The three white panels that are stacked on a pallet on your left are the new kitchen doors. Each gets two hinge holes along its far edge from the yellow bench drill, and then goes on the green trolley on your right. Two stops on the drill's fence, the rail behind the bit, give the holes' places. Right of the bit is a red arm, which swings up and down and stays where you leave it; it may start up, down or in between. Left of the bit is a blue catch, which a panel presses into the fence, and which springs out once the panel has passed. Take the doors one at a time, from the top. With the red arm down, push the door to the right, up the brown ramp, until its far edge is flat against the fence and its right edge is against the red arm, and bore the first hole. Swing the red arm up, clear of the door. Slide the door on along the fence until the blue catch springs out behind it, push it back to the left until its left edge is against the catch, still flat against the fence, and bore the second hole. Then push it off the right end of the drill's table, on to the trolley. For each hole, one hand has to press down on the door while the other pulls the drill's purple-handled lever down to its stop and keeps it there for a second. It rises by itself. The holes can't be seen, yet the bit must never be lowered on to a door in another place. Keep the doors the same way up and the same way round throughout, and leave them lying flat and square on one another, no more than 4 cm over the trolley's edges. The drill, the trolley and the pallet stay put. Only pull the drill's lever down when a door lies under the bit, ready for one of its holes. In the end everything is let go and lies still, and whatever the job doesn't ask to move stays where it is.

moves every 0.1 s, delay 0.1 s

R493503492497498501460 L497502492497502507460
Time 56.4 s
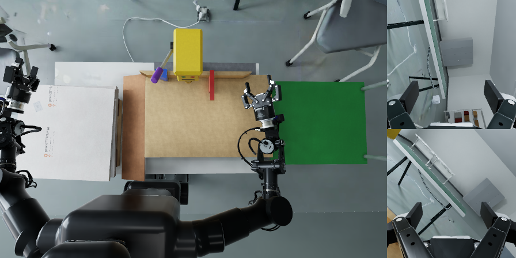C587 R567687310479499598569429514088e571668188 L340694328520503598514401501088e344669210

R487506483495497501460 L494505484495504513460
R482509476493495501460 L488506479494505516460
R480509474491494502460 L488507478493505517460
R479510473491494501460 L489505478493506518460
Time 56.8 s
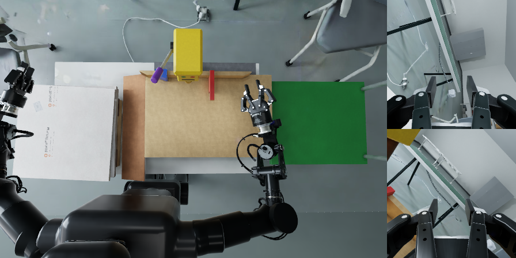C587 R560690302473507596570433525032e574663183 L338697321525516595535406507031e339664206

R478510472491494501468 L489505478494506518469
R478511472491495502485 L489504478494505517487
R479510472491494501500 L489504478493505517500
R479510472491494501500 L488504478493505518500
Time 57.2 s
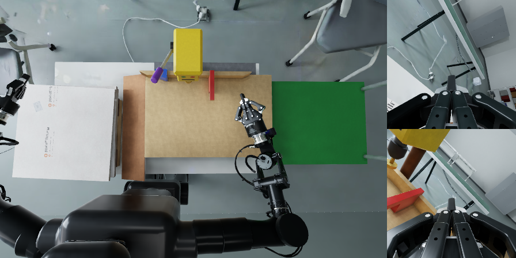C587 R552693290465518592569439539000e575652178 L335700312527533591558419512000e335656200

R478509472491494501500 L488504479494506517500
R477510472491494502500 L488504479494506517500
R478510472491494502500 L488504479494505517500
R479511472491494502500 L487504478494505517500
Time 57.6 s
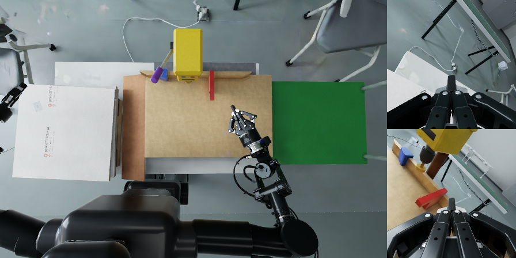C587 R543697279457528586567446551000e575639178 L331703303524548585577438513000e332650195

R479511472491494501500 L486504478494506517500
R479511472491494501500 L486504479493506517500
R478511471491494502500 L486505479493505517500
R478511471491495502500 L484505477495505516500
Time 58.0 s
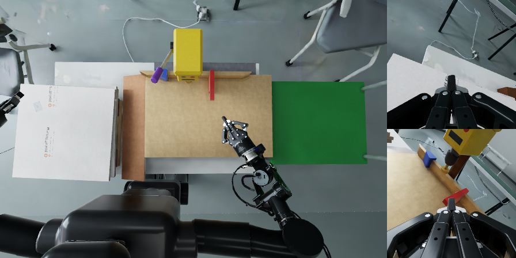C587 R534701268449537578563455563000e573628181 L325706294517561577591460511000e331644190

R479511472491495502500 L482506475495505514500
R479510472491494502500 L479507473496503511500
R479510472491494502500 L479507473497502507500
R478510471490494502500 L477509471497501506500
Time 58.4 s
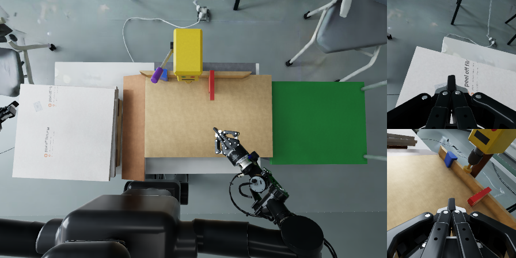C587 R526704257442544569559465572000e570622185 L318709284511567573597476507000e331640185

R478510471491494502500 L475509472497501507500
R478509471491494502500 L474509472497502507500
R478510471491494502500 L474509474497502506500
R478510471491494502500 L472509473497501506500
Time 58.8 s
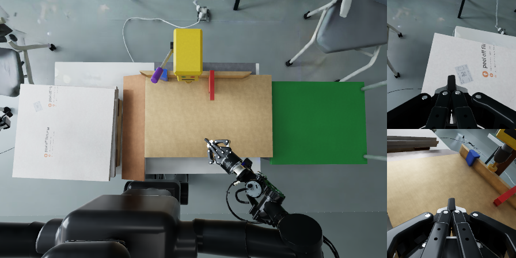C587 R517708245436551557553476581000e569619187 L309712273507571570599485505000e330638182

R478510471490495502500 L473509473498501506500
R479510472491495502500 L473509474498501506500
R479509472491494502500 L473510474497501506500
R479509472491494502500 L473510474497501506500
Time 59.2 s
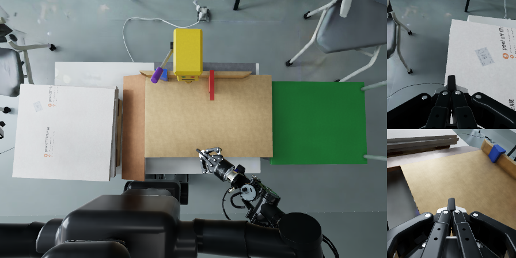C587 R509712234430556545547488588000e569619188 L299716263503573568600493503000e330638180

R479508472490493503500 L475511475497502507500
R479508471488492503500 L477513475496502508500
R482507472493494501500 L484516479497501505500
R482506471498495500500 L489519482498501503500
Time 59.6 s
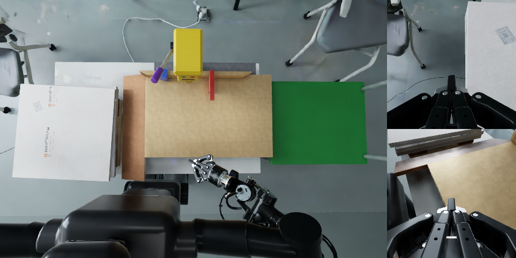C587 R501715222425559530538501593000e570622186 L290720254497575566600503501000e330638181

R484507468499495500500e505511492 L494519487498501503500
R485506468499494501500 L497517490498501502500
R491503482499496501500 L499510495
R493502484500497500500 L500506497
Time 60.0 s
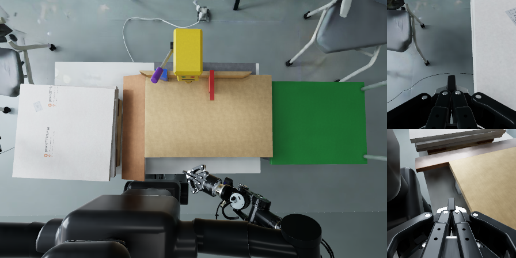C587 R496718211423559523530502595000e572625184 L288726250496576564600505500000e330640181

R493503480500495499500 L500504498
R492503479499496500500 L500503498499500501500
R494503484499497500500 L500502499
R495502487499498500500
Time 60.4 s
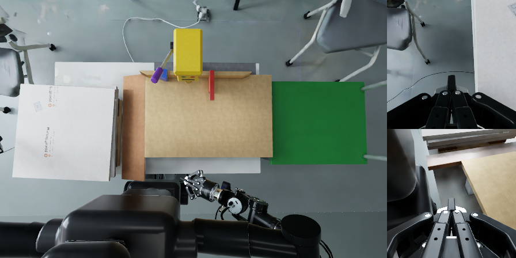C587 R493719204422560519524501597000e572626183 L288727250496577564600506499000e330641182

R496502490500498500500
R497502491500498500500
R497501493
R497501494499499500500
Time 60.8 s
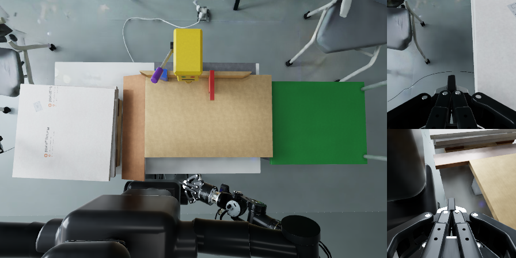C587 R492720200422560516521501598000e573628182 L288727250496577564600506499000e330641181

R497501493
R497501493500498500500
R498500495
R499500497
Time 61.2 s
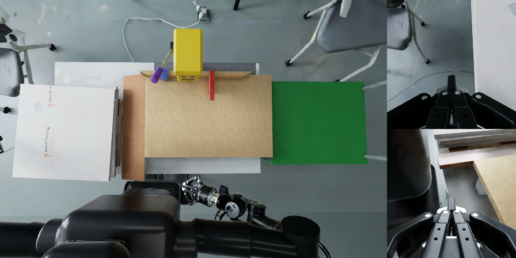C587 R491720198421560514519501598000e573629182 L288727250496577564600506500000e330641182

hold
hold
hold
L505515500
L511529500500500498500
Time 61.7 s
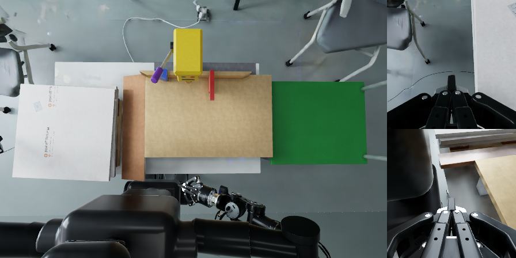C587 R491720198421560514519501598000e573629182 L288728250494576564600507500000e330642182

L512527499
L513514499499500498500
L515505500499500498500
L522502501
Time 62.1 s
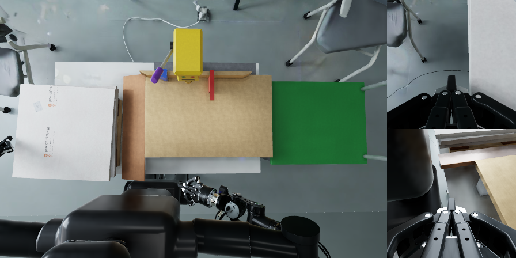C587 R491720198421560514519501598000e573629182 L294736250498578563600503500000e330643183

L521500502499500499500
L532499503
L541499505499501497500
L532500504499502497500
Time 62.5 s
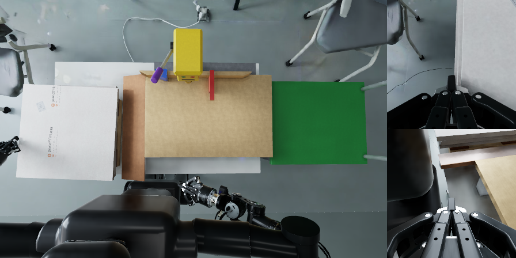C587 R491720198421560514519501598000e573629182 L303736250497579561600503501000e330639180

L525499504
L523499503
L531499503499501498500
L535500504499502497500
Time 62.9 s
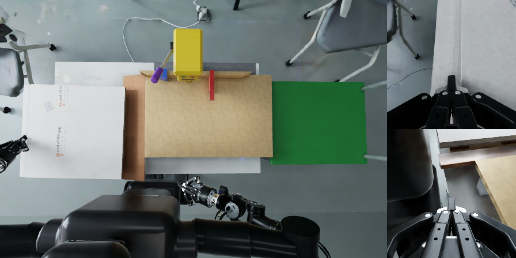C587 R491720198421560514519501598000e573629182 L312736251497580560600503501000e331635178

L533500504
L531500504499501498500
L531499503
L530499504
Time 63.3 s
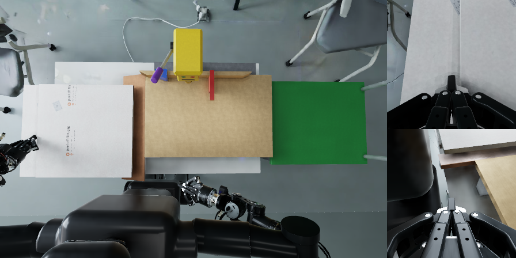C587 R491720198421560514519501598000e573629182 L322736252498581559600502500000e331634177

L526499503500501498500
L523499503
L522499503499501497500
L523499503499501497500
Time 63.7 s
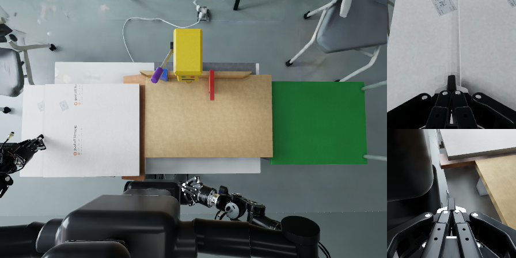C587 R491720198421560514519501598000e573629182 L329736252499582558600502500000e331633176

L527499504499501497500
L534500504499502495500
L545501504499502494500
L550501504498502494500
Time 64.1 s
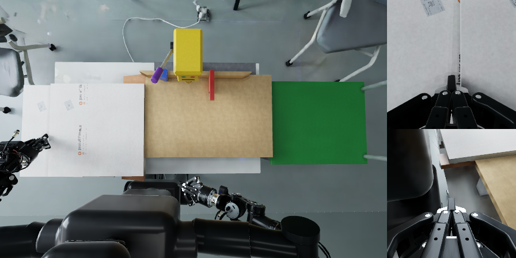C587 R491720198421560514519501598000e573629182 L338736253499583556600500502000e331634177

L536500504499503495500
L528499504500502496500
L526500503499500498500
L534500503499502496500
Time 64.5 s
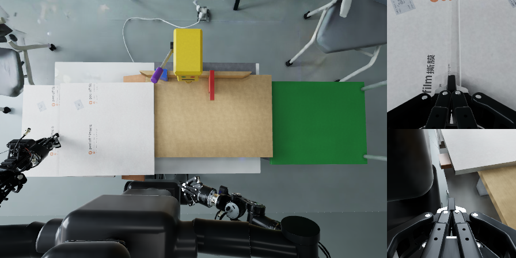C587 R491720198421560514519501598000e573629182 L347736254501584554600498502000e331636178

L539499503499503495500
L535499503498501496500
L534499503498501496500
L536499504499502496500
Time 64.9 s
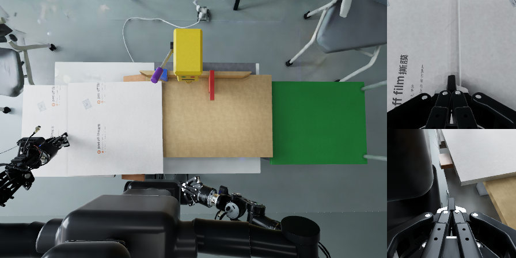C587 R491720198421560514519501598000e573629182 L358736254504585552600494501000e330638181

L536499503499502496500
L540499503499502495500
L545499503498502495500
L535498503499502496500
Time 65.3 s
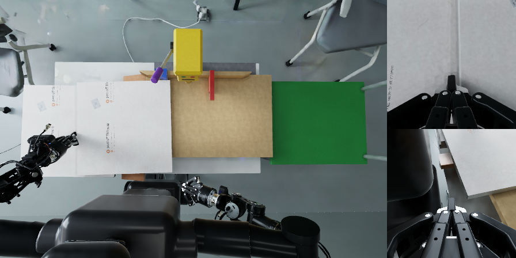C587 R491720198421560514519501598000e573629182 L370736255507587550600491502000e330642186

L531498503500503496500
L528499502499501497500
L534499502499502496500
L539498502499503495500
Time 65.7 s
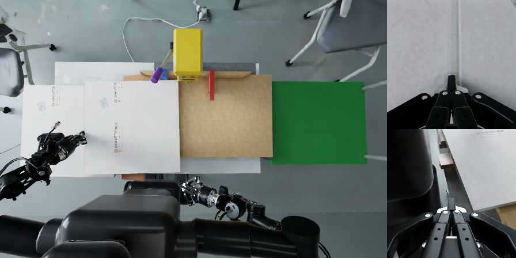C587 R491720198421560514519501598000e573629182 L379736256509587548599489501000e331647191

L536498502499502496500
L535498502499501496500
L534497502499502496500
L532496503499503497500
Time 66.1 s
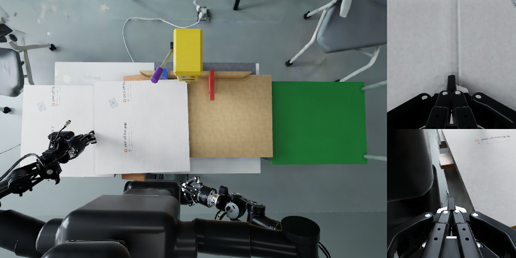C587 R491720198421560514519501598000e573629182 L390737256512588545599486501000e334649199

L531494505500502497500
L530494505500502497500
L523495503501502498500
L519495503501502499500e513490518
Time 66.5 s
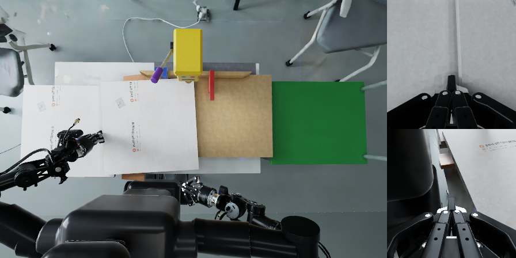C587 R491720198421560514519501598000e573629182 L398736257514589544599484501000e339645209

L517496502
L518496502500502498500
L515496502
L512497502
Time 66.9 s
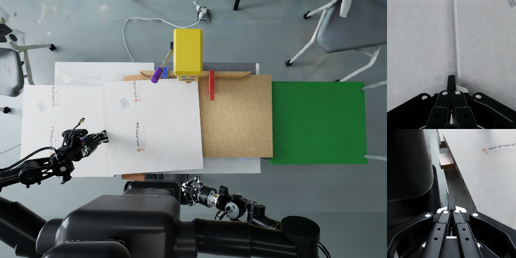C587 R491720198421560514519501598000e573629182 L402735257514589544599484500000e343642214

L511497502e511489511
L512498502e513488512
L513497502500502499500
L512497502
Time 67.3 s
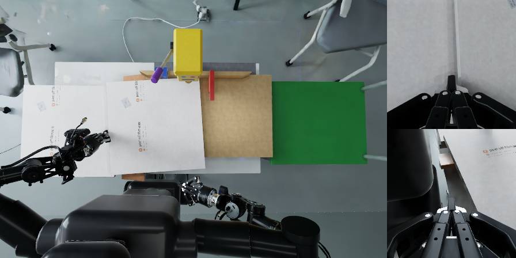C587 R491720198421560514519501598000e573629182 L405735257514589543599484501000e346639218

L508498502
L506498502e505494504
L506498501e505494503
L506498501
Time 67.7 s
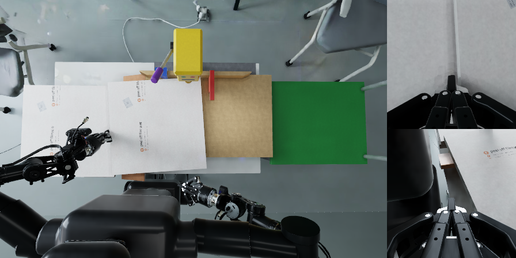C587 R491720198421560514519501598000e573629182 L406735257514589543599484500000e348638219

L506498501
L505498501
L505498501
L505498501
L505498501
L505498501
L504499501
L503499500
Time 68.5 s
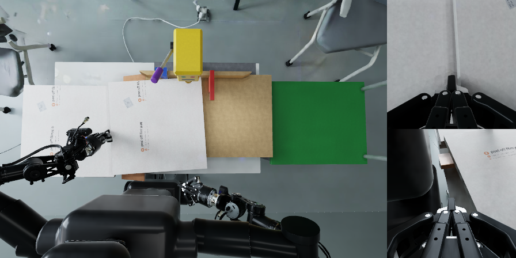C587 R491720198421560514519501598000e573629181 L407735258515589543599484500000e348638219

L503499500
L502499500
L502499500
L502499500
L502499500
L502499500
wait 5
R494507505500499500500
R488515510
R483520518501499502500
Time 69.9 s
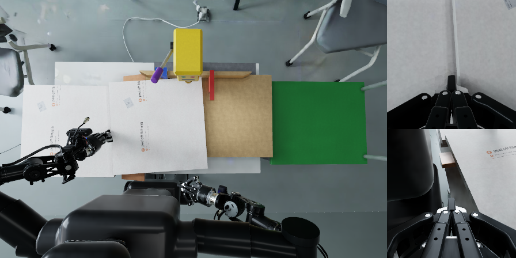C587 R489723199422561513518502598000e574636177 L407735258516589543599483499000e349637220

R481522519501499503500 Le509487505
R487523519 Le512484507
R494523515
R496515516 L503500503
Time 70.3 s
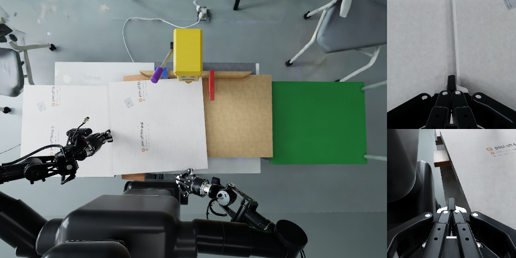C587 R484733205420558512517502599000e575655169 L408734258516589543598483499000e352634221

R494505518 L505501505
R492500517 L508501506e517489510
R492500515 L507501505499500499500e519486510
R495499513 L505500503
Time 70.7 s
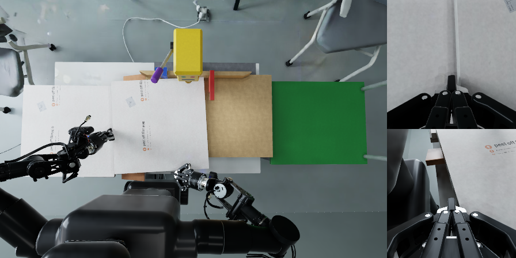C587 R481734209420559510515504599000e574662170 L409735260516589543598482501000e355632224

R498498514503501500500 L507500503
R499499514503501500500 L509501502
R499499514503501500500 L508501500e514492506
R501499512503502500500 L507501499e515491506
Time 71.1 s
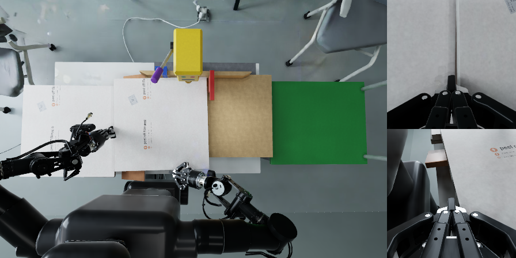C587 R479734210419558509514504599000e573665171 L411734262516589544598482501000e359630226

R502499511503502500500 L508501500
R502499511503502500500e502497506 L509501500
R502499510502502499500e502497507 L509501500
R502499510502502499500 L509501501
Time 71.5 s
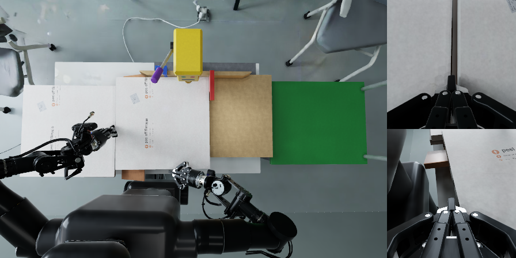C587 R479734210419558509514504599000e573665172 L412735263515589543598483501000e363628227

R502499510503502500500 L511500501499502498500e512494504
R500500500500500500500 L500500500500500500500
L500500500500500500500
L497500496
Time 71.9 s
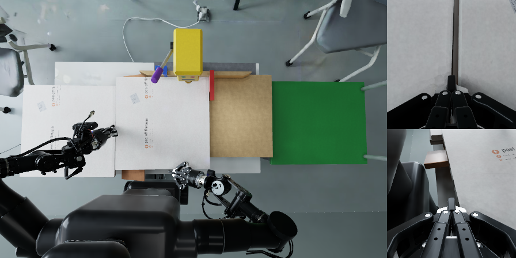C587 R479734210419558509514504599000e573664172 L412735263515589543598483502000e364627228

L497500497
L497501497
L497502498
L497502498
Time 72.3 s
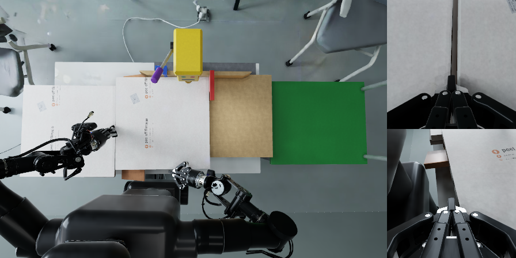C587 R479734210419558509514504599000e573664172 L412734263516589543598481502000e364626227

L497502499
L497502499
L497502498
L497502498
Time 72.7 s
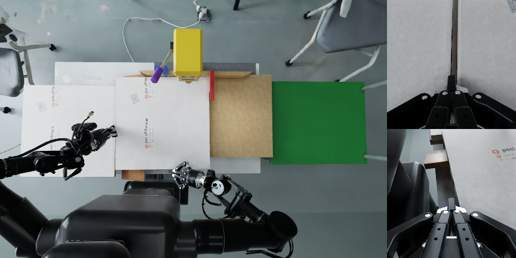C587 R479734210419558509514504599000e573664172 L412734263516589543598481502000e364626227

L497502499
L497502499
L497502499
R501500503 L498502499
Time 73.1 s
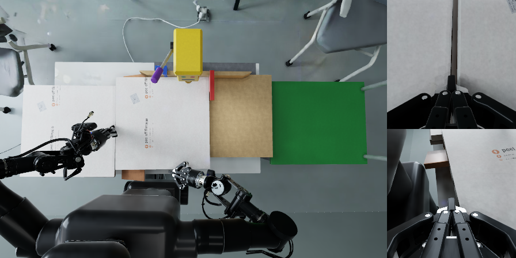C587 R479734210419558509514504599000e573664172 L412734263516589543598481502000e364626228

R501500504501501500500 L500502499
R501500506 L502502499499501501500
R502500508503501500500 L504502500
R502500509503501499500 L506502500499502500500
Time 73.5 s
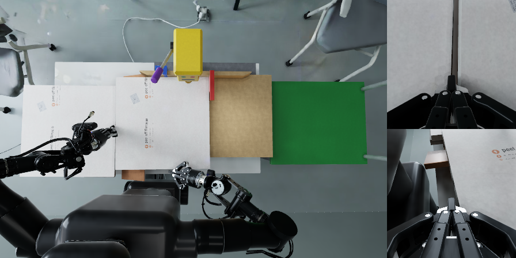C587 R479734210419558509514504599000e573664172 L412735263515589543598483502000e365626228

R502500511503502499500 L508501500e510496503
R502500511503502499500 L508500500e509496502
R502500511503502500500 L508499500500503498500
R502500511503502500500 L508498500500502498500
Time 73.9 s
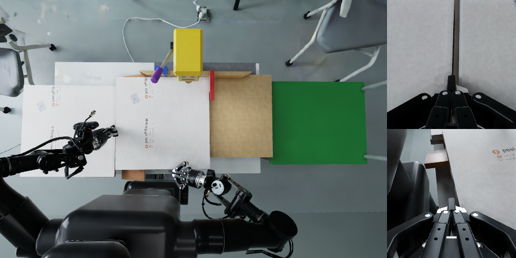C587 R479734210419558509514504599000e573664172 L412736263514590542599484502000e367626229

R502500511503502500500 L508498499
R503500511502502499500 L508498499
R503500511502503499500 L508498499
R502500511503502499500 L508498499
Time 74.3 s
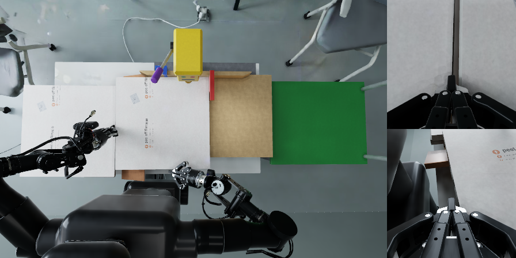C587 R479734210419558509514505599000e573664172 L412736263514590541599484502000e367626229

R502500511503502500500 L508498499
R502500511503502500500 L508498499
R503500511503502500500 L508498499
R503500511503502499500 L508498499
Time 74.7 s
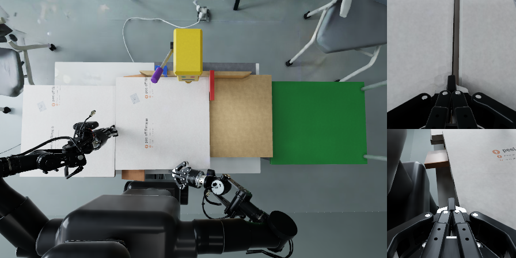C587 R479734210419558509514504599000e573664172 L412736263514590541599484502000e367626229

R503500511503502499500 L508498499
R502500511503502499500 L508498499
R502500511503502499500 L503498501
R502500511503503500500 L499498502
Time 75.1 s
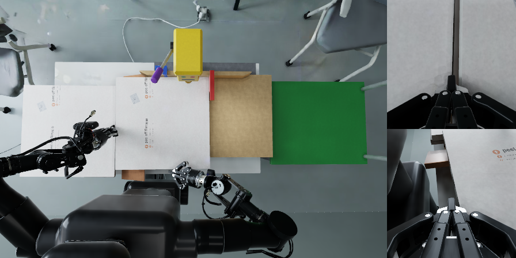C587 R479734210419558508513504599000e573664172 L412736263515590541599483501000e367626229

R502500511503503500500 L499498503
R502500511503502500500 L498498504
R502500511503502499500 L502499505
R502500511503502499500 L506499505
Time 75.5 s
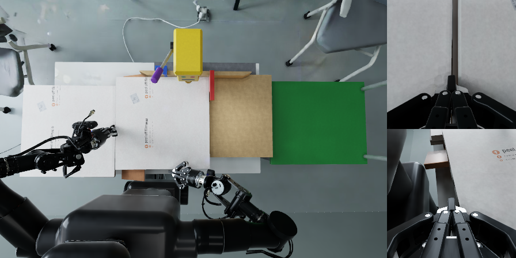C587 R479734210419558509514504599000e573664172 L412735264516590541598482500000e366625228

R502500511502502499500 L507499504
R503500511502502499500 L509499503
R502500511503502499500 L499497503503503497500
R501500512503502500500 L490496502505506496500
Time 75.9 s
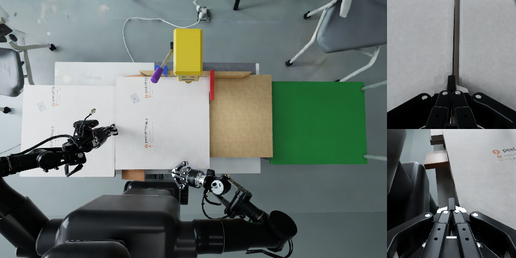C587 R479734210419558509514504599000e573665172 L412736265516589542598482499000e365625228

R500500512503502500500 L487489503506506496500e483492487
R500500512503502499500 L484485504506505498500
R501500504503505499500 L490475508507505499500
R501498497503507499500 L496468509506505499500
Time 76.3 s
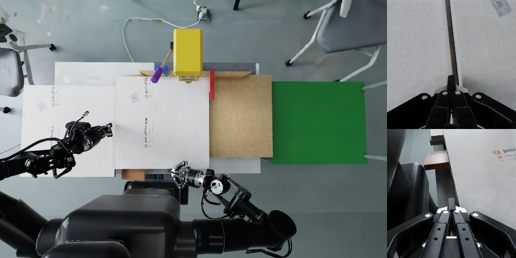C587 R478734211420559511516503599000e573664172 L410729266526584547596477486000e360622223

R502498495501505499500e502490497 L499475508505503499500
R502489496499505499500e504484500 L501480509506503499500
R502480497499506500500 L505481508507506498500
R503480502499507500500 L511476512508507497500
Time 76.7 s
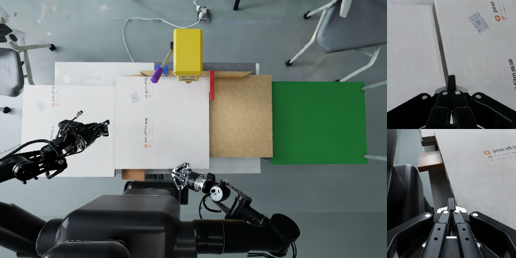C587 R480730211422559520526501597000e574659171 L413718269534578552594476475000e357617218

R506486508498507499500 L514474513507506498500
R506490509499506499500 L513477513507506498500
R507495512499505499500 L514476514507506498500
R508499516498506499500 L514475514507506498500
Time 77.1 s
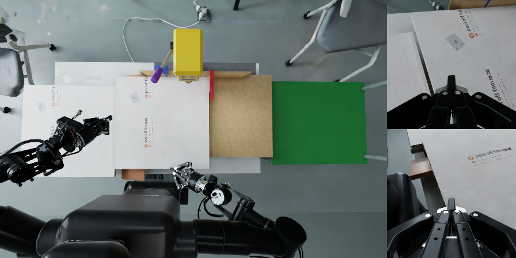C587 R482725216425561527536502593000e575654171 L420709273543572555590475464000e357615215

R508501520499506499500 L517472516509507497500
R505501511500504500500 L508484511505504499500
R505500511500504500500 L508484511505503499500
R507501515499505500500 L513478513507506498500e498500498
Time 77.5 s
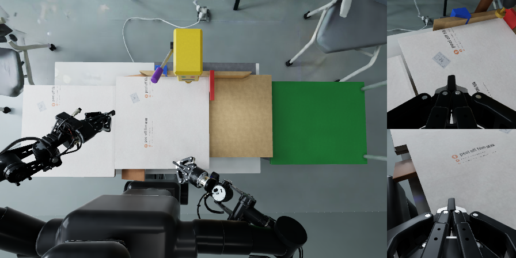C587 R485725223428561533543502590000e575654172 L426700277550565557585475454000e357613214

R509502520499506500500 L518472515509507497500e498500499
R505501511499504500500 L507485511505503498500
R505500511499504500500 L508485511505503499500
R506500515499505500500 L513479513506505498500
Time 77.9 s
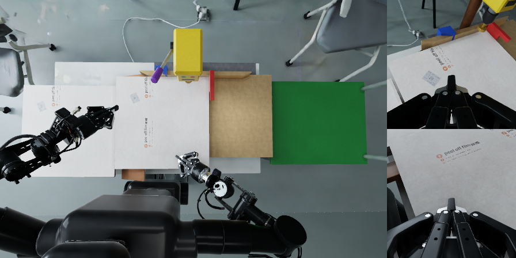C587 R488725229431562538549502587000e575655173 L433691281558558558579477444000e357613214

R508501520500506499500 L518473515508507497500
R504501511499504500500 L508485511505504499500
R504501511499504500500 L508485511505504499500
R507501516499505500500 L514479513507506498500
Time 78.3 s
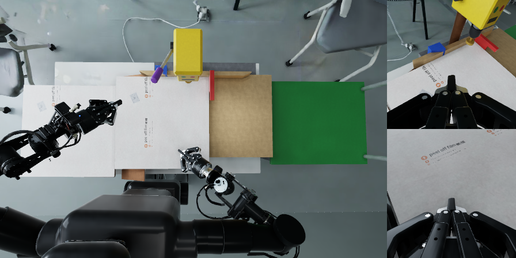C587 R491726236435563542556502583000e575657173 L439683284565550556573479434000e359612215

R509501521499506500500 L518473516508507497500
R505501512499504500500 L509485511505503499500
R504501511500504500500 L508486512505503499500
R506501515499505500500 L514479514507506498500
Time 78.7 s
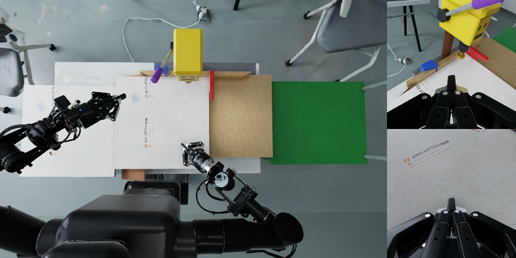C587 R494726243439564547562501579000e574660175 L445674288572543554565483426000e361612217

R508501520499507500500 L518473517508507497500
R504500512500504500500 L509486511505503499500
R504501511499503500500 L509486511505503499500
R507502515499505500500 L514479513506506498500
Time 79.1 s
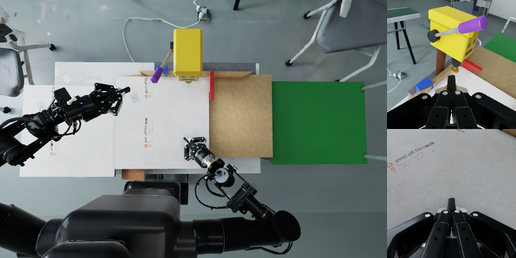C587 R497726249443565551568501574000e574663176 L452666292578536551558488419000e364613219

R508501520500507500500 L518473517508507497500
R503501511499504500500 L509487512505503498500e504506507
R501505509499502500500 L510487512505504498500e504509509
R501511511499502500500 L514480515508507497500
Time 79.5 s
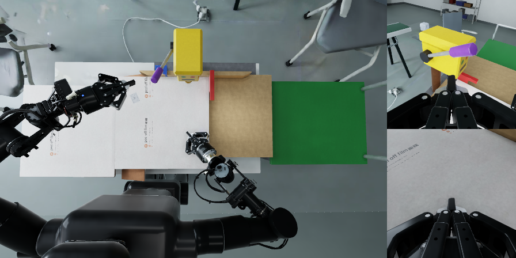C587 R500726256448565555573501569000e573666178 L458657295584528545549493413000e368615223

R500510507 L510484513506504497500
R498510501e499502505 L511491512505503498500
R497512499e499502504 L515489514506505498500
R499510498 L520490517504503499500
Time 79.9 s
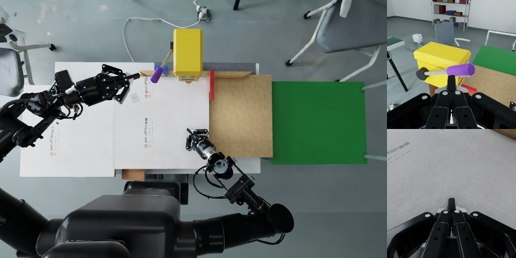C587 R500731259449565556574500567000e572669179 L464650299589520540540500409000e372618227

R498506496 L520496516
R497505495 L518499512e513511510
R497504495 L513501511e509512508
R498504495 L509503511
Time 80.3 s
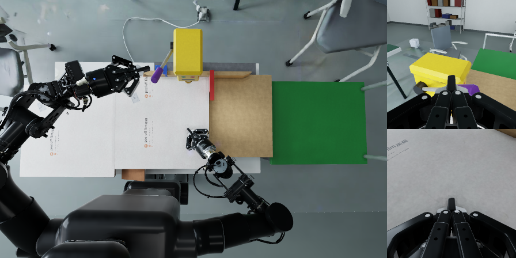C587 R500731259449565556574500567000e572670180 L471648303590520539539501408000e378621231

R498504495 L508504510
R498504495 L507503508
R498504495 L505502507
R498504495 L504503506
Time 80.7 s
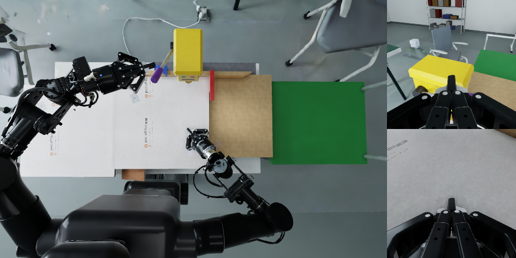C587 R500731259449565556574500567000e572670180 L476649306590520539540501408000e382624233

R498504495 L504503507
R499504495 L504503507e502509504
R499504496 L502502506e500509504
R499504496 L499502505
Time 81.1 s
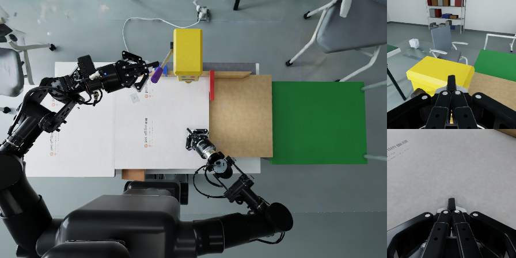C587 R500731259448564556574500567000e572670180 L478649307590520539539501408000e384625234

R499504496 L497502505
R499504496 L498502504
R499504496 L498502504
R499504496 L498502504
R499504496 L497502504
R499504496 L497501504
R499504496 L497501504
R499504496 L497501504
R499504496 L497501504
R499504496 L497501504
R499504496 L498501503
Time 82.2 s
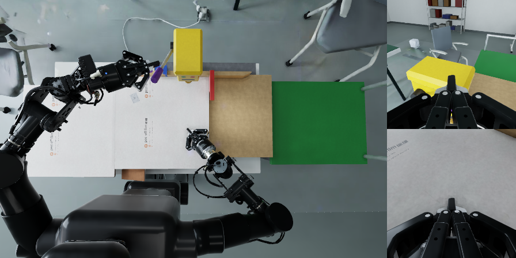C587 R500731259448564556574500567000e572670180 L478649307590520539540501408000e384626234

R499504496 L498501502
R499504496 L498501501
R499504496 L499501501
R499504496
R499504496
R499504496
R500504496
R500504496
R500505495 L500505496
R500506494 L501509492
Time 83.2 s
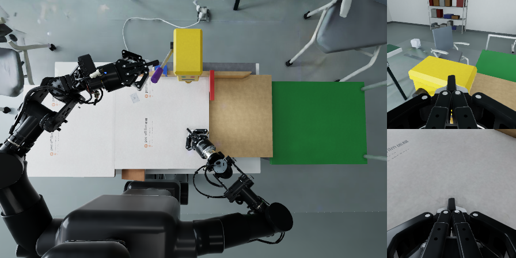C587 R500731259448564556574500568000e572670180 L478650307589520540541501409000e383626234

R500506494 L501511489
R500506494 L500512489
R500506494 L501517486
R500506495 L502522483
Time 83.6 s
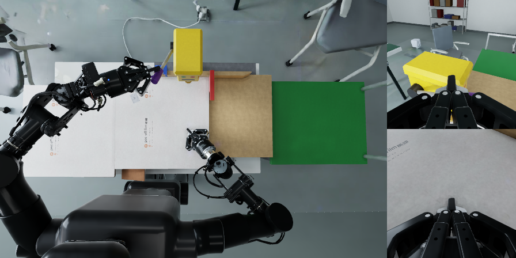C587 R500731259448564557574500568000e572670179 L478654304589519541541501409000e381626234

R500506495 L502526482
R500506495 L502527483
R500506495 L502529485
R500506494 L502529486
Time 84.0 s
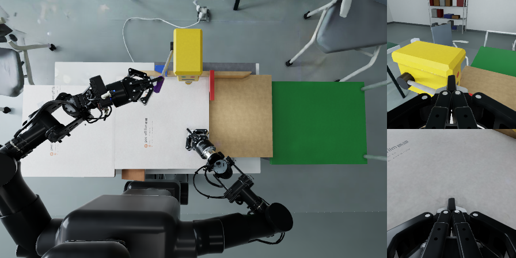C587 R500731259448564557574500568000e572670179 L479664298589519541541502409000e378628234

R500506494 L501530488e496515504
R500506495 L502531489e497517504
R500506495 L502530491
R500506495 L503531492
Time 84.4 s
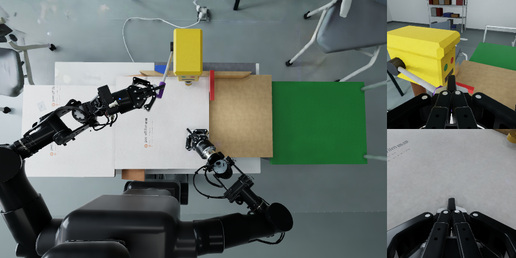C587 R500731259448564557574500568000e572670179 L480674294589519541541502409000e378634235

R500506495 L503531494
R500506495 L502528496
R500506495 L500524498
R500506495 L499521499
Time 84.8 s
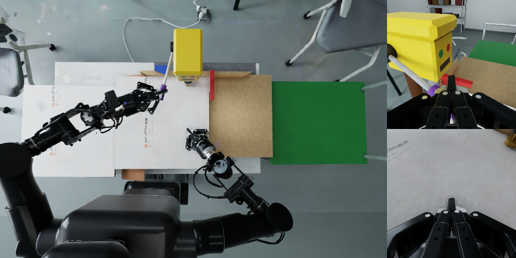C587 R500731259448564557574500568000e572670179 L481683293590518540541501409000e379638237

R500506494 L499519499
R500506495 L499517499
R500506495 L499516499
R500506495 L499513499
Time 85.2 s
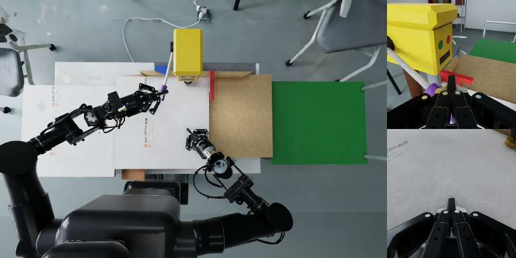C587 R500731259448564557574500568000e572670179 L481687293590518540541501409000e380641237

R500506495 L499513499
R500506494 L499513499
R500506494 L498514500
R500506495 L497514500
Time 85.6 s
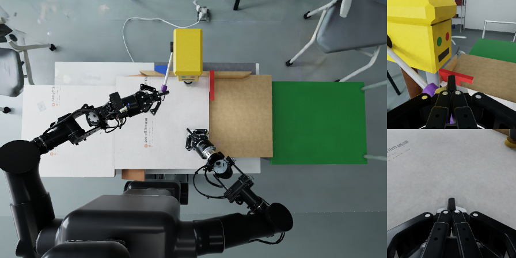C587 R500731259448564557574500568000e572670179 L482688293590517540540501408000e381643238

R500506495 L496514500
R500506495 L496513500498499503500
R500506495 L496513500498499503500
R500506495 L496513500498499503500
R500506494 L496513500498499503500
R500506495 L495513500498499503500
R500506495 L495513500498499503500
R500506495 L496513500498499503500
R500506495 L496513500498499503500
R500506495 L495513500498499503500
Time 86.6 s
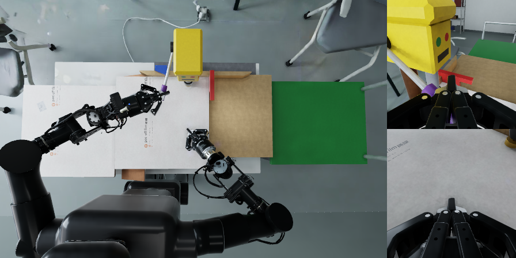C587 R500731259448564557574500568000e572670179 L482688293590517540540501409000e381643238

R500506494 L495513500498499503500
R500506494 L495513500498499503500
R500506495 L495513500498499503500
R500506495 L495513500498499503500
R500506495 L495513500498499503500
R500506495 L495513500498499503500
R500506494 L495513500498500503500
R500506495 L495502499498500503500
R500506495 L494491498498499503500
R500506495 L494476500
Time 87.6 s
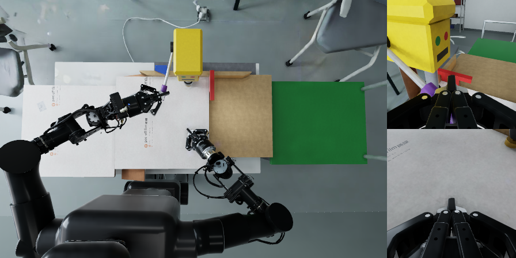C587 R500731259448564557574500568000e572670179 L481687292590520539540500408000e380641237

R500506495 L495465503
R500506495 L495468505
R501503495498500500500 L496468507
R501500496499501501500 L496467509
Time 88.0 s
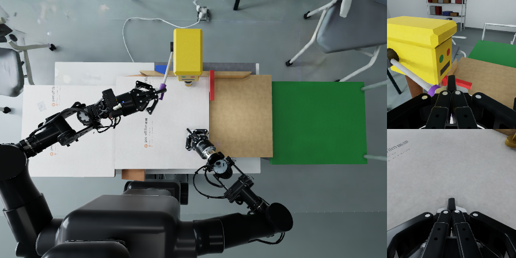C587 R500731259448564557574500568000e572669179 L480675293589521540541500409000e378634235

R502498496 L497467510
R505491501501502501500 L497468513
R507484506502504501500 L497467516
R506482507503504501500 L498469516
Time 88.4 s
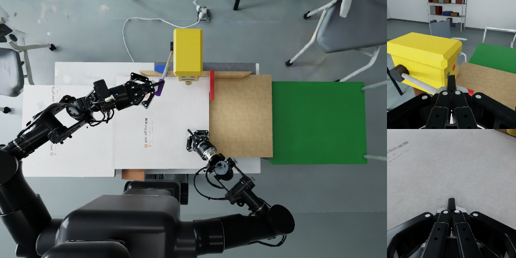C587 R502728259449563559576502565000e572668178 L479663299589521540541500409000e378629234

R512491511504504502500 L495471515
R519498517505506503500 L491471515
R518501514504505502500 L491475514
R518501516504505502500 L487483502
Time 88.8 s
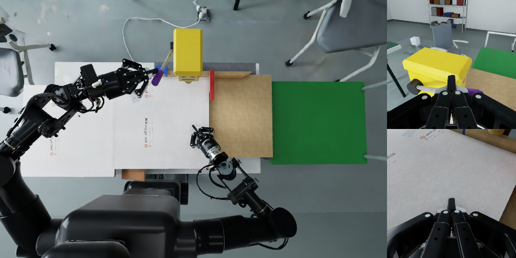C587 R507727264452558565581500559000e573667177 L475652305589521541541501409000e377626233

R523502520505506503500 L481488491
R528503524505507503500 L473491484e468496488
R528504524505507503500 L471496480e464498485
R526503524505507503500 L471498478
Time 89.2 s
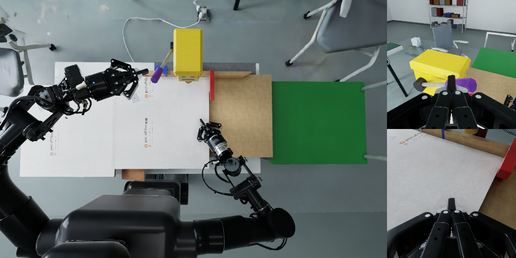C587 R518728272456552573586500551000e572669176 L467650299589521540541501409000e369624229

R526502523505507504500 L474504482498498500500
R526502524506507504500 L476509485497495501500
R526502526506508503500 L478517487493492503500
R523502527506507503500 L479521488491490504500
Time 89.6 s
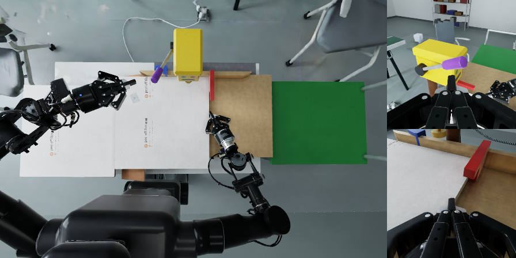C587 R528731282462545581591501542000e570674178 L457655292586525545547496412000e359623222

R511501531504504502500 L479523488491490504500
R501502534 L478525487491490504500
R494500534 L479525488492490504500
R496493523 L480525488492491503500
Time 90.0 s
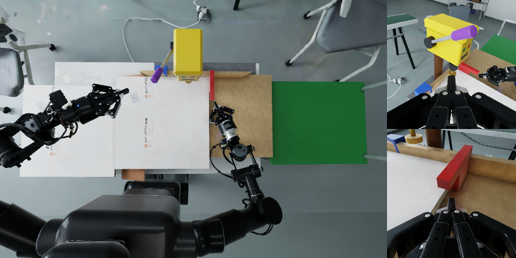C587 R531732294465542583592501539000e567679184 L449665288576537553560489421000e353622217

R497484513 L480525487491491503500
R498473508 L481524488492491503500
R499462509 L483521489493492503500
R498465508 L488515492495494502500
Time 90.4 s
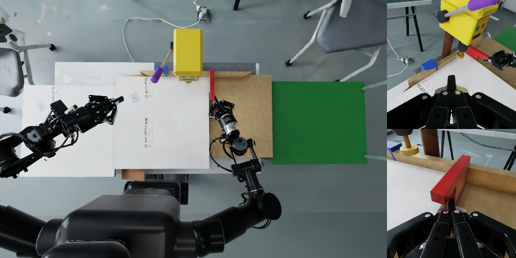C587 R530726297465543583592502538000e567679187 L442674284569545557569483430000e350622214

R499467511 L488515493495495502500
R499466515 L486518492494494503500
R499465516 L486517493494494503500
R499471517 L485519491494493503500
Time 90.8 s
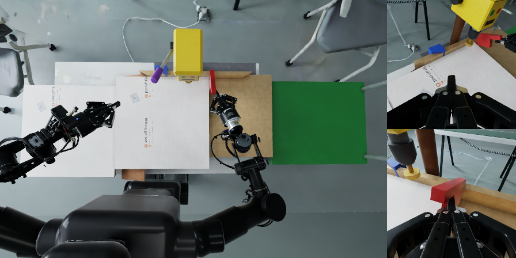C587 R530713303465543583592502538000e568674191 L436682281561554558577480439000e348622212

R499474519 L482523489493491503500
R500481511 L481526487491490503500
R500490500 L480526488491490503500
R501498483 L480526488491491504500e495507499
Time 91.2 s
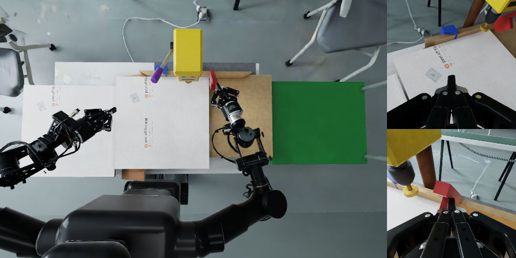C587 R530706306464542583592501539000e569672192 L429693277550563559585478453000e347623211

R502501472 L480527488491491504500e496507500
R499505466500497499500 L481527488491491503500
R495505466499495499500 L480527488492490503500
R489506467499492499500 L479527487491490504500
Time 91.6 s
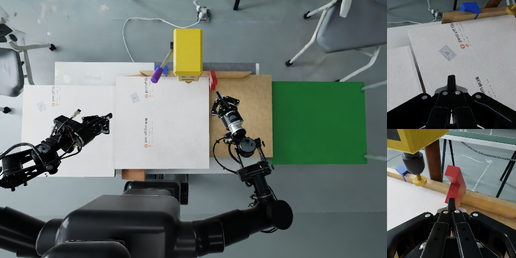C587 R530708294462543582591501541000e572668184 L420704272538573557592478468000e346625211

R485506467499490498500 L480528486491490504500
R485506468498491498500 L481527488492491503500
R485505468498491498500 L482527487491491503500e508495507
R485506468499490498500 L481527488491490504500e511493509
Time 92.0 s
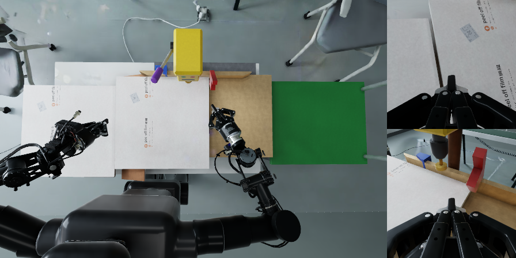C587 R524711281453546575585500553000e574661178 L412716267526582551596479485000e347626213

R485507468499490498500 L483522491493492504500
R485507468498490499500 L484521491493492504500
R484506468498490499500 L488522493494493503500
R485506468499491498500 L494521495495496502500e516497514
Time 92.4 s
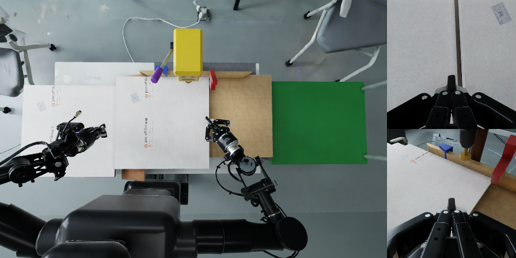C587 R519714268444548567577500564000e575654174 L406724263516588545599483497000e350626217

R484506467499490498500 L501520496497498500500e519496516
R484507467498490498500 L506516501
R484507467498490498500 L507513500
R483506466498490499500 L505512499
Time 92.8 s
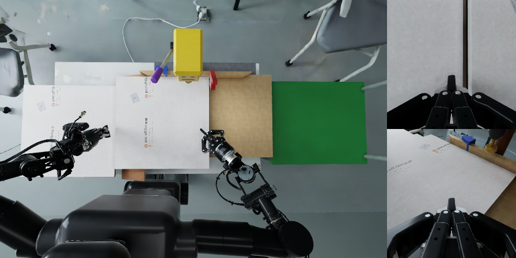C587 R513717255437552558568499573000e576647173 L407732262515589543599483500000e356626222

R484506467498490499500e500482505 L505510500e514500510
R484507467498490498500 L504505501e514496508
R484507466498490498500
R484506467498491499500 L501498502
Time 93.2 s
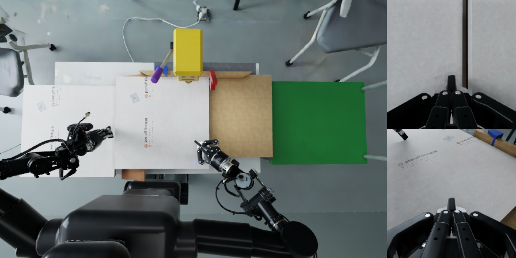C587 R507720242431555548557500582000e575641174 L408734262515589542599483500000e359627225

R485507468498491499500
R484507467498490499500
R484506468498490499500 Le507494502
R484505467499490499500 Le509493502
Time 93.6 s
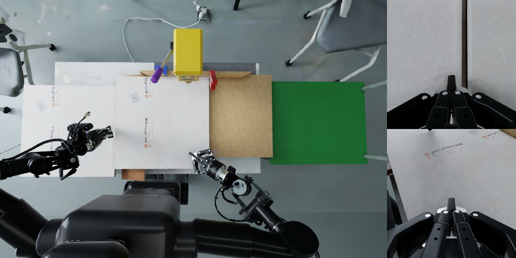C587 R502723229427557537546501589000e575639174 L408734262515589542599483500000e360626225

R484505466499489499500
R484505467499489499500
R485505470499489499500
R486504473499489500500
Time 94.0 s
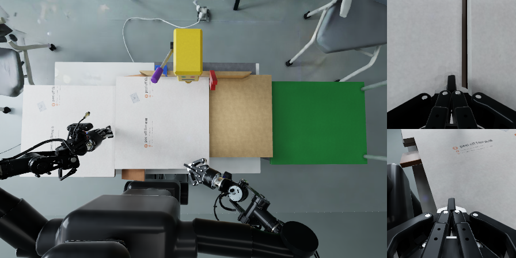C587 R496726216424560525531501595000e575640173 L408734262515589543599483500000e362625225

R490501483499493500500
R492504488500495500500
R493507488500494500500 Le505496501
R494507490500495500500 Le506496502
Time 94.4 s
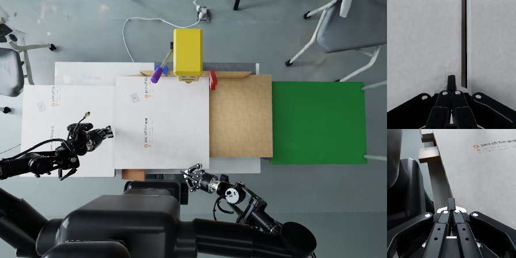C587 R493728209422561516522502598000e575643172 L408734262516589543599483500000e362625226

R497507495
R498507498
R499508499
R499507500
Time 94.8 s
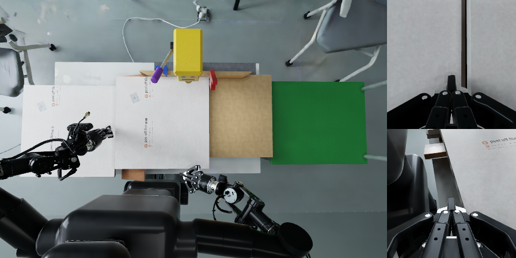C587 R492731208422561515520501598000e575648169 L408734262515589543599483500000e363624226

R499506500
R499506500
R499506500
R499503500
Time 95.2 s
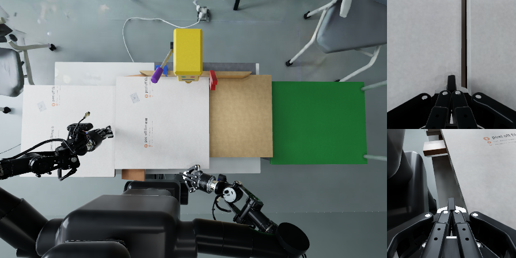C587 R492734208422561515520501598000e575651168 L408734262515589543599483500000e363624226

hold
hold
hold
R501499505 L510501501
R501499511499499501500 L519502502499500499500
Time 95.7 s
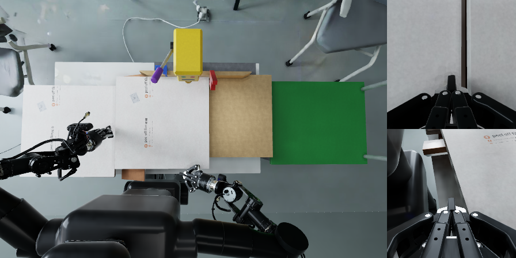C587 R492734208422561515519502598000e575652168 L409734262515589543599483500000e364624227

R502500510 L529502502499501497500
R501500505 L532502501499501497500
L543500499499503495500
L545498500500503494500
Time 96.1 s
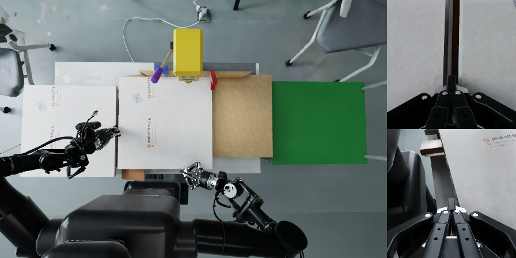C587 R493734210421560513519503598000e575654168 L420735263518590541598480501000e370626230

L529498501500502496500
R500499502 L529498500500501496500
L535499500500501496500e523503508
L532498499500502496500e521501506
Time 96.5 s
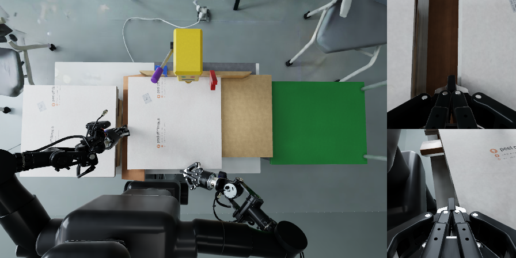C587 R492734210421560513519503598000e575653169 L430735264521589541597477502000e376628233

Re501496505 L534497499500503496500
Re501496505 L537498500500501496500
L533497499500502495500
L533497499500503495500
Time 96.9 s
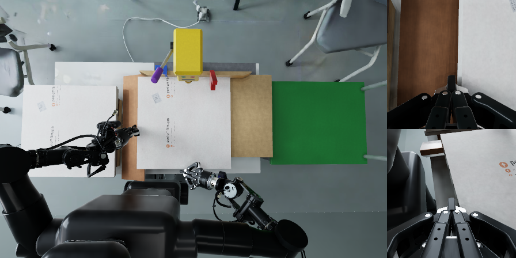C587 R492734211421560514519502598000e575653170 L442735263525588540596472500000e383630235

L535499500499501495500
L532498498499502495500
R509500500500501499500 L534497497499503494500
R518500500500502499500 L536499498499502494500
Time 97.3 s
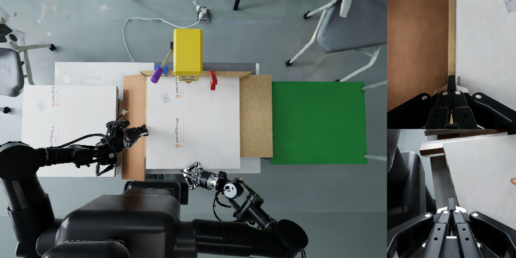C587 R493734211421560514519502598000e575651170 L450735264528588539595469501000e388633237

R516501500 L531498498499502495500
R516502499500502498500 L532497497499502495500
R520500500 L536499499499501494500
R516502499 L532497498499502494500
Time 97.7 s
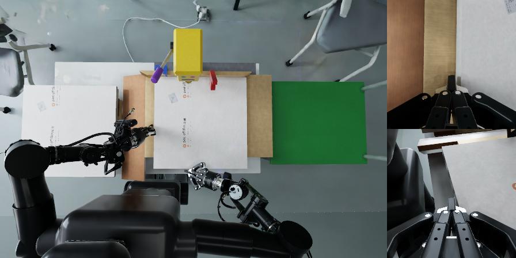C587 R499734211422561516522502598000e575647171 L460735264533586538593464501000e392635237

R515502500499501498500 L530497497499502495500
R517500502499502498500 L531498498498501495500
R513501505 L535497497499502494500
R504501508 L532497497499502495500
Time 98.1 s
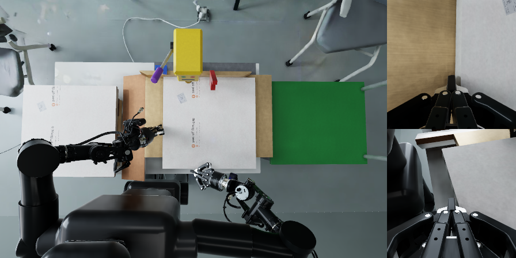C587 R506734211424563516523503597000e575641173 L471735264538585537591459500000e397638238

R500498501501503500500 L510495497502504496500
R500494493502507501500 L493491497506507495500
R504486496500509500500 L487485500508507496500
R507481497498508499500 L484483505508505499500
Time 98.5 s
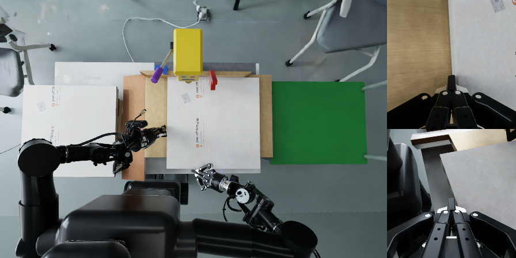C587 R507731211426562524532501595000e574636176 L471732263545580539589455491000e394638238

R514484504498508499500 L489473507509506499500e477486497
R520489508497510499500 L488467509509506499500e474484495
R522492512497510499500 L490465510508505497500
R525497513497510499500 L493471511509506498500
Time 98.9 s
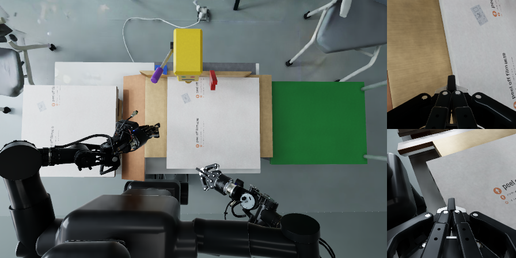C587 R513725216430563533545503589000e572626185 L467720266550574544586455477000e387632236

R529501516498511499500 L496476511509506498500
R529503516498510498500 L497479509508506499500
R528503517498510499500 L498474512509507498500
R528502518499510499500e500499497 L499468516511507498500
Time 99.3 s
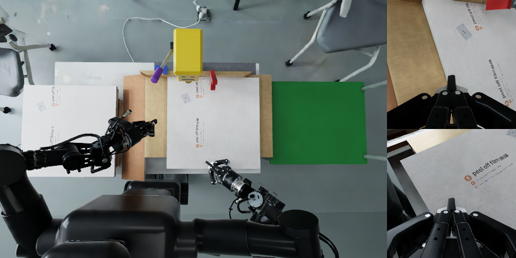C587 R525725224437565543559504580000e570623188 L466711269557567548582457463000e382626234

R528502518499510499500 L498466519511507498500
R527501518499511499500 L499466518511508498500
R528502517499511499500 L498466520512507498500
R516501509499506500500 L498479513507504499500
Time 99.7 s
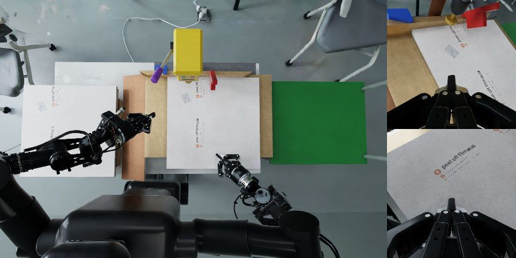C587 R536726232446566552572504569000e570623188 L466697276564557551576462447000e377621230

R516501510499505500500 L498479512507504499500
R522502515498509500500 L499472515509506498500
R517502511499506499500 L498478513507504498500
R515501510499506500500 L497479513507504499500
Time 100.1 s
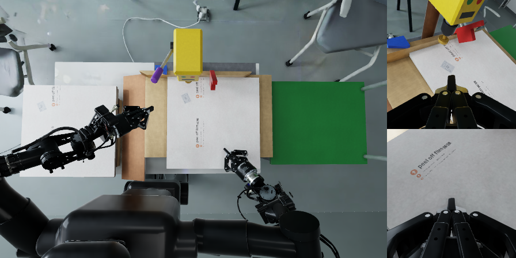C587 R544726237452567557578504562000e570623187 L466688280569550552571466439000e374618228

R522502515499509500500 L499473515509506499500
R516501511499506499500 L498478514507503499500
R516501511499506500500 L498478513507504499500
R522502515499509500500e503505492 L499473514510507498500
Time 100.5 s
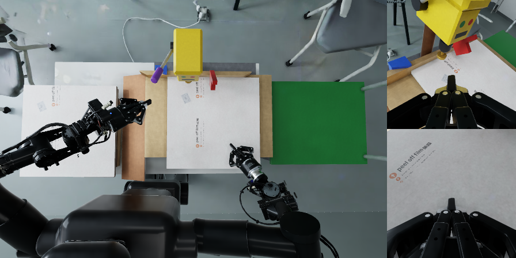C587 R551726242458568561584504553000e571624186 L466680284574545551565471430000e372616226

R517501511499506500500 L498478514507504498500
R515501510499506500500 L497480513506504499500
R523502515499509500500 L499472514509506499500
R516501511499506500500 L498478513508503499500
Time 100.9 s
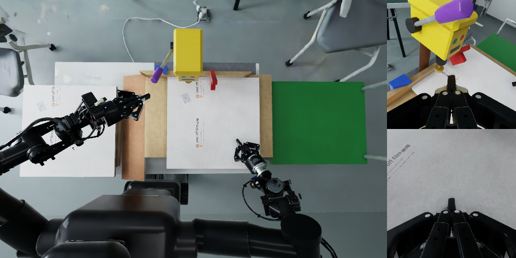C587 R560726248466568565590504543000e572625184 L466670289579537549558479422000e371616225

R516501511499506500500 L498479512507504499500e495504500
R522502515499509500500 L499472515509507498500e495505501
R516501512500507500500 L497478514507504498500
R516501512499507500500 L498483511506503499500
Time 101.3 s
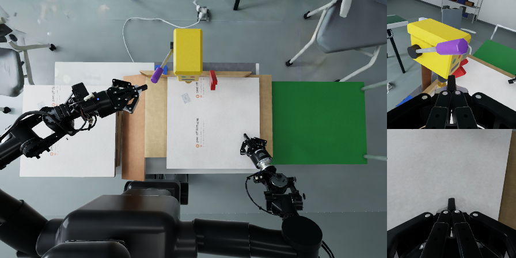C587 R567726254473569568594503534000e573629182 L466661294583530547552487416000e370617225

R524502516498510500500 L500479511508506498500
R528500521500511500500 L500474515510507498500
R528501521500511500500 L503480515509505498500
R529501521499512500500 L507483514508504498500
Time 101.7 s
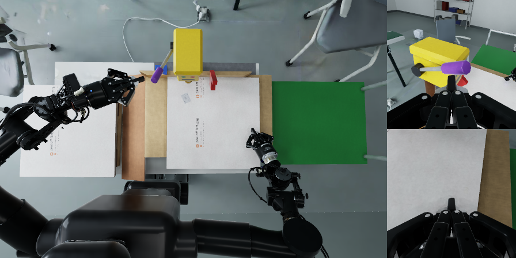C587 R577727261484570569598503519000e574635179 L466652298588522543545496411000e372618227

R527500521499512500500 L508487512506505499500
R527500521500511500500 L513491514503503499500
R528501521500511500500 L518495516
R526501520500511500500 L520498513e517513511
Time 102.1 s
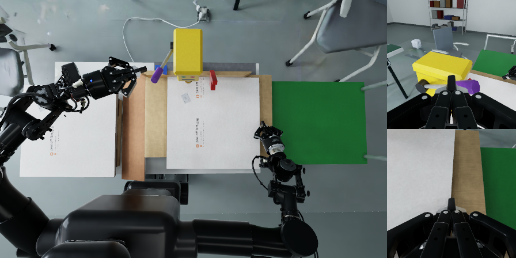C587 R589727269497571570600503502000e576645177 L471648304590519540541501409000e377621230

R519504517500509500500 L519500511e515514510
R514508513499507500500 L517503510
R504517507499504501500 L512504506
R497523504 L507503503
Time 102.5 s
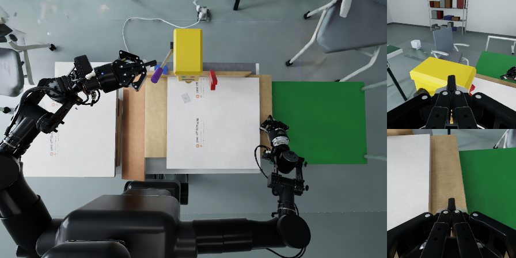C587 R596730275505571570600502492000e576654179 L477649307590519540541501409000e383625233

R486519500 L502501502
R480508500
R484503500
R487502501
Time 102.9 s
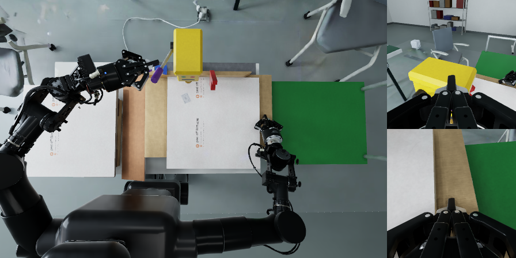C587 R590734276504572570600503491000e575657179 L478649308590519540541501409000e384625234

R487501503
R487501502 Le495506502
R491501502 Le495506502
R489502503 L498500501
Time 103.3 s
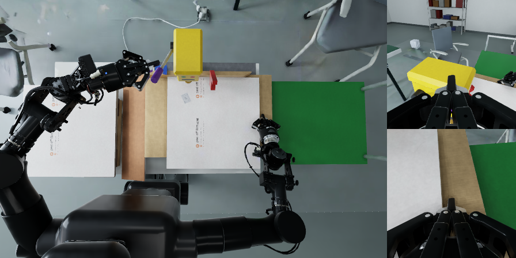C587 R589734276506572569600501490000e575658179 L478649307590519540540500408000e384626234

R493501502500498501500
R496501500500497501500
R499501499501497502500
R502501498501497501500
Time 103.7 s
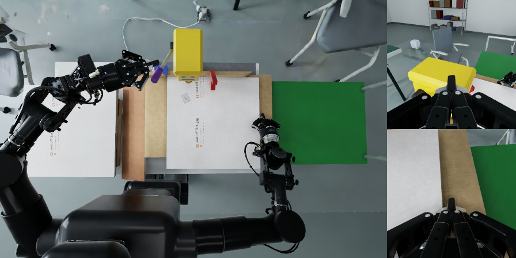C587 R589734277504571570600502492000e575658180 L478649308590519540541500409000e383627234

R505501497
R506502497
R503502498
hold
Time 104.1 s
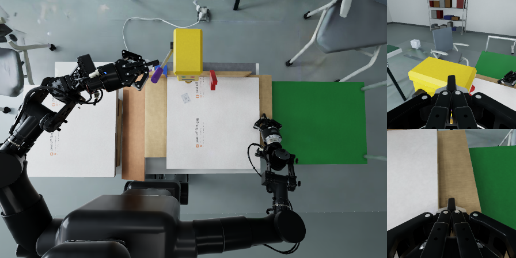C587 R591734277503571571600502493000e575658179 L478649308590519540541500409000e383627234

R498501499
R498501499
R499501499
R499501499
R499501499
R499501499
R499501499
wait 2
R499492498501497500500
R498484497502495500500
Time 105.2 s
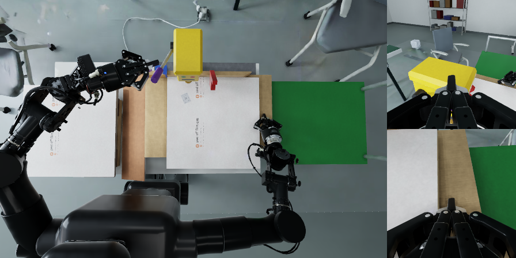C587 R590733276501571571600502496000e575656179 L478649308590519540541500409000e383627234

R491480497502495500500
R484484496502495500500
R486490497502496500500
R488496496501497500500
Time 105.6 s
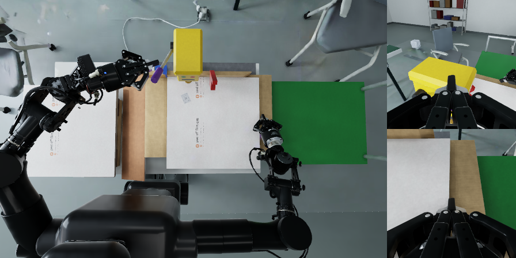C587 R585727275496568573600503503000e576650177 L478649308590519540541500409000e383627234

R488499497501497500500
R488500497
R491500498501499500500
R492499499501498500500
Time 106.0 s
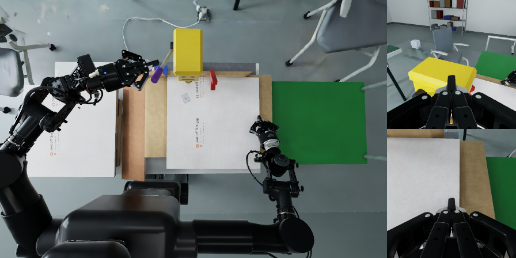C587 R581727274494567574600503506000e576648177 L478649308590519540541500409000e383627234

R493499499 Le497506501
R493499499 Le497506502
R493499499501499500500
R495499499
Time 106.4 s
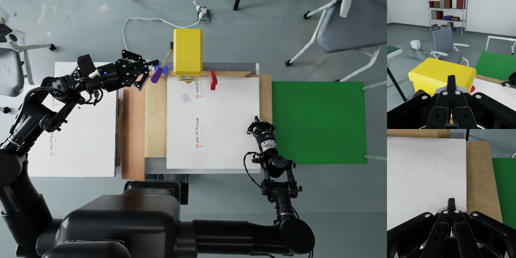C587 R578727273492567574600503508000e576647176 L478649308590519540541501409000e382628235

R498500500
hold
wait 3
L491498495
L481496490
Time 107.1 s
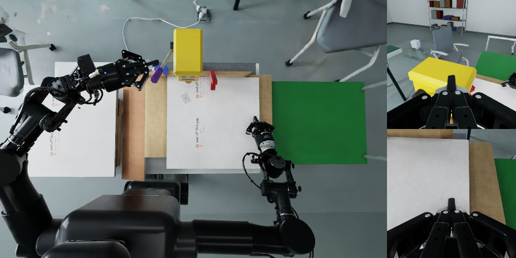C587 R577727273492567574600503508000e576647176 L477649307590519540541500409000e381628234

L474498485
L471503482
L478510484497497501500
L485513488494494502500
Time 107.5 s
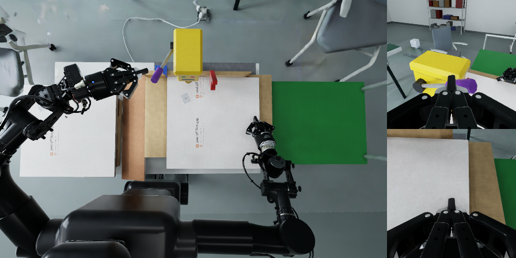C587 R577727273492567574600503508000e576647176 L467651300589520541542499409000e370625230

L494520486490492503500
L496525486487490503500
L499529483487490503500
L500532483488491503500
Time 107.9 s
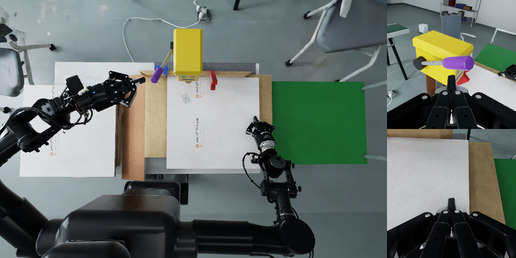C587 R577727273492567574600503508000e576647176 L465660295582531549555486418000e365624227

L501533483488492503500e497506501
L500534484487491503500e499507503
L501534483487491502500
L501534482488491503500
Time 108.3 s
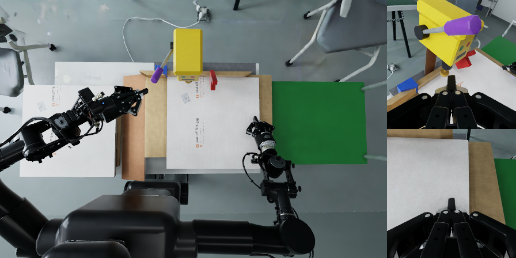C587 R577727273492567574600503508000e576647176 L465674289573543553566475429000e365625228

L502533482488491503500
L503532482488491502500
L503533483487492502500
L502534483487492502500
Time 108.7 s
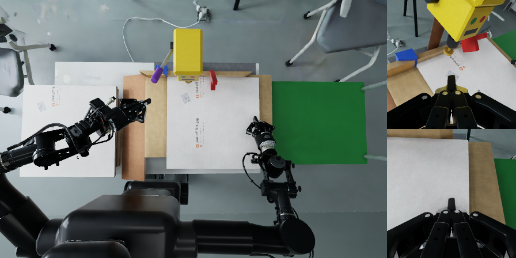C587 R577727273492567574600503508000e576647176 L465687283564555554576466445000e368627230

L502533483488491503500
L502534482488491503500
L503533482488491502500
L502534482487491502500
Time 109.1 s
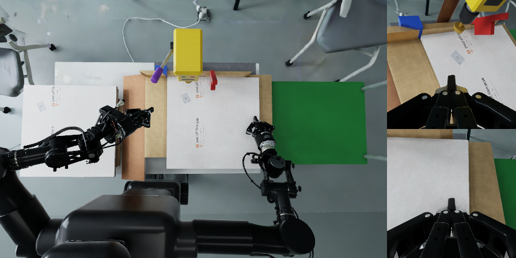C587 R577727273492567574600503508000e576647176 L465700277554566552584461463000e374630233

L502534482487491503500e523500506
L502533484488491503500e526497505
R509500501499502500500 L502527488490492503500
R519501502498504500500 L502524490489492503500
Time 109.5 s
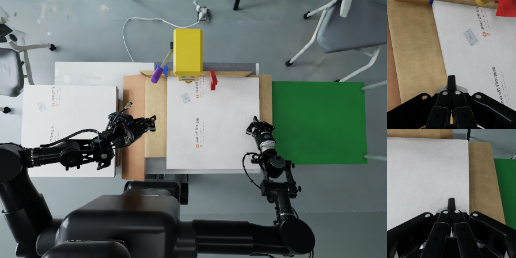C587 R579727273493567574600502507000e576647176 L466713271545577545589459481000e382632236

R527501503497506500500 L502528493490492502500
R529502502497507500500 L504532494491493502500e524506504
R526501503498507500500 L506535496492494501500e526507503
R520502502498505500500 L508529501496497501500
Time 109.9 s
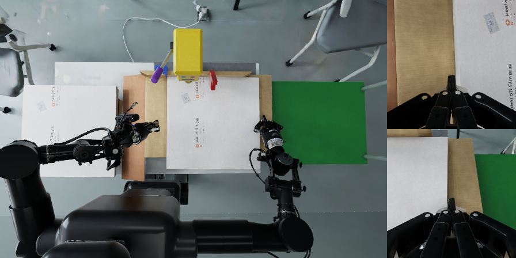C587 R590727274500570571600502497000e576649177 L467725269539584538591459497000e388636237

R512501501499503501500 L506522500497498501500
R510501501499502501500 L508518499498499500500
R509501501499502500500 L510514500
R508501501499502500500 L509512499499500499500
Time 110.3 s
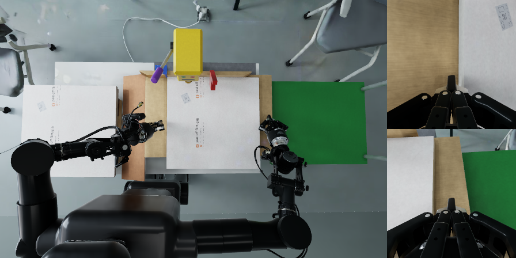C587 R595727275503571570600502494000e576651179 L471732269539585537591459499000e394640238

R505501500 L509506500
R502501500 L508503501500500499500e509500499
R501501500 L509501501
L505500502500501499500
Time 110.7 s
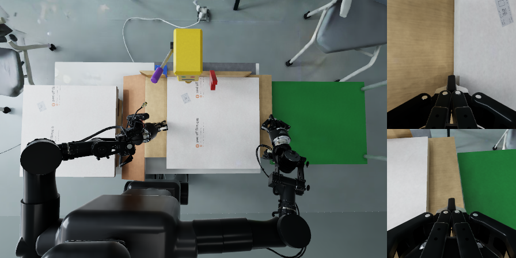C587 R596727275504572570600502492000e576652179 L474734269539585536591458500000e397642238

L507499501
L510498501
L512498500
L511498499
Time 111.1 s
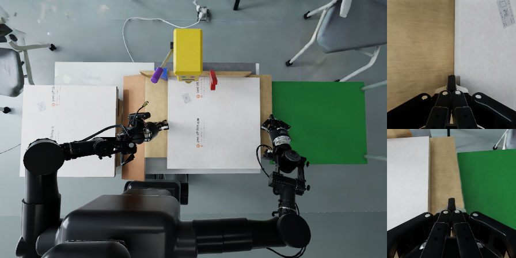C587 R596727275504572570600502493000e576652179 L475735270539585536591458500000e398642238

L508498499
L505498499
L504498499
L504498499
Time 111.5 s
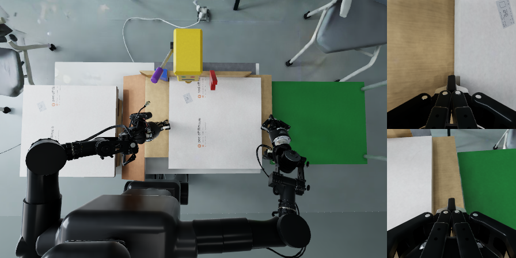C587 R596728275503572570600502493000e576652179 L476734270540584536590457500000e399643238

L504498499
L504498499
L504498499
L503499499
L502499499
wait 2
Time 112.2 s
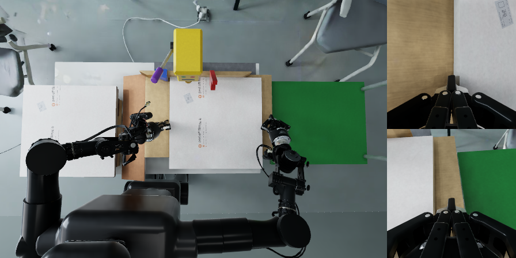C587 R596728275503572570600502493000e576653179 L477734270541584536590457499000e398642238

R498510500 L492498500503502499500
R496520501 L483497500505504498500
R492519501 L477490503507505499500
R489512502 L475484508509505500500
R487504502 L480474510511506500500
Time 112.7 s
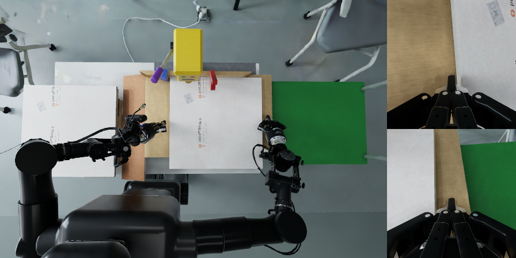C587 R594734275504572569600502492000e575657180 L472729269548578540588453487000e392639238

R487502501 L481470511511506500500
R491499500 L485474510508504500500e479485495
R488499502 L487478511507503500500e482488495
R484500504 L490477511508504499500
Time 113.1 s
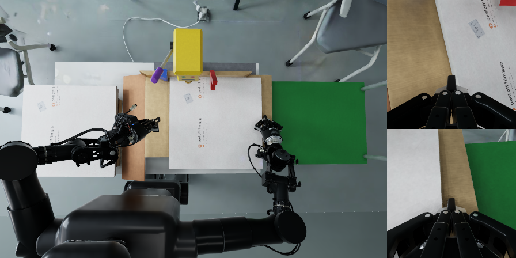C587 R591734275505572569600501492000e575657179 L468718272553572545585454474000e385631236

R483500505 L491471514511507499500
R483500507 L492469516513508499500
R486500505 L493481513508504500500
R487500504 L493482513507503500500
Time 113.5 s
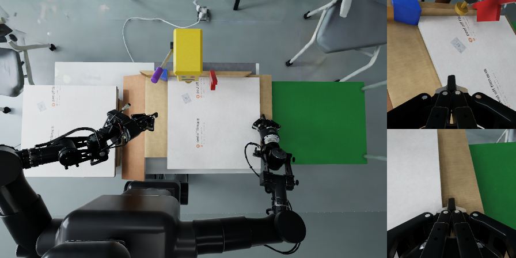C587 R589734276507572569600500491000e575657179 L468707276560564549580457459000e380626233

R487500503 L494474515510505500500
R487500503501499503500 L493474516510504500500
R487500503501499503500 L494474516509505499500
R487500503501498503500 L494472517510506499500
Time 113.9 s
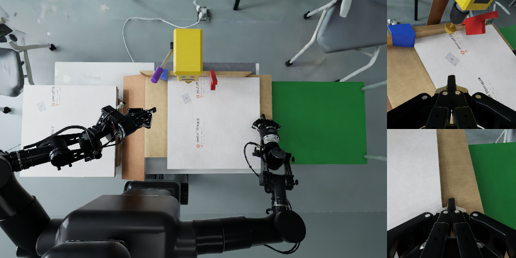C587 R589734276507572569599499490000e575657180 L468696279566556550574461446000e377622231

R487500503501498503500 L492474518510504499500
R494499502501497503500 L493474517510505500500
R501498501502495503500 L494471518511506500500
R504498501502496502500 L494474517509504499500
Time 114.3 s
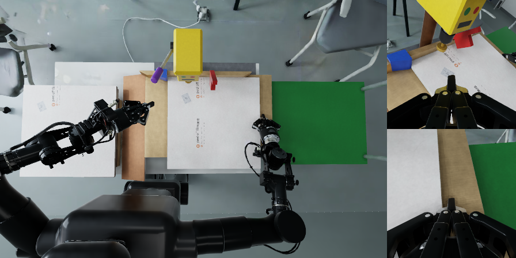C587 R589734276503571570600502493000e575657179 L468684284573547550567468433000e373620228

R503492500502497500500 L493475516509504499500e490499496
R502485499502497499500 L493471518511505499500
R501485498501497500500 L494473518509504498500
R493486498502496500500 L494474517509504499500
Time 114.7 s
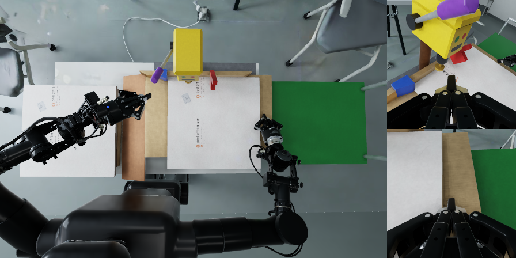C587 R590730276500570571600503498000e575654179 L467673289578538549560476424000e370619227

R485486497502495500500 L495470517511506499500
R485489496502496499500 L495473516510505499500
R483494495502496499500 L495473517509504498500
R477499494502495500500 L496470518510506498500
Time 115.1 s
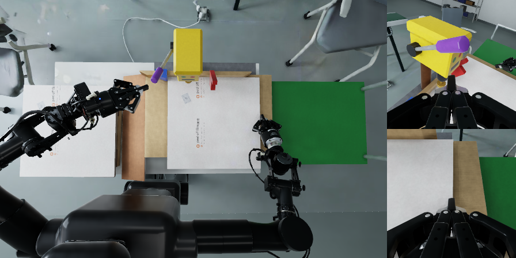C587 R584727274495568573600502504000e576649177 L467661293584530545551486415000e370618226

R481500496501496500500 L495477516509504499500
R489499497 L497485513509504499500
R493498499501499500500 L500485512512507498500
R495499500 L505484518509504499500
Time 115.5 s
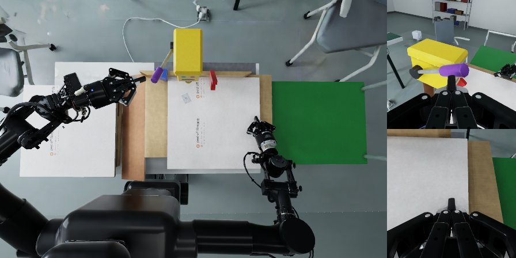C587 R577727273492567574600503508000e576647177 L467652297589521540541498409000e372619228

R499499500 L509487520503500500500
L508492513e509508507
L508499511e507510507
L508503513
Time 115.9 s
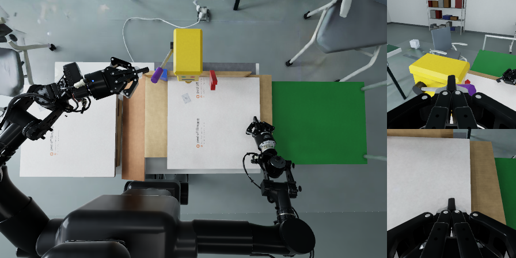C587 R577727273492567574600503508000e576646176 L471647302590519539540500408000e376622230

L510503512
L508503510
L504502507
L503503506
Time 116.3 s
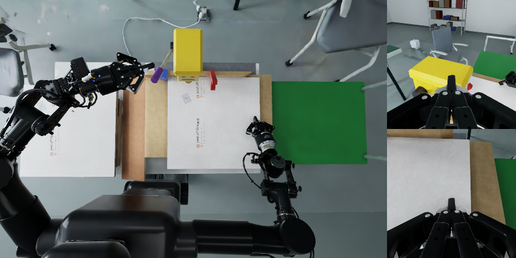C587 R577727273492567574600503508000e576646176 L475648305590519540540500408000e380624233

L503503507
L504504507
L504504507e504509504
L504504506e503510504
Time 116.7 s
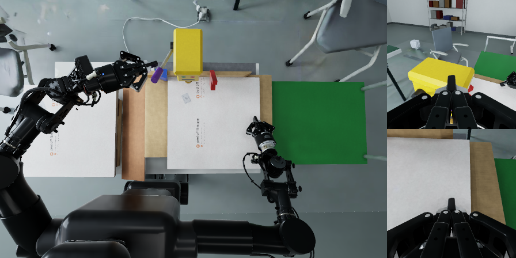C587 R577726273492567574600503508000e576646176 L478648306590519539540501408000e382625234

L500504506
L497503505
L496502504
L497502504
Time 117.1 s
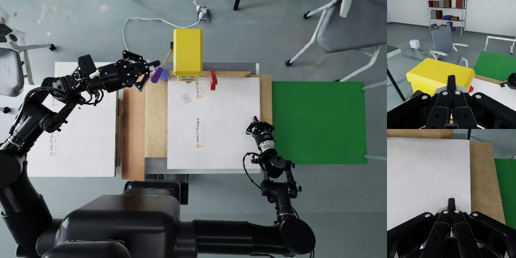C587 R577726273492567574600503508000e576647176 L479648307590519539540500408000e382627234

L497502504
L497502504
L497502503
L497503503
L497502503
L497502504
L497502504
L496502504
L496502504
R502507502 L497507500
R503513505 L498511496
R501515503 L498514494
R499512501 L497515494
R498511499 L497520492
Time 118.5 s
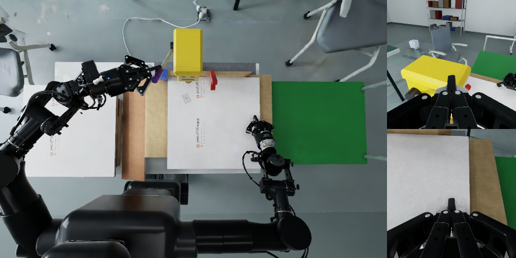C587 R578731274492567574600502508000e576652177 L479652304590518540540500408000e380627234

R498509498 L497525488
R498508496 L498530486
R498508495 L499531487
R498508495 L498533489
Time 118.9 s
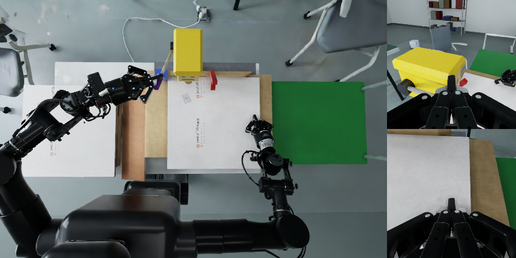C587 R578731275492565575600502508000e576653177 L480660298590518540541501409000e378629234

R499508494 L498534490
R499508494 L498534492
R498508494 L498534493
R498508494 L499536495e499519505
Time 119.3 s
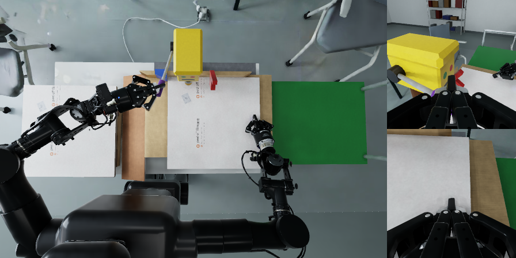C587 R578731275492565576600502508000e576653177 L480669295590518540541501409000e377632235

R499508494 L499537496e501521505
R499508494 L499535498
R498508494 L499531500
R498508494 L498526501
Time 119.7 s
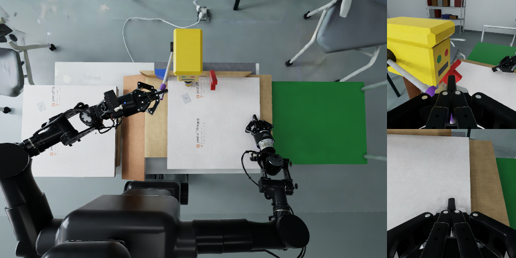C587 R578731275492565576600502508000e576653177 L482680293590517540540501408000e378639236

R499508494 L496524502
R499508494 L496522503
R498508494 L496521503
R498508494 L495519503
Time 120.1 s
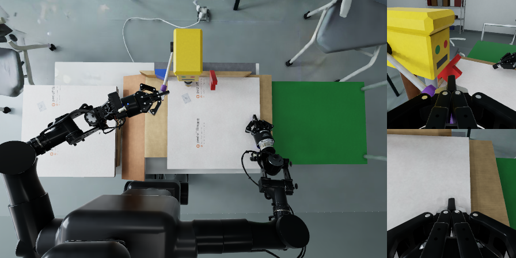C587 R578731275492565576600502508000e576653177 L482685293590517540540500408000e379642237

R499508494 L495516502
R499508494 L495516502
R498508494 L495518503
R498508494 L495519504
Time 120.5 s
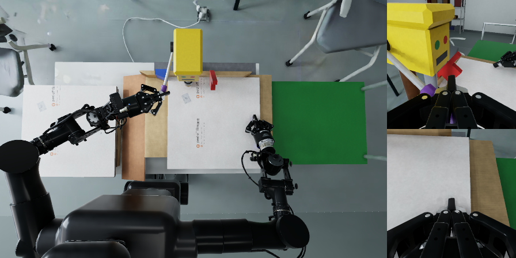C587 R578731275492565576600502508000e576653177 L483687293590517540540500408000e380644237

R499508494 L495516503
R499508494 L495513503
R498508494 L494512503
R498508494 L494512503
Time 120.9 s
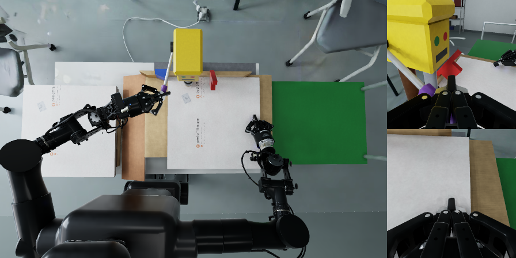C587 R578731275492565576600502508000e576653177 L483688293590517539540500408000e380645238

R499508494 L494512503
R499508494 L494512503
R498508494 L493511503
R498508494 L493511503
R499508494 L493512503
R499508494 L493512503
R498508494 L494511503
R498508494 L494511503
R499508494 L493512503
R499508494 L493512503
R498508494 L494511503
R498508494 L494511503
R499508494 L493512503
R499508494 L493512503
R498508494 L493500501
R498508494 L492489500
R499508494 L492475503
R499508494 L491468507
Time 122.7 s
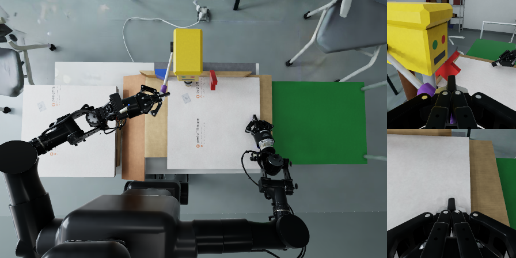C587 R578731275492565576600502508000e576653177 L482683291590519539539500408000e379641237

R498508494 L492471508
R497505494 L492472511
R496503494 L493470512
R496501495 L493470514
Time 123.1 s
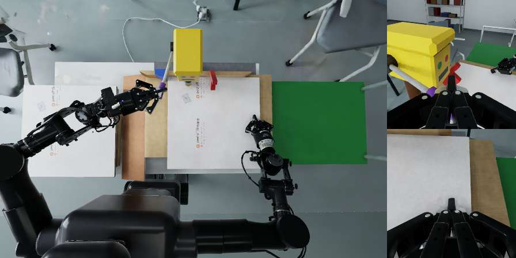C587 R577731274492566575600502508000e576652177 L481670294590519539540500408000e377634235

R490495496497499500500 L493471517
R484488497497499499500 L493471520
R484486499498499499500 L494473520
R478493498497499500500 L490474519
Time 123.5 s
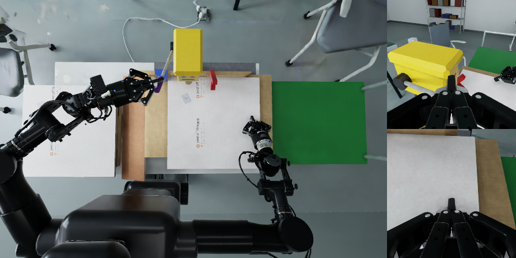C587 R572727273492568573600502509000e576648177 L479658300590519540540500408000e377629234

R472499497496499500500 L485475519
R476500499497499500500 L486480517
R475500499497499500500 L482488505
R468501498497499500500 L476493493
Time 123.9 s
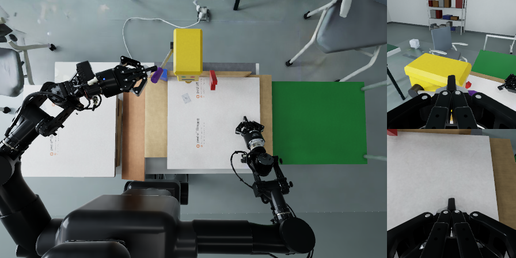C587 R564727272493572569600501509000e576647178 L475650303590519539540500408000e375627232

R460501498497498501500 L469494487
R461501497497499501500 L466497485e464497484
R462500498497499500500 L464502485e464502483
R461501498496498500500 L463506487
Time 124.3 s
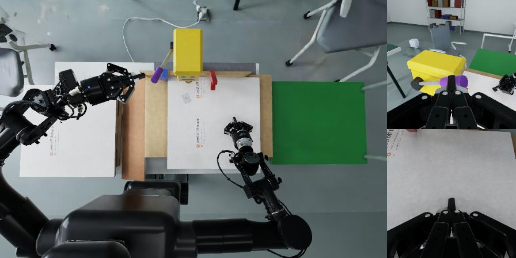C587 R549727271493575566600501509000e575653179 L464648295590519539539501408000e364625227

R460500498497498501500 L463512492498495502500
R460500498497499501500 L462515495497491503500
R460501498497499501500 L462517495497491503500
R459500499497498501500e495511526 L462517495496492503500
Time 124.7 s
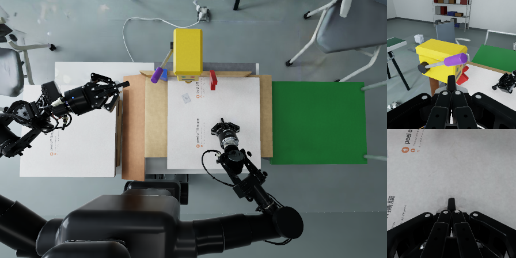C587 R535728270493578562600502510000e574659185 L451653291587523544546499411000e354625219

R460500498497498500500e498473542 L463518497496492503500
R463499500498497499500 L463517496497492503500
R467499500498498497500e481430567 L462518496497492503500
R466498500499498496500e462424578 L463517496497492503500
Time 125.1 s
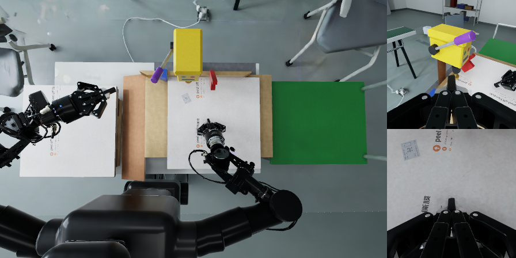C587 R519728269486580558599507514000e570652200 L438659288582528551554496416000e346625211

R465496501499497495500e450426579 L463518496497492503500
R469495502500497493500e442432573 L462518495497492502500
R472492505502496492500e438441562 L462518495496492502500
R471492507503495492500e440456549 L462519495496492503500
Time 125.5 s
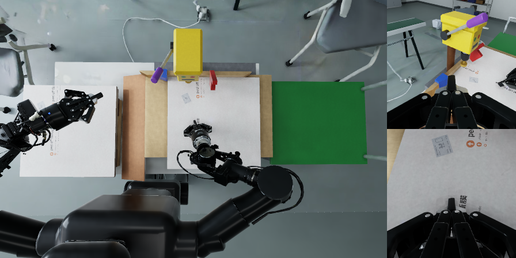C587 R504729268485582556598507517000e558639220 L425665285576533556561495421000e340627202

R466494505502493495500 L463519495496492503500
R463499501500494499500 L463518495497492502500
R462499501501495500500e462493519 L463518495497492502500
R462499501501495500500e461493517 L462519494496492503500
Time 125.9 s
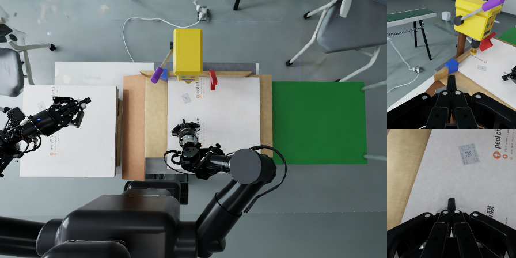C587 R491728269484581556597503523000e540630232 L413672282570538561568494427000e335629193

R463500501500494499500 L463519494496493503500
R462499502500494500500 L463518494496493502500
R462499501500494500500 L462519494496492502500
R463499500500495500500 L463519494496492502500
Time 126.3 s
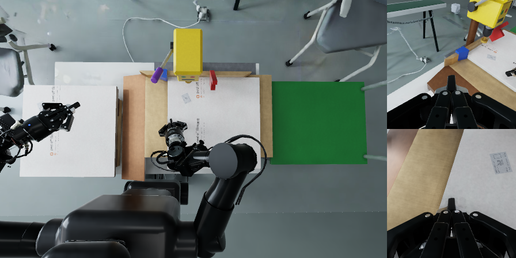C587 R476728269480582554595503530000e528629237 L399678279563543565574493433000e333631185

R469503500500496499500 L464519493496492502500
R475506501501496499500 L463520492496492503500
R490514500501499500500 L462520492496492503500
R502521500 L463519493496492502500
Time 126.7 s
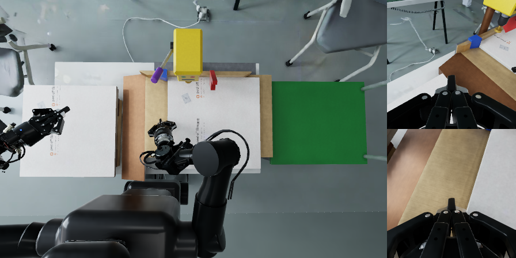C587 R467730269478581554594503534000e519631239 L387684276556548567579493439000e331633178

R513517499500504499500 L462519493496492502500
R517507500500505500500 L462520492496492503500
R517502500500505500500 L462520492496492503500
R520501500501506500500 L463519492496492502500
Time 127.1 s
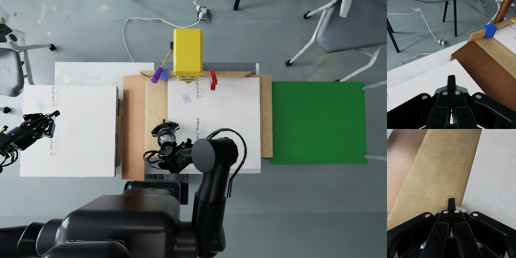C587 R471734269480581556596504529000e519634240 L374691273548553570584493447000e331635172

R526502500501508499500 L463519492496492502500
R531503500501509498500 L463520491496492503500
R532503501501509498500 L462520491497493503500
R531502500501508498500 L463519491497493502500
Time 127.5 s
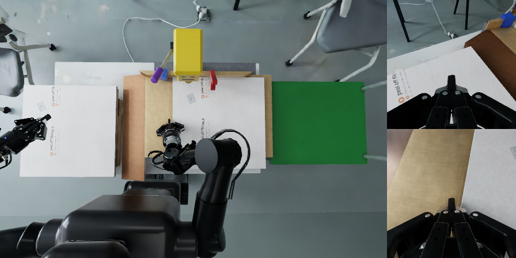C587 R479734269485579559598504519000e522633239 L361697270541557571589494454000e331636169

R532502500501508498500 L462520491496492503500
R532502500501508498500 L463520491496492503500
R532502500501508498500 L464519491496493503500e501495500
R533503499500507499500 L463519490496493503500e501494502
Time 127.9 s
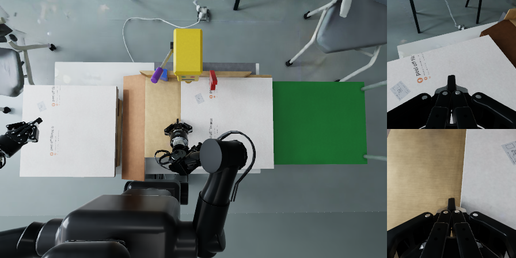C587 R489734270491578562599504509000e526633238 L347703268532561572593495463000e331635168

R533503499499507499500 L463521489496493503500
R534502500500507498500 L464521489496492503500
R533501500500505498500 L464520489495492502500
R532501500 L464519490496493502500
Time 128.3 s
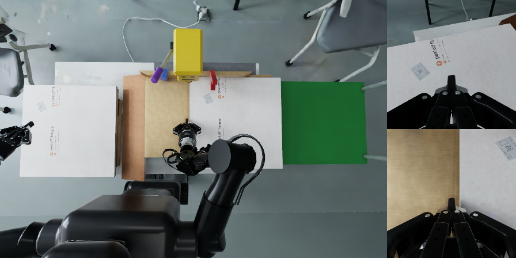C587 R500734270495578563600504503000e532632236 L334710264524566571596496472000e331634169

R532501500e525498490 L464519490496493503500
R533501500500501499500e524498489 L464520489496493504500
R534502499 L464520489496493503500
R535502499500502498500 L465520489496493503500
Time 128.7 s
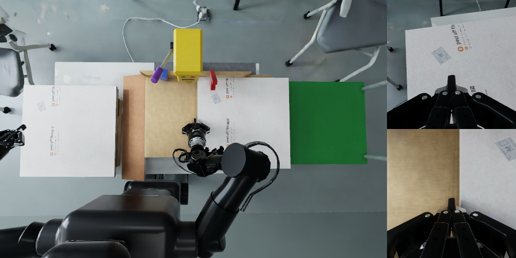C587 R510734270494577563600504503000e541631232 L321716261516569570598498480000e331634173

R533501500501502498500 L464519489495494504500
R532501500 L464519488495494503500
R533501500 L464519488496493503500
R534501501 L465520488495493504500
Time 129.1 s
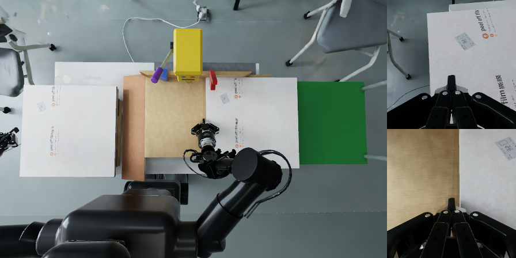C587 R519734270495577564600504503000e547629229 L310722259509572569599499488000e331634179

R533501501 L467519488495494504500
R523500501 L478513491497497503500
R524500501 L481512490497497502500
R524500501501501499500 L479512491497496502500
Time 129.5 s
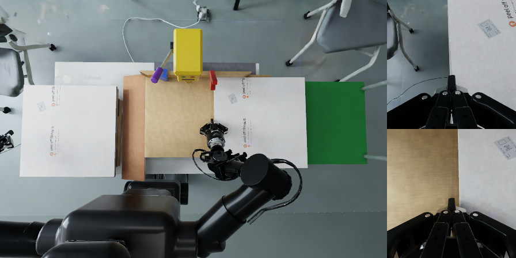C587 R528734270495577564600504504000e552628223 L299727256503575566600501494000e331637186

R524500501501502498500e513502488 L482510491497497503500
R522501501e512502489 L487508493498498502500
R518501501 L488506494498498502500
R519501501 L489506494498498502500
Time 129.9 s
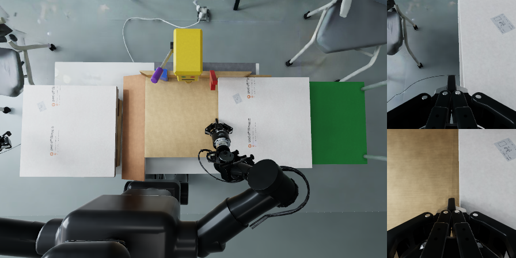C587 R534734270495576565600504503000e556628220 L295730255499576565600503497000e331639189

R518501500 L491505494
R514501500 L492504494
R513500500501501499500 L492503495
R513500500 L493502496498499502500
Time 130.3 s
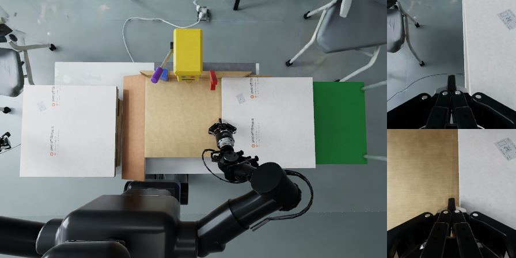C587 R537734270495576565600504503000e558628218 L293731254499576564600503498000e331640190

R515501500 L494502497e499502495
R514501500 L495501497e498502494
R511501500 L493502494
R508501500 L493502494
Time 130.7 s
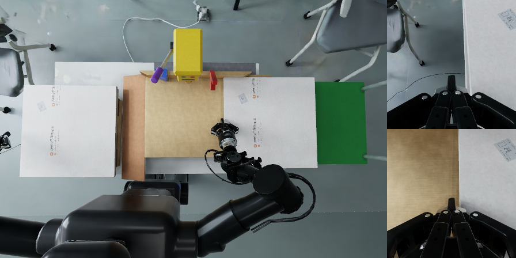C587 R540734270495575565600504503000e559628217 L293731254498577564600504498000e331641189

R507501500 L495500497
R506501500 L496500497
R506501500 L496500497
R506501500 L496500497
R506501500 L496500498
R506501500 L496500498
R506501500 L496501497
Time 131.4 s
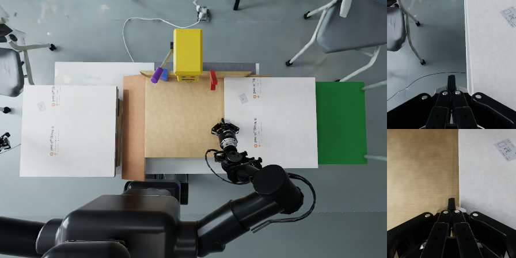C587 R540734271496575565600504503000e559628217 L292731254498577564600504498000e331641189

R504501500 L495501497
R502500499 L495501497
L496500498
L496500498
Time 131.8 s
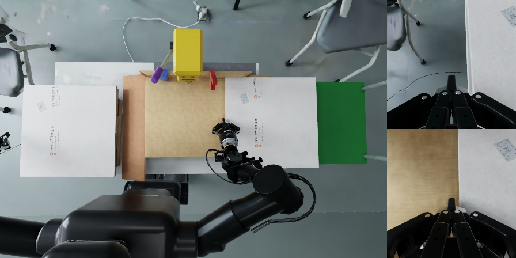C587 R541734271496576565600503502000e559628216 L292731254498577563600504498000e331641189

L496500498
L496500497
L496500497
R510499499 L496501497
R519497499 L496500497
R525491499501501499500 L496500497
R524485500 L496500498
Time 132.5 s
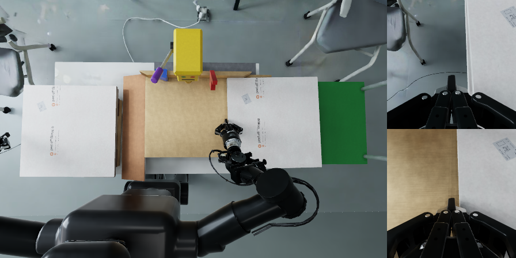C587 R547733270497576565600502502000e562626212 L292731254498577563600504498000e331641189

R522487500502500500500 L496500497
R523491500 L496500497
R525499500 L496500498
R524503500501500501500 L496500498
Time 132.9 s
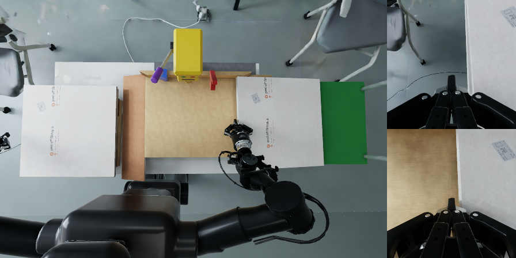C587 R557730269497575566600502502000e565625205 L292731254498577563600504498000e331641189

R524505500e508508489 L496501497
R525505499501500500500e508509490 L496501497
R526505500 L496501497
R525505500 L496500498
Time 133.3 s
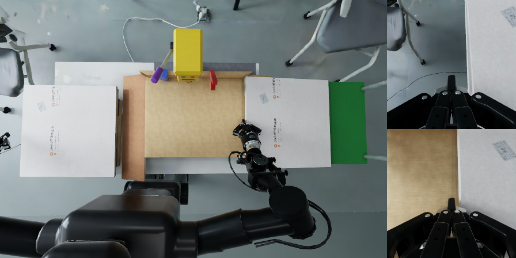C587 R567732269497574567600503502000e568627202 L292731254498577563600504498000e331641189

R526503501502500499500 L496500498
R526503502 L497500498
R530504503502500499500 L497500498
R534504504 L497500498
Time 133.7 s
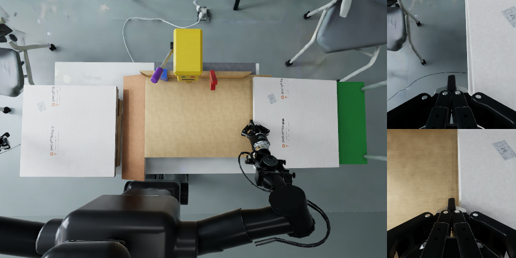C587 R578734269497573569600502502000e569630202 L292731254498577564600504498000e331641189

R524502503501500498500 L497501498
R524501503 L497501498
R526501505502499499500 L498501497
R525500504 L498500497
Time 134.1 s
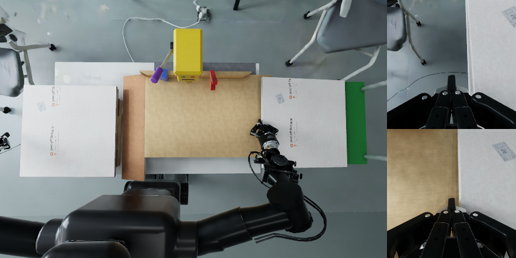C587 R589735270498572570600501502000e569634204 L292731254498577563600504499000e331641189

R521500502e503508498 L497500498
R516500503501498500500e503510498 L496500498
R520499503 L497500498
R523499502501501498500 L498501497
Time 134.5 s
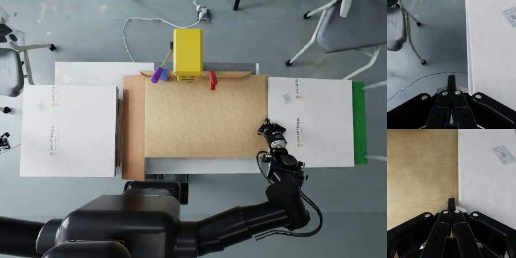C587 R598735271500571571600499501000e570638204 L292731254498577564600504499000e331641189

R516500502 L498501498
R513500502 L497500498
R500498503 L497500498
R492495504 L497500498
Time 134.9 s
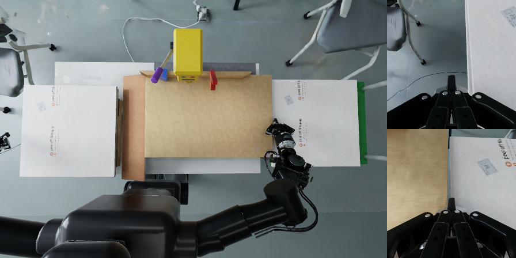C587 R605734271503571571600496500000e570639203 L292731254498577564600504498000e331641189

R482484504e505482482 L497500497
R477474504e506475471 L497500497
R477471508 L498500498
R480477507 L498501498
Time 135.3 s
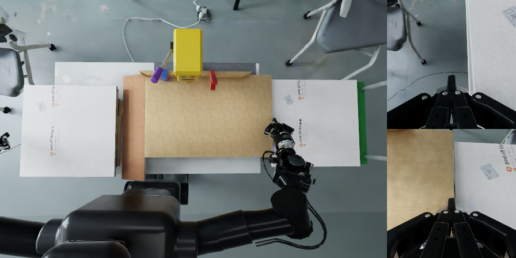C587 R599726272503571570600496500000e571634197 L292731254498577563600504499000e331641189

R487488504 L498501498
R492495504 L498501498
R494499502 L498500499
R494500502 L498500498
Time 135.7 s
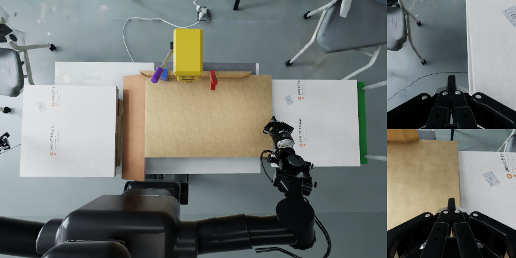C587 R597723272502571571600497500000e572631193 L291731254497577563600505499000e331641189

R495500502
R495500502
R494500502
R493500502
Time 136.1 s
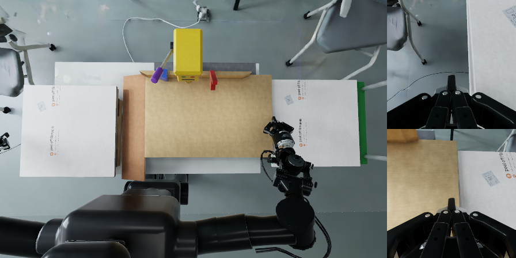C587 R598723272503570571600497500000e572631193 L291731254497577563600505499000e331641189

R494500502
R494500502
R494499502
R494499503
R495500502
R494500502
R494500503
R494500503
R494500503
R494500502
R494499503
R495499502
R495499502
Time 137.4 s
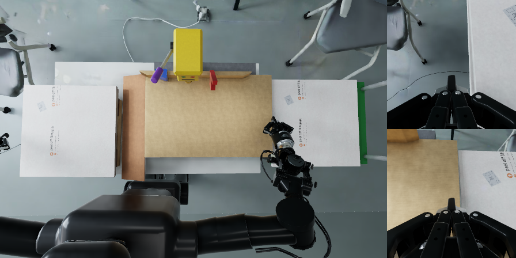C587 R597723272502571571600497500000e572631193 L291731253497577563600505499000e331642190

R483493508501498500500 L505513501
R472487514502497501500 L509526501500500499500
R471486515503497502500 L512528498
R472486515502497502500 L514516497498500498500
R469485515502497501500 L518506500
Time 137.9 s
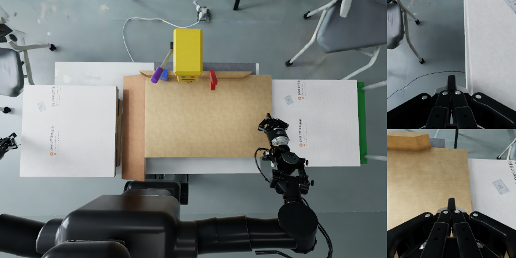C587 R588719276500570572600497502000e572630190 L295739253498578563600504499000e331644191

R465482518503497501500 L520502502499500498500
R465483517503497502500 L523500502
R466482517503497502500 L528500503499500498500
R466483516503497502500 L534500504499501497500
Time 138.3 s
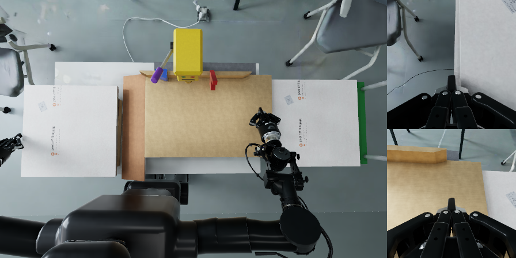C587 R576713282498567574600498505000e572629189 L302740253497579561600504500000e331640189

R465482517503497502500 L534499504
R465483517502497501500 L532499504500501498500
R465483517503496501500 L532499505499501497500
R464483516503496501500 L530499505
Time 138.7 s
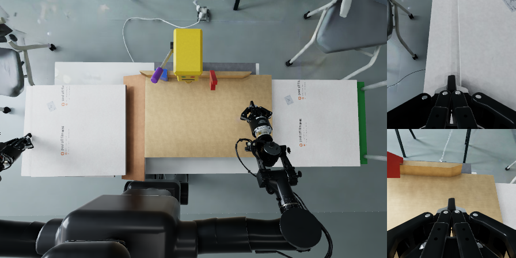C587 R564707288495565576600500507000e571628191 L312740254498580560600503500000e331637185

R465483516503497501500 L527499505
R464482517502496501500e498500510 L524499504
R465483516502496501500e497501510 L521499503499501498500
R465484515503497502500 L525500503499501497500
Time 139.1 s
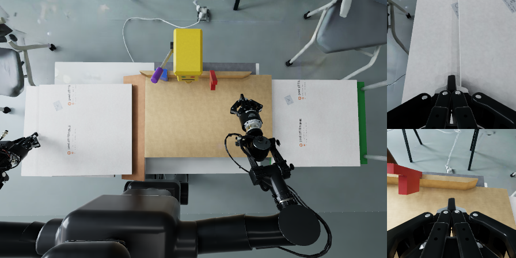C587 R552700295492562578600500510000e570627195 L318740254496580559600503501000e331636184

R465485514502497501500 L532500504499502497500
R464483516502496501500 L536501503498503496500
R464482516503496501500 L537500504498503495500
R465483515503497501500 L536500504499502495500
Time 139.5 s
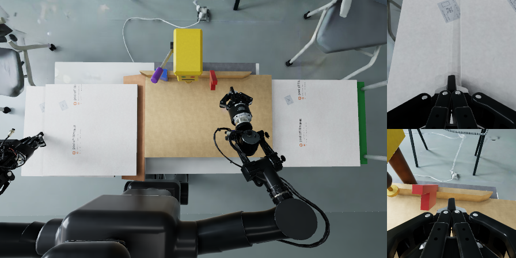C587 R540695300490560579599501512000e567625201 L327740255498582557600502501000e331636183

R466485517503497501500 L536500504499502496500
R466487519503496501500 L537500504499502496500
R475498524502497500500 L538499505499503495500
R482509528 L539499504499503495500
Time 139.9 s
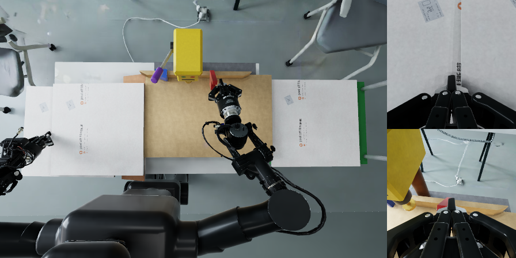C587 R529691308487557581599502515000e563624209 L337740256500583556600499501000e331636184

R489517519 L533499504499502497500
R492518508e496513513 L531500503498502497500
R495522491e504513502 L533500503498502496500
R496524481 L534499504499502496500
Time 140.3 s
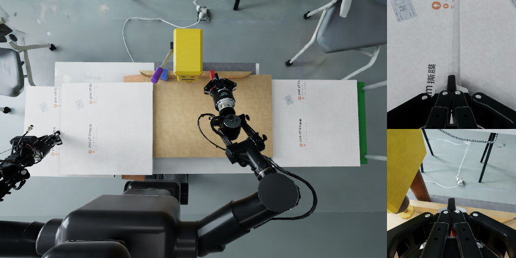C587 R527698312487556582599501515000e560627215 L347740257502584554600497501000e331636186

R496528475 L533499504499502497500
R497530476 L533499503499502497500
R497532480 L534499503499502496500e500506507
R497534483 L534499503499502496500e501507508
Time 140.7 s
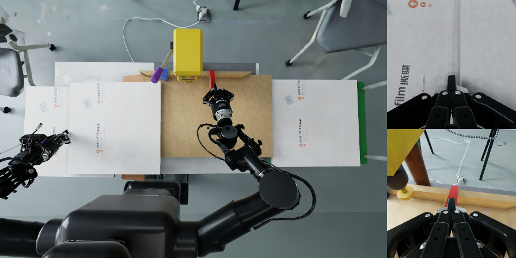C587 R528710303487556582599501515000e561632215 L356740258504585553600495501000e332637189

R496529488 L533500501498502496500
R495525492 L532501499497502497500
R496510490500496501500 L534500500498503496500
R496500484500493501500 L535499502499503496500
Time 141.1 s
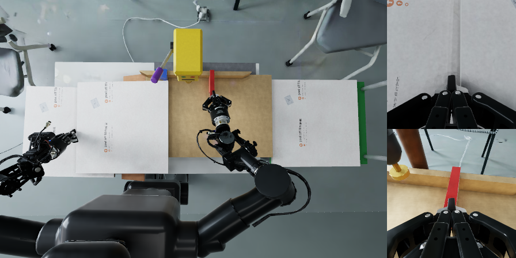C587 R527719299485557581599502517000e562635216 L366741258506586551600492501000e333639193

R496493475500492501500 L534499503499502497500
R493491469500491500500 L534498503499502497500
R489494468499489500500 L535498503499503496500
R487497469499487501500e513499474 L534498503499502496500
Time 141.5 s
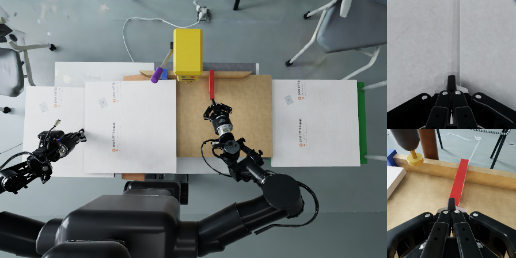C587 R526717288475557578596501529000e567633208 L375741259508587549600490501000e334641199

R485498468500486501500e513501474 L534498503499502496500
R485499466500487501500 L535497502499503496500
R484499466500488501500 L535497502499503496500
R485499466500488501500 L531497502499502496500
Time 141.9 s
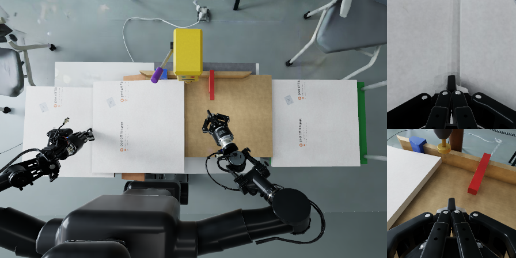C587 R521716275461557572589501546000e571632198 L385741260510588547599488501000e337642205

R484499466499487501500 L529497502499502497500
R484499465499488500500 L526497502500502497500
R484498465500488500500 L525497502500503497500e511496516
R484498465500487501500 L523498501499503497500e512494517
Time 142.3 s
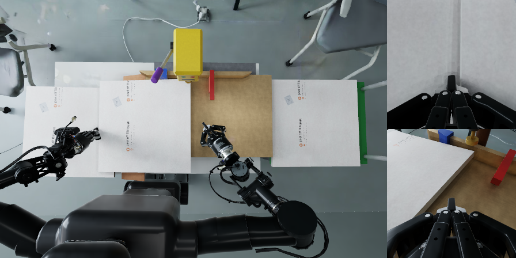C587 R515716261449558564579501561000e573632190 L392741260512588546599486502000e340643210

R485499466500488501500 L522496501500503498500
R485499466500488501500 L523494503500502498500
R484498465499487501500 L523492501499502498500
R484498465500487500500 L524489501500503497500
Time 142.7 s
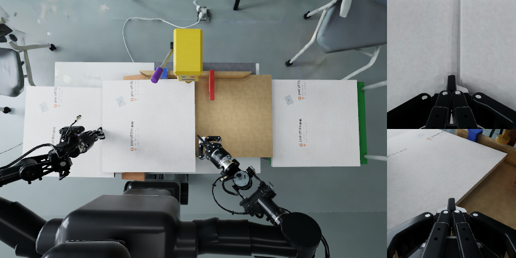C587 R510716247439558554567502574000e574631182 L397740261512589544599486501000e343641215

R485499466500488500500 L522488500500502497500e513485512
R484499466499488501500 L520489500e516482514
R485498466500488501500 L521486503500503499500
R485498465500486500500 L522490503500503498500
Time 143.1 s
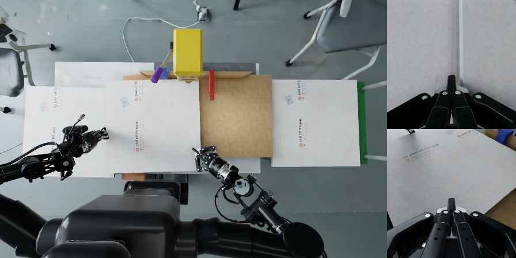C587 R505716234431558543553501585000e574631176 L403736261513589543599485501000e347637219

R485499465499484500500 L520494502
R485500466500487500500 L514497502e515488511
R485501466500490500500 L509497502e515485509
R485502465499492500500e498495499 L506496502
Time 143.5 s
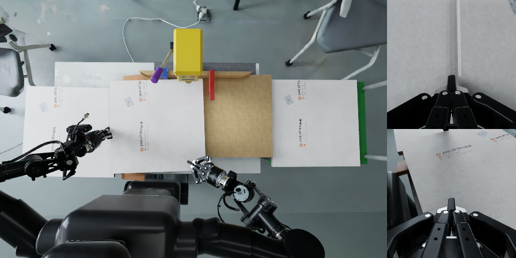C587 R501717222425559530538501592000e573630173 L406735261515589542599483501000e351635221

R486502466500492500500e499495503 L505497502
R486503467499492500500 L505498501
R488503472499493501500 L505498501e512489505
R490502477499494501500 L505498501e514486506
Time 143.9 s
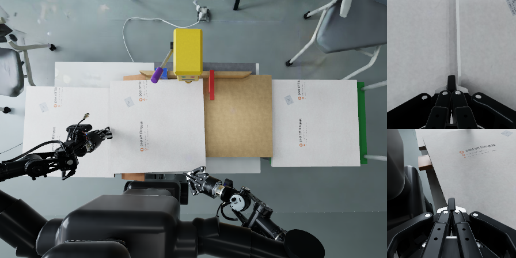C587 R496719208423560522528501596000e573629173 L406735261515589543599483501000e353632222

R492501482499495500500 L505498501
R493501485500496500500 L505498501
R494501488500497500500 L505498501
R494500490 L505498501e510492504
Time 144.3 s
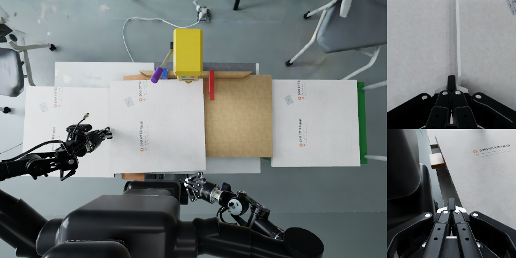C587 R494719202422560518523501597000e573629174 L406735261515589543599484500000e356629224

R495500492500497500500 L505498501e511491504
R496500491500497500500 L505498501
R496500492 L505499501
R496500492500497501500 L505499501
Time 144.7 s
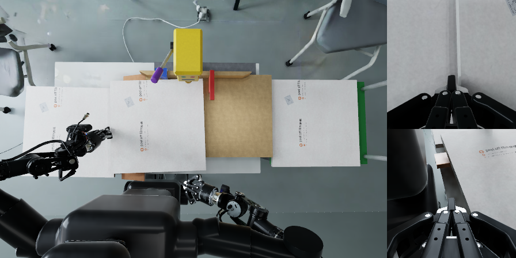C587 R493720200422560516521501598000e573629175 L406735261515589543599484500000e358627224

R496500493 L505499501e508495503
R497500496 L505499501e508495503
R498499498 L505498501
R498499499 L505498501
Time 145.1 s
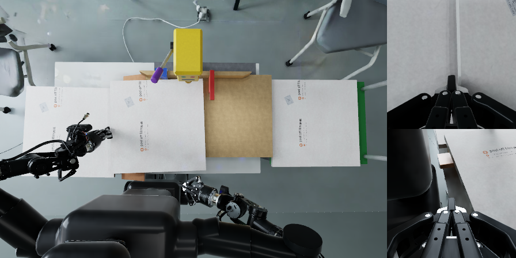C587 R492720198421560515519501598000e573629176 L406735261515589543599484500000e360626225

R499499499 L505498500
R499499499 L505498500
R498499499 L505498500
R498499499 L505499500
R499499499 L505499500
R499499499 L505499500
R498499499 L505499500
R498499499 L504499500
R499499499 L504499500
R499499499 L503499500
R499499499 L503499500
R498499499 L503499500
R498499499 L503499500
L503499500
L503499500
L503499500
L503499500
L502499500
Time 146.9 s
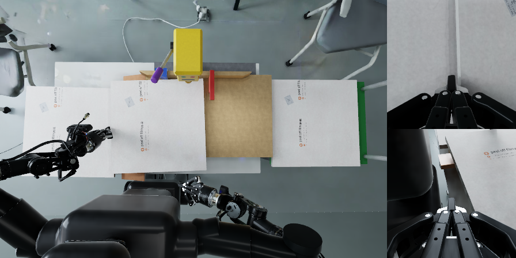C587 R492720198421560514519501598000e573631180 L407735261516589543599483499000e360626225

L502500500
L502500500
L502500500
L502500500
L502500500
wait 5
R494507504
R488513508500499500500
R483519509499497501500
R481523510499497502500
R487525509
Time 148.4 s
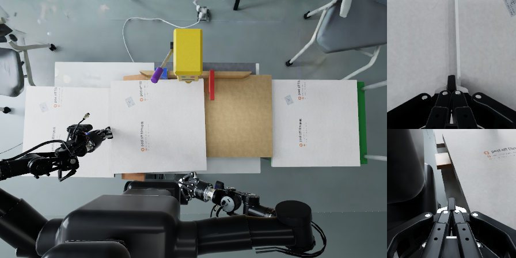C587 R486727203420559513517501599000e573638194 L407735261516589543599483499000e360626225

R493526507 Le507495502
R496517512 Le507495502
R494507516
R493501516 L503500503
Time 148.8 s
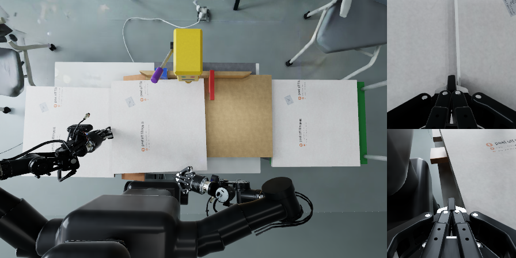C587 R483734207420558512516502599000e570646205 L408735261516589543598483499000e362625226

R493500513 L507500505
R494500516 L510499506
R494500516 L510500505499500499500
R497500513 L510501504
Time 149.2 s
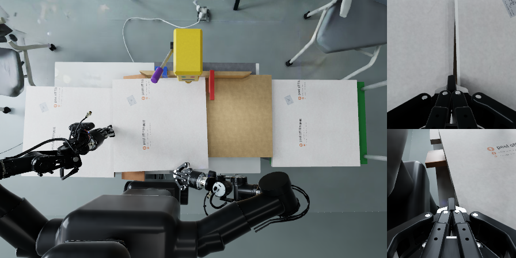C587 R480734209419558509514504599000e568647208 L410734264515589543599483500000e364625227

R500500512503501500500 L512500504
R502500511503501500500 L512501503
R502500510 L513501503499502499500
R502499509 L511501501
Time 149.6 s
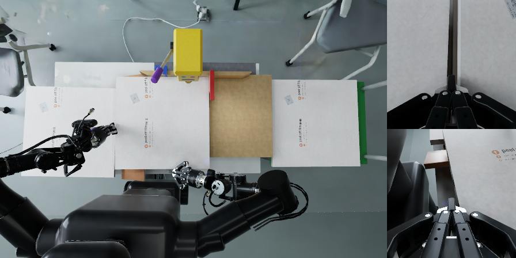C587 R479734210419558509514503599000e568647209 L412735266515589543599483501000e366626228

R502499509 L512500501499502498500
R500500510 L502498501502504496500
R499500510 L493496500504507495500e487496492
R498500511 L490489501506506496500e485491487
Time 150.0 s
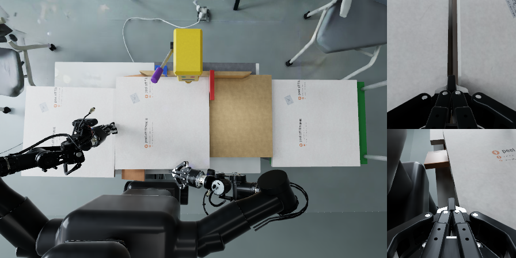C587 R479734210419558509513504599000e567647210 L412734267521587544598479495000e364625227

R499499512502503500500 L487484503506505498500
R500500511502503499500 L491475507506505498500
R501500511502502499500 L496468509506505498500
R501499511 L498475508505503499500
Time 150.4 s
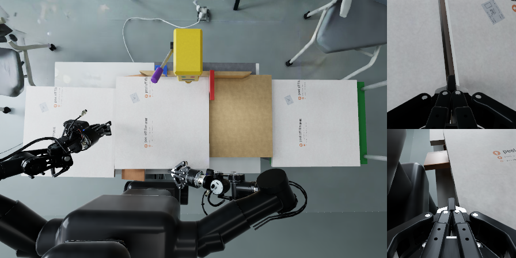C587 R478734210419558509513504599000e567648210 L411725268529582549596476483000e359621221

R503498503502505500500 L501481508506504499500
R504497495502508500500 L505481508507506498500
R508492495501508499500 L511476511507506498500
R510487496499507499500 L514474512507507498500
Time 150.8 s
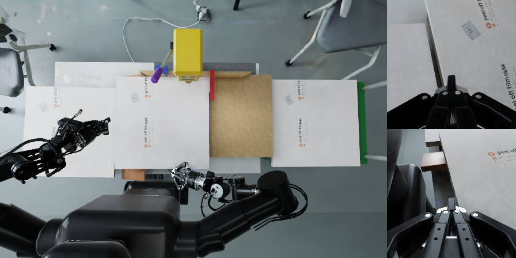C587 R479732209420558515520502598000e569647207 L415716271536577553593475473000e357617217

R509487502499506499500 L514476512507506498500
R510489507499506499500 L512477513507505498500
R511489512500507499500e507486478 L515475513508507497500
R512489514500508499500e507486477 L517472515509507497500
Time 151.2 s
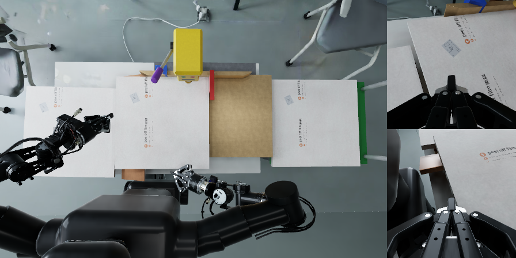C587 R483727211423559522529502596000e571642201 L423705275546569556588474459000e357615215

R508494509500505499500 L508484510505503499500
R507498513500505499500 L509484510505504499500
R507500519499507499500 L514478512506506498500
R509500523500507499500 L517472515508507497500
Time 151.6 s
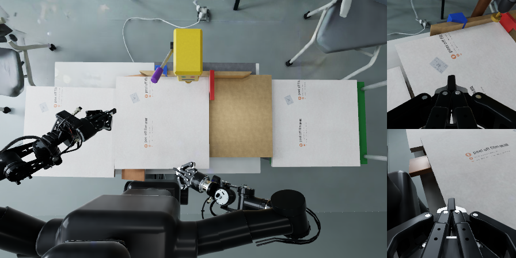C587 R486725217425561528537503593000e573639196 L429697279553562558583475450000e357614215

R506500514500504499500 L508484510505504499500e498501499
R506500515500505499500 L508485510505504499500
R507500519500506499500 L513479512507505498500
R509500524501507499500 L517473515508507497500
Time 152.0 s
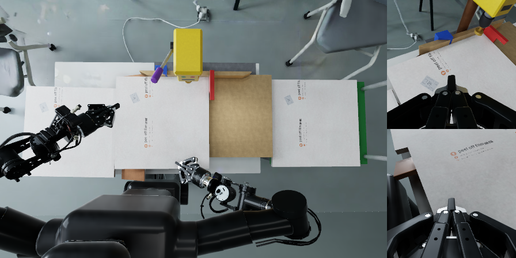C587 R488725223428562533544503590000e573638196 L435688283561555558577478440000e357613215

R506501515500504500500 L509484510505504498500
R506501514500504500500 L508485511505503499500
R507500519500506499500 L514479512507505498500
R508500524500507499500 L518473515508507497500
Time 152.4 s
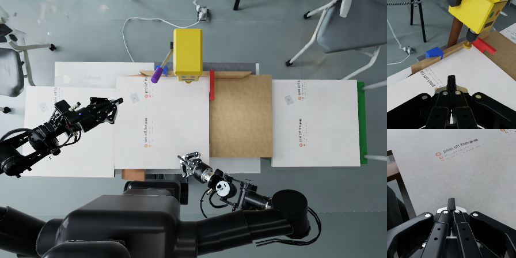C587 R491726230432562538551503586000e572638197 L442679286568547556570480432000e359613216

R505500515500504499500 L509484511505504499500
R505500514501504499500 L508486511505503499500
R507500519500506500500 L514480512507506498500
R509500524500507499500 L518473515508507497500
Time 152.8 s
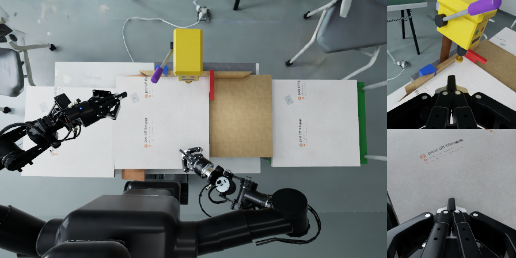C587 R493726237435563543557503582000e572638198 L448670289575540553563485423000e362613218

R505500515500504499500 L509485511504503498500
R505500514500504499500 L509486511505503499500
R508501519500506499500 L514480513507506498500
R509500524501507499500 L518473515508507497500
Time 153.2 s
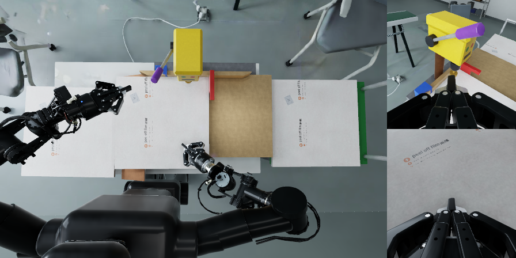C587 R495726244439564547563503577000e571638200 L455662293581532549555490417000e365614220

R510501528500508499500 L518475516509507497500
R512501531500509499500 L519475516509508496500e511513515
R508499522500506499500e500504501 L510486512506505498500e505512511
R504505515500504499500e499507504 L509491513504503498500
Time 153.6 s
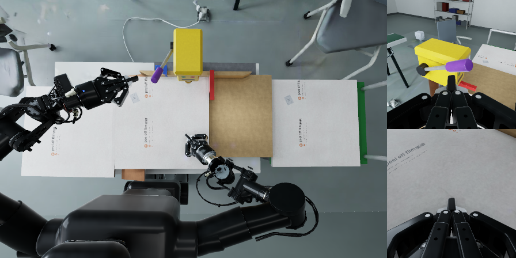C587 R499726254445565553571502571000e570639203 L462652297587523543544498410000e370616225

R504511515500504500500 L515490514505505498500
R503513511 L521491516504503499500
R502510505 L520497516
R501508501 L517499512
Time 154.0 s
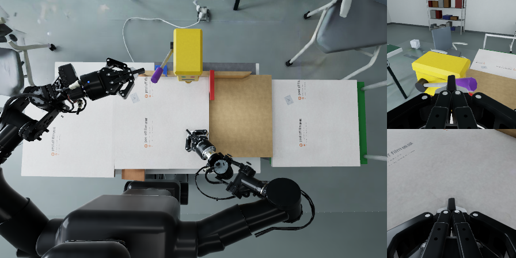C587 R499730258447565555573502568000e570642205 L469648302590519539540501408000e375620229

R501506500 L513500511e509511508
R501505499 L510502510e507512507
R502505498 L507503510
R503505498 L505504508
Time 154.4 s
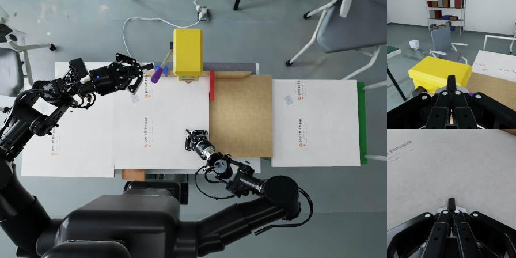C587 R499731258446564555573502568000e569643206 L475648305590519539539502408000e380623232

R503506497 L504503506
R503506497 L504503507
R503506497 L504503507
R504506497 L504503507
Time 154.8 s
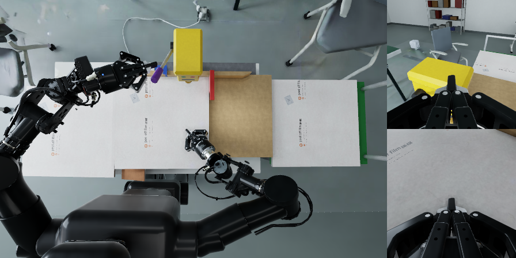C587 R499731258446563556573502568000e569643207 L477648306590519539539502408000e383624233

R504506497 L502503506
R504506497 L500502505e498507503
R504506497 L498502504e496506502
R504506497 L496501505
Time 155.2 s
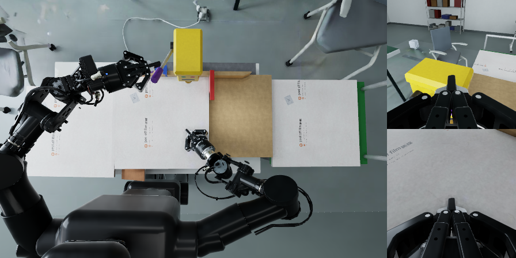C587 R499731258446563556573502568000e569643207 L479649306590520538539501408000e384626234

R504506497 L496501505
R504506497 L496501504
R504506497 L496501504
R504506497 L497501504
R504506497 L497501504
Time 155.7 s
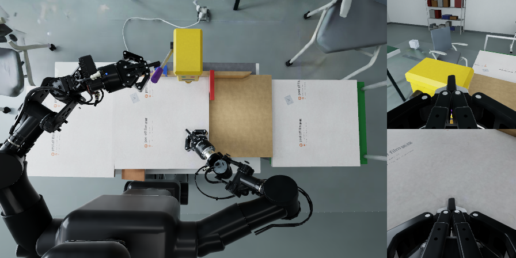C587 R499731258446563556573502568000e569643207 L479649306590520539539501408000e384626234

R504506497 L497501504
R504506497 L497501504
R504506497 L497501504
R504506497 L497501504
R504506497 L497501503
R504506497 L498500502
R504506497 L499500502
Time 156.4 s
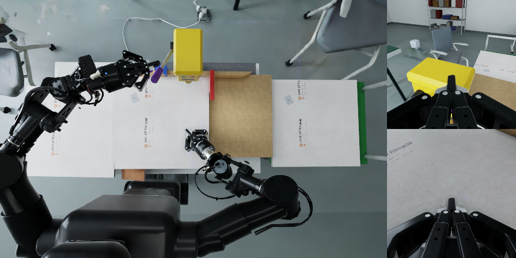C587 R499731258446563556573502568000e569643207 L478649307590520540540501408000e383626234

R504506497
R504506497
R504506497
R504506497
R504506497
R504506497 L500506496
R504506497 L500510493
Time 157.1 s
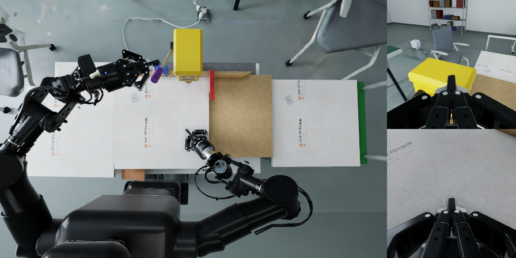C587 R499731258446563556573502568000e569643207 L478649307590520540541501409000e383626234

R504506497 L500512490
R504506497 L500512490
R504506497 L501517487
R504506497 L501522484
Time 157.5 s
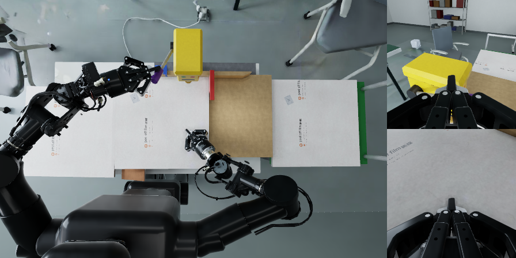C587 R499731258446563556573502568000e569643207 L479654303589519541541502409000e380626234

R504506497 L502527483
R504506497 L502527483
R504506497 L502529485
R504506497 L502530486e494514503
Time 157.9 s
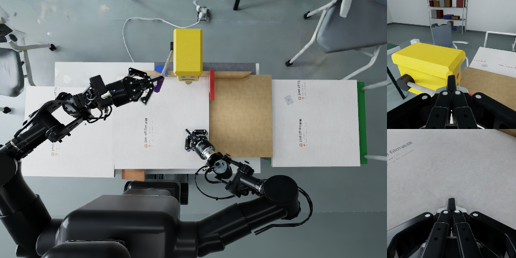C587 R499731258446563556573502568000e569643207 L479663298589519541541502409000e378629234

R504506497 L502531488e496516504
R504506497 L502530489
R504506497 L502530491
R504506497 L502533492
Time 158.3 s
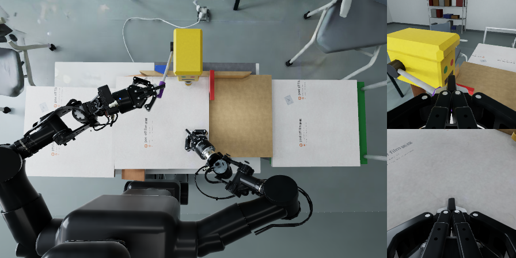C587 R499731258446563556573502568000e569643207 L480674294589518541541502409000e377634235

R504506497 L502532494
R504506497 L502529496
R504506497 L501524498
R504506497 L500521499
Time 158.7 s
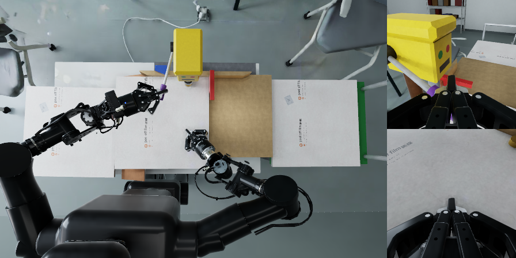C587 R499731258446563556573502568000e569643207 L481682293590518540541502409000e379639237

R504506497 L500519499
R504506497 L499517499
R504506497 L499516499
R504506497 L499513499
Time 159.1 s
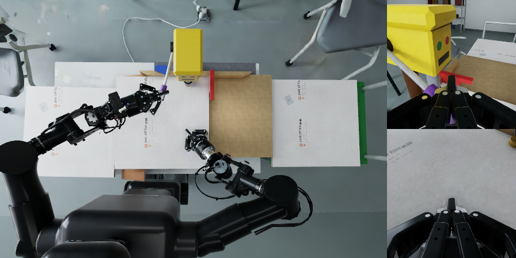C587 R499731258446563556573502568000e569643207 L482686293590518540541502409000e380642237

R504506497 L499513499
R504506497 L498513500
R504506497 L498514500
R504506497 L498513500
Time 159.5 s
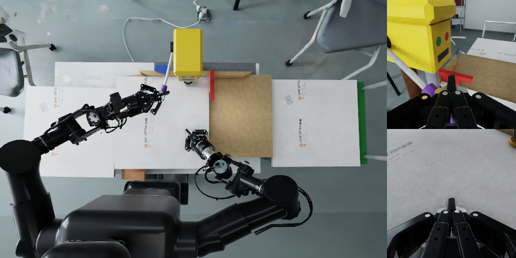C587 R499731258446563556573502568000e569643207 L482688293590517540540502408000e381643238

R504506497 L497513500
R504506497 L496512500
R504506497 L496512500
R504506497 L496512500
R504506497 L496512500
R504506497 L496512500
R504506497 L496512500
R504506497 L496512500
R504506497 L496512500
R504506497 L496512500
R504506497 L496512500
R504506497 L496512500
R504506497 L496512500
R504506497 L496512500
R504506497 L496512500
R504506497 L496512500
R504506497 L496512500
R504506497 L495501499
R504506497 L494490498
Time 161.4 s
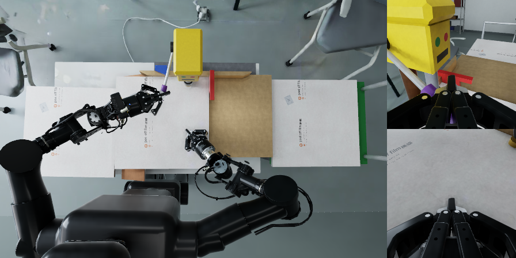C587 R499731258446563556573502568000e569643207 L482688293590518539540501408000e381642237

R504506497 L494475500
R504506497 L495465504
R504506497 L495468505
R504503497 L496469507
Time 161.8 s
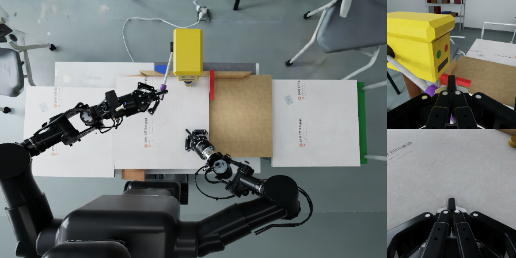C587 R499731258446563556573502568000e569643206 L481677293590519540540501408000e378636236

R505500498499502499500 L496467509
R505498498 L497467510
R507491503501503500500 L497467513
R509484507503504501500 L497467515
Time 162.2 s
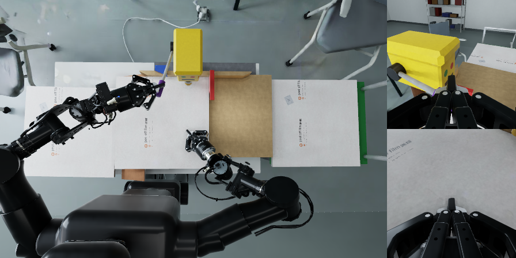C587 R500730257448564556574502567000e570642205 L480666296590520539540501408000e377630234

R509484507503504502500 L497469516
R514492512503506503500 L494471515
R520498518504507503500 L490471516
R519502515504506501500 L491476514
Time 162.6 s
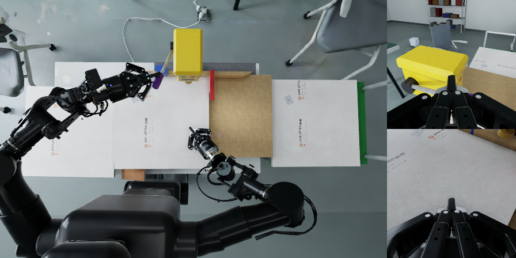C587 R505726262450559563579502562000e571641202 L477654303590520540540501408000e378627233

R521503516504506502500 L487484502
R525504520504507503500 L481489491
R530506524504508502500 L473491485e468496488
R529506524505507503500 L470496480e464498485
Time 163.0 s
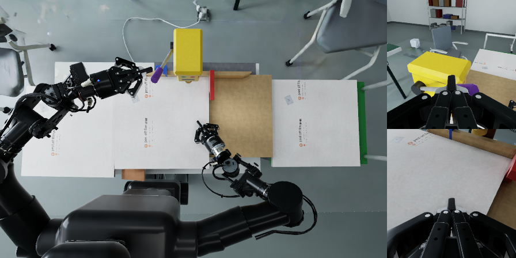C587 R514727270454554571584501554000e571643203 L470650301590520540540502408000e372625230

R528505523505507503500 L471498479
R529506522505507502500 L474504483498497500500
R528505523505507503500 L476510485496495501500
R527506524505508503500 L478517486493492503500
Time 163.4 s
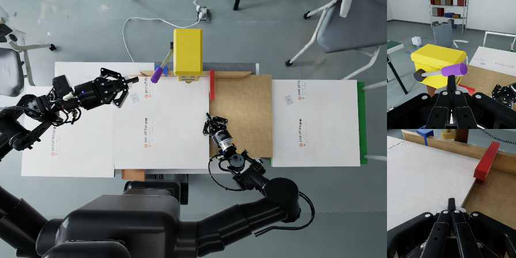C587 R525729279459546579589502545000e570647205 L460652293588522542543499410000e361624224

R525505525505508503500 L478521489491489504500
R512505529503504501500 L479524488491490504500
R502504533 L479526487491490504500
R495502534e492513512 L479526488492491504500
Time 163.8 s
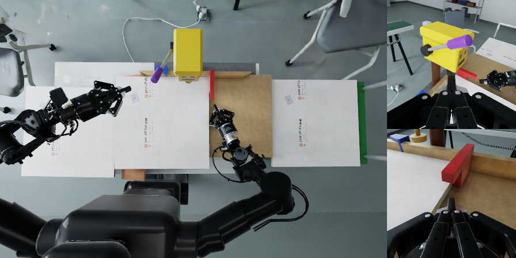C587 R530732291464542583592502539000e568651208 L451663289579533551557490419000e354622218

R497493523e497505504 L480525488492491504500
R500486512 L479526489491490503500
R502475507 L482524488492491503500
R501465508 L483522490493492503500
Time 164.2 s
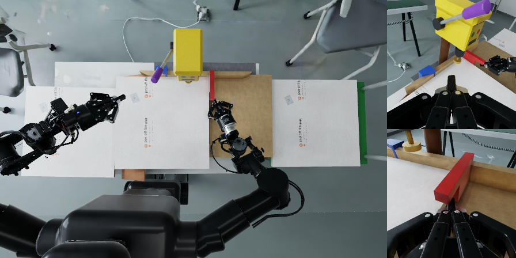C587 R529729297463543583592502540000e567652210 L445672285571542556567484427000e350622215

R501467508 L487516492495495503500
R502469511 L487516493495495503500
R502468515 L486518492494493502500
R502467516 L487517492494494502500
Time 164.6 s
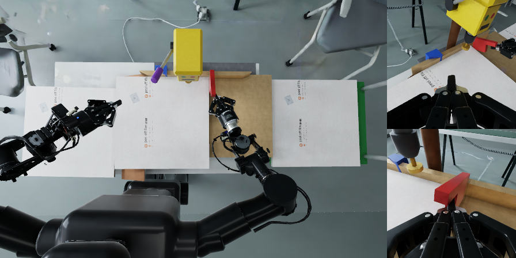C587 R529716301463543583592502540000e569645207 L438681282563551559575481437000e348623213

R501472518 L485519491494493503500
R501476519 L481524490492491504500
R501483511 L480527488491491504500
R502491500 L480527488491490503500e494507498
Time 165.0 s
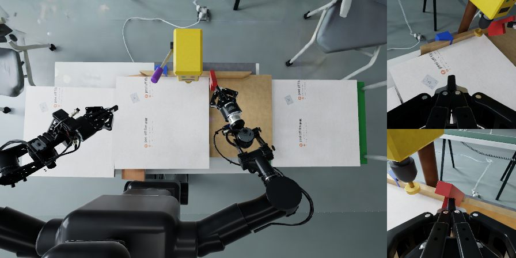C587 R529707307463542583592502540000e569642206 L431690278553561559583478448000e347624212

R503500483 L480527488492490503500e495507499
R505502472 L481527488492491503500
R502507466499498500500 L480527488491491504500
R498507466498496500500 L480527488491490504500
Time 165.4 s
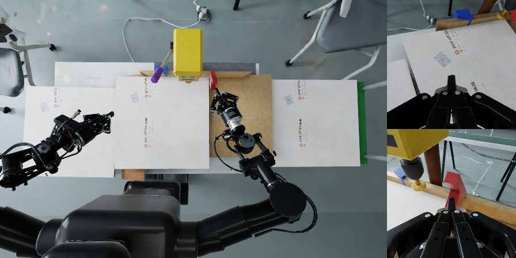C587 R529707298462542583591501541000e571640202 L423701273542570558590477463000e346626212

R492507466498494499500 L480527488491490504500
R489507466498492498500 L480529486491490504500
R488508468498491499500 L480528487491491504500
R488508469498492499500 L481527487491491504500e507496507
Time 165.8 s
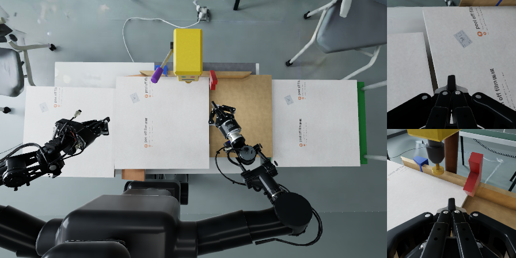C587 R525710286455544577586501550000e573638196 L416711269531578554595478478000e346626213

R488508468498492498500 L481527489491491504500e510495508
R487507467498491499500 L483523491493492504500
R488507467498491499500 L484521492493492503500
R488508468498492498500 L489522492494493502500
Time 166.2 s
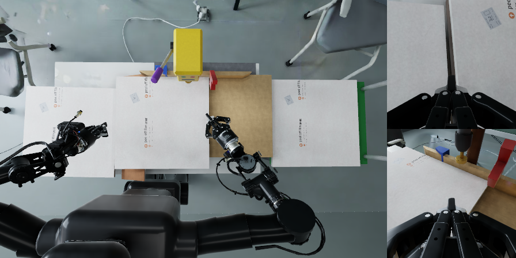C587 R519713271445548568578500563000e574636191 L408723264519587546598481494000e350626217

R487507468498492499500 L493522495496495502500e516497514
R487507468498492499500 L500520496497498501500e520496516
R488508468498492498500 L505516500
R487508467498491499500 L507513501
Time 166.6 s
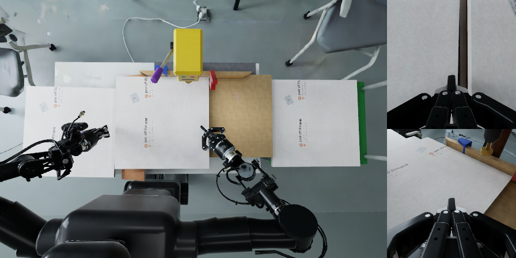C587 R514716258438551560569500572000e574635187 L407730263516589543598482499000e354627221

R487507466498491499500 L505512499
R488507468498492499500 L505510500e514500510
R487507468498492499500 L504505500e513496508
R486508467498491498500
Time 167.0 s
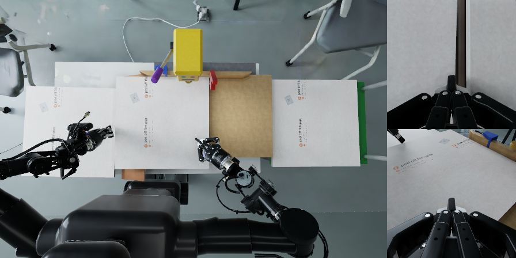C587 R508719245432554549559500581000e574634185 L408735262516589543598483499000e358628225

R487507468498492499500 L501499502
R488507469498492499500
R487507468498492498500
R487507469498492498500 Le507493502
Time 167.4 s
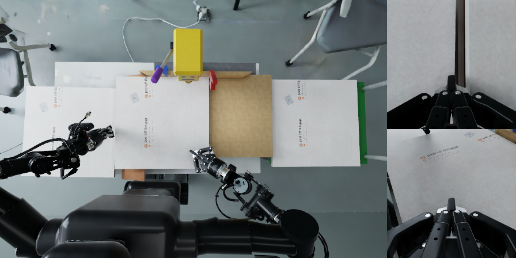C587 R502722232427556539547500588000e574634184 L409735263516589543598483499000e360627225

R487507468498491499500 Le509492502
R486507467498490499500 L500498502
R486507468498490499500 L500498501
R487506470499489499500
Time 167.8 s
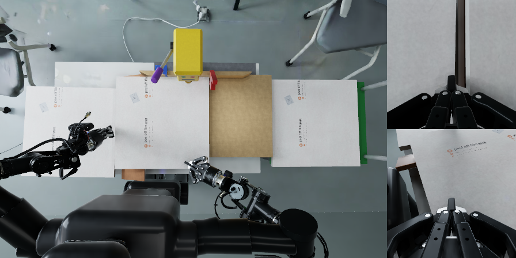C587 R497724219423559527534501594000e574634185 L409735263516589543598483499000e362626226

R488505473499490499500
R493503483499494499500
R495506487499495500500e501507500
R495509488500495500500 Le505496501
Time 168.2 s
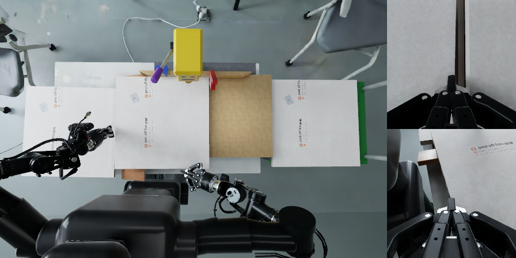C587 R493726211421559517523501597000e574636186 L409735263516589543598483499000e362626226

R496509489500496499500 Le506495501
R498509494
R499509498
R500510499
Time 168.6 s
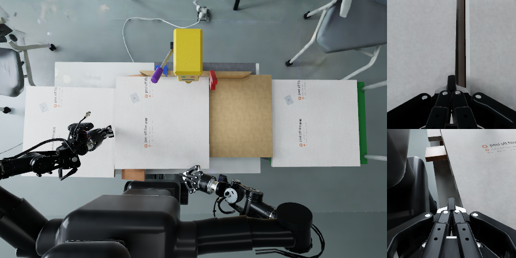C587 R492730208421560514519501598000e575639188 L409734263516589543598483499000e363625226

R501508499
R501508499
R500508499
R500507499
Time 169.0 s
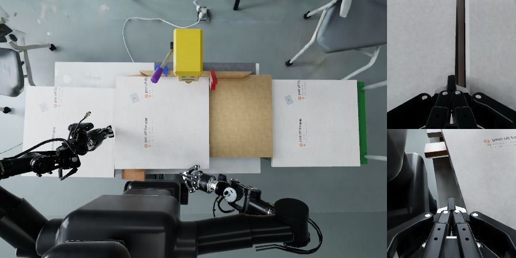C587 R492733208421560514519501598000e575642190 L409734263516589543598483499000e363625226

R500503500
hold
hold
hold
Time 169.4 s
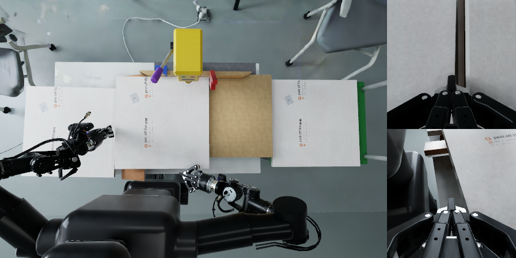C587 R492734208421560514519501598000e574643191 L409734263516589543598483499000e364625227

R501500504 L507500500
R502500509 L513500500499500499500
R502500509 L519500500
R501500507 L520501501
R500500503 L526500500499501498500
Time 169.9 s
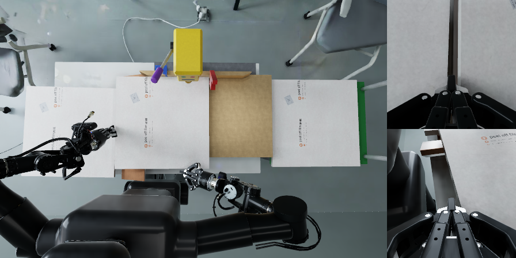C587 R492734210422560514519502598000e574643191 L413735263514589542599484501000e367625228

L533498500499503495500
L533498500500502495500
L532499500500501496500
L533499499500502496500e521502508
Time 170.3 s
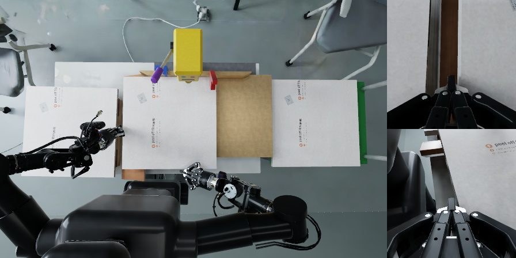C587 R492734210421560514519502598000e574643191 L423735263519589541598479501000e372627231

L533499500500502496500e521501507
L533498500500503496500
L534497500500502495500
L535497499500502495500
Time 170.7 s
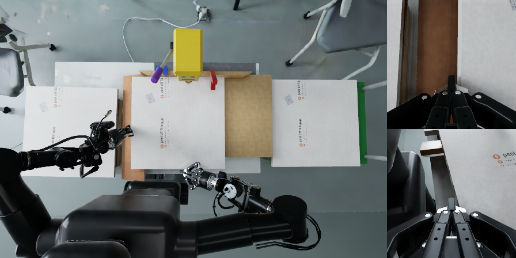C587 R492734211421560514519502598000e574643191 L434735263522589541597475501000e379629234

L534498499499502496500
L534499499499502496500
L534499498499502495500e519503504
L534498498499502494500e519504503
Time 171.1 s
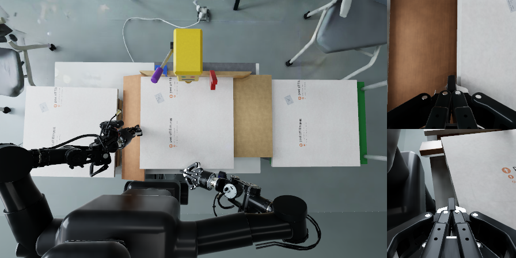C587 R492734211421560514519501598000e574643191 L444735264526588539596472501000e385631236

L534497499500502495500
L534497499500502495500
L535497498499502494500
R507500500 L534498498499502494500
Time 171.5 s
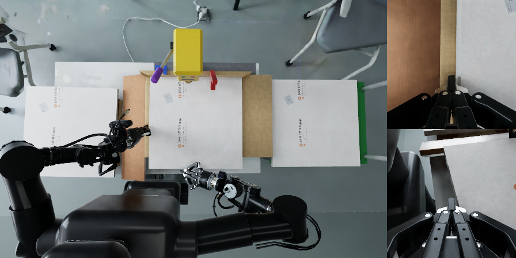C587 R492734211421560514519501598000e574642191 L455735264531587539594467500000e391633237

R514500500499501499500 L534498498499502494500
R518501500 L534498497499502494500
R518501500500502499500 L533498497499502494500
R511501500 L523498497499501496500
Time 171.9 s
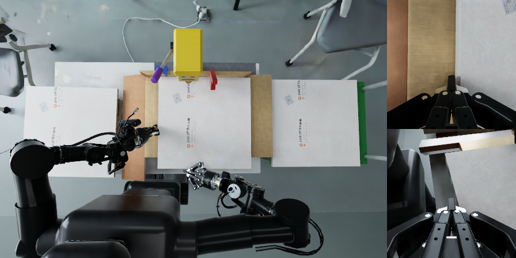C587 R498734211422560515520502598000e575640189 L465735264536585538592461500000e395636238

R511501499500502498500 L521497497499501496500
R512501500 L521497498499501497500e504510501
R512501499 L520497498499502497500e503510501
R511501500499501499500 L518498497499502497500
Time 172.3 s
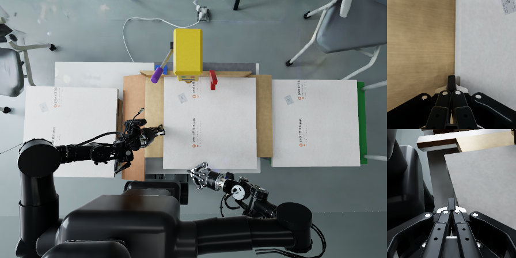C587 R502734211423561516522501598000e575638187 L471735264538585537591459500000e398639238

R510501500 L515498498500501497500
R509501500 L515497498500501497500
R509501500500501499500 L514497498
R506501500 L511497498
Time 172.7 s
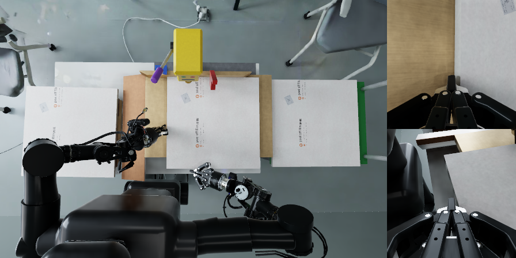C587 R505734211423562517522502597000e575637186 L474735264539585537591458500000e399640238

R504500503 L510498497
R504500506 L510498497
R504500507 L510497497499501498500
R503500506 L509497498499501497500
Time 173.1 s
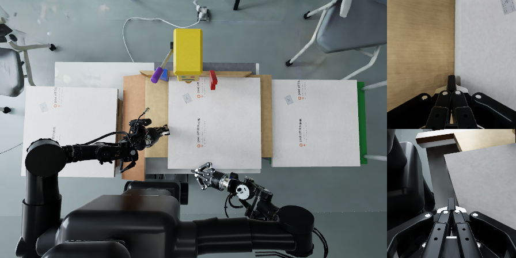C587 R506734211423562515522503597000e575637186 L475735264539585536591458500000e400641238

R502500506 L508497498499501497500
R502500506 L508496498
R502500506 L508496498
R502500506 L508496497
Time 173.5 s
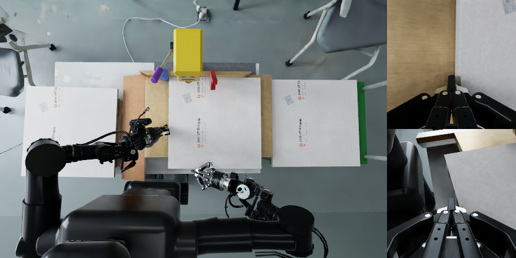C587 R506734211423562515522503597000e575636185 L475735264539585536591458501000e399640238

R502500506 L508496497
R502500506 L508496498
R502500506 L508496498
R502500506 L508496498
R502500506 L508496498
R502500506 L508496497
R502500506 L508496497
R502500506 L508496498
R502498499501504499500 L501495498502503498500
R502496492501507499500 L494494498504505497500
R506488494499509500500 L488491499506505497500
R508481497498509500500 L482491503507504499500
R514480506499510499500 L485482505508505499500
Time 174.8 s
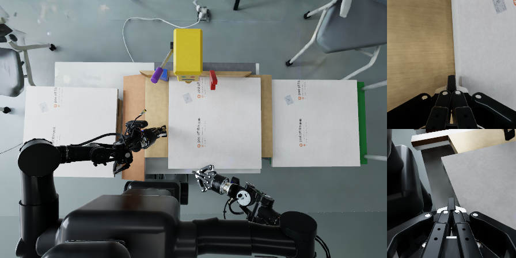C587 R508729210426563525534502594000e574632181 L472732263545580539589455490000e394638238

R517483511499510499500 L488474506508506499500e478486497
R522491516499510499500 L490468509509506498500e476483496
R525497518499511499500 L490466510508506498500
R529501519499512499500 L493470511509506498500
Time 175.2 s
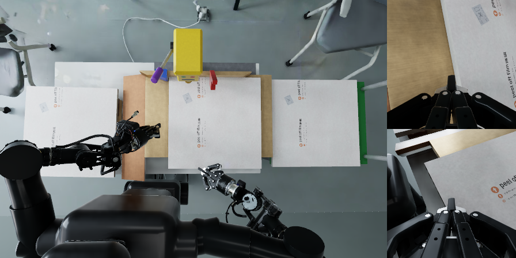C587 R516725217432564536548503588000e572626175 L468721265550574544586455477000e387632236

R530502519498512499500 L495474512509506498500
R529502519498510499500 L496479510508505498500
R528502519499510499500 L498474513510506498500
R529502519499511499500 L499468516511507498500
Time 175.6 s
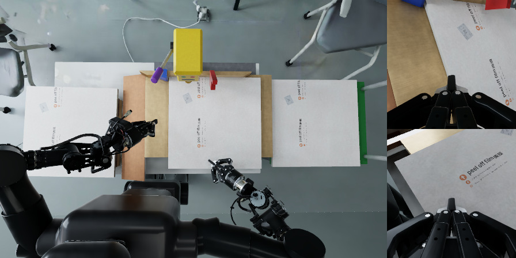C587 R527725224438565544561504579000e572626174 L467712269556568548583456465000e383626234

R528502518499511499500 L499466518511508498500
R528502518499511499500 L498466518511508498500
R527502518498510499500 L497466520511507498500
R515502510498505500500 L498479513507503499500
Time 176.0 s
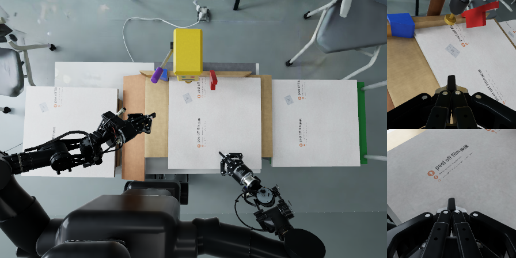C587 R540726234448566554575504566000e572626175 L467697275565557550576461447000e378621230

R515501511499506500500 L498479513507504499500
R522502515499509500500 L499472514509507499500
R516502510499506499500 L498478514507503499500
R516502510499506499500 L498478513507504498500
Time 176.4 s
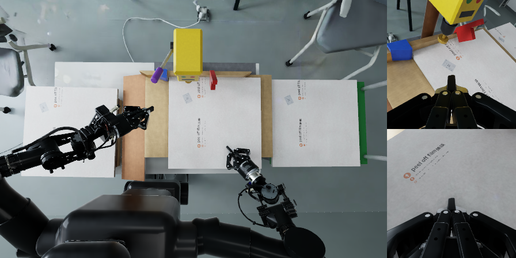C587 R547726239454567559581504559000e572627175 L466689280568551552572466439000e375618228

R522502516498509500500 L499472515510507498500e489499495
R516502511499506500500 L497478514507503499500
R515501511499506500500 L499478513507504498500
R522502515498509500500 L500472514509507498500
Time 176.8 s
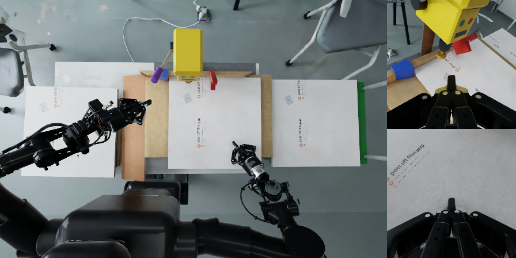C587 R554726245461568563587504549000e573628176 L467680283574544550565472430000e372617226

R516501511499506499500 L498478513507503499500
R515502510499506499500 L498479513507504499500
R522502515498509500500 L499472515510507498500
R516501511499506500500 L496479514507503499500
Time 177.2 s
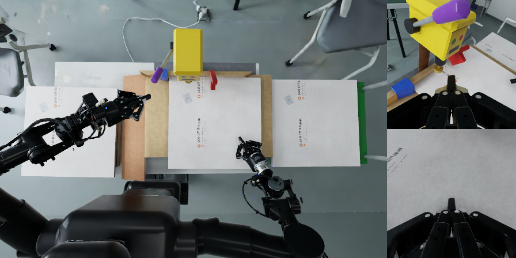C587 R563726251470569566593504538000e573629177 L467670289580536549558479421000e371616225

R515501511500506500500 L497480513507503499500
R522503515499509500500 L499473514509507498500
R516502511499506499500 L498479513507504499500
R516501512499506499500 L498481512506503499500
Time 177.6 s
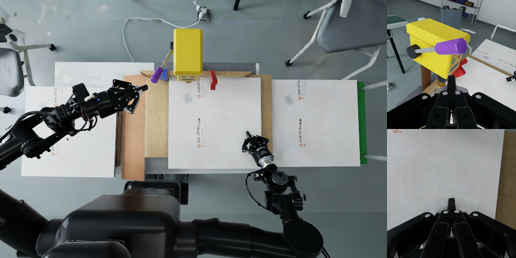C587 R570726256477569569596503528000e574631180 L466661293583530547552487416000e371616225

R522503516498509500500 L500476512508506499500
R528502520499511500500 L500475514510507498500
R527502520499511499500 L501482512510507498500
R528502520498511499500 L505486513508505498500
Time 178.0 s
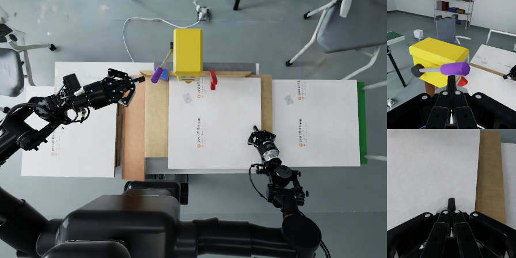C587 R580727264488570570599503513000e574633183 L466653297588523542543497410000e372618227

R526502521498511500500 L508486514506503499500e507512509
R526502520499511500500 L514489514503502499500e512512511
R525502519499510499500 L517492516
R519506514499508499500 L520499514
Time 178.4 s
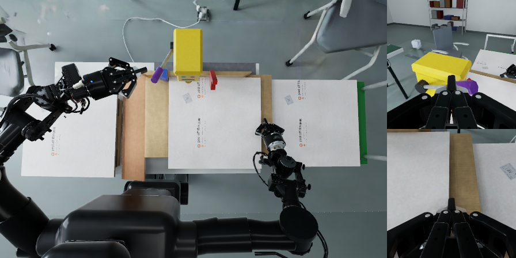C587 R591727272500571570600503497000e574637188 L471648303590519540541501409000e376621230

R512510511499506500500 L521502512
R502518505 L517504509
R495523502e500517507 L513503506
R488517499e501511502 L507502503
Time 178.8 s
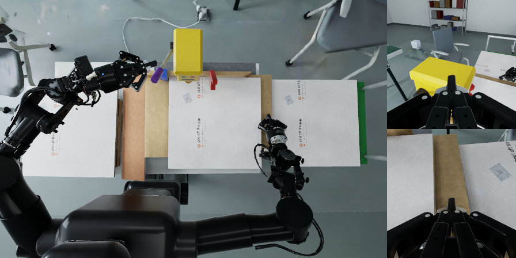C587 R593732276505571570600502491000e574640192 L477649307590519540541502409000e383624233

R485508498 L503501501
R485503499 Le496507502
R487501501 Le495507502
R485501504 L498500502
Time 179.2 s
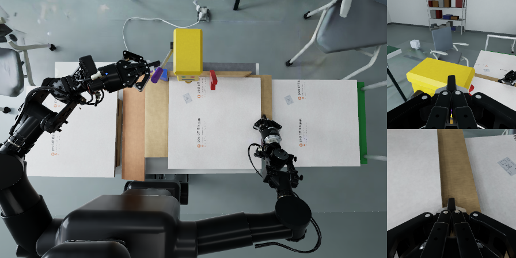C587 R590734276507572569599501490000e574642192 L479649307590519539540501408000e384625234

R482501506 L498501502
R484502504500497502500 L498500502
R486502502500497502500 L498500502
R487503501500497502500 L498500501
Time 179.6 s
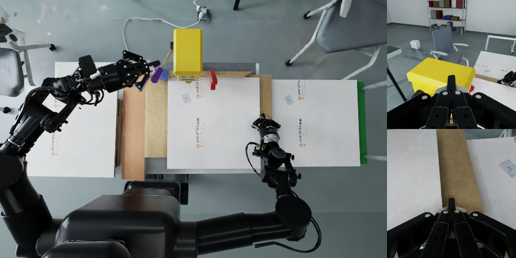C587 R589734277507572569599500489000e574642192 L478649307590519540540501408000e384626234

R487503501500497502500
R496502500500496503500
R504501499501494503500
R504493497501494501500
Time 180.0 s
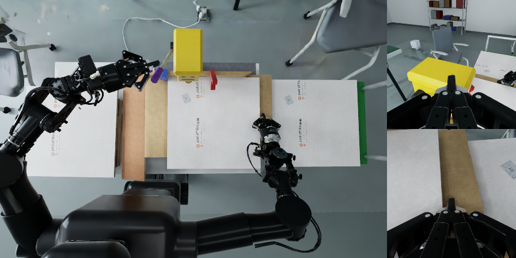C587 R589733277502570571600503494000e574641191 L478649307590519540540501409000e383626234

R502486494501495499500
R490483494502495500500
R483485494502494501500
R484490495501495501500
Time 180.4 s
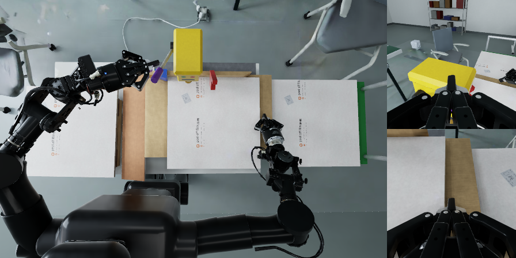C587 R587728275497569573600503502000e574639189 L478649307590519540541501409000e383627234

R487495496501497500500 Le497506502
R486499496501497500500 Le497507502
R487501496
R491502495500498500500
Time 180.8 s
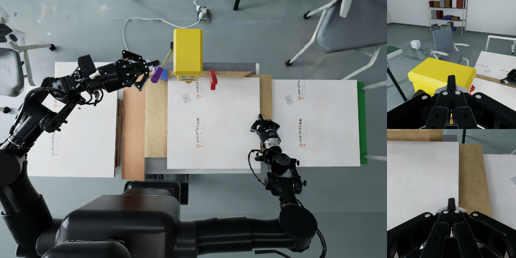C587 R582726275495567574600502505000e574637187 L478649307590519540541501409000e382628234

R491503495
R492503495500498500500
R492502495
R493502495
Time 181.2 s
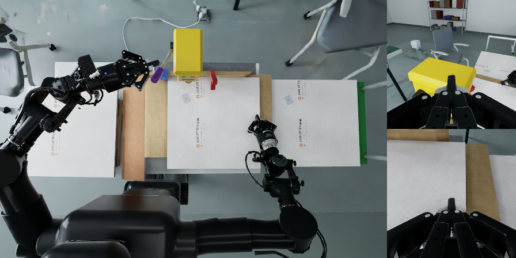C587 R579726274493566574600502508000e574637186 L478649307590519540541501409000e382628234

R494502496500499500500
R496502497
R499503496
R500502497
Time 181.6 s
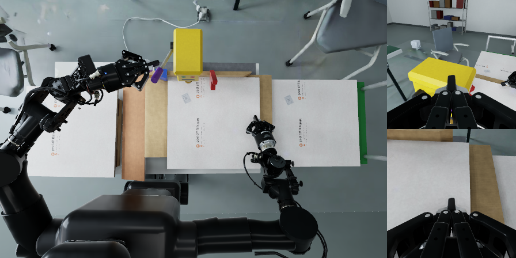C587 R577726274492566575600502508000e574637187 L478649307590519540541501409000e382628234

R500502497
R500502497
R499502497
R499502497
R500502497
R500502498
R500502498
R500502497
R500502497
R500502497
R501509500 L501504497
R503515502 L501509493
R500516502 L502512490
R499514500 L501513490
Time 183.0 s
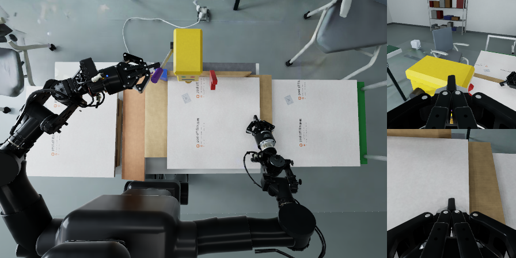C587 R578730274493566575600502508000e575639188 L478651305590519540541501409000e380628234

R498511498 L501517487
R498510496 L501522484
R497509495 L502527482
R497508495 L502529483
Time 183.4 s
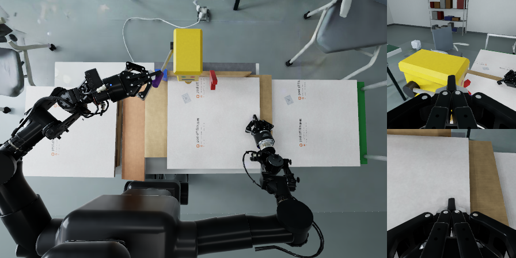C587 R578731275493564576600502508000e574640190 L479658300589518541541502409000e378629234

R497508494497499500500 L502530484
R497508494497499501500 L502531486
R497508494497500501500 L502532488
R498508494497500500500 L503533489
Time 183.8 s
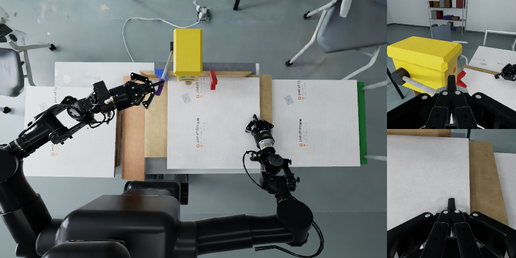C587 R578731275492564576600502508000e574640190 L480668296590518541541502409000e376633235

R497508494497500500500 L503533490
R497508494497499500500 L503534491
R497508494497499501500 L503533494
R497508494497499501500 L502530496
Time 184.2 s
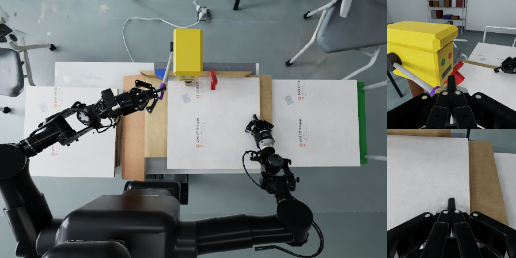C587 R578731275493564576600501508000e574640190 L481677294590517541541502409000e377637236

R498508494497500501500 L501524498
R498508494 L500522498
R497508494 L500520499
R497508494 L499519499e500512501
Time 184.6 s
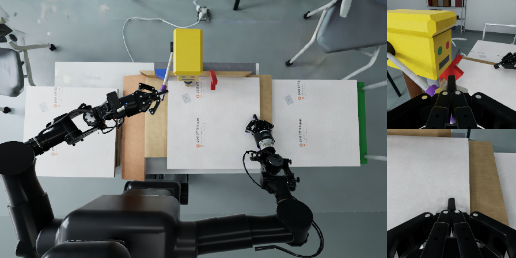C587 R578731275492564576600502508000e574640190 L481684293590517540541501409000e379642237

R497508494 L499517499e500511501
R497508494 L499514499
R497508494 L499513500
R497508494 L499513500
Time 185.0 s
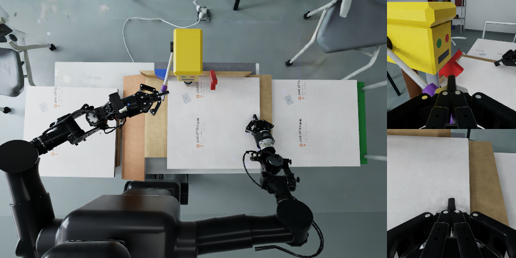C587 R578731275492564576600502508000e574640190 L482687293590517540541501409000e379645237

R497508494 L499514500
R497508494 L498513500
R497508494 L497513500498500503500
R497508494 L497513500498499503500
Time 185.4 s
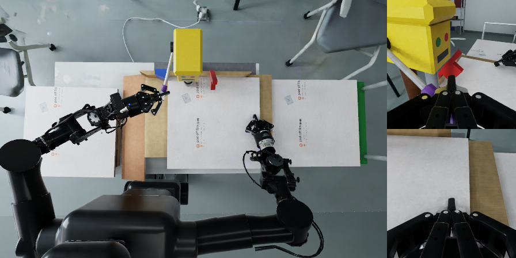C587 R578731275492564576600502508000e574640190 L482688293590516540540501408000e380646238

R497508494 L497513500498499503500
R497508494 L497512500499499503500
R497508494 L496512500499500503500
R497508494 L496512500498500503500
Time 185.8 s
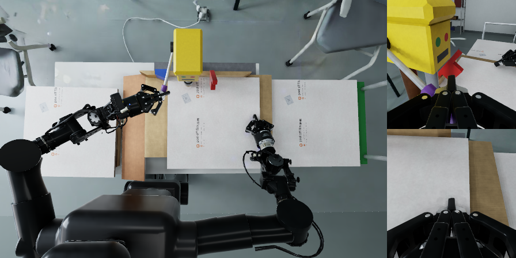C587 R578731275492564576600502508000e574640190 L482688293590516540540502408000e380646238

R497508494 L496512500498499503500
R497508494 L496512500498499503500
R497508494 L496512500498499503500
R497508494 L496512500499500503500
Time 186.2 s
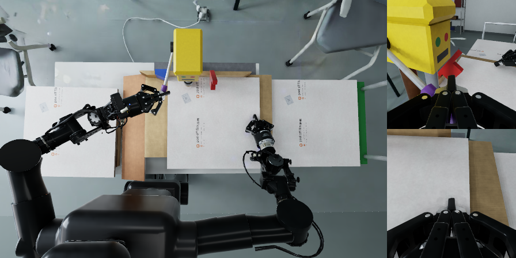C587 R578731275492564576600502508000e574640190 L482688293590516540540501408000e380646238

R497508494 L496512500499500503500
R497508494 L496512500498499503500
R497508494 L496512500498499503500
R497508494 L496512500498499503500
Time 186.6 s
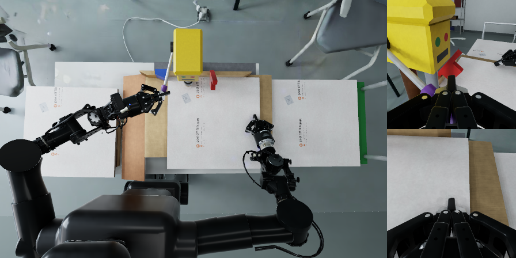C587 R578731275492564576600502508000e574640190 L482688293590517540540501408000e380646238

R497508494 L496512500498500503500
R497508494 L496512500498500503500
R497508494 L496512500
R497508494 L496512500
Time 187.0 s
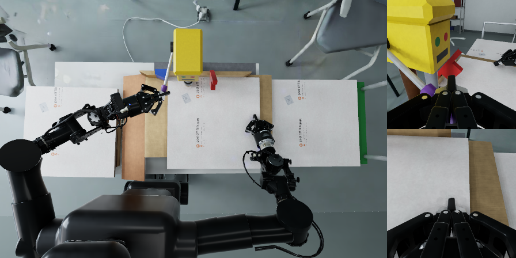C587 R578731275492564576600502508000e574640190 L482688293590517539540501408000e379645237

R497508494 L496512500
R497508494 L495501499
R497508494 L495489498
R497508494 L495475501
R497508494 L495466504
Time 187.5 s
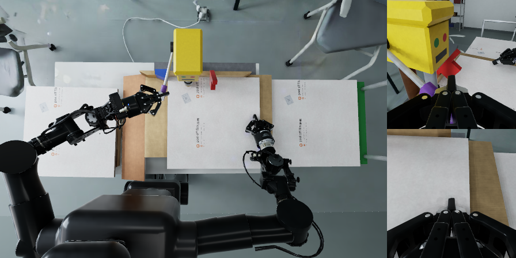C587 R578731275492564576600502508000e574640190 L482684292590520539540500408000e378641237

R497508494 L495468504
R496506494497499500500 L496469507
R495503494496499500500 L497467509
R494501494496499500500 L497468510
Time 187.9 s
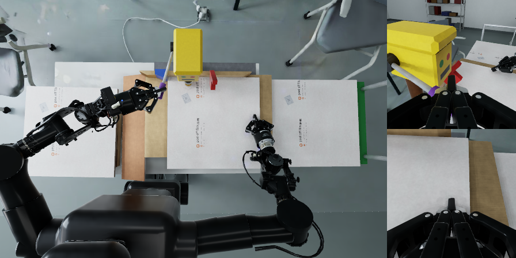C587 R578731275493566575600502508000e574640189 L480671294590520539540500408000e376635235

R488495495497500500500 L497468513
R483488497497500500500 L497469516
R482485499 L497470516
R478491499498499500500 L494472515
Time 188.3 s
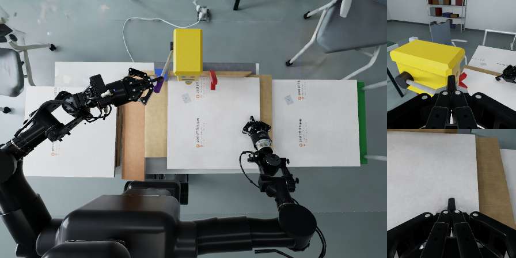C587 R573727274493569572600502508000e574637187 L479659300589520540541501409000e377630234

R471498497497499500500 L489472516
R475499498497498501500 L491478512
R474500498497498501500 L487486499
R470500498497499500500 L480490489
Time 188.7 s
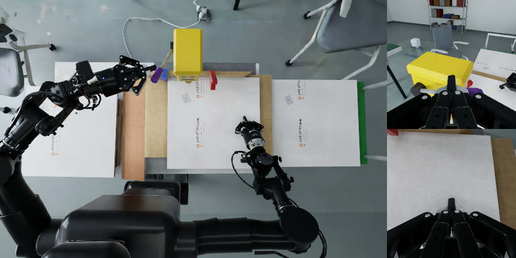C587 R564727273493572569600502509000e574636187 L475651303590520539540501408000e375627232

R460501497497499500500 L472491484
R460501497497499500500 L470495481e465497484
R459501497496498501500 L469500481e465501483
R460501498496498501500 L468503483
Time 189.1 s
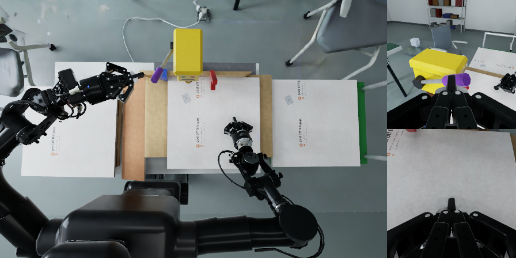C587 R549727271493575566600502509000e574638190 L464649296590520539540501408000e364625227

R460500498496498500500 L467509487499496501500
R460501497496498500500 L466513491497492502500
R460500498497498501500 L466514491496492502500
R460501497497498501500 L466515492496493502500
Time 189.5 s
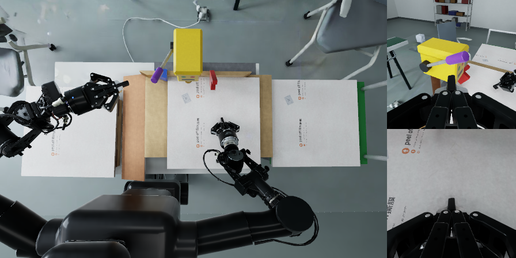C587 R535727270492578562600502510000e573641196 L451654291586523546547499412000e353625219

R460501497497498500500 L467515493497494503500
R460500497497496500500 L467516493497494503500
R459500498498495500500 L467515493497494502500
R461500499499496500500 L467516493497494502500
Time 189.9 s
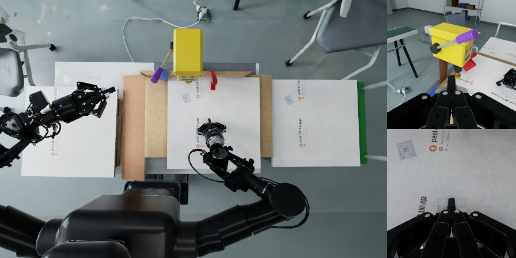C587 R520728269490580559599504512000e568642207 L438660288581529551554497416000e345626211

R463499500500495498500e461465550 L467516493497494502500
R463497501500493498500 L466517492497494502500
R463499500499494499500 L467517492497494502500
R462500500500494500500e461485530 L467517493496493502500
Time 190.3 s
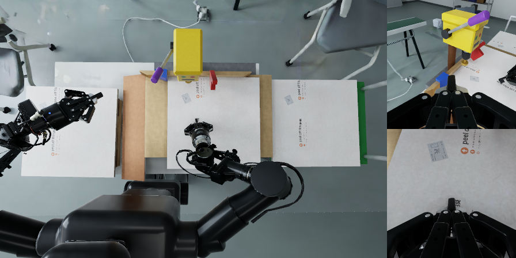C587 R505728269487581557598503517000e554633223 L425667285576533556561496421000e339628202

R462500500500494499500 L467517493496493502500
R464500499500494499500 L467517492497494502500
R463499500500495500500 L467517492497494502500
R463500500500495500500 L467517492497494502500
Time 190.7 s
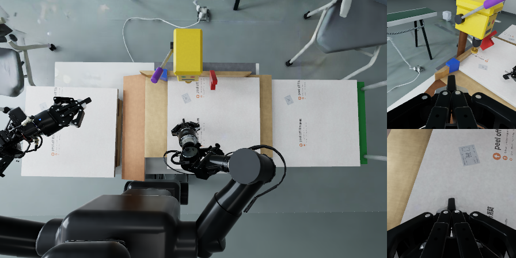C587 R491728269484581556597503524000e540630232 L412673282569538561568494427000e335630194

R462499500500494500500 L468516492497494502500
R462499500500494500500 L467517492496494502500
R462499500500495500500e465497509 L467517492496494502500
R463500499500495499500 L467517492497493502500
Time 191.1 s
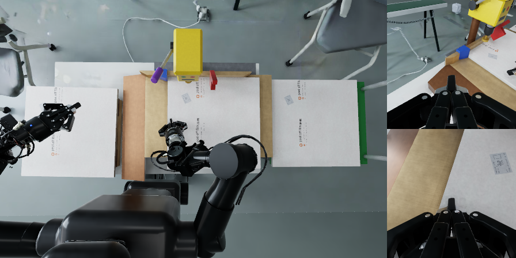C587 R476728269481582554595503530000e528629237 L399680279563543565574494433000e332632185

R468503500500495500500 L467517492497493502500
R476507499500496500500 L468517491496494502500
R491516498500499500500 L468517492496494502500
R502522498500501500500 L467517493497493502500
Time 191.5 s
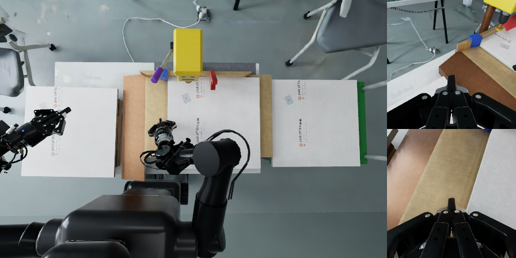C587 R467730269478581554594503534000e520631239 L387686276556548568579493440000e331633178

R513517498499504499500 L466517492497493502500
R517507498500505500500 L466517491497494502500
R518502499501506500500 L467517492497494502500
R521503499501506500500 L467517492497494502500
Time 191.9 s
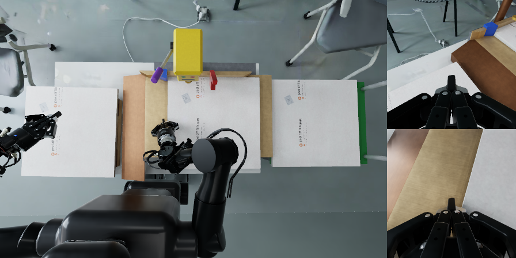C587 R471733269480580556596504528000e520634240 L374693273548553570585494447000e331635172

R525503499500507499500 L467516492497494502500
R531504499500509498500 L467517492496493502500
R534505498500509498500 L467517492496493502500
R536506498500509497500 L467517491497494502500
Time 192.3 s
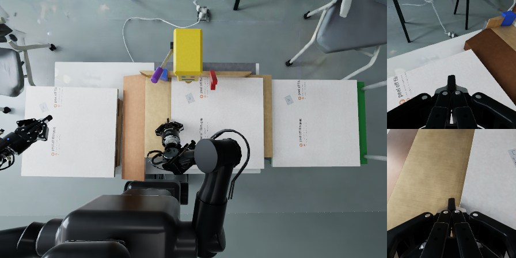C587 R478733270484578560598505520000e522633239 L361699270540557571589494455000e331635169

R536506497500509497500 L467517491497494502500
R535506496499509497500 L468517492497494502500
R537506496499509498500 L468517492497494502500
R538506496498509498500 L467518491496494502500
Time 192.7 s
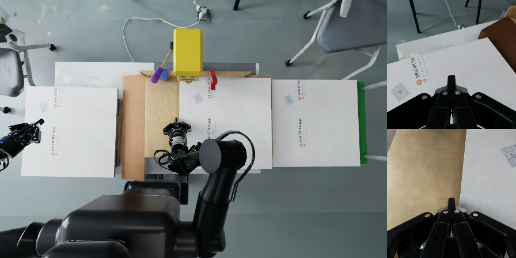C587 R488733271490577563599505510000e526632238 L348706267532561572593495463000e331635168

R538506496498508497500 L467518491496494502500e501495505
R537506496498506497500 L468517492497494502500
R536505496499504498500 L468519490496494503500
R535505496499503498500 L469518491496494503500
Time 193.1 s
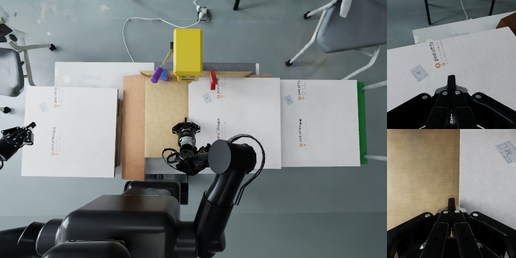C587 R499733271494577564600505504000e532632236 L334713263524566572596497471000e331634170

R536505495499503498500 L469517492497495502500
R536504496499502498500e525499489 L469518492497495502500
R536505496498502498500e525498488 L468518491496494502500
R537505496498503498500 L469517491496494502500
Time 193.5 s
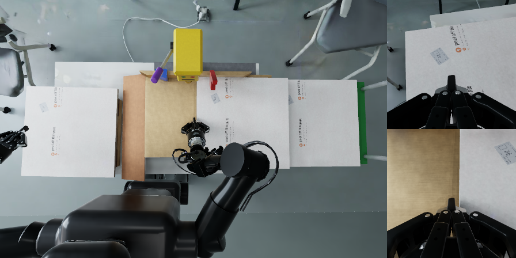C587 R509733271494576565600505504000e540630233 L322719260516569571598498479000e331634174

R537505496499503498500 L468518491497494503500
R537504496499503497500 L469518491497495503500
R537504496499502497500 L470519491496495503500
R536504497499502498500 L469519491496495503500
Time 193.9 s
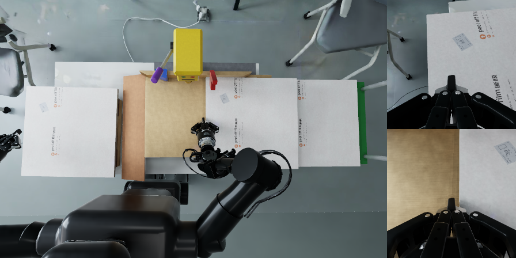C587 R520733271494576565600504504000e547629228 L308725257507572569599501488000e331635181

R536504497499503498500 L470519491496495502500
R526504497498503498500 L482512493497498502500
R523502498 L486511494497498502500
R520501499500500500500 L483510495498497501500
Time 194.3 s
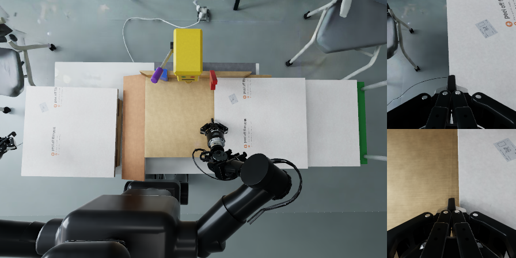C587 R528734270495577564600504503000e552628224 L299730255502574567600503494000e331638187

R523501500e513501488 L484510495497498501500
R523501500 L488510495497499501500
R520501499 L490508496499498501500e499509501
R518501499500502498500 L492506496e499507498
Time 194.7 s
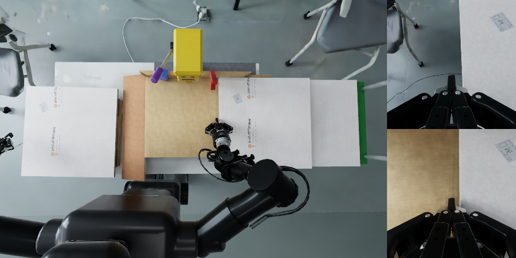C587 R534734271495576565600504503000e556628220 L294733254499576565600504497000e331641190

R517502499 L493505496499499501500
R513502499 L494504497
R513501499 L496503500499499500500
R514501498e508502492 L496503499
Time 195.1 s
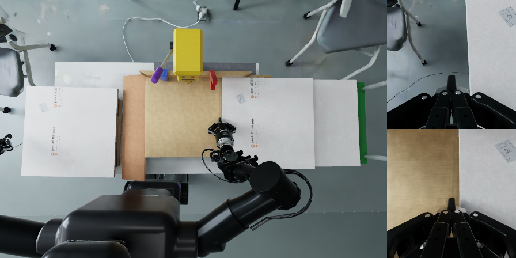C587 R537734271496576565600503503000e557628218 L291735252497577564600505499000e331643191

R515502498500501499500e508502492 L496503500
R514502499 L496503500499499500500
R510502499 L498502500
R508502498
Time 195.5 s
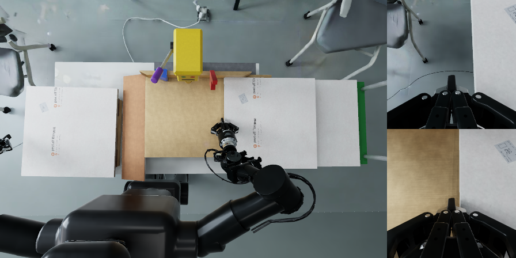C587 R540734271496575566600503503000e559628216 L290736252496578563600505500000e331644191

R506502498
R506502498
R506502498
R506502498
R506502498
R506502498
R506502498
R506502498
R506502498
R506502498
R506502498
R515501497
R524499496500501499500
R531495496
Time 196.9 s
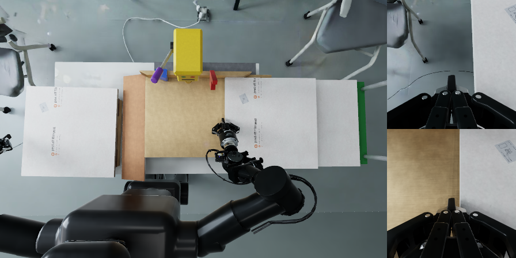C587 R543734270495575565600503503000e561627214 L290736252496577563600505500000e331645191

R529492497501502499500
R528495497
R529501496
R530504496501501499500
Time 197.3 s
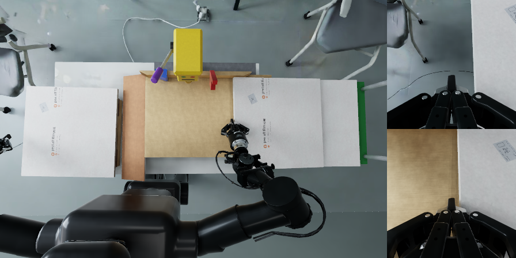C587 R554732269496575566600503502000e565626208 L290736252496577563600505500000e331645191

R528504497
R528504496e509506487
R529504497501501499500e508507487
R530503498
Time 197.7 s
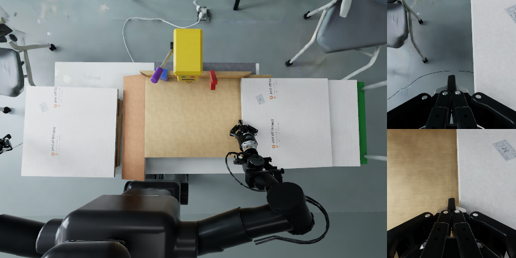C587 R564733269496574568600503503000e567628204 L290736252496577563600505500000e331645191

R529503498
R529502500
R529502500501501499500
R534501501502501498500
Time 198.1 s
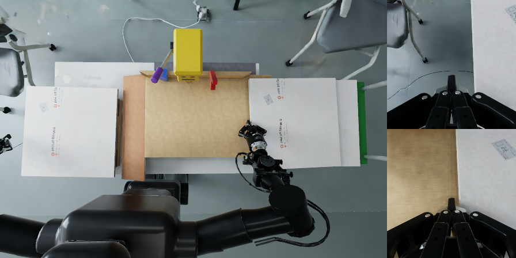C587 R574734269496573568600503503000e569630202 L290736252496577563600505500000e331645191

R539501501501501497500
R528500501
R527500501501501498500
R529501501501499499500
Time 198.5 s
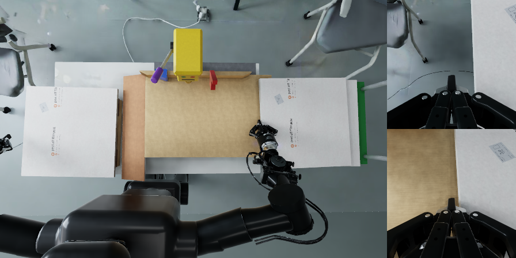C587 R585734269499572569600500502000e569633202 L290736252496577563600505500000e331645191

R527501500
R525500500
R518501502501500500500
R522500502e503511498
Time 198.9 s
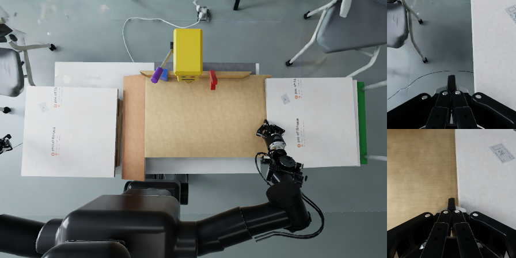C587 R594735270498571570600500502000e570636203 L290736252496577563600505500000e331645191

R523500500500501498500e503510496
R519500499
R519500500500500498500
R509497500
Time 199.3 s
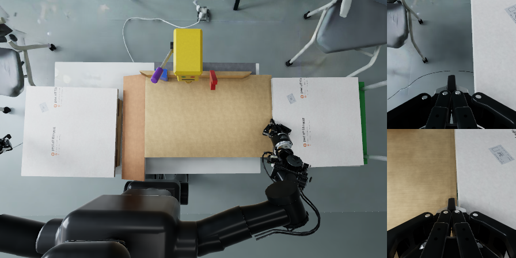C587 R602735270500571571600498502000e570639203 L290736252496577563600505500000e331645191

R498494501
R485484502
R480474502
R481473504e506481469
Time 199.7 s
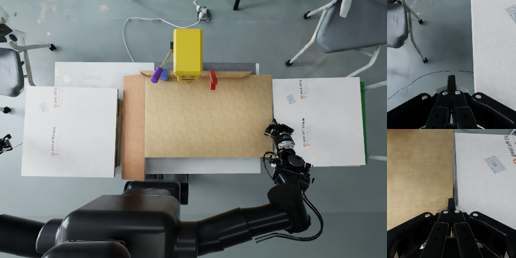C587 R600729270502572570600496502000e571635199 L290736252496577563600505500000e331645191

R484478504e505489471
R491487503
R495495502
R497500500
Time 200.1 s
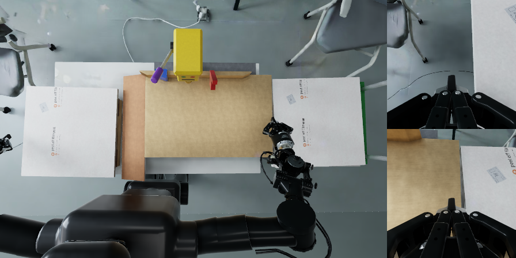C587 R597723271501571571600497502000e572631192 L290736252496577563600505500000e331645191

R497501500
R497501500
R498501500
R498501500
R497501500
R497501500
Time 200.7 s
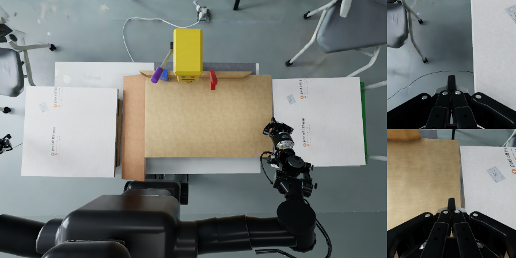C587 R597723271501571571600497501000e572631191 L290736252496577563600505500000e331645192

R497501500
R497501500
R497500501
R497500501
R497500501
R497500500
R485494507501499501500 L504514500
R474488513502499501500 L508528500500500499500
R474487514503498502500 L510530498
R474487514502498502500 L513519498498501498500
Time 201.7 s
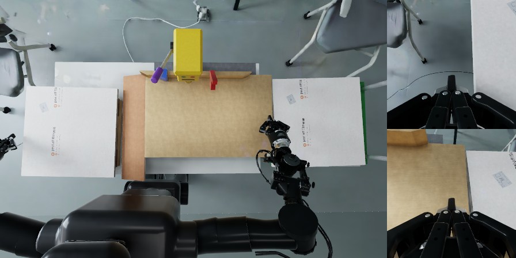C587 R591721274500570572600497502000e572630190 L291742252496577564600505500000e332648193

R473486514502498501500 L516510499
R467482518503497501500 L521504501499500498500
R469483516502498501500 L522500501
R468483517503498501500 L524498502
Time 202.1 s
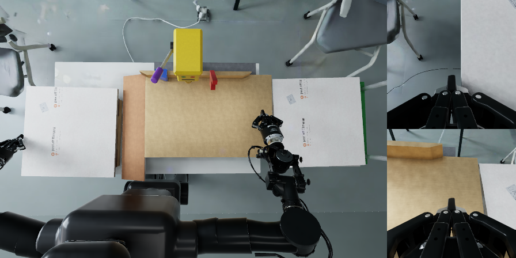C587 R579714280498568574600498505000e573629188 L297746252496579562600505501000e332647193

R468484517503497501500 L530500504500501497500
R467484516502497502500 L527500504499501497500e498492490
R467483517502497501500 L524500503499501497500e498494490
R467484517502497501500 L520499502
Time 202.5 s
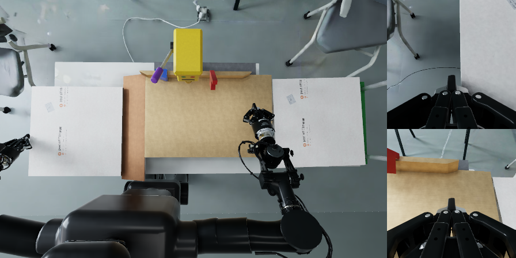C587 R567708286495565576600499507000e572628190 L306745253498579561600503500000e331643190

R467484516502497501500 L522501501
R467484516502497501500 L528501502499501497500
R467484516502497501500 L533501503499502496500
R467484516502497501500e497500511 L535501505499503495500
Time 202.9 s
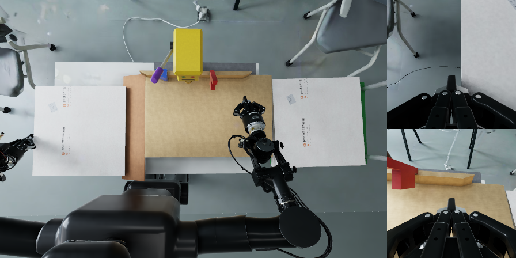C587 R555702293492563577600501509000e570627194 L311746253496580560600504501000e331640188

R467484516503497501500e497501512 L533500505499502496500
R468485515502497501500 L534500505499502496500
R468486515502497500500 L535500504499502495500
R467483516502497500500 L536500504499503495500
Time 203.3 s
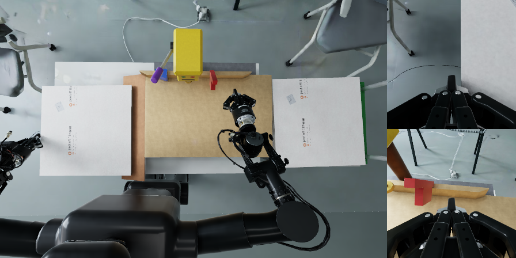C587 R544696299490560579599501512000e568626199 L319746253498581558600502502000e331639187

R467484516502497501500 L534500504499503496500
R468484517503497501500 L535500504499502496500
R469485517503497501500 L534500504499502496500
R474495522502498500500 L535499504499502496500
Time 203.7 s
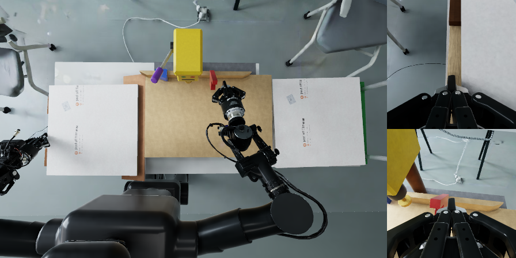C587 R532690305486558580599502515000e564624207 L328746254499582557600500502000e331638187

R481505527 L535499504500502496500
R489515522e489511524 L535499504500503496500
R493517516e493513518 L535500504499503496500
R497523497 L536500504499502495500
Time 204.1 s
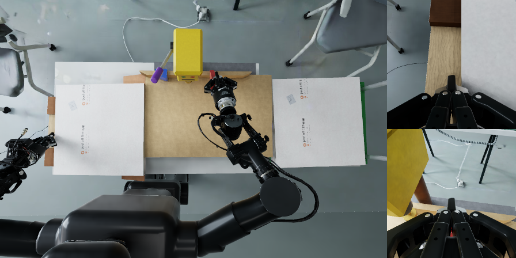C587 R527694314487557581599502515000e560626214 L337746255501583556600499501000e331638187

R497525481 L535499504499502496500
R499527475 L531499503499502497500
R499527477 L531499503499502497500
R499529478 L531499503499502496500
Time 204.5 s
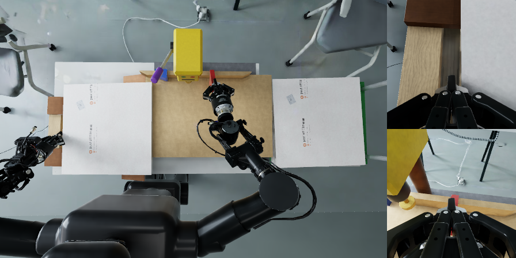C587 R527704307486556581599502515000e561630215 L345746256502584554600497501000e332639189

R499533480 L532499503499502496500
R499535484 L532499503499502497500
R498529489 L533499503499502497500
R498523492 L533499503499502496500
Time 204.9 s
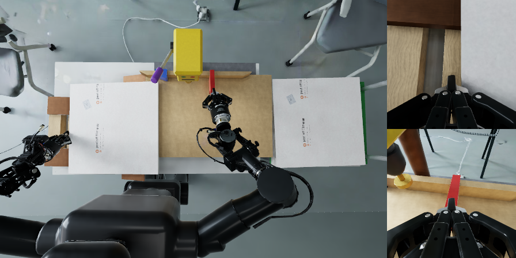C587 R527715301486557581599502515000e562634216 L353746257503585553600495502000e332639191

R499509488500496500500 L533499503499503496500
R498500481500493500500 L532498503499503497500
R498494474500493501500 L532498503499502497500
R495492470500492501500 L533498503499502496500
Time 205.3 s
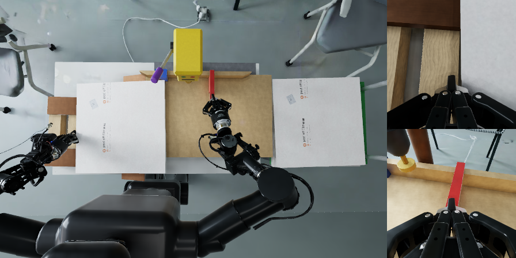C587 R527718294480557580597502523000e564635212 L362746257505586551600494502000e333641196

R491495469499489500500e515497472 L533498503499502496500
R489498469499487500500e514499473 L532497503499502496500
R487499467500487501500 L533497503500503496500
R487500465500488500500 L533497503500503496500
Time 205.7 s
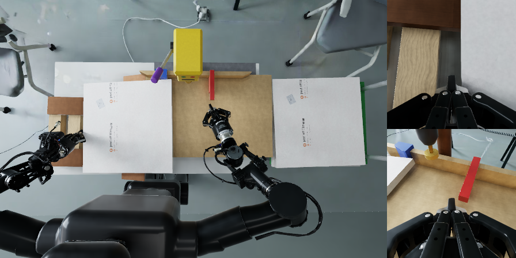C587 R523716281467557575592501540000e569633202 L371746258507587549600491501000e335642200

R486500466499488500500 L533498503499502496500
R486500466499488501500 L533497502499502496500
R486499466500488500500 L534497502499503496500
R487499466500489500500 L533497502499503496500
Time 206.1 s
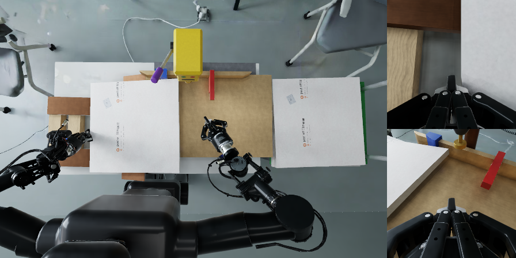C587 R518716268454557568583501555000e572632194 L380747259509588547599489502000e337644205

R486500466499489501500 L532497503500502496500
R486500466499488500500 L532497503500502496500
R486499465500488500500 L530497502500503496500
R486499465500488500500 L528496501500503496500
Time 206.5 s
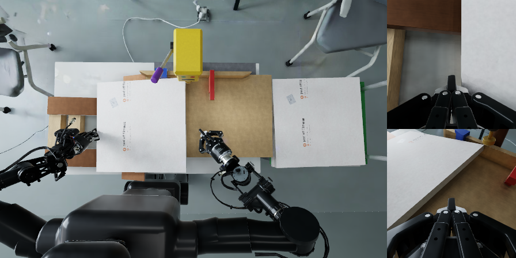C587 R512716254443558559573501569000e573631186 L387747260511588546599487501000e339646209

R486500466499488501500 L525496501500502497500
R486499466499488501500 L525495502500502497500
R486499465500488500500 L526495502500503497500e512495515
R486499466500489500500 L525494502500503497500e513493516
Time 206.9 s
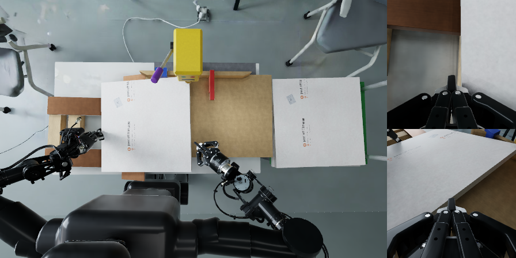C587 R507716240434558548559501581000e574631179 L393747260511588545599487502000e342646213

R486499466499488500500 L524490502500503497500
R486499466499487500500 L523486502500503497500
R487500467500487500500 L520484501500503497500
R486501466500487501500 L520483500500503497500
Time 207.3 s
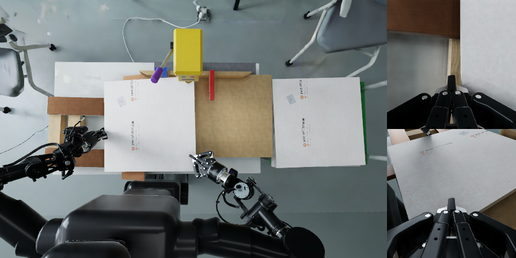C587 R502716227427559535543501590000e573630174 L397743261512589544599486501000e345643217

R486502465499490500500 L519483500500502497500e510482508
R486503465499492500500 L517483500e512479509
R487503466499493500500e499495502 L515483502
R488504469499493500500e499496505 L517485503
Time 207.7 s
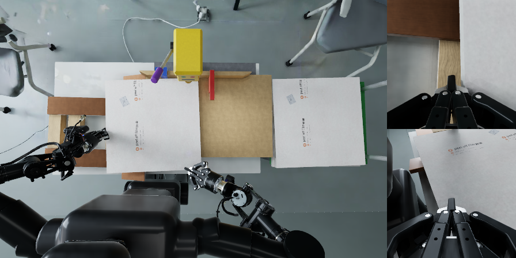C587 R497718213423559525531501595000e573630172 L402738261514589543599484501000e348638219

R489503473499494500500 L516490502500501499500
R491502478500495500500 L516492501e515486510
R492501483500496500500 L513494502e515484509
R494502486499497500500 L510495502
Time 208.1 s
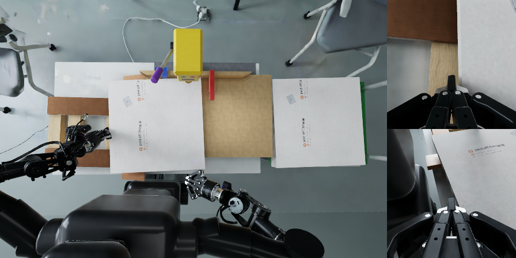C587 R494719205422560519525501597000e573629173 L405736261514589543599484502000e351635221

R495501488499497500500 L509497502
R496501490 L507498501500502498500
R496501493500498500500 L507498500e511488505
R496501493 L506498500e514486506
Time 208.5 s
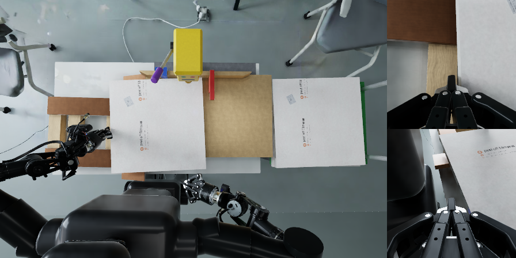C587 R493719201422560516522502598000e573629174 L406735261515589542599483501000e353632223

R497501492500497500500 L506497501
R497501491 L506497501
R497500494 L505497501
R498499497 L505498500e507494502
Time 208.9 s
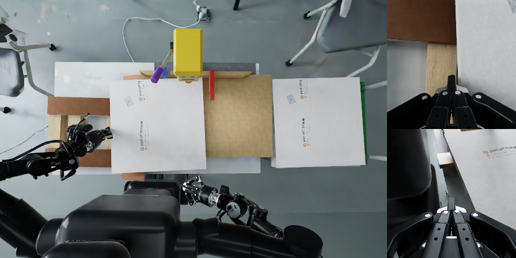C587 R492720198421560515520502598000e573629175 L406735261514589542599484500000e356629224

R498499499 L505498500e507494503
L505498500
L505498500
L505498500
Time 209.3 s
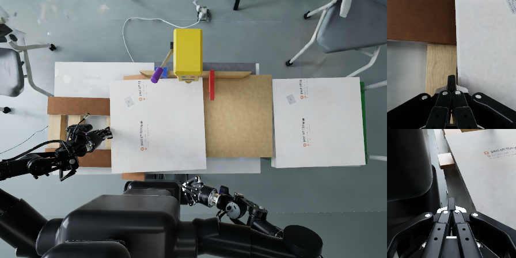C587 R492720198421560515519502598000e573629175 L407735261515589543599484500000e358628224

L505498500
L504499500
L504499500
L503499500
L503499500
L503499500
L503499500
L502499500
L502499500
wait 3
R494507505500499500500
R488514510500498501500
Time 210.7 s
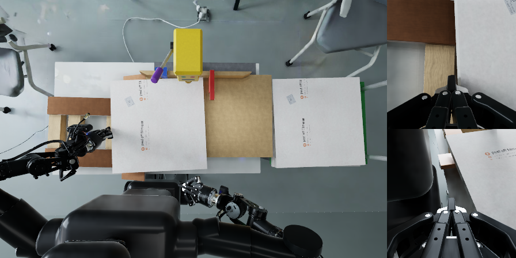C587 R491721199421560515520501598000e573632181 L407735261516589543599483499000e358628224

R483520512500497502500
R481524513500497501500 Le507495503
R486525510500497501500 Le509493503
R492525508
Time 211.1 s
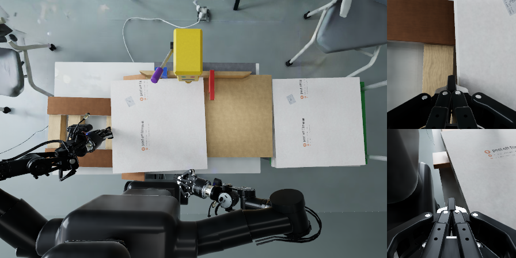C587 R484729204420559513517501599000e572641200 L408734261516589543598482499000e359627225

R495516513 L501501501
R493506517 L502501502
R491500517 L505501504
R490499513 L507501505
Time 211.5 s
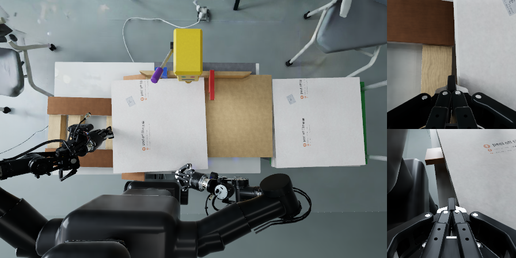C587 R482734209420559512516502599000e569646207 L409734262516589543598483499000e361626226

R493499513 L508501505499500499500
R495499514 L509501504e512497506
R498499513 L510502503e514497506
R501499511 L511501503
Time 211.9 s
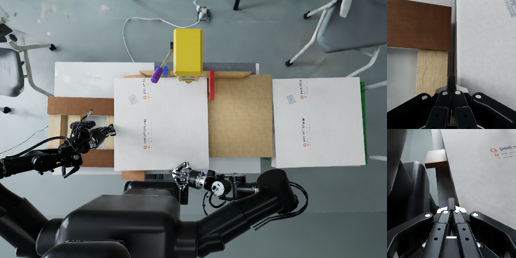C587 R479734210419559510514504599000e567647210 L412734265516589543598482500000e364626227

R502499510 L511501503
R501499510 L511501503
R501499509 L508500502500502498500
R501499509 L504498501502504497500
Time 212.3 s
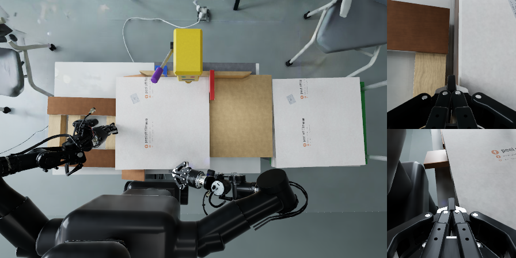C587 R479734210419559510514503599000e567647211 L412735266514590542599484501000e365626228

R499499511 L495495501504506496500
R496499512 L486492501505506496500
R497499512 L487482503506506497500
R500499511 L488475506507505498500
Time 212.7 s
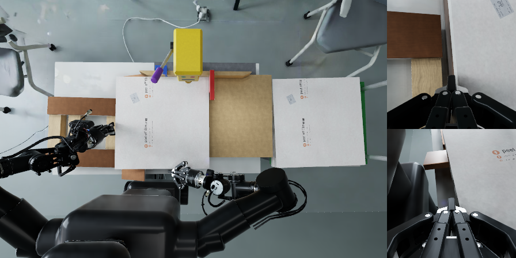C587 R478734210419559509514504599000e567647211 L411731266525585546597478488000e361624224

R502499507502502500500 L497469510507505498500
R502498503502504500500 L500469511505503499500
R504495499502506500500 L507470512508506498500
R507492494500507499500 L512472513510508497500
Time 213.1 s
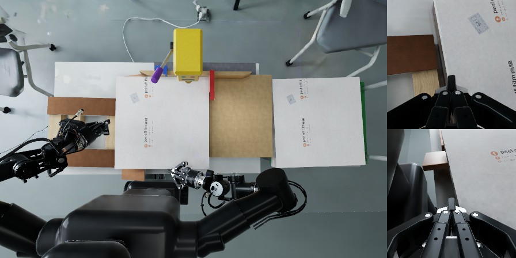C587 R479733211420558514518501598000e568647209 L414718270534579552594475476000e356618218

R510488497499507499500e511489477 L513475513509508497500
R511484503499507499500e511483474 L514475514508507497500
R512483508500507499500 L514474515508506498500
R511488513500508499500 L515473515508506498500
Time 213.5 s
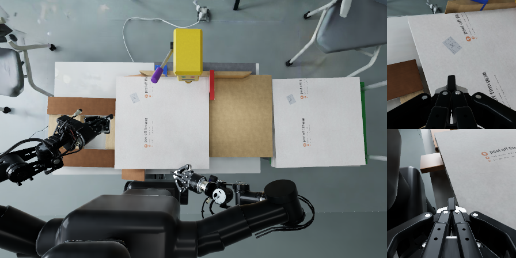C587 R483727210422559520527502596000e571643202 L422707274545570556588474461000e356616215

R510494518500509499500 L516473515508507498500
R509496520500508499500 L516474516509507498500
R506497514500504500500 L507486511505503499500
R505499515500504500500 L507485511505503499500
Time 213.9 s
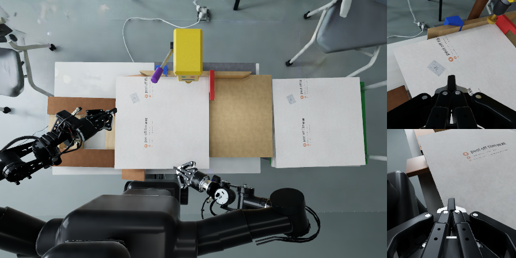C587 R486725216425561527537503593000e572639198 L429696279553562558583476450000e356614214

R507500520500506499500 L512479513506505498500
R508500524501507499500 L516473516508507497500
R505500515501504499500 L507486511505503499500
R505499515500504499500 L507486511505503499500
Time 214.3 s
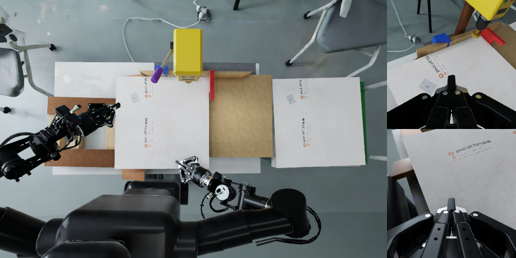C587 R488726223428561533544503590000e572638197 L435688282561555558577477440000e357613215

R507499520500506500500 L513479513507505498500
R508499524501507500500 L516474516508506497500
R505500515500504499500 L508486511505503499500
R504499515500503499500 L507486512505503499500
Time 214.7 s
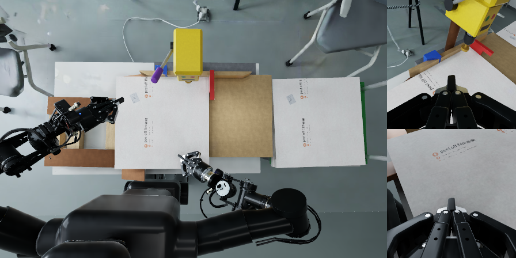C587 R491726230432562538551503586000e572638198 L442679286568547556570480432000e359613216

R506500520500505500500 L512480514507506498500
R508500524501507499500 L516474516508507498500
R505499514501504500500 L508487511504503499500
R505499514500504500500 L508487512504503499500e502505506
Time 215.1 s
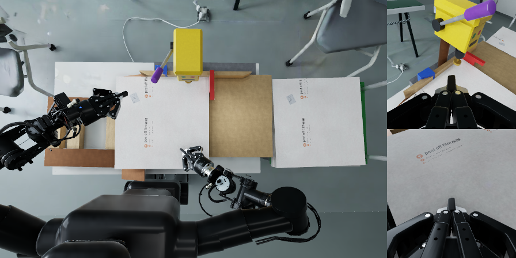C587 R493726237435563543557503582000e572638199 L448670289575540553563485424000e362613218

R507500520500506499500 L513481514506505498500e504506508
R507499524500506499500 L516474517508506497500
R504499515500504500500e501502499 L508487512505503498500
R505499516501504500500e501503499 L508487512505503498500
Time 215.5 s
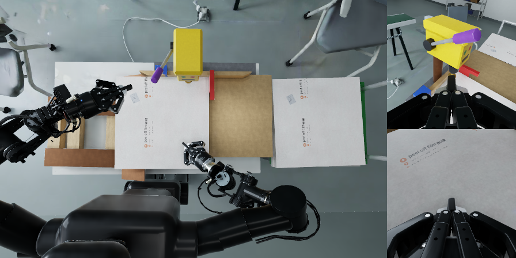C587 R495726244439564547563503578000e571638201 L454661293581532550555490417000e364614221

R508500521500506499500 L513481514506505498500
R508500523500507499500 L515477516507505497500
R507500525500507499500 L514482515508507497500
R509503527500508499500 L515485515510509497500
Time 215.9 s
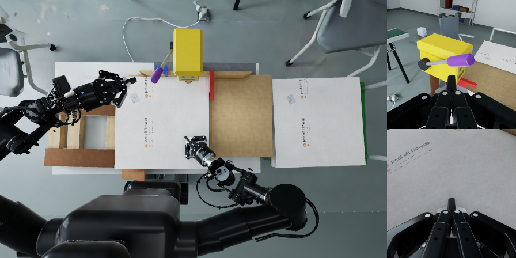C587 R498727252445565552570503571000e570639202 L461652296587524543545496411000e369616224

R505508522501504499500 L518488518507505498500
R500512513 L520492518e518512514
R499509507 L514496513e510510509
R500505502 L511501513
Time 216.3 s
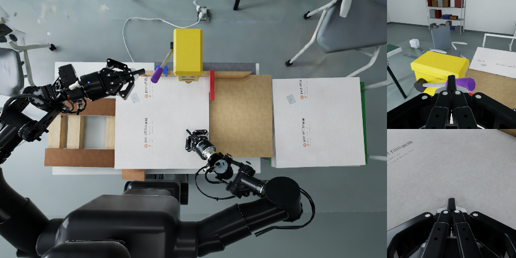C587 R499730258447566554573502569000e569641206 L469647301590519539539501408000e375620229

R500504499 L511504514
R500504498 L513504511
R501504499 L510503510
R502505499 L507503509
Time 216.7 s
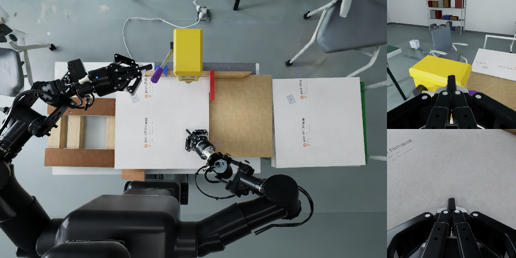C587 R499731258447565555573502569000e569642207 L474648304590519539539501408000e379622232

R502505498 L505503509
R502505497 L503503507e502509504
R503505497 L502504507e501509504
R503505497 L502504508
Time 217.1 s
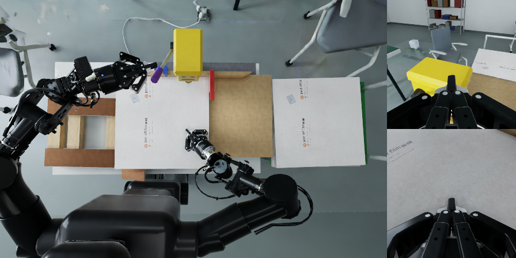C587 R499731258446564555573501569000e569642208 L477648305590519539539501408000e382624233

R503505497 L503505509
R503505497 L502504507
R503505497 L499503506
R503505497 L498503505
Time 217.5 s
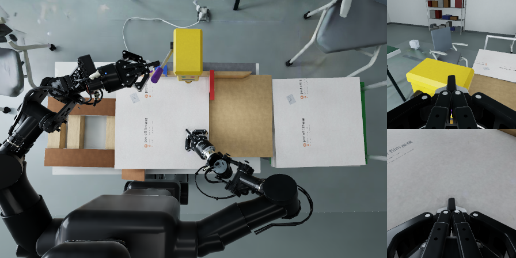C587 R499731258446564555573502569000e569642208 L478648307590520539539501408000e384626234

R503505497 L497503504
R503505497 L497503504
R503505497 L497502505
R503505497 L496501505
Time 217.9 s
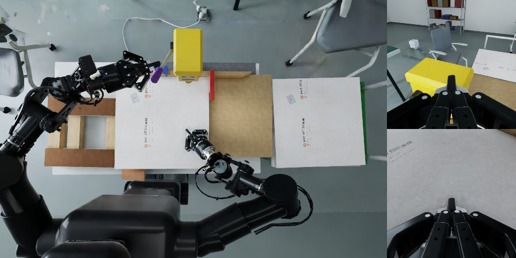C587 R499731258446564555573502569000e569642208 L479648307590520539539501408000e384626234

R503505497 L496502505
R503505497 L497502504
R503505497 L497502505
R503505497 L497502505
R503505497 L496502505
R503505497 L497502504
R503505497 L497502504
R503505497 L497507501
R503505497 L497511497
R503505497 L497514495
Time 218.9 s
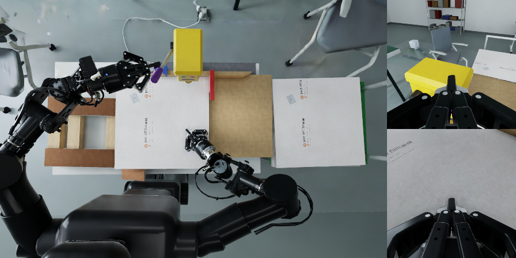C587 R499731258446564555573502569000e569642208 L479650305590519539539501408000e383626234

R503505497 L497516495
R503505497 L497521493
R503505497 L498525489
R503505497 L498530488
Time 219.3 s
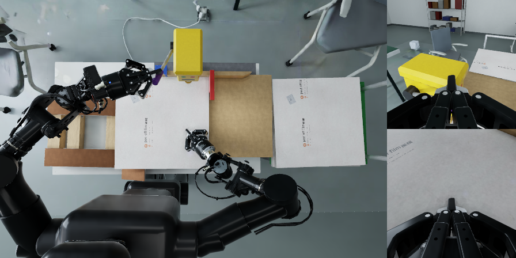C587 R499731258446564555573502569000e569642208 L480655301590518540540502408000e380626233

R503505497 L498531488e491511502
R503505497 L498533490e493513503
R503505497 L498533491
R503505497 L498534493
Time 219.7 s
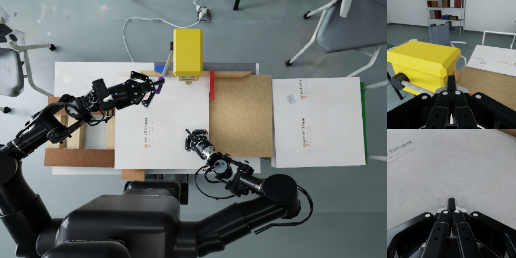C587 R499731258446564555573502569000e569642208 L480665295590518540540502408000e378630234

R503505497 L498536494
R503505497 L499536496
R503505497 L499537497
R503505497 L498536499
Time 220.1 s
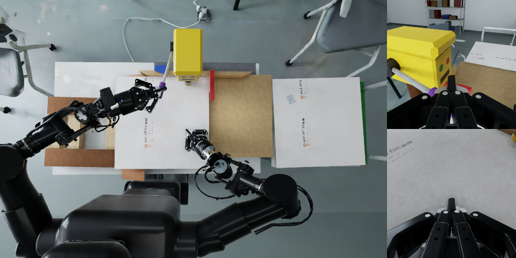C587 R499731258446564555573502569000e569642208 L481675293590518539540502408000e378634236

R503505497 L498533501
R503505497 L497527503
R503505497 L496525503
R503505497 L496523504
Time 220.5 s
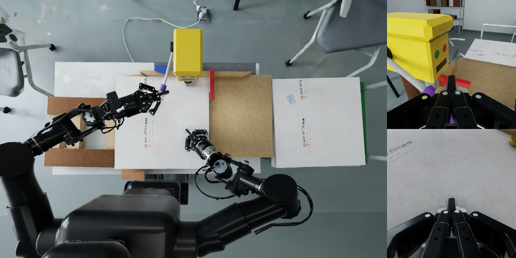C587 R499731258446564555573502569000e569642208 L482683292590517539539501408000e380639237

R503505497 L496521504
R503505497 L495520504
R503505497 L495516504
R503505497 L495517504
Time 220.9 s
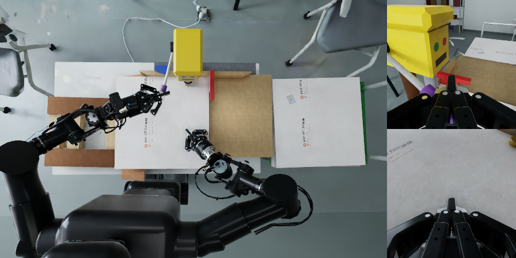C587 R499731258446564555573502569000e569642208 L483686292590517539539501408000e381641237

R503505497 L495517504
R503505497 L495519504
R503505497 L494517504
R503505497 L494514503
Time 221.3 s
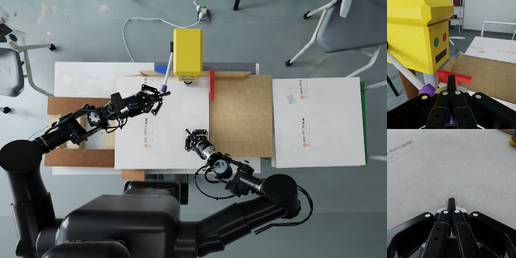C587 R499731258446564555573502569000e569642208 L483688293590517539539501408000e381643238

R503505497 L494512503
R503505497 L494512504
R503505497 L494512503
R503505497 L494511503
R503505497 L494511504
R503505497 L494511503
R503505497 L494511503
R503505497 L494511504
R503505497 L494511504
R503505497 L494511504
R503505497 L494511504
R503505497 L494511504
R503505497 L494511503
R503505497 L494511503
R503505497 L494511504
R503505497 L494511504
R503505497 L493500502
R503505497 L492488501
R503505497 L492474503
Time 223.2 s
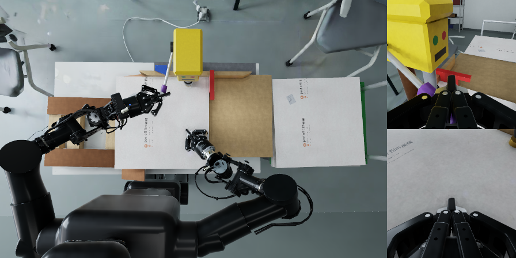C587 R499731258446564555573502569000e569642208 L482687292590519539539501408000e381641237

R503505497 L493466506
R503505497 L494469507
R503502498499501500500 L495469510
R504499498499502500500 L495466512
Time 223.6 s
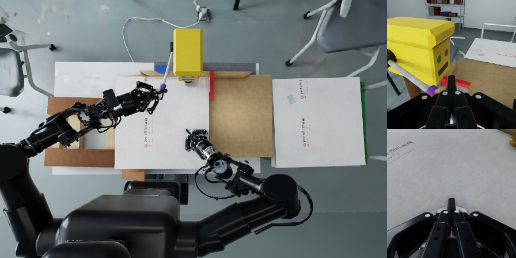C587 R499731258446564555573502569000e569642207 L481675293590520539539500408000e378633235

R504498499 L495467513
R506491503501503501500 L495468515
R508483507503504502500 L495468518
R507482508503504502500 L496469519
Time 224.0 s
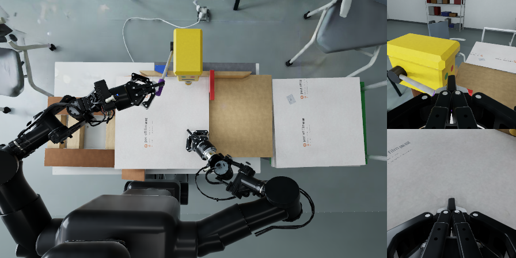C587 R501729258448563558575502566000e570641205 L479663298590520539540500408000e378629234

R513490513504505502500 L492471518
R519498518505507503500 L489471518
R518501515504506502500 L490476516
R519503516503505502500 L485483505
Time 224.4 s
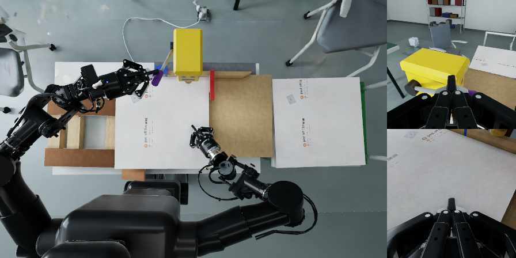C587 R507726263451558565580501560000e570641203 L476652304590520540540501409000e377626233

R523503521504506503500 L480489494
R529504525505508503500 L472491488e468496488
R528504524506507503500 L469497482e463498485
R527504523505507503500 L469498481
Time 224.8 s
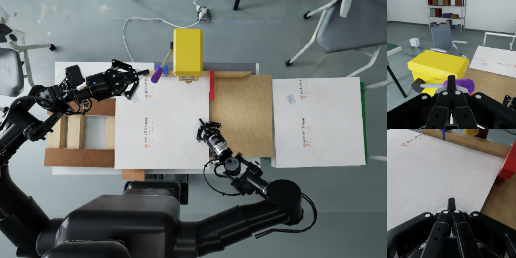C587 R517728272455552573585501552000e570643204 L467650298590521539540501408000e369624229

R527505523505507503500 L472504485499496500500
R527504524505507503500 L475509488497494501500
R526505525505507503500 L477517489493492502500
R524504526506507503500 L477521491491489503500
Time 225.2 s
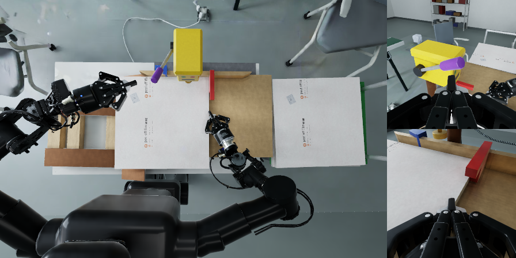C587 R527730282461545580590502543000e569648206 L458654292587524544546497411000e359623222

R512504529503504501500e496516507 L477525490491488504500
R501503533e494514510 L477526490491489504500
R496500535 L478526491491490504500
R497493523 L478526491491490504500
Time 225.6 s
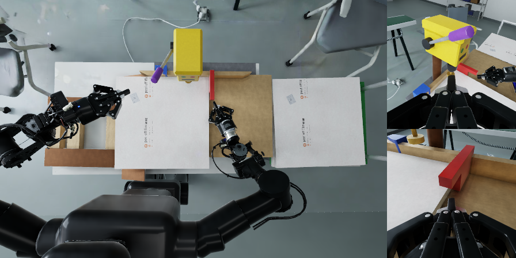C587 R530732294464543583592502539000e568651209 L450665287577536552559488420000e353622217

R497484514 L478526490492490503500
R499473509 L479524491492490503500
R500464508 L481522492493491503500
R501466508 L486517495495493503500
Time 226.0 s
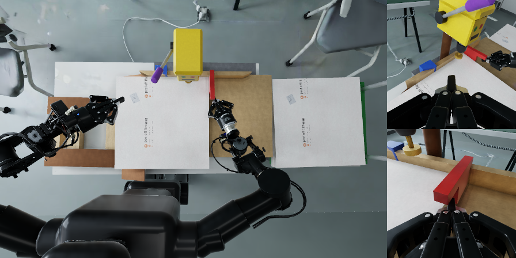C587 R529724298464544582592502540000e567649210 L442675283569546557569483430000e350622214

R501468512 L486517495495493502500
R500467516 L484518494494492502500
R500466517 L485517494494493502500
R500471518 L483520493493492503500
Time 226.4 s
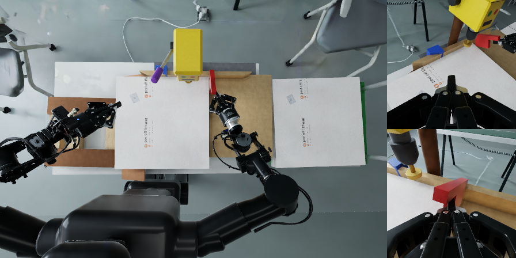C587 R529713303464543583592502540000e568643208 L437682280562552559576480438000e348622212

R500474519 L479526491492490504500
R501481511 L478528490491490504500
R501490500 L478528490491490504500
R502498483 L477528490491489504500e495508499
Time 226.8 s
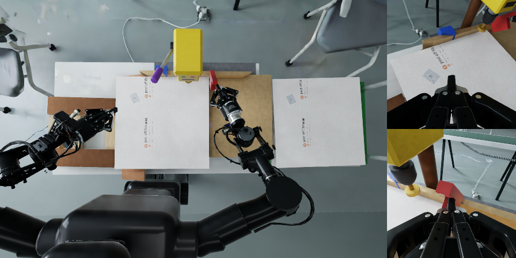C587 R529707306463543583592502540000e569640206 L430693276551563559584478451000e347623212

R504501473 L478528489491489504500e496508500
R501505467500498500500 L478528489491489503500
R497506467499496500500 L478528489491490503500
R491506466499493499500 L477529489491489504500
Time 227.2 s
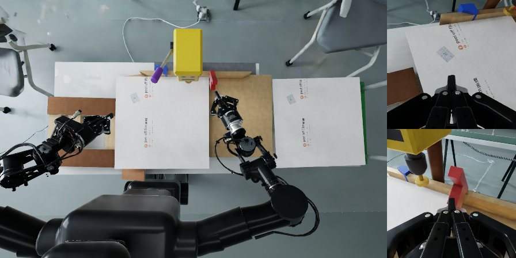C587 R529708294461543581590501543000e571639200 L421704272539573556591477466000e346625212

R488506466499491499500 L477529489491489504500
R487506468498491499500 L479529488491490504500
R488507469498492499500 L478528489491490504500e509496508
R487506469498492499500 L479528488491490504500e511494509
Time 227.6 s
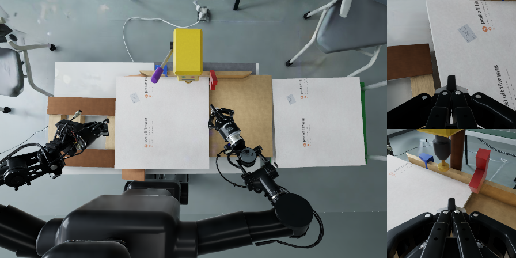C587 R524711281451545575584500554000e573637195 L413715267528582551596478483000e347627214

R486507468498491499500 L480524492492490505500
R486506468499491499500 L481523492492491505500
R487507468499491498500 L486523493494493503500
R487506468498492498500 L491523495496494502500e514499513
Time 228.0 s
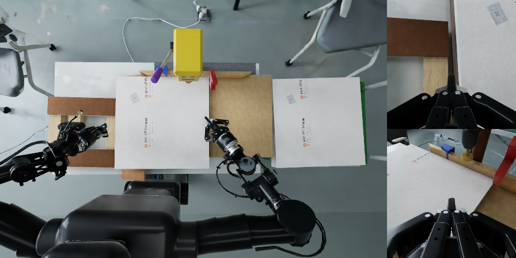C587 R518714269444548568577500564000e574636191 L408723264519587545598481495000e350626217

R487506468498492499500 L498521497497497502500e519498516
R486507468498491499500 L503517500
R486507468498491499500 L504514501
R486506467498491499500 L502514499
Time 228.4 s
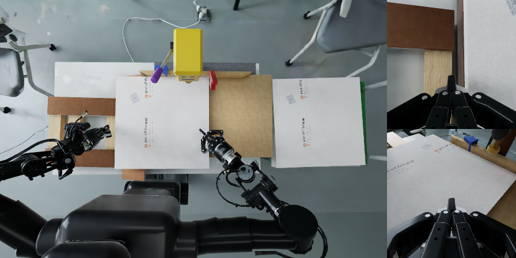C587 R512717255436552557567499575000e574634187 L408732263516589543598483498000e356627223

R486506468498491499500 L502511501e513500510
R486506468498491499500 L501506501e513496507
R486506468498491499500 L498501502
R486506468498492499500 L497500502
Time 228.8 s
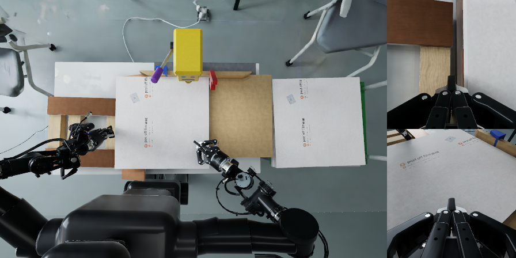C587 R507720241430555547556500583000e574634185 L409734262516589542598483498000e359628225

R486506468498492499500 L497500502
R486507468498491499500 L497500502
R487507469499491499500 L497500501e507494502
R486506469499490499500 L497500501e508493502
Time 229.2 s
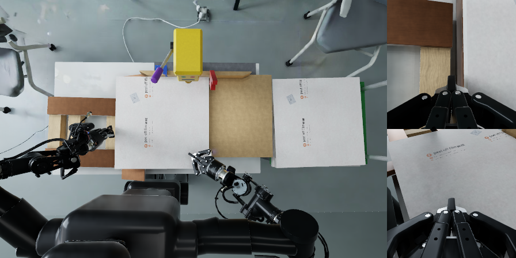C587 R501723228426557536544501590000e574634185 L409735262517589542598482499000e360627225

R485506467498490499500 L498499502
R485506468498490499500 L498500502
R486505470499489499500 L497500502
R488505474499490499500 L497500501
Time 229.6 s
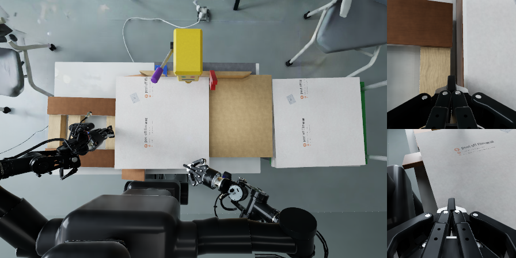C587 R495725216423559523530501596000e574635185 L409734263516589543598483498000e362626226

R493503484499494499500 L497500501
R494505487500495500500e501507500 L497500502
R494508487500494500500e501509502 L497500502e505496501
R496509489499495499500 L497500502e506495501
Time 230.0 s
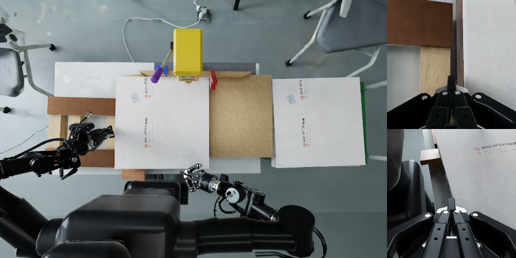C587 R492727209421559516521501598000e574637187 L409735262517589542598482499000e362626226

R498509494 L497500502
R499509498 L497500502
R500509499 L497500502
R500508499 L498500502
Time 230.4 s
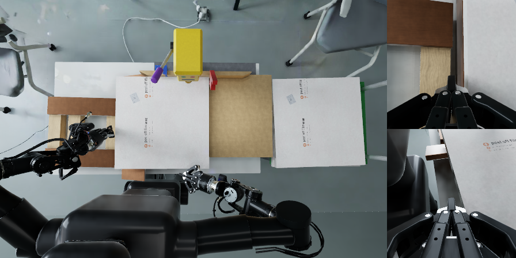C587 R492731208422560514519502598000e575640189 L409735262516589542598483498000e363625226

R500507500 L498500502
R500507500 L497500502
R500506500 L497500502
R500503500 L497500502
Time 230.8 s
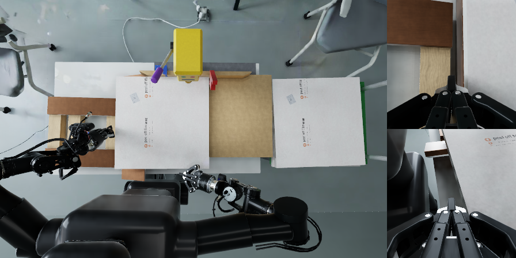C587 R492733208422560514519502598000e574642191 L409735262516589542598483498000e363625226

L497500502
L497500502
L498500501
hold
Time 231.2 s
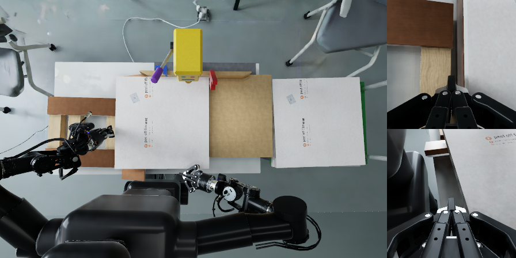C587 R492734208421560514518502598000e574643191 L409735263516589543599483499000e363625226

hold
hold
R501500505 L506500500499500499500
R502500509 L512500500
R501500509 L519499500
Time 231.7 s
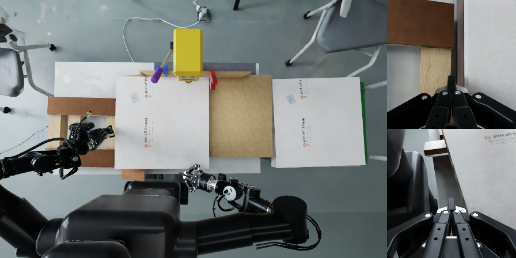C587 R492734209421560514519502598000e574643191 L411734263516589542598482499000e365625227

R500500506 L521500500500500499500
R500499503 L526500500500501497500
R500499502 L533499499499502495500
L534498500500502495500
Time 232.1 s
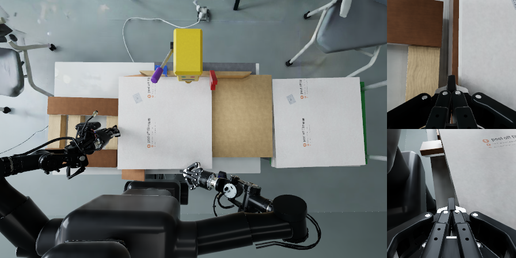C587 R492734210421560513518502598000e574643192 L418735263517589541598481501000e369626230

L533498500500502496500e520501508
L533498500500502496500e521500507
L534497500500503496500
L535497500500502495500
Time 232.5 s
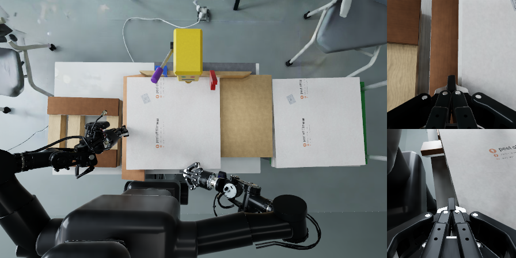C587 R492734210421560513518502598000e574643192 L428735263520589541597478501000e376628233

L535497500500502495500
L534498499500502496500
L534498498500502496500
L535499498499502495500
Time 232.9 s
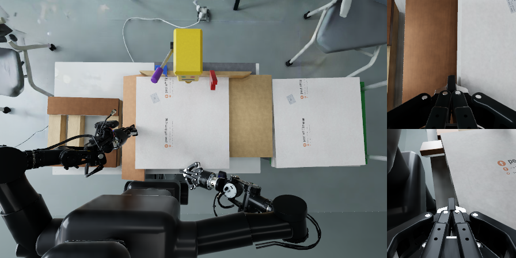C587 R492734211421560513518502598000e574643192 L439735264524588541597474501000e382630235

L535498498499502495500e520503504
L535498497499502495500e520502503
L535497498500503495500
L535497498499503494500
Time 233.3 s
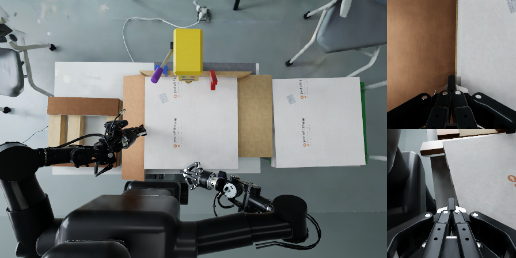C587 R492734211421560514518502598000e574643192 L449735264528588540595470501000e388632236

L535498497499502494500
R507500500500501500500 L535498497499502494500
R513500500 L535498497499502494500
R518502500500502498500 L534497497499502494500
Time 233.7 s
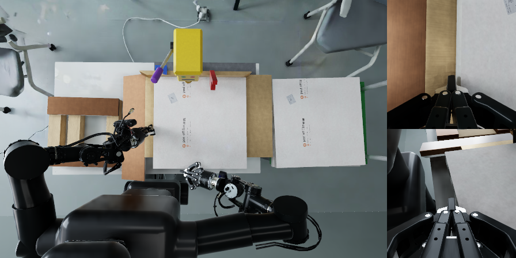C587 R494733211421560514519502598000e574642191 L459735264532587538594465501000e392634237

R518502500 L534497497499502494500
R512501500 L525497497499502495500
R511501500499502499500 L522497497499502496500
R512501500 L521498497499502497500
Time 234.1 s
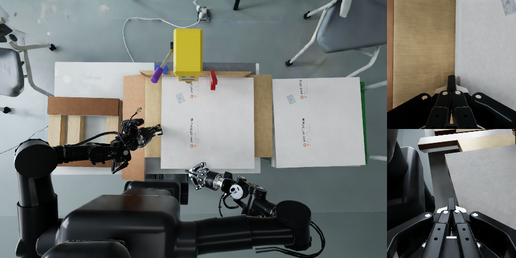C587 R500733211422561516521502598000e575639188 L468735265536585537592460501000e397637238

R512502500 L521497496500502497500
R510502500 L519497496500502497500e503509501
R510501500500501499500 L517497497499501497500e501509501
R510501500 L516497497499501496500
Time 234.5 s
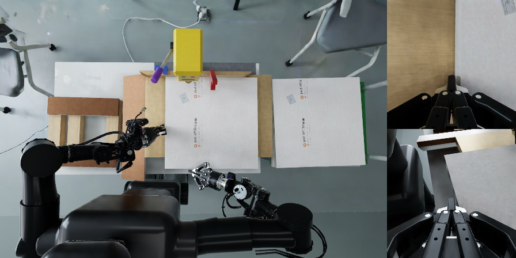C587 R504734211423562516522502598000e575638187 L472735264538585537591459501000e398639238

R509501500500502499500 L515497497499502497500
R506501500 L512497497
R504501503 L511497497
R503501506 L510497497
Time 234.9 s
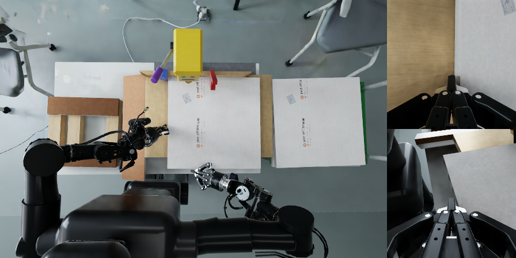C587 R506734211423562517524502597000e575637186 L475735264539585536591458500000e399641238

R503501507 L510497497
R502501506 L510497497
R502500506 L509497497500501497500
R502500506 L509496496500501497500
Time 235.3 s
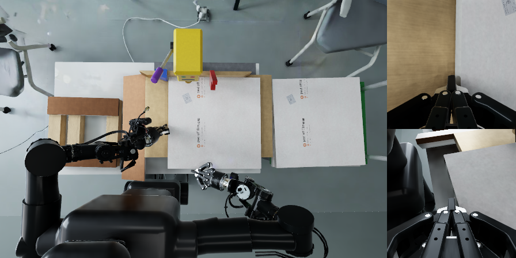C587 R506734211423562516523503597000e575637186 L475735265539585536591459501000e400641238

R502500506 L509496496500501497500
R502500506 L509496496500502497500
R502500506 L509496497500502498500
R502500506 L509496497500502498500
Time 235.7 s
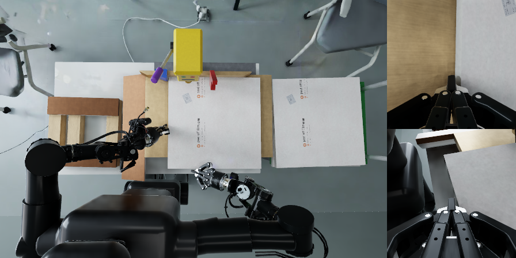C587 R506734211423562516523503597000e575637186 L475735265539585536591458501000e399641238

R502500506 L509496496500502498500
R502500506 L509496496500502497500
R502500506 L509496496500502497500
R502500506 L509496496
R502500506 L509496496
R502500506 L509496496
R502498499501504499500 L502495496502503497500
R502496492500506499500 L496494497504505497500
R506488494499508499500 L489492499505505498500
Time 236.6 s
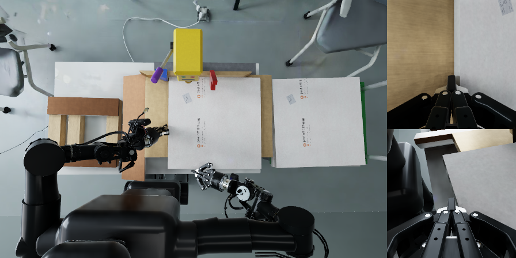C587 R506733211425562521527501596000e574635184 L475734263543583537589455496000e397640238

R508481498498509499500 L483490502506504499500
R514481507499510499500 L485481504508506499500
R518484512499510499500 L488474505509507498500
R523492516499511499500 L490468509509506498500e477483495
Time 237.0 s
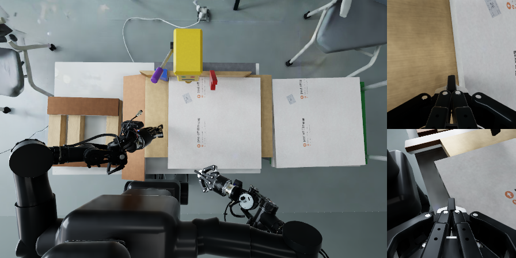C587 R512726213429564530541503591000e573628177 L470727264548577542588455484000e391635237

R526498518499511500500 L490466510509506498500e477483494
R529502519499511499500 L494469510509506498500
R530502520499511499500 L496475509509506498500
R528502519498511499500 L497479508508506499500
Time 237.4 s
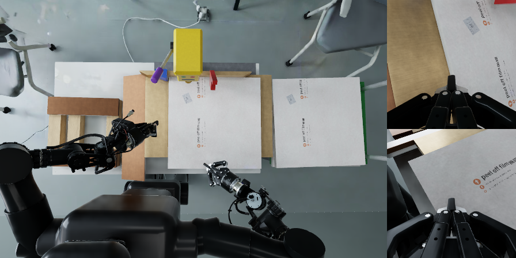C587 R523725222435564541556503583000e572626174 L467715268553570547585456470000e384628235

R528502519498511499500 L498475512509506499500
R528502519499511499500 L500469515510507498500
R529502519499511499500 L500466517511508498500
R528503518498511499500 L499466518511508498500
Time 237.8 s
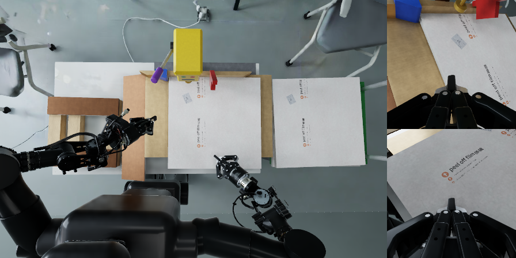C587 R534725230444565551570504572000e572626174 L467704272560563550580459456000e380623232

R516502510499506499500 L498478512507504498500
R516502510499505500500 L498478512507504498500
R523502516498509500500 L500472513510507499500
R516502511499506499500 L499479512507504499500
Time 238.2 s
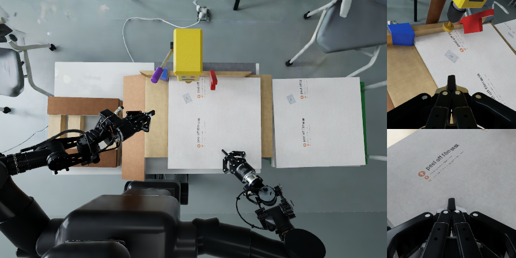C587 R544726237452567557578504562000e572626174 L467694277566555552574464444000e376620230

R514502511499506500500 L499479512507505499500e490497496
R522503516498509500500 L499473514509507498500
R516502511499506499500 L499478513507504498500
R515502511499506500500 L499478511507504499500
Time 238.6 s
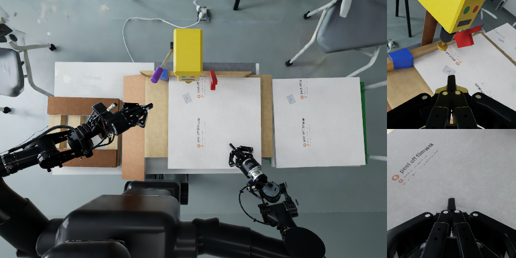C587 R550726242458567561584504554000e573627175 L466685282570548552570468436000e373618227

R522502515498509500500 L500472513509507498500
R516502511499506499500 L499478512507504498500
R515502511499506500500 L498479512507504499500
R522503516499509500500 L500473513509507499500
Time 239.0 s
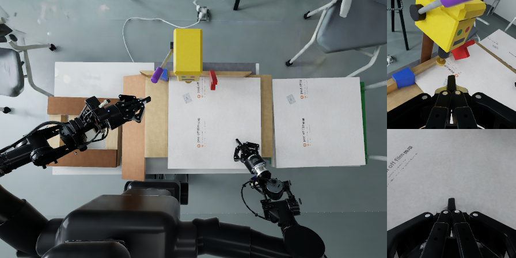C587 R558726247465568565590504544000e573628176 L467677285576542550563474427000e371617226

R516502512499506500500 L498478513507504499500
R515502511499506500500 L498479512507504499500
R522502515498509500500 L499473513509507499500
R516502512499506499500 L498479512507504499500
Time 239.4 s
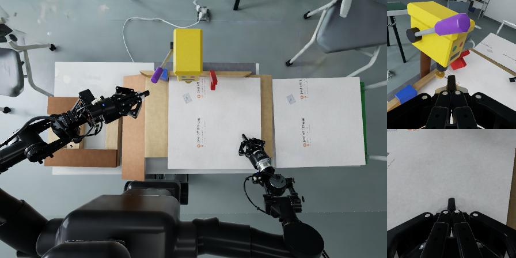C587 R567726254474569567595504532000e573630178 L466666291581534548556482419000e370616225

R516502513499506499500 L499479512507504498500
R522503516498509500500 L501472513509507498500
R528502521499511499500 L500471516510507498500
R527502521499511499500 L501476513510507498500
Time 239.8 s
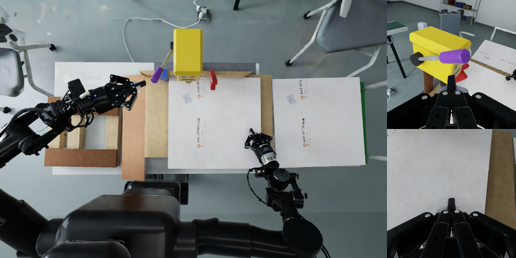C587 R576727261484570570598503519000e574632181 L466656296585527545549491413000e371617226

R526503521499511500500 L503483511510507498500
R527502521499511500500 L504485510510507498500
R527503520498511499500 L510488512505504499500
R527502521498511499500 L514488515e513511510
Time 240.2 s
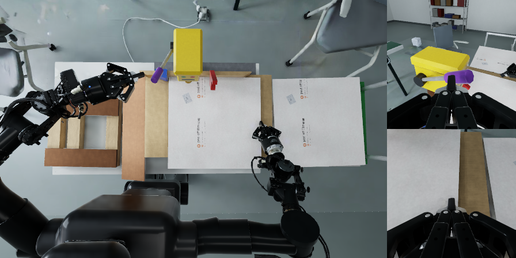C587 R586727268495571570600503504000e574635185 L467651300589520541542501409000e373619228

R520505517499509500500 L520492513e516512511
R515507514500507500500 L520497514
R505517507499503500500 L520503510
R498525503 L520504508
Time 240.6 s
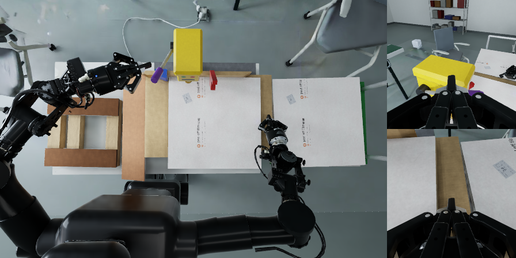C587 R594729276504571570600502492000e574639190 L474648306589519541541501409000e380623232

R489520500e501513504 L514504505
R485511498e501507498 L508503502
R484504500 L503501500
R487503500
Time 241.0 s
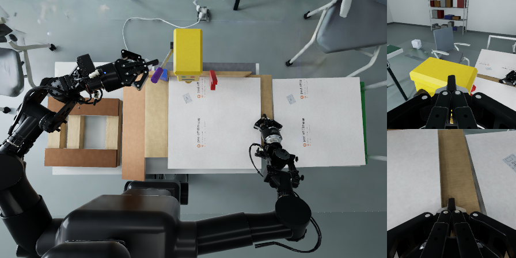C587 R590734276505571570600502491000e574642192 L478649308589520541541501409000e384625234

R486502503 Le496506502
R482502505 Le496507502
R484503504500498502500
R485503503500497502500
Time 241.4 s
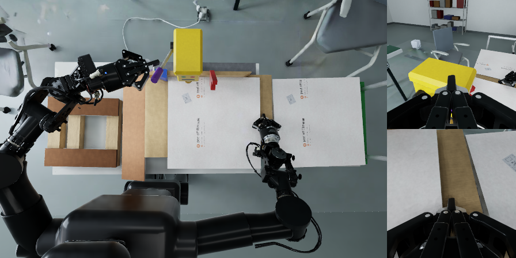C587 R589734277507571570599500490000e574642192 L478649308589519540541501409000e383626234

R487504502499497502500
R487504501499498502500
R496503500500496503500
R504501499501494503500
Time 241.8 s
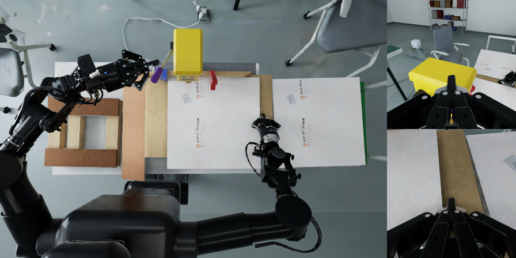C587 R589733277505571570600501491000e574641192 L478649308589519540541501409000e383626234

R503493498502494501500
R501486495501495500500
R490484494501494500500
R483486494502494500500
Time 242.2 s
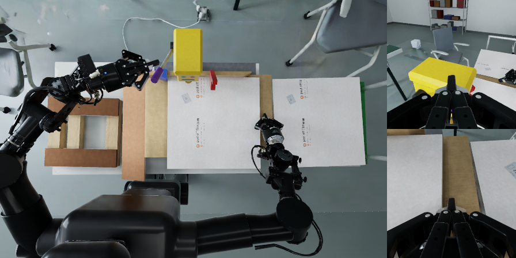C587 R589729276499569572600502499000e574640190 L478649308589519540541501409000e383626234

R484491496502496501500
R487496496501497500500
R486500496501497500500 Le497506502
R485502496500497500500 Le497506502
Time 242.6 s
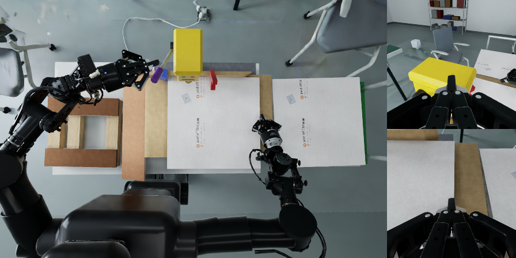C587 R583726275495567574600502505000e574637187 L478649308589520540541501409000e383627234

R489503495500498500500
R491502496
R492503495499498500500
R492503496
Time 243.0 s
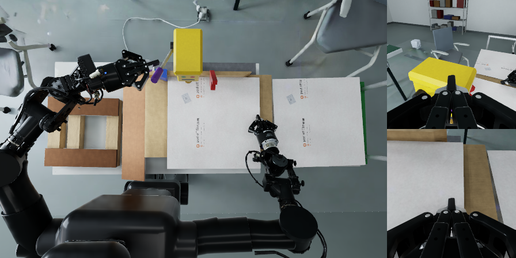C587 R579726274494567574600502507000e574637186 L478649308589520540541501409000e382628235

R492502496500498500500
R493502497
R497503497
R499503497
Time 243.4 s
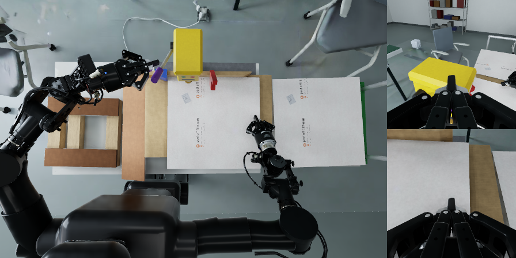C587 R577726274493566575600502508000e574636186 L478649308589520540541501409000e382628235

R499503497
R499502497
R499502497
R499502499
R499502499
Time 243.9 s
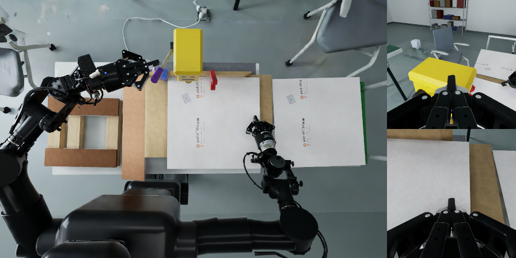C587 R577726273493567574600502508000e574637187 L478649308589520540541501409000e382628234

R499502499
R499502499
R499502499
R499502499
R499501499
R499501499
hold
R501507502 L500505497
R503513504 L501509493
R502514503 L501512490
R500512501 L501513490
R498510499 L501518488
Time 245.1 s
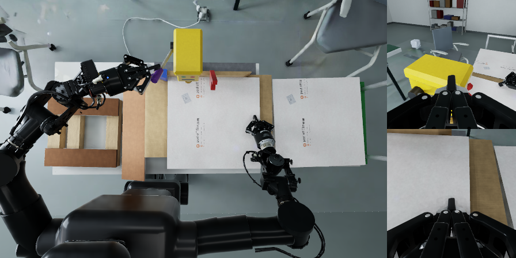C587 R578731274493567574600502508000e574639189 L479652304589519540541501409000e380628234

R498509498 L501522484
R498508496 L502528482
R498508495 L502529483
R498508494 L502530485
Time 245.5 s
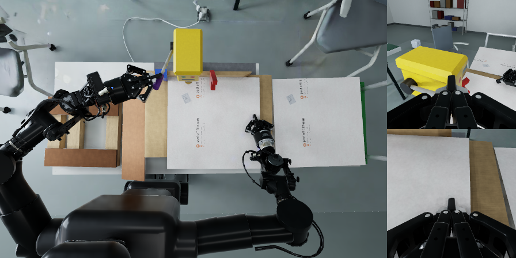C587 R578731276493565576600501508000e574640190 L479660299589518541542501409000e377630234

R498508494 L502531486
R498508494 L502532488
R498508494 L502533489
R498508494 L503534491
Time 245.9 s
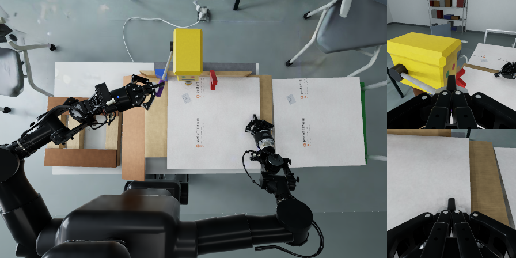C587 R578731276493565576600501508000e574640190 L480671295589518541542501409000e376634235

R498508494 L503534492
R498508494 L503533494
R498508494 L502530496
R498508494 L501525497e501516503
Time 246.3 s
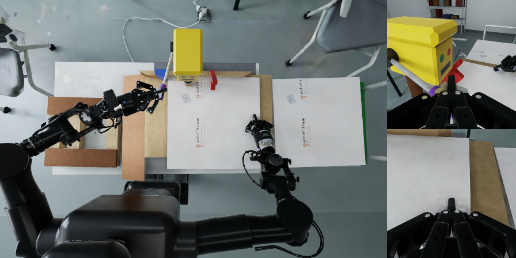C587 R578731276493565576600501508000e574640190 L481679294590518541541501409000e377639236

R498508494 L500523498e501514502
R498508494 L500520499
R498508494 L500517499
R498508494 L499516499
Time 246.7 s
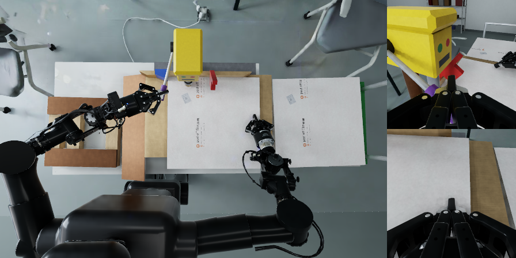C587 R578731276493565576600501508000e574640190 L482685293590518541541501409000e378643237

R498508494 L498514499
R498508494 L498514499
R498508494 L499515500
R498508494 L499516500
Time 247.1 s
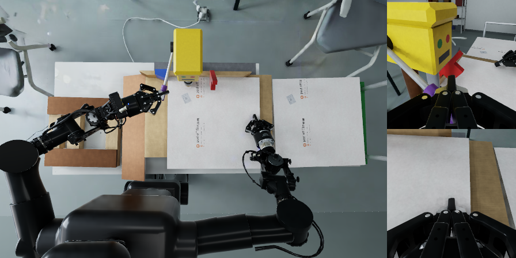C587 R578731276493565576600501508000e574640190 L482688294590518540541501409000e379645237

R498508494 L499514500
R498508494 L497513500
R498508494 L496513500
R498508494 L496512500499500503500
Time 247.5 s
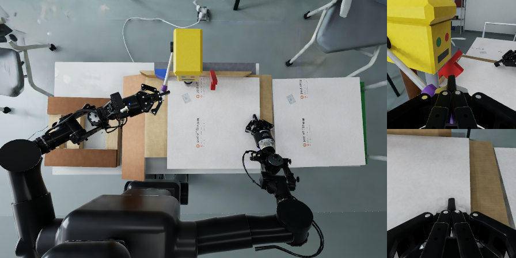C587 R578731276493565576600501508000e574640190 L482688294590516540540501409000e380646238

R498508494 L496512500499500503500
R498508494 L496512500499499503500
R498508494 L496512500498499503500
R498508494 L496512500498499503500
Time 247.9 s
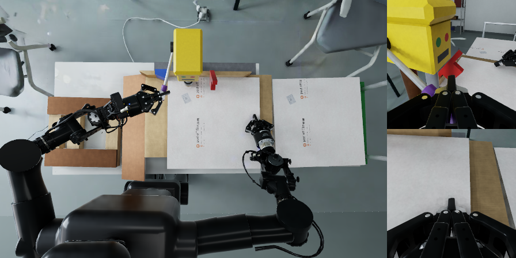C587 R578731276493565576600501508000e574640190 L482688293590516540540501409000e380646238

R498508494 L496512500499500503500
R498508494 L496512500499500503500
R498508494 L496512500498500503500
R498508494 L496512500498499503500
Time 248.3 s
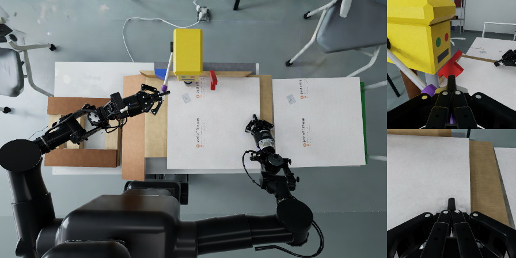C587 R578731276493565576600501508000e574640190 L482688293590517540540501408000e380646238

R498508494 L496512500499499503500
R498508494 L496512500
R498508494 L496512500
R498508494 L496512500
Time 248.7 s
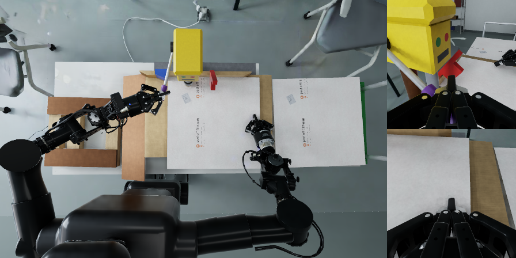C587 R578731276493565576600501508000e574640190 L482688293590517540540502408000e379645237

R498508494 L496512500
R498508494 L496512500
R498508494 L495502499
R498508494 L495491498
R498508494 L494477500
R498508494 L495467503
R498508494 L495470504
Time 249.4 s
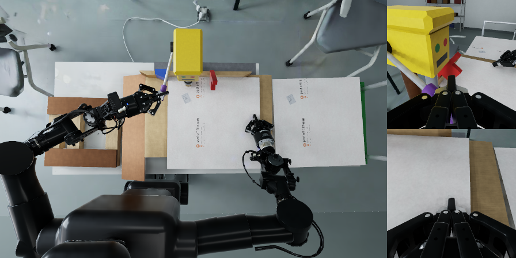C587 R578731276493565576600501508000e574640190 L481680293590519540540501409000e377640236

R497505494 L496470506
R495502494497500501500 L496469508
R495501494497499501500 L497470509
R489494496497499500500 L497470513
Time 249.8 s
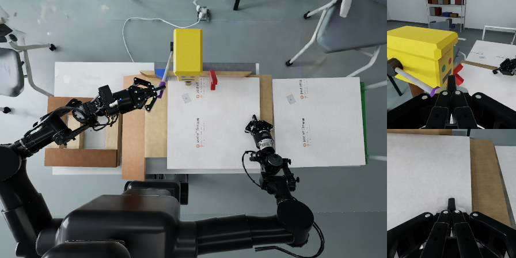C587 R577731274492566575600502508000e574639189 L480668295590519540541501409000e376634235

R483487497497499500500 L497469515
R482484500 L498471515
R480490501498500500500 L495473514
R473497499497500500500 L492473516
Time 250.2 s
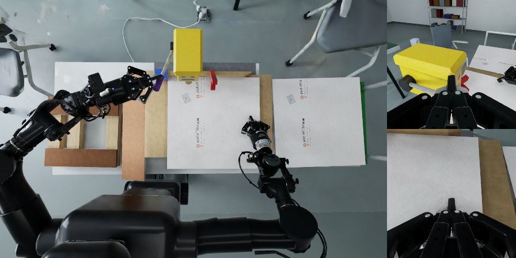C587 R571728273493570571600502509000e574636187 L478658301589520540541501409000e377630234

R475498500498499500500 L492476515
R474499499498499500500 L488482505
R469499499497499500500 L482487496
R460499499497498501500 L475488489
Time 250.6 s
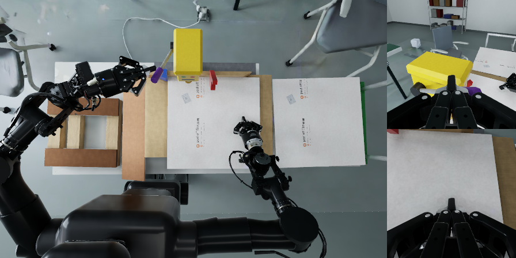C587 R562727272493572569600501509000e574636187 L474651304589520540541501409000e376628233

R460499499497499500500 L472492483
R461499498497499500500 L472495481e467498484
R461499498497498501500 L474495483e470500485
R462499498497498501500 L477495484
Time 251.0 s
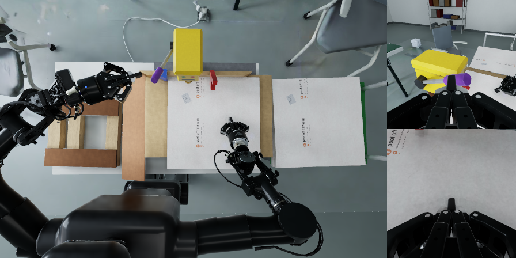C587 R545728271492576565600502510000e574638191 L463648296590520540540502409000e364625227

R461500499497498500500 L480496487
R460500499497499500500 L483496489
R460499498497499500500 L485497490
R460499498497498501500 L488498492
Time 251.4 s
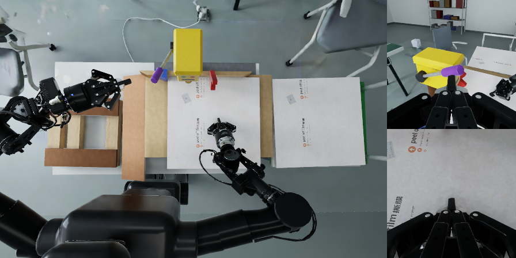C587 R531728270493579561600502510000e572641199 L456646291589519540541501409000e357624222

R461499499497498501500 L491499494
R462499500498496500500 L495500497
R461498500500495500500 L498500499
R463498501500495499500e464470546
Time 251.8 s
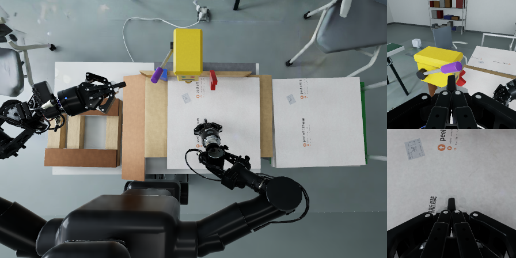C587 R516728269490581558599504513000e565640212 L454646290589519540541501409000e354624220

R462498501500494499500
R463498501500494499500
R463499500500494499500e461485529
R462498501501494499500
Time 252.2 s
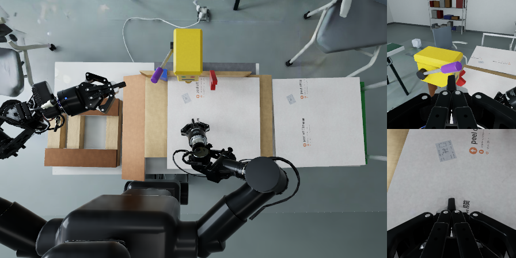C587 R501728269487581557598503519000e551632226 L454646290589519540541501409000e354624220

R463499501500495500500
R464499500500495500500 Le498505501
R462498501501495500500e463494516 Le498506501
R463499501500495500500
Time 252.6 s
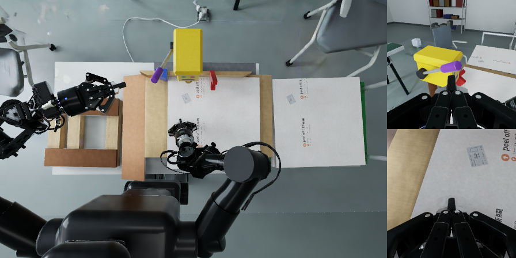C587 R487728269483581556597503526000e537630234 L454646289589520540541502409000e354625220

R463499501500495500500
R462498501500495500500
R462498500500495500500
R470502500500496500500
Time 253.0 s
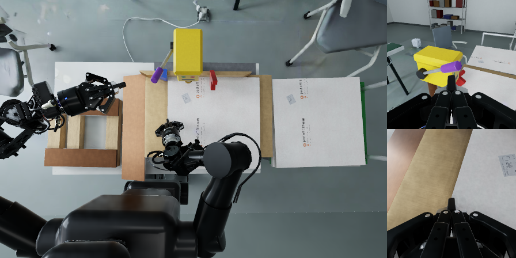C587 R472728269480582554595503532000e525630238 L454646289589520540541502409000e354625220

R476506500500497500500
R491515500
R502522500500501500500
R513516499500504500500
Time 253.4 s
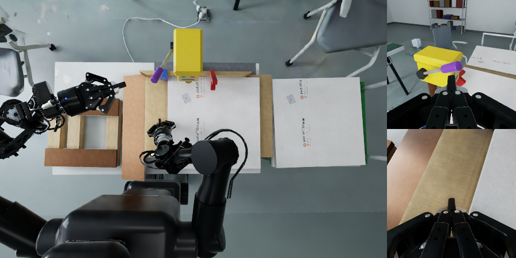C587 R468733269479581554594503533000e519632239 L454646290589520540541502409000e354625220

R516507499501505500500
R519501500501506500500
R520501499501507500500
R526501500501508499500
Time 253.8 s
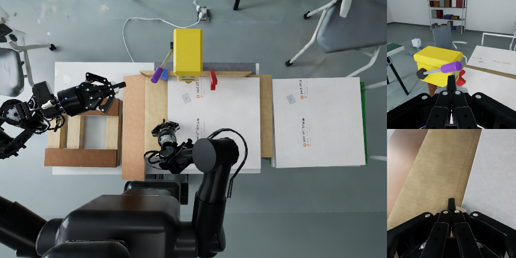C587 R472734269481580557596504527000e520634240 L454646290589520540541502409000e354626220

R530502500501508498500
R531502500501509498500
R532502500501509499500
R537502500501510499500
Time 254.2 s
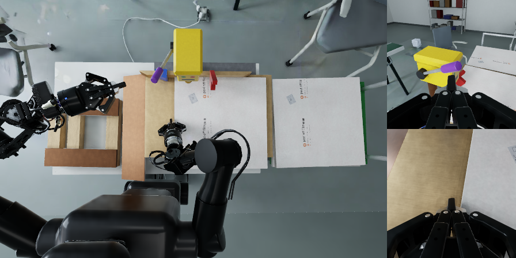C587 R481734269486579560598504517000e522633239 L454646290589520540541502409000e354626220

R543502500501512499500
R531503499500508498500
R531503499499507498500
R535501500500507499500
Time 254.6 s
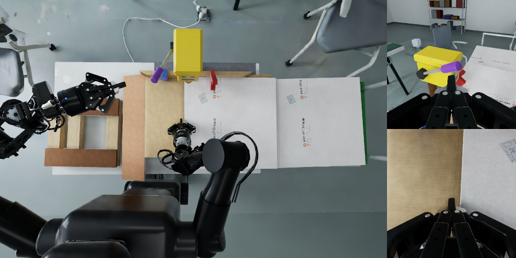C587 R492734270492578562600504508000e528633238 L454646290589520540541502409000e353626220

R532501500500507498500 Le498505501
R533502499500504498500 Le498505501
R534500499
R533501499500503499500e523498490
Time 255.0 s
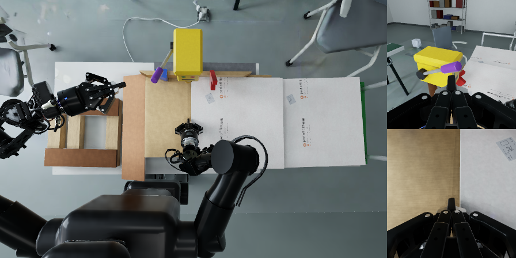C587 R503734270494577563600504505000e534632235 L454646290589520540541502409000e353627220

R535501500500504498500e523498489
R534501499
R532501499
R535502499500503498500
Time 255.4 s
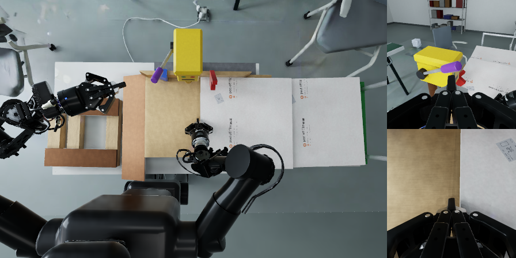C587 R515734270497577563600503502000e543630231 L454646290589520540541502409000e353627220

R534500501
R532500501
R536501501500504498500
R531500501
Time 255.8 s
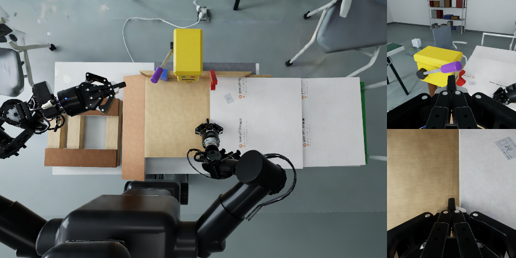C587 R523734270495577564600504504000e550629226 L454646290589520540541502409000e353627220

R532500501
R530500501501503498500
R523500501
R523500500
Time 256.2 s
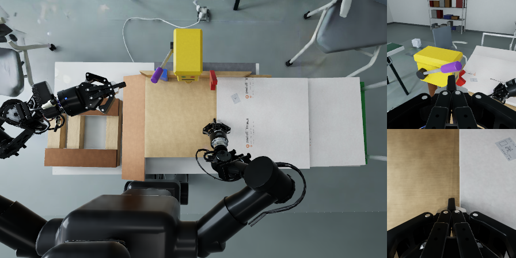C587 R532734270495576564600504503000e554628222 L454646290589520540541502409000e353627220

R522500500e512501488
R517500500e510502490
R514500501
R514500501501501499500
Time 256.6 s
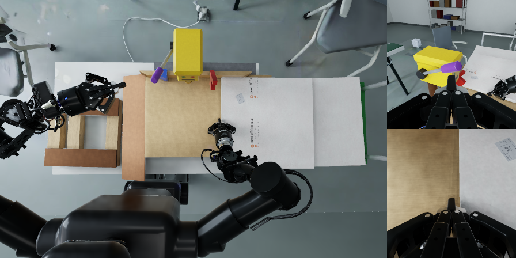C587 R537734270495576564600503503000e558628218 L454646290589520540541502409000e353627220

R515501500
R516501500
R514501500
R510500500
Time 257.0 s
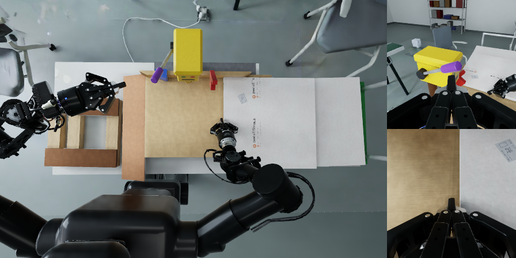C587 R539734271495576565600503504000e559628217 L454646290589520540541502409000e353627220

R508500500
R507500500
R507500500
R507501500
R507501500
R506500500
R506500500
R506500500
R506500499
R506500499
R506501499
R506501500
R506500500
R506500500
R515500499
R524501499501502499500
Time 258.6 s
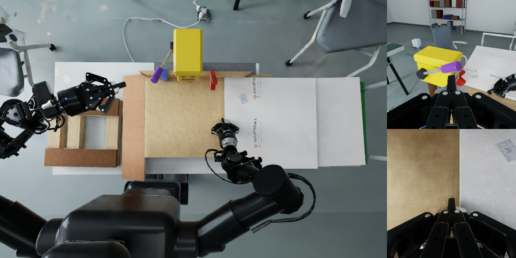C587 R540734270494576565600504504000e560628216 L454646290589520540541502409000e353627220

R533501499501503499500
R534501499501503499500
R534500498501502498500
R534501498
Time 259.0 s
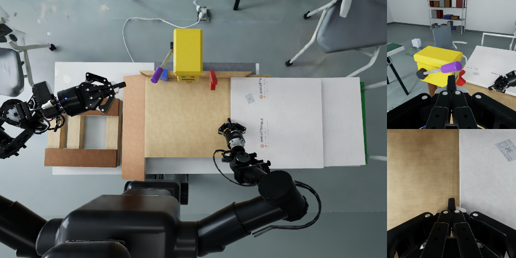C587 R549734271495575566600504504000e563628212 L454646290589520540541502409000e353627220

R534501498
R533500499501502499500e510504484
R533500498e510505484
R533500498501503499500
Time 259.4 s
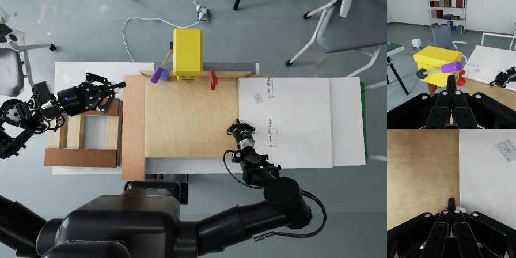C587 R561734270495574567600504504000e566629207 L454646290589520540541502409000e353627220

R533500499501503499500
R533500499
R534500499501502498500
R534500500502502497500
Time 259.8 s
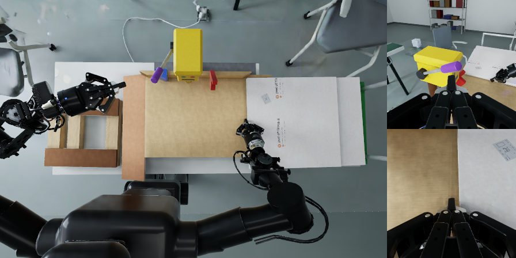C587 R571735270495573568600503503000e568630204 L454646290589520540541502409000e353627220

R537500500502502497500
R541499501502501497500
R532498500501502498500
R527498500501502498500
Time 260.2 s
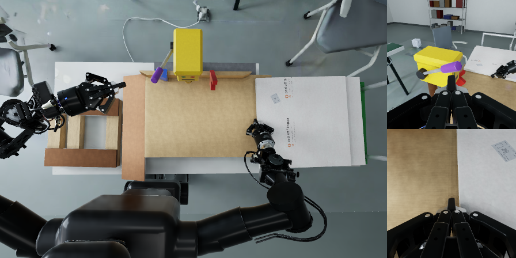C587 R584735270498572569600500502000e569633204 L454646290589520540541502409000e353627220

R524500500
R531500500501501497500
R535499500501502496500
R529499500501502497500e503510497
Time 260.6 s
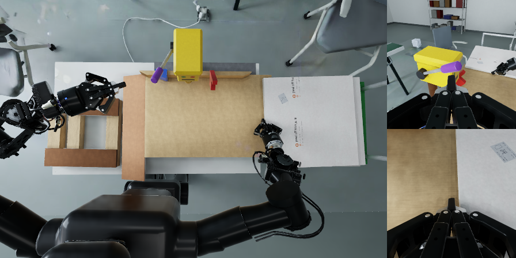C587 R592735271498571570600500503000e569636204 L454646290589520540541502409000e353627220

R525499500e503510496
R524499499
R525499499
R519499500
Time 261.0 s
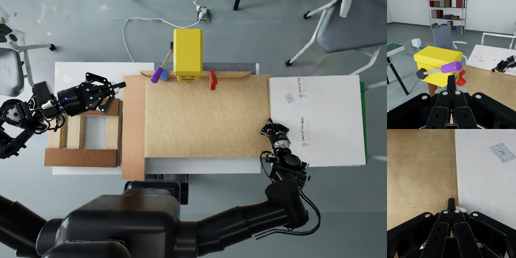C587 R600735271499571570600499502000e570639204 L454646290589520540541502409000e353627220

R513499500501501498500
R506496500
R500493500
R491481502e505482480
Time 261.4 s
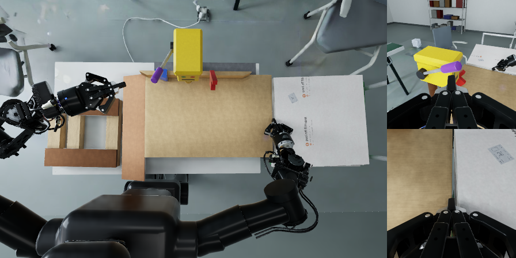C587 R603734271501571571600497502000e570639202 L454646290589520540541502409000e353627220

R483472503e506476470
R484469506
R487477504
R493488501
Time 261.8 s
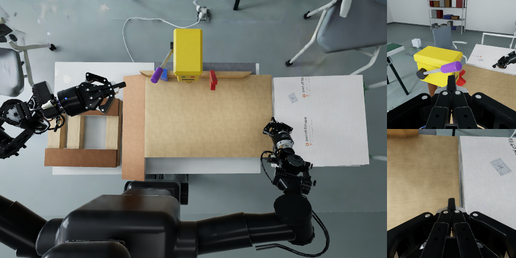C587 R597724272501571570600496502000e572632195 L454646290589520540541502409000e353627220

R497495501
hold
hold
hold
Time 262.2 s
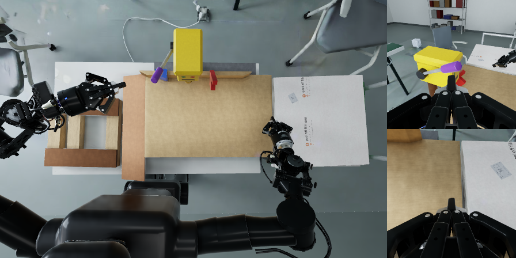C587 R596723272501570571600497501000e573631189 L454646290589520540541502409000e352627219

R493490492500500500540 L490500492500500500540
R486480485500500500540 L480500485500500500540
R485478487501501501540 L480500486500500499540
R486479491502501502540 L484499490500500500540
R488481492502500501540 L488500492500500500540
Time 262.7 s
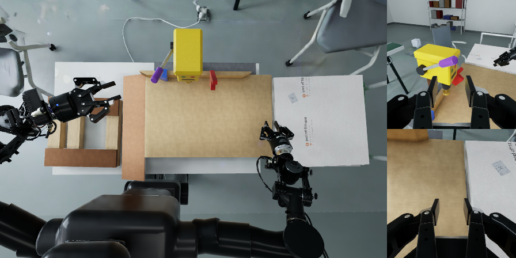C587 R591717266501572570600497502053e574632176 L447646284590519540540501409055e347627214

R491484492502500501533 L490500493500499500532
R492487494501500501517 L492500494500500500516
R494490495501500500506 L493500495500500500506
R495492498 L496500497
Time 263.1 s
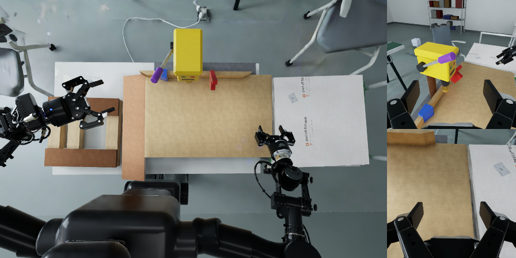C587 R588712263501571571600497502086e573635166 L444646282590519540541501409087e345627211

R496494497 L498500498
R497495497 L498500499
R497495496 L498500498
R496495496 L498500498
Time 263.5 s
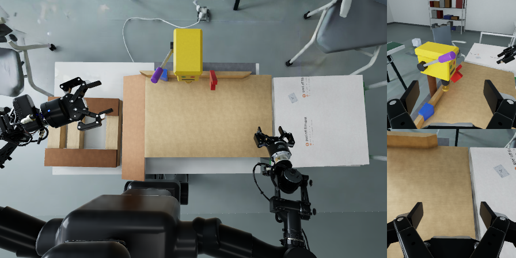C587 R586710262501570571600497502086e573636163 L443646281589519540541501409087e344627210

R496494496 L498500498
R498496498
hold
Re500496502
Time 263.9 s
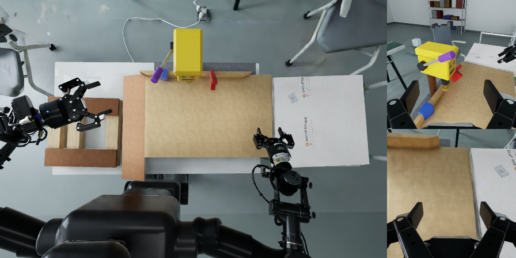C587 R585708261501570571600497502086e572636161 L442646281589519540541501409087e344627210

Re500496502
hold
hold
hold
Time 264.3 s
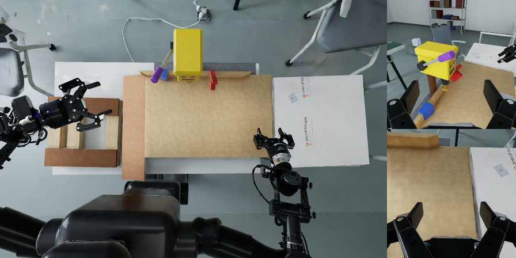C587 R585708260501570571600497502086e572635161 L442646281589519540541501409087e344627210

hold
hold
hold
hold
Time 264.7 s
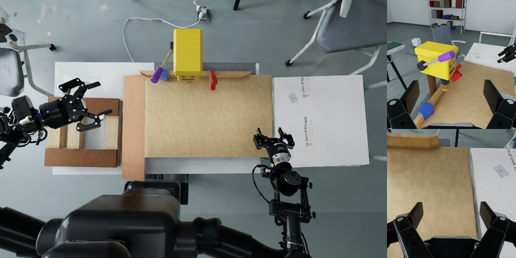C587 R585708260501570571600497502086e572635161 L442646281589519540541501409087e344627210

hold
hold
hold
hold
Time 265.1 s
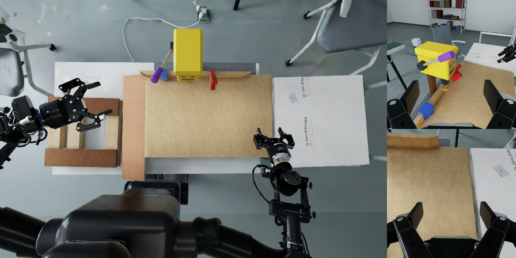C587 R585708260501570571600497502086e572635161 L442646281589519540541501409087e344627210

hold
hold
hold
hold
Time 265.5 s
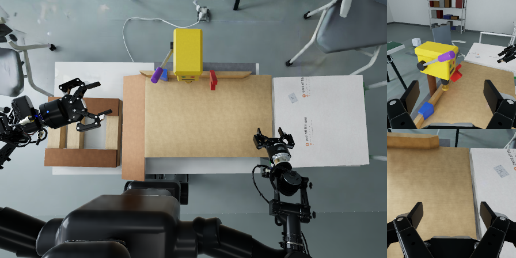C587 R585708260501570571600497502086e572635161 L442646281589519540541501409087e344627210

done
